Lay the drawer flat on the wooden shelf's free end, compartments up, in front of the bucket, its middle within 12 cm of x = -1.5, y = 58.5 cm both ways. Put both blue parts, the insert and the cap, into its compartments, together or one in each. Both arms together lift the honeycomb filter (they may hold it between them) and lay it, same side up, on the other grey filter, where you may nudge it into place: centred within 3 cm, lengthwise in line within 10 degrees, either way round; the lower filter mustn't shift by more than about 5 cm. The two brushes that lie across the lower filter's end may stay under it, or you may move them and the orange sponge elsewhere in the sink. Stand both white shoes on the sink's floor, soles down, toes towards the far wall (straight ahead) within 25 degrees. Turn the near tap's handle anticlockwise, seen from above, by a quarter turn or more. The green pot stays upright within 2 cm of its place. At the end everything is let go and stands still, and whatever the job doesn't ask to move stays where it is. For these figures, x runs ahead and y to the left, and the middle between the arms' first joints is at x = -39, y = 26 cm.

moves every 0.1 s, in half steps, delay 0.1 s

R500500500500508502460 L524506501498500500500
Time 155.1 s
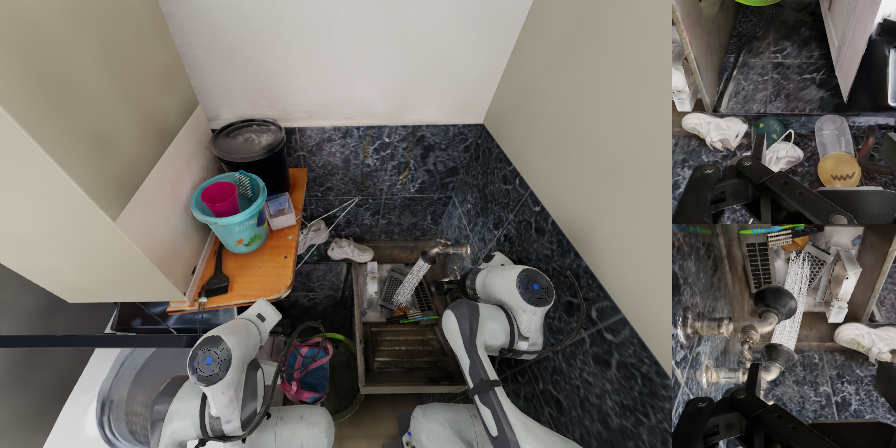C549 R585689350500587549400500499088e570646200 L446689323499587550400501497089e461681181

R500498500499518504460 L550512504496498501500
R502498502501528506460 L578520506492498500500
R502498502501534506465 L596526509490498500500
R505498503499530504480 L584524507492500500500
R505498503501532504491 L586526511490500498500
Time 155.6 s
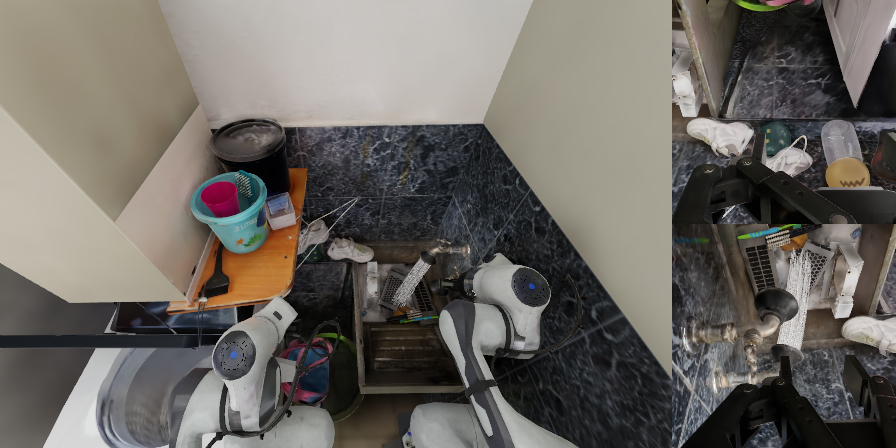C549 R584689350502588548401497511040e568646200 L455692324498588548400500496089e460680181

R505500503501532506500 L589528514490502498500
R503500505501536506500 L596530519490502498500
R503500505501528506500 L576524517492502498500
R503500507501528506500 L575526521493502496500
R505500507501530506500 L579530524493504496500
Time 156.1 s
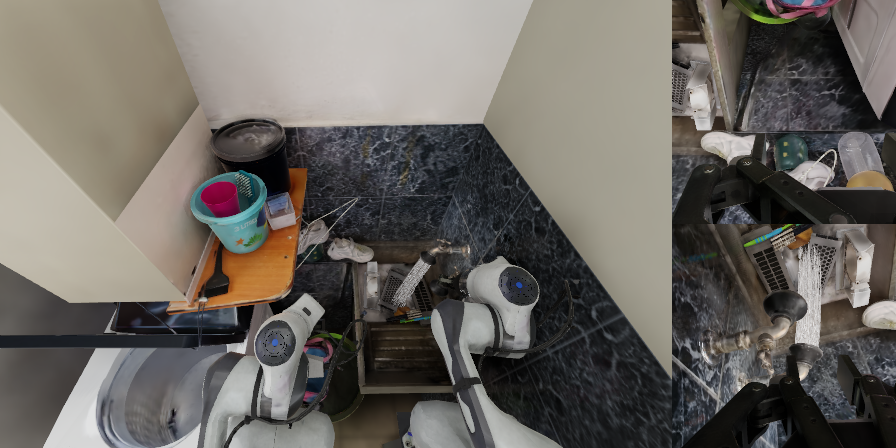C549 R585688349509588547404494529036e562646201 L469697325498590543400499497089e456675183

R504500509500534508500 L590534528491506496500
R502500509501528506500 L575530523493504496500
R504500511501528506500 L576534527493506496500
R504498511500530508500 L580538530493506496500
R504498513500534508500 L587542534491508494500
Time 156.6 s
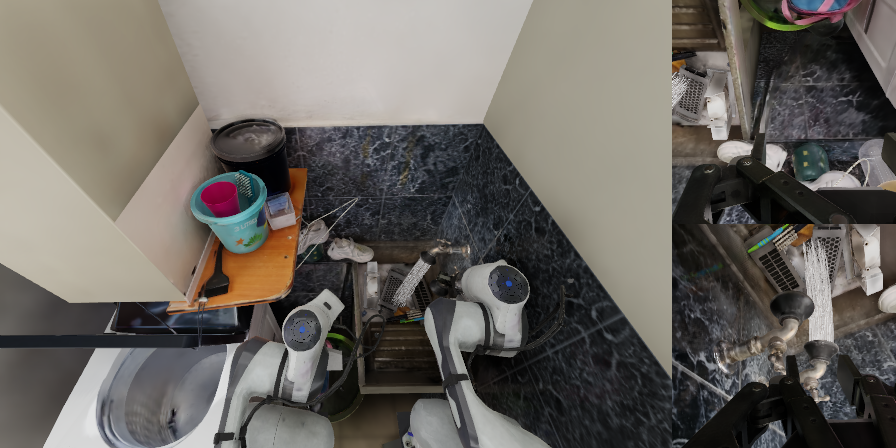C549 R585689349514588546411491545036e557646202 L481703329500592540400500501089e454664188

R504496513499528506500 L572534527493506496500
R504494513499528506500 L571538533491508494500
R503494515498530508500 L574540537491510494500
R503494515500534510500 L583544543491512494500
R502494513498528508500 L571534535493510495500
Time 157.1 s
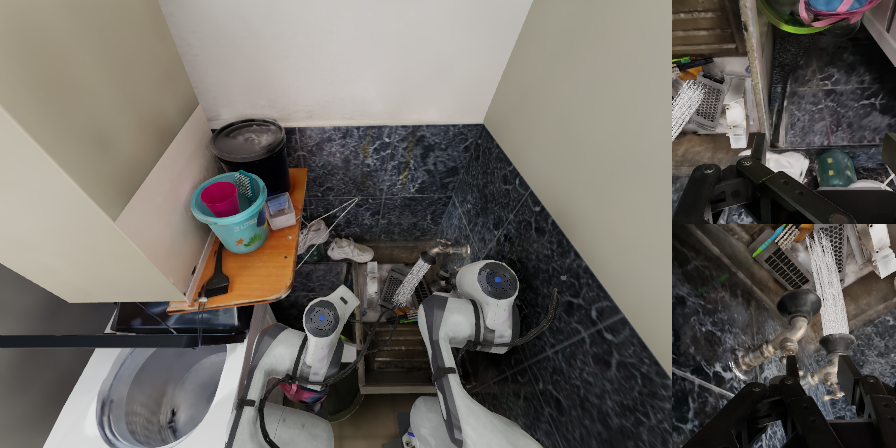C549 R586689350519588544421487560036e552645204 L492710335504593538400502506089e453651196

R502494511498530508500 L570538538491512494500
R502494511498532510500 L573540545491512494500
R502496511498534510500 L574542547493514493500
R504496513498540512500 L575550554493516493500
R505498515497546514500 L574554560491518492500
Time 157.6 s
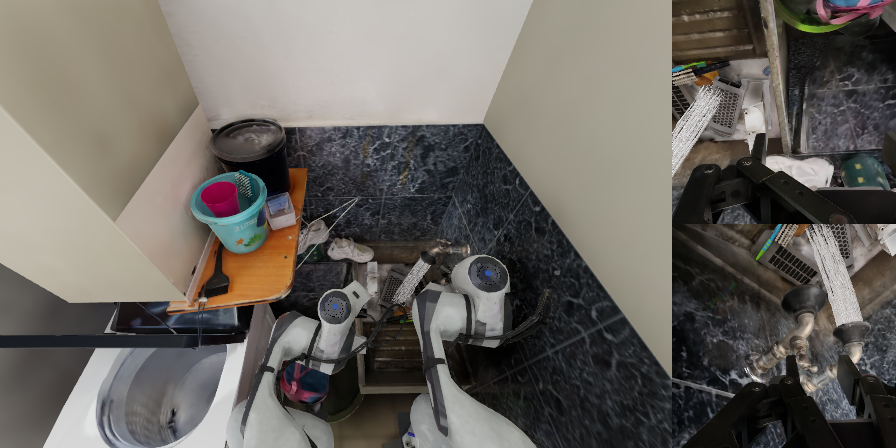C549 R587690351523588541434484573036e547644207 L502719342508593535401504512089e455638209

R504496513498538512500 L560542547491516494500
R505496515498540512500 L558540548491516494488
R505498515497544514500 L555538552493516495488e533448611
R505500517497550516500 L554540556495516493489e534452615
R504500519497554516500 L551544559495516493500
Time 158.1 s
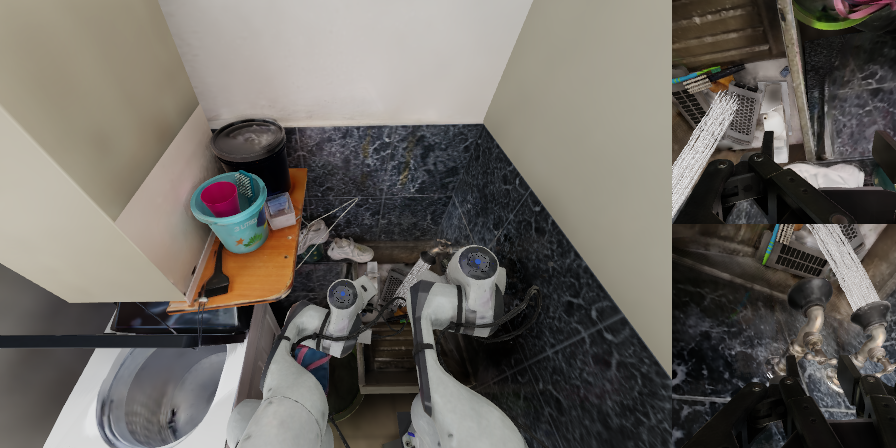C549 R588690352528590534457480588036e541641213 L510727350513594531402506520077e460626228

R506502522499556516500 L548546565495516493500
R507502524499556516500 L545548568495516495500
R507502524499556516500 L541548571495514495500
R507504526498556518500 L536548575497514495500
R507504526498556518500 L533548578497512493500
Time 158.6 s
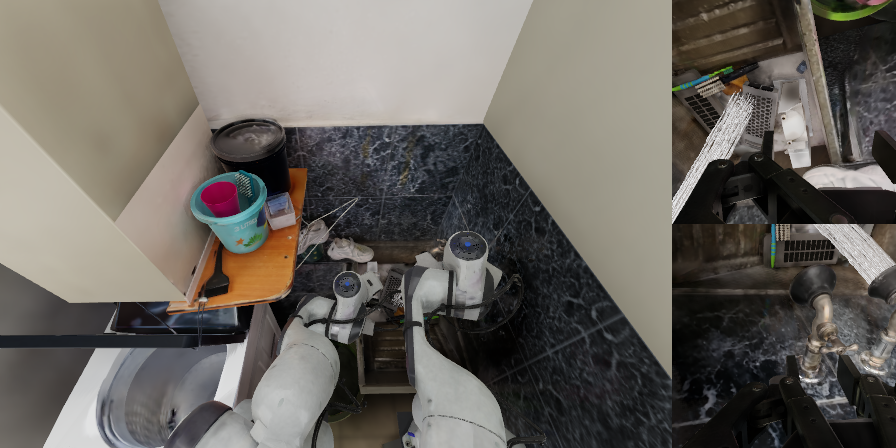C549 R590692354531592525491477597036e535638222 L517736358517594529405508529077e464620247

R509506528498554518500 L531548580497512493500
R508506530498554518500 L529546579497512495500
R508508530500554518500 L529546579497510495500
R508510532500556518500 L529544579496510497500
R510510533500556518500 L529544581498508498500
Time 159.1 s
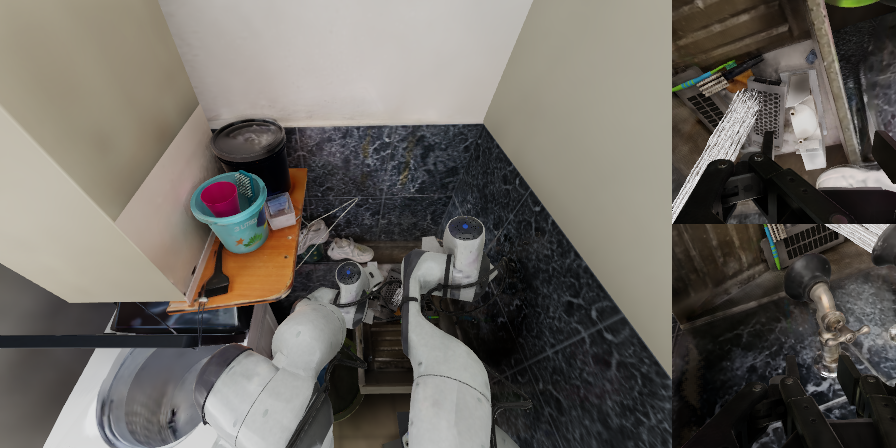C549 R593694358530594515526476594036e532634234 L522745369521594526407511536077e468620267

R512512533500556518500 L526544583498508498500
R511512535500554518500 L524544584500508500500
R513514537500554520500 L522544586500506502500
R513514539502554521500 L521542588
R514516542502556521500 L523542588499502504500
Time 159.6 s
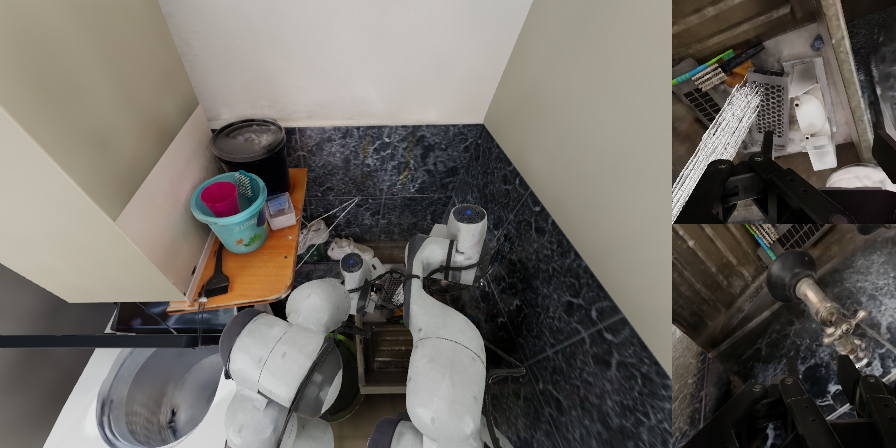C549 R596697362526596507558478578036e533630245 L527753381522595523409512539077e472623283

R514518544502556521500 L527542589499498504500
R514518544502554521500 L530542594499496506500
R513520546502552521500 L534544595496494507500
R514518544500548518500 L538546597496490509500
R512516541501542516500 L539546600496488511500
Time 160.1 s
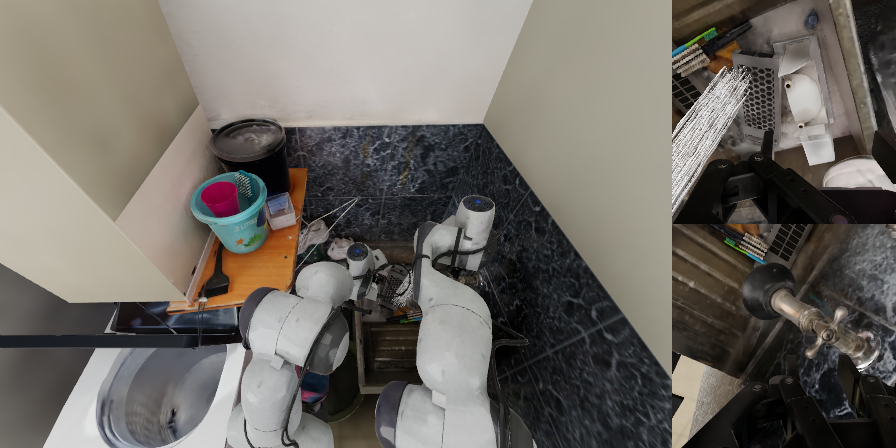C549 R601701368519598502583483554036e537626257 L530760395519595523408510537077e476630298

R507512534501532515500 L535540589496488511500
R501504525500520512500 L533540588495486513500
R495498517500512508500 L531540590495484515500
R492494511501506506500 L531542598496480518500
R490492508499504506500 L527532581497486516500
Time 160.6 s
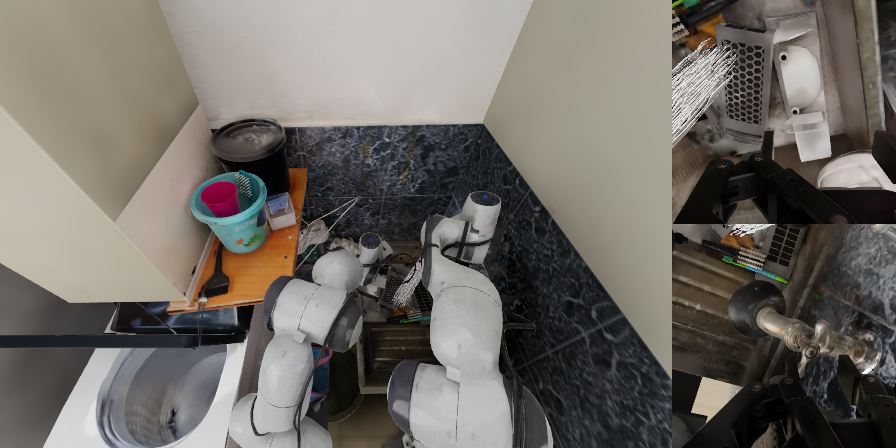C549 R603704372514599500591487540036e542624263 L535768408511597520404505529077e483640310

R491494506499504504500 L526538583499484516500
R491494506499504504500 L524544584498480518500
R493496507 L520544584498480518500
R497498504 L520548582498482518500
L518550573499484516500
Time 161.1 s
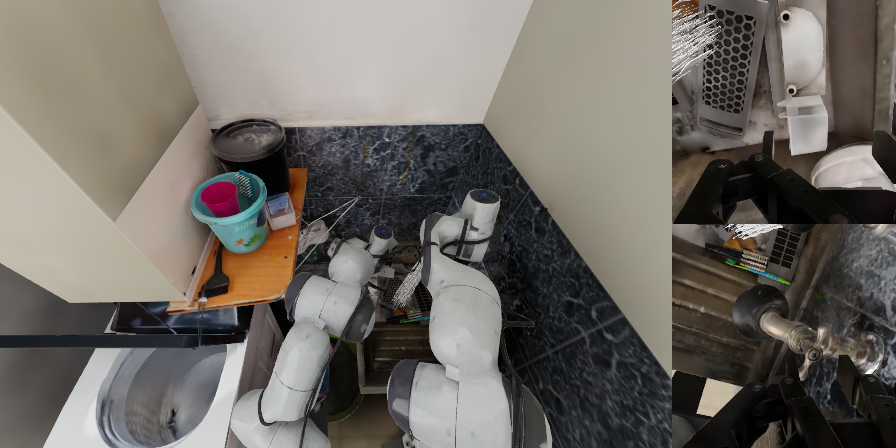C549 R602703372513599500591488538036e542624263 L539775420501598518402498518077e492652318

L514546564501486515500
L508542553502490513500
L504534542502492511500
L502526533502494509500
L498518528503496507500
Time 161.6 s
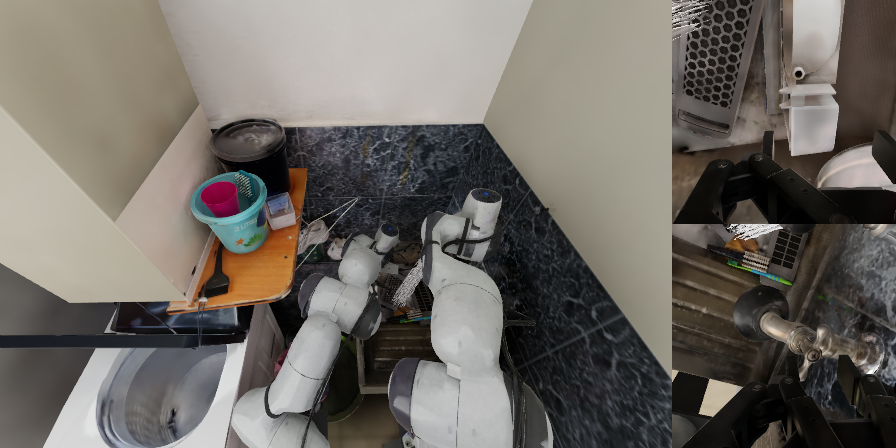C549 R602703372512599499592489538036e543624264 L541784428495599516401493511077e497664324

L499514524503498507500
L498512522503498507500
L498512520503498507500
L498512520503496507500
L498508518503498507500
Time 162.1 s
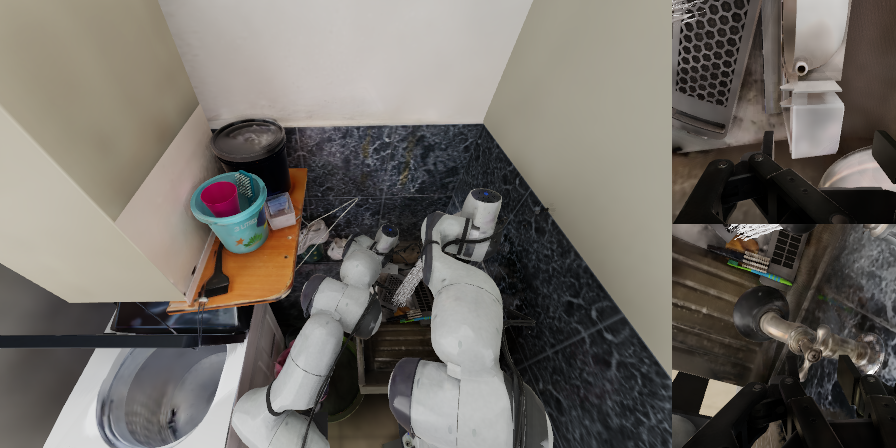C549 R602703373512599499592489538036e543624264 L541788430494598516401492510077e498668325

L499504516503498507500
L497500514503498507500
L498496512503498507500
L498494512503498507500
L498494512503498507500
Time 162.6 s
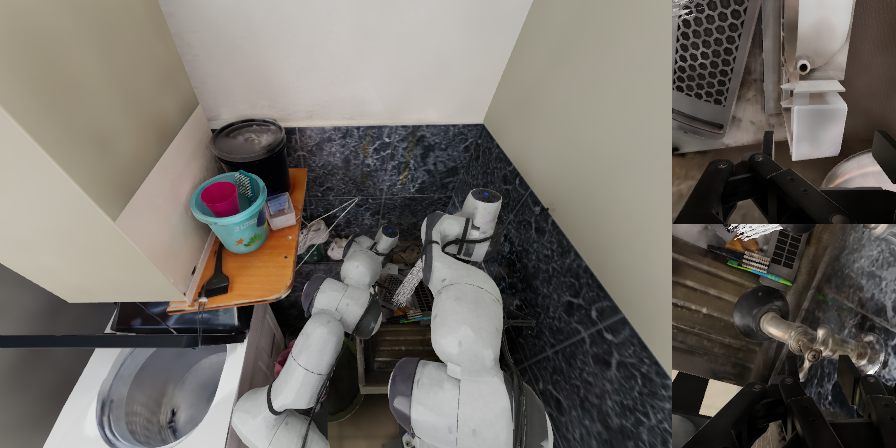C549 R602703373512599499592489538036e543624264 L541789430493598516401492509077e498670326

L498496510
L501500506
L499502504
hold
hold
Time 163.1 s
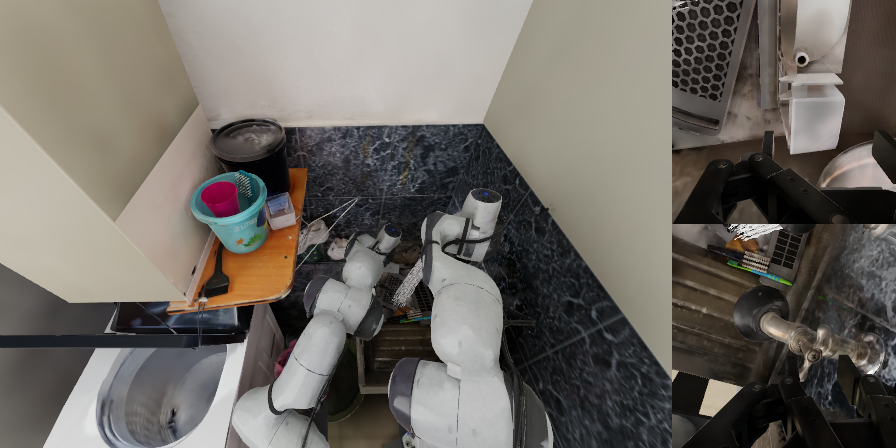C549 R602703373512599499592489538036e543624264 L541788432491598517401489508077e499671326

hold
hold
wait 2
R502516500502508500500 L499508496511500498492
R504534499502514500500 L497518493523500496492
R506550499502516500500 L497530493536500495492
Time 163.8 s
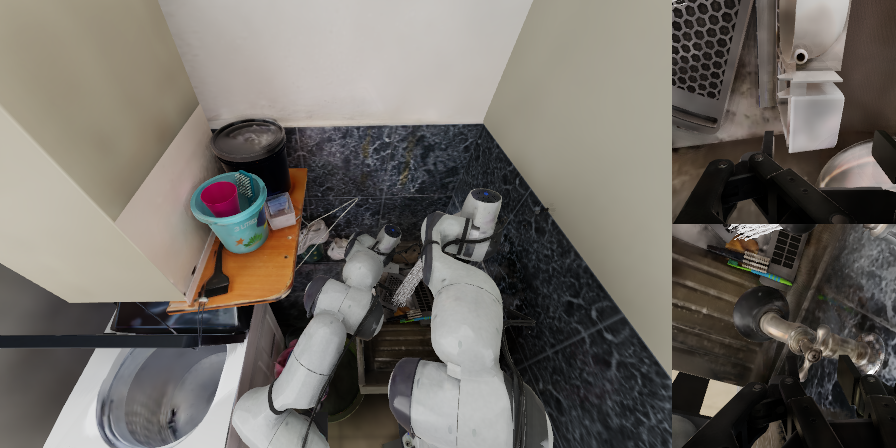C549 R602704372512599499592489537036e543624264 L541789433490598520401489507073e500671326

R510564500502512500500 L493540486542502494500
R512562502502508500500 L491546486540502494500
R513556505 L489548492538500493500
R511540506500480502500 L487550502525500495500
R511526506498456502500 L487552512515500497500
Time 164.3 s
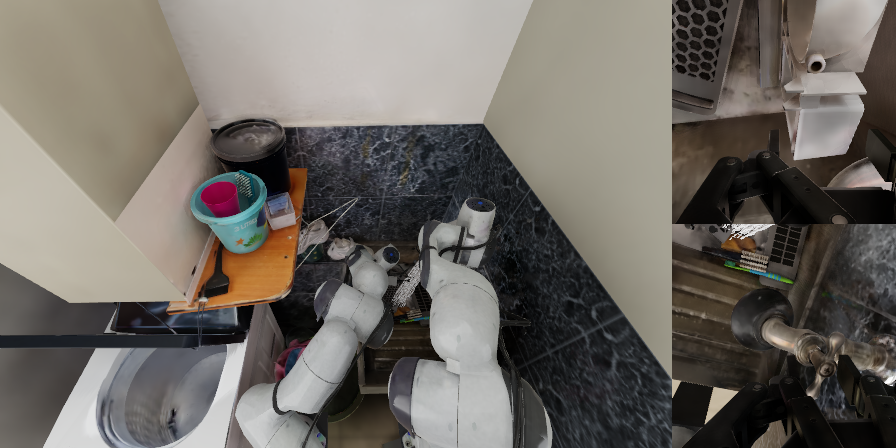C549 R602712372513599499594488533036e543624265 L541797434494590543401490505069e506673322

R509516506491416502500 L489544516506500499500
R507512504487388502500 L491534523
R508510502484366501500 L496518522
R505512503484354501500 L498508518
R501514504482348500500 L495504513503500496460
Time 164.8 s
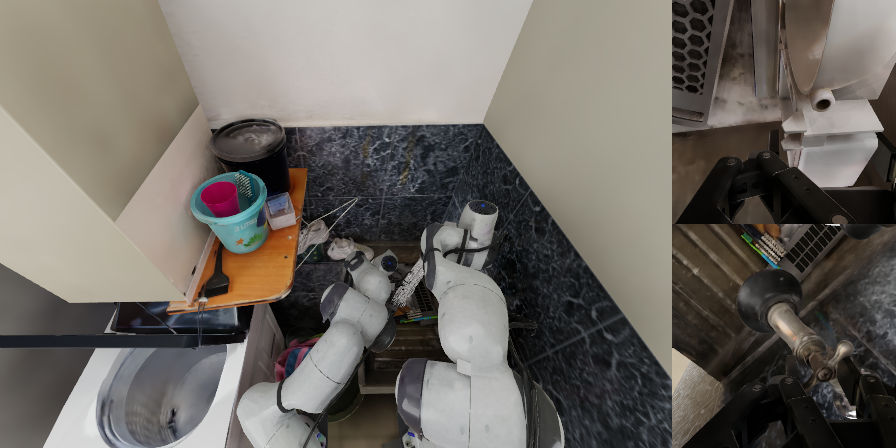C549 R603712372513599500560492580036e547623264 L540804435493588547401489505069e509679322

R499516506480346500500 L494500509501500496460
R497518505480348498500 L493500507501500496460
R497518504480350498500 L495500507501500496460
R497520504480358500500 L497502505501500496460
R498520502480366498500 L500500502501500496460
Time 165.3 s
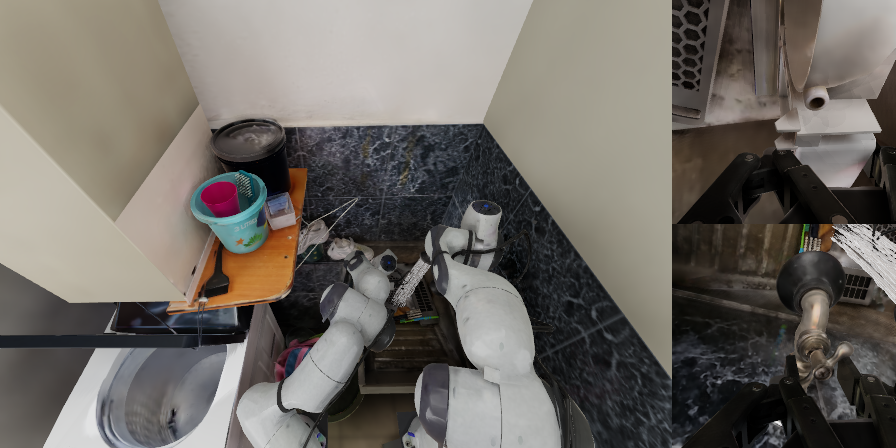C549 R603712372513599502468503595036e553621261 L540804437493588547401490505051e509680323

R498520500484390499500 L508498500502502502460
R500520500486412499500 L515494499501504506490
R500506498488444498500 L523490498502506513490
R500494498493468496500 L529486500502508521490
R498472500495482497500 L534482505505512527490
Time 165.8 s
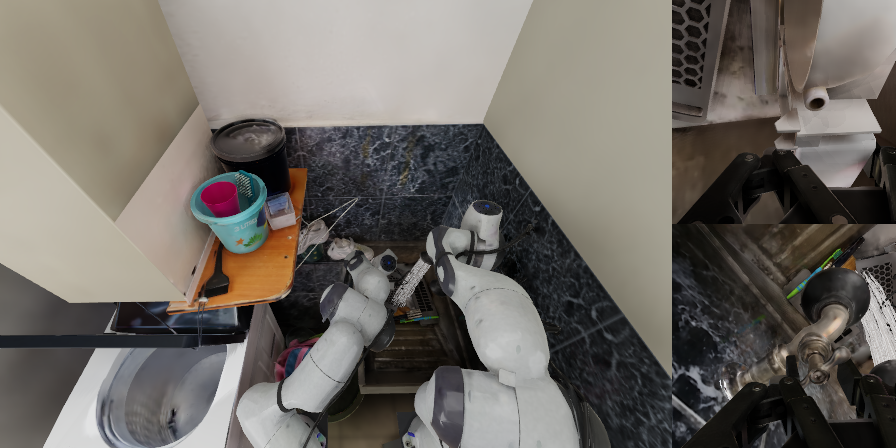C549 R603712373511599502421508561036e557620260 L541804437493588548401489506051e510680323

R496448499495490497500 L539478510506516530490
R490434500500482500500 L544478517508522530490
R484426499506472501500 L542478523509524528490
R479438492510462502500 L537480528509526524490
R472450486513456507500 L533482531509528518490
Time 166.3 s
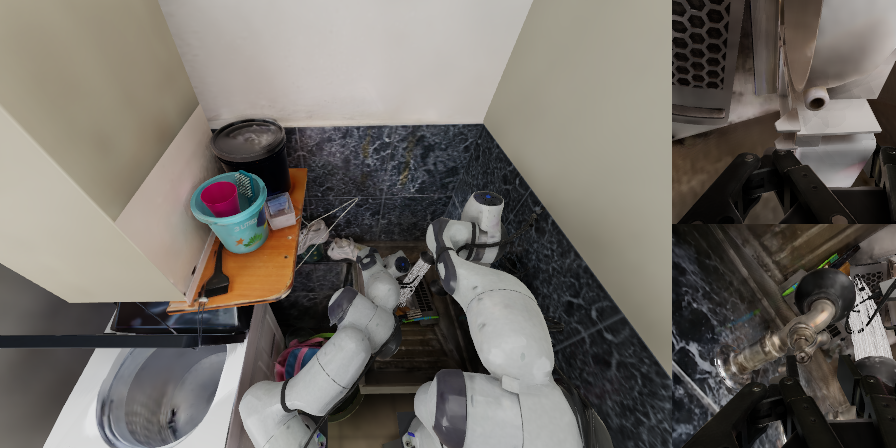C549 R600704374511599503415507552036e557620258 L549801438487585551404476516051e514683320

R469462484515452509500 L526484532507528514490
R467470479516450509500 L524486531508526510490
R470478478516450509500 L515488526507520507490
R469484480519450508500 L507490518505512505490
R471486484521450508500 L502492513503508505490
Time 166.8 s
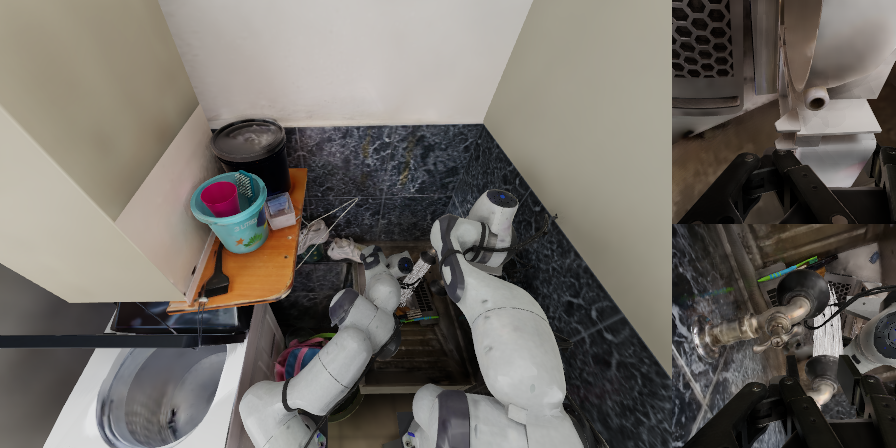C549 R595696374502599514403499525036e556621251 L554800442491582556409471528051e514686320

R472488486523450509500 L500492508501506504490
R472490486523448509500 L500492508501504504490
R474490487521452508500 L501492506
R480494488517464505500 L501494506
R482496490515468505500 L499496504
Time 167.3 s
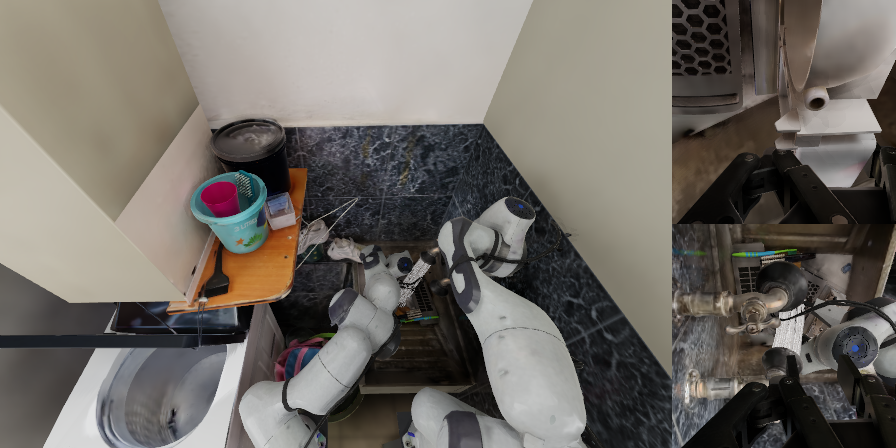C549 R590693373490597523401492493036e558622245 L555799443491582557410470530051e514687321

R481496492515468505500
R483498493515470505500
R483496493515470507500
R484496491517468507500
R485498491513476505500
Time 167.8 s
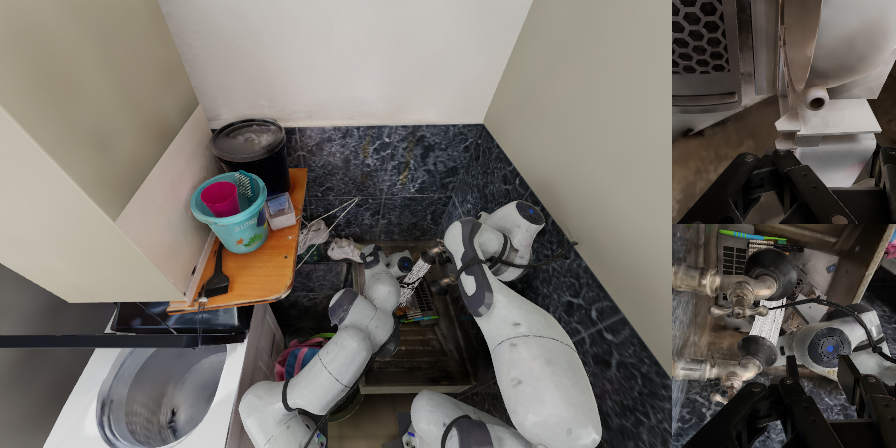C549 R587692373482595526404489474036e560622242 L555799443491582557410469530051e514687321

R490500490509486504500
R492502490506494501500
R494502491506496501500
R496502491
R496502489
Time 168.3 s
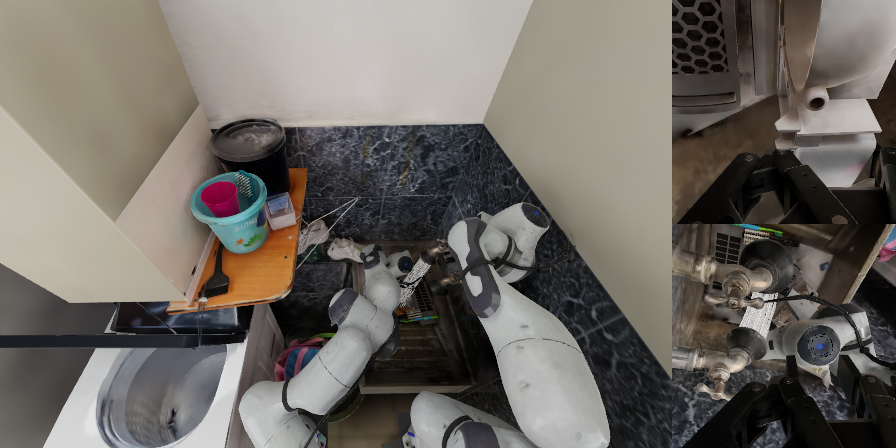C549 R586692373478594528407488466036e561622241 L554799443491582557410469530051e514687321

R498502491
R499502494
hold
hold
hold
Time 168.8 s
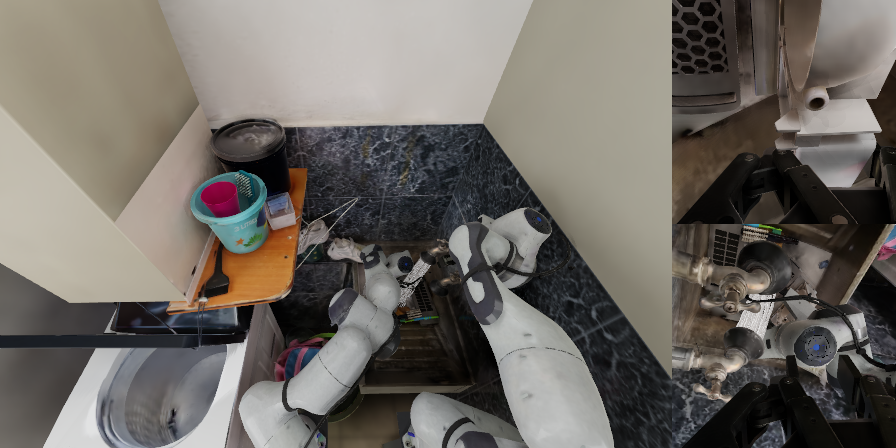C549 R585692371478593530407489465036e561623239 L554799443491582557410469530051e514687321

R501500504
R501500504
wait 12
L500486498500502498490
L501472496
L504458493499504496490
L507446487497506493490
L506434479494510491490
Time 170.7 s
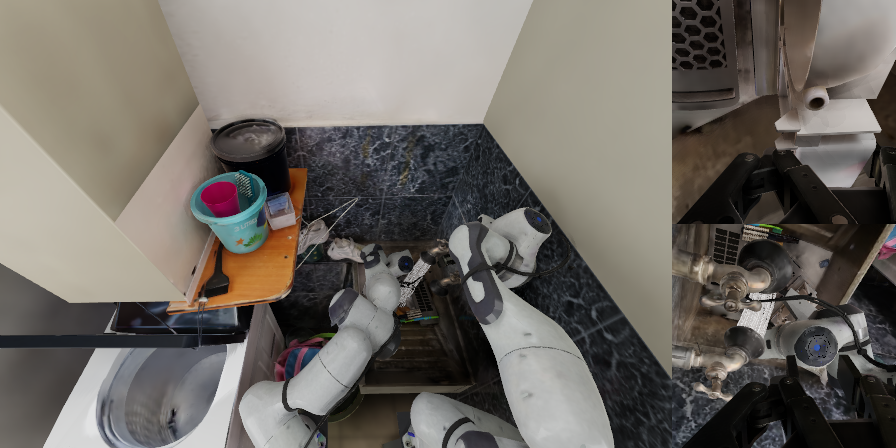C549 R585692372478593530407489465036e561623239 L555797444491581557410468530051e514686321

L504428470492514488490
L507410455487518483490
L509394443484522480490
L511378433480522478490
L511364425480524478490
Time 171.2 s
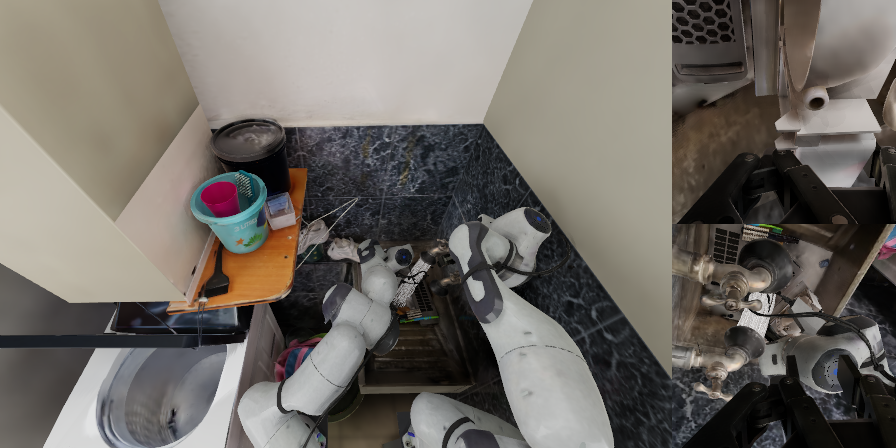C549 R585692372478593530407489465036e561622239 L557785443500583556411475537051e510675320

L511364423482520478490
L512370421484518480490
L509388422485512485490
L509404426486510489490
L506434440489508492490
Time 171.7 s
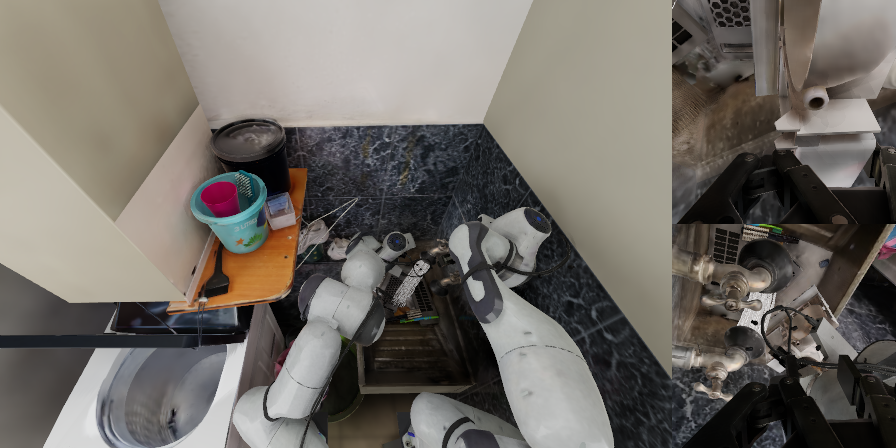C549 R585692372478593530407489465036e561622239 L559763435513586549413487547051e498656318

L505460454491506494490
L503478464493504495490
L504488472495504495490
L505488476495504495490
L504484478497504495490
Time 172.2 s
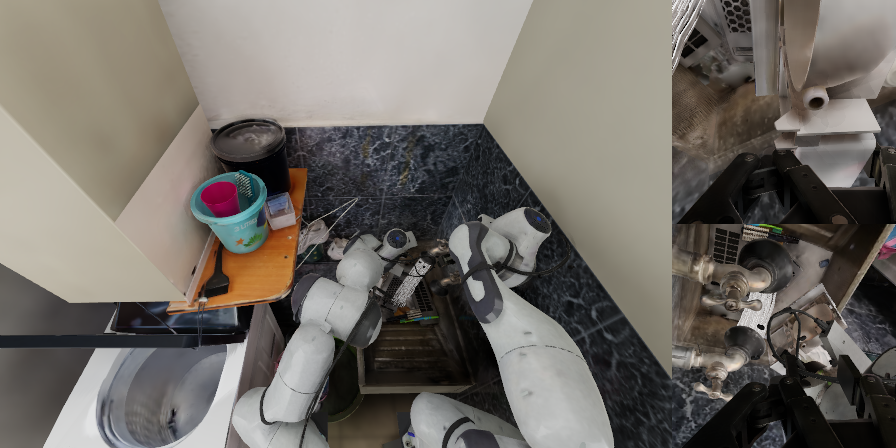C549 R585692372478593530407489465036e561622239 L559759431514588546413489548051e495651315

L504482482497504495490
L501482486
L498488491
L499496496
hold
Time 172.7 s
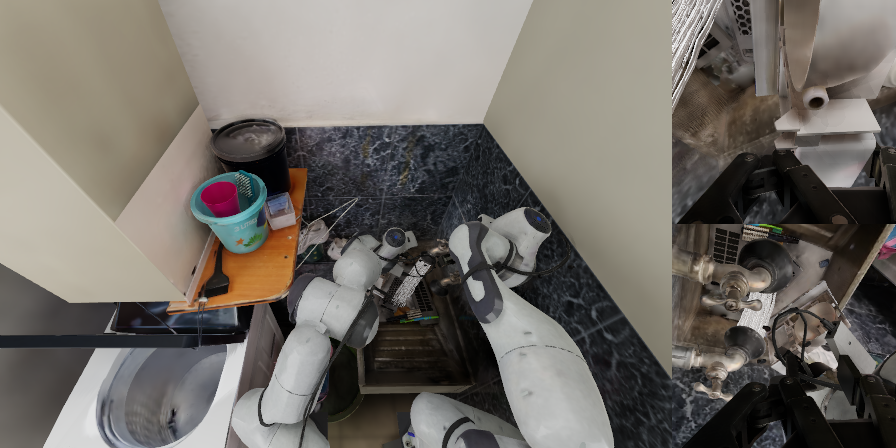C549 R585692372478593530407489465036e561622239 L560756429517588544414491550051e493648315

L502506502
L503506505
L505504505
L505502507
L505502507
L505502507
L505504505
L503504505
L503504505
L503504505
L503504505
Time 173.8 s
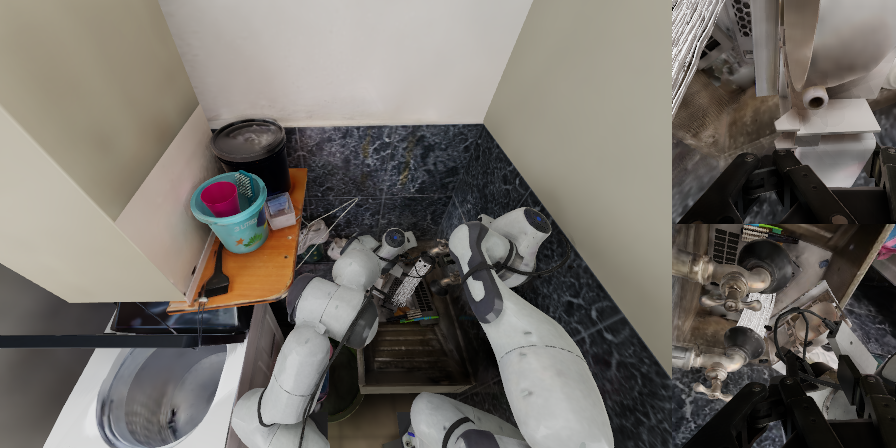C549 R585692372478593530407489465036e561622239 L559756428517588544414491550051e493648314

L503502505
L503500505
L503498505
L501498504
hold
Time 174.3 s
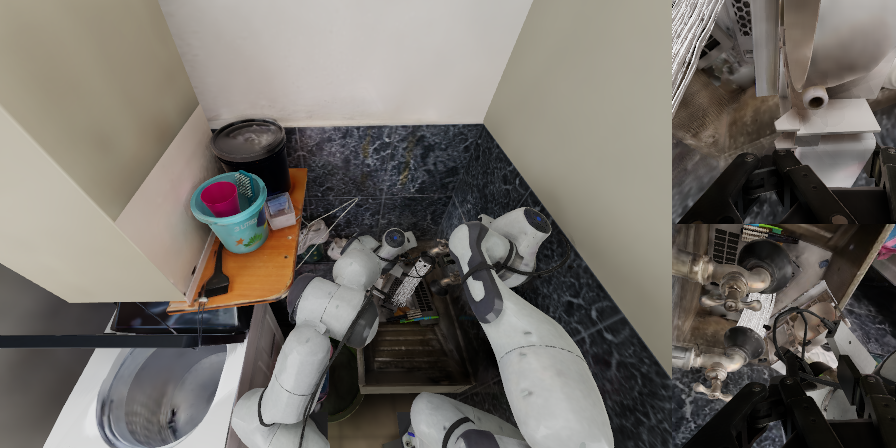C549 R585692372478593529407489465036e561622239 L560757429517588544414491550051e493648314

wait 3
L499480475495502503490
L500460451491506504490
L492438417482512509490
L480418388475516513490
L460404362468518516490
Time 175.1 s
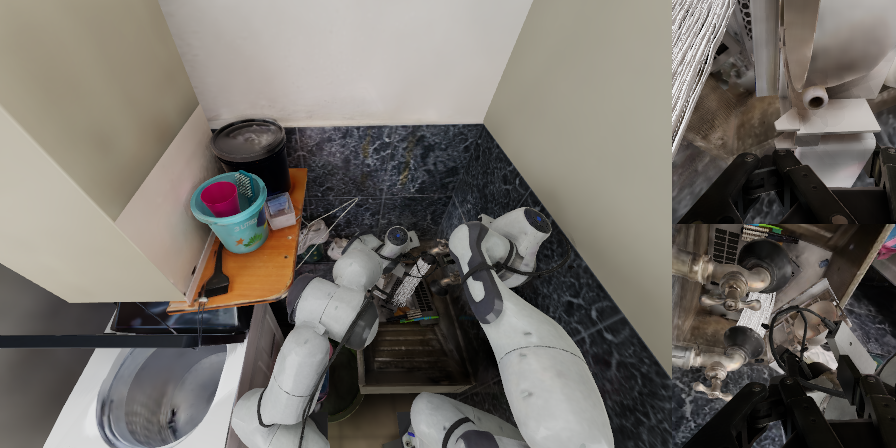C549 R585692372478593530407489465036e561622239 L562754425517590540415492553051e492646313

L453422387475514511490
L443424378475516513490
L436428371473518515490
L433426356468520516490
L430414351466522518490
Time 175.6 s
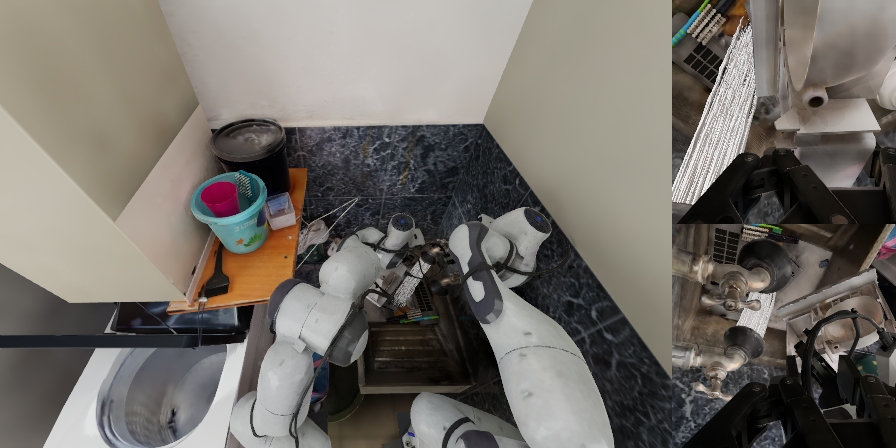C549 R585692372478593530407489465036e561622239 L558740407513597522422496563051e485635303

L439432386477516514490
L437430387477516514490
L431430386474516515490
L423422374470518516490
L417408373470518518490
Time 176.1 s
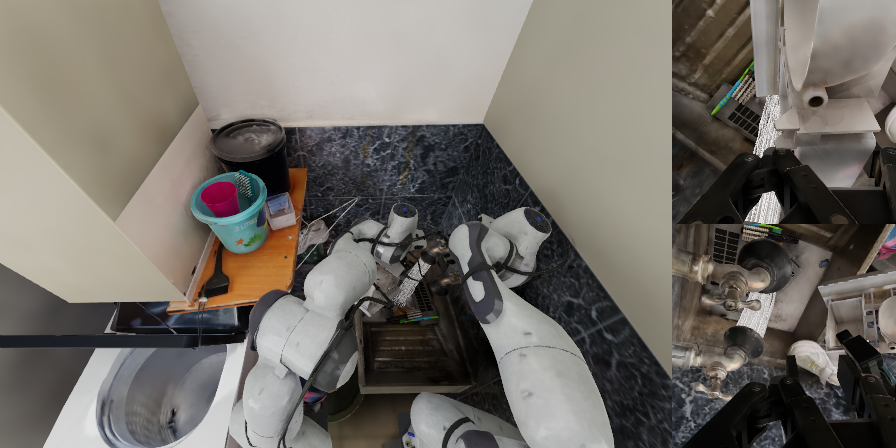C549 R585692372478593530407489465036e561622239 L550727387506600503430502572051e479627292

L415396375470518518490
L412390378470518518490
L413388387470518516490
L413388393472518517490
L412390399472516517490
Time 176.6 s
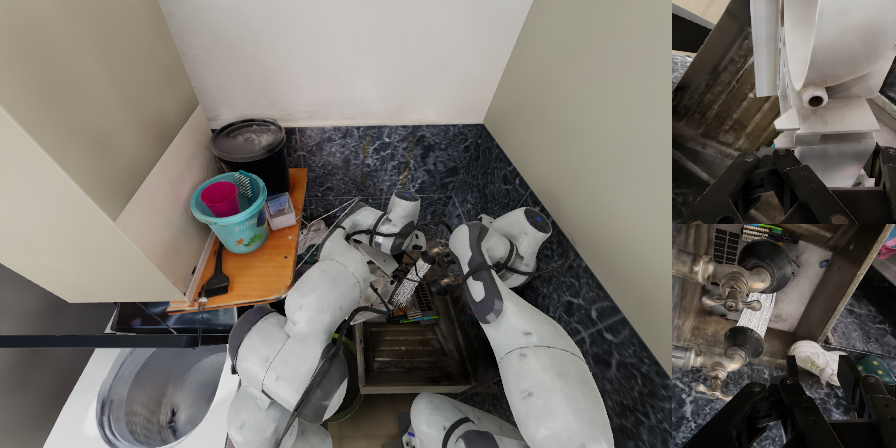C549 R585692372478593530407489465036e561622239 L538708366495598483440511579051e474623281

L412392401472518517490
L409392402472518517490
L407394404472518517490
L407396404472518517490
L403398403473520515490
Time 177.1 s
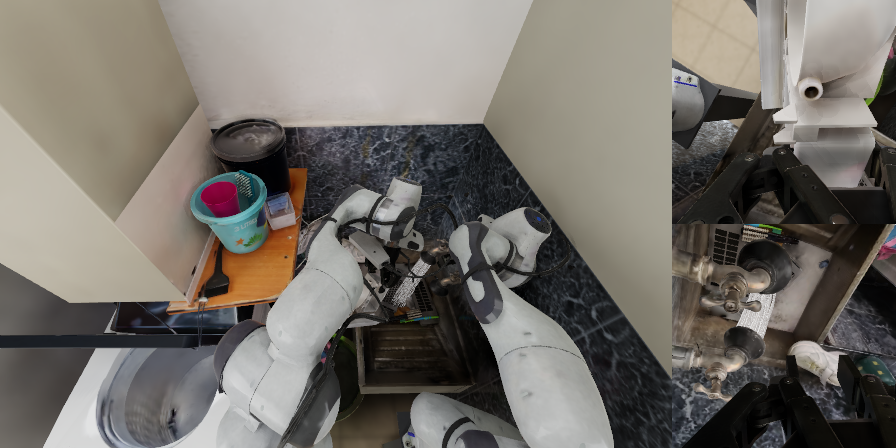C549 R585692371478593530407489465036e561622239 L524689348482592466450521584051e471621274

L401402403473522515490
L396408398473526515490
L393412395474528517490
L397428404476528518490
L403440413480526516490
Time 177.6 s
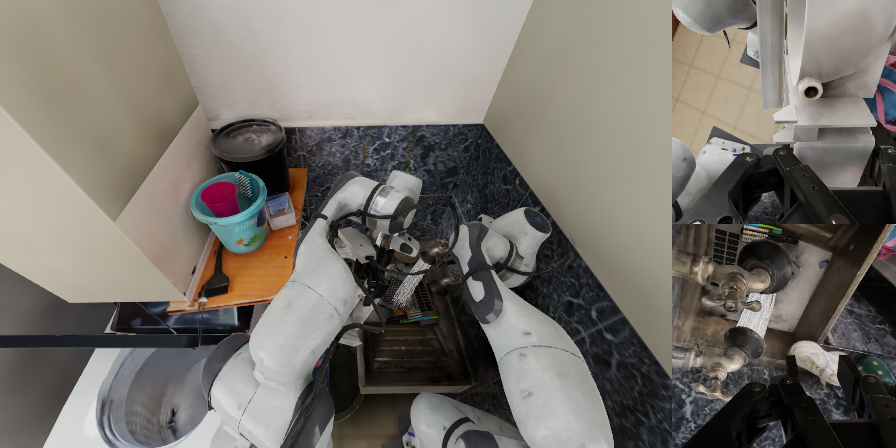C549 R585692371478593530407489465036e561622239 L511671329470582451464537585051e469620268

L412452419482524517490
L432470442491516515490
L431478437491518516490
L426480430487522516490
L420480423484524517490
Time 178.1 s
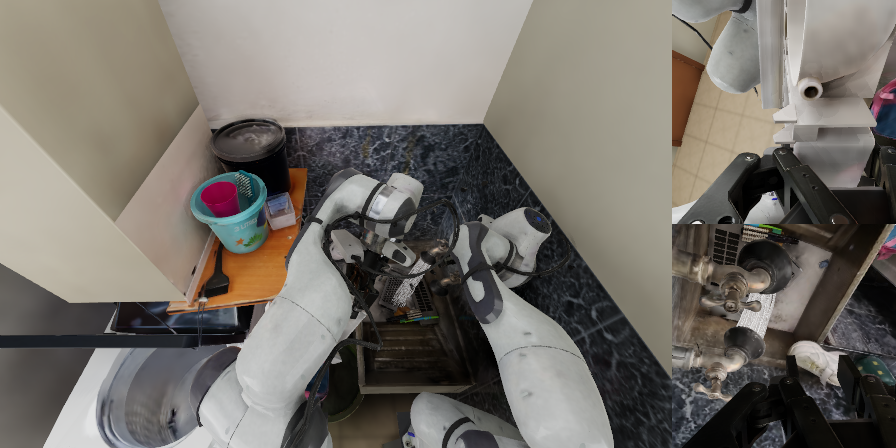C549 R585692371478593530407489465036e561622239 L502663318460575446476548584051e466619262

L417478416484526517490
L414478411483528515490
L418482418487526516490
L417486416485528515490
L413486413483530515490
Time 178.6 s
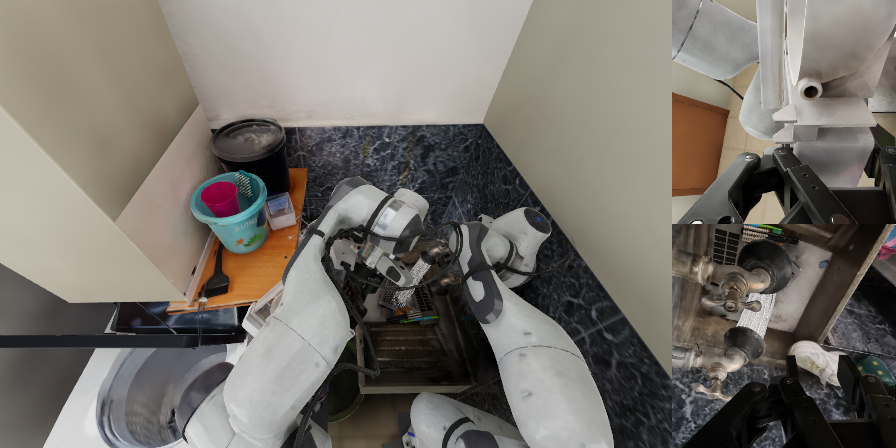C549 R585692371478593530407489465036e561622239 L493658305449565444489560579051e463619255

L423490427487526516490
L419492427483528515490
L415492424480532516490
L412490421476536516490
L409492423474538517490
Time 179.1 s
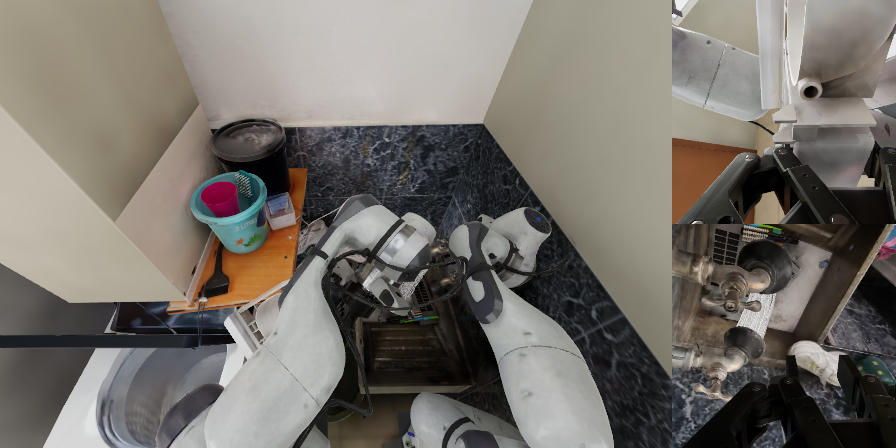C549 R585692371478593530407489465036e561622239 L484655292436555446503572570051e458620248

L411492433474538517490
L413492444474538517490
L418492463474538517490
L423490478472538517490
L428488504472538519490
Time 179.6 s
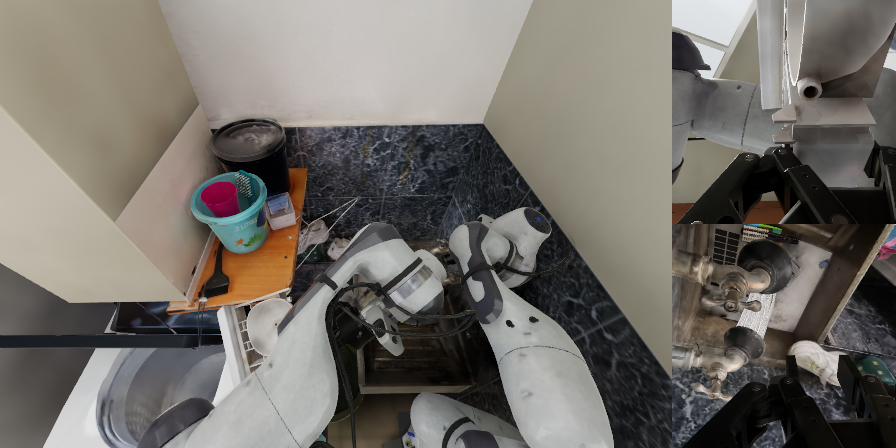C549 R585692371478593530407489465036e561622239 L475652282421541454515585550051e451621243

L434486522472536519490
L441484549471536521490
L449480571471536521490
L458480587475532522490
L468480598479528522490
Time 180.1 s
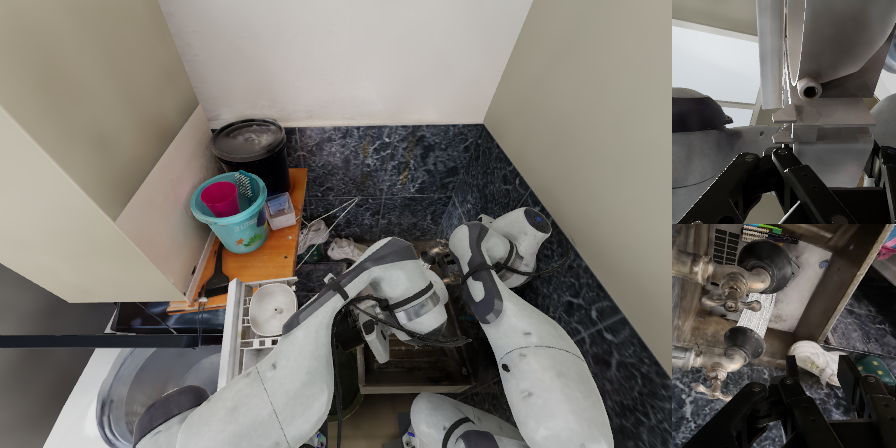C549 R585692371478593530407489465036e561622239 L467650288409528468520595525051e447621246

L478484600481526523490
L479488604485522522490
L477492604488522520490
L475492605488520520490
L476492577495516517490
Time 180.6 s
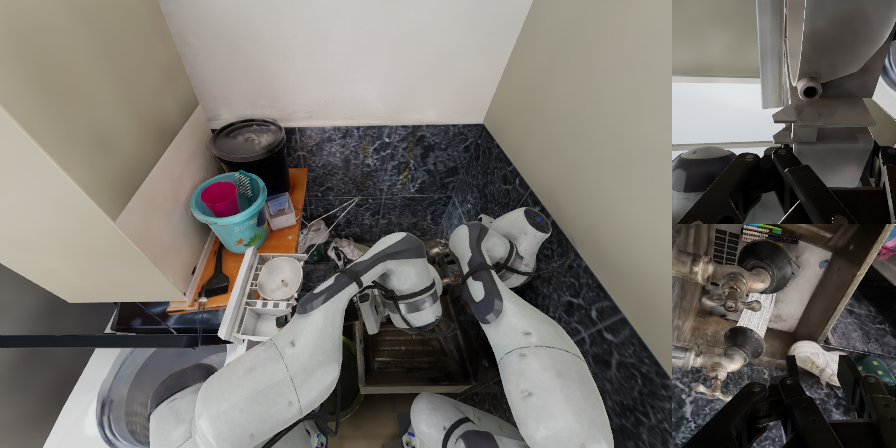C549 R585692371478593530407489465036e561622239 L464648306404518479517598507051e448620253

L470502567497512516490
L466508558499512514490
L462510558502512513490
L464508548502510513490
L468512536504508513490
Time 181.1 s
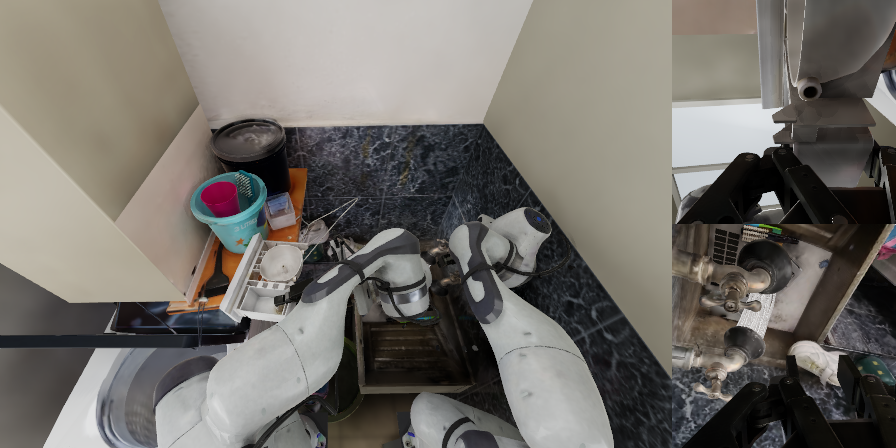C549 R585692371478593530407489465036e561622239 L460650318402514483514599500051e449620256

L474514527506508511490
L477514522506508511490
L478512518508508512490
L480510518508506510490
L480514518509506508490
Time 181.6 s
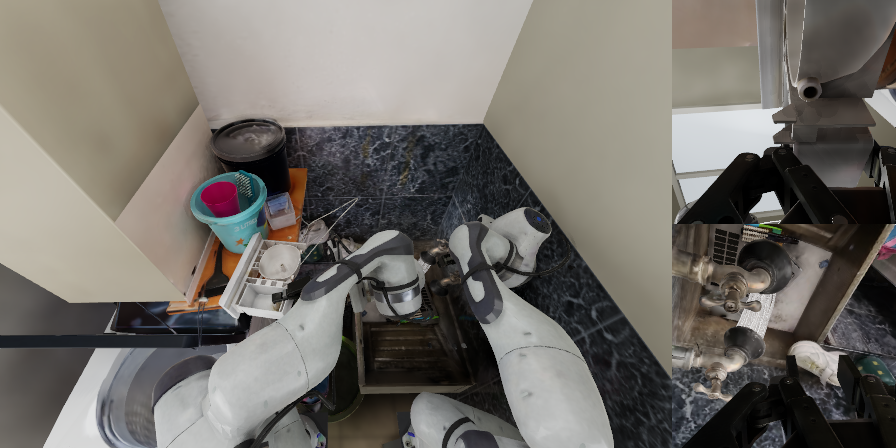C549 R585692371478593530407489465036e561622239 L458653320402512484512599498051e449620257

L482518517507506507490
L482524517507506507490
L482526517507506505490
L482524517509506506490
L482522519509506504490
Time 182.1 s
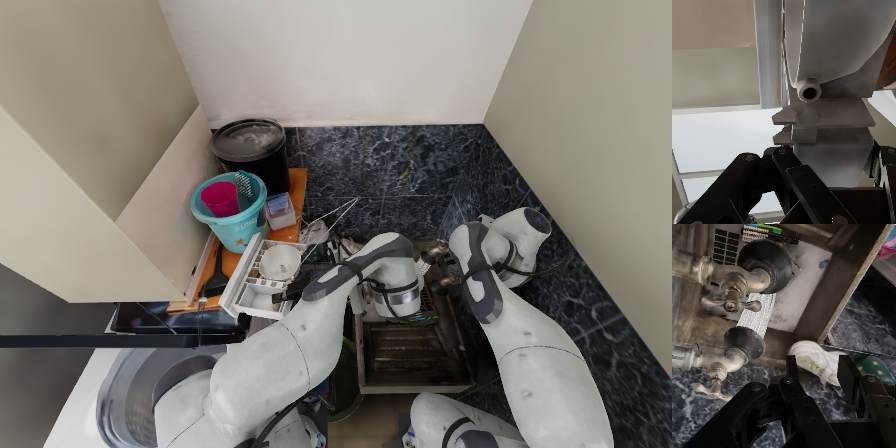C549 R585692371478593530407489465036e561622239 L458654320402510485511599498051e449620257

L482520519507506504490
L482520519507506504490
L482520519507506504490
L482520519507506504490
L482520519507506504490
L482520519507506504490
L489520512507506504531
L495520505507506504531
L495518505507506504531
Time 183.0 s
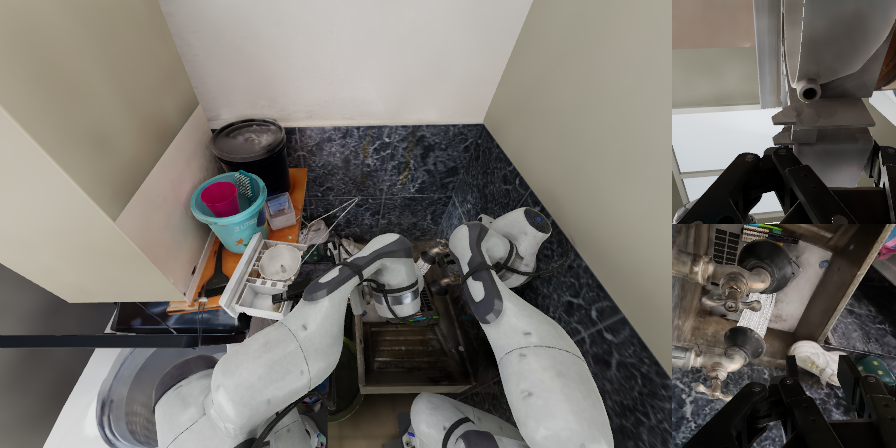C549 R585692371478593530407489465036e561622239 L458655320402510485510599498054e449620257

L493516503507504504524
L508508502509502504512
L520506504509502504500
L538502506509502504500
L553498509509502506500
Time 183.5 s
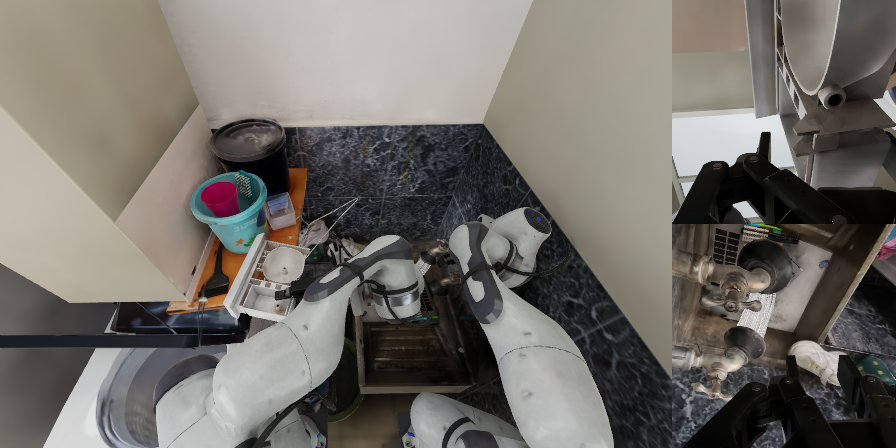C549 R585692371478593530407489465036e561622239 L459656321402511486511599498082e450620257

L569496512509502506500
L579494514509500506500
L575520511511490504500
L566546507516480503500
L552562504518474504500
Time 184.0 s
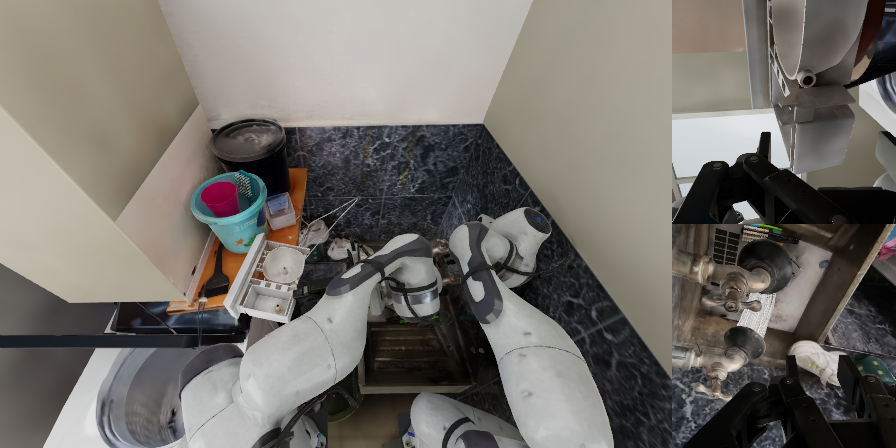C549 R585692371478593530407489465036e561622239 L470658322402512487512599499082e458619261

L537576507520470502500
L524586511520468500500
L516592511523466498500
L506566509518474502500
L504566509518474502500
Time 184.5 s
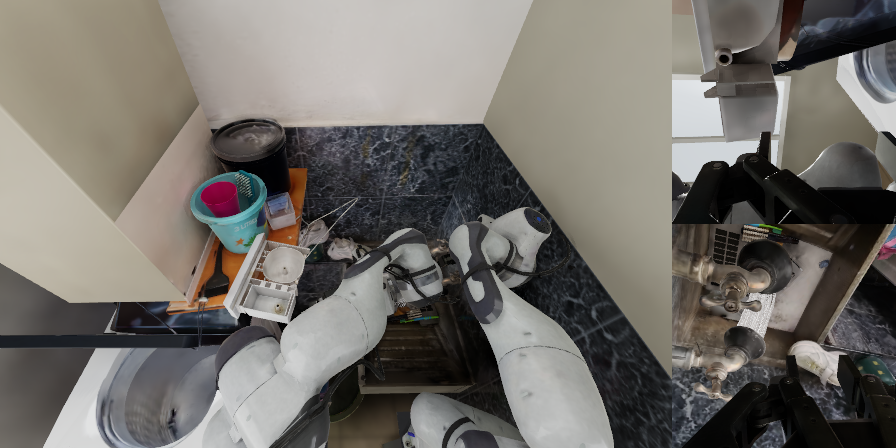C549 R585692371478593530407489465036e561622239 L477673321405515472514599508082e470620269

L507572505520474500500
L509584504523470498500
L503564507518476500500
L502568509518474502500
L504576509518474500500
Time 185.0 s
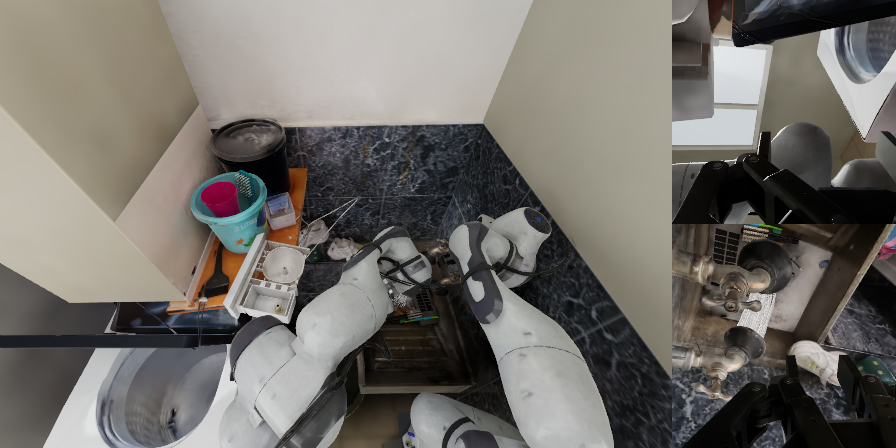C549 R585692371478593530407489465036e561622239 L480687321411521460515597518082e475621275

L509588508523470498500
L503568507518476502500
L503570507518474502500
L505576507518474502500
L509588508520470500500
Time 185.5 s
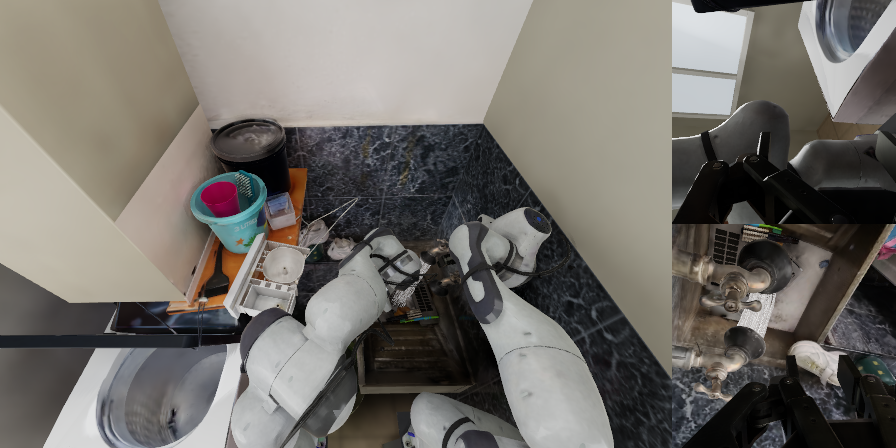C549 R585692371478593530407489465036e561622239 L483701322418528450515595528082e479623280

L502566509516476501500
L504570511518476502500
L508576512520474502500
L514586513522472500500
L506566509518478502500
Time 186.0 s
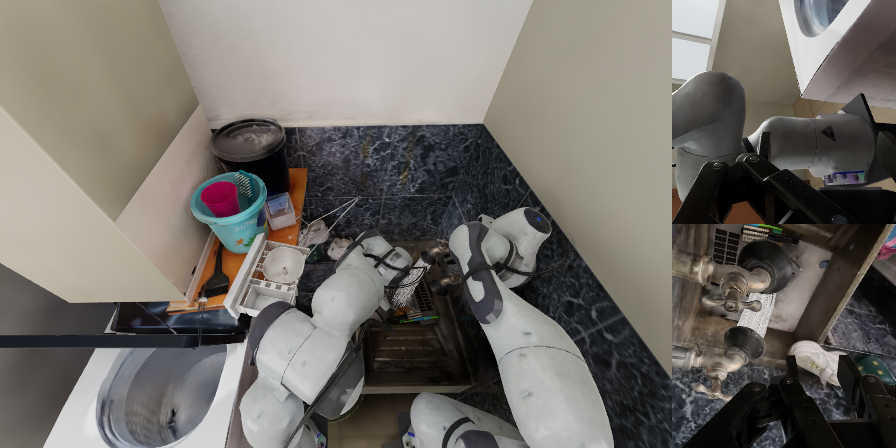C549 R585692371478593530407489465036e561622239 L486716323428537442515591540082e482625284

L509566514518478502469
L517570518520478500469
L524578523525474499470
L515560519520480500485
L521554527520482500500
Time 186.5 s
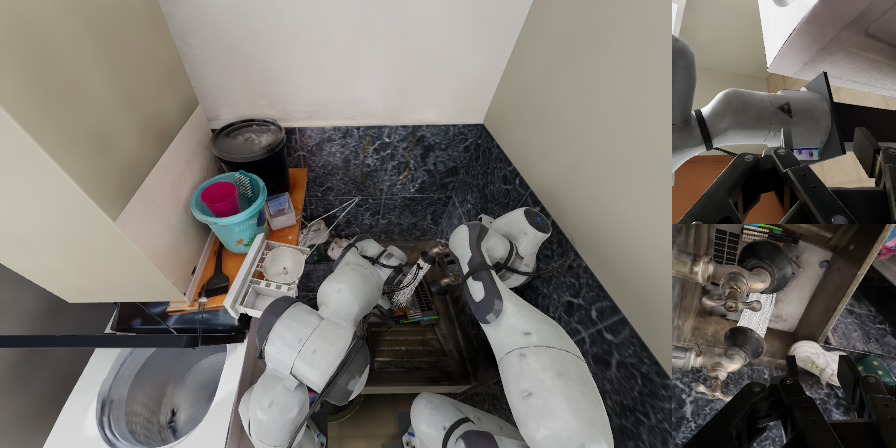C549 R585692371478593530407489465036e561622239 L492729326437547438513585551051e484628289

L534552533525484499500
L547558540529484498500
L533542531522488500500
L538538532522490500500
L548536536525492499500
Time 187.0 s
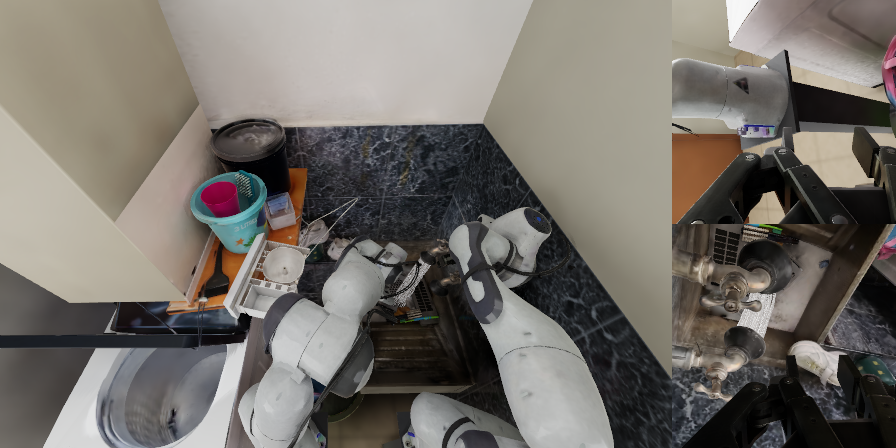C549 R585692371478593530407489465036e561622239 L500739333444559441513576564050e487629291

L561540543529494498500
L545530531522494500500
L545536527523492498500
L550548526525490495500
L554556527528490491500
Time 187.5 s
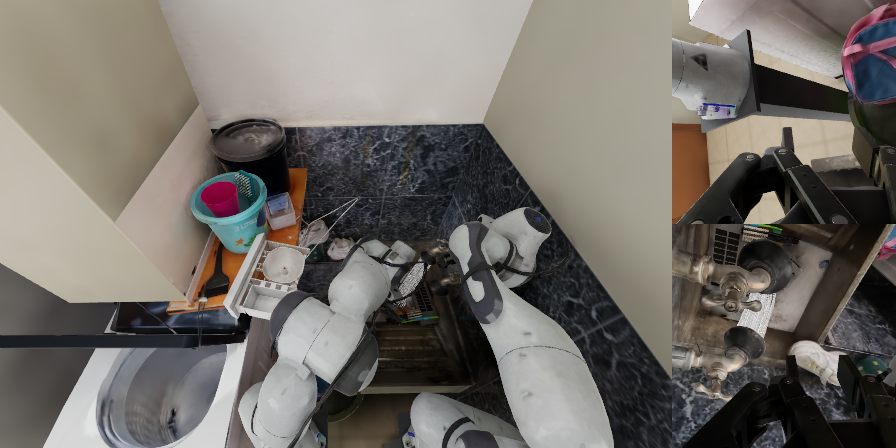C549 R585692371478593530407489465036e561622239 L511745340449570449515565574050e489631292

L551566522529488489500
L546576515529484489500
L537582509527482489500
L527588507526480491500
L521592508524480493500
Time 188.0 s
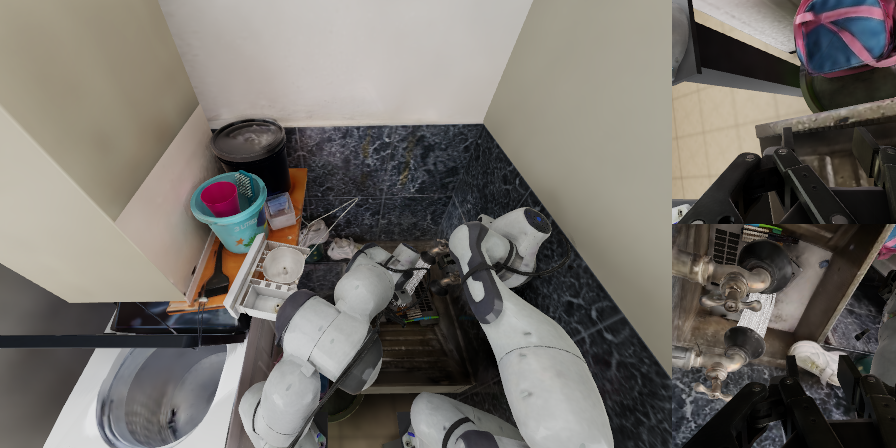C549 R585692371478593530407489465036e561622239 L523758346461583460516549586050e491633294

L518594510524480493500
L508570502517484495500
L506568509518484500500
L506568520520484502500
L510576531522484502500
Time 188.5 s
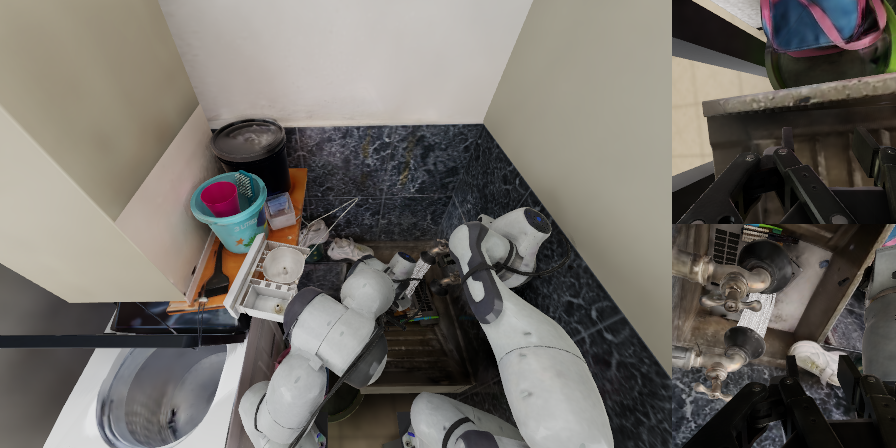C549 R585692371478593530407489465036e561622239 L528772351469590469511536593050e495636296

L504562519516488503500
L502562529515488507500
L504560544518488510500
L507562558520488512500
L504568570522490515500
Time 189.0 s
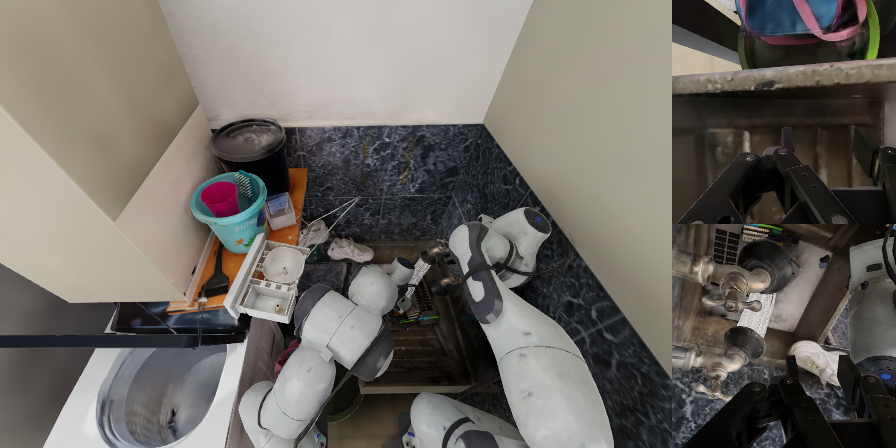C549 R585692371478593530407489465036e561622239 L532783357472593476503526597050e499641301

L501572578523492519500
L498572581522492521500
L498574583522492521500
L498574583522492521500
L495574585522492521500
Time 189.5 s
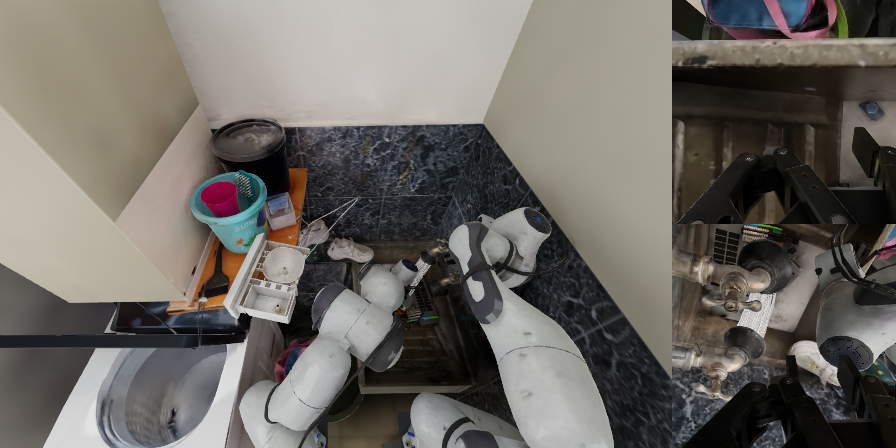C549 R585692371478593530407489465036e561622239 L535795370468593484496515599050e507652307

L491556564517496518500
L488558561517496518500
L487560556515496517500
L484562558515496517500
L484552548513498515500
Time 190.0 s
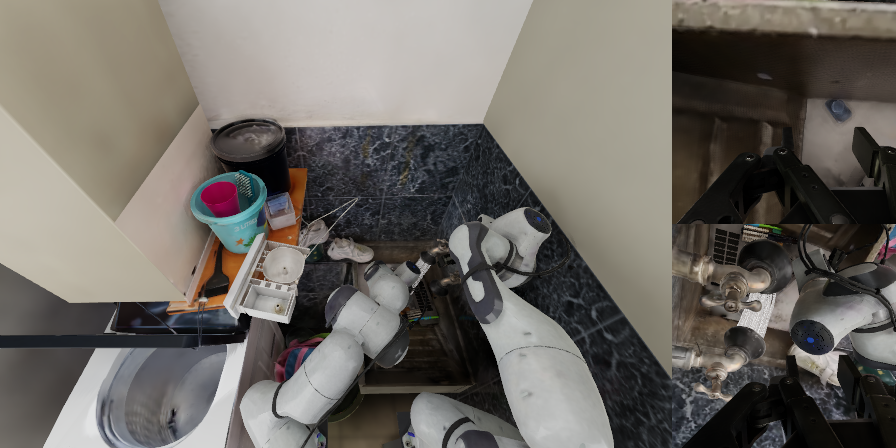C549 R585692371478593530407489465036e561622239 L536806380462592490492507599050e513665312

L480550537511498515500
L478542528510498512500
L477536522508498512500
L478530520508498510500
L478526518508500510500
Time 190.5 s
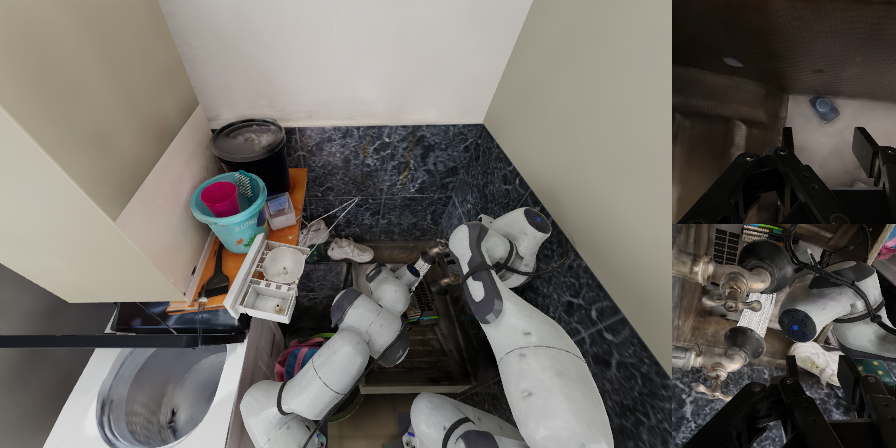C549 R585692371478593530407489465036e561622239 L536815385459591493490504599050e516674314

L478522518508500510500
L478522516508500510500
L478520516509498508500
L478520516507498507500
L478516516507500507500
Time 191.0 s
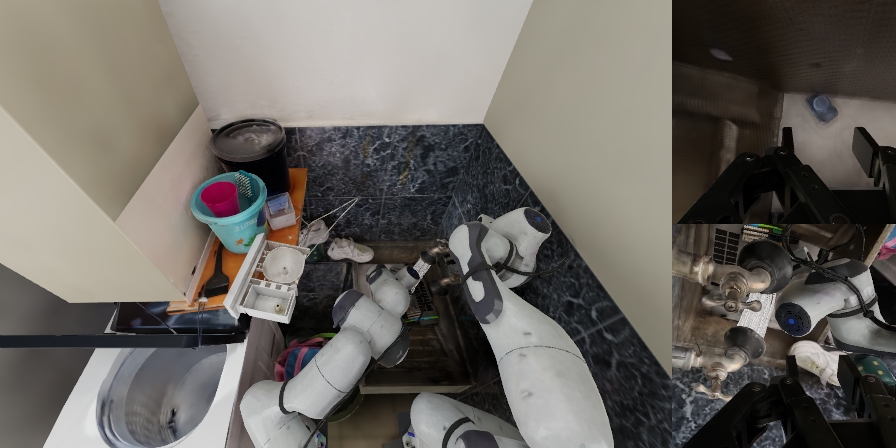C549 R585692371478593530407489465036e561622239 L536819386458591493490503599050e517678315

L479512514507500507500
L479506512507500507500
L479504512507500507500
L480502510507500507500
L480500510507498507500
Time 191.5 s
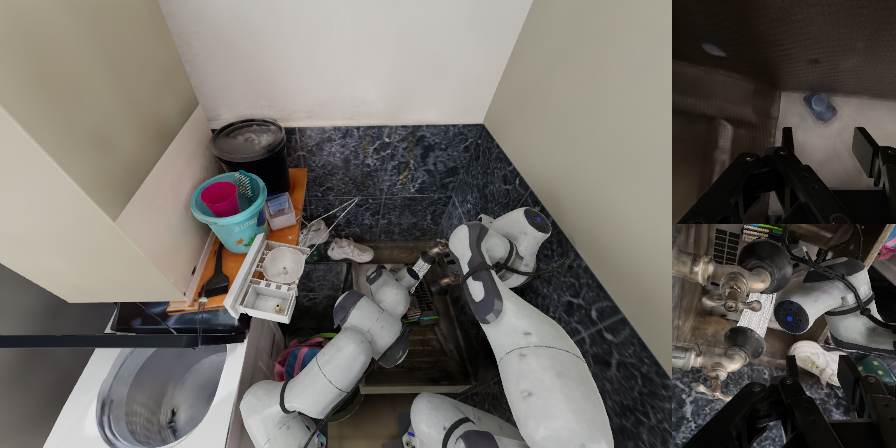C549 R585692371478593530407489465036e561622239 L536821386457590494490502600050e517680316

L482502507505498505500
L487502504
L492502500
hold
hold
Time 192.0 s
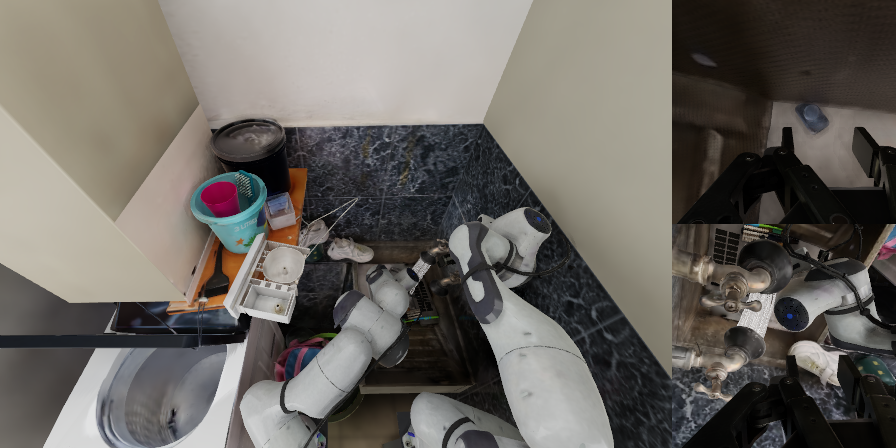C549 R585692371478593530407489465036e561622239 L533821388455589496490499599050e517681316

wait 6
L489514494499506496500
L479532492498512489500
L473544491496510489500
L467550489496508491500
L475544491495506495500
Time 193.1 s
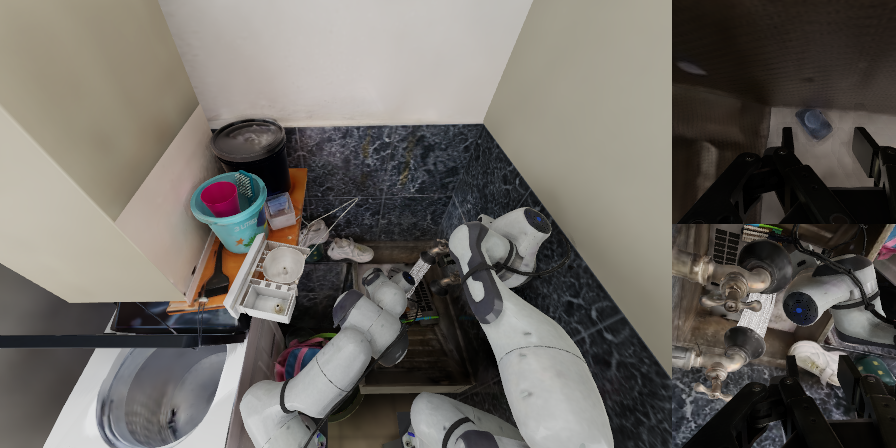C549 R585692371478593530407489465036e561622239 L531826387458591499493498600050e517681316

L487540495495506497500
L497526495495504497500
L504516499496504497500
L508508502
L510502502
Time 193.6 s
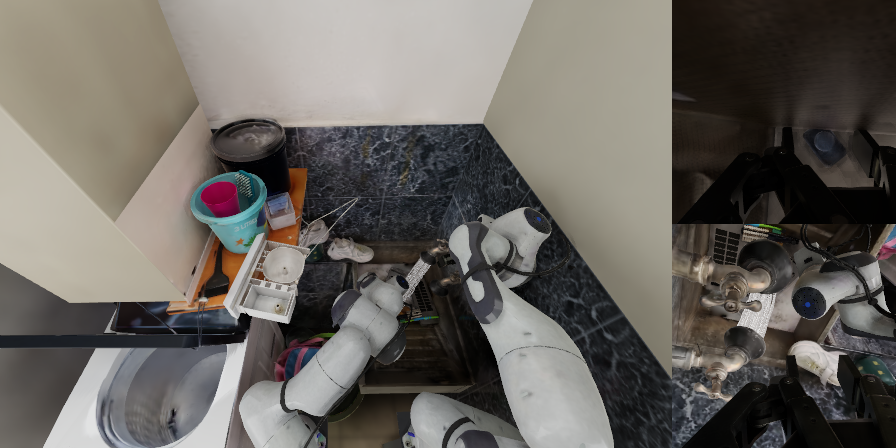C549 R585692371478593530407489465036e561622239 L527831386458591499494499600050e516683318

L508502502496504497460
L508502502496504497460
L508502502496502497460
L505502503496502497465
L505500503498500498469
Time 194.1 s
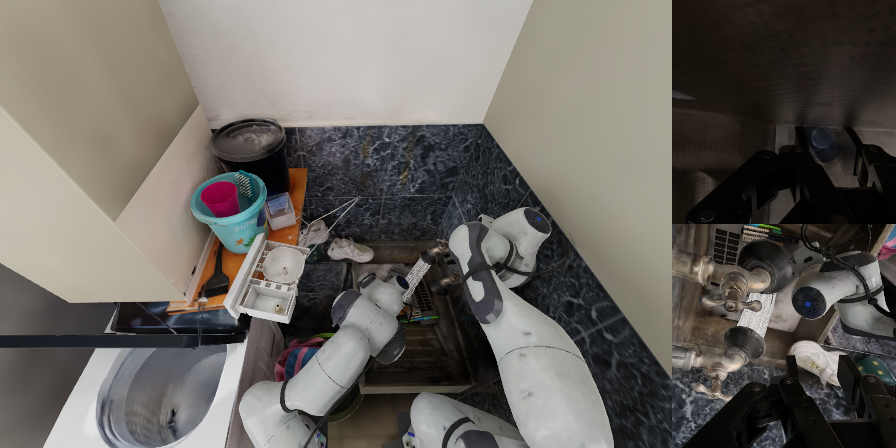C549 R585692371478593530407489465036e561622239 L527832386459591498495500600032e516683318

L505500503498500500469
L505500503498500500469
L505500503
L504500503
L502502502
hold
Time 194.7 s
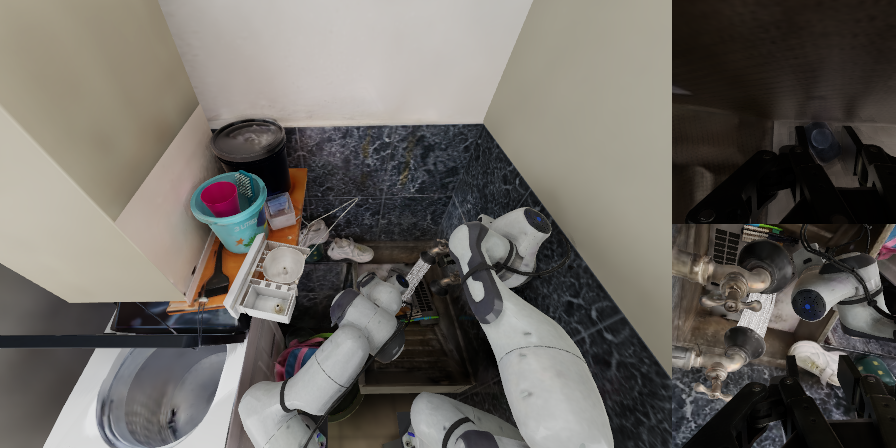C549 R585692371478593530407489465036e561622239 L528831387460592498495500600032e515683319

L496502499
L498502498
L498502500
hold
L504488499
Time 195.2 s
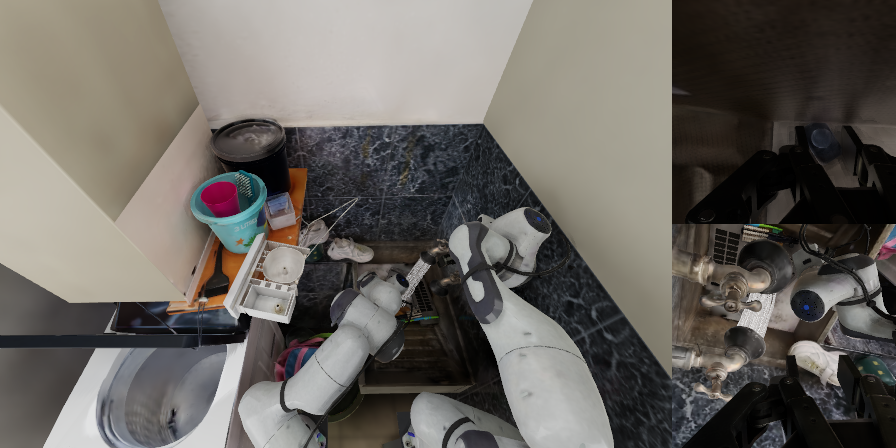C549 R585692371478593530407489465036e561622239 L528832387460591497495501600032e515684319

L508474500
L517454497
L523438496
L528418491
L531404488
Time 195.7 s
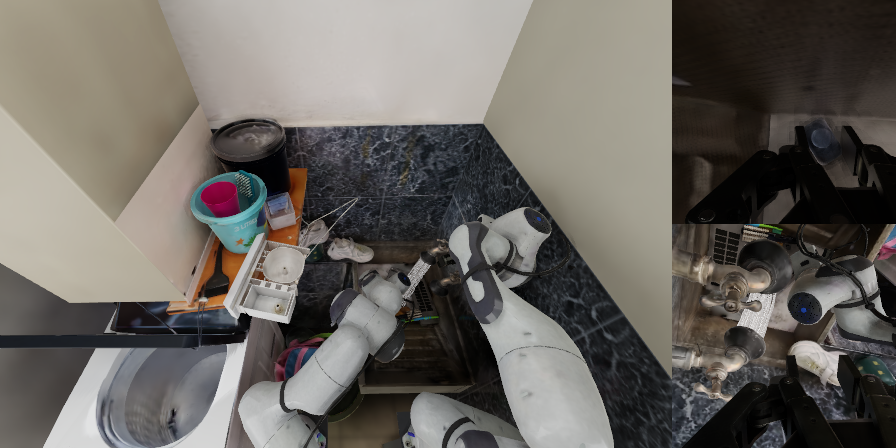C549 R585692371478593530407489465036e561622239 L530829387460591497495501600032e515682318

L529402485
L526404483
L514430480
L502454478
L493474476
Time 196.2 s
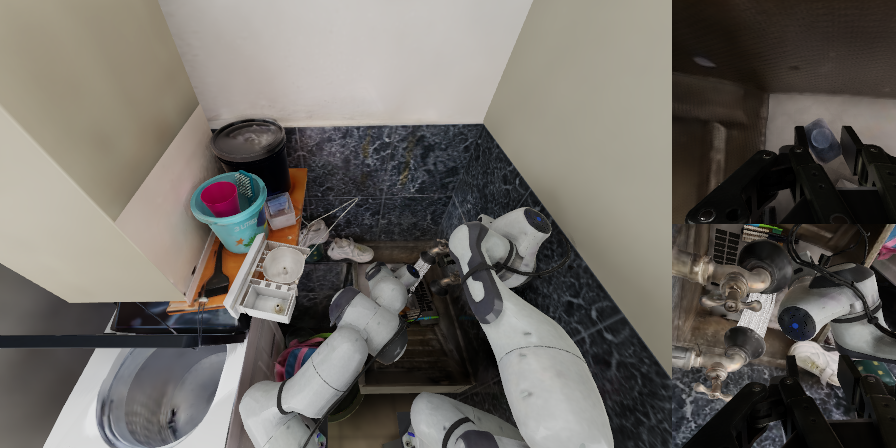C549 R585692371478593530407489465036e561622239 L536816389460591498495501600032e515675316

L489484475
L490486478
L494484480
L495484483
L495486485
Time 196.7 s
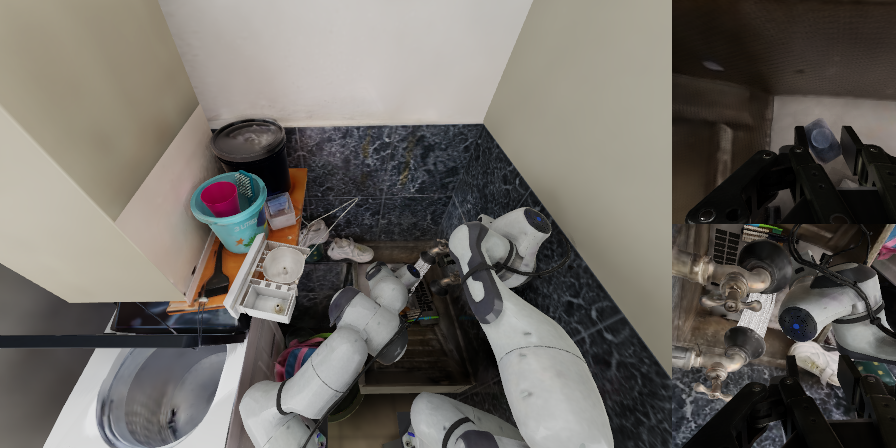C549 R585692371478593530407489465036e561622239 L536814387459591497495501600032e515674315

L494492491
L495498497
L496504501
L497506505
L499506506
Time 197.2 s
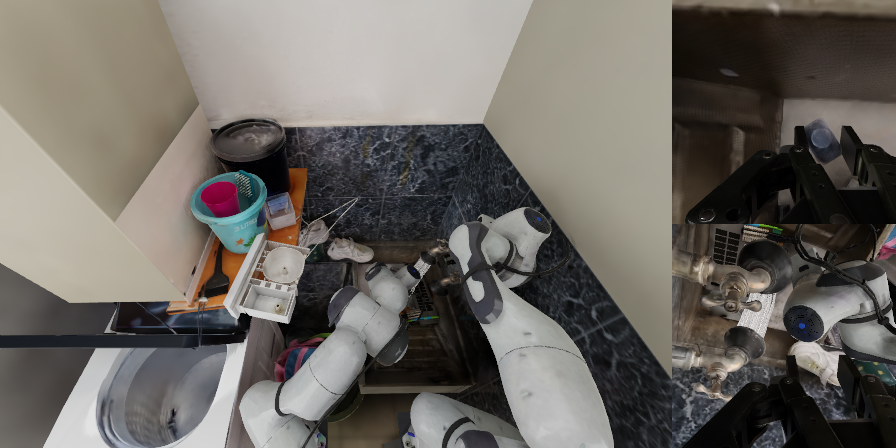C549 R585692371478593530407489465036e561622239 L535812385460591497496501600032e515670314

L501504506
L501504506
L503504505
L503504505
L503504505
L503506505
L503506505
L501506504
L501506504
L503504505
L503504505
L502502502
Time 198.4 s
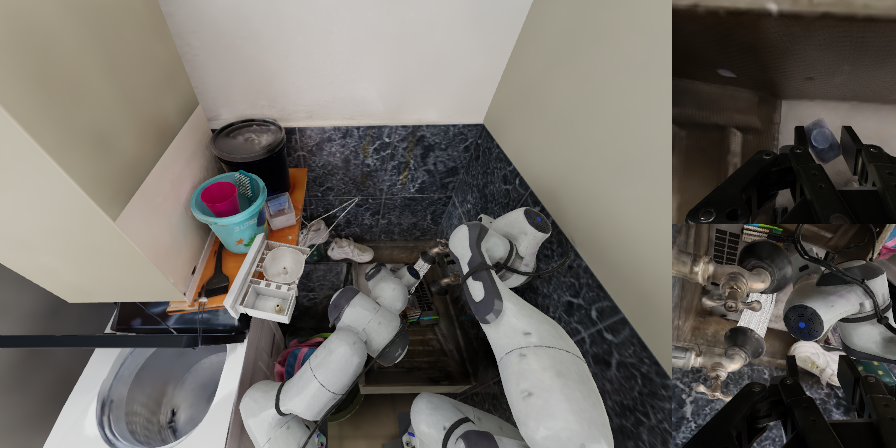C549 R585692371478593530407489465036e561622239 L535813385459591497495501600032e515671314

hold
hold
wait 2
L500466492500496498490
L501434486502494498490
L495394475502490498490
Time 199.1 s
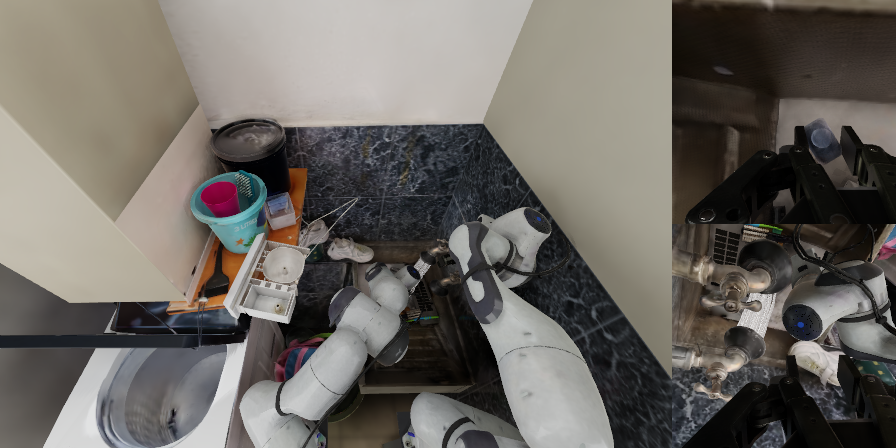C549 R585692371478593530407489465036e561622239 L536813386459591498495500600032e515670314

L486362458500486498490
L475342442500482498490
L465336430499478496490
L466378436499484496490
L463384431499482496490
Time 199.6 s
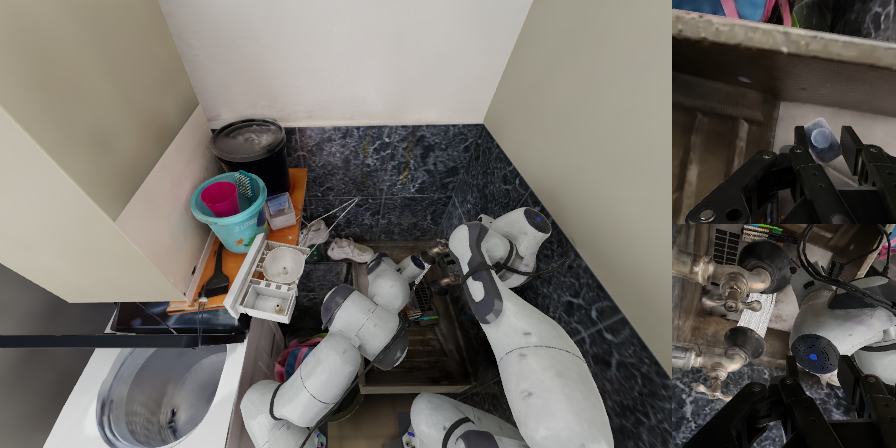C549 R585692371478593530407489465036e561622239 L536792385461592498485496599032e510657308

L461384431499482496490
L458374426499478496490
L458358424501478494490
L456350422502476492490
L457346420502476492490
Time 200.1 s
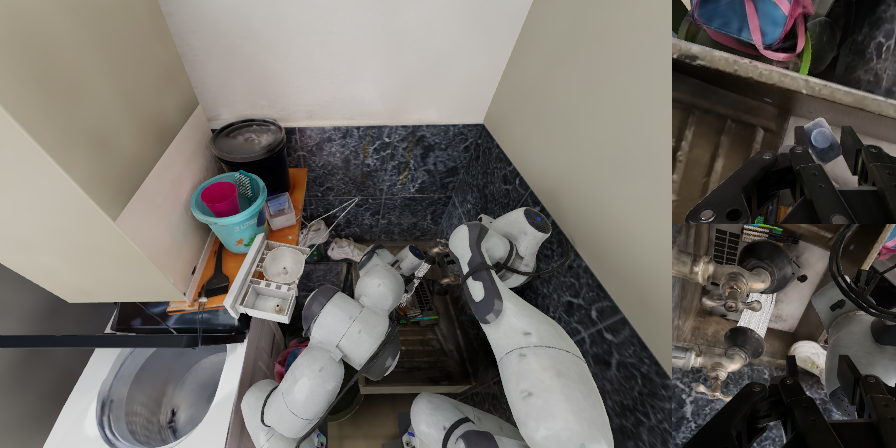C549 R585692371478593530407489465036e561622239 L531771378463593495473495596032e501642300

L453346417502474492490
L451346417502474492490
L451346417504474493490
L451346417504476493490
L451348417505476493490
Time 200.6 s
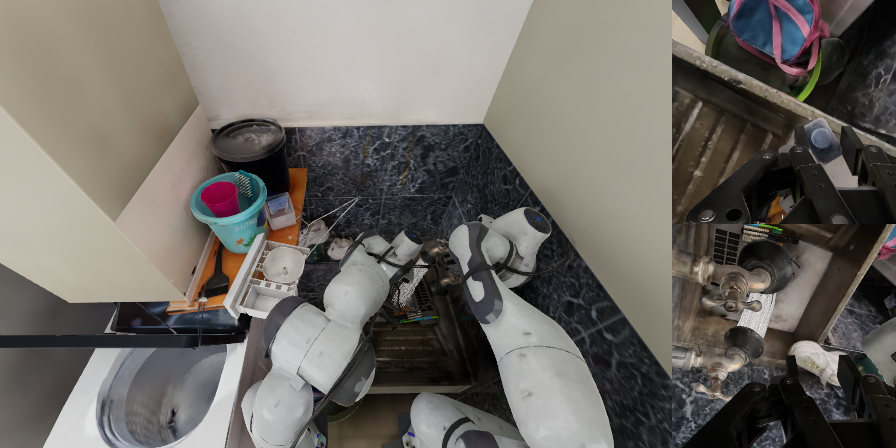C549 R585692371478593530407489465036e561622239 L525743369467594491456493589032e485628287

L451350419506476491490
L449352418506476491490
L449354420506476491490
L449354420507474493490
L450356423507474493490
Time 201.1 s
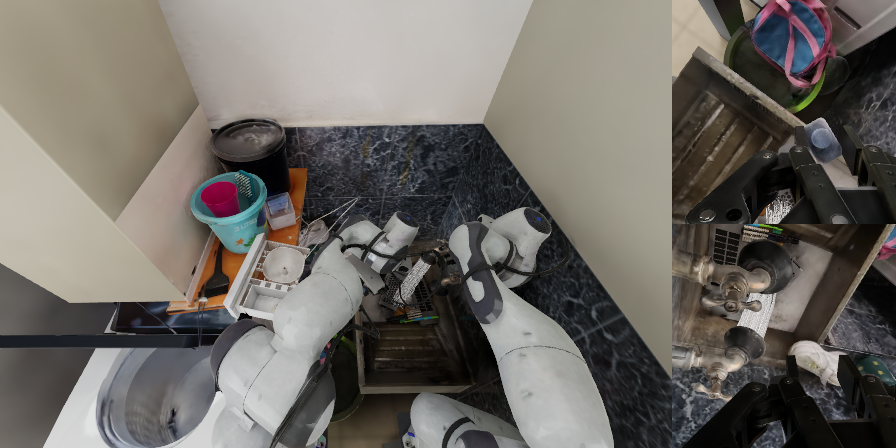C549 R585692371478593530407489465036e561622239 L518715359472595489440492579031e468620273

L452356425507476493490
L451354429510476492490
L450352433510476492490
L450350435512476492490
L448352434512476492490
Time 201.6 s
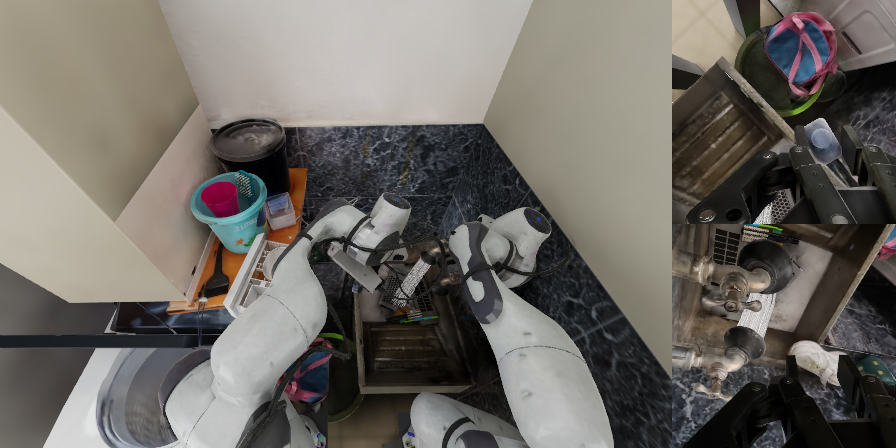C549 R585692371478593530407489465036e561622239 L509689349478597489426491567031e453619261

L448354434511476494490
L444358434514476493490
L440360435516476493490
L427368436518476493490
L415374436522478494490
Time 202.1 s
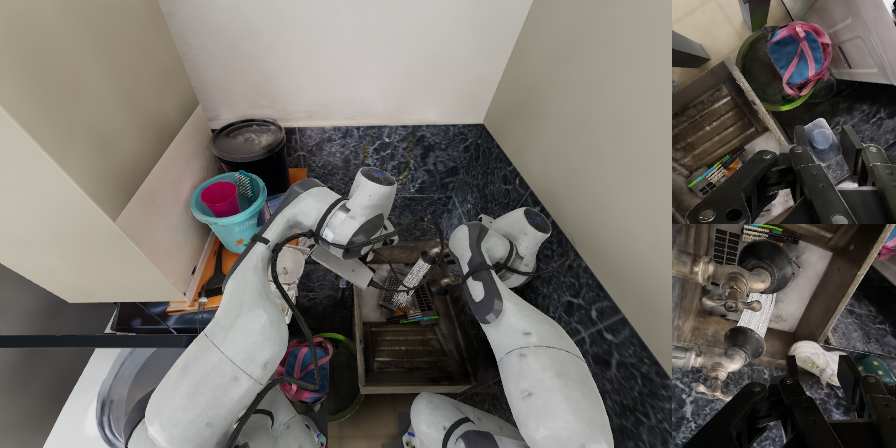C549 R585692371478593530407489465036e561622239 L499662340483598494415489552031e444621250

L400384439522478494490
L392390440522478494490
L385398440522476494490
L383402442522476494490
L394420448519480496490
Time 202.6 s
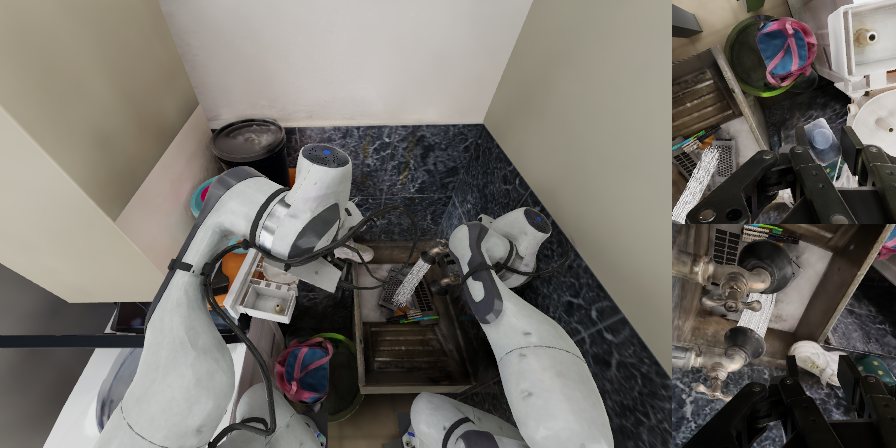C549 R585692371478593530407489465036e561622239 L480640332488599504407487535031e437625239

L407434453515482495490
L417448457513484496490
L441466468509490498490
L443500470506492499490
L440530472506494499490
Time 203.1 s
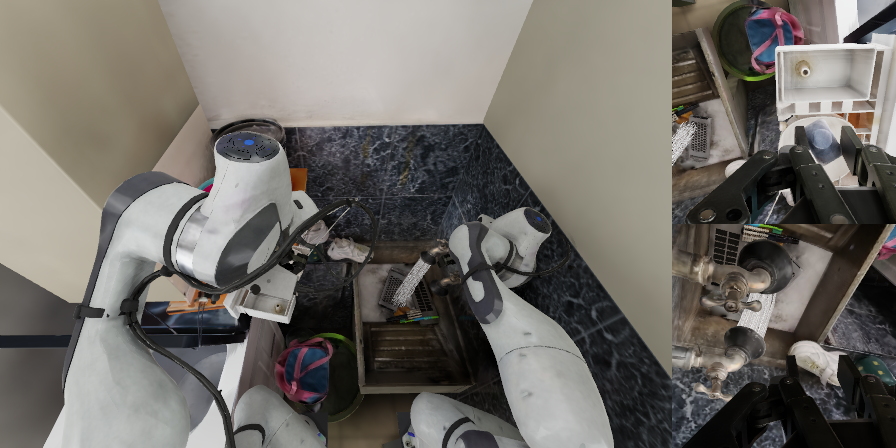C549 R585692371478593530407489465036e561622239 L463629326490599512403488521031e434629231

L440546472506494499490
L455574473506498499490
L470590478506502499490
L484596480506506501490
L491586482506506501490
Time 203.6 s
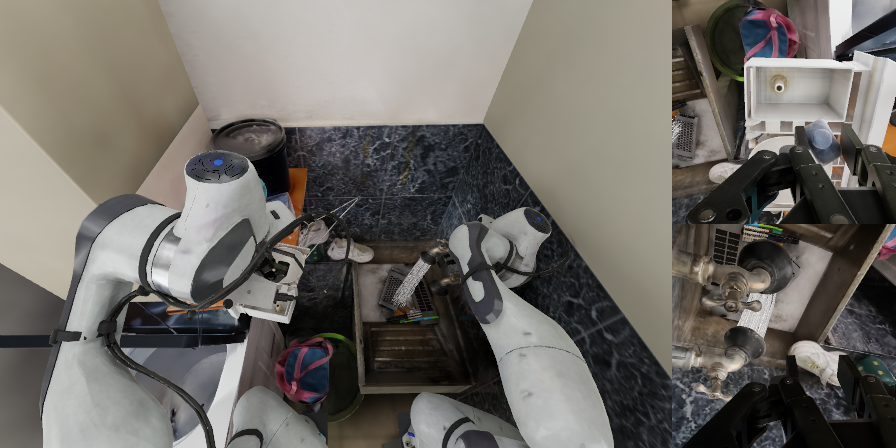C549 R585692371478593530407489465036e561622239 L454636325491599512402489516031e431633226

L495576483506506501490
L495564485506504501490
L495554485508504502490
L496548487508504500490e479538461
L497540485508504500490e481534464
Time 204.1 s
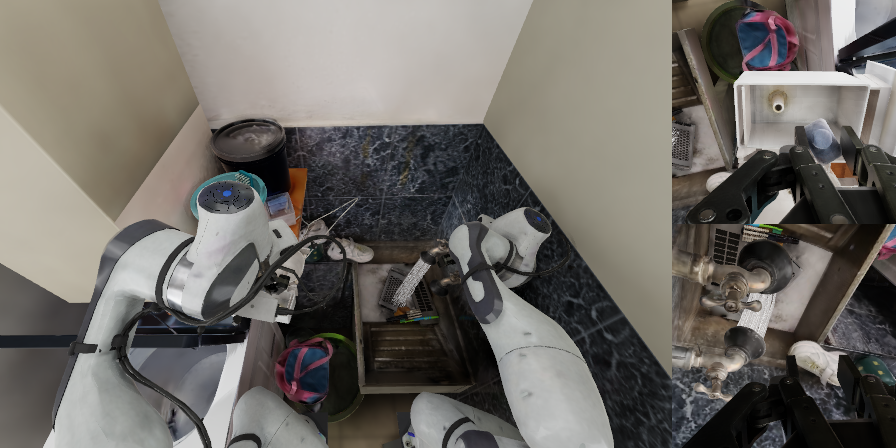C549 R585692371478593530407489465036e561622239 L452647324490599511402488517031e428638221

L499536485506504499490
L499532485506504499490
L500532488506504499490
L500532490506504499490
L500528490506504501490
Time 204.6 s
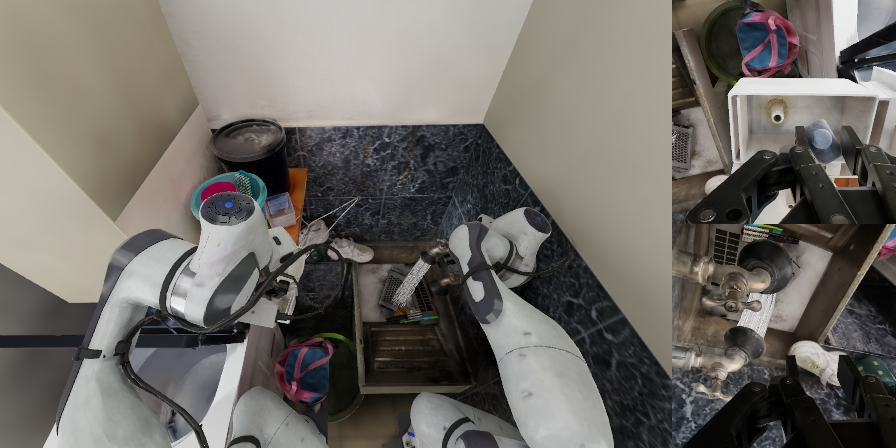C549 R585692371478593530407489465036e561622239 L452651324490599511402489517031e426640219

L500522488506504501490
L502516488508504500490
L502512488508504500490
L502510488508504500490
L503510486506504499490
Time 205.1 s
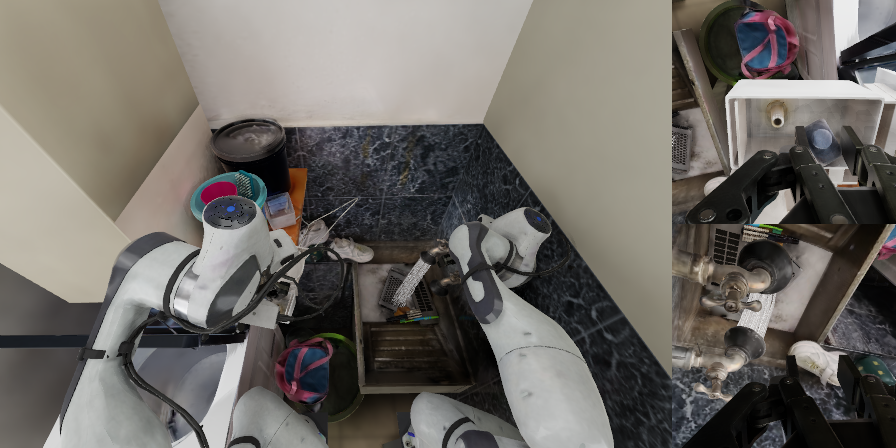C549 R585692371478593530407489465036e561622239 L452653324490599512402488517031e425641218

L502510488506502501490
L502506490
L501502494
hold
hold
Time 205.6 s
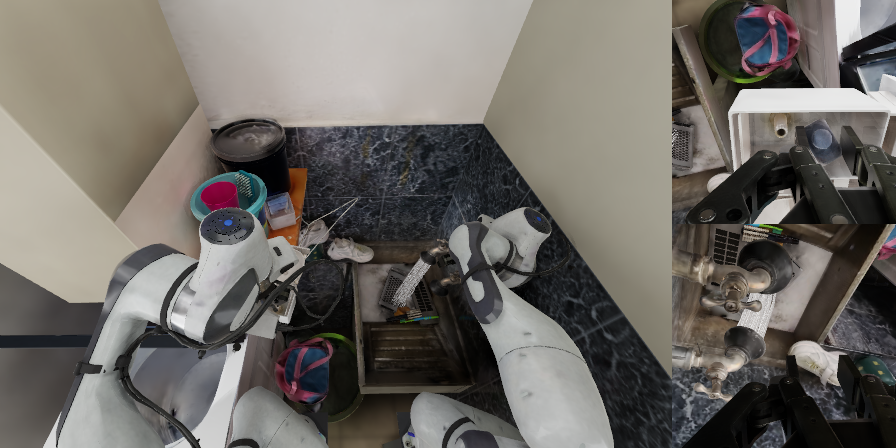C549 R585692371478593530407489465036e561622239 L452654322491598515402488518031e424644215

hold
L499498504
L499498504
L501498504
L501498504
L501498504
L501498504
L501498504
L502498502
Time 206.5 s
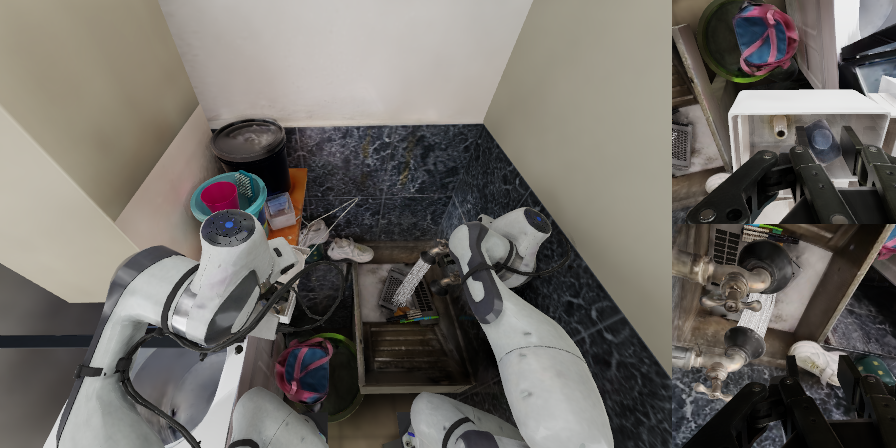C549 R585692371478593530407489465036e561622239 L452655322490598515402488518031e424644215

L500496502
L500494502
L500494500
L500494500
L500496500
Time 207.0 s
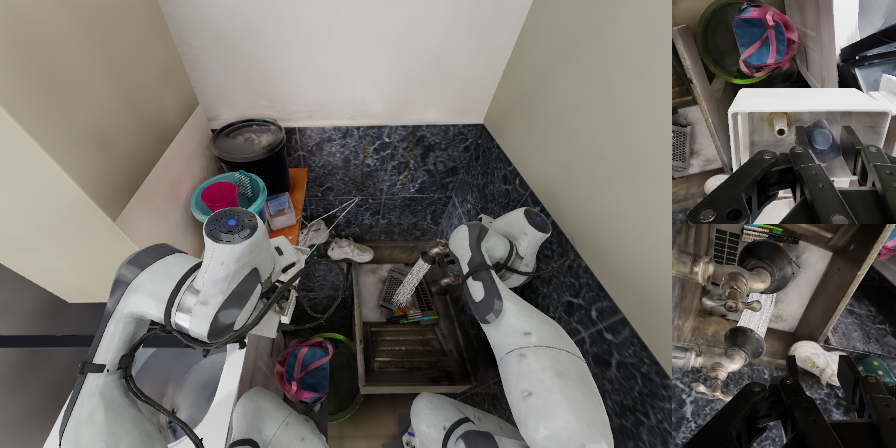C549 R585692371478593530407489465036e561622239 L452655323490598514402487517031e425643215

hold
hold
hold
hold
L500500498500502500514
L500500498500502500508
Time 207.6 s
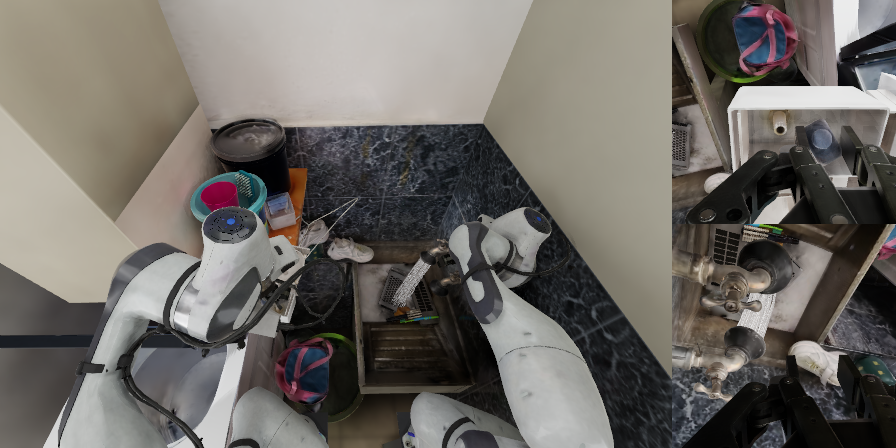C549 R585692371478593530407489465036e561622239 L452654323490598515402487517031e425643215

L500500498500502498508
hold
hold
hold
hold
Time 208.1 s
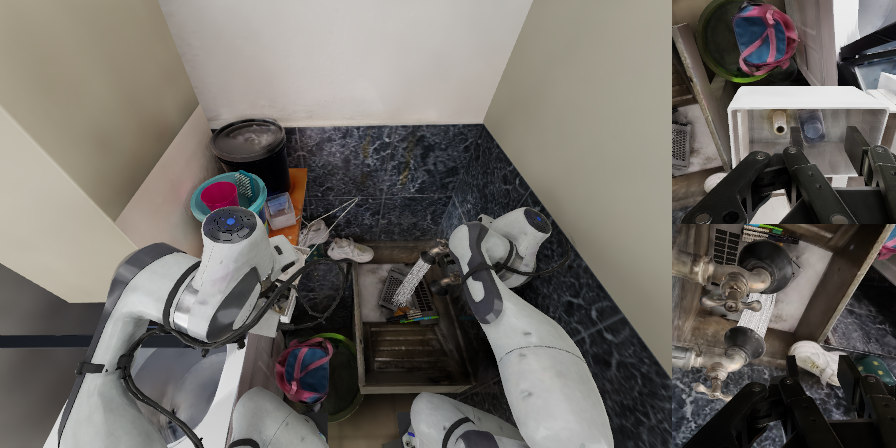C549 R585692371478593530407489465036e561622239 L452654323490598515402487517039e425643215

hold
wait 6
L503488496
L503474495
L505458495
L507446493
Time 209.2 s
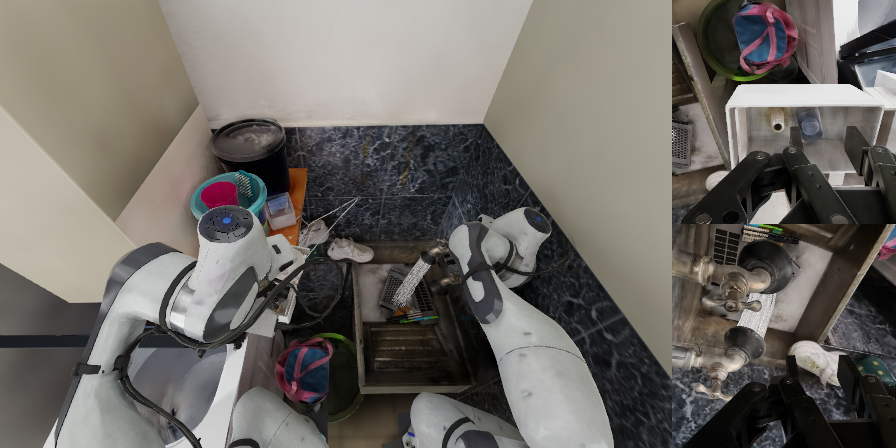C549 R585692371478593530407489465036e561622239 L451652323491598516402488518039e425643215

L514434493
L519424496
L545414499493502505500
L571406502493502505500
L592438508493508507500
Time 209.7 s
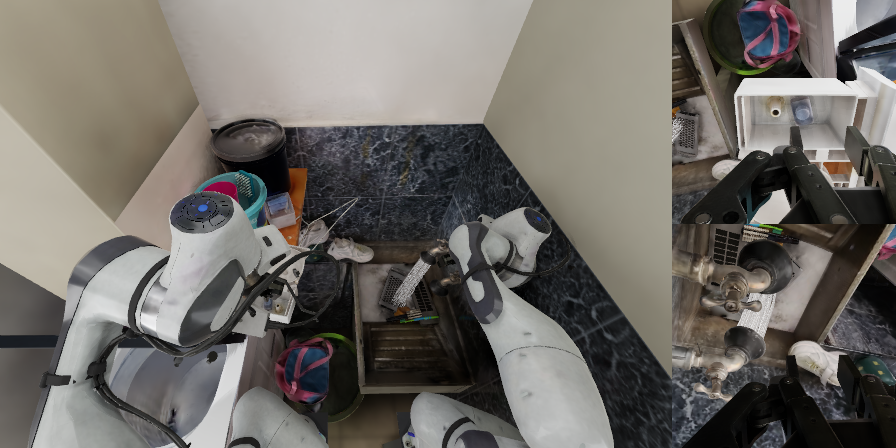C549 R585692371478593530407489465036e561622239 L452641320493598518402490519039e427640217

L605472515495512507500
L609504518495516507500
L602532518495518507500
L596548521497520505500e505488517
L589564522499522504500e500496510
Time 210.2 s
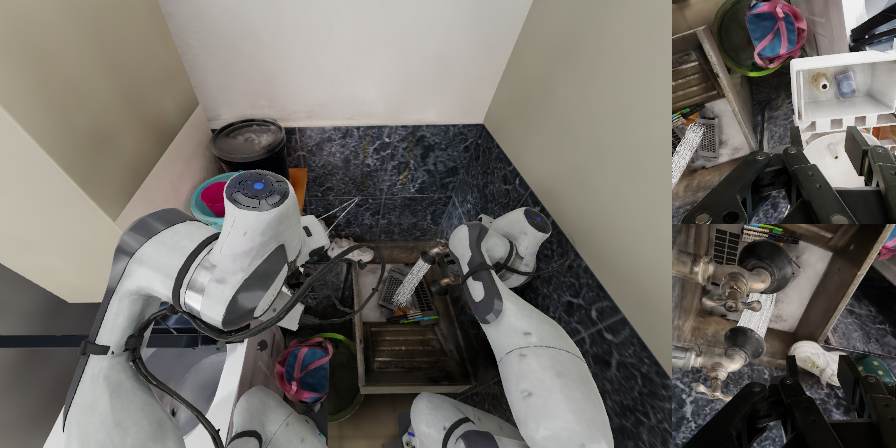C549 R585692371478593530407489465036e561622239 L469636322491598517405486529039e431634224

L568556518500516502500
L562564518501520504461
L561568520501522504461
L569576522501528504462
L558566516502522502477
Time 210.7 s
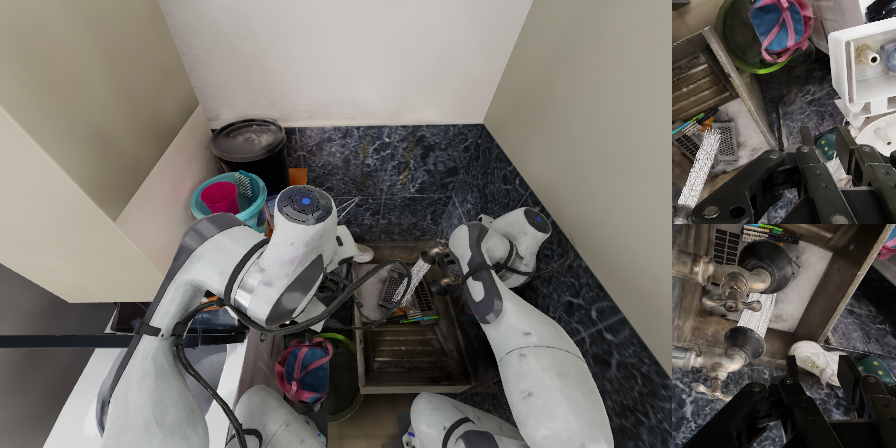C549 R585692371478593530407489465036e561622239 L480645326491598518410484541016e431633225

L558570516502522502491
L558572518502524502500
L563580521501528504500
L550568514501522504500
L552572516501524504500
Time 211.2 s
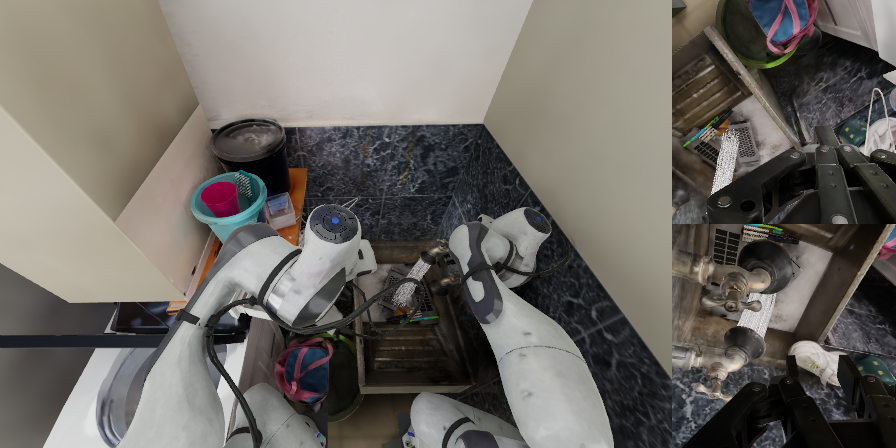C549 R585692371478593530407489465036e561622239 L490657330493598521418483554000e429633227

L553574521501526504500
L558582526501530504500
L545568521501522506500
L546572526501522506500
L547574530501526506500
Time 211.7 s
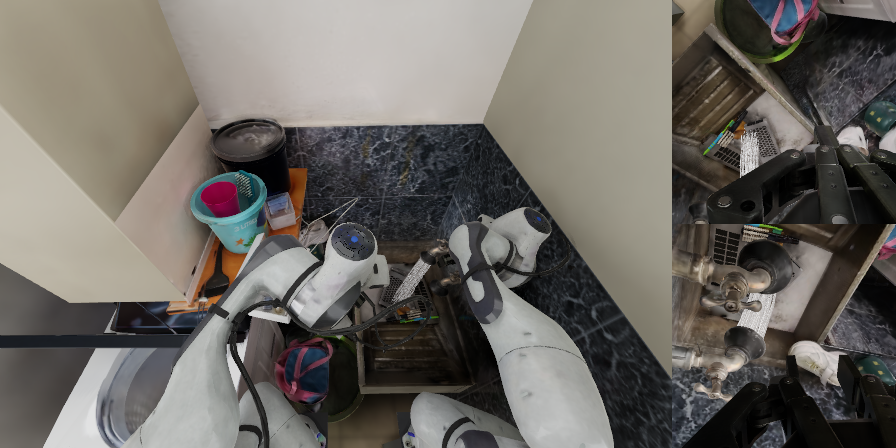C549 R585692371478593530407489465036e561622239 L499668332495597522427481566000e428633229

L552582535503530507500
L539570530503522507500
L539572530502524509500
L540574533504526509500
L548582536504530509500e521478537
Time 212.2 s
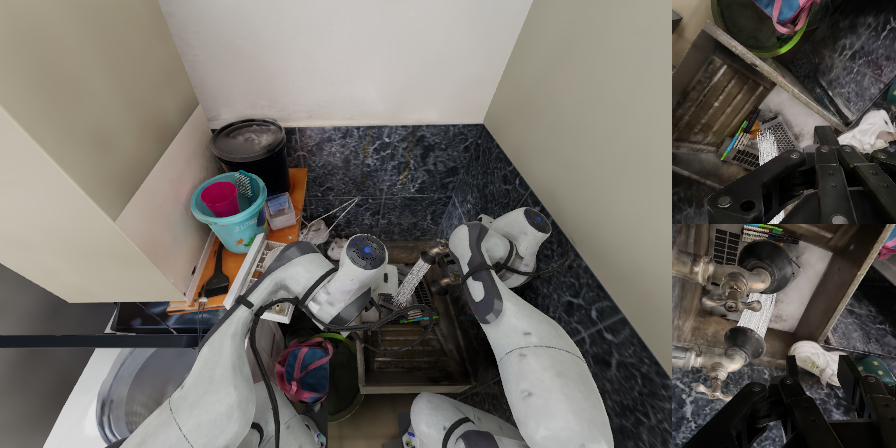C549 R585692371478593530407489465036e561622239 L507680337497597523439480576000e428631233

L539570528502524509500e520480531
L539574528502524511500
L541576531504526511500
L546584534504530509500
L537570528504524509500
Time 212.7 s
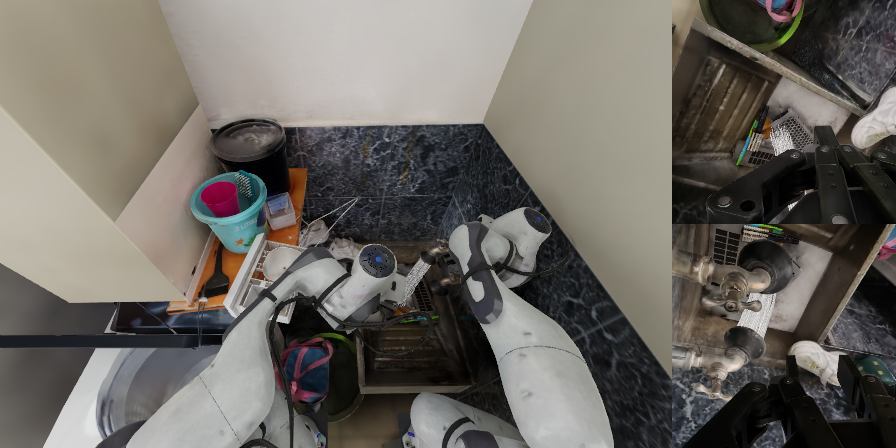C549 R585692371478593530407489465036e561622239 L515691341499597525452477585000e432628238

L537574528502524509500
L541576529504526509500
L547586532504530509500
L536572526504524509500
L536578524504526509500
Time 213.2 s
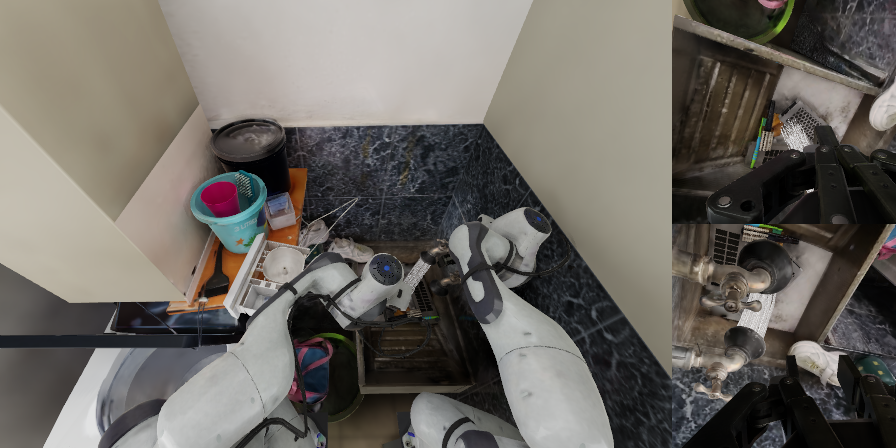C549 R585692371478593530407489465036e561622239 L522703346501596527467475591000e436624245

L540580526504528511500
L544588527504532511500
L535576521504524509500
L535582517506522509500
L538586514508520510500
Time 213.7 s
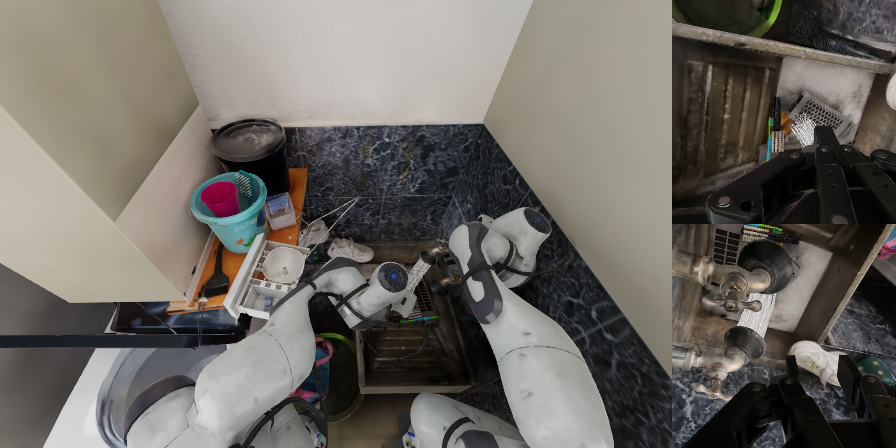C549 R585692371478593530407489465036e561622239 L529716350501596529482472594000e444621252

L541594510510522510500
L532578504508518510500
L542578506505510503500
L551578508507502497500
L561582510508498491500
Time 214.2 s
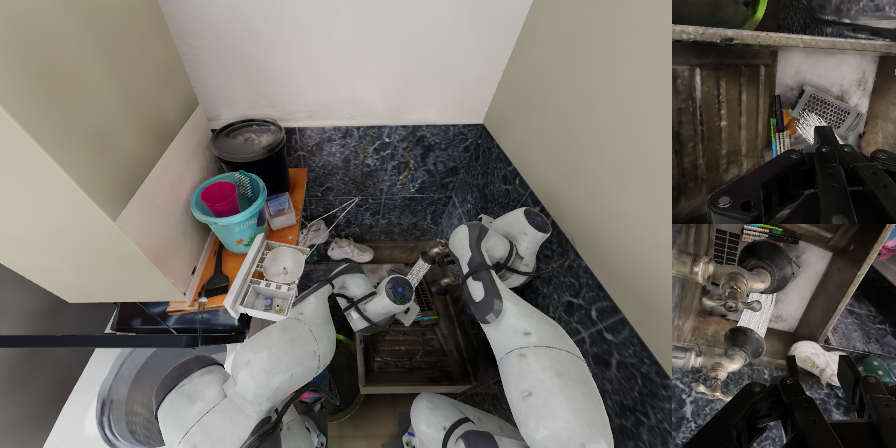C549 R585692371478593530407489465036e561622239 L535728353502594533493467594000e453619259

L550570506505496495500
L551574508501498494500
L556574515502500492500
L564576525504502491500
L552564525503502495500
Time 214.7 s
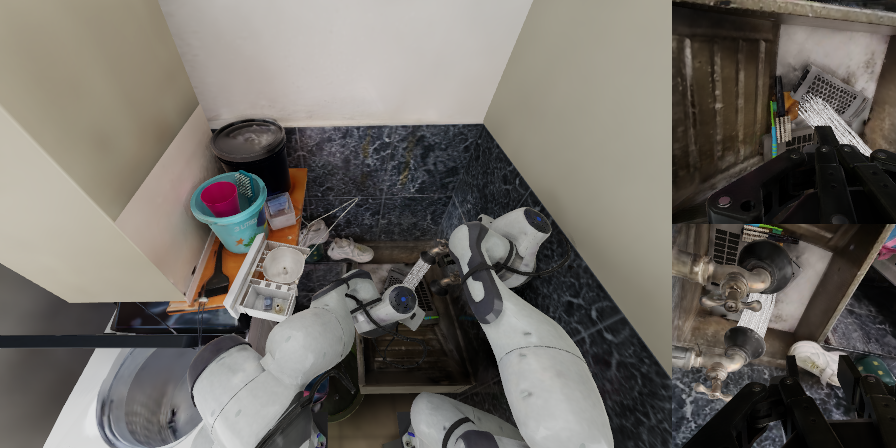C549 R585692371478593530407489465036e561622239 L544739354509593535491466594000e463619267

L554570527501502494500
L559574532501502494500
L565580533502504492500
L551568529501502494500
L555574529499504494500
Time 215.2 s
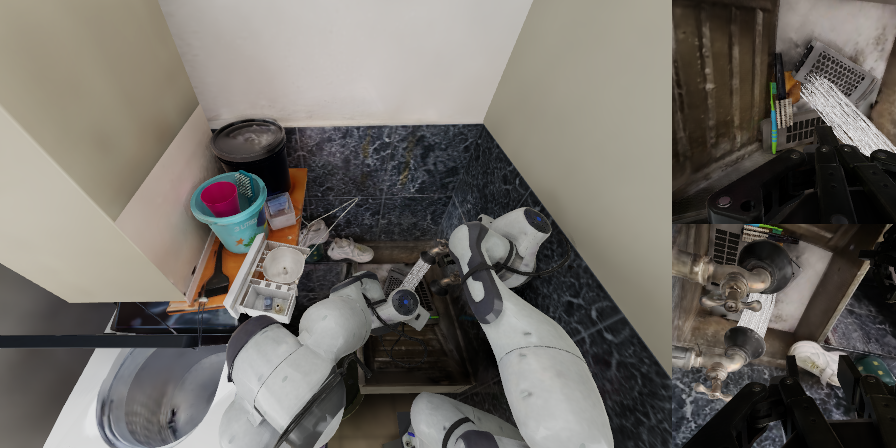C549 R585692371478593530407489465036e561622239 L554749358515592535491466594000e475622276

L559576530500504492500
L565580531500506490500
L552568525500504492500
L556574526500504492500
L560576526500506490500
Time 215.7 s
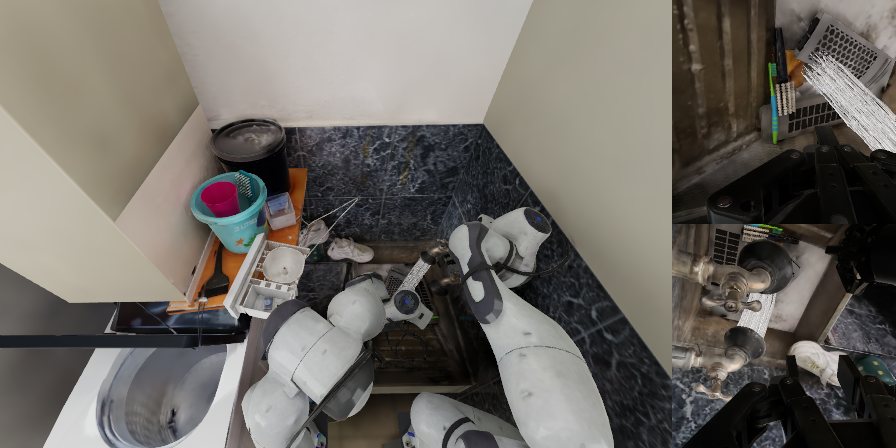C549 R585692371478593530407489465036e561622239 L563760363521591535492466594000e487628285

L567580530500506488500
L553570523500506492500
L554574525498506491500
L560576524498508489500
L570580526498508487500
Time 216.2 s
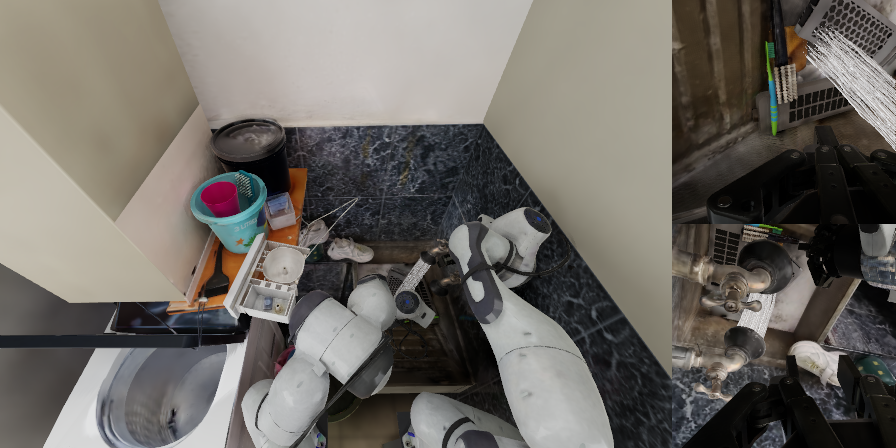C549 R585692371478593530407489465036e561622239 L573770368528590534494466594000e498636294

L557568520498508489500
L562574518498510489500
L565576519498512487500
L571580524499512485500
L558568518498510489500
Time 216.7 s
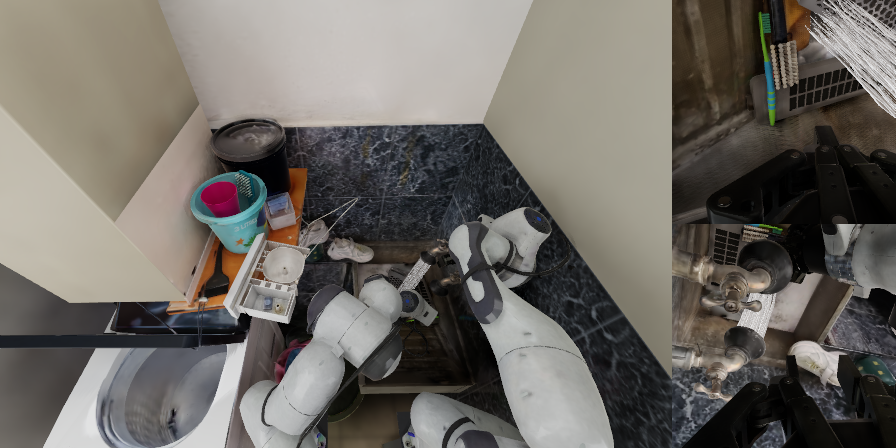C549 R585692371478593530407489465036e561622239 L583779373536587533495466594000e505646303

L561572520498512487500
L567574520499514485500
L575578523499514484500
L560568518499512485500
L564570519499512484500
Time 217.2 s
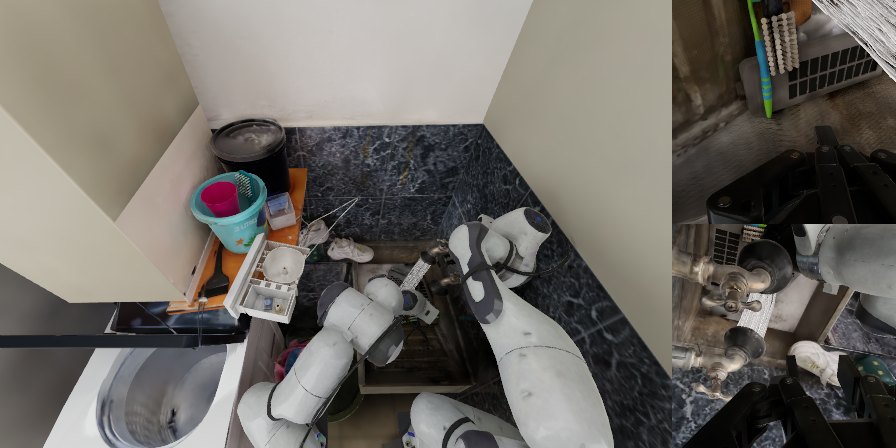C549 R585692371478593530407489465036e561622239 L592789379544584532498466594000e509659312

L569572520500514482500
L579574524498516479500
L565562519498514481500
L568560526499514475500
L573556533502518470500
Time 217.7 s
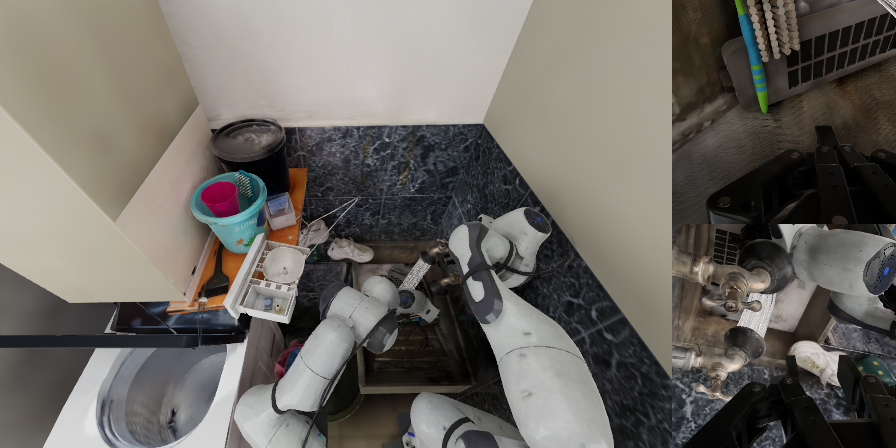C549 R585692371478593530407489465036e561622239 L603799384553580529501465594000e508675322

L574550529502518468500
L561524533506520460500
L544500533509522455500
L508462522514528460500
L475432513519532465500
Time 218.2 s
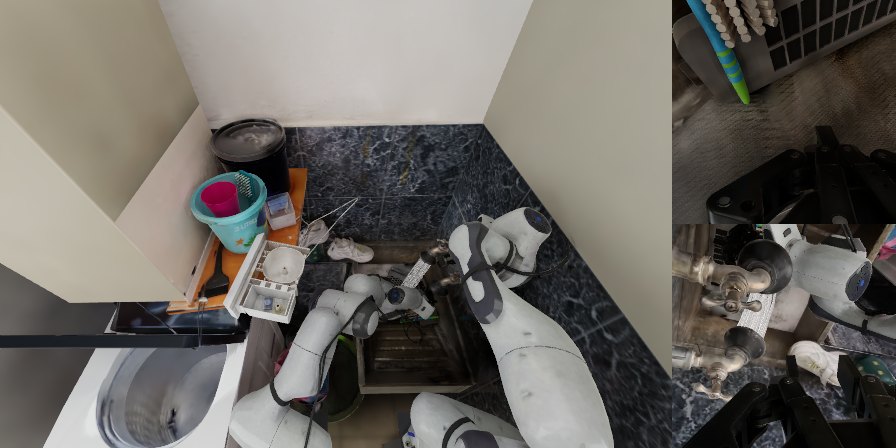C549 R585692371478593530407489465036e561622239 L612802389570568523508460591000e496694333

L447426502523536478500
L436426485527540489500
L458448475518528493500e346548524
L485462462506520491500
L510480449498512491500
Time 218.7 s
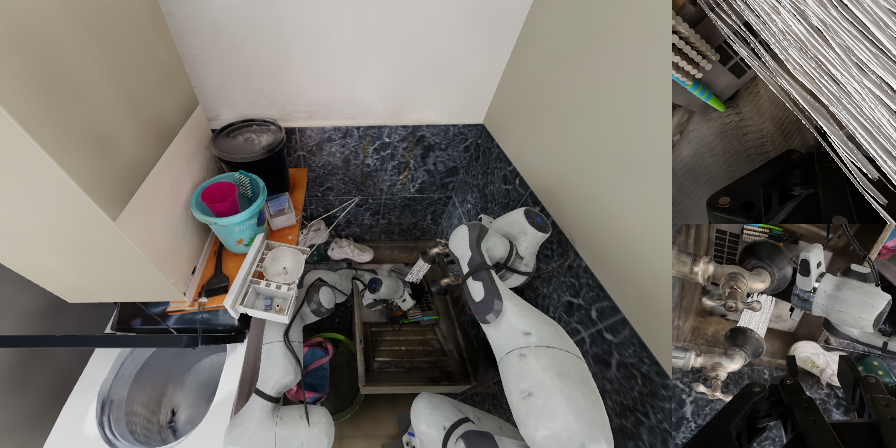C549 R585692371478593530407489465036e561622239 L600792395578559519522445581000e469704342

L525494446495510493500e490516500
L528494451495508495500
L524490460495506495500
L521488467495504495500
L516492473495502497500
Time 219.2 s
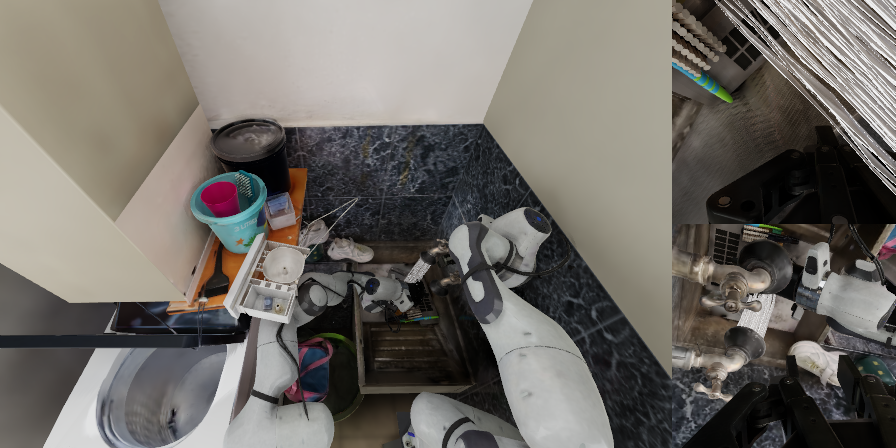C549 R585692371478593530407489465036e561622239 L601791391580557516524444579000e465707342

L508496481
L504500491e498504500
Le496504499
L497500504
L497500504
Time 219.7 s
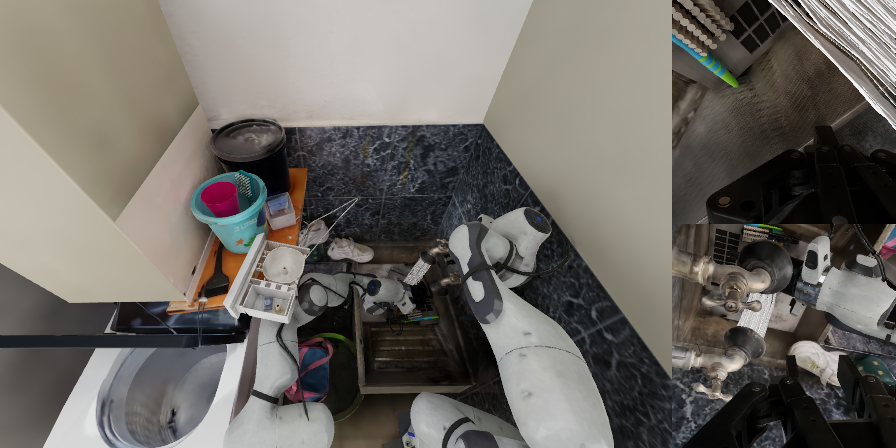C549 R585692371478593530407489465036e561622239 L603790388581557514524445580000e465707342

L495500503
L495500503
L495500503
L497502505
L499502504
hold
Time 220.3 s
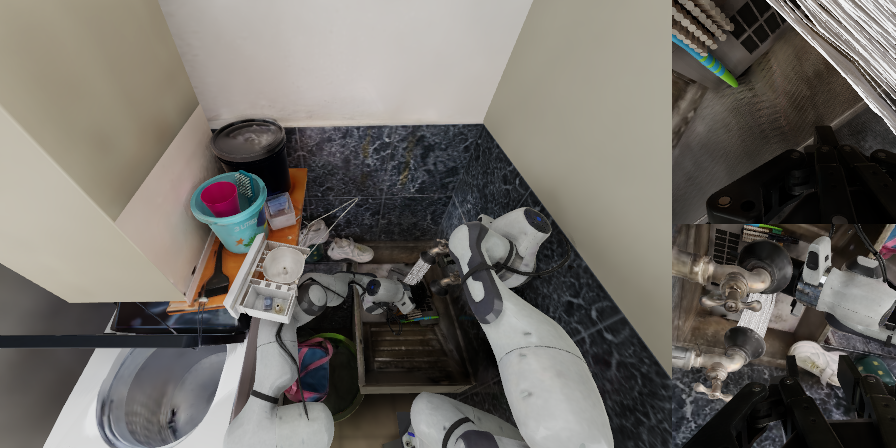C549 R585692371478593530407489465036e561622239 L602790388581557515524446580000e464707342

hold
hold
hold
hold
hold
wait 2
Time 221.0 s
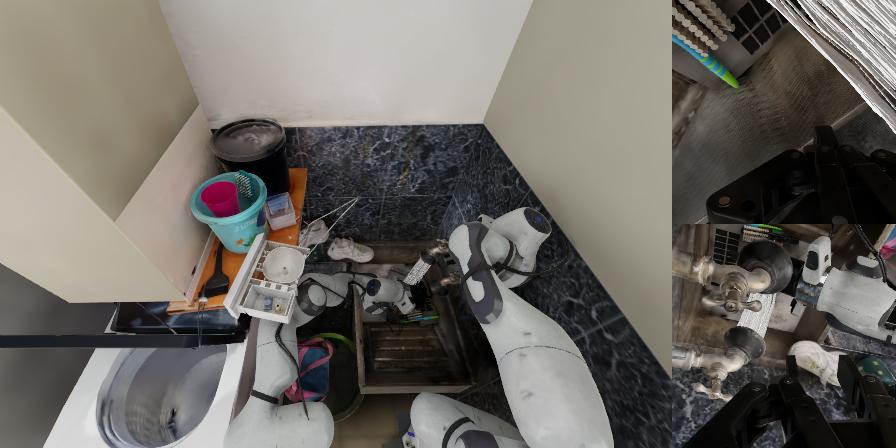C549 R585692371478593530407489465036e561622239 L602790388581557514524446581000e464707342

hold
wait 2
L481496494509512504500
L461492490518524510500
L444492485525534515500
L431492476525540515500e411490496
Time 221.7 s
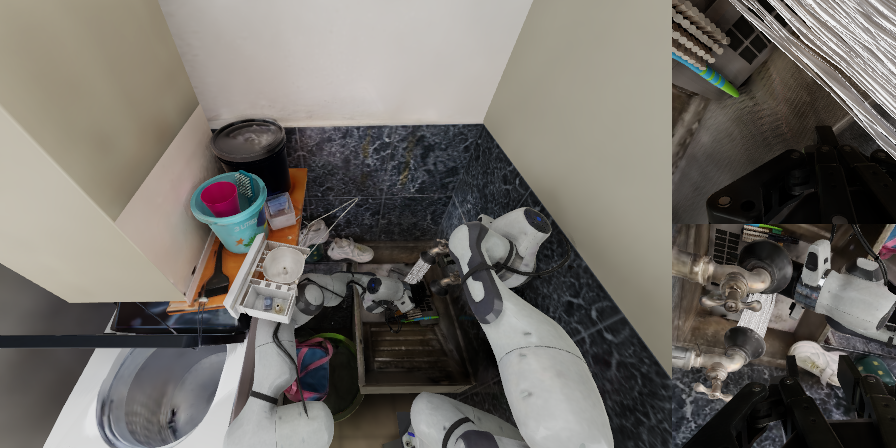C549 R585692371478593530407489465036e561622239 L600790390579560514531442575000e461708342

L431500466525542515500e423478497
L437508457525544519500
L446514453524544521500
L448516455524544523500
L449518459524544523500
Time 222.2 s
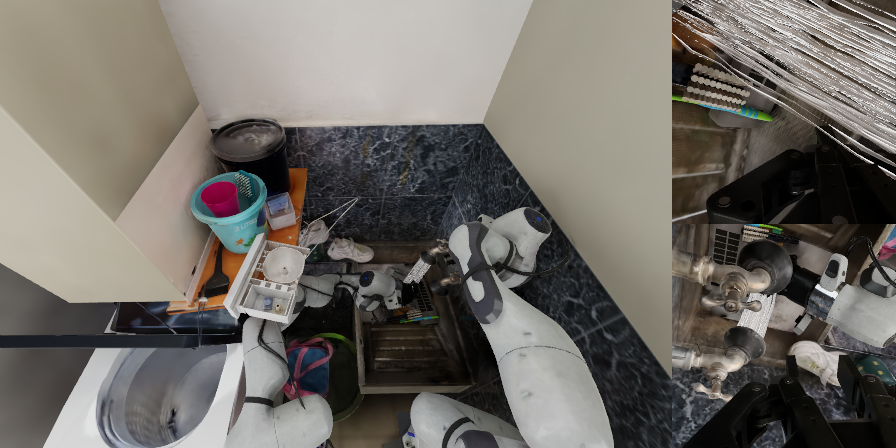C549 R585692371478593530407489465036e561622239 L590792389574567508554434553000e449709341

L447522461524544523500e478450500
L445524460524546523500e482446500
L443528460524546523500
L436532463525546526500
L432534464525546527500
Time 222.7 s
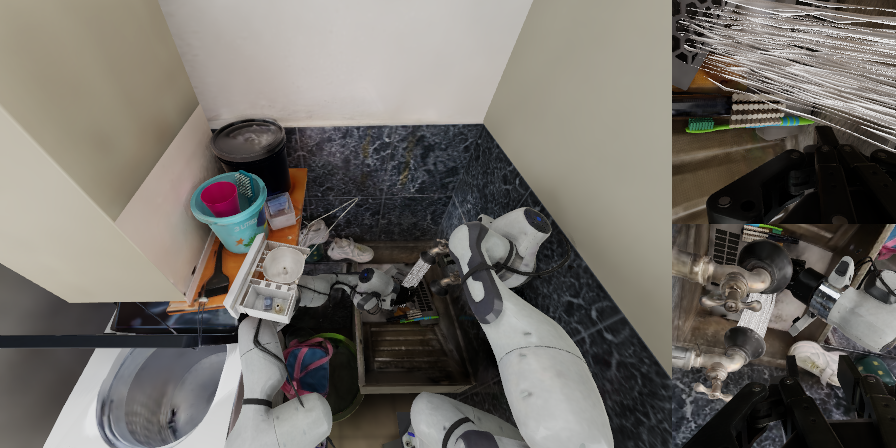C549 R585692371478593530407489465036e561622239 L584797386567574502572434524000e446708340

L429536465525546527500e492436500
L429536467525548526500e496434501
L429538467525548526500
L429538467525548526500
L429540469525548526500
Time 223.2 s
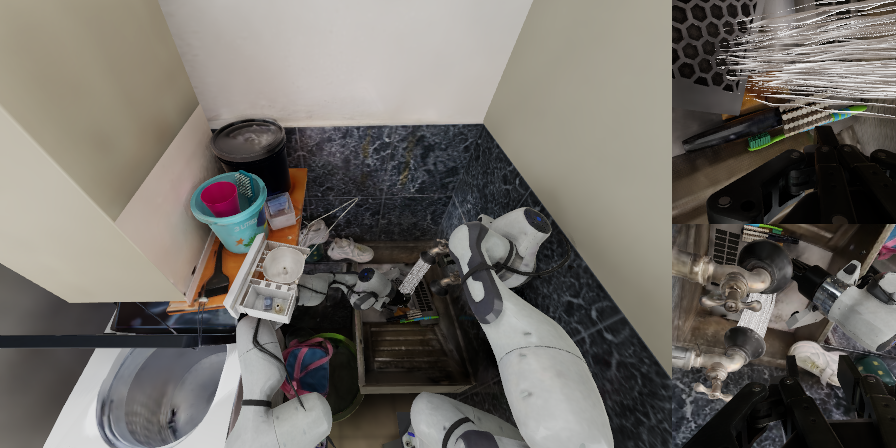C549 R585692371478593530407489465036e561622239 L575805384558582499581442492000e445705340

L428540471525548526500
L428540473524546525500
L431536476522542523500
L439528478518536520500
L443520480515528515500
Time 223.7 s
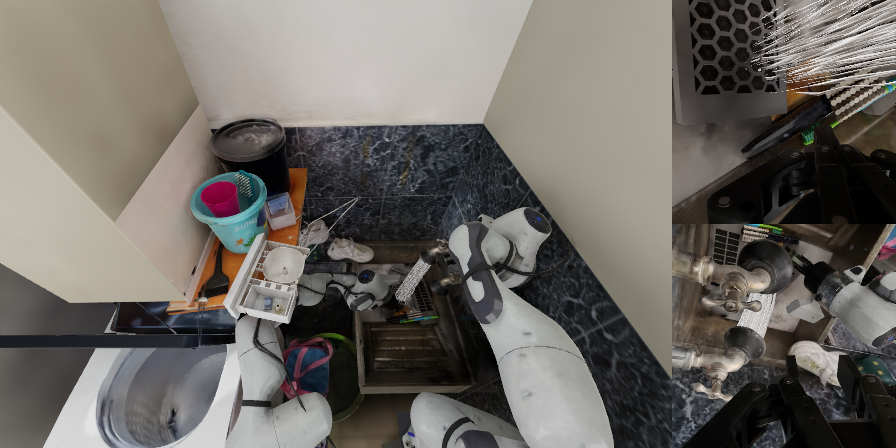C549 R585692371478593530407489465036e561622239 L567813382548587497581454463000e444704340

L447514481511522515500
L449510482508518512500e500450500
L449508482508516512500
L451506482506514511500
L455502483506514509500
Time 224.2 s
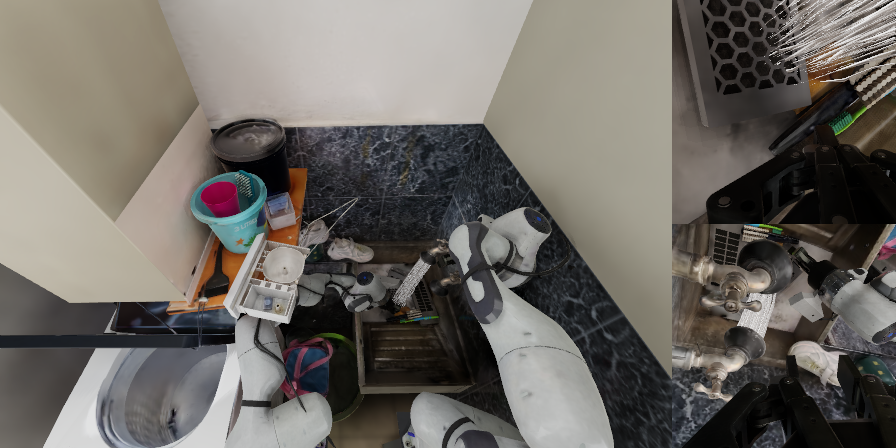C549 R585692371478593530407489465036e561622239 L562817382544590497578460452000e444703340

L456502483506514509500
L460500484505512507500
L464498485503508507500
L469494484503506507500
L471492484501506506500
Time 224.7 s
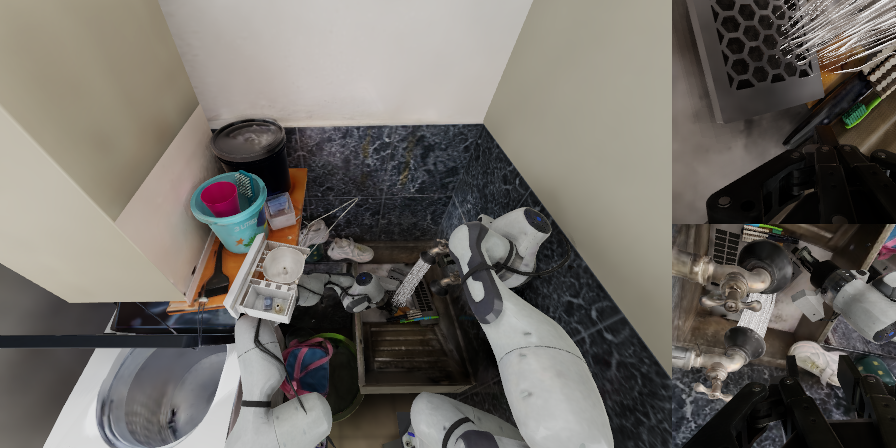C549 R585692371478593530407489465036e561622239 L560819382543590497576462448000e444702340

L471492484501506506500
L471492484501506506500
L474490487501504504500
L481486494
L487486504
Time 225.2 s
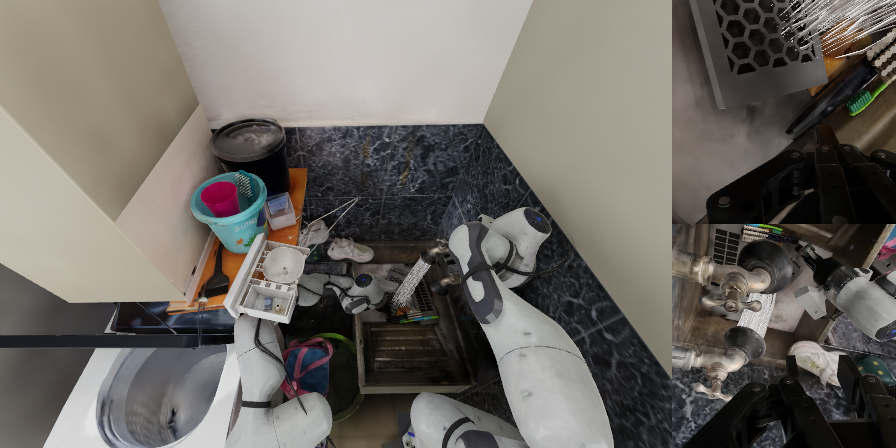C549 R585692371478593530407489465036e561622239 L558819379541591497576464446000e443700340

L493488507
L499494506
L504500503
L506504499
L506506499
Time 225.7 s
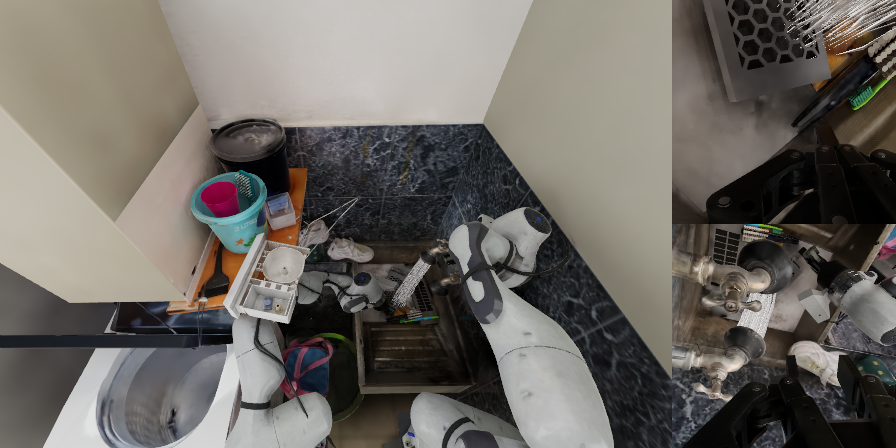C549 R585692371478593530407489465036e561622239 L555817380540592497576465445000e443696340

L508506500
L508504502
L508504502
L508504502
L508504502
L508504502
L506504501
L505502503
L503500507
L502500509
L503498507
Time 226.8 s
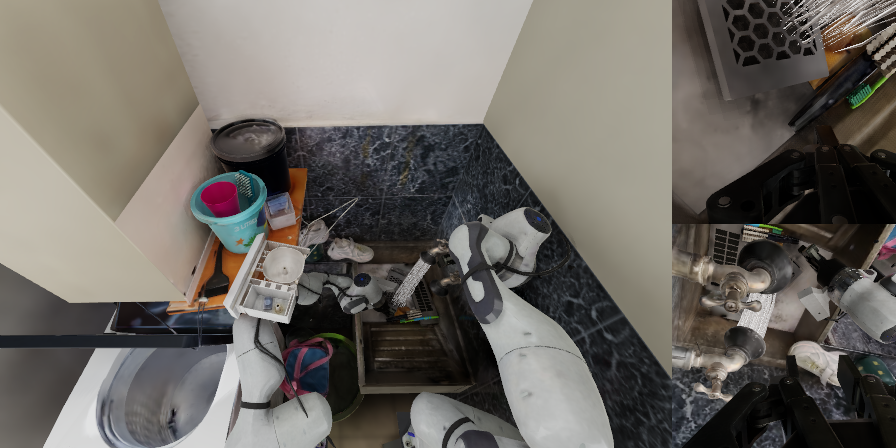C549 R585692371478593530407489465036e561622239 L556818379541591497576464445000e443697340

L501498504
hold
hold
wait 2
Le482522496
Le465546491
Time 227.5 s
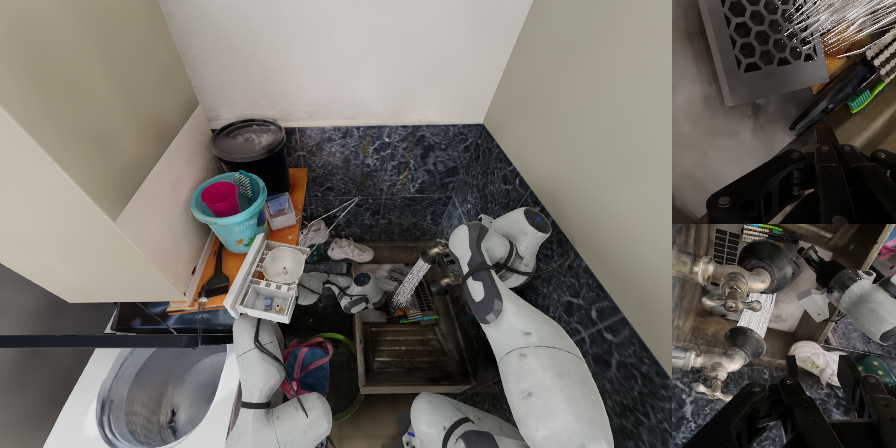C549 R585692371478593530407489465036e561622239 L556817380541591497576464446000e443698340

Le454562487
hold
L500506500
L500508498
L503504496
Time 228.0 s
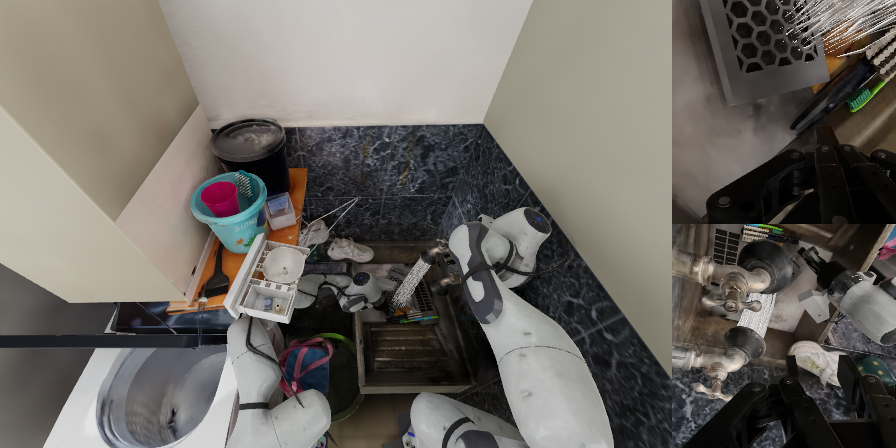C549 R585692371478593530407489465036e561622239 L556817380542591496575463446000e437705338

L504496499
L502492502503500505500
L498494502503500505500
L496498501
L494502499
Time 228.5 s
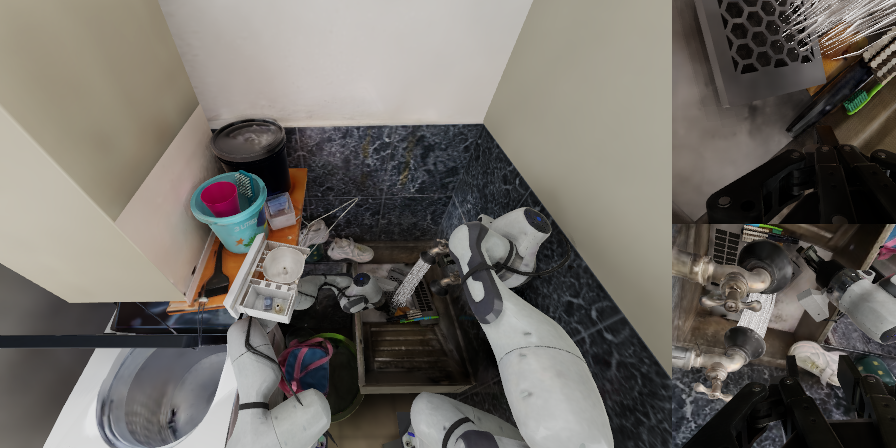C549 R585692371478593530407489465036e561622239 L557817380542591497576463446000e437707338

L492502498
L492500500
L492500500
L492500500
L494500501
hold
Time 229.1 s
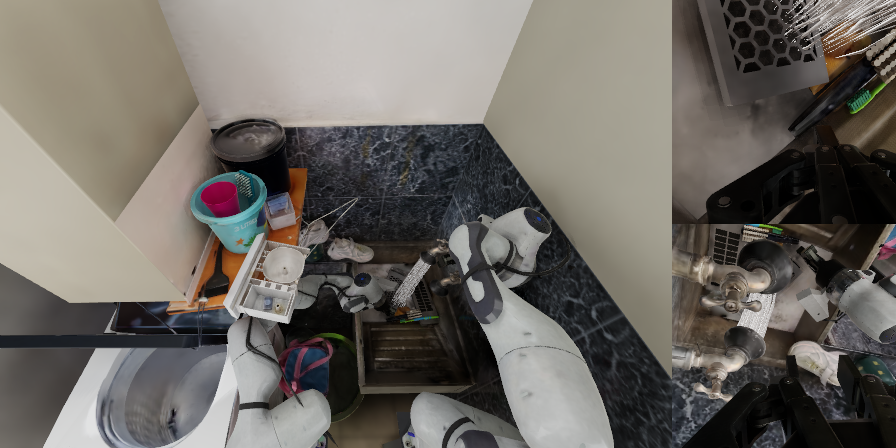C549 R585692371478593530407489465036e561622239 L557818380541591497576464446000e437706338

hold
L501498494
L503500495
L503500495
L503498495
L503498496
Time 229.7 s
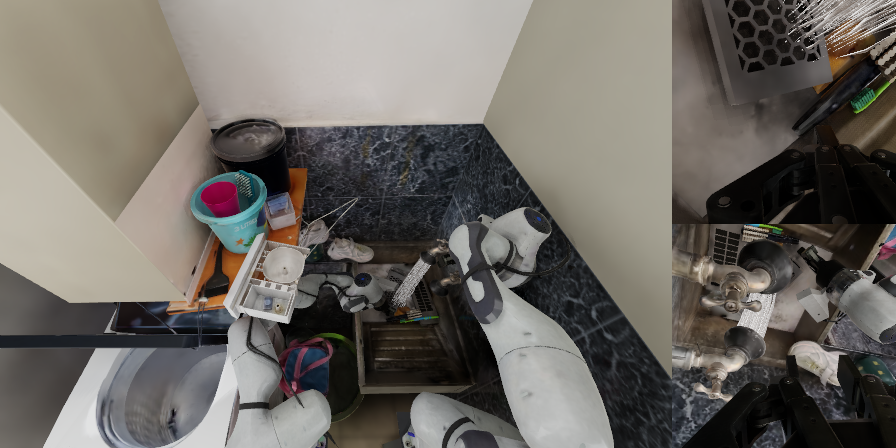C549 R585692371478593530407489465036e561622239 L556818380540592498576466445000e438705339

L503498496
hold
hold
hold
R476496507504500501464
R454494517507500504464
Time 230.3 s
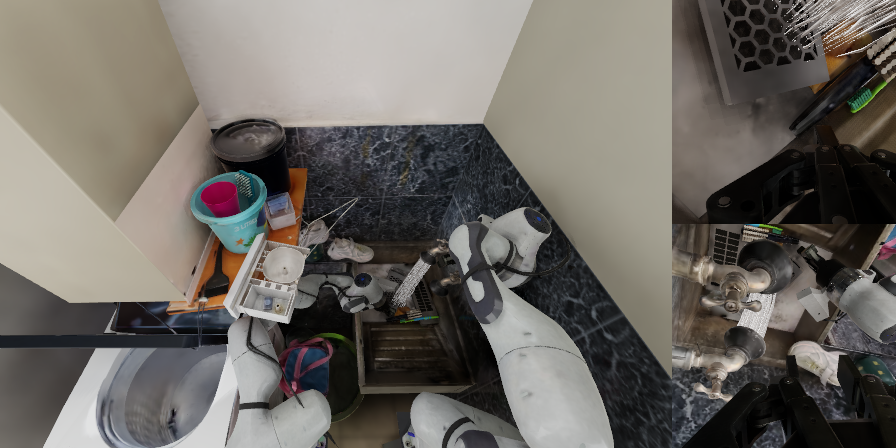C549 R585692371478593530407489465035e561623239 L556818380540591498576465445000e438705339

R450502545517500505466
R459514571527502506481
R477522563524502503495
R490538569524500503500
R496546581524500503500
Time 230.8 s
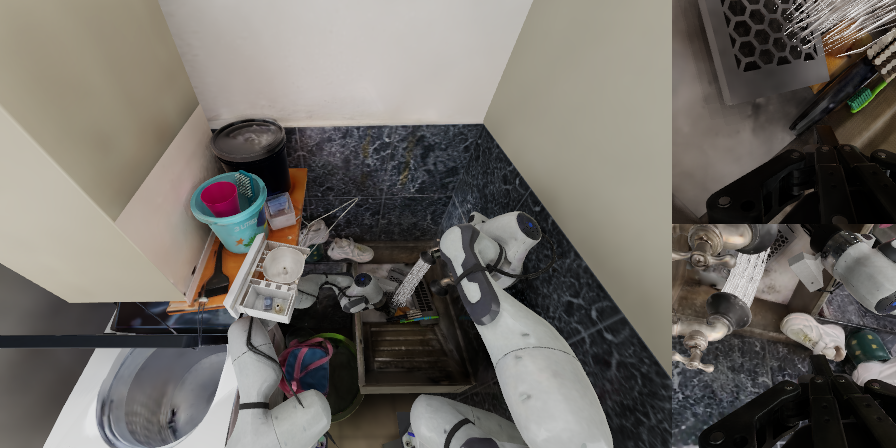C549 R577691379474588541407489464000e563622239 L556818380540591498576465445000e438705339

R499552598526500501500
R502550582518498500500
R497554585515498499500
R491554588515500499500
R486554599516500499500
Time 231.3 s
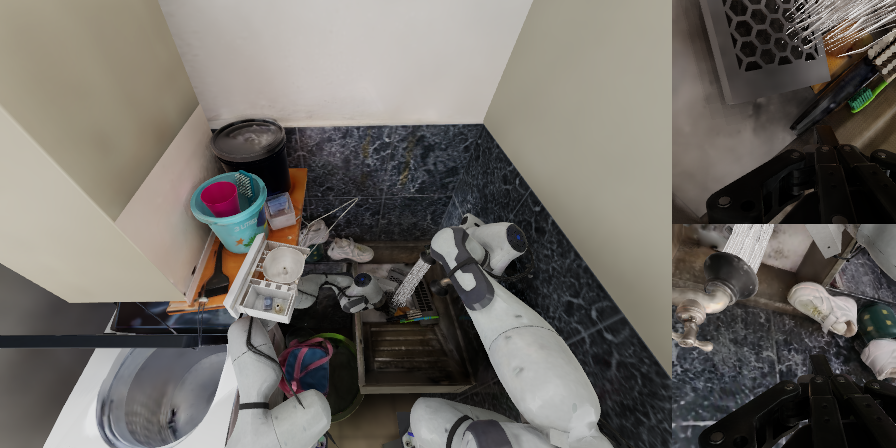C549 R576696391472580553408493463000e566621245 L556818380540591498576465446000e438705339

R490546582513500498500
R485548585511500496500
R480548590511500496500
R476544587511500496500
R469552592511500494500
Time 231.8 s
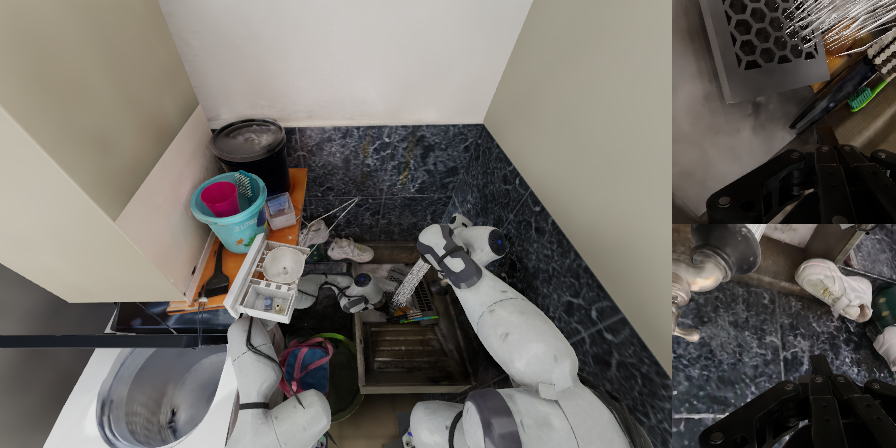C549 R571702403472575560407495463000e569619256 L556818380540591498576465446000e437705339

R467556595509500494500
R476548581507500493500
R471552582505502493500
R467554585505504493500
R473544572505502493500
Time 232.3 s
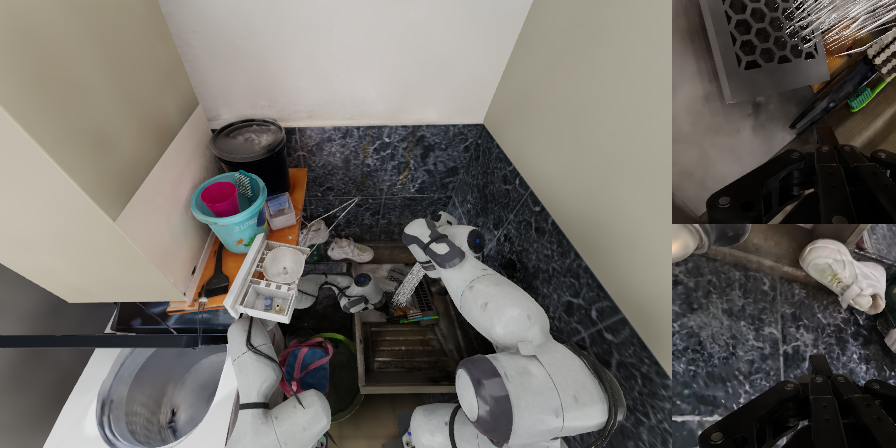C549 R565709414474572564407499463000e570619269 L556818380541591498576465446000e437705339

R466552577505502493500
R463556582505504493500
R472548570505504493500
R467556575504504493500
R464562578504504493500
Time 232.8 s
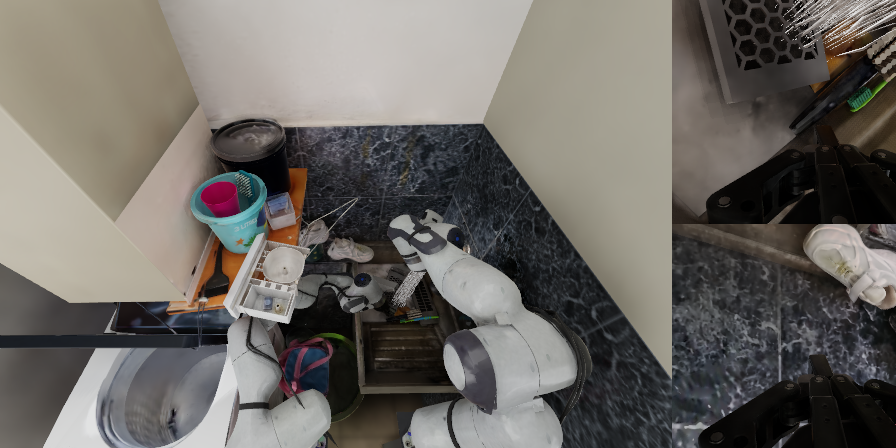C549 R558715424476571566406502465000e568622282 L556818380541591498576465446000e437705339

R469556571504504493500
R464564576502506492500
R462570580502508492500
R459574584501510494500
R456580585499512494500
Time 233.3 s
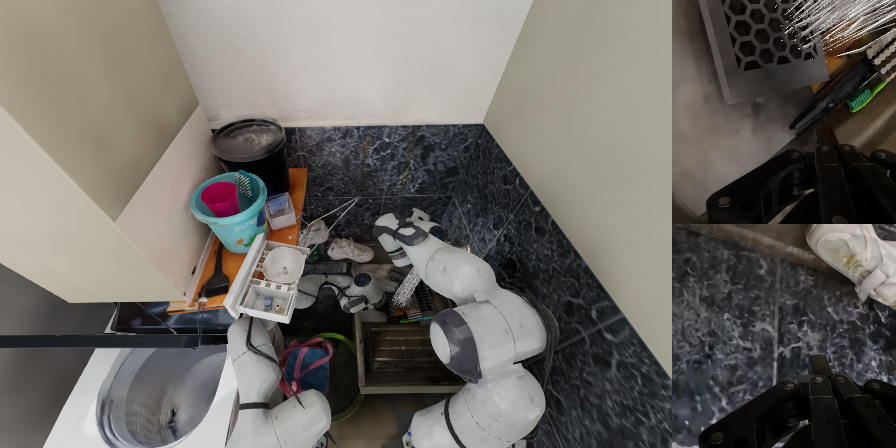C549 R551722434480571568406505467000e566626294 L556817380541591498576465446000e437705339

R458586587497512493500
R462590588497514493500
R475574573499510494500
R482578570497512493500
R486582569495514493500
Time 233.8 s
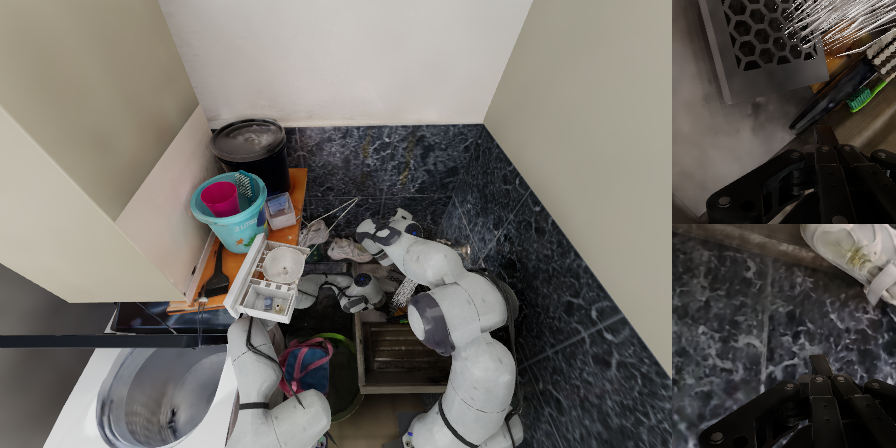C549 R543733445485573567404505473000e559635307 L556817380541591498576465446000e437705339

R488590571493518495500
R484580558495512495500
R491590555493514496500
R502600553489516496500
R512610553486520497500
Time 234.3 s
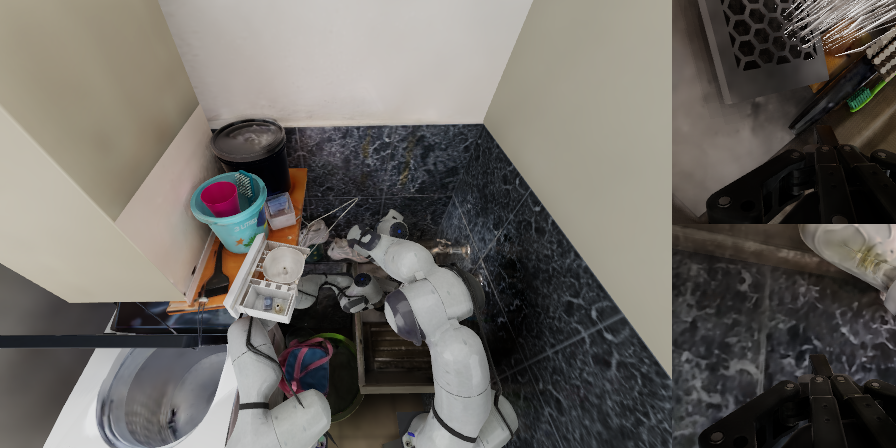C549 R540744453491575565402504482000e549644315 L556817380541591497576465446000e437705338

R511592545489516496500
R517598538488518498500
R526604532484520499500
R538612526482524500500
R534592523486518499500
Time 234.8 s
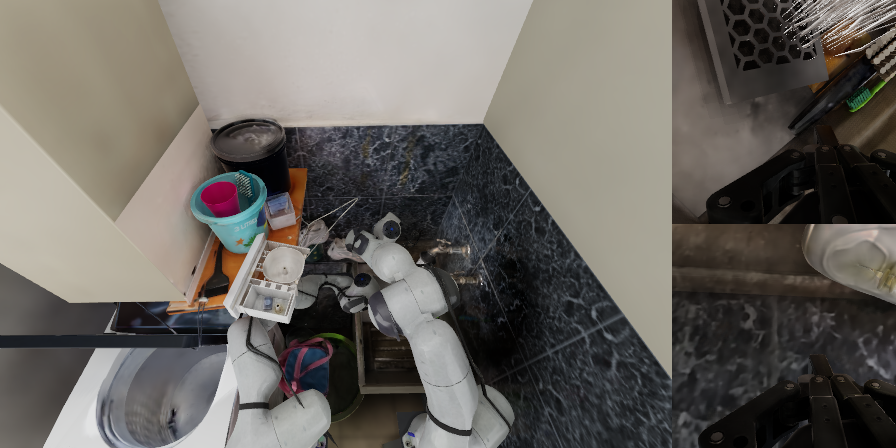C549 R542758457497581559400500495000e542655321 L556817380541591497576464446000e437705338

R539594518486518499500
R544600513484520501500
R553608509479524502500
R547590509484518499500
R552592506484518499500
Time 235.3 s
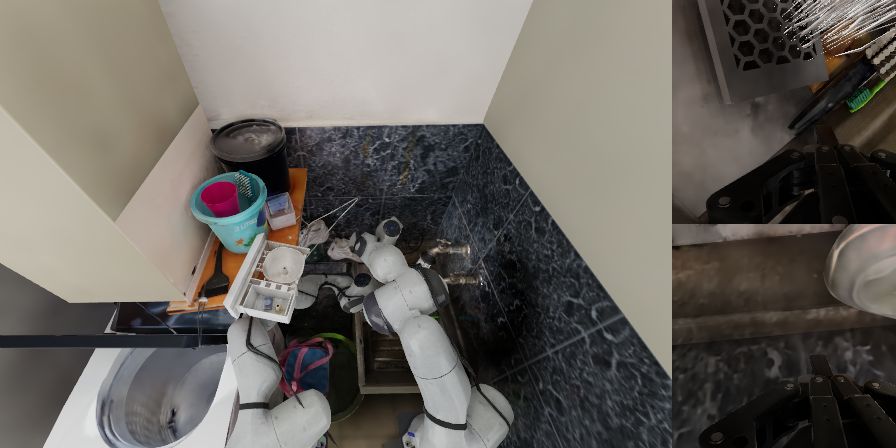C549 R549771458501586551400496509000e539663326 L556817380541591497576464446000e437705338

R556596503484520501500
R561598500481522502500
R571604500481522504500
R576608499479524504500
R567598499483520503500
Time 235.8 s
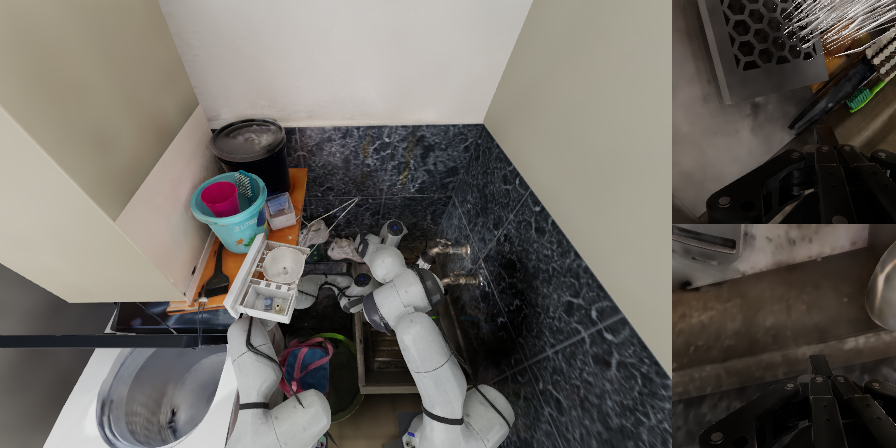C549 R556782457503590542403493522000e540670330 L556817380541591497576464446000e437705338

R568598497483520503500
R568598495483520503500
R569600493481520502500
R571602494481520502500
R571602494481520502500
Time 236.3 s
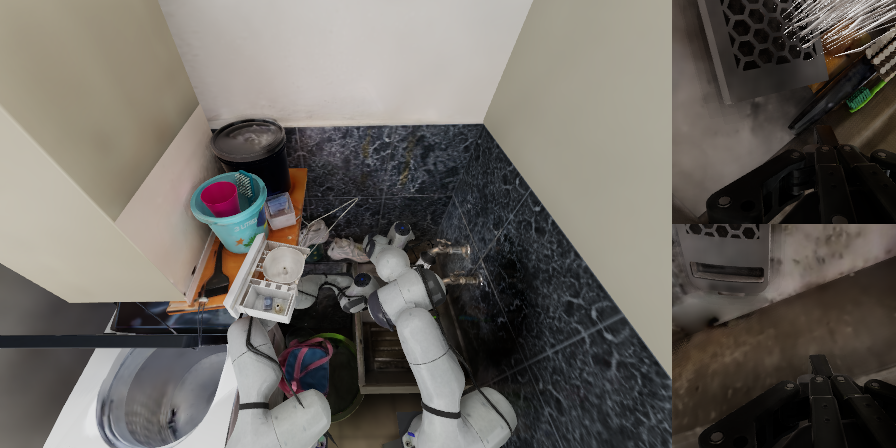C549 R566794456503594533407490536000e545678335 L556817380541591497576464446000e437705338

R571602494483518503500
R571602494483518503500
R569602493485516501500
R552584496488512500500
R547580497490510500500
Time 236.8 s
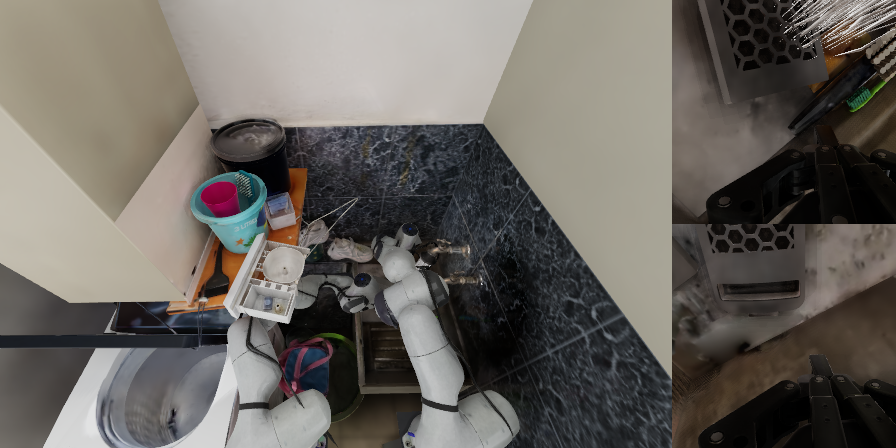C549 R576806455502597525412490547000e551687339 L556817380541591497576464446000e437705338

R541578498490510500500
R540576496490508500500
R536566495490506500500
R533564496492504498500
R529562498492504498500
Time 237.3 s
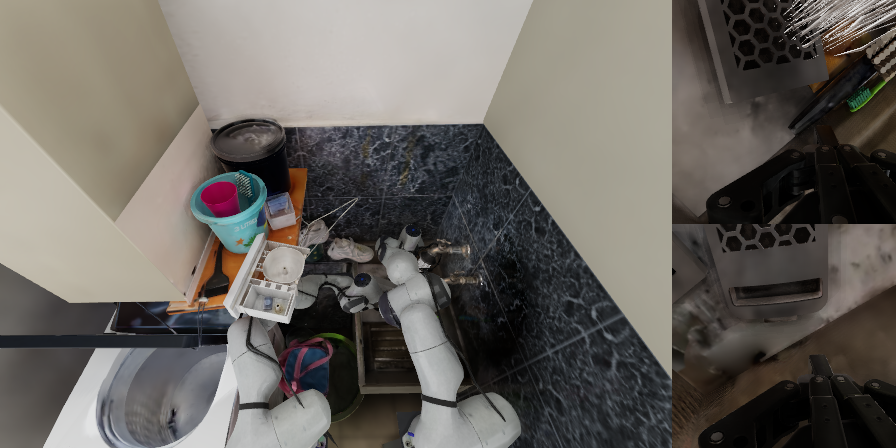C549 R581812456502597522415490551000e555694340 L556818380541591497576464446000e437705338

R527562497492504498500
R527562495494504499500
R527560495494504499500
R528560493494504499500
R527560495494504499500
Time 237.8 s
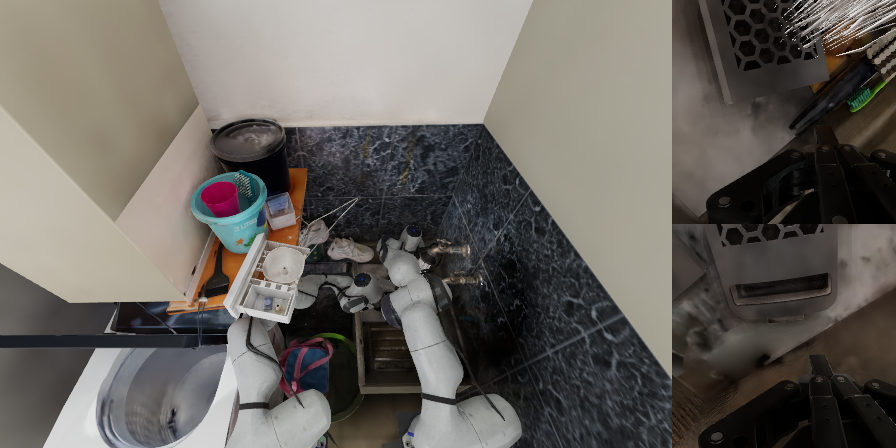C549 R582816457502598521416490553000e557699341 L556818380541591497576464446000e437705338

R524554493494502499500
R522548492494502499500
R520544490495502497500
R519540487495502497500
R519540485495502497500
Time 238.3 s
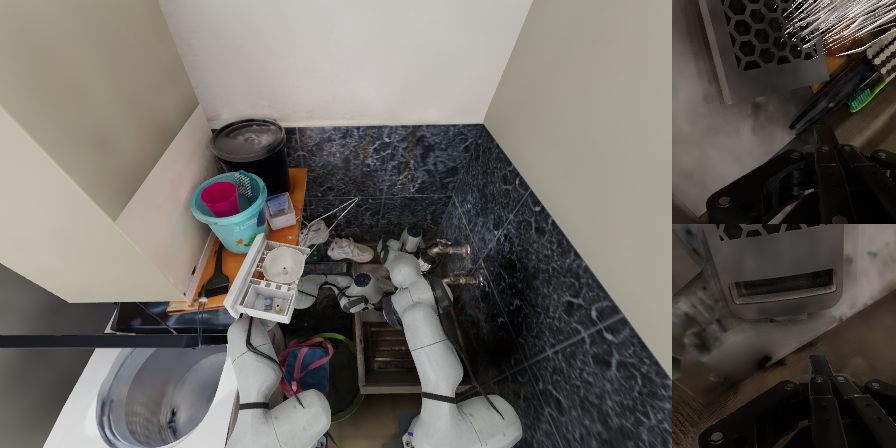C549 R583818458502598521416490553000e559703341 L556817380541591497576465446000e437705338

R519540485494502499500
R519538487
R511526494
R506514499
hold
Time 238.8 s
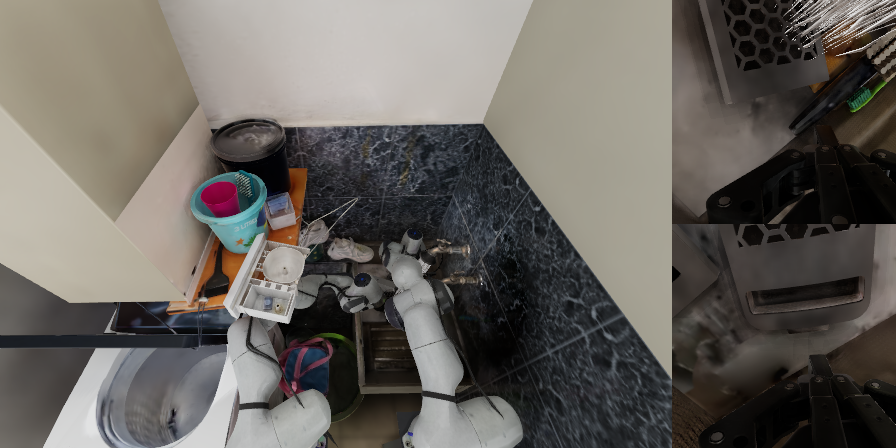C549 R586823456503598518416492554000e561705342 L556817380541591497576465446000e437705338

R493494503
R494492501
R496494497
R499496496
R499498494
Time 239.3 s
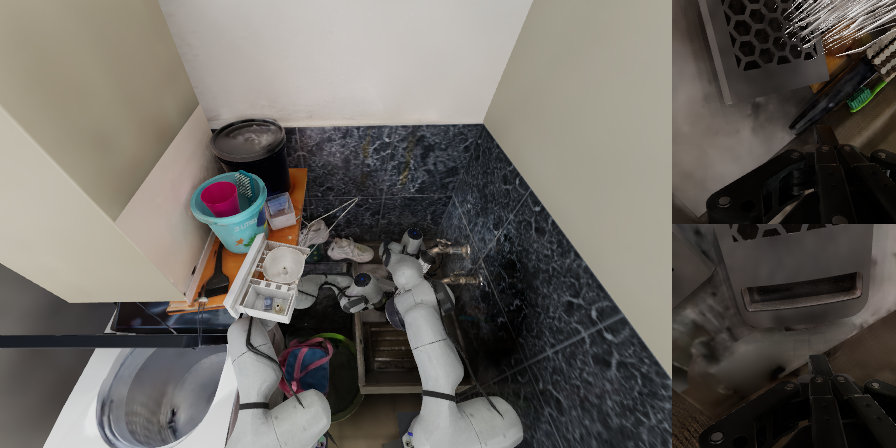C549 R585823457502598519416491554000e561707342 L556817380541591497576465446000e437705338

R499498494
R499496496
R499496496
R499496496
R499496496
R499496496
R499496496
R499498496
R499498496
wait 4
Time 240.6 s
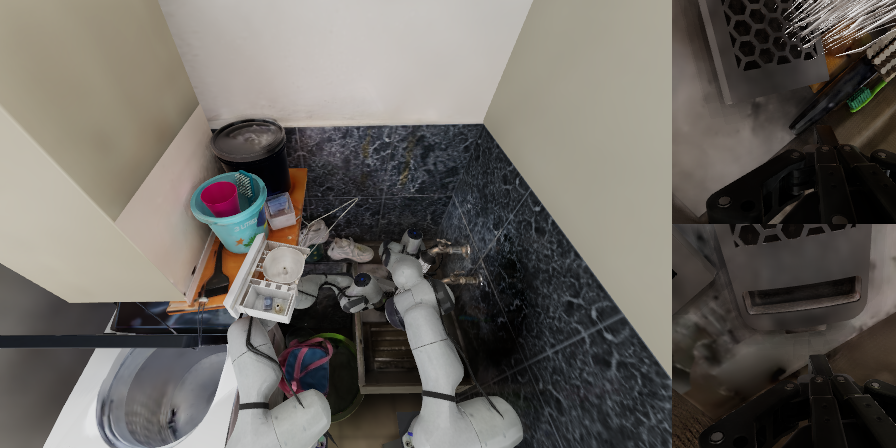C549 R585823456502598518417492554000e561706342 L556817380541591497576465446000e437705338

hold
hold
R503518505 L501508506500502502500
R505536505502498500500 L504518513499502504500
R505550507 L507524518499502506500
R507560507 L510530520e541502510
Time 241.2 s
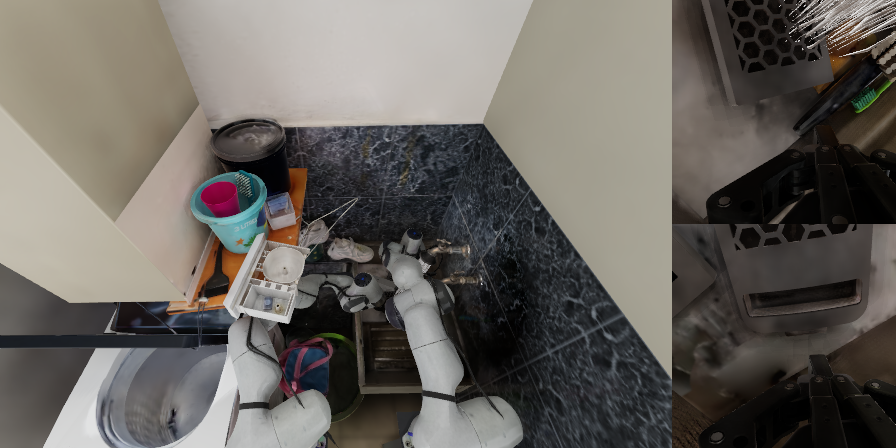C549 R585824455502598518416492554000e561706341 L556819381539592497576466445000e438705339

R507560514 L511528518497502504500e543498511
R508554520506498499500 L509528518
R506540522506498501500 L505520517
R504528519506500501500 L501512516
R498520510504500503500 L502508521504498499500e524486505
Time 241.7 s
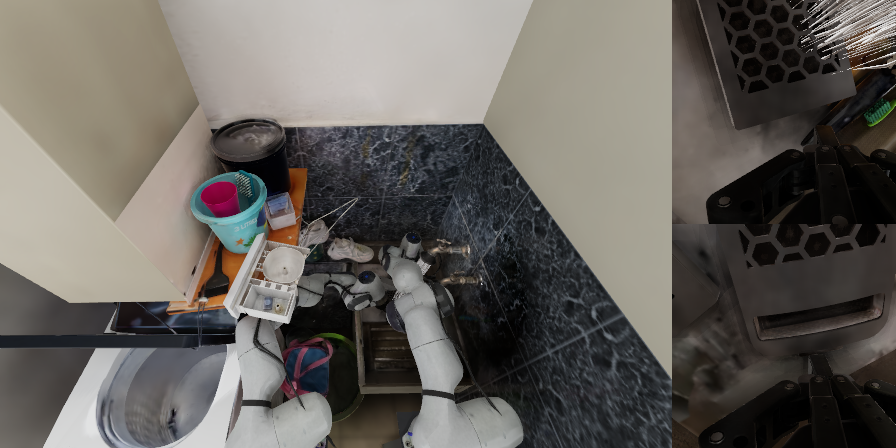C549 R585831454502599516416493554000e562711341 L558823383537593496576467444000e444707340

R494514501502500502500 L505508525507498497500e525486505
R492512490499500504500 L508508532509498498500
R490508480497500505500e505480503 L509506536509496498500
R489506475495500505500e504474503 L509502538509496498500
R488504469493500507500 L508498542511496496500
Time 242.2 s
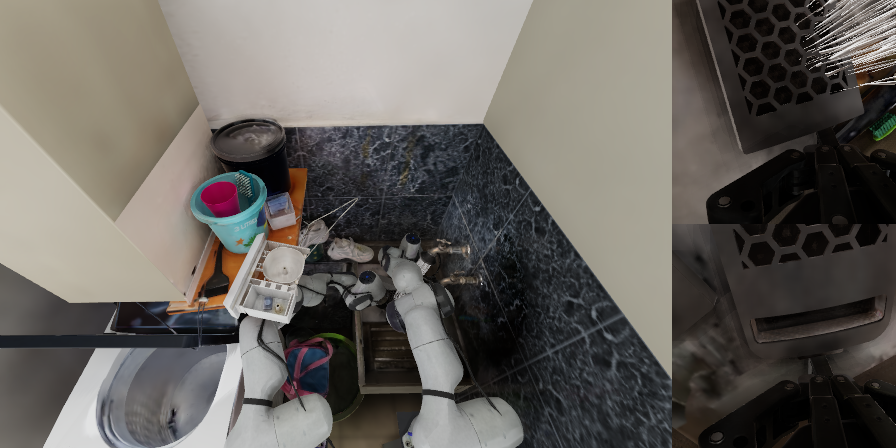C549 R584831454502599516416493554000e563711341 L559825386537593497576468444000e447707341

R486506467493500507500 L507494546511494496500e527482506
R486510469493500507500 L505494546511494496500e527480506
R485514471493500505500 L504490550511494496500
R485518471493498505500 L502486551511496498500
R485512471493498505500 L500476553510496500500
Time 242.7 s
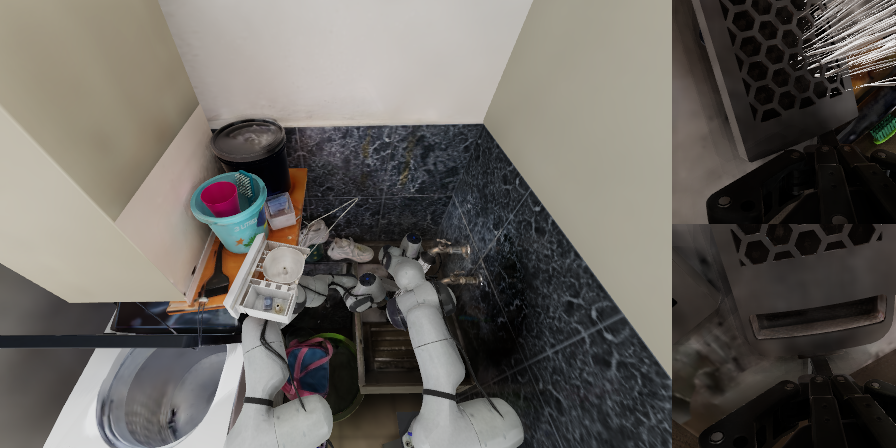C549 R584829453502599516416492554000e563708342 L561827385539592497576467444000e449708341

R485506471493498505500 L498466553510496500500
R485494471491498504500 L498454553512496500500
R485482471491498504500 L497442555512496500500
R484476470491498504500 L496432552512496500500
R482474466491498506500 L494426550512496500500
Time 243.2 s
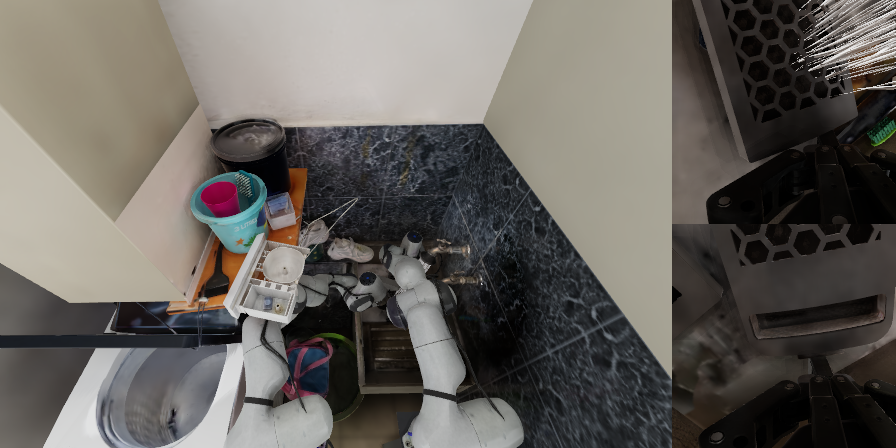C549 R585826454502598517416492554000e563705342 L561825386539592497576466444000e449707341

R479484463489496506500 L493430545510496500500
R478492459489496504500 L489436543510496500500
R478506459489496504500 L487446542508494500500
R478514457489496504500 L485454542508494500500
R480520457489496504500 L485460544508494500500
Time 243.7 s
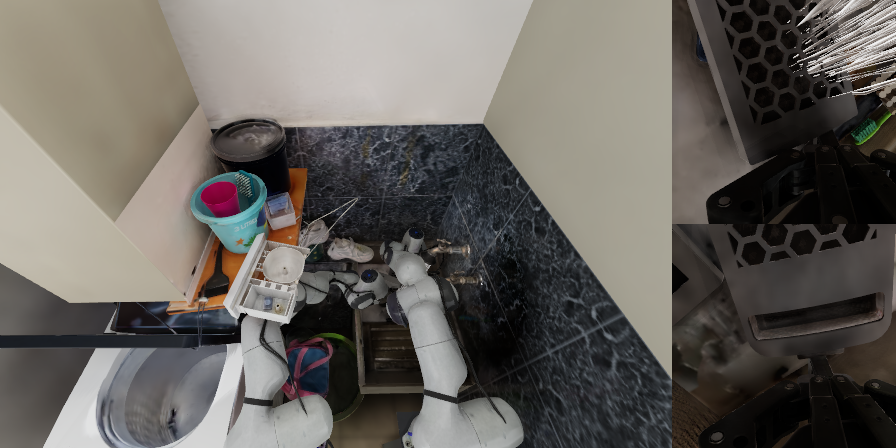C549 R585820454501598518417491555000e562700342 L562820386539592498575467443000e449703341

R482522460489496504500 L487460546508494500500
R481522462489496504500 L486460548508492500500
R481520464489496504500 L486460550508492500500
R481520464489496504500 L486460550510492500500
R483520464489496504500 L486460550510494500500
R485518462487496502500 L493456547509490496500
R489518463486494499500 L499452547507486493500
R495516462483492495500 L510446543506482491500
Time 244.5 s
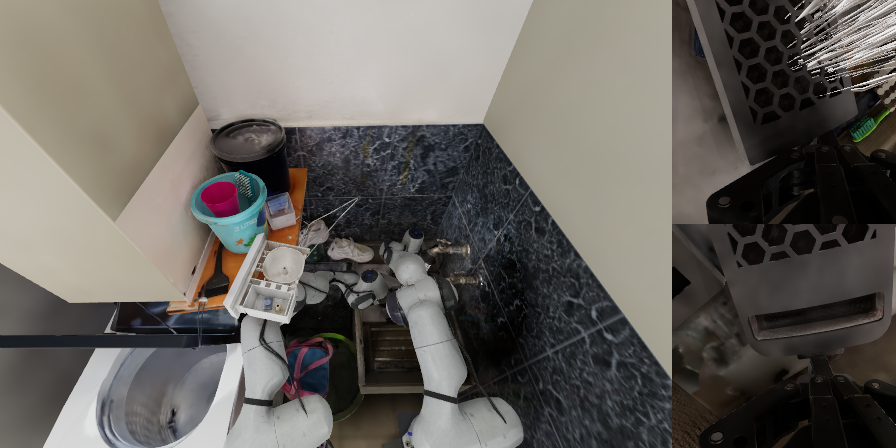C549 R585820454502598517416492554000e561700342 L562820385539592497575467443000e449703341

R500516461481490492500 L518442540505478487500
R506514458478488487500 L529438538504474482500
R510512459476488485500 L533440537502472480500
R514514460475488485500 L540442536502470480500
R516516458473488482500 L545446538500468480500
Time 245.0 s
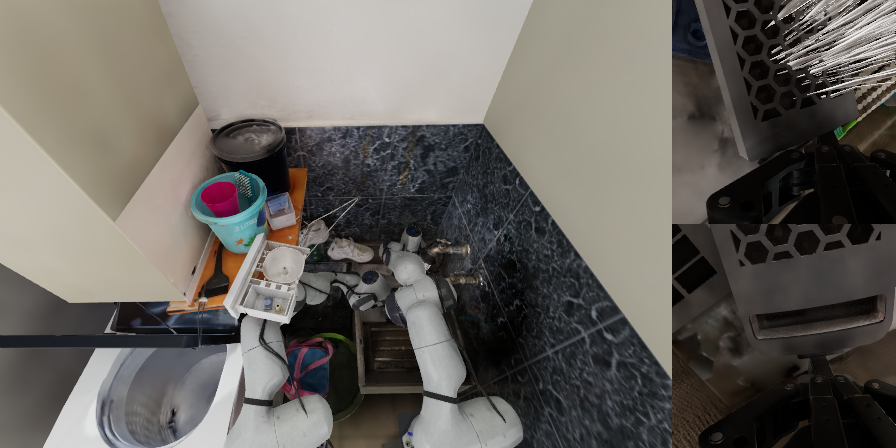C549 R588819452508599513413501549000e560699342 L568816383545589498578459452000e449702341

R521520457473486482500 L552454535500468478500
R523524458473484482500 L558460534502468478500
R524528454471484482500 L563470533502468478500e554488505
R524530452469482484500 L563480531502468480500e564490505
R524530452468480485500 L563486533504470482500
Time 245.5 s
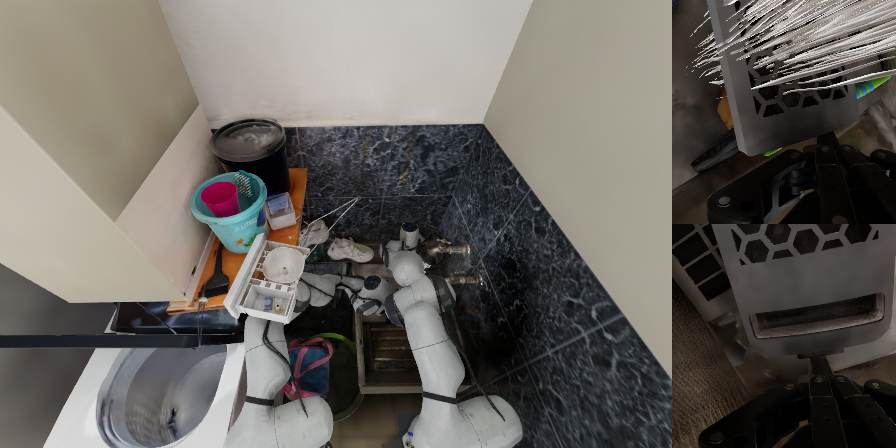C549 R593817448518598503410515540000e560700342 L580811378556583500578447468000e453703342

R526526452470478486500 L562486539505470485500
R528526453472476488500 L561484541507474485500
R530524451471476490500 L561482543507476487500
R529524449469476492500 L555482544508478489500
R527524448471478492500 L550482545508480491500
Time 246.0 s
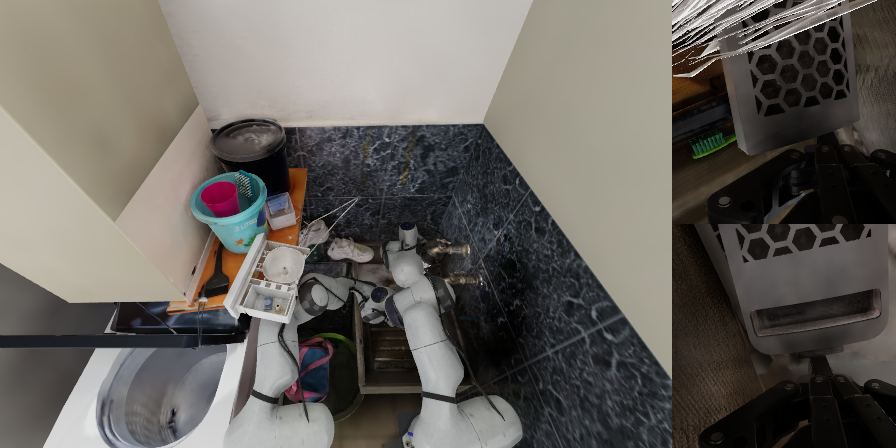C549 R598818443525597494407526527000e560702342 L593813372563577503576438481000e466704342

R521524457475484495500 L530482555509484494500
R520526459476486495500e514526501 L523480558511486496500
R520528459478488498500 L514478560511486496500e553474490
R518530459478488500500 L508480561511486496500
R513530464481492502500 L499478565511488498500
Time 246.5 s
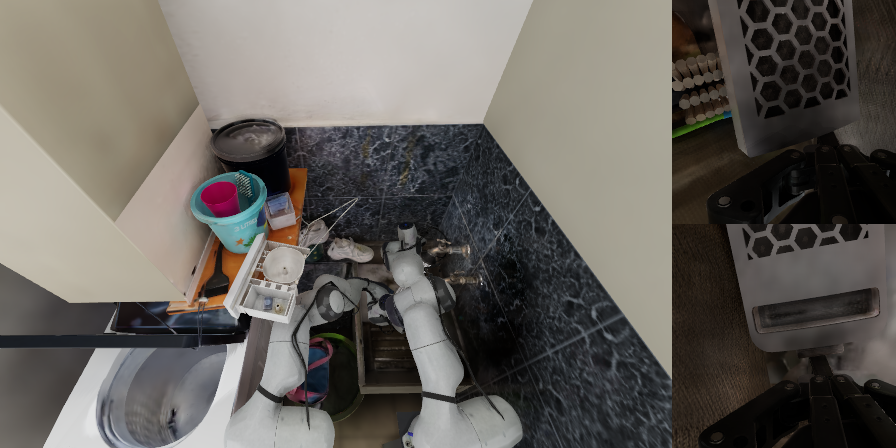C549 R601817439530595488406531516000e561702342 L603814368566574506574435487000e477705340

R513530464481494502500 L499476567512490500500
R511530465483494503500 L496474569512490500500
R511532464481494502500 L495474566510490500500
R512532462481494502500 L495476566510490500500
R512532462481494502500 L497478565510492500500
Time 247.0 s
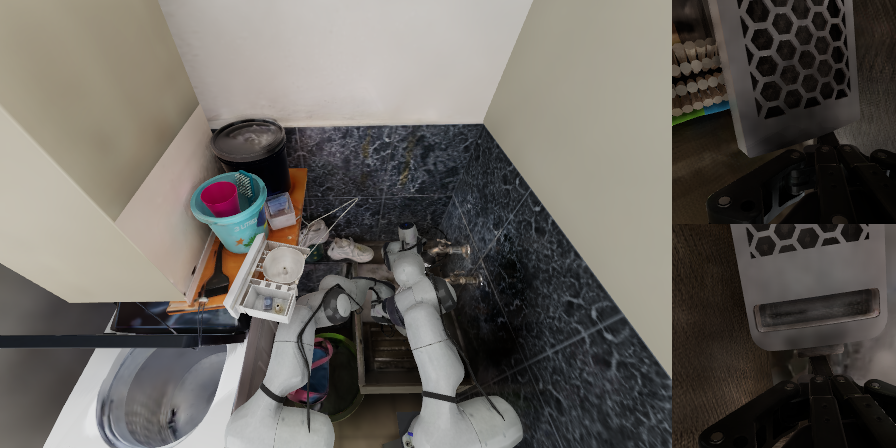C549 R602818438530594486406532512000e561702342 L606814366567574507574434489000e481706339

R512532460481494502500 L497480565510492500500
R511530464483494503500 L493482566510492500500
R509530465483496503500 L488482569510490500500
R509528467485498503500 L486484571510490500500
R506528469485498503500 L483484572510490500500
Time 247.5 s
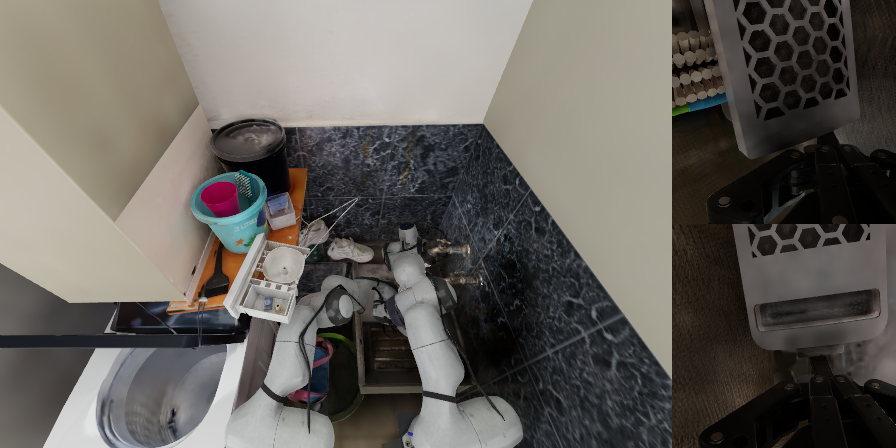C549 R603818436531594484406532509000e562702342 L608814365567574507574434488000e483706339

R508528469485498503500 L483484572510492500500
R508528469485498503500 L483484572510492500500
R509530467485500503500 L484484570510492500500
R509530467485500503500 L484484570510492500500
R509530467485500503500 L484484570510492500500
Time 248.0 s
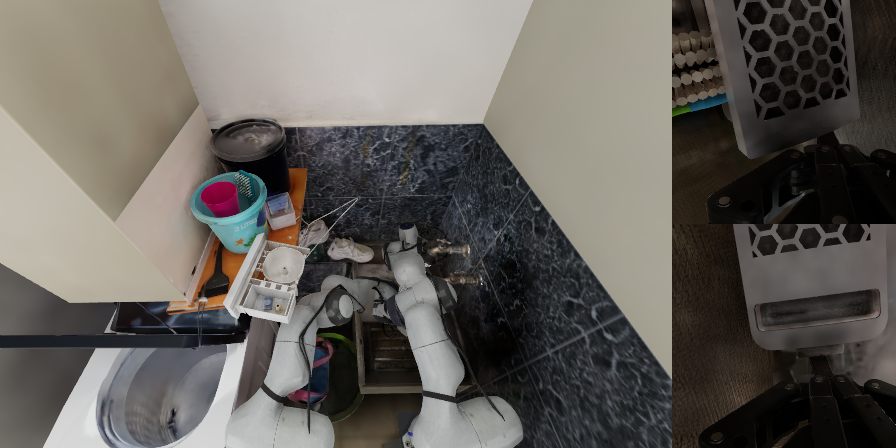C549 R603818437531594484406532508000e562703342 L608814366567574507574434489000e483706339

R509530467487500504500 L484484570510492500500
R507528467487498502500 L484484570510492500500
R506528469487498502500 L484484570510492500500
R506528469487498502500 L484484570510492500500
R506532469487498502500 L487486573510492500500
R506538471487498502500 L489488573510492500500
R506546471487498502500 L493494574510492500500
R506552473487498502500 L493498576508492500500
R506550473487500502500 L493500576508490500500
R508552471487500502500 L489502575510492500500
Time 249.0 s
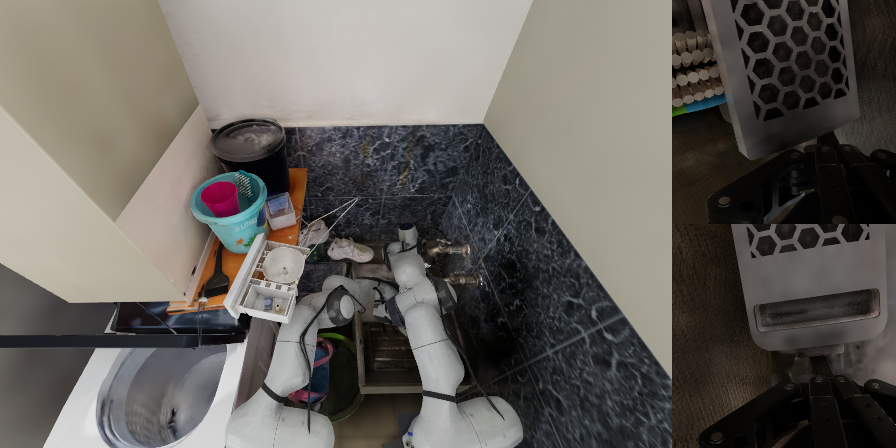C549 R603820436531594484406532508000e562704342 L609814366567574507574434489000e484706339

R508550471487500502500 L489500575510492500500
R508548471487502502500 L487502573508492500500
R508548469487502502500 L485504573508492500500
R508548469487502502500 L484506570508492500500e515504495
R508546469487502502500 L484506570509492498500e517502495
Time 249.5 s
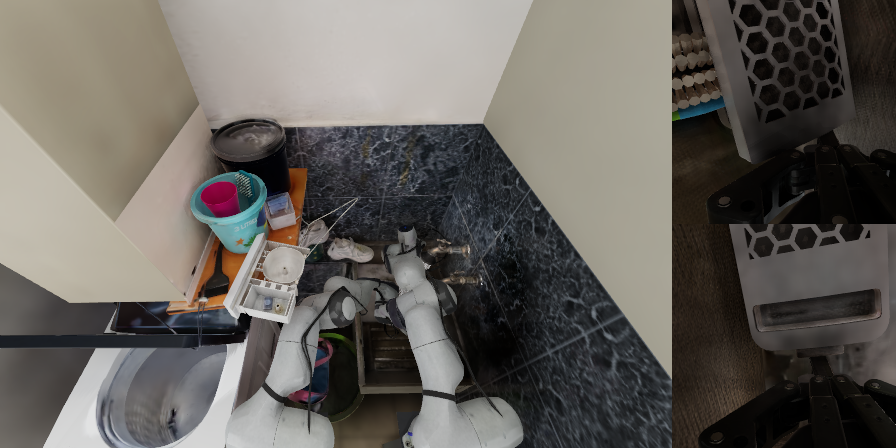C549 R603823437531594484405532507000e564708342 L609815366567574508574434489000e485707338

R508542469487504502500 L484504570510492500500
R506536469487504502500 L484500570510492500500
R506532471487504502500 L484498570508490502500
R504530470487504502500e525526499 L482494570508490502500
R504530468487504502500e523524498 L480494569508492502500
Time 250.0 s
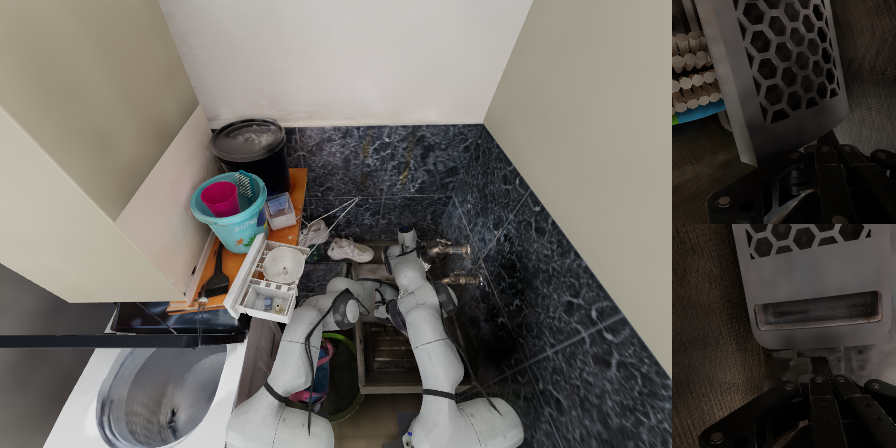C549 R603825437531594484406532506000e565710342 L610816366568573508574433488000e487707337

R504530468489504502500 L480494567508492502500
R504528468489504504500 L478496567508492502500
R505526466489504502500 L479496565508492502500
R505526466489504502500 L479496565508492502500
R505526466489504502500 L479496565508492502500
R505522476491504502500 L482496549506494501500
R503518486496502501500 L487496534504496501500
R500512498498500502500 L493496517502498500500
R500508508502500500500 L496498499500500500500
R499506514 L500498490498502500500
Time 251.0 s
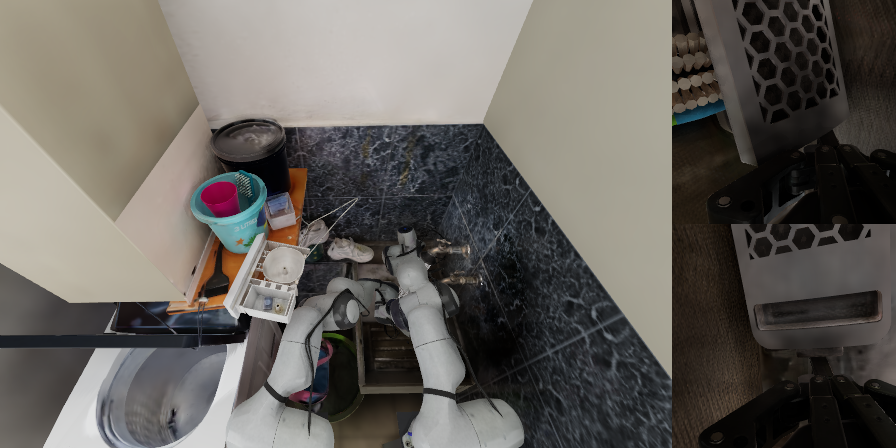C549 R603826437531594484406532506000e566710342 L610816367568573508574433488000e487707337

R498504520504498501500 L502498480496504499500
R490492520505500503500 L500490469486492499500
R482482517504502503500 L496484456476482497500e495484503
R464474507503508505500 L495480454468470496500e478490508
R447468498503514507500 L495474464466466497500
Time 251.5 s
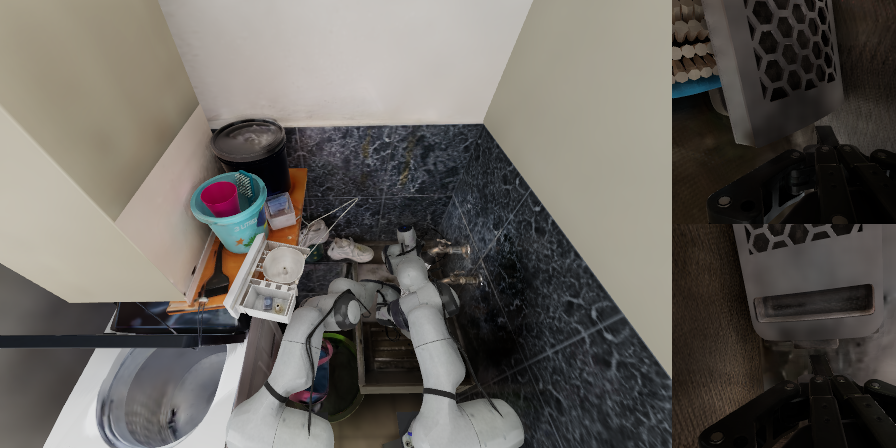C549 R603824439531594485406532507000e566709342 L612816362568573506574432496000e488707337

R424466483500524510500 L494472478468464496500
R409468467500530512500e469432500 L488474479468466496500e446504516
R419476467497528514500e474440499 L482480476473474494500
R418482461497530516540 L481482474473476494500
R421484456495534513540 L481484472471476494500
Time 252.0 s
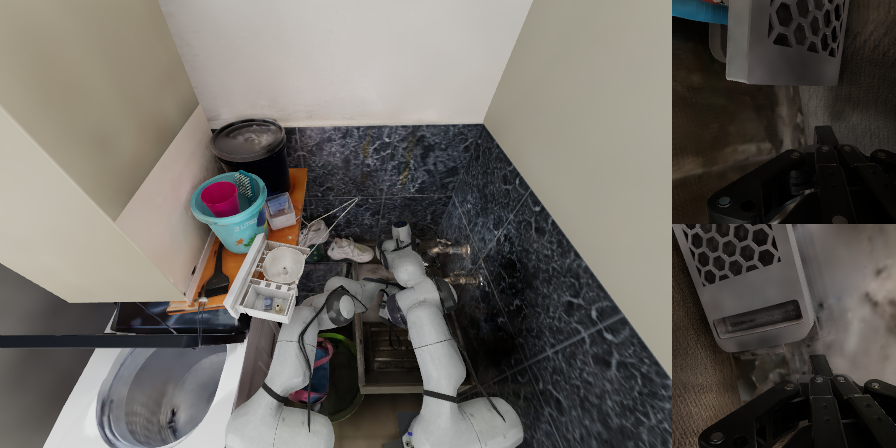C549 R590818436525595481406528520001e561701342 L613813359567574508571433523000e484707338

R429490459497532514540 L483486472473478494500
R419492457496536518540 L487482471473474494500
R415494454496540520538 L488480469470472496500e470494508
R430494462496536518526 L487480473475476495500e476488505
R436496465495534517514 L487480475476478495500
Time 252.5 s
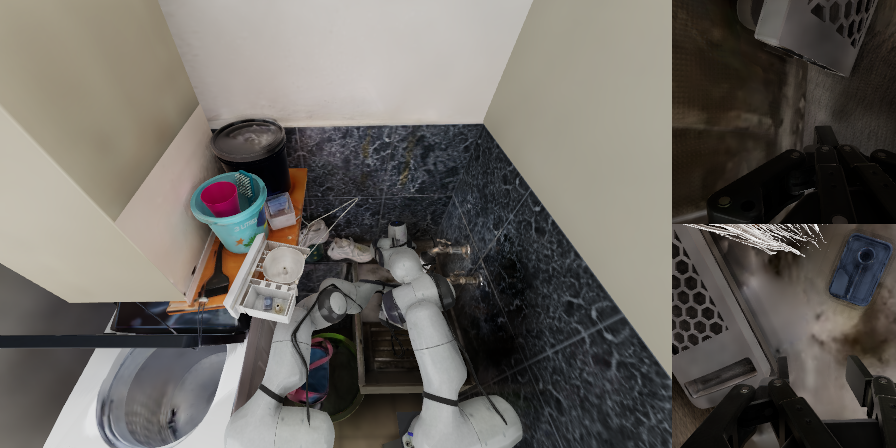C549 R577816429515596474411524538055e557694341 L613811356568573507564437545000e479710339

R443498468495532515500 L486482477478480498500
R448500473495530515500 L484482478478480498500
R457502481497526514500 L482482480482484498500
R462502484497522514500 L482484480482486496500e480482506
R468502487498520512500 L481486482484486497500e485482505
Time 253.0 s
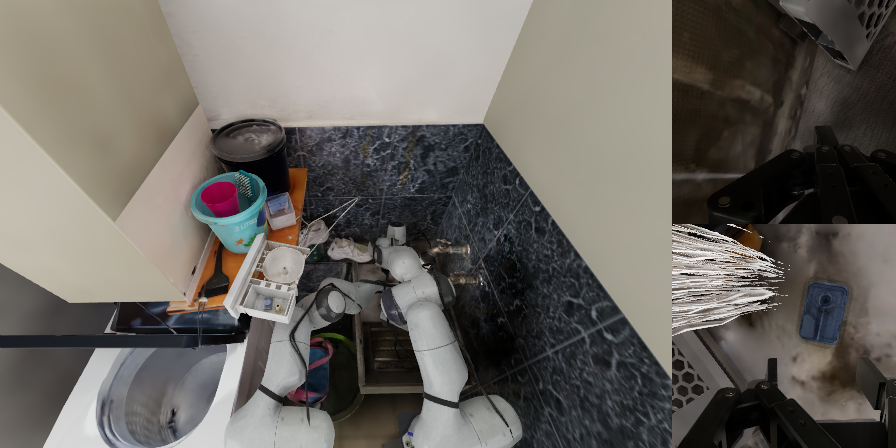C549 R569815422505595469417521551063e556690340 L614810355568573507556443560000e479709340

R469502490498520512500 L483488482484488497500
R471500492500518512500 L484486480486488497500
R473500494500518512500 L484484480486490497500
R475500495500518512500 L484484480488490498500e489476504
R480500500500514510500 L483484482480482498500e483480505
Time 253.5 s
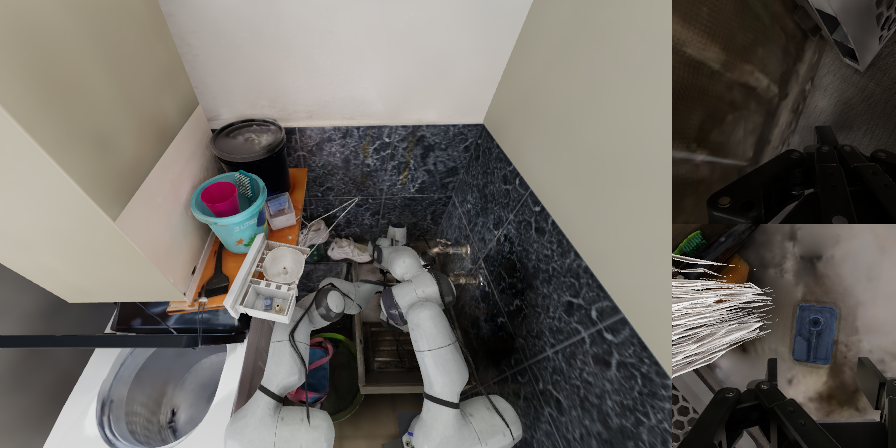C549 R565816419499594466421520557063e556689340 L614809354568573507550447569000e478709340

R485500505502510509500 L483482482474474497500
R488500508502508509500 L483482484478480498500
R488500508502508509500 L481484484486488499500
R490500510502508509500 L481488484492496498500
R490500510502506509500 L481490484
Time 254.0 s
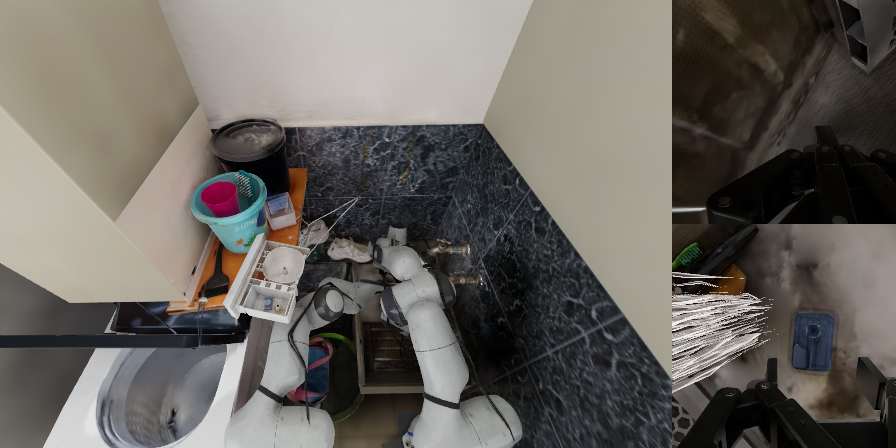C549 R564816418497594465422520559063e556688340 L614808354568573507541454579000e478709340

R494500509503504507500 L481490484
R500500508 L483490484
R503500507 L484492487
R503500507 L487492493
R501502504 L492494498
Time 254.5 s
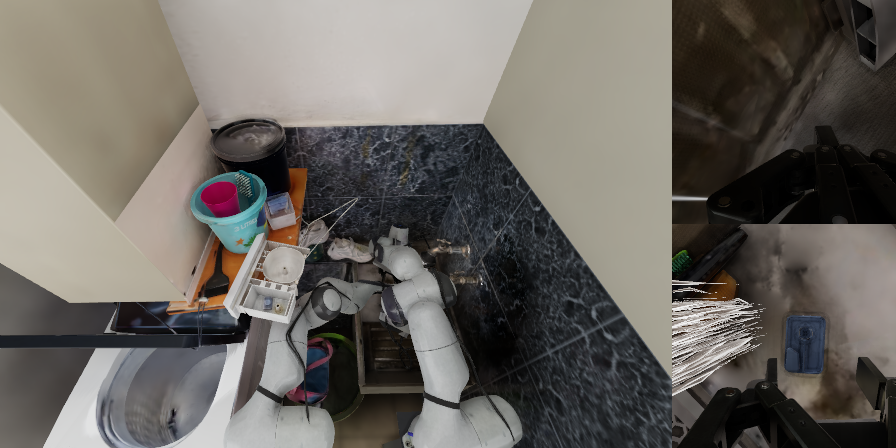C549 R562816419494594466424517562063e556688340 L613807352568573505541456580000e476709340

R499502504 L496496501
R499502504
R499502504
R499502504
R499502504
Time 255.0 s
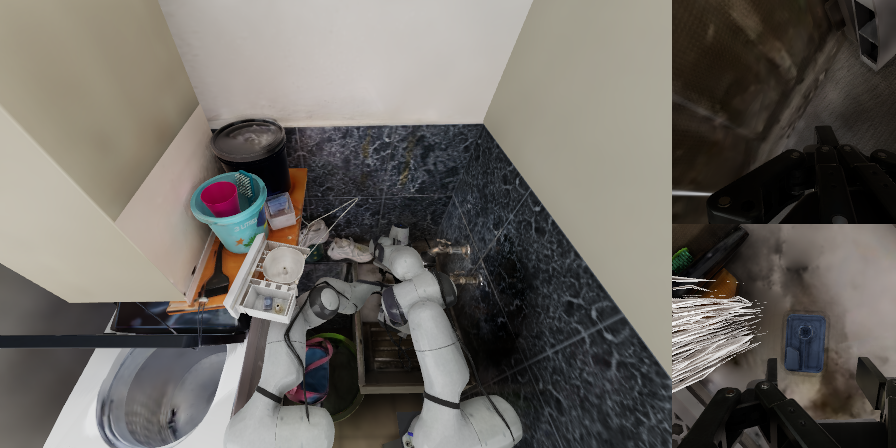C549 R563815419493594466423517561063e557688340 L612807351569572505540456580000e474709341

hold
hold
hold
L502504498
L500506498
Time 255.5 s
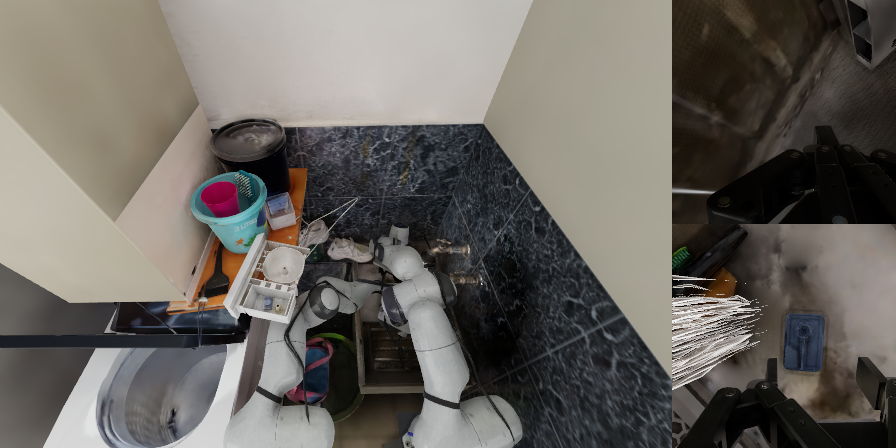C549 R562815419493594467423516561063e557688340 L612806352569573506540456580000e474708341

L500506500
L500504502
hold
hold
hold
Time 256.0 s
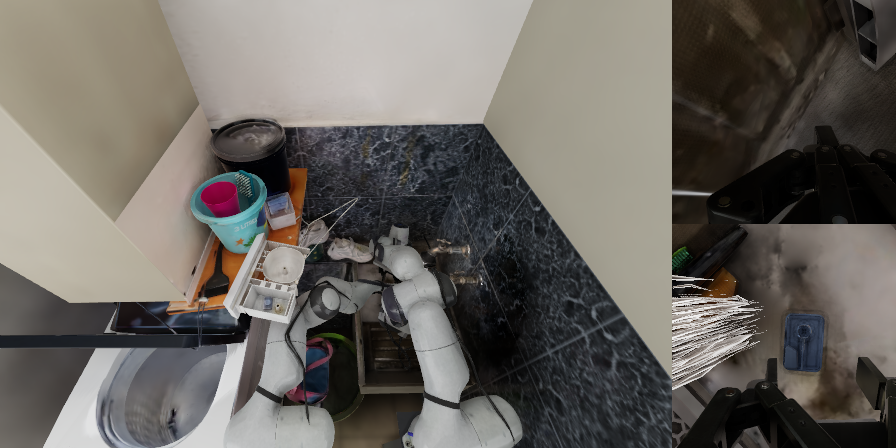C549 R562815419493594467423516561063e557688340 L612807351568573506541456580000e475708341

hold
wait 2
R505522497496502499500
R507540493494502501500
R507562485493502503500
R504574478493502503500
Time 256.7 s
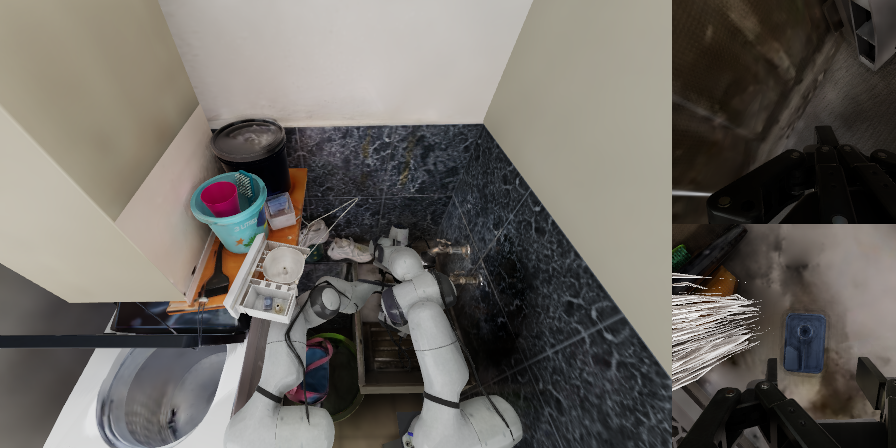C549 R563818419494594466423517561063e557691340 L612807351568573506541456580000e475707341

R500570478493502503500
R497562483
R494546489
R495532493
R496516497
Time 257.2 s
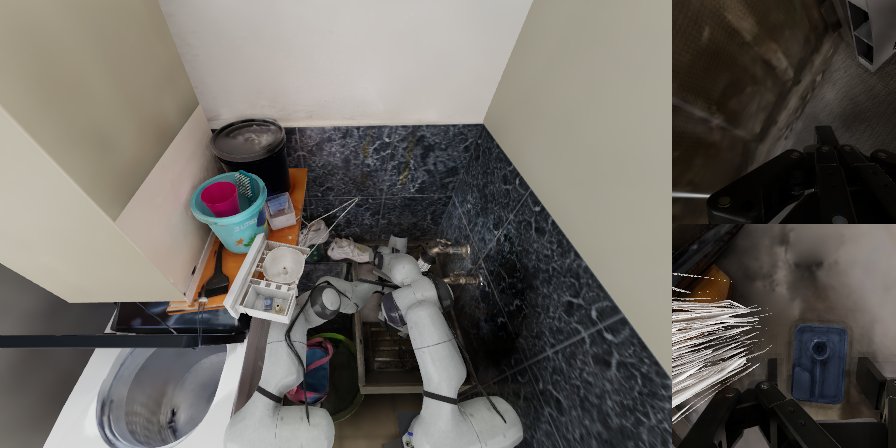C549 R563831414493593463423519561063e558699341 L612807352568573506541455580000e475707341

R498504502
R498504502
R498506502
R498506502502502502460
R498504502502502502460
R500506500502502500460
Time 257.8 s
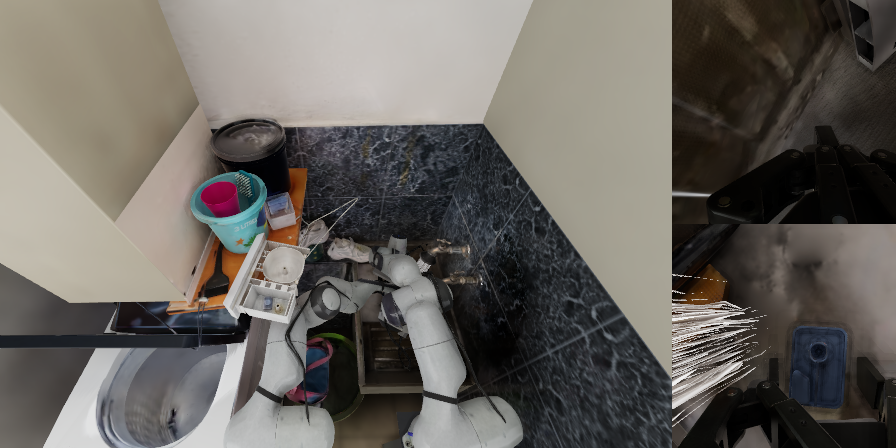C549 R562831415493593463423518561054e558700341 L612807352568573506541455580000e475707341

R505508493500502500460
R506508491498502500460
R506508491498502500460
R506508491498502500460
R506508491
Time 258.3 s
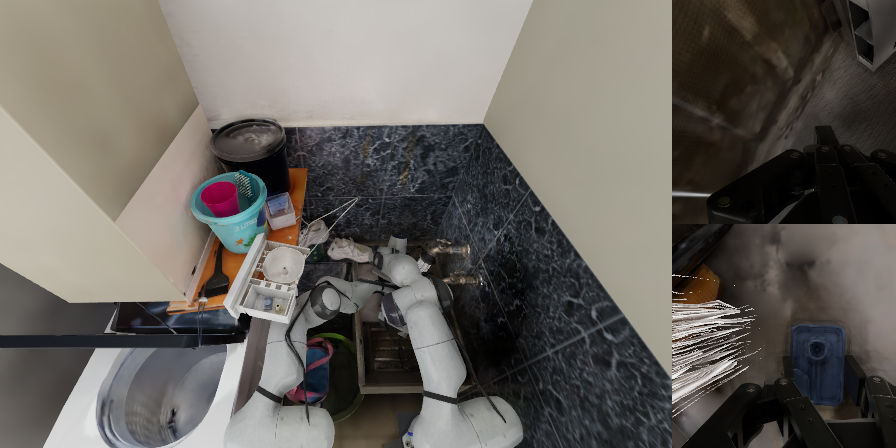C549 R562831415492593464423517561042e558700341 L612807352568573506541456580000e475707341

R506508491
R506508491
R506508491
R506508491
R506508491
R506508491
R506508491
R507494497
R508482502
R511464508
R509446516
R510424522
R509406524
R512396521
R515394519495500497490
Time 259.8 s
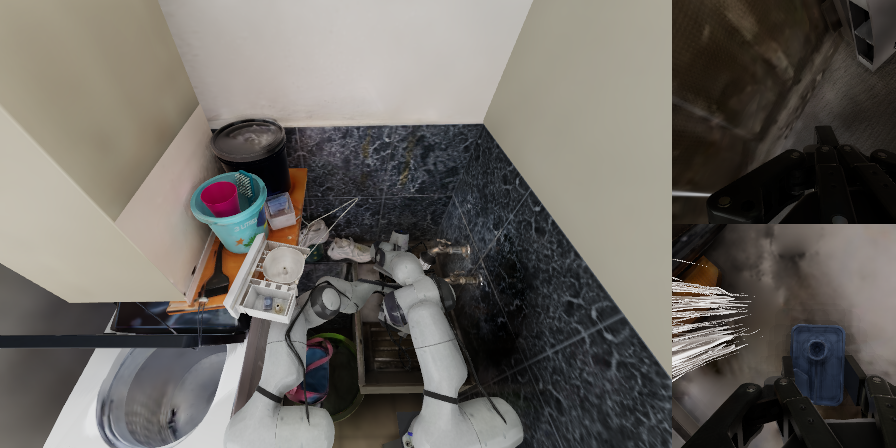C549 R563825420490593466423515562042e559699341 L612807352568573506541456580000e475707341

R513418507495500495490
R513444498495500495490
R513464488493500493490
R511474484493500493490
R511476484493500493490
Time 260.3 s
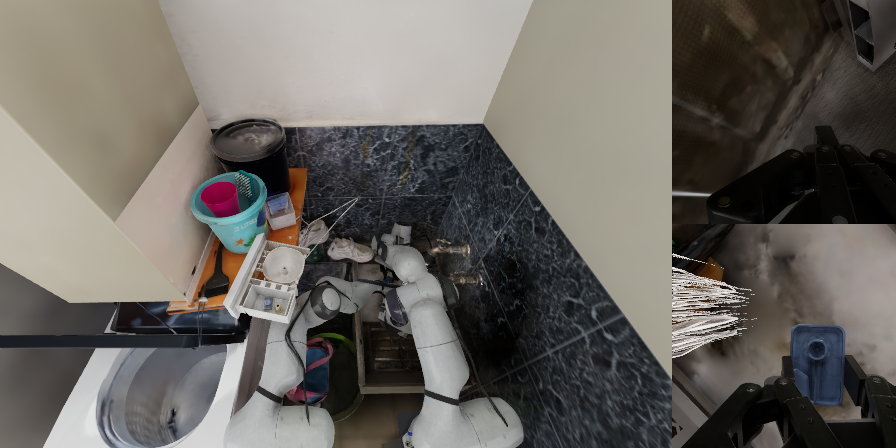C549 R563817423489593466423513562042e560695341 L612807352568573506541456580000e475707341

R513476484493500493490
R511476486495500493490
R508478491497500495490
R504484493
R500492492
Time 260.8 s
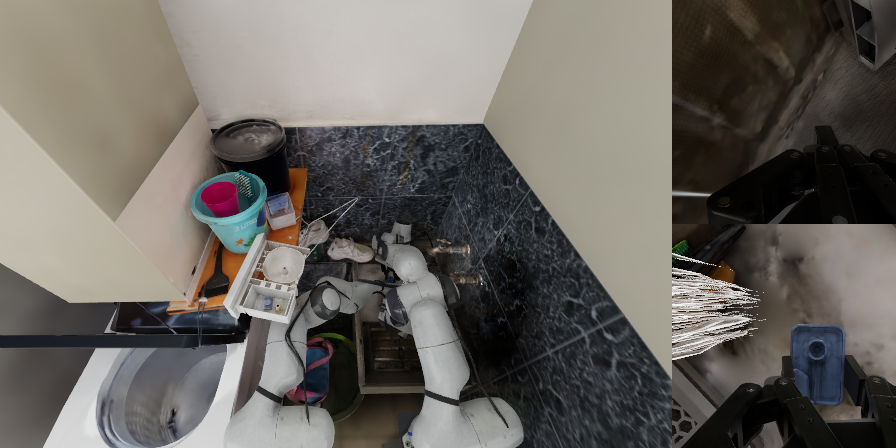C549 R564814422491593464423517562042e560694341 L612807352568573506541456580000e475708341

R499500494
R499504496
R498504498
R500504502
R501502504
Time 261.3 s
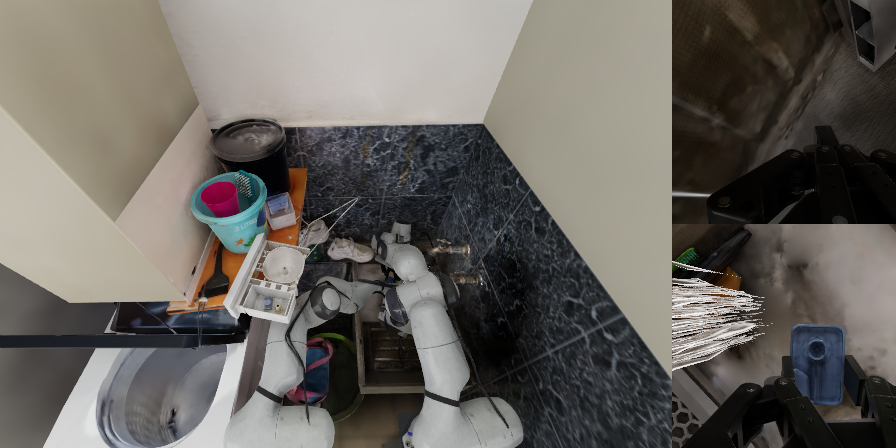C549 R564813421492592463423518562042e560692341 L612807352568573506541456580000e475708341

R501502506
R501502506
R501502506
R499502506
R499502504
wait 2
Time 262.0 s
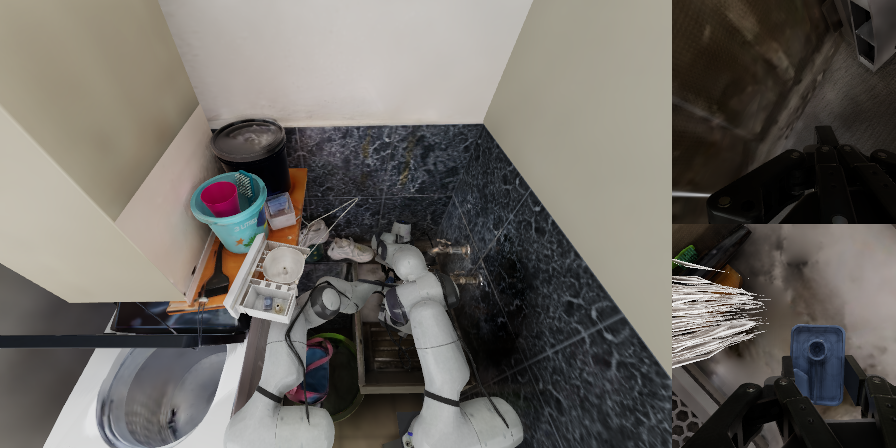C549 R564813421492593464423518562042e559691341 L612807352568573506541456580000e475708341

hold
R492472498500498500490
R485444495502496500490
R485442493
R485424483502494498490 Le515486499
R489414473502492498490 Le517482497
R492414470502490498490
R493408464502488498490 L499504504496496501500
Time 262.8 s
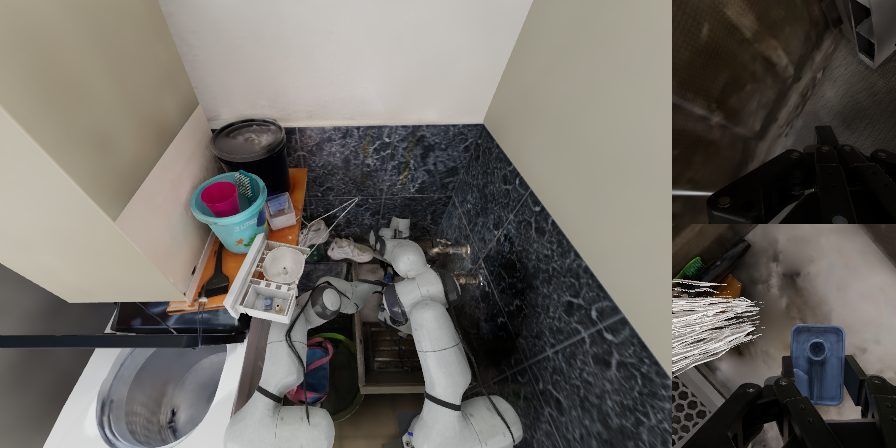C549 R561803422493594466423517561042e557683339 L612807351569572505541455580000e476708340

R493404462504486499490 L500502508492494498500
R494402460504486499490 L500502512488492498500
R496428467504488499490 L498500512490494498500e521482496
R499428465504488499490 L498504510486492497500e523486496
R501426465504488499490 L498504510485492495500
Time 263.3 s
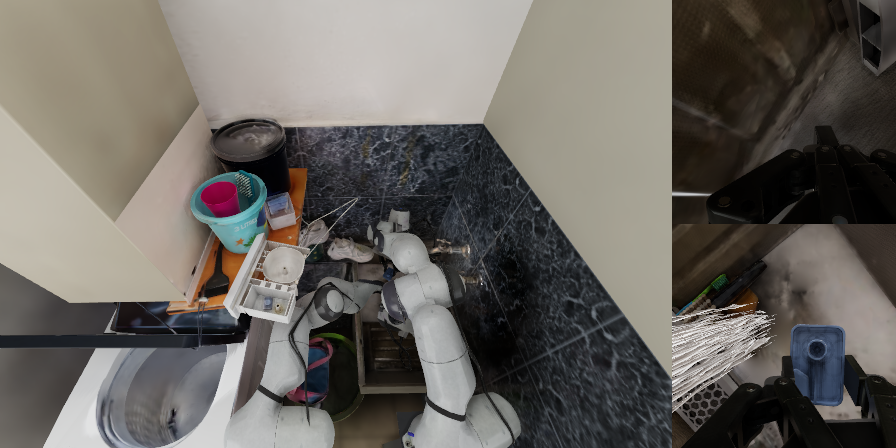C549 R559786418496595468420516557042e553667333 L613808352571571503537460584000e478708340

R501416465506486499490 L500504510482490496500
R500432471504488499490 L498502510486492497500
R500424469506488501490 L498502510486490497500
R500420467506486499490 L500502510482490496500
R503412466508484500490 L500504512476486495500e541478490
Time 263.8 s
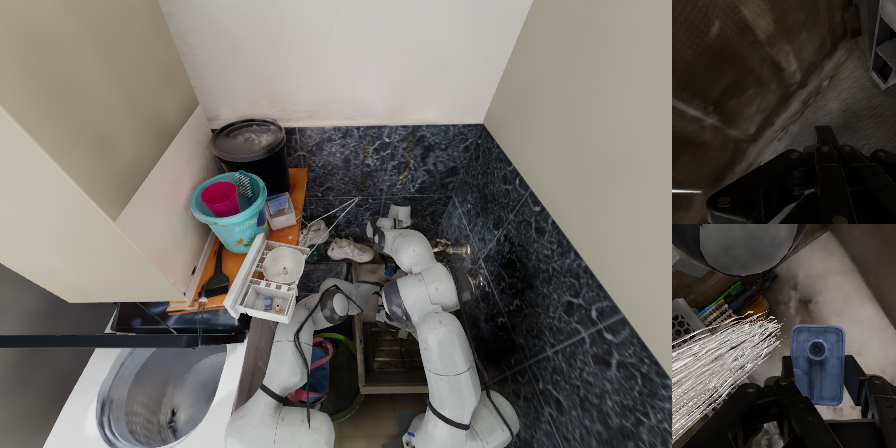C549 R559773414498596470417515554042e552656326 L613809354573568499530469590000e481709339

R502430472506488499490 L496506507484492497500e538474491
R500426471508488500490 L495506505486490499500
R502422470508488500490e518434442 L497500505484488501500e470516506
R504414468508486500490e521432437 L495500503478486498500
R503430474508488502490 L492500498480488498500
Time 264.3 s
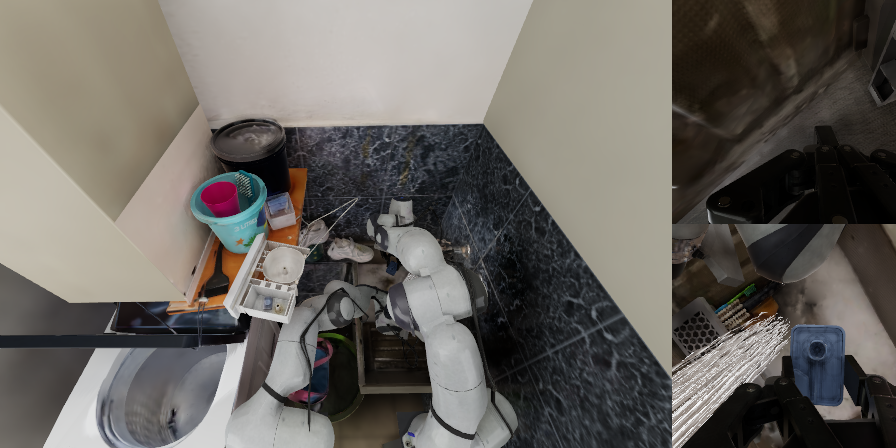C549 R559759410502597474414514549042e553645318 L615811357576566498520479596000e483710338

R500424471508488502490 L489504494476486497500e470518506
R502420470510488502490 L489506492474484499500
R502412468510486500490 L492504490474482499500
R501430474510488500490 L495498487480488500500
R508426471512490502490 L494496489481484502500
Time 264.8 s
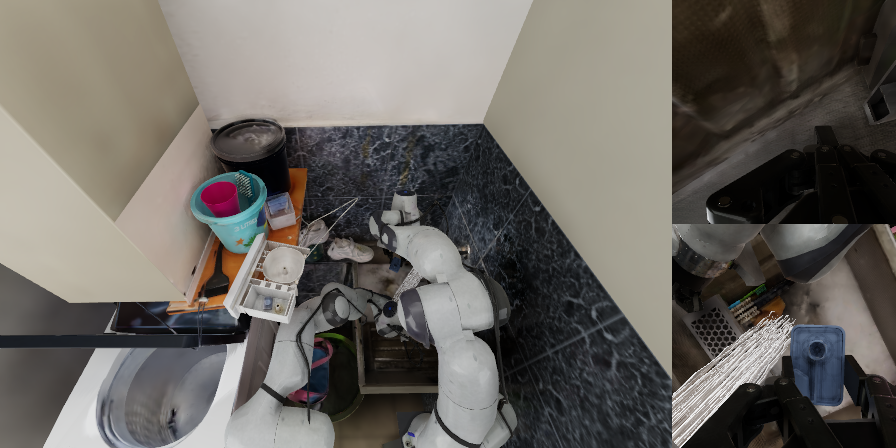C549 R559745406503598479412513545042e557636308 L615812359576565498509492599000e481713338

R517424467514492501490 L492498488480480508500e546440493
R526416464514492501490 L492498490479478512500
R518432471512492500490 L493494495487484514500
R525430468516496503490 L493482503492484519500e569400481
R533432466522498504490 L487480505494480521500
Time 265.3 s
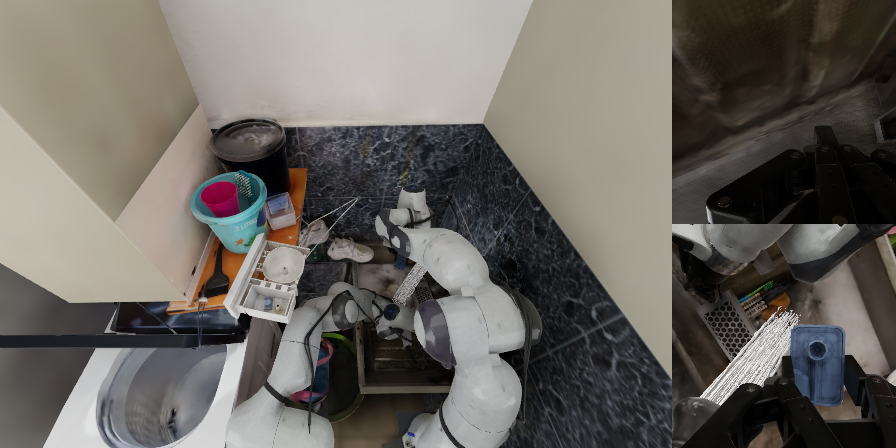C549 R562732401504599486410509542042e562628296 L615814358575566500497504600000e488709337

R544426462525502505490 L478482500493478525500
R533440466520502504490 L475482493494486521500
R526430464520502504490 L469476494495484524500
R519422467522502504490 L462478498495480525500
R518410469524504503490 L451484498494478529500
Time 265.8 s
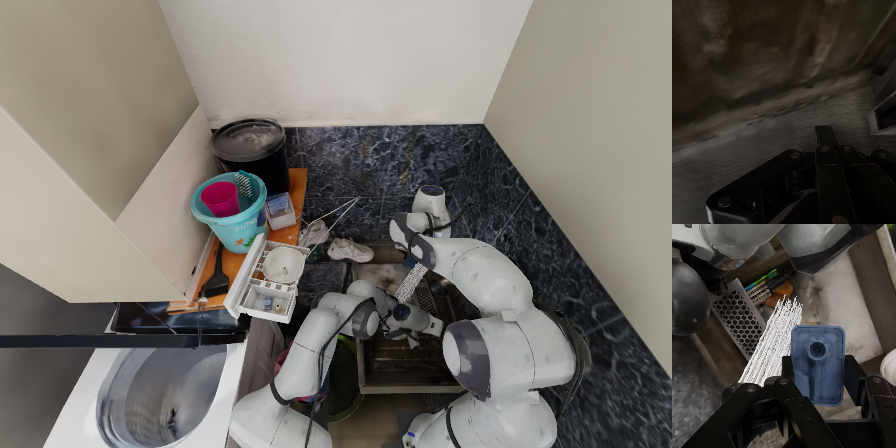C549 R569722395502600497410503543042e570622282 L616813359568573506485506599000e501696331

R513428476520504502490 L458484494495484525500
R512422472518502502490 L457478491497482526500
R510418471518500502490 L450478496498480528500
R510406471518500502490 L444478497500476533500
R506424479514500501490 L450478494499480526500
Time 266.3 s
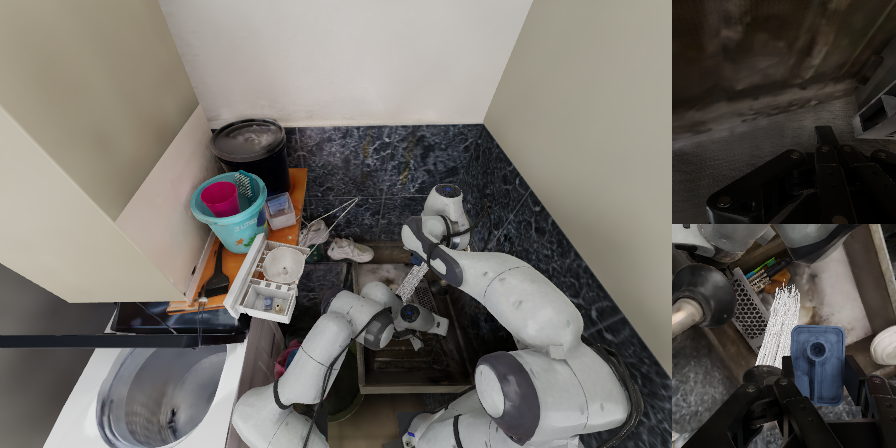C549 R572709391501600508410497544042e578620268 L613811360558581512473505596000e509684324

R514422470514500501490 L448470496501478527500
R524426464513500498490 L441470498501478527500
R528426461511500498490 L434472501502476529500
R526434462509500498490 L439474498501480525500
R532446464506502499490 L439472498504480523500
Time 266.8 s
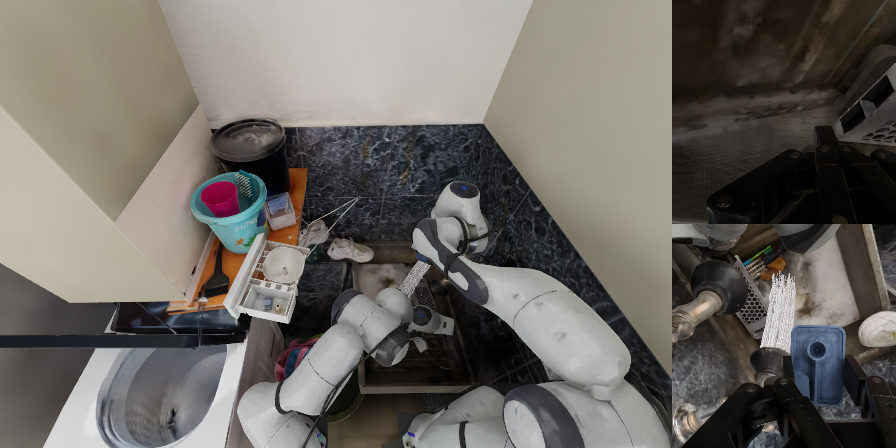C549 R574697386499599516409493542042e584620257 L609808360545587519462500592000e516674314

R533460466 L439472498502482521500
R535470470 L439476500502482519500
R531474476 L443476499503484517500
R529476479 L447478500503486515500
R526476481503500496490 L449480498501486515500
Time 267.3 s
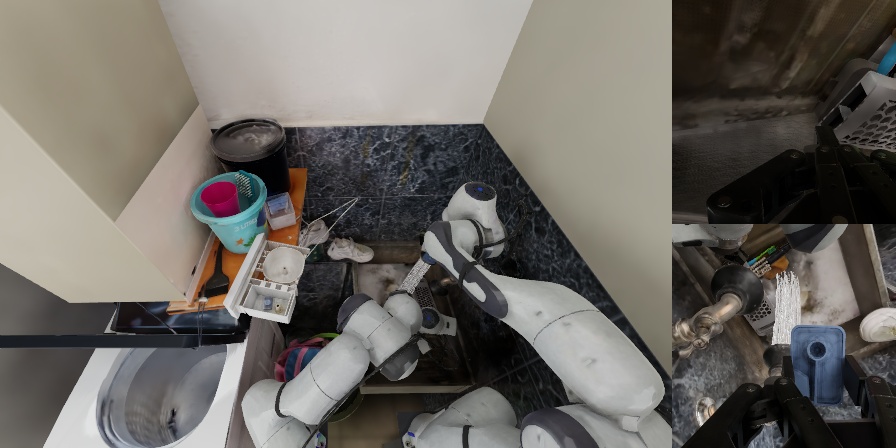C549 R579693382499598518410491543042e587621250 L605805361536590525454494589000e520668307

R526476481 L452482496502488513500
R526476481 L453482499502488513500
R526476481 L453482499502488513500
R524478484 L458484498500490510500
R519480487 L462486496500492508500
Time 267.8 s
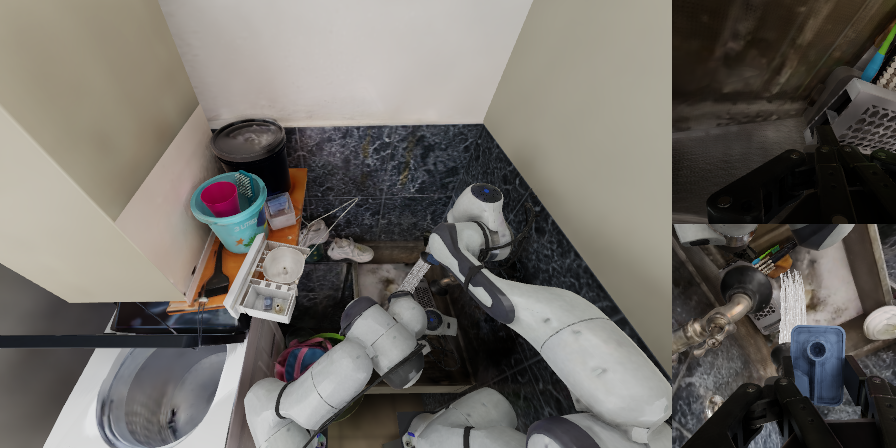C549 R581692380499598519410491543042e588622248 L602803361532591528451491587000e521665303

R516482491 L464488497498492508500
R514482493 L466490497498494508500
R514482493 L468490498498494508500
R511482494 L468490498499494506500
R507484495 L472490496499494506500
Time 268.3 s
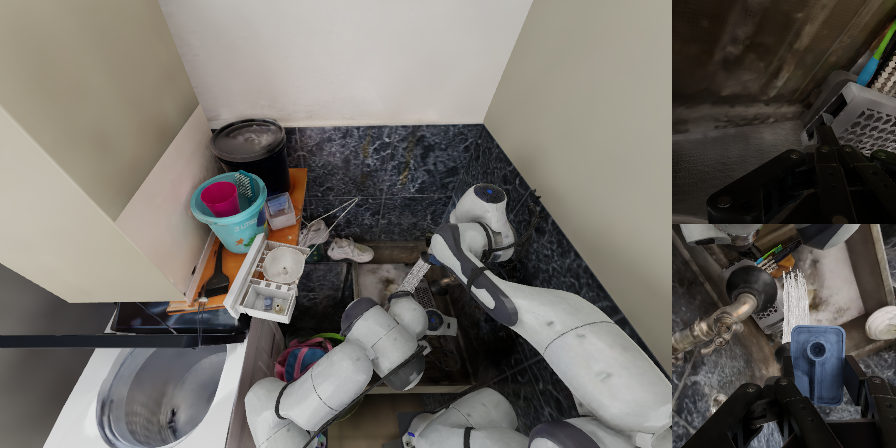C549 R583691379499598519410491543042e589622246 L601803361530591528450490586000e521664302

R504488499 L480490498
R502494502 L491494496
R499498504
R499502504
R499502504 L504506501
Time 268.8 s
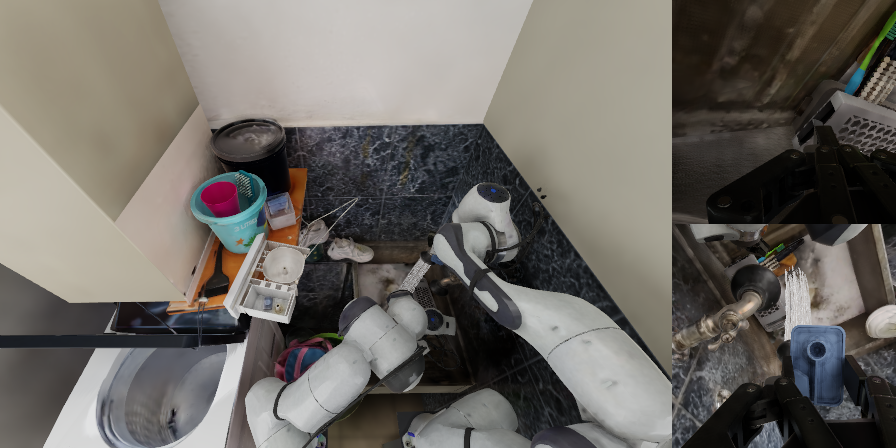C549 R583689378500598519410492542042e589622245 L597801360527592528448489585000e520661300

R501504504 L504506503
R501502504 L503506505
R501502504 L503506505
R501502504 L504506503
R501502504 L504506503
R501502504 L504506503
R501502504 L504506503
R501502504 L504506503
R501502504 L505504503
R501502504 L505502503
L507500504
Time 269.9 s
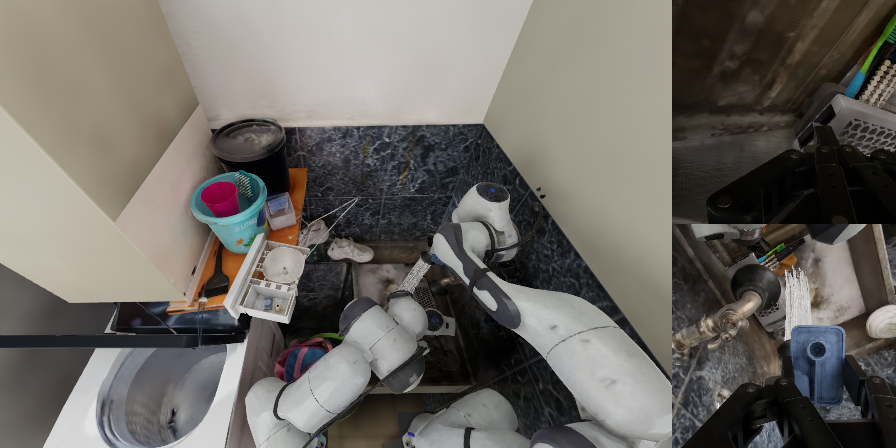C549 R583689378500598519410492542042e588622245 L597802360527592528448489585000e520661300

L507500504
L505500503
L504500503
hold
hold
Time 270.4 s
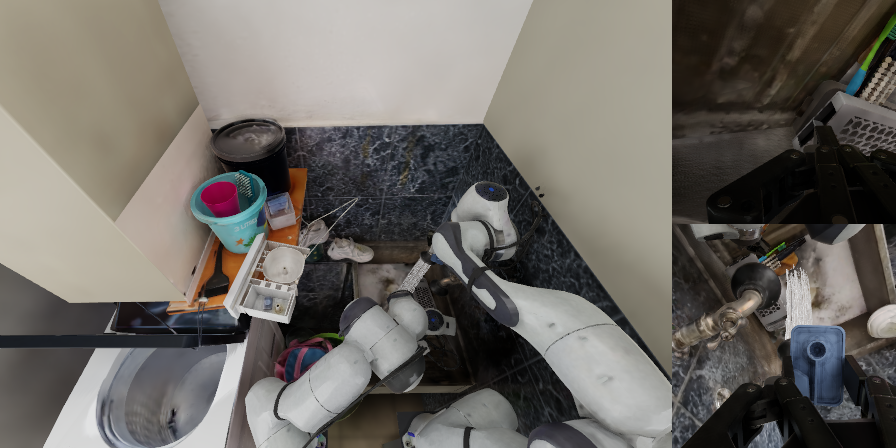C549 R583689379501598519410492542042e588622246 L597802361527592529448489585000e520661300

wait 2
L487480493500494502500
L474460487499488506500
L455432479500478512500
L435408469500472518500
L411380458502464523500
L391362452501460525500
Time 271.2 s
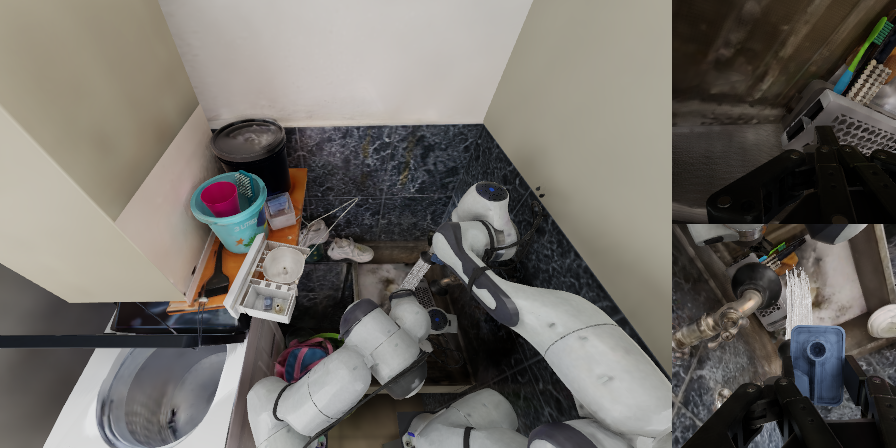C549 R584689379501598519410492543042e588622246 L595797361521592532441486579000e520657296

L407390455500470518500
L394394458503468517500
L381400464505464517500
L362400474511460518500
L355392479515460517500
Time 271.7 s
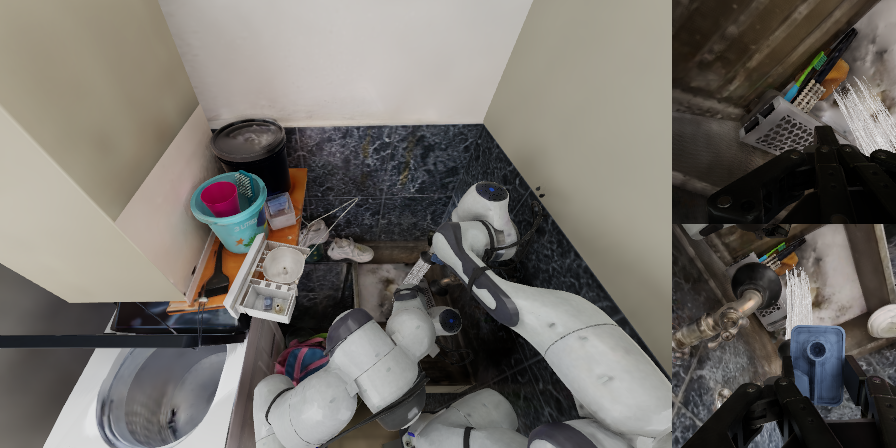C549 R584689379501598519410492543042e588622246 L582778359503592538426477563000e512641283

L350394486520462514500
L344400493522462511500
L353418499523468509500
L365434502521472506500
L377446502521476506500
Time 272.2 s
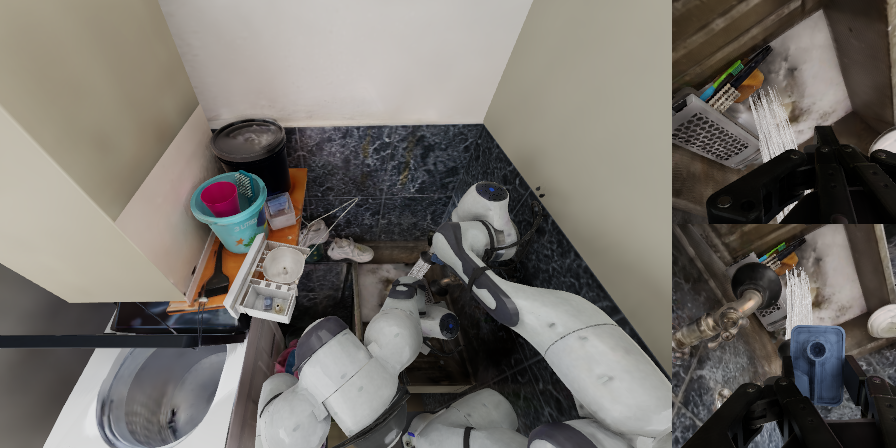C549 R584689379501598519410492543042e588622246 L559761362486585550416463539000e500630275

L411462494514486503500
L416466500516486503500
L413466507520486504500
L401462515524484505500
L422470505518490502500
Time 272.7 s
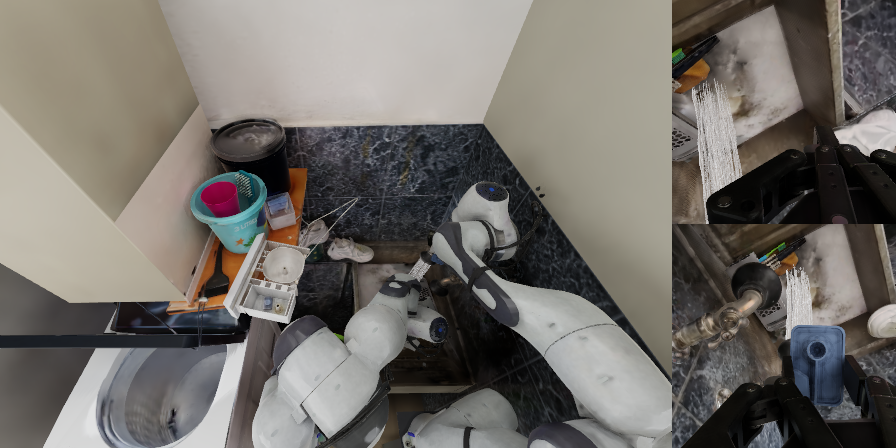C549 R584689379501598519410492543042e588622246 L544756367477578558413457523000e492626275

L421470509518490502500
L414470513522488500500
L404468522526486501500
L399470527528484502500
L396474528528484502500
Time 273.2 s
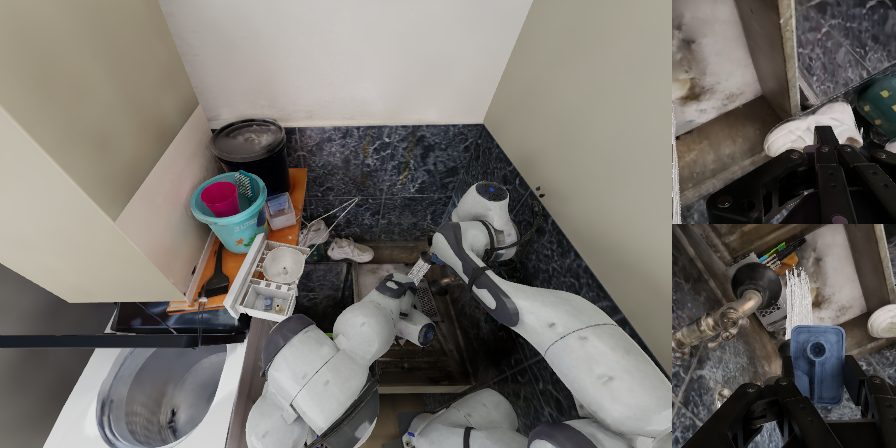C549 R584689379501598519410492543042e588622246 L530753373470568567412453508000e488625275

L400474531529486500500
L400478533531486500500
L399480535531486500500
L403482536529486500500
L405484538530484502500
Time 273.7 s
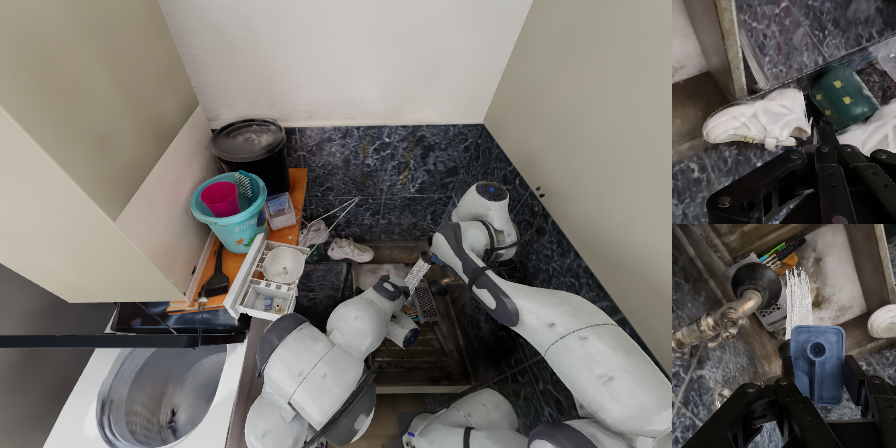C549 R584689379501598519410492543042e588622246 L514750381462554575413453489000e486625277

L406488542530482502500
L410492543530484504500
L411496547531484506500
L409496549533482507500
L417496549531484508500
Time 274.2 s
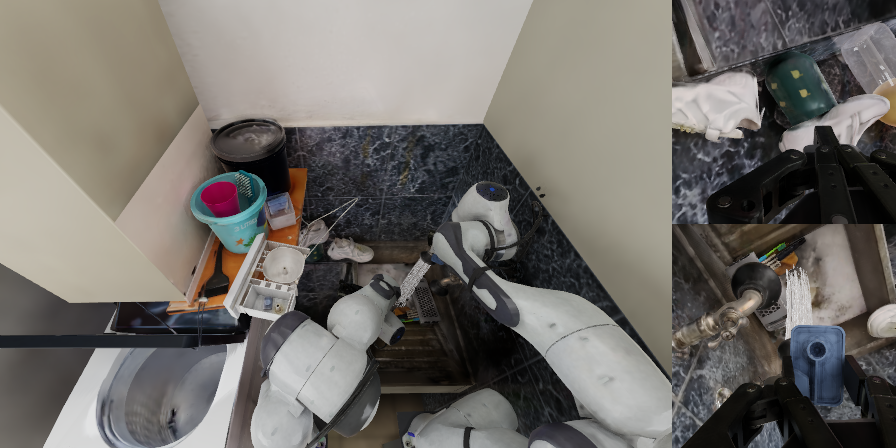C549 R584689379500598519410492543042e588622246 L497748388452542577415457470000e489626279

L420494555531484508500
L418494561533482509500
L423492560531484506500
L420494562531482508500e554546546
L418494561531482508500
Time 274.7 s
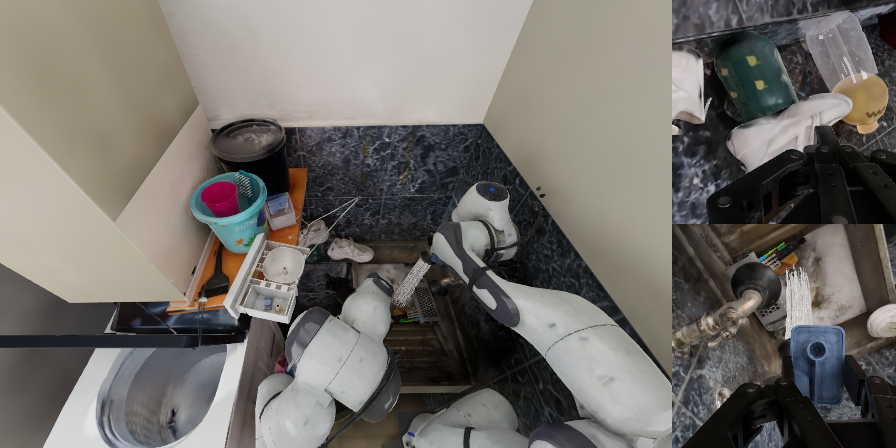C549 R584689379500598519410492542042e588622246 L482748396440527575422462451000e499632284

L421496560529482508500
L421500560527482506500
L425500556525482507500
L433502552523484507500
L447502540517486505500
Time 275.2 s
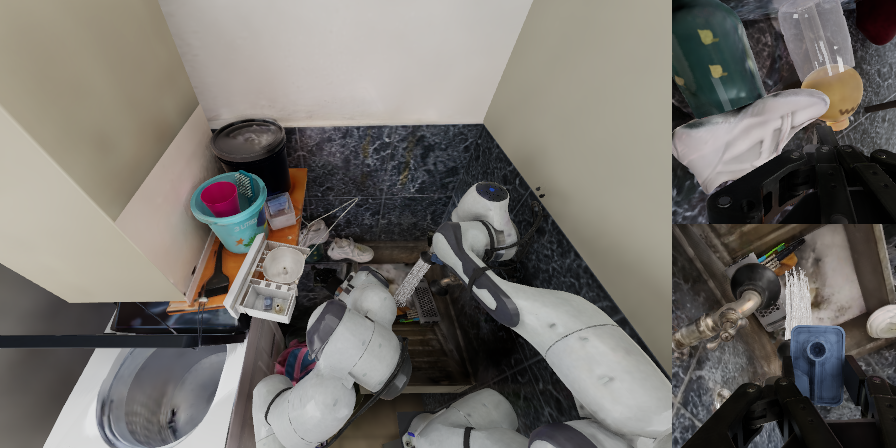C549 R583689379500598519410492542042e588622246 L467747406430513571429469436000e506640292

L457504532513490505500
L464502525510492502500
L467500520508492502500
L470500516506494501500
L473500515506494501500
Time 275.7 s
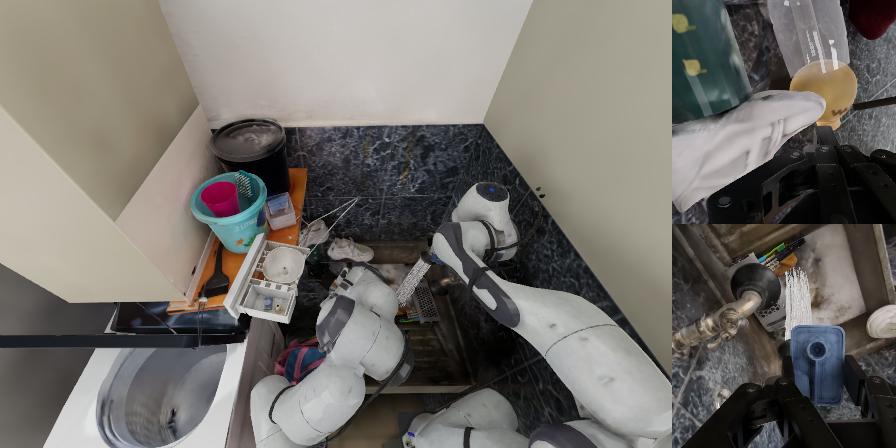C549 R583689379500598519410492542042e588622246 L460747412427507568433472431000e510647297

L473502513506494501500
L475504513504496501500e491508523
L475504511504496501500e491508523
L477504512
L482500509
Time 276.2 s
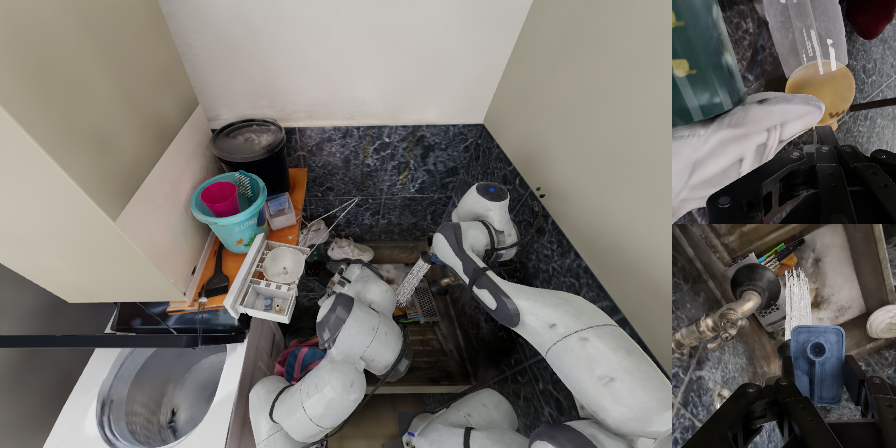C549 R583689379500598519410492542042e588622246 L457748414425506566435474429000e510648299

L487500505
L491500502
L493500503
L493500503
L493500503
L493498503
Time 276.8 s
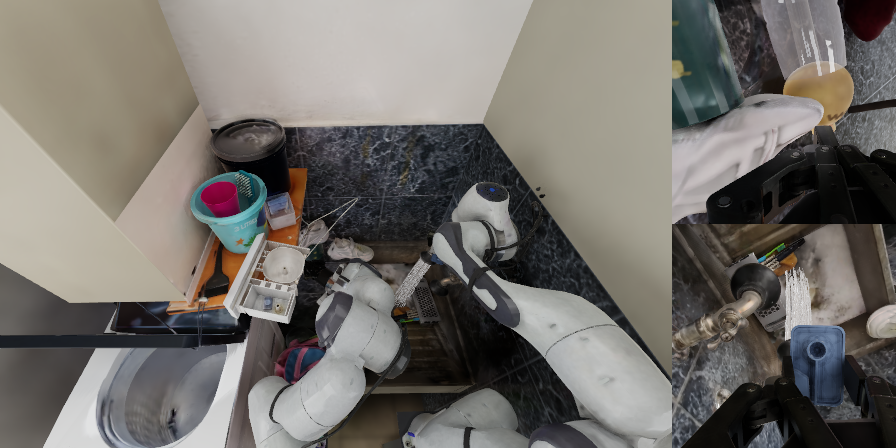C549 R583689379500598519410492542042e588622246 L456748414425506565435474428000e509649301

L495498503
L499498504
hold
hold
hold
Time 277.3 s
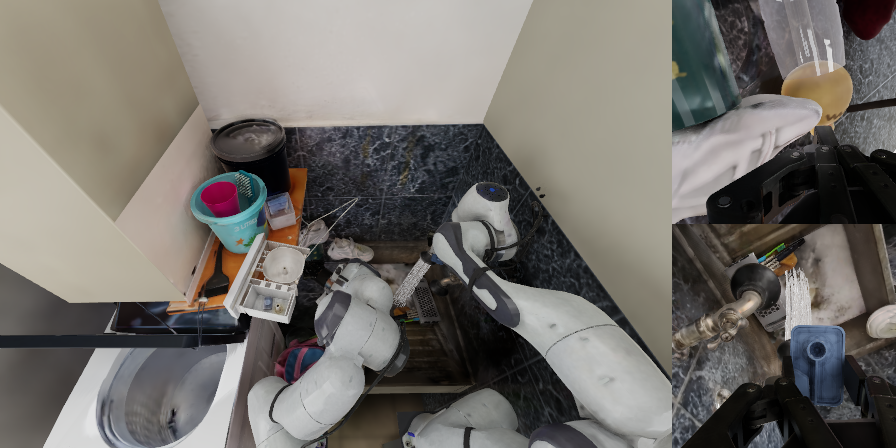C549 R583689379500598519410492542042e588622246 L455748415424505565436474428000e509649301

hold
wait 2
L493500507496500511500
L483500513489502522500
L475504524483504533500
L467506530480504541500
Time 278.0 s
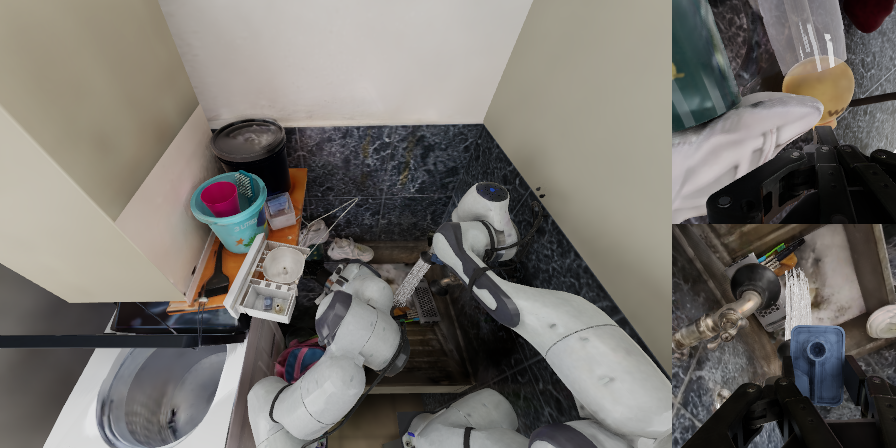C549 R583689379500598519410492542042e588622246 L454747416425503566436470429000e510650302

L465508534479504545500
L467506534478504547500
L471504533478504549500
L476500530478504549500
L478496528480504541500e515540519
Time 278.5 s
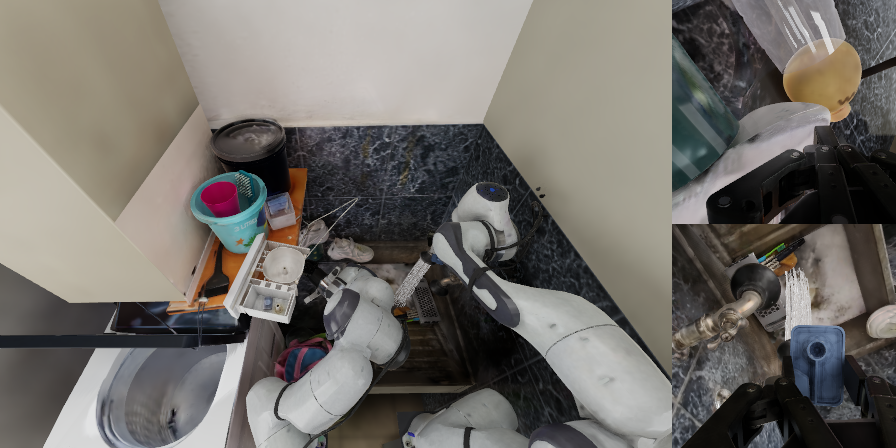C549 R583689379500598519410492542042e588622246 L448750420428492569445446436000e513659307

L480494527483502533500e507530516
L476490530487500526500
L473488533487500524500
L470488537487500522500
L470488539487500522500
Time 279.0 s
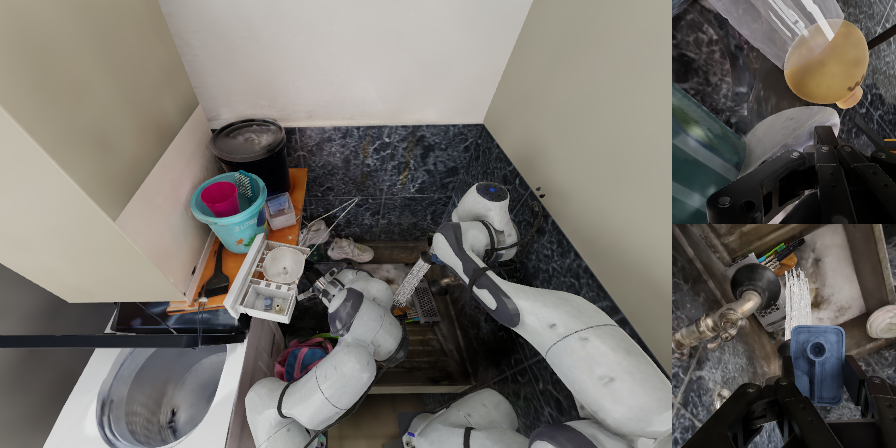C549 R583689379500598519410492542042e588622246 L445750425432484572455431443000e515665311

L471490541489500522500
L475492544489500522500
L476492546487500522500
L478494547487500524500
L480494547491500516500
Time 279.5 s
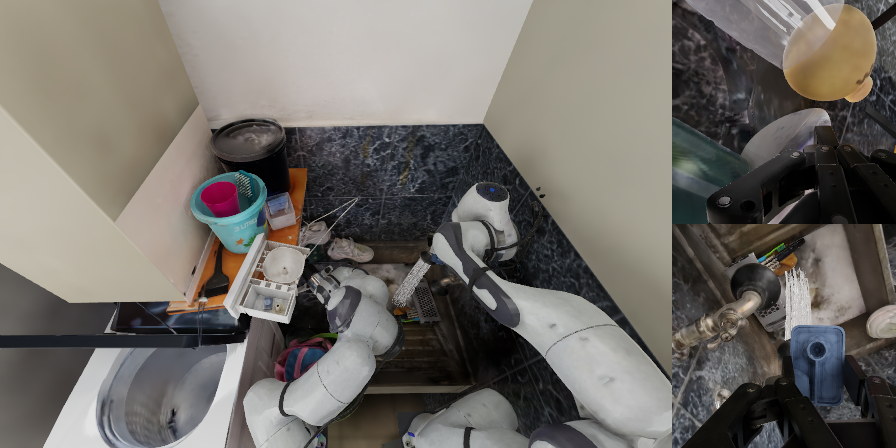C549 R583689379500598519410492542042e588622246 L441749431435480574463423447000e513669315

L480496549492500511500
L482496549495500507500
L482496551493498503500
L487496536493498503500e484506517
L491496523493498503500
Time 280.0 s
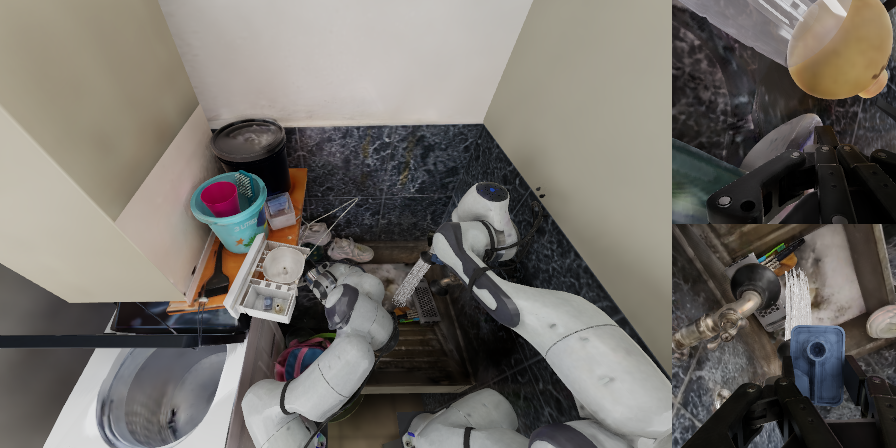C549 R583689379500598519410492542042e588622246 L438749438437478574467421448000e512674318

L506496489
L521498457
L542498435
L560494416
L557488420
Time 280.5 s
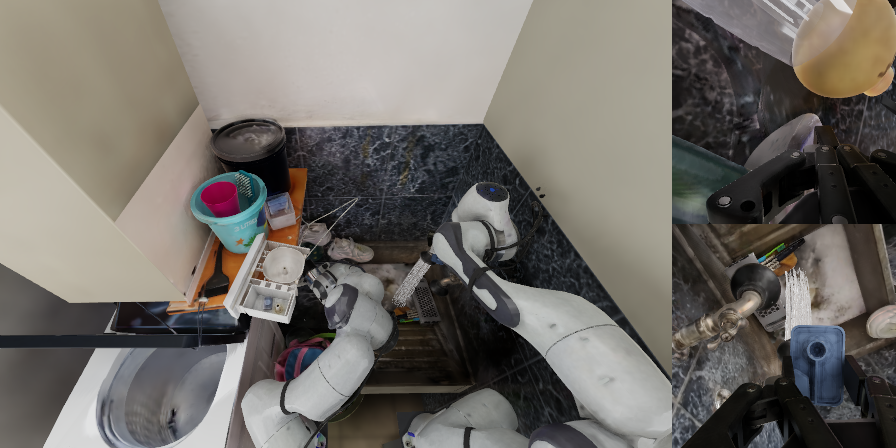C549 R583689379500598519410492542042e588622246 L440751437438478576468419450000e512674318

L563476421499490494500
L566468427498484487500
L558464436499482485500e495418454
L561454439496476481500e481402453
L560448436495470475500
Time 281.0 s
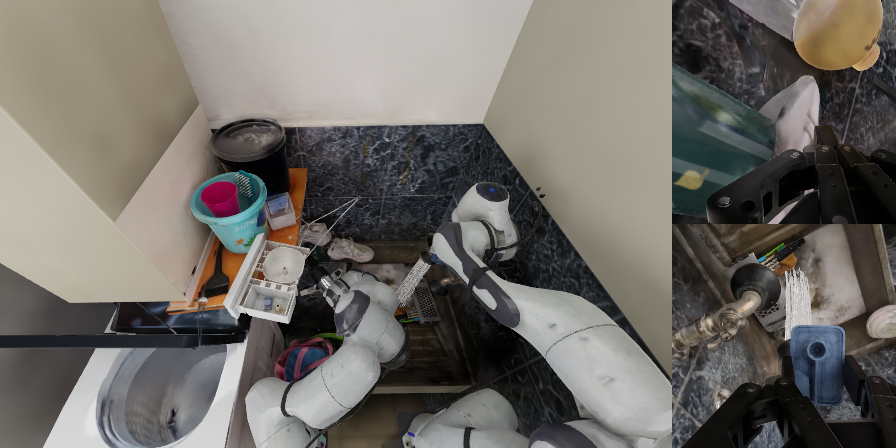C549 R583689379500598519410492542042e588622246 L454750429438478575466421449000e517670310

L549450440493470474500
L554444444492466468500
L558444444493464464500
L561446449496460460500
L566448458496460460500
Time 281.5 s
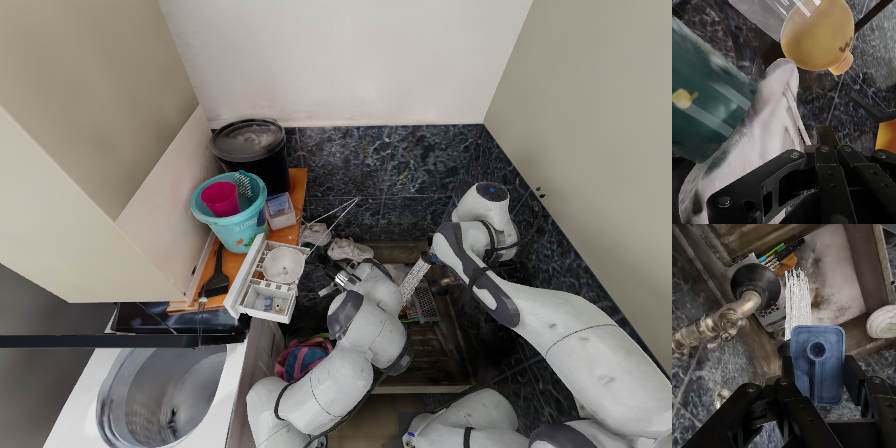C549 R583689379500598519410492542042e588622246 L466742423423489563463427442000e514658305

L563454470498458461500
L559462481500458461500
L554472495505458464500
L552482506507458465500
L547492518511458467500
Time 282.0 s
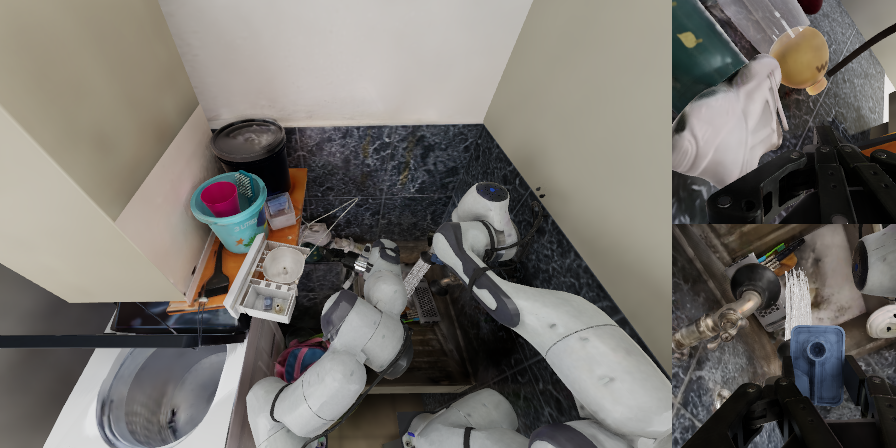C549 R583689379500598519410492542042e588622246 L478733419410506543463439430000e512653303

L549500530514460470500
L551510543518462473540
L553516549522464474540
L558518557527470475540
L562518559533474476540
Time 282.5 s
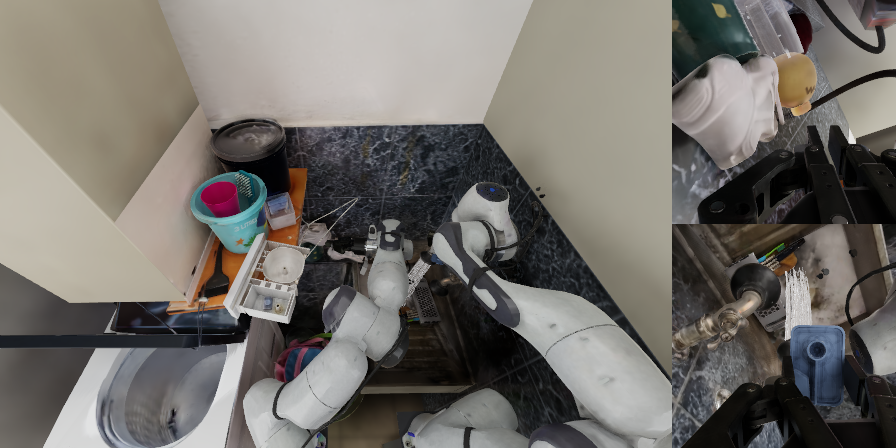C549 R583689379500598519410492542042e588622246 L485730425405518523471456415019e512661310

L557516560537478477540
L552514557535482478540
L542512545528488483540
L527514540519492487528
L516514532512496490517
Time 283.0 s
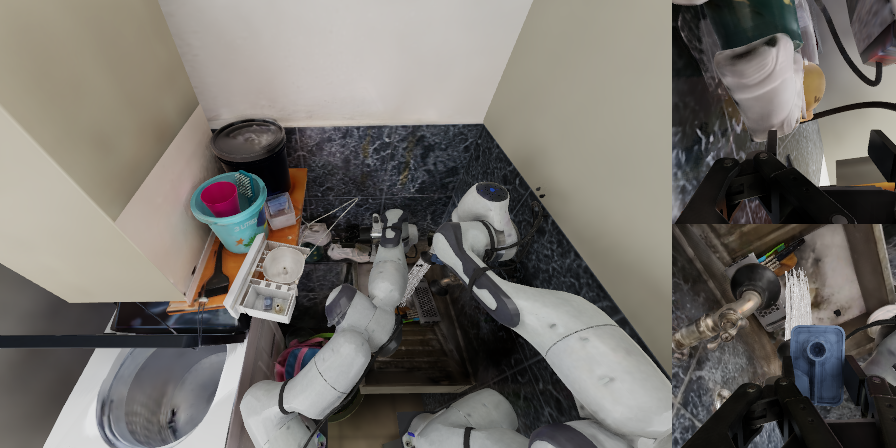C549 R583689379500598519410492542042e588622246 L491731435404524518477479405078e512676319

L509512526508496489505
L508512522506496491500
L508510520504496491500
L509508518504498491500
L511510518504498491500
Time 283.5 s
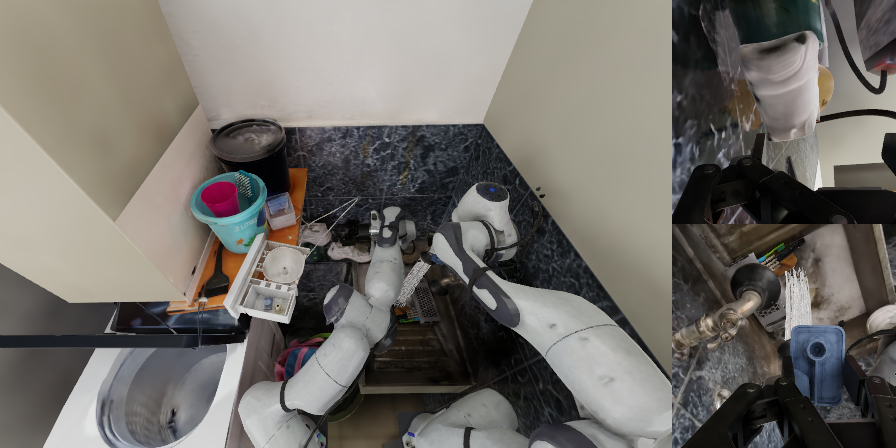C549 R583689379500598519410492542042e588622246 L490732440405524518479486403089e511682322

L511510516504498493500
L512508513502500492500
L515508507499500494500
L516508501499500494500
L516506499499500494500
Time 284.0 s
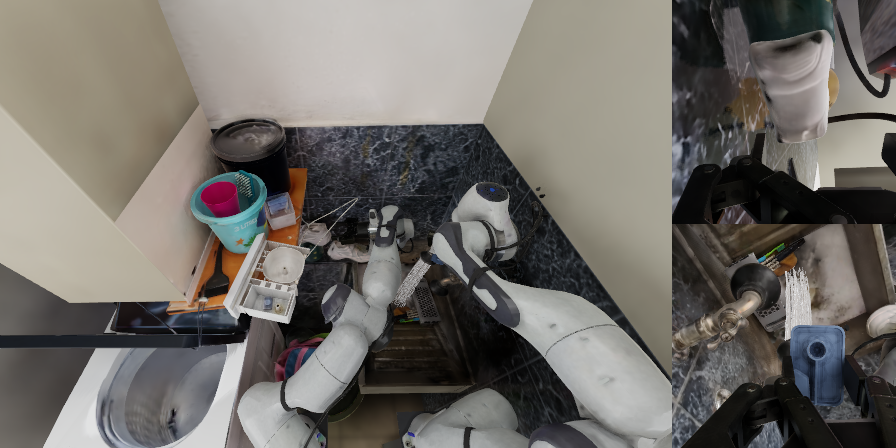C549 R583689379500598519410492542042e588622246 L489733442405525518479488403089e509685324

L516504499499500494500
L516504499497500493500
L515502499
L508500500
hold
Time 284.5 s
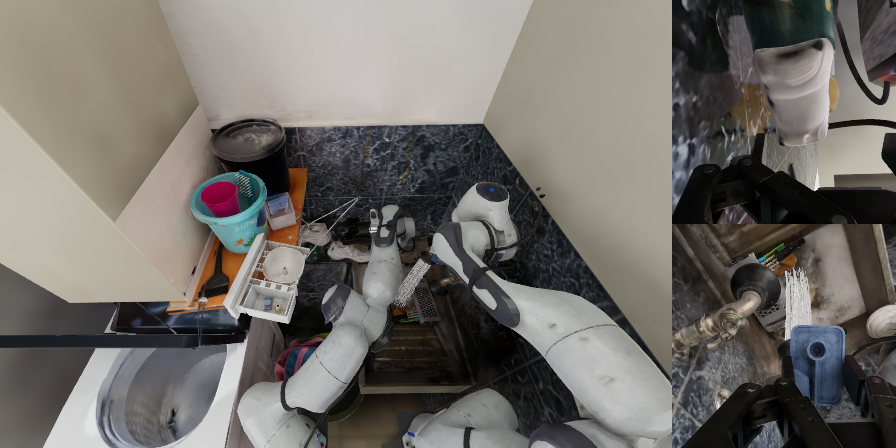C549 R583689379500598519410492542042e588622246 L491734442406528518479489403089e509685324

hold
hold
hold
L502498498
hold
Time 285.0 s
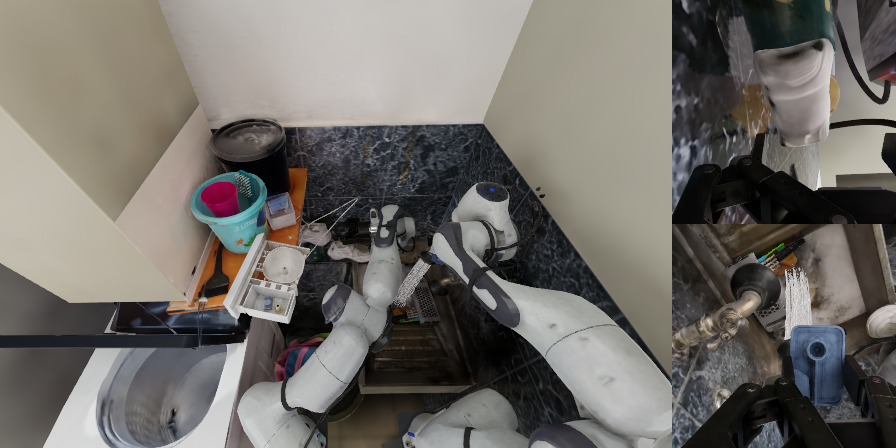C549 R583689379500598519410492542042e588622246 L491734443406528518478488403089e509686324

hold
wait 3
L480500508
L462502517500502498500
L440506525501502496500
L422514531499504494500
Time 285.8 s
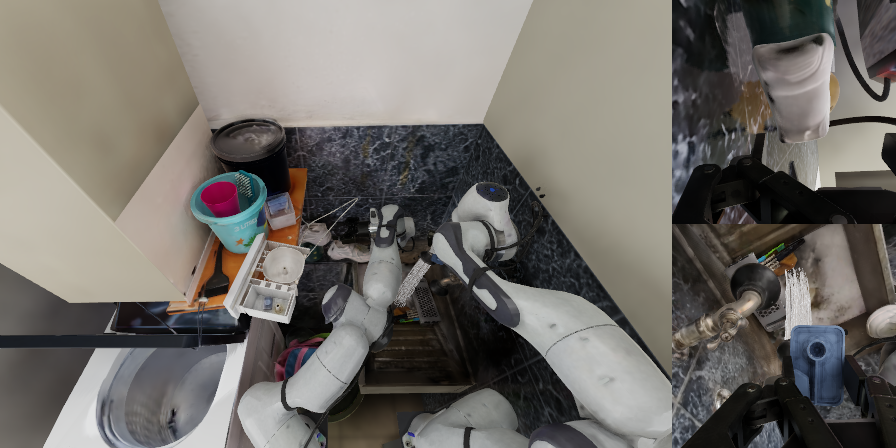C549 R583689379500598519410492542042e588622246 L489733443405527518479488403089e509686325

L409520529499504494500
L404522523497504493500
L415518516499504494500
L429514508499504494500
L449510502
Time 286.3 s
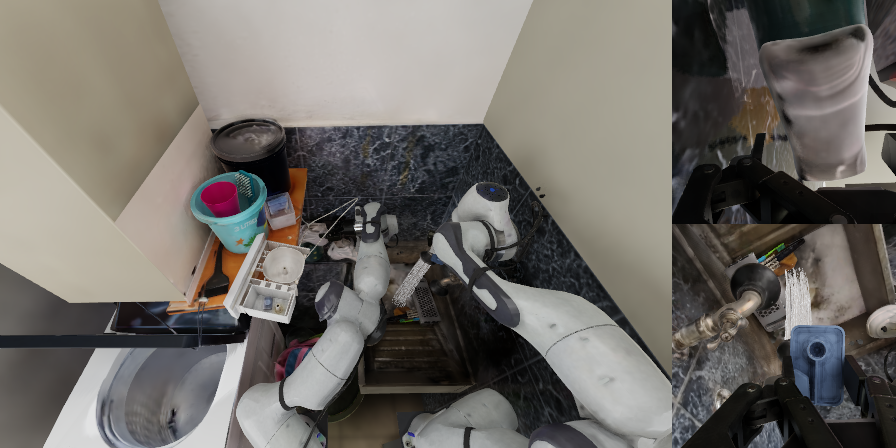C549 R583689379500598519410492542042e588622246 L474737449406528518478487403089e505684327

L462506498
L476502497
L486500497
L493498496504504499460
L495496497504504499460
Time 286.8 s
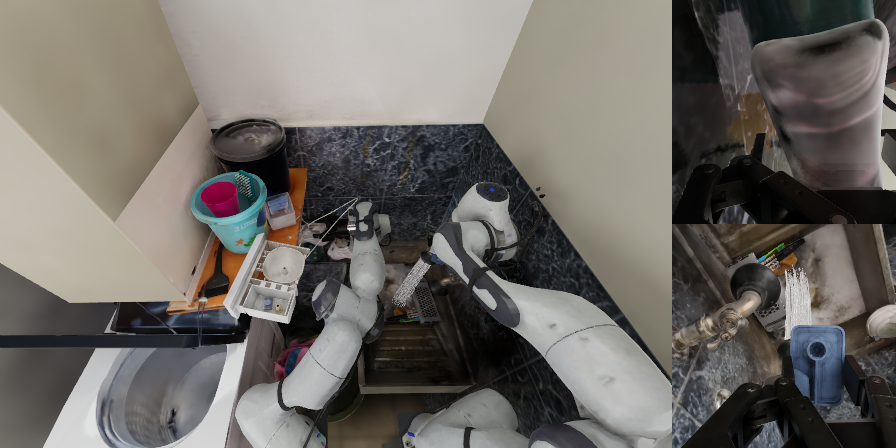C549 R583689379500598519410492542042e588622246 L468739450406530517478487403088e503682328

L496496497504504499460
L496496497504504499460
L495500493502504498460
L494504491498502498460
L492506488498500500460
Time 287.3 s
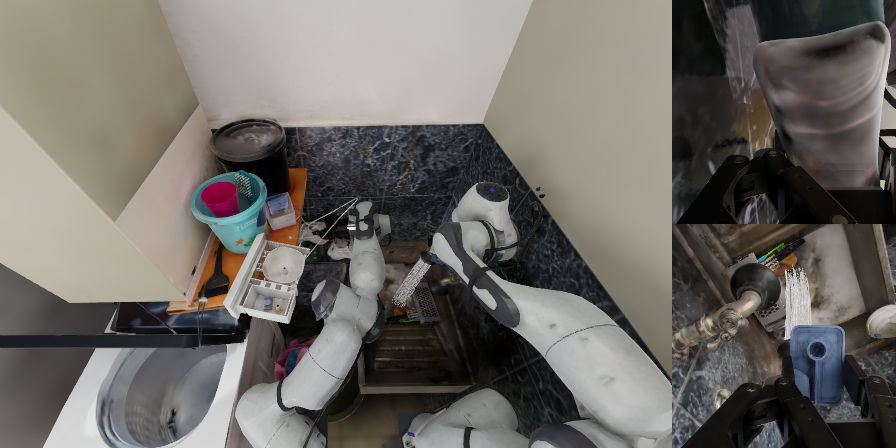C549 R583689379500598519410492542042e588622246 L469738451407529520476489404062e503681327

L492506490
L493506493
L495508495
L496506497
L496506497
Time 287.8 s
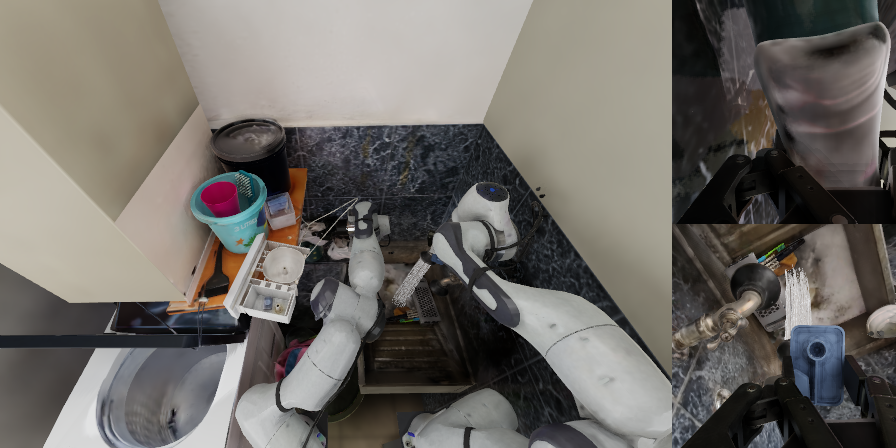C549 R583689379500598519410492542042e588622246 L468738450407530520476489404060e503678327

L498504500
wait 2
L502494498
L507486497499498504490
L515478495500498508490
L524468493502498513490
L534460493503500517490
L542456496504500521490
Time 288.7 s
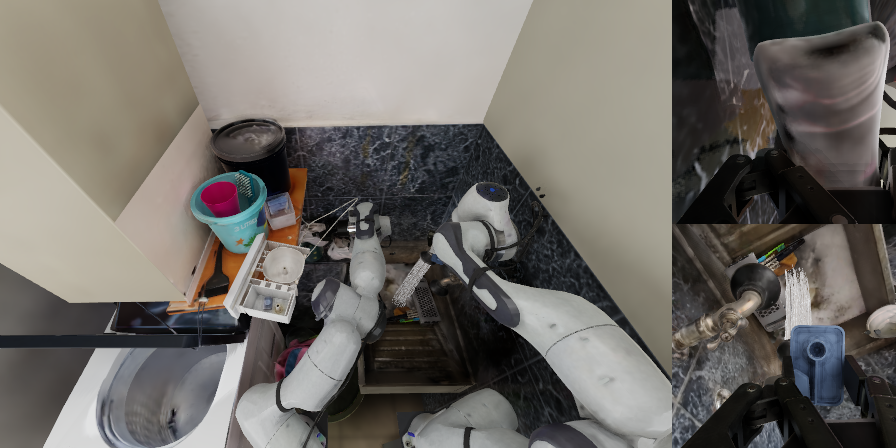C549 R583689379500598519410492542042e588622246 L469737448406529519477488403060e504678326

L532458504506502520490
L520464512505502515490
L509468518506502511490
L502470519506500509490
L500470518504500509490
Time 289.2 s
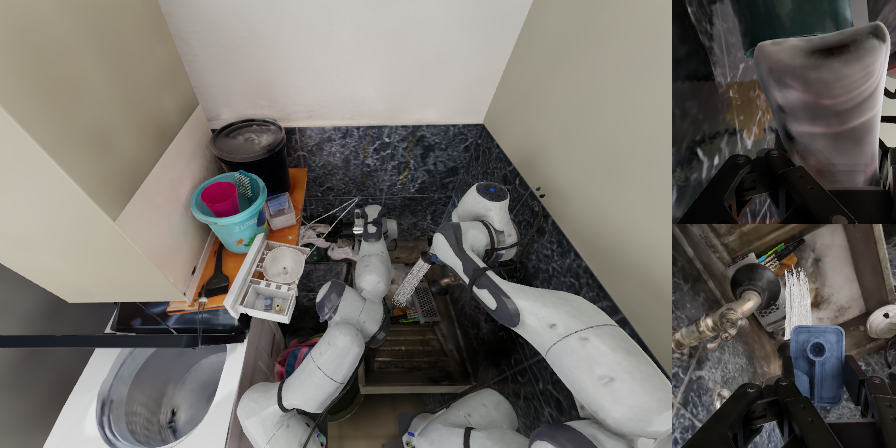C549 R583689379500598519410492542042e588622246 L473735446405524519477487404060e506679325

L502470519504500509490
L507476518505502507490
L509484516503502505490
L508490510
L503494505
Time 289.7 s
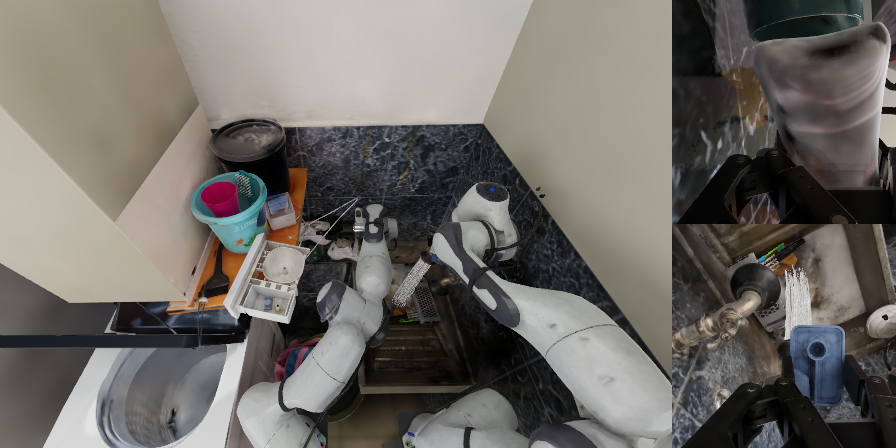C549 R583689379500598519410492542042e588622246 L473732448404520520478489403060e506681325

L500496502
L496498501
L496500499
L496500499
hold
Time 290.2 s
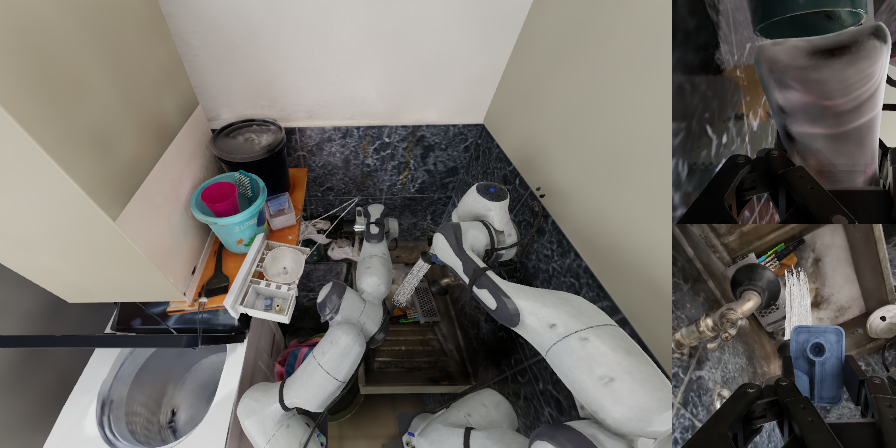C549 R583689379500598519410492542042e588622246 L474732448404519520478489403060e507682326

hold
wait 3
L529496489498506500490
L557492481498512500490
L557492479498512500490
L572486467496522499490
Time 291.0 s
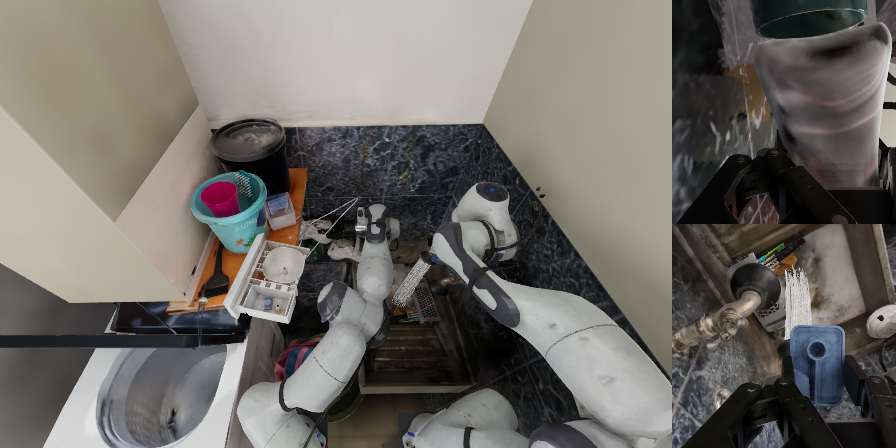C549 R583689379500598519410492542042e588622246 L477731448404519522476488404060e507681324

L576482458494530499490
L557486458495526497490
L558486444495532495490
L557486438495538495490
L558490434495546495490
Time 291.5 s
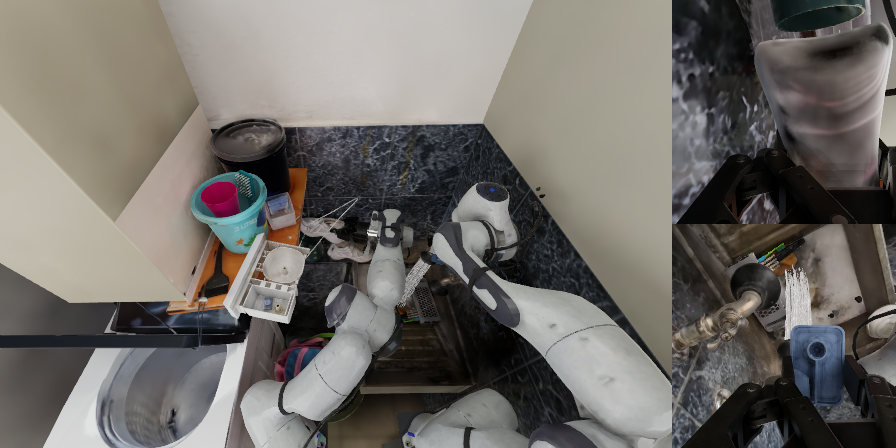C549 R583689379500598519410492542042e588622246 L491727446409517538460485410060e512672316

L558494424493548495490
L553498419493548495490
L547500418491548492490
L543504419491546492490
L542506421491546492490
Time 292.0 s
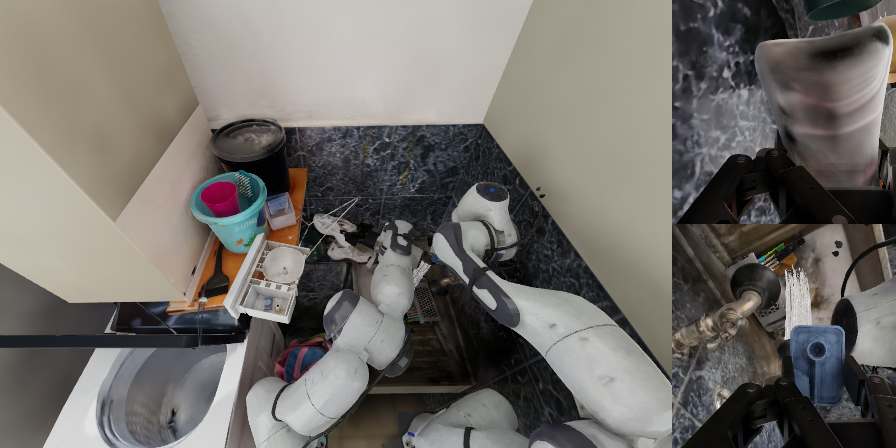C549 R583689379500598519410492542042e588622246 L505724440425517564434481427060e512654303

L542510421491544492490
L544512421491544492490
L547518416489546492490
L552524413489548492490
L553532407489548492490
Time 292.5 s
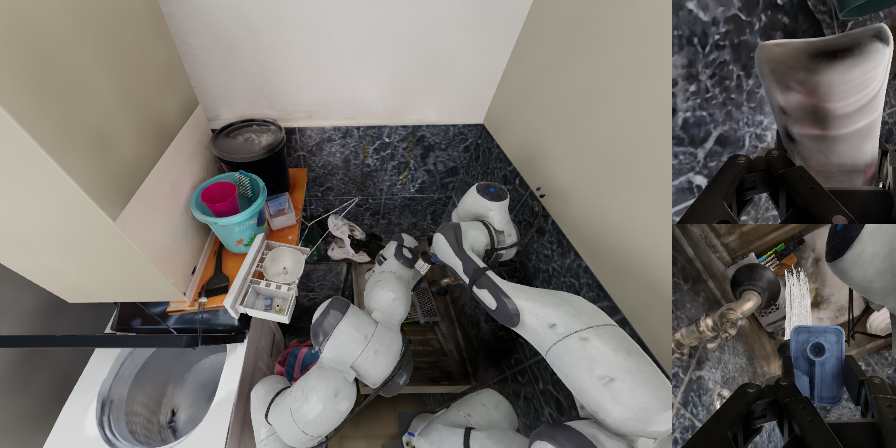C549 R583689379500598519410492542042e588622246 L516724431447518583416477451060e507641293

L552540402490546490490e437440457
L540536414492534490490e445452467
L537542416490528490490
L541546418492528490490
L547554418492530490490
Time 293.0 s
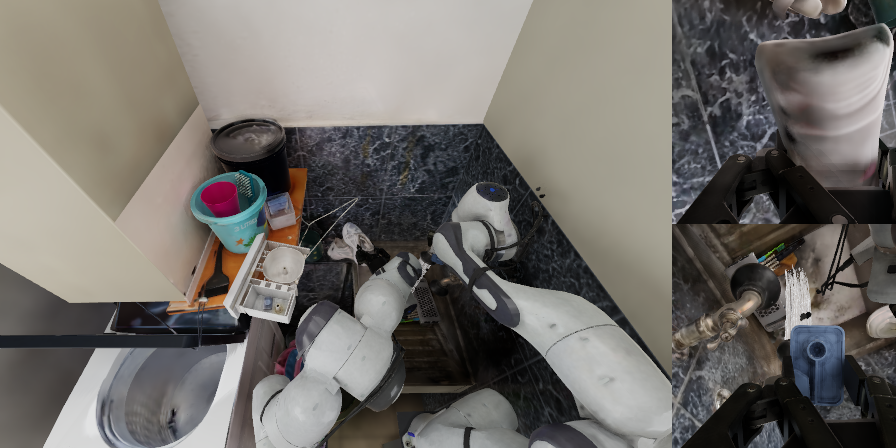C549 R583689379500598519410492542042e588622246 L525731420470522593406475475060e501635287

L546562415492526490490
L546568413492522490490
L546568415494520491490
L531548435496514491490
L526554440495512493490
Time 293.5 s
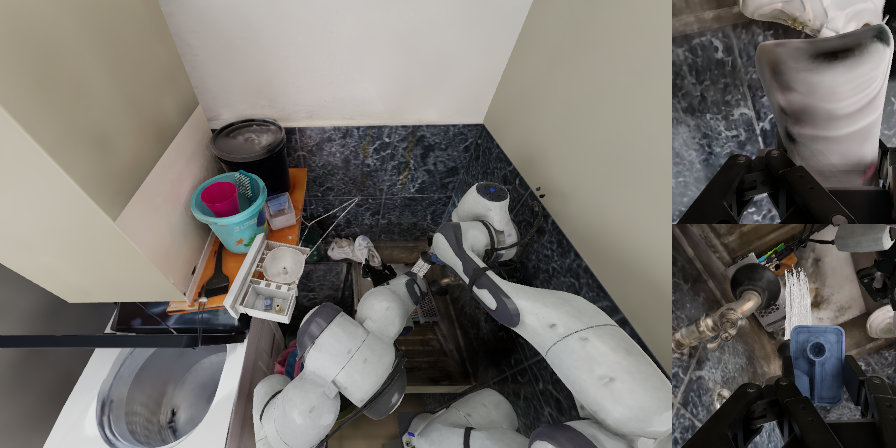C549 R583689379500598519410492542042e588622246 L535741408486526596403475492060e502635285

L525562446495510493490
L530576443495510493490
L524564452497506493490e519516508
L524572452497506493490e526522511
L524576454499504494490
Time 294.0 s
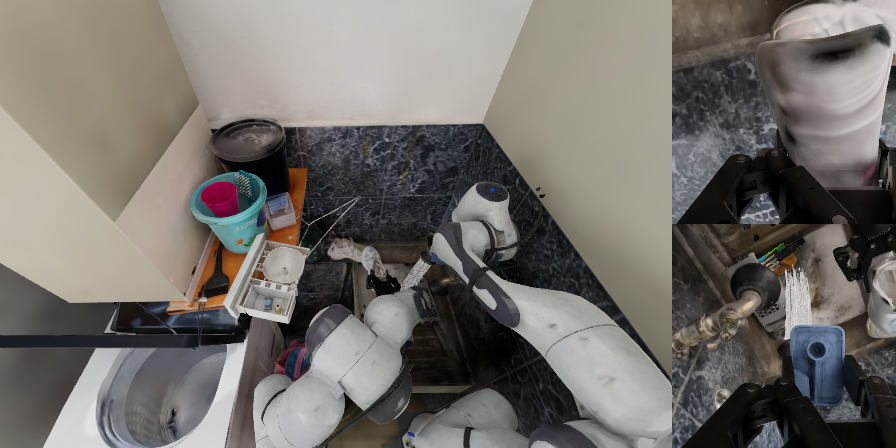C549 R583689379500598519410492542042e588622246 L541751400493528596403476500059e505637285

L521584455497504493490
L513566466497502493490
L514572470497502493490e526532524
L519576475497500493490e529538530
L523586476497500493490
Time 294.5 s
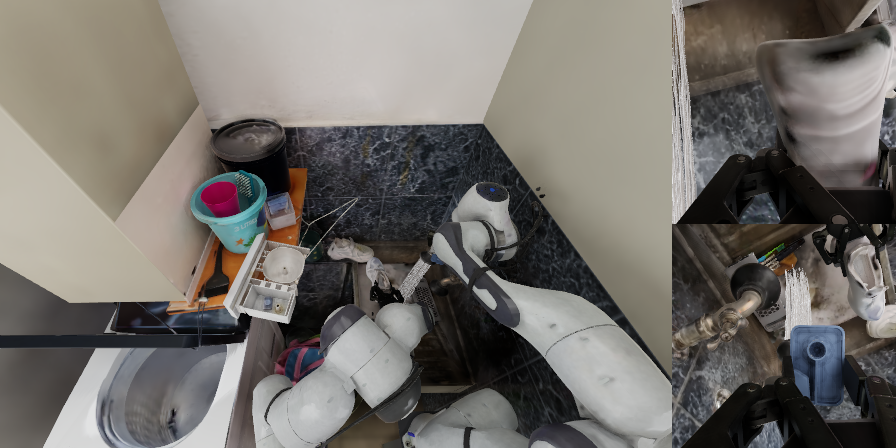C549 R583689379500598519410492542042e588622246 L545764394496530595403476504059e511642287

L518570483497498493490
L515578495495496493490
L518584504495494493490e525556546
L519596508494492491490e524564556
L513598529489490492490
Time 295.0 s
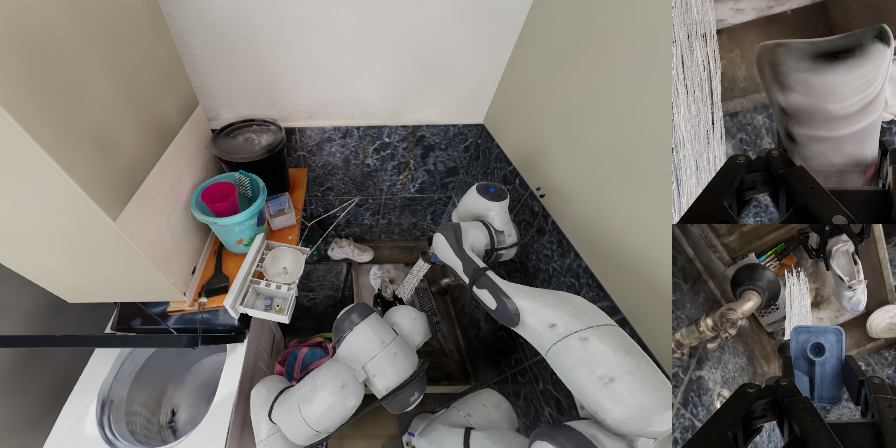C549 R583689379500598519410492542042e588622246 L550776392498532595403476506059e517650292

L504594550489488492490
L500588563489488494490
L496582571487490493490e493568576
L493578574487490493490e482564578
L491574576487490495490
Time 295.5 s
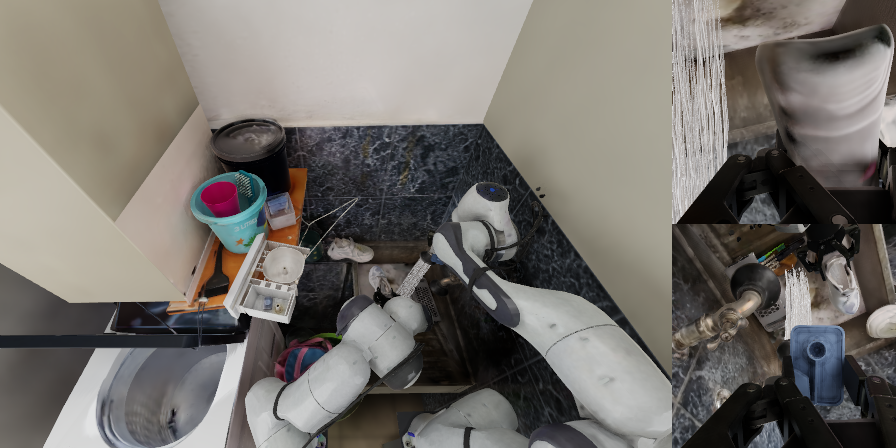C549 R583689379500598519410492542042e588622246 L551790402494535593402478502059e519661302

L493556554489492496490
L492558549489496496490
L496562542491498494490e480550551
L494564538491498494490e478554551
L491568533493496496490
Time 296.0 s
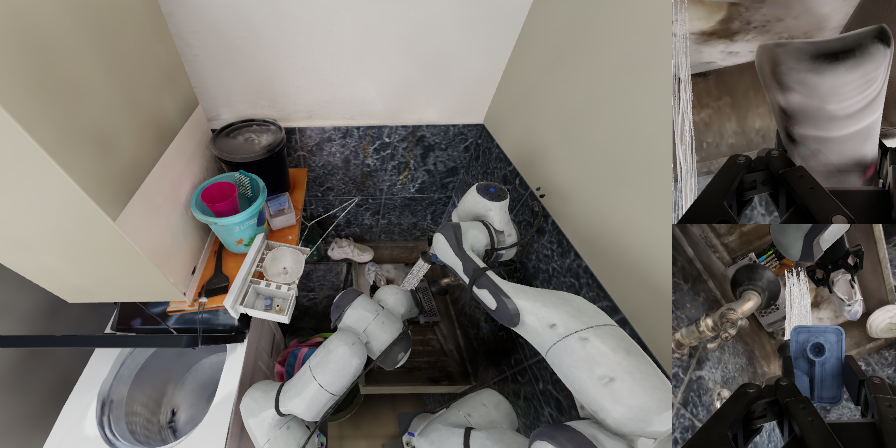C549 R583689379500598519410492542042e588622246 L548799415491539592402479500059e516671313

L489566526493496496490
L495558517495498497490
L504552501495500495490e484536527
L508546489495500495490e485526524
L507538483495498495490
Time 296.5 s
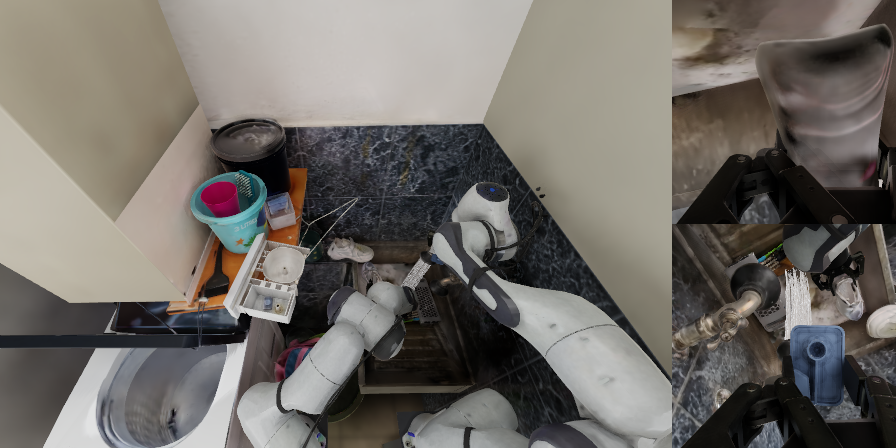C549 R583689379500598519410492542042e588622246 L545807420491540591402478499059e514678319

L505526487497498495490
L505522487
L505522485
L504526482e484512517
L504528480e482514519
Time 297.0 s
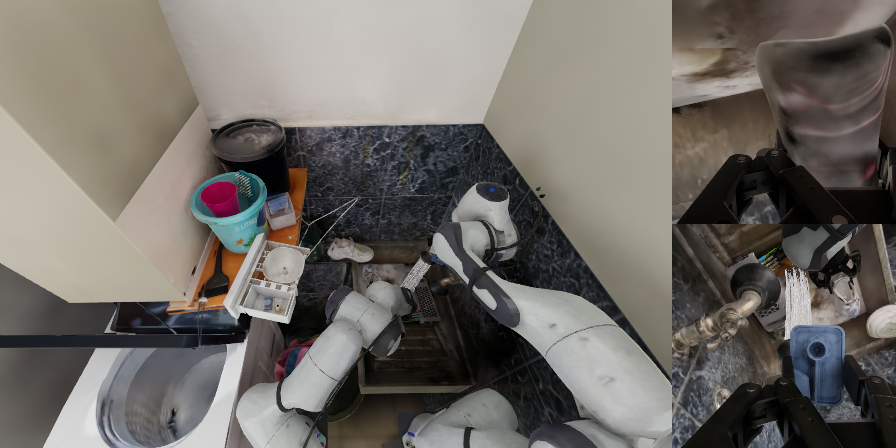C549 R583689379500598519410492542042e588622246 L545810420491541591402478500059e512681321

L502528482497496495490
L500526482495496495490
L499524484493498496490
L499522484495498497490
L499522484495498497490
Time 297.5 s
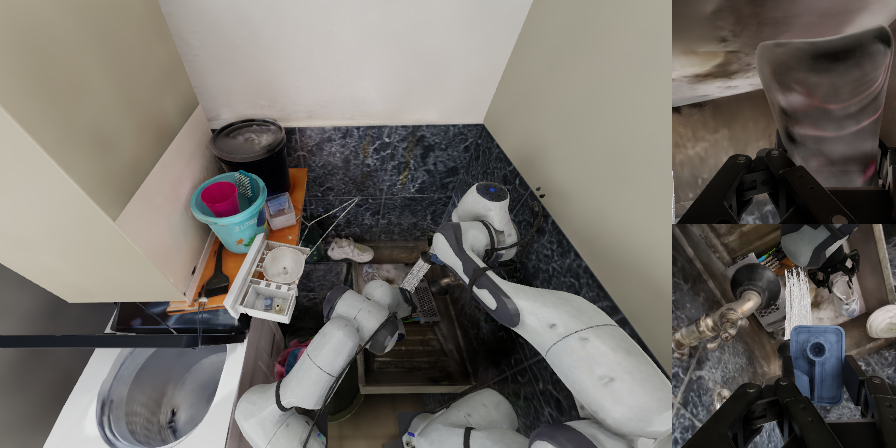C549 R583689379500598519410492542042e588622246 L546811420491540591402479499059e511682322

L499522484495498497490
L499522484495498497490
L501520484495498497490
L501516486
L502512488
L504506493
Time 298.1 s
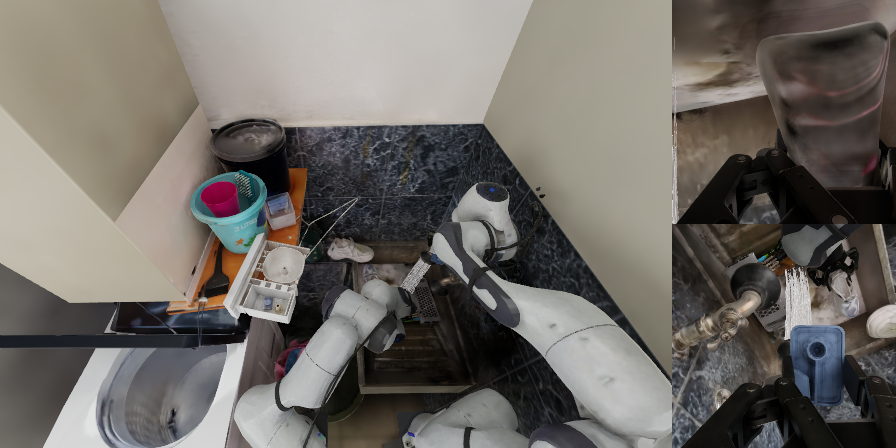C549 R583689379500598519410492542042e588622246 L545814418490541590402480499059e510683323

L503500496
L504496499
L504494501
L504494501
L502494500
L502494500
L502494500
L502494502
L502494502
L500494502
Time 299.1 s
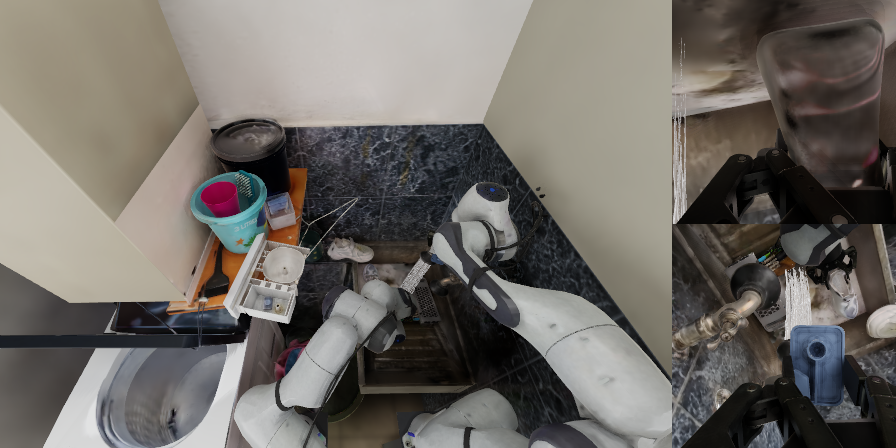C549 R583689379500598519410492542042e588622246 L546815417491542590402481499059e510683323

L498494500
L498494500
L498494500
L498496500
L496496499502500502523
L496496499502500502523
L496496499502500502523
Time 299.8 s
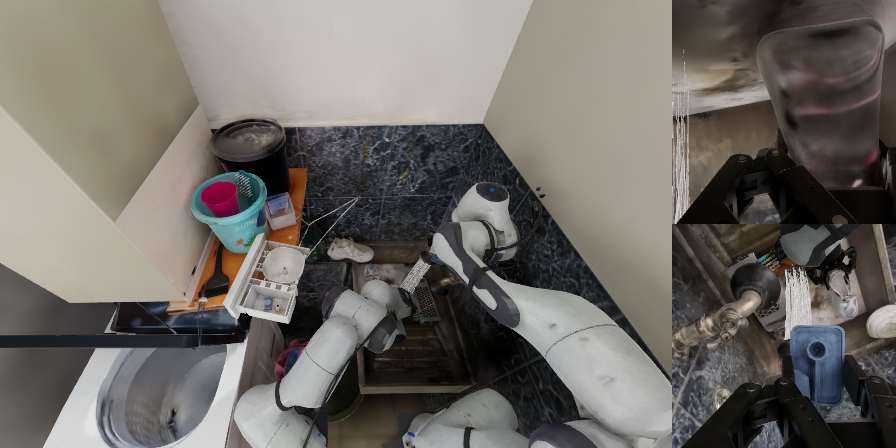C549 R583689379500598519410492542042e588622246 L546815417491543590402481499062e510683323

L496496499502500502517
L494498499500500502505
L490502498
L490504498
L493504496
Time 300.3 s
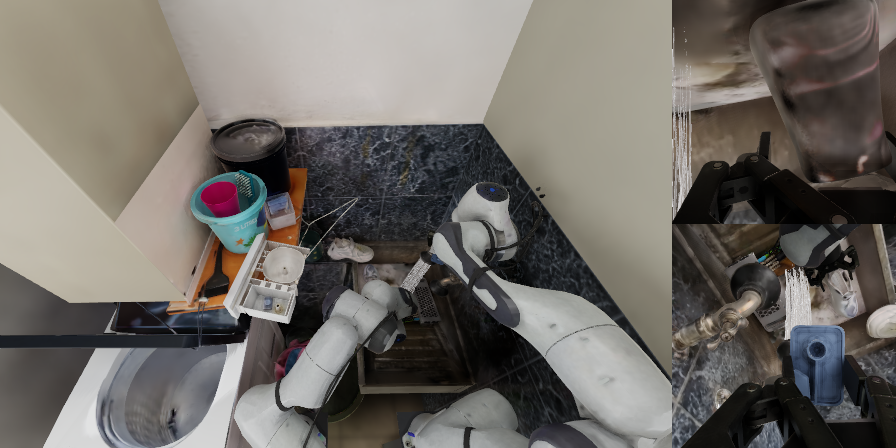C549 R583689379500598519410492542042e588622246 L547814418491542590402481499081e510683323

L495504497
L496502497
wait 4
L502492488
L502484478
R488478498 L505474464
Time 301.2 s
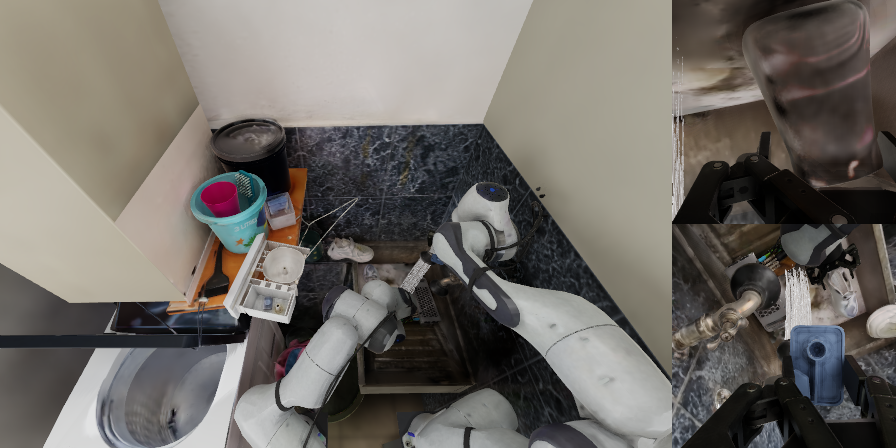C549 R583689379500598519410492542042e588622246 L546814417491542590402480499081e510682323

R476456497 L507466455
R456434493 L509458447e487450491
R438420485 L507454442e483448493
R436426483 L504460450
R413426474493500503490 L510448441502494498500
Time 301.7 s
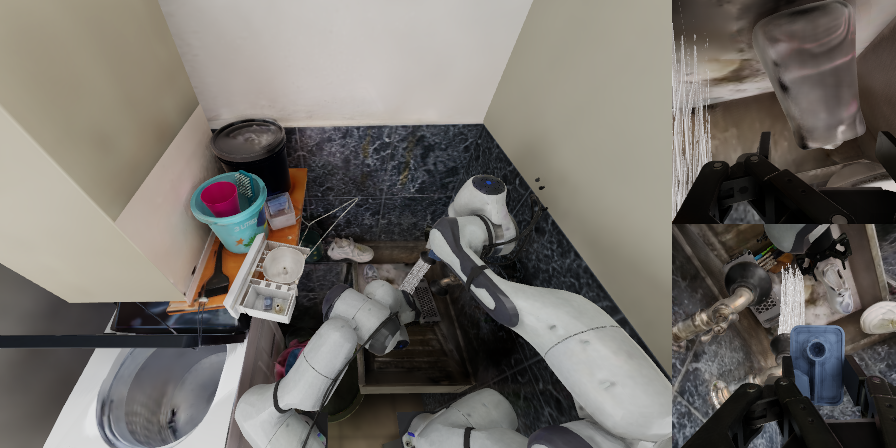C549 R579682379502598520410493543042e588622246 L548809409491543590402480500081e511675320

R393424466493500507490 L516434432504488499500
R383430462490500508490 L529434426506482501500
R381438462490498508490 L544436423505480503500e505466476
R389448465490498508490 L551444427507480504500e513482478
R418466473490498508490 L539464449506486501500
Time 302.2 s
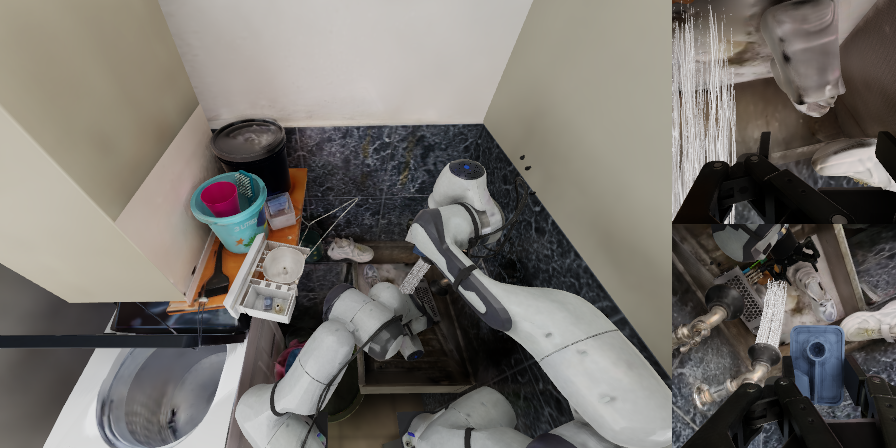C549 R562671375502598518410494543042e586622246 L552799396482541589403479490081e511668315

R423468478488494510490 L535472450506482501500
R420468480484490511490 L533474447506478501500
R412462480480486510490 L545468438507474504500
R427470487482488509490 L547472456506482501500
R421464488484488507490 L548472455506482501500
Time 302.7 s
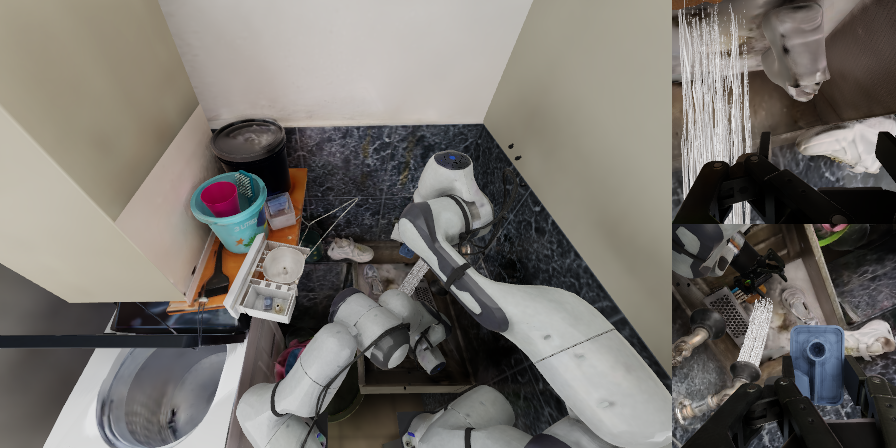C549 R550665370498599513409493540042e585621248 L557793384470538587405478477081e515666311

R415458485486490507490 L538474453504478501500
R407450477486492507490 L534470444504474501500
R420456480488494508490 L533478458504480499500
R417456477489496506490 L519472457502486498500
R413456474489498506490 L501468455500490498500
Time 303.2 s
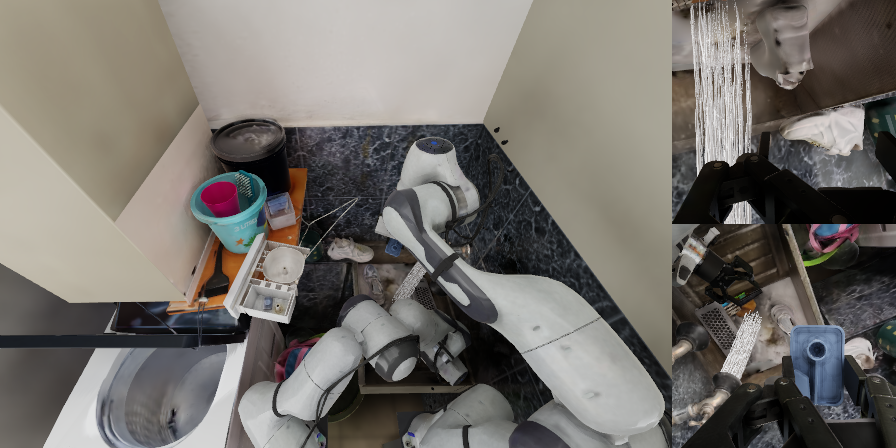C549 R538659367496600508407494537042e581620253 L562787372460536584409478466081e519665306

R404454471489500506490 L484458450499490496500
R417462477491500506490 L484458460499492496500
R415462477491500506490 L468448465499498494500
R411462474491500506490 L451444468498504491500
R402458470491502506490 L435442467496506489500
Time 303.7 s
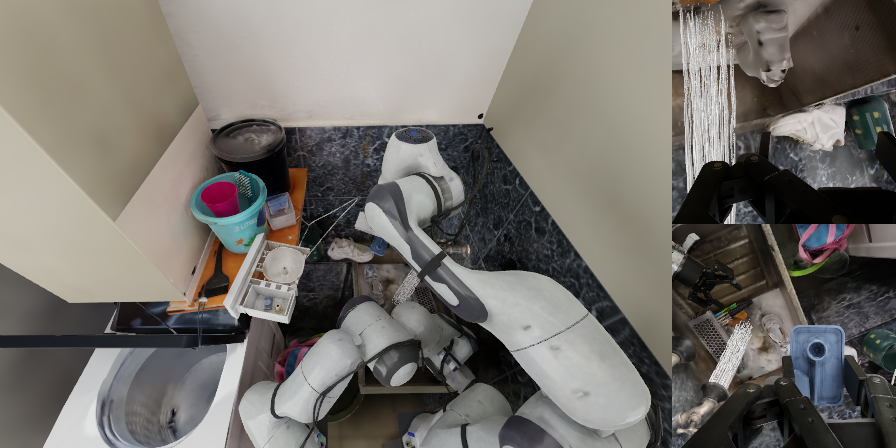C549 R526652363495600506408493538042e578619256 L560781364456537582410476463081e518660303

R418464473491500506490 L444454473494506489500
R414464473491500504490 L439452478493508486500
R412462472491502506490 L437452479493510486500e417414485
R402458470491502506490 L431448478493512484500e409410476
R417466475491500504490 L448456485495512487500
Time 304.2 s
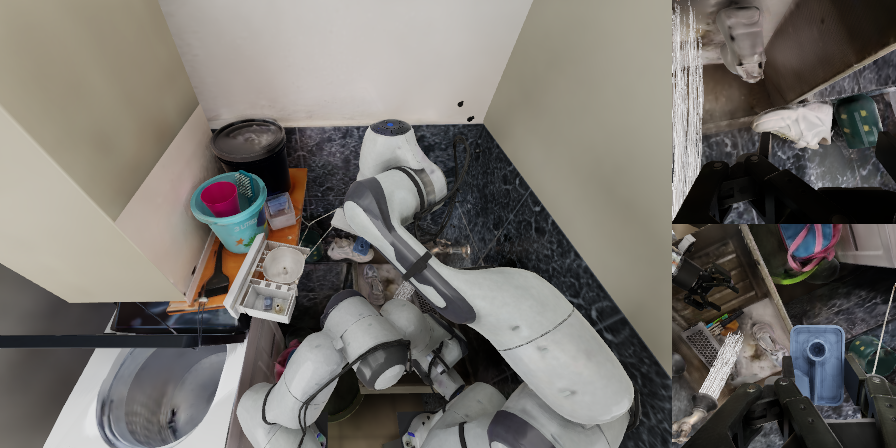C549 R513646359494600506409493540042e574619260 L548774358460542582408477467081e508647299

R414466473491500504490 L447454491495514487500
R410464472489500504490 L446452495495518485500
R400460468489502506490 L442448494495520485500
R416466473491500504490 L456454497499516485500
R413468474491500504490 L451448498499516485500
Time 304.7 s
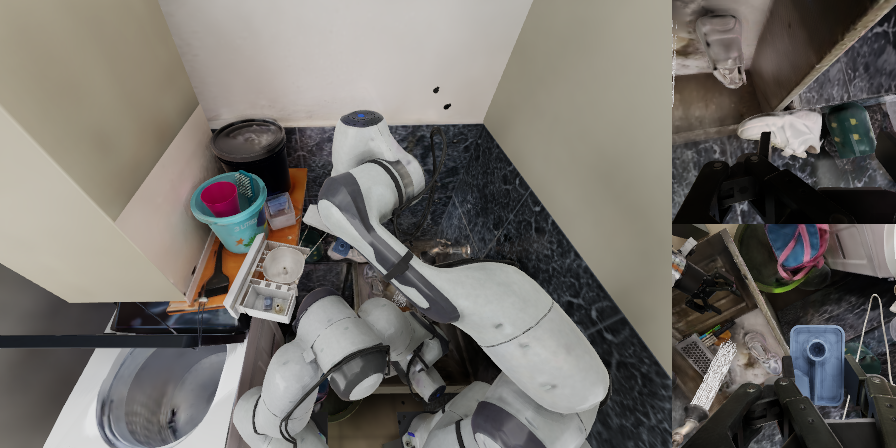C549 R500640355494600505410492543042e569619265 L535769354467549580406479474081e495634293

R410468472491500504490 L449448498497518485500
R400464468489502506490 L443448499495518485500
R416470471489500504490 L454452503499516485500
R412472472491500504490 L450450506498514487500
R405474473491500504490 L445450507496514487500
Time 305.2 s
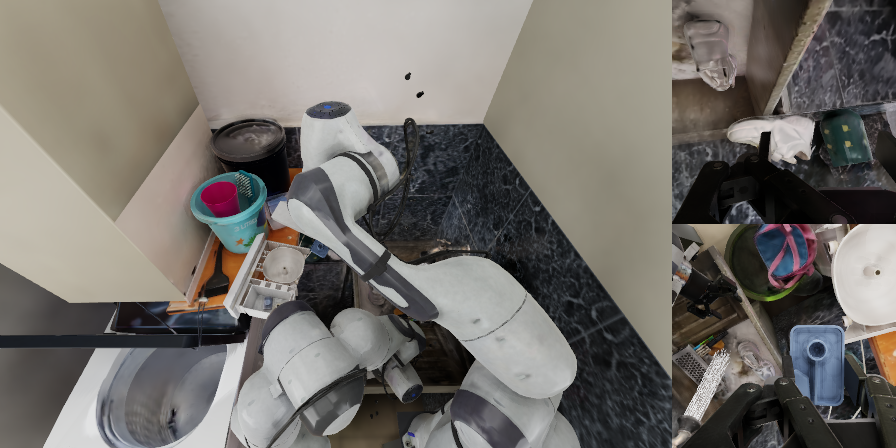C549 R487635351493600505411492546041e562620271 L522764352475556579403483481081e483625280

R396472469491500504490 L437450508495514487500
R414478473491500504490 L451454513498512489500
R411496478491498504490 L448454514498510491500
R409512484491498504490 L450456514496508491500
R405522483491500502490 L448462516494508491500
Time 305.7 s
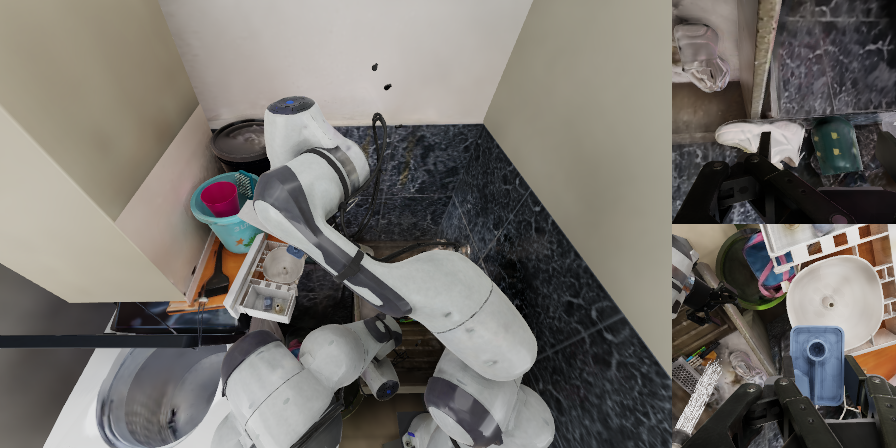C549 R473632348492600504413491548041e553623277 L510760350481562576402489485081e473620266

R421548486491498502490 L445464520493504493500
R440564492493498503490 L449468520495502495500
R462572496495496503490 L457470520495500495500
R479562494495496503490 L471474521
R491554484495496503490 L485476522
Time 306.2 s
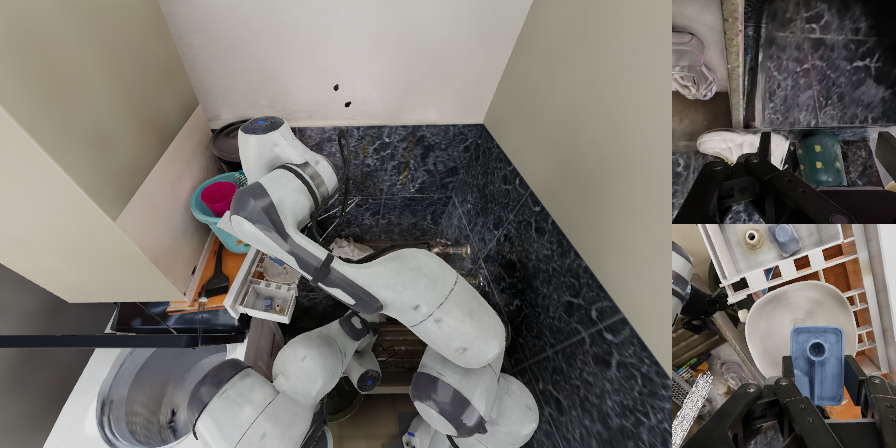C549 R461642349493600502413492549041e548624280 L499758350483569570402492483081e467619257

R500544478495496503490 L495476524504506499500
R505536475495496503490 L504478523504506501500
R506530473495496505490 L505478524506506501500
R505524475497496505490 L503478525506506501500
R505520476497496505490 L503478525506506501500
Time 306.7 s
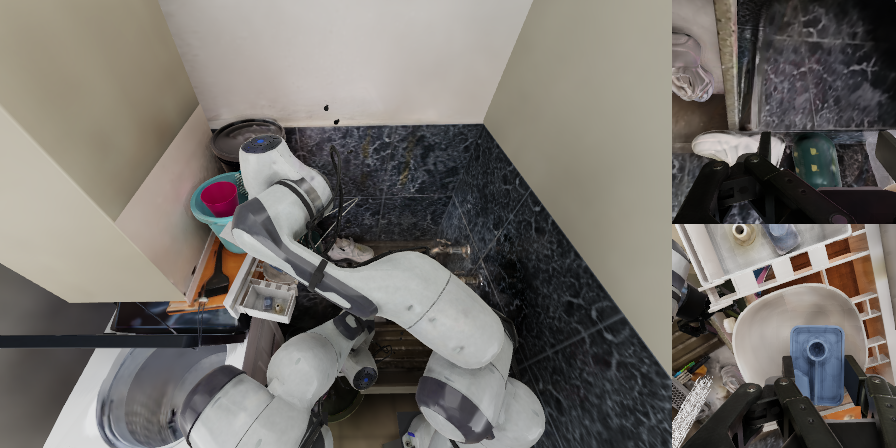C549 R460650350493600502413493549041e550624278 L498758350483570570402493483081e466619256

R505520476495496505490 L504478523504506501500e509502485
R505520476495496505490 L507482518e509502487
R502520478495496505490 L507488514
R502516480495496505490 L509494508
R502510480495496505490 L508502502
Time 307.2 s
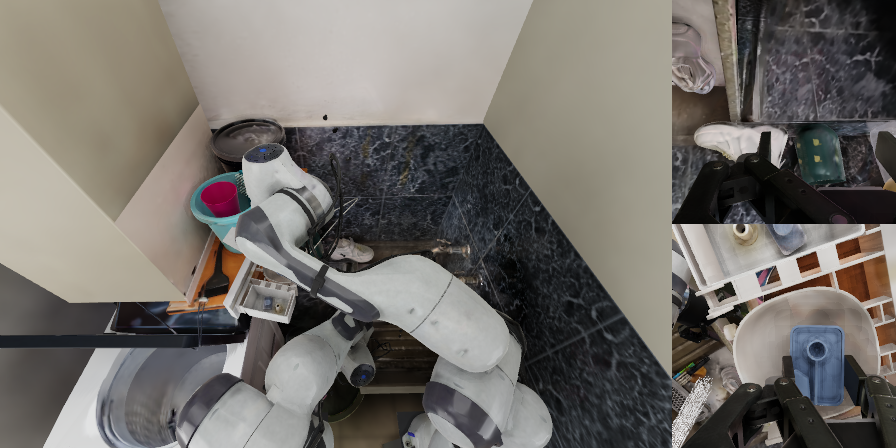C549 R460653349494600502413494549041e552623276 L497754353484568571401493485081e466619253

R502504480495496505490 L507504497
R502500480497496505490 L504506499
R502498482497496505490 L502506498
R500498488497496505490 L500506500
R501500494 L500506500
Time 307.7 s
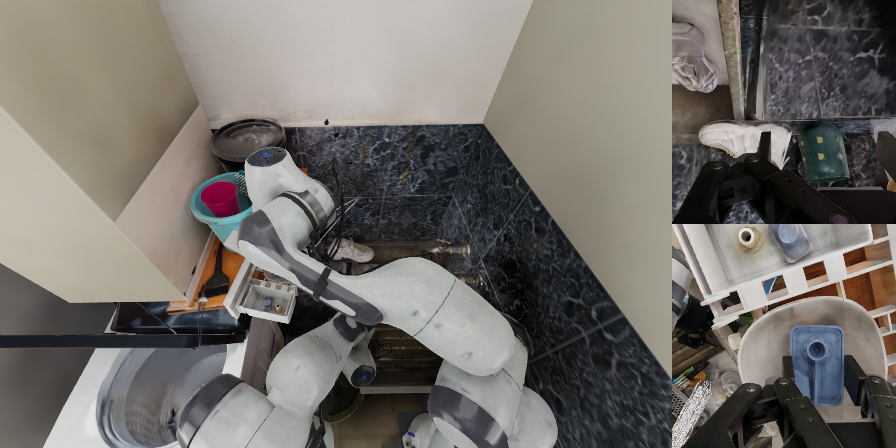C549 R460654347492600501413493549041e554622275 L498754353485568572401492486081e467619253

L500506500
R501502506 L500506500
R499502506 L500506498
R497500504 L502506498
R495500503 L502506498
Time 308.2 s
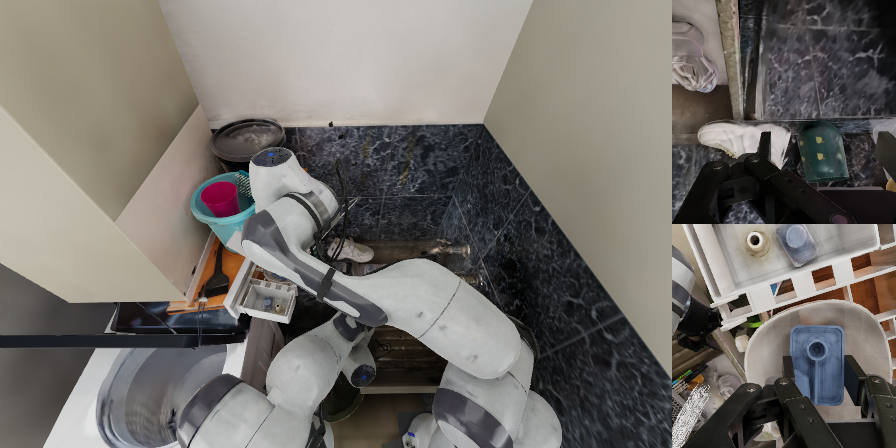C549 R461654346491600500412492548041e555622274 L498754353485568572401492486081e467619253

R496498501 L502506498
R496500501 L502506498
R496500501 L502504500
R496500501
R496500501
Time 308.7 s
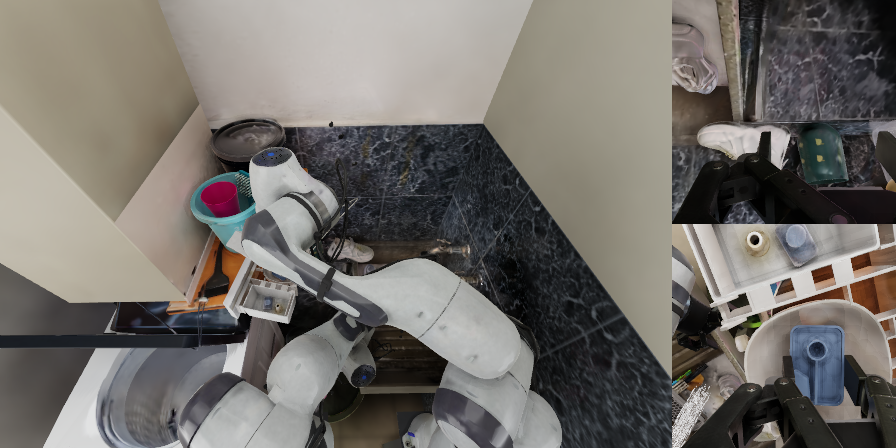C549 R461654347491600500412492548041e555622274 L498755352485568571401493486081e467619254

R496498501
R496498501
R496498501
R496498501
R496498501
R496500501
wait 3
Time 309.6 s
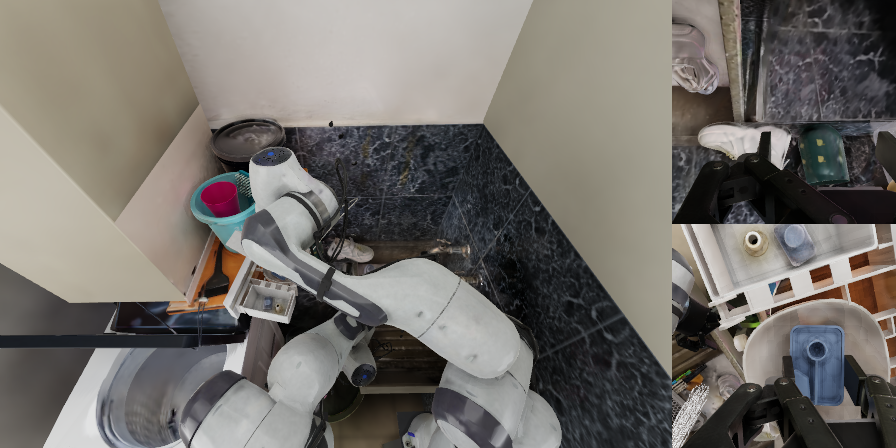C549 R460654347491600500412492548041e555622274 L498755353485568571401493486081e467619254

hold
hold
hold
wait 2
R502500498500500498515
R502500498500500498515
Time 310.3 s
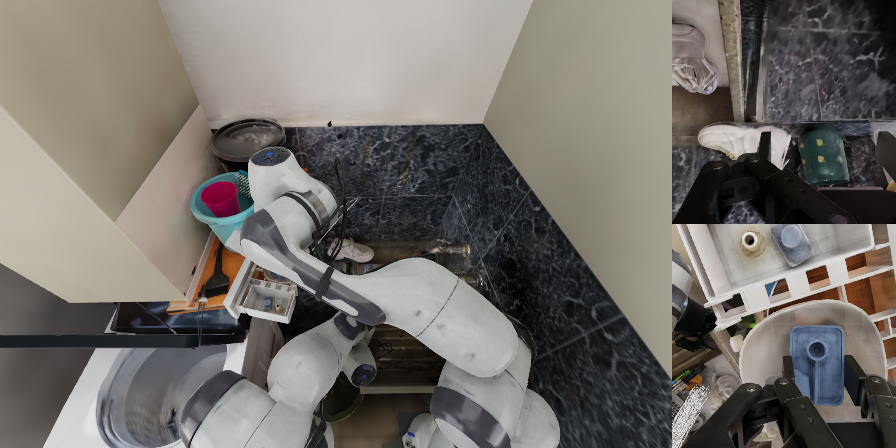C549 R460654347491600500412492547041e555622274 L498755353485568571401493486081e467619254

R502500498500502498515
R504500499500502498509
hold
hold
hold
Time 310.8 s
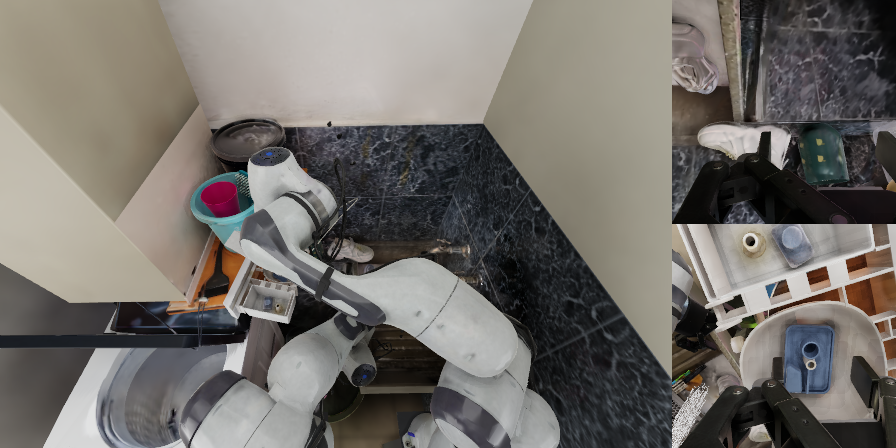C549 R460654347491600500412492547056e555622274 L498755353485568571401493486081e467619254

hold
hold
hold
hold
hold
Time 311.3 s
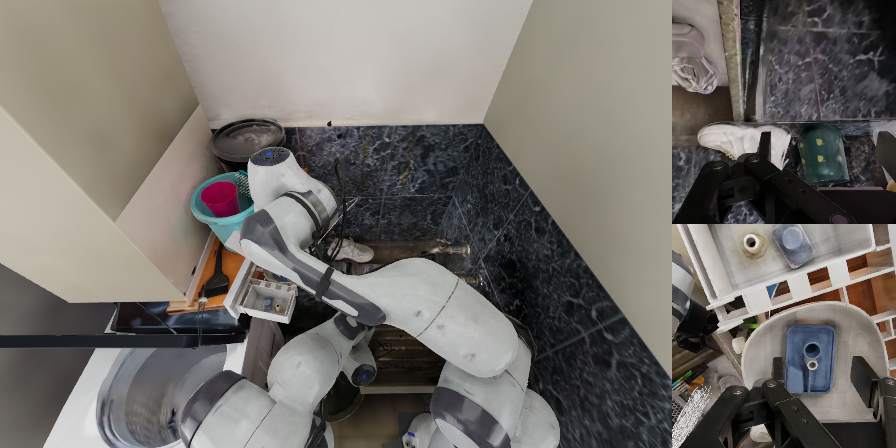C549 R460654346491600500413492548056e555622274 L498755353485568571401493486081e467619254

hold
R502486502
R504470503
R505452503
R503442505
R502432509
R500426510
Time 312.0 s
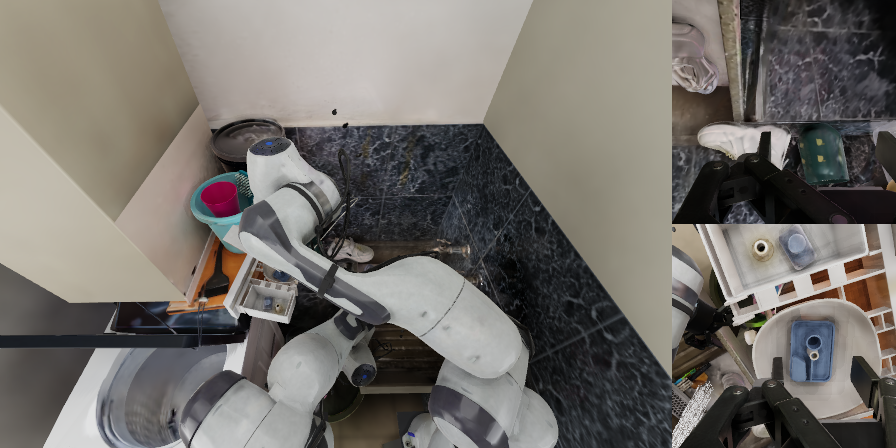C549 R462647345491600500413492548056e554622275 L498755353485568571401493486081e467619254

R522422521500502500500
R544422527500506500500
R560460545502514502500
R568498558501522504500
R571532561499526504500
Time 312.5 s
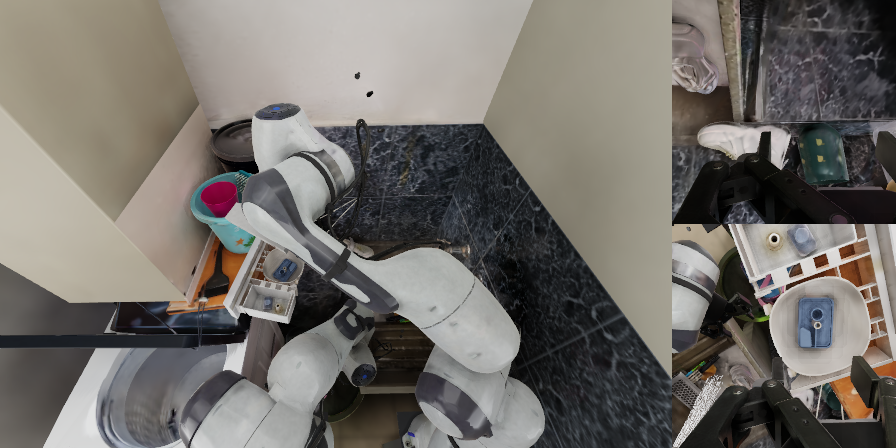C549 R468635348491600500415492552056e551624279 L498755353485568571401493485081e467619254

R553536543499520504500
R552546535499522504500
R553550531501524506500
R560558537500528508500
R554550527500522508500
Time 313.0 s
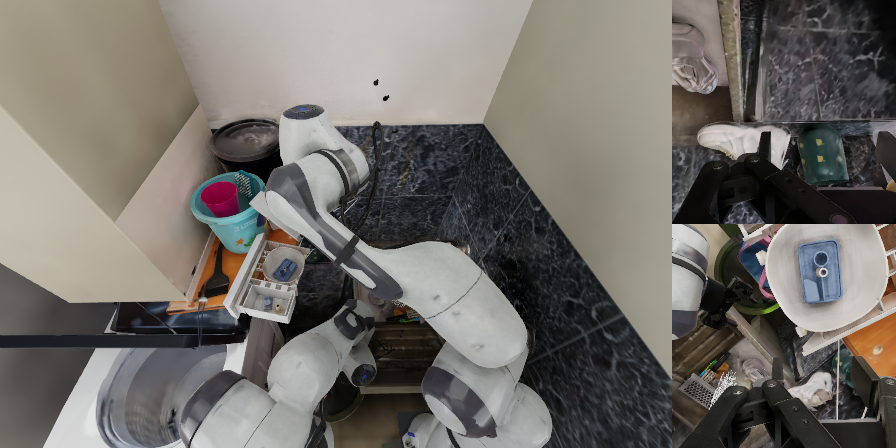C549 R477641358492600501424493564056e555623278 L498755353484568571401493485081e467619254

R556554527500524508500
R555558529500526508500
R558566534500530508500
R550554526500522508500
R550558526500524508532
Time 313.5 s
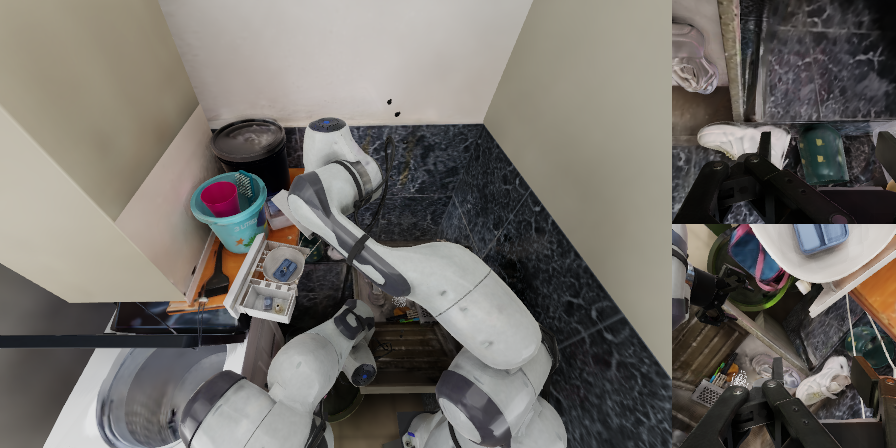C549 R485651367491600503435492576056e560621275 L498755353484568571401493486081e467619254

R551560529502526509532
R554566535502530509530
R548554526502524509518
R550558526502526509507
R549560528502528509500
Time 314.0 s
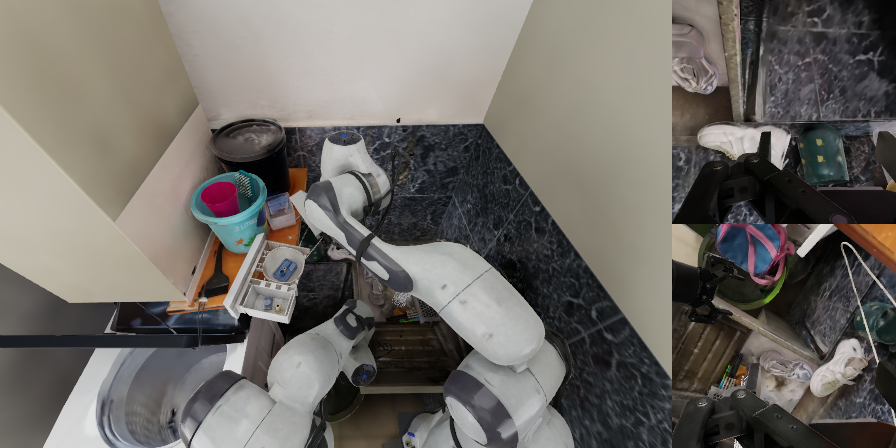C549 R492661375490599504449491585087e563620274 L498755353484568571401493486081e467619254

R555568533502532509500
R546556524502524509500
R548558524502524509500
R548560524502528509500
R551568529502532509500
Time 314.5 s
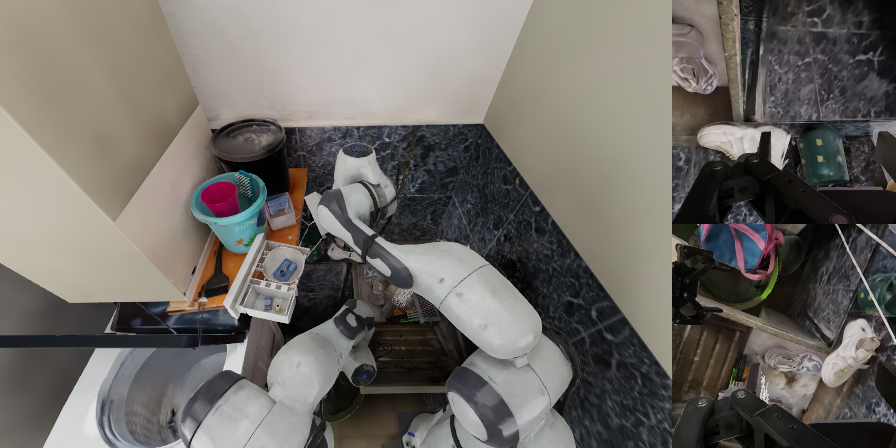C549 R499672382489599506464490593087e565620273 L498755353484568571401493485081e467619254

R545556519503526507500
R545560519503526507500
R546564524503528507500
R549572528505532507500
R544560523505526507500
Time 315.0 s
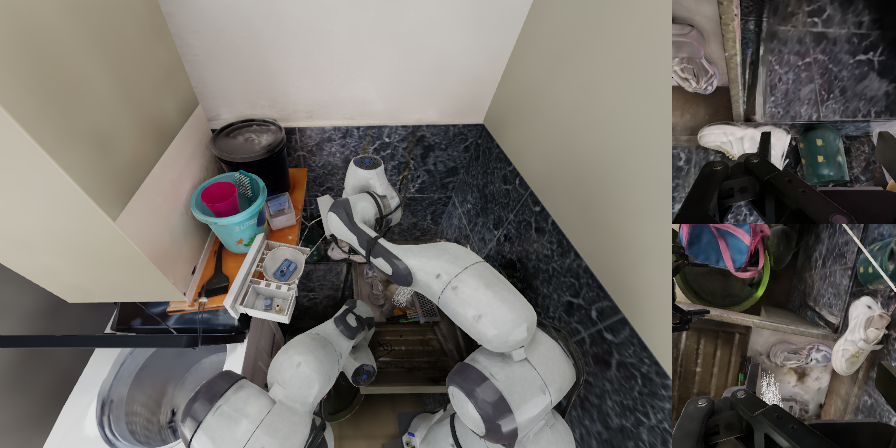C549 R506683388489599508481490598087e566620274 L498755353485568571401493486081e467619254

R544564523503528505500
R544570525503530505500
R547578530503532505500
R540566526503526505500
R541572529504526503500
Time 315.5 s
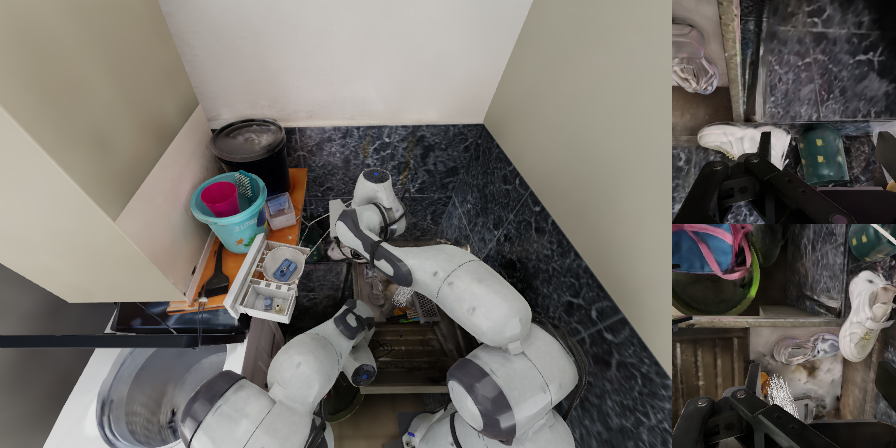C549 R512695393488599511498489599087e566620274 L498755353484568571401493486081e467619254

R540576533504528503500
R544586535505530503500
R539572530504524503500
R541576531504522503500
R540576533504524503500
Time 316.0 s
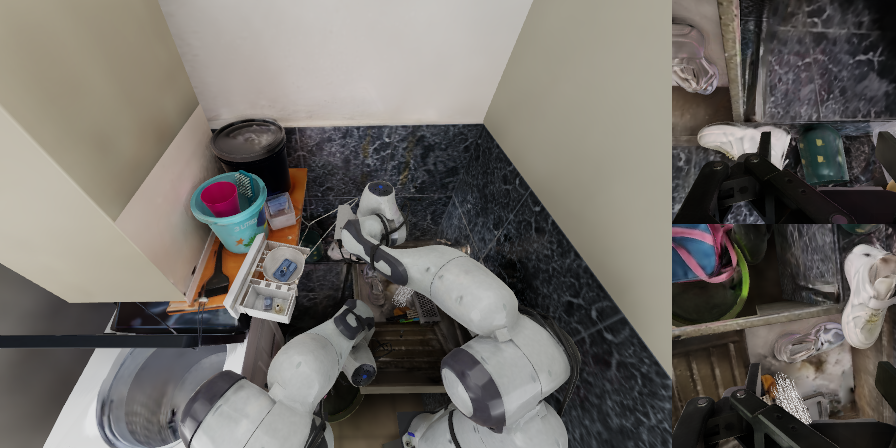C549 R517708398489599513514489598087e565621278 L498755353484568571401493486081e467619254

R544584537505526505500
R537570530503520505500
R538572532503518505500
R538572536503516507500
R540578543504518509500
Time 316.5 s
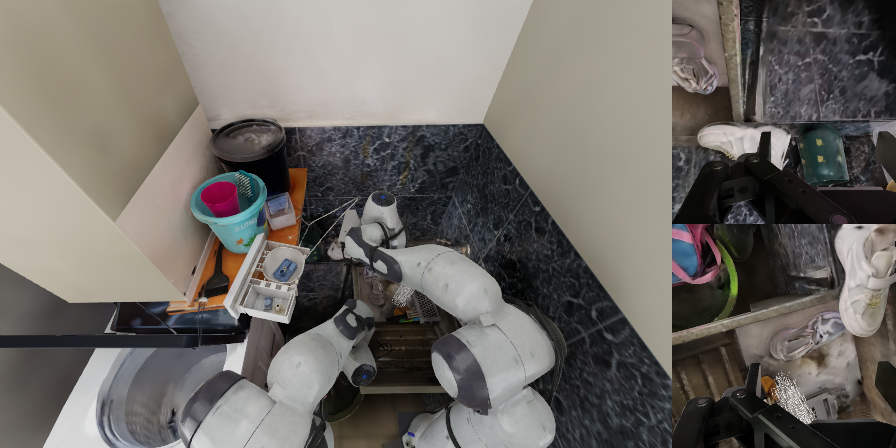C549 R522720403491598515525488596087e563623283 L498755353484568571401493486081e467619254

R534566533502514509500
R535566540502510511500
R534566546502504513500
R538570556504500513500
R536556552504500509500
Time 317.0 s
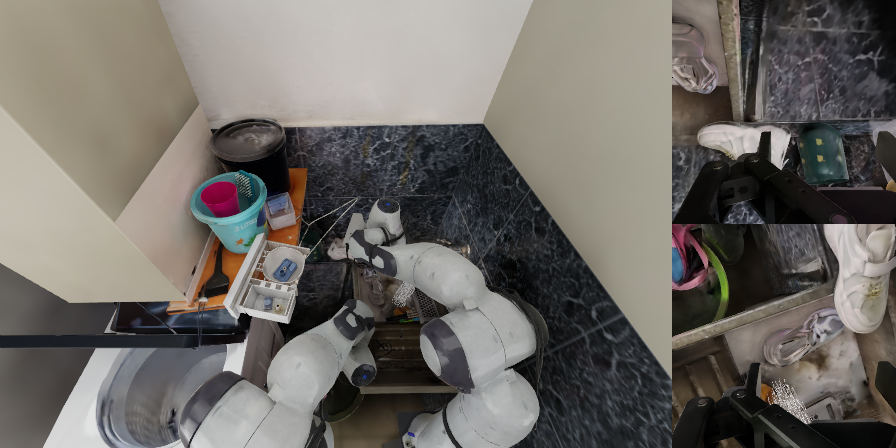C549 R527732410489598516531488594087e560626291 L498755353484568571401493486081e467619254

R536554562504494509500
R535552570506490511500
R537554581505486513500
R533546568506488511500
R530548573506486511500e514542570
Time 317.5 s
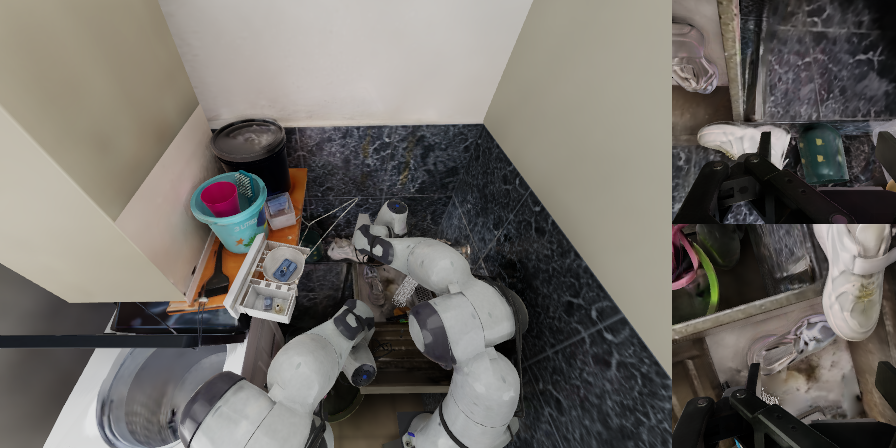C549 R533742419484597516526489596087e559631301 L498755353484568571401493486081e467619254

R525548578505480513500e520548575
R525548589505478515500
R526538575505482513500
R519542577504480513500
R511542576503478515500
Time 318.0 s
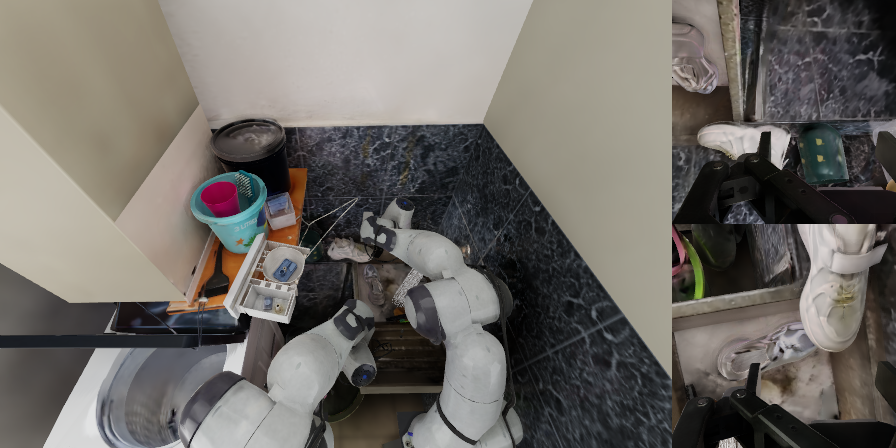C549 R537751431478596515515488598087e560639313 L498755353484568571401493486081e467619254

R505540575503478515500
R507536569503482515500
R502534560502486513500
R496528550502490513500
R492522541502492511500
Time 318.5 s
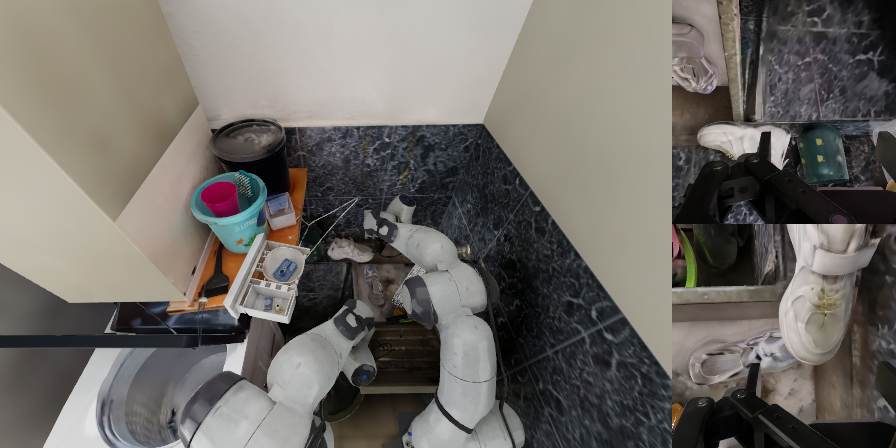C549 R538758441472595512503488599087e562649323 L498755353484568571401493486081e467619254

R491516535504494511500
R494514529502496511500
R497510526502496511500
R501510525502496509500
R502510523502496509500
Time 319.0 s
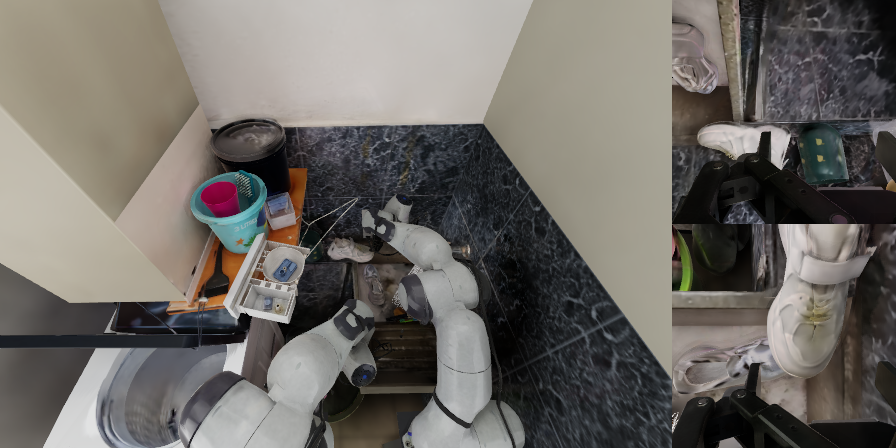C549 R535762446471595511500488599087e562655328 L498755353484568571401493486081e467619254

R502510523502496509500
R503506517502498509500
R505502513502498509500
R508500510502498509500
R509498508502500509500
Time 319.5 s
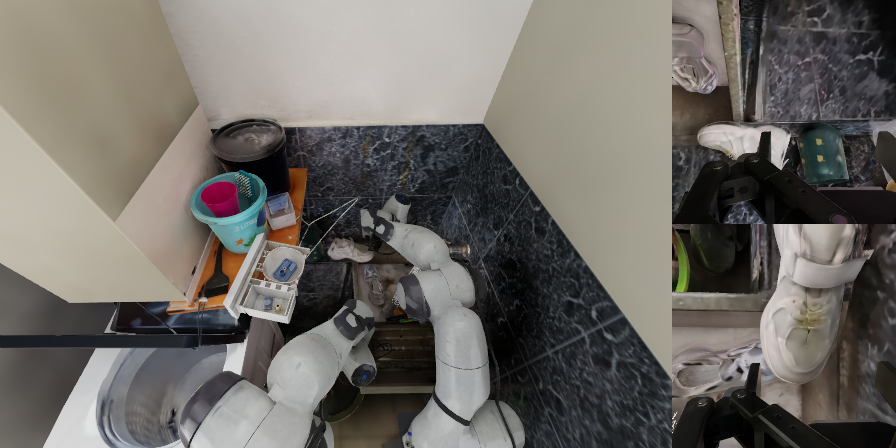C549 R534763448470595511498488599087e562657329 L498755353484568571401493486081e467619254

R509496508502500509500
R509498508502500509500
R509498506503500507500
R505500503
hold
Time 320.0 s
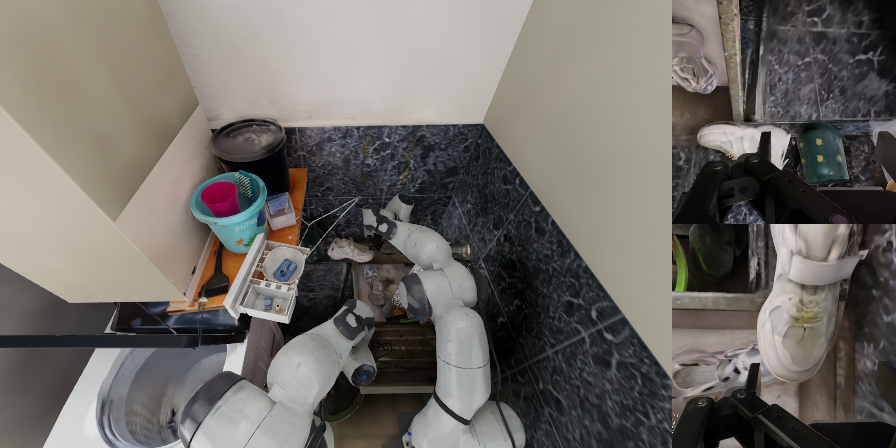C549 R535763449467594512499487599087e563658330 L498755353484568571401493486081e467619254

hold
R496500501
R498500502
hold
hold
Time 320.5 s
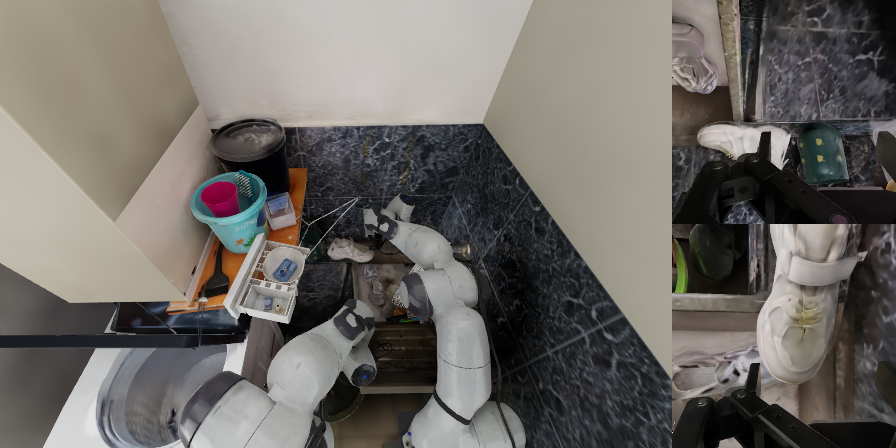C549 R535763449466593512498487599087e563658330 L498755353484568571401493486081e467619254

hold
R483512503
R465522503
R444536505
R429546506
R423556509
R422562513
R436558514
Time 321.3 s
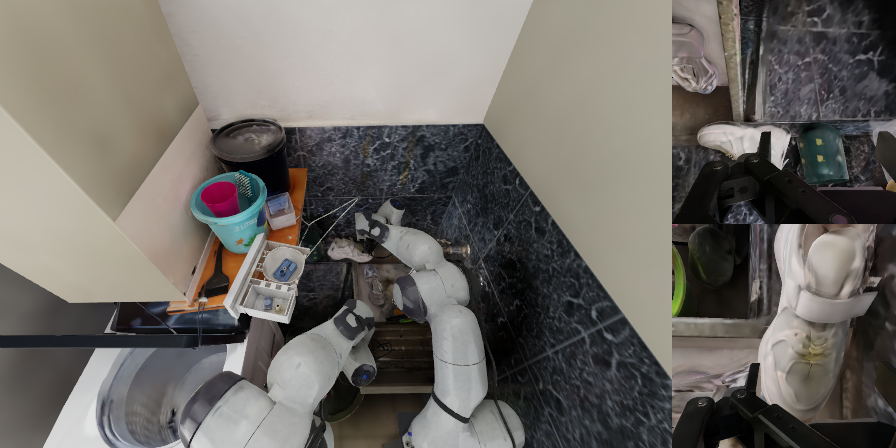C549 R525770448466593512497486599087e560662332 L498755353484568571401493486081e467619254

R448552514
R465540513
R475530513
R485516511
R492506509
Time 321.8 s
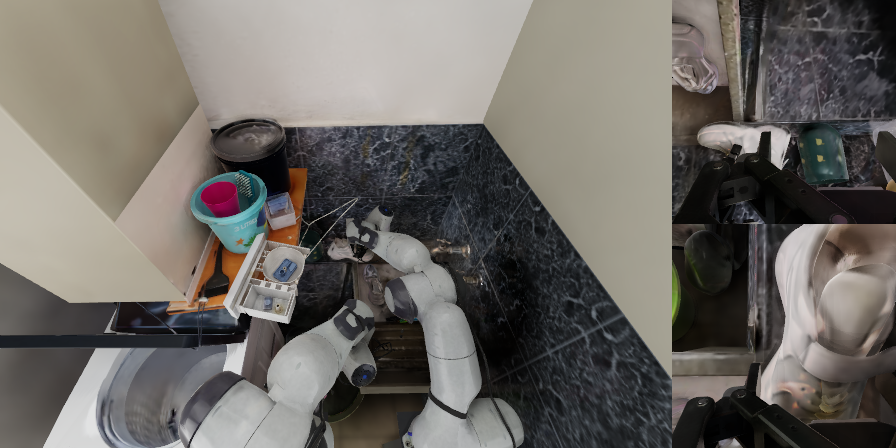C549 R516779449466593512497487599087e556669334 L498755353484568571401493486081e467619254

R495500507
R495496505
R495496503498502500460
R496498501498502500460
R496500499498502500460
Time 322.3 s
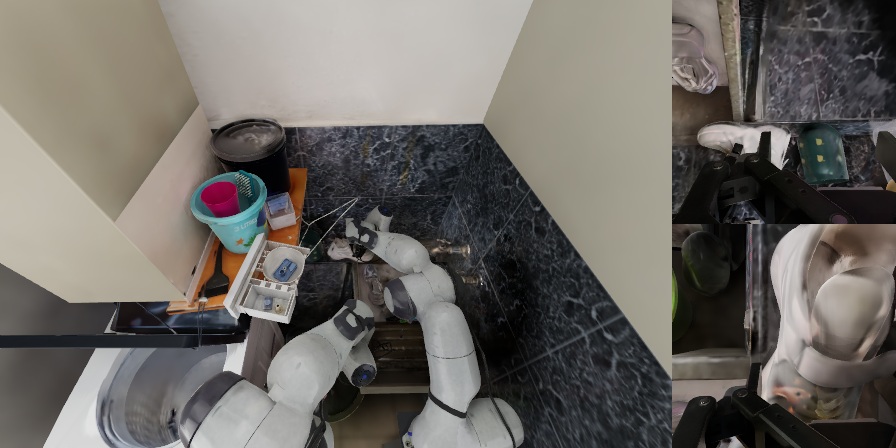C549 R516779450466593512497486599078e555670335 L498755353484568571401493486081e467619254

R498502500498502500460
R498504498498500498460
R498504498498500498460
R498504498498498498460
R498502498
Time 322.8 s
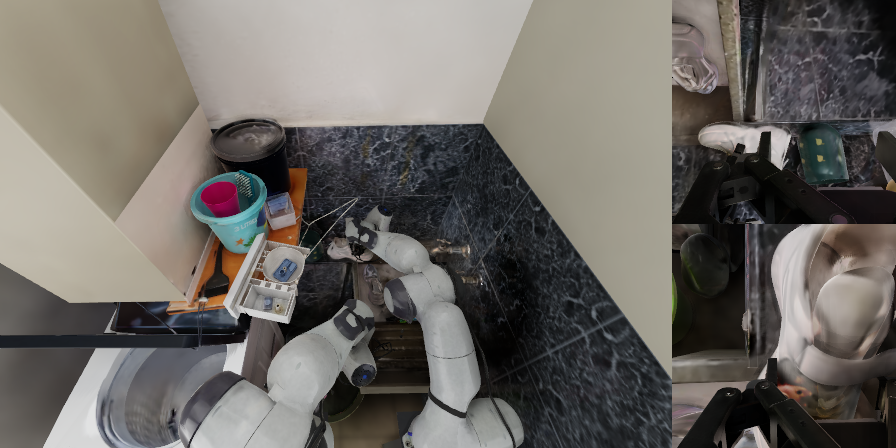C549 R515779451466593512499486599063e555670335 L498755353484568571401493486081e467619254

R498502498
R501504496
R501504496
R501504496
R503504496
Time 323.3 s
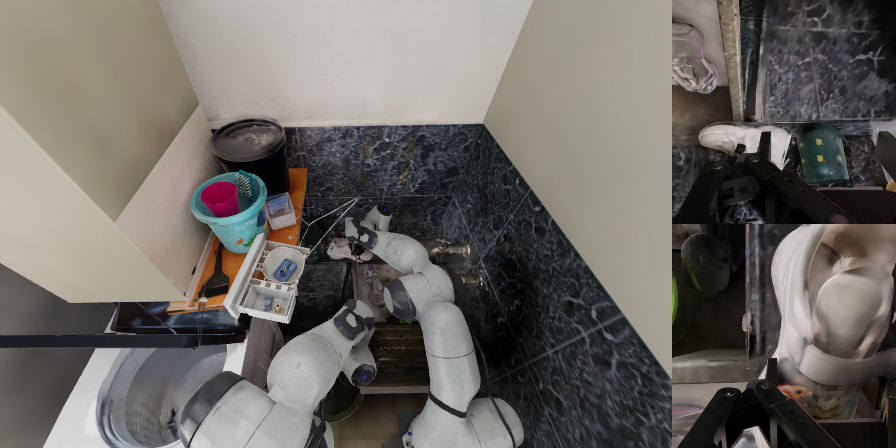C549 R515779451466593512498487599063e555671335 L498755353484568571401493486081e467619254

R503504496
R503502496
R505494495
R507486495
R511474494
R516460493
R518448491
R522436492
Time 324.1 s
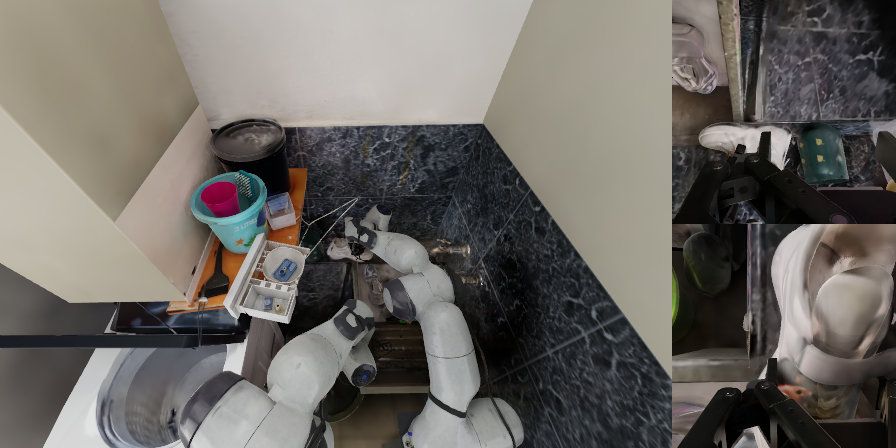C549 R515778450467594511497487599063e555670335 L498755353484568571401493486081e467619254

R522438492
R519444496
R517452495
R515460495
R516462493
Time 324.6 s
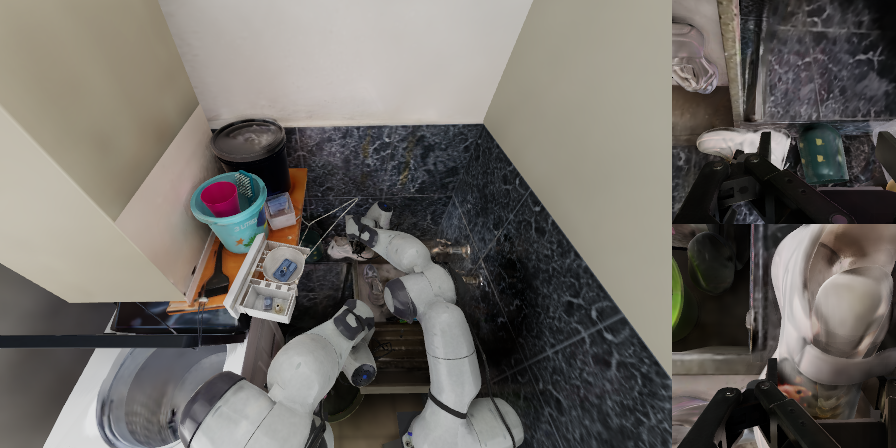C549 R516775450467594510497488599063e555669334 L498755353484568571401493486081e467619254

R515462495
R514464493
R512472492
R507482493
R503494496
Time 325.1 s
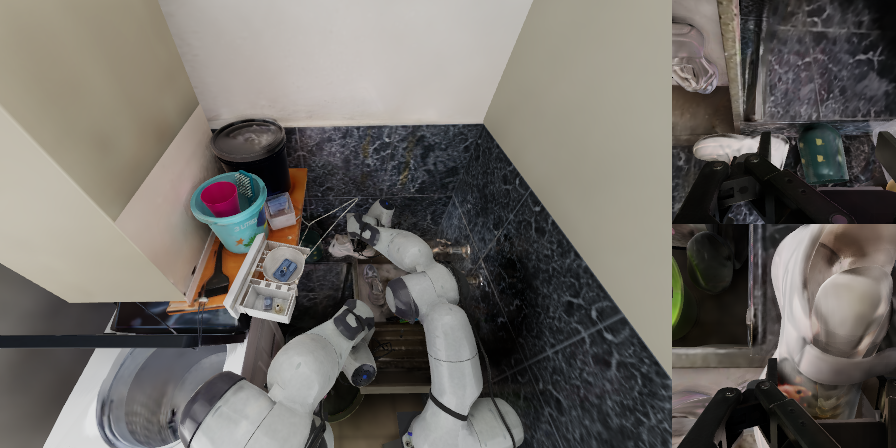C549 R517771450467594511497487599063e556666333 L498755353484568571401493486081e467619254

hold
R499508504
R496508507
R496504509
R494502509
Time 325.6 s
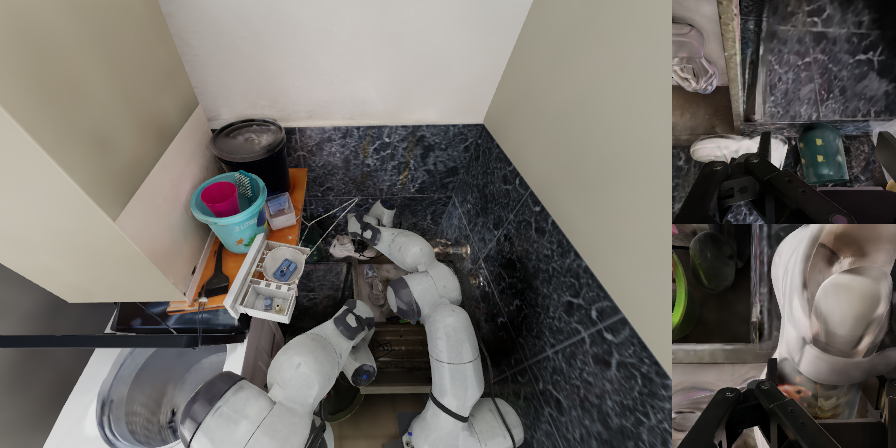C549 R518770448468594511498488599063e556664332 L498755353484568571401493486081e467619254

R494502509
R495504507
R496504507
R496504507
R499504506
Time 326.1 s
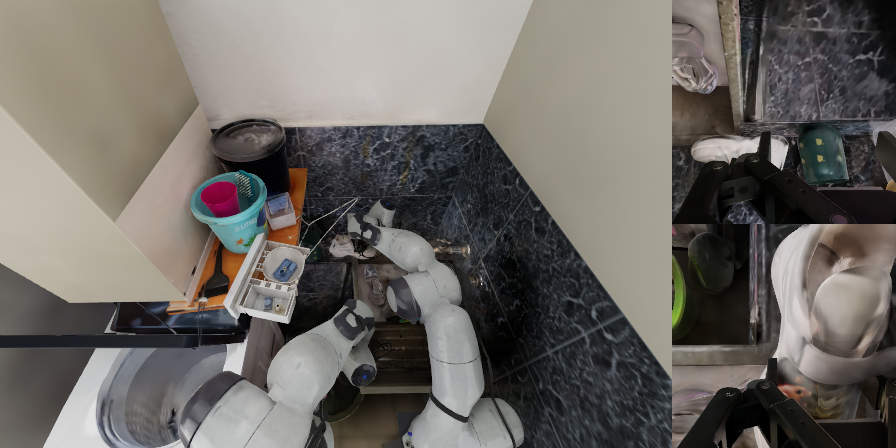C549 R518770449467594511498487599063e556664332 L498755353484568571401493486081e467619254

R498504508
R499502506
R499502506
R498500502
hold
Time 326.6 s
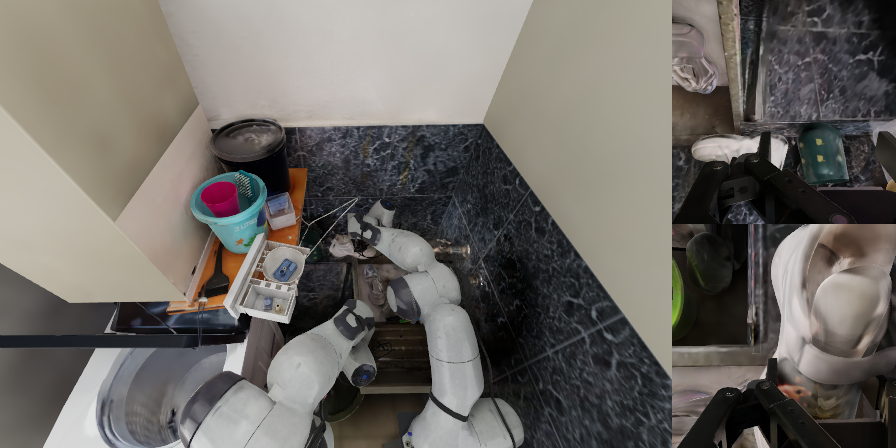C549 R518771450467594512498487599063e557664332 L498755353484568571401493486081e467619254

hold
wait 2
R522484482500492500490
R544470466498486500490
R544470466498488500490
R549458440496478497490
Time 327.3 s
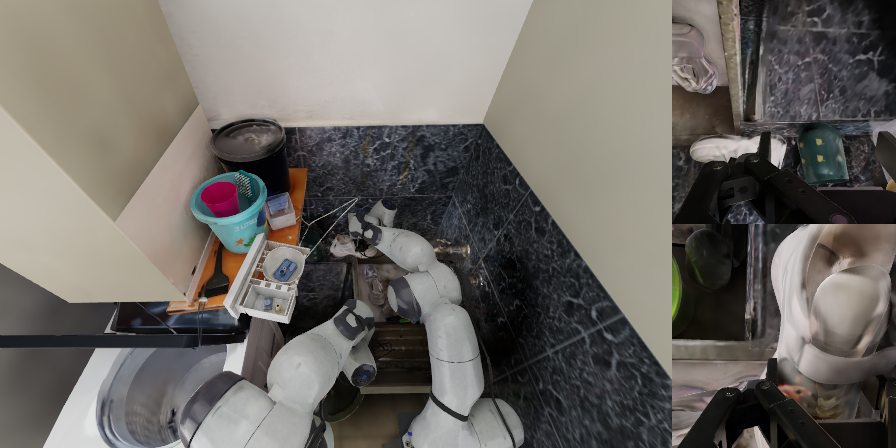C549 R520770450467594512495486599063e557664332 L498755353484568571401493486081e467619254

R547448420495468495490
R545444399493456493490
R547440389491450492490
R544442384492448490490
R543446386492448490490
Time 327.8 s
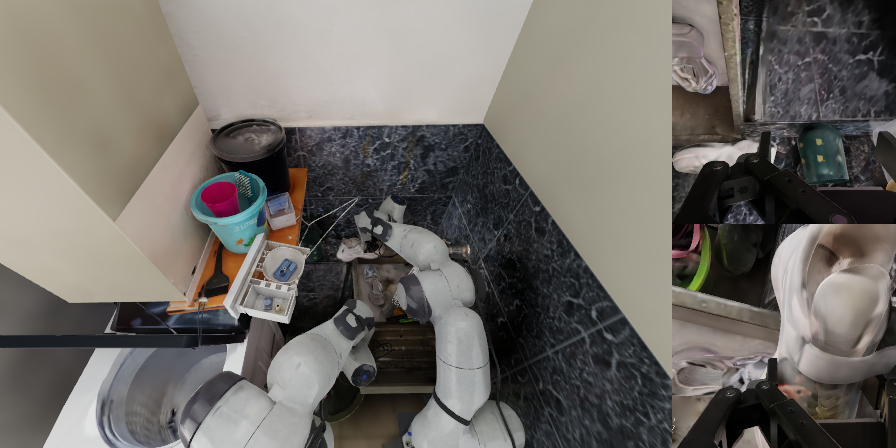C549 R528763442467594504472487595063e562656329 L498755353484568571401493486081e467619254

R539452385492448488490
R537458387492448488490
R533464388493448486490
R532468390493448486490
R533478398493448484490
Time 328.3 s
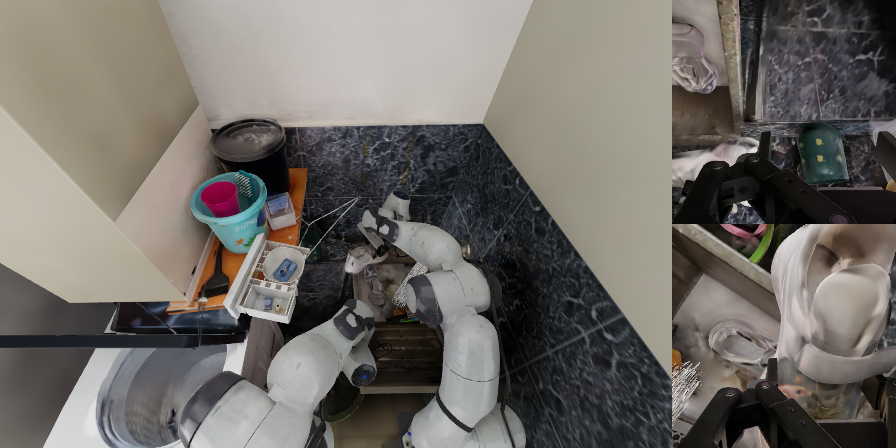C549 R534757427474596491442492581063e564648323 L498755353484568571401493486081e467619254

R535488405493448484490
R544510423493448484490
R549528438491448486490
R559546461490448488490
R565560480491448492490
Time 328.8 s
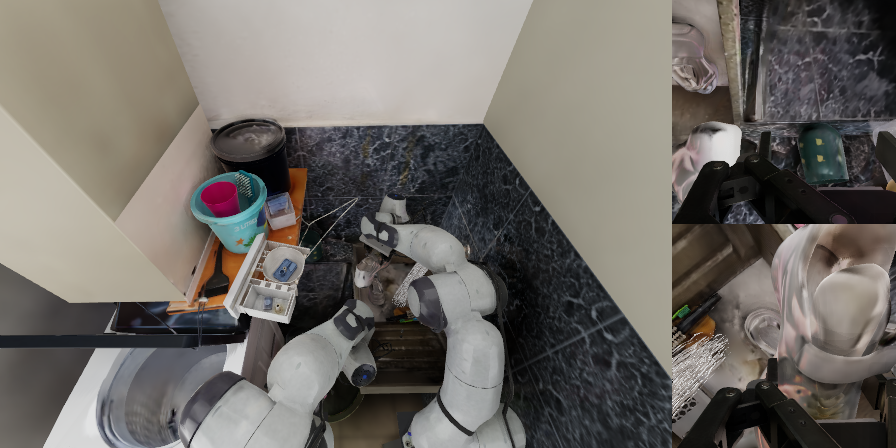C549 R539758417487598482418499557063e565645320 L498755353484568571401493486081e467619254

R553550490493464495490
R556556505493466496490
R558558516493464496490
R550550516493466496490
R553556519491466496490
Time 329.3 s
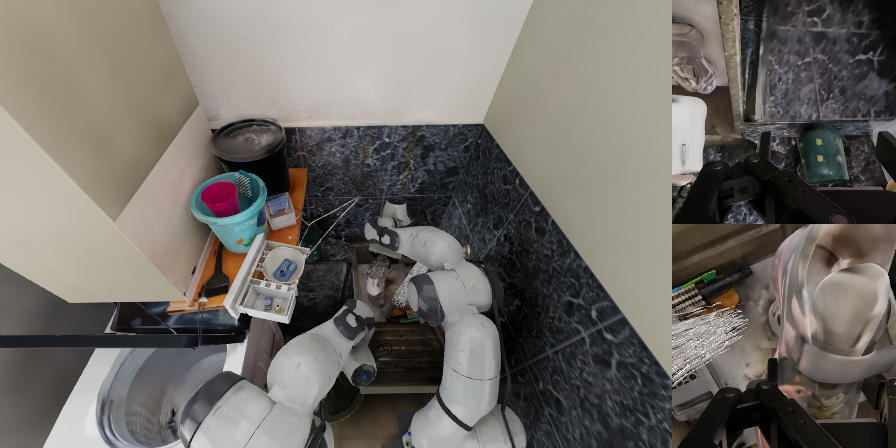C549 R549768417494597478406502535063e566650324 L498755353484568571401493486081e467619254

R555562521491464496490
R553560521491466496490
R555566523492466498490
R556570524492466498490
R553566523492468498490
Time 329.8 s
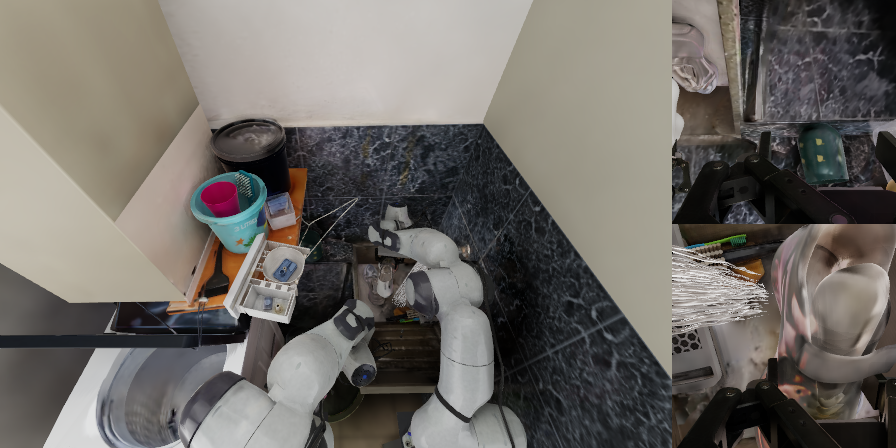C549 R558780421499597475401503514063e568660332 L498755353484568571401493486081e467619254

R551570520491470496490
R547574522491472496490
R537562518493476496490
R534570515495480497490
R532576513495484497490
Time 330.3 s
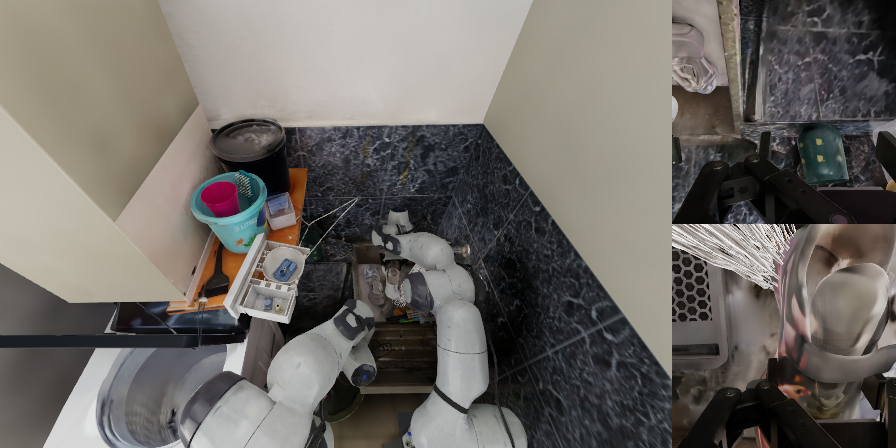C549 R565793426504596473400503497063e570673338 L498755353484568571401493486081e467619254

R528570512495486497490
R524570511495490495490
R520564510497492495490
R517556507497494495490
R516542503497494495490
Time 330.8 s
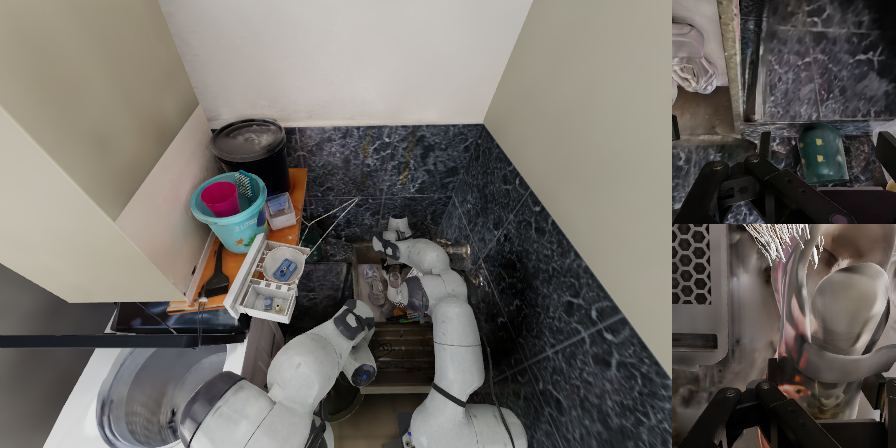C549 R569807428505596472400502492063e571685341 L498755353484568571401493486081e467619254

R516532503497494495490
R514526503497494495490
R514522501497496495490
R513520498497496493490
R513514496497496493490
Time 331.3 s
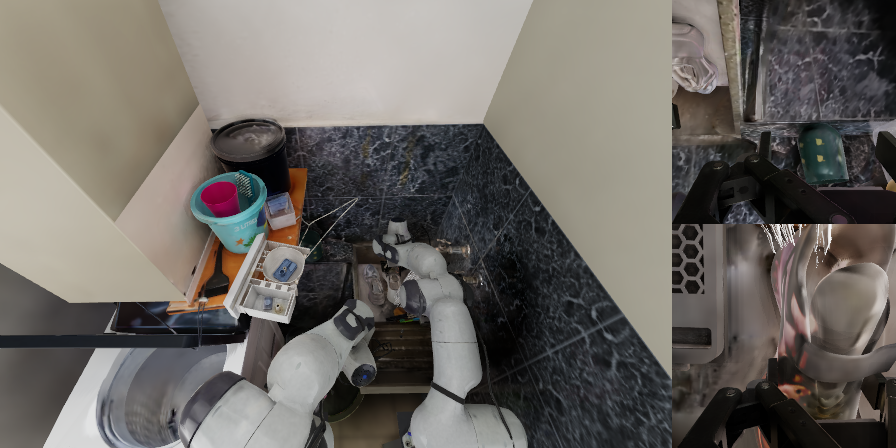C549 R569813429504596472400502491063e571692342 L498755353484568571401493486081e467619254

R513512496497496493490
R513512496497496495490
R513516496497496495490
R513514495497496495490
R511510494497496495490
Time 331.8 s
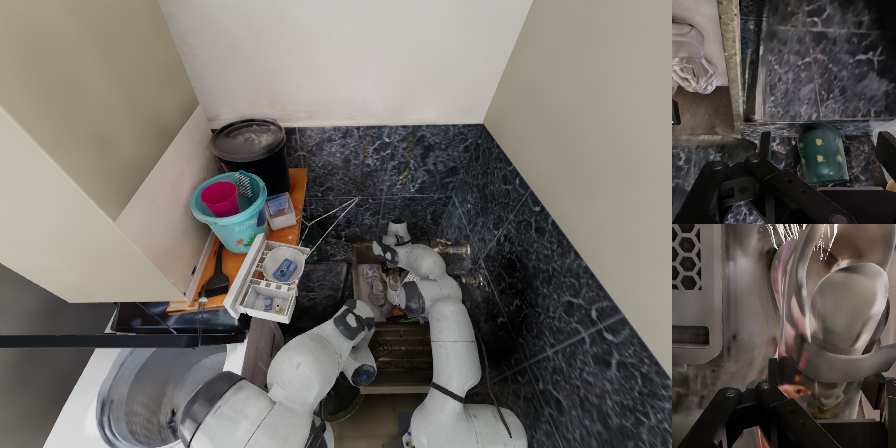C549 R570816429504596472400502491063e571695342 L498755353484568571401493486081e467619254

R511508494495496495490
R512506492495496495490
R512506492495496495490
R510506492497496495490
R509504494497496495490
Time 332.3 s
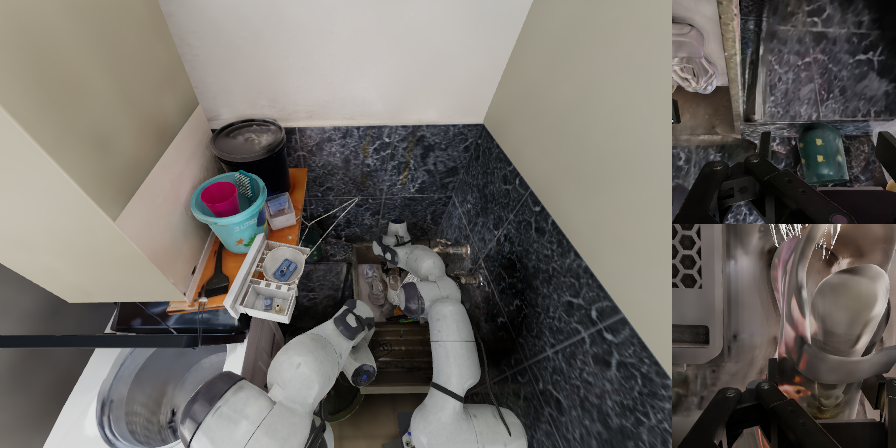C549 R570816430505596471400502490063e571697342 L498755353484568571401493486081e467619254

R507504493499496496490
R505502495
hold
hold
hold
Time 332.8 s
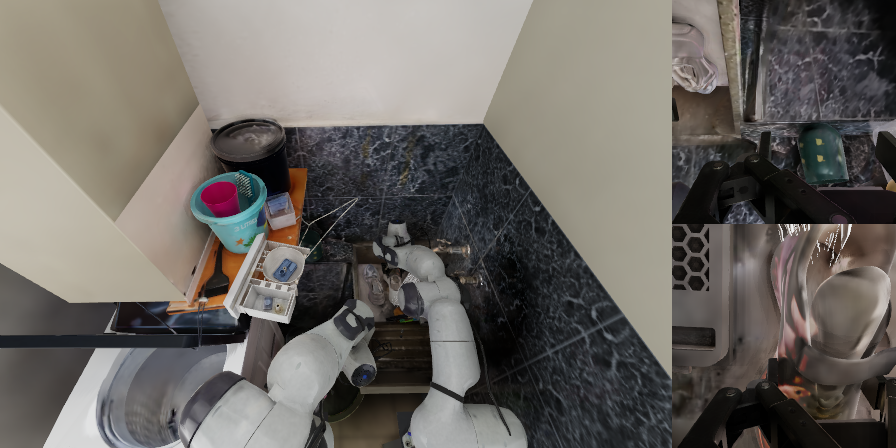C549 R571817429507595471401503489063e571697342 L498755353484568571401493486081e467619254

hold
hold
hold
hold
R498498500500502500524
R498498500500502500524
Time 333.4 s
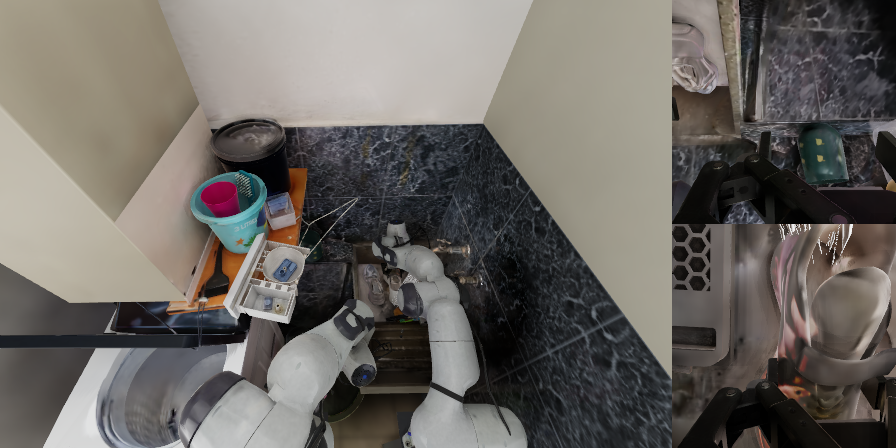C549 R571817429508595470401504488063e571697342 L498755353484568571401493486081e467619254

R498498500500502500524
R498498500500502500517
R496498501500502500505
R496498501
R496498501
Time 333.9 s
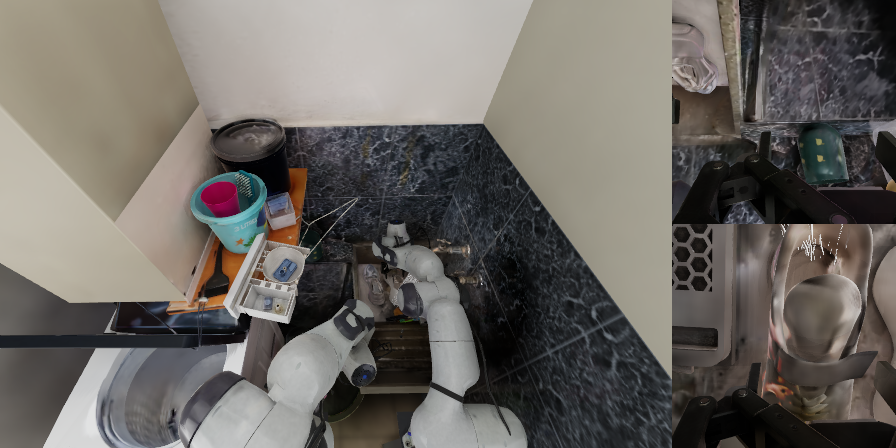C549 R572817429508595470401505488086e571697342 L498755353484568571401493486081e467619254

R496498501
R496498499
hold
hold
hold
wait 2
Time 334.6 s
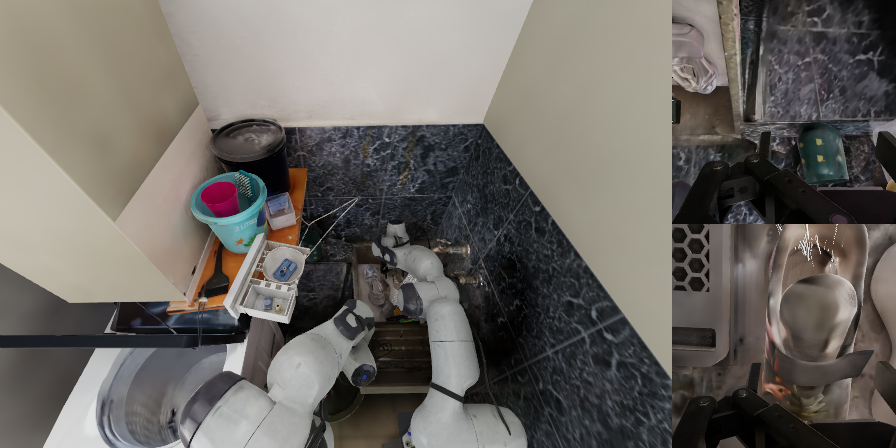C549 R571817429508595471401505489086e570697342 L498755353484568571401493486081e467619254

R500484502
R500470502
R500452502
R498438500
R495422493
R490412488
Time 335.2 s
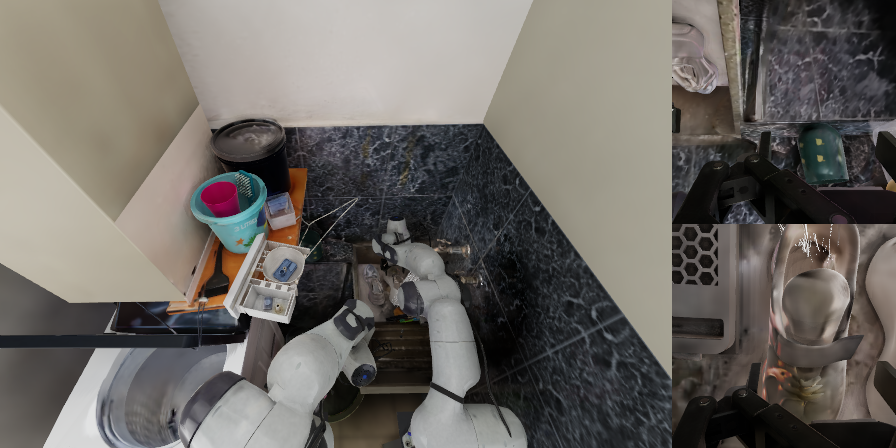C549 R571811431508596472401505489086e570694342 L498755353484568571401493486081e467619254

R483406482
R478404477
R473412474
R471420472
R471434472
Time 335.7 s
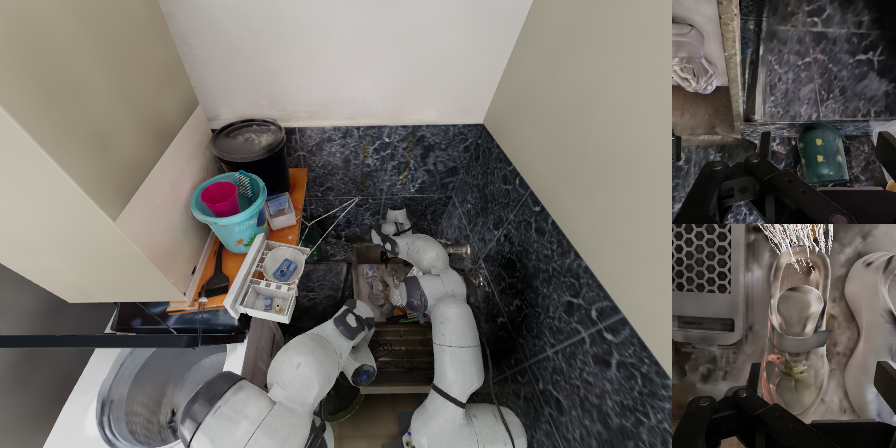C549 R569794431509596472401506489086e569682340 L498755353484568571401493486081e467619254

R471446472
R480468476
R486484479
R493496484
R495502487
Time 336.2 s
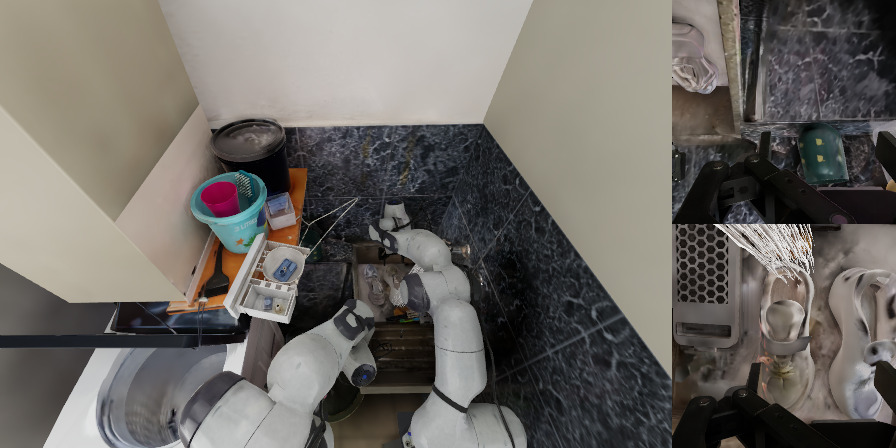C549 R565785429509596472401506489086e568674338 L498755353484568571401493486081e467619254

R496502491
R496500491
R495500493
R495498495
R495498497
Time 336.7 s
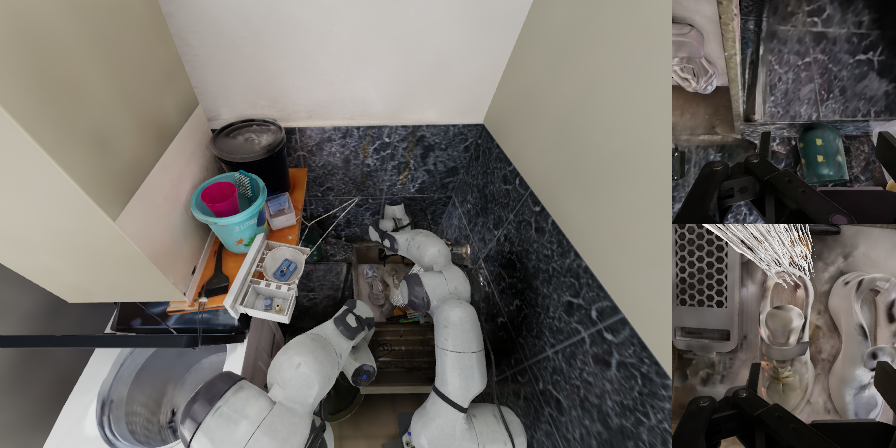C549 R565786428509595471401506489086e568674338 L498755353484568571401493486081e467619254

R496496497
hold
hold
hold
hold
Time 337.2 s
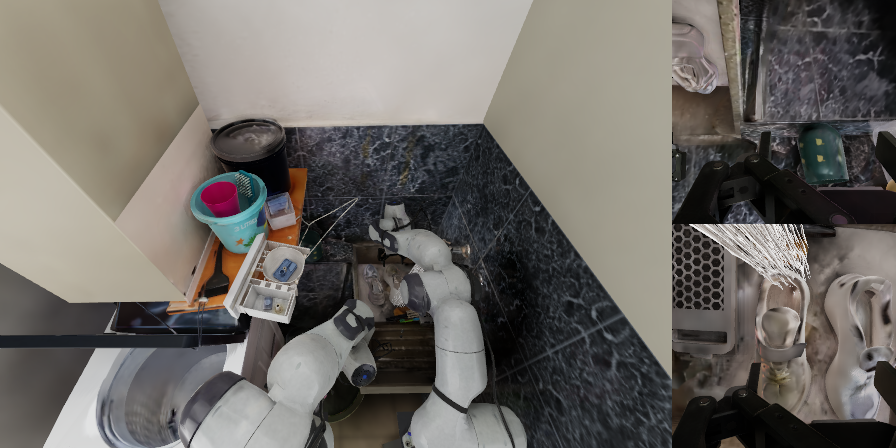C549 R565785427508595470401505489086e568673338 L498755353484568571401493486081e467619254

hold
hold
hold
hold
hold
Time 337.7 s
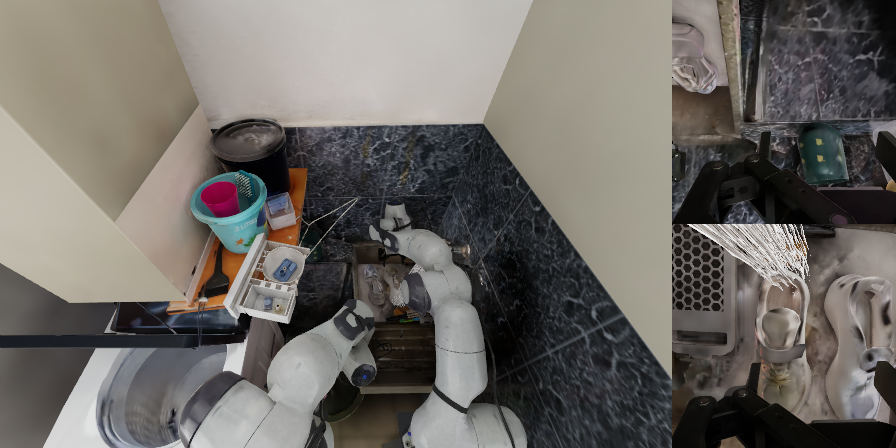C549 R565785427507595470401505489086e568673338 L498755353484568571401493486081e467619254

hold
hold
hold
hold
hold
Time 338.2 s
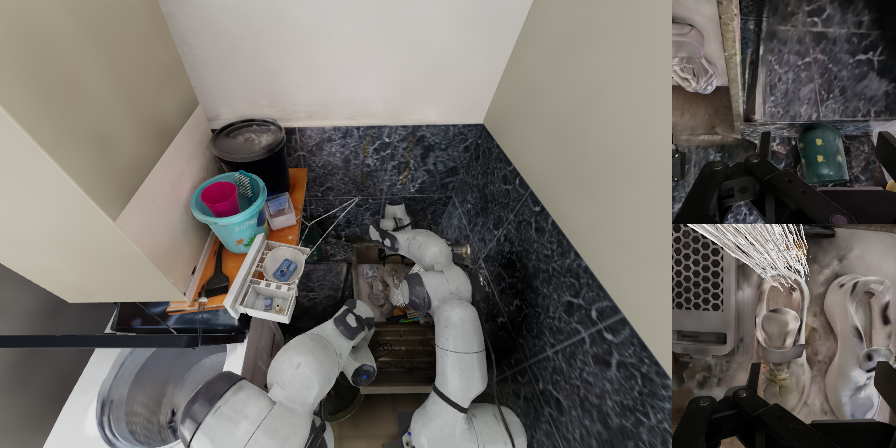C549 R565785427507595470401505489086e568673338 L498755353484568571401493486081e467619254

hold
hold
hold
hold
hold
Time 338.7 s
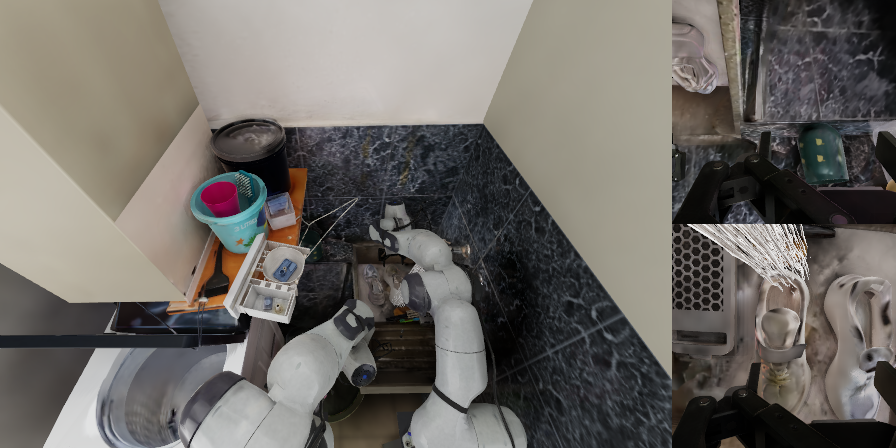C549 R565785427507595470401504489086e568673338 L498755353484568571401493486081e467619254

done
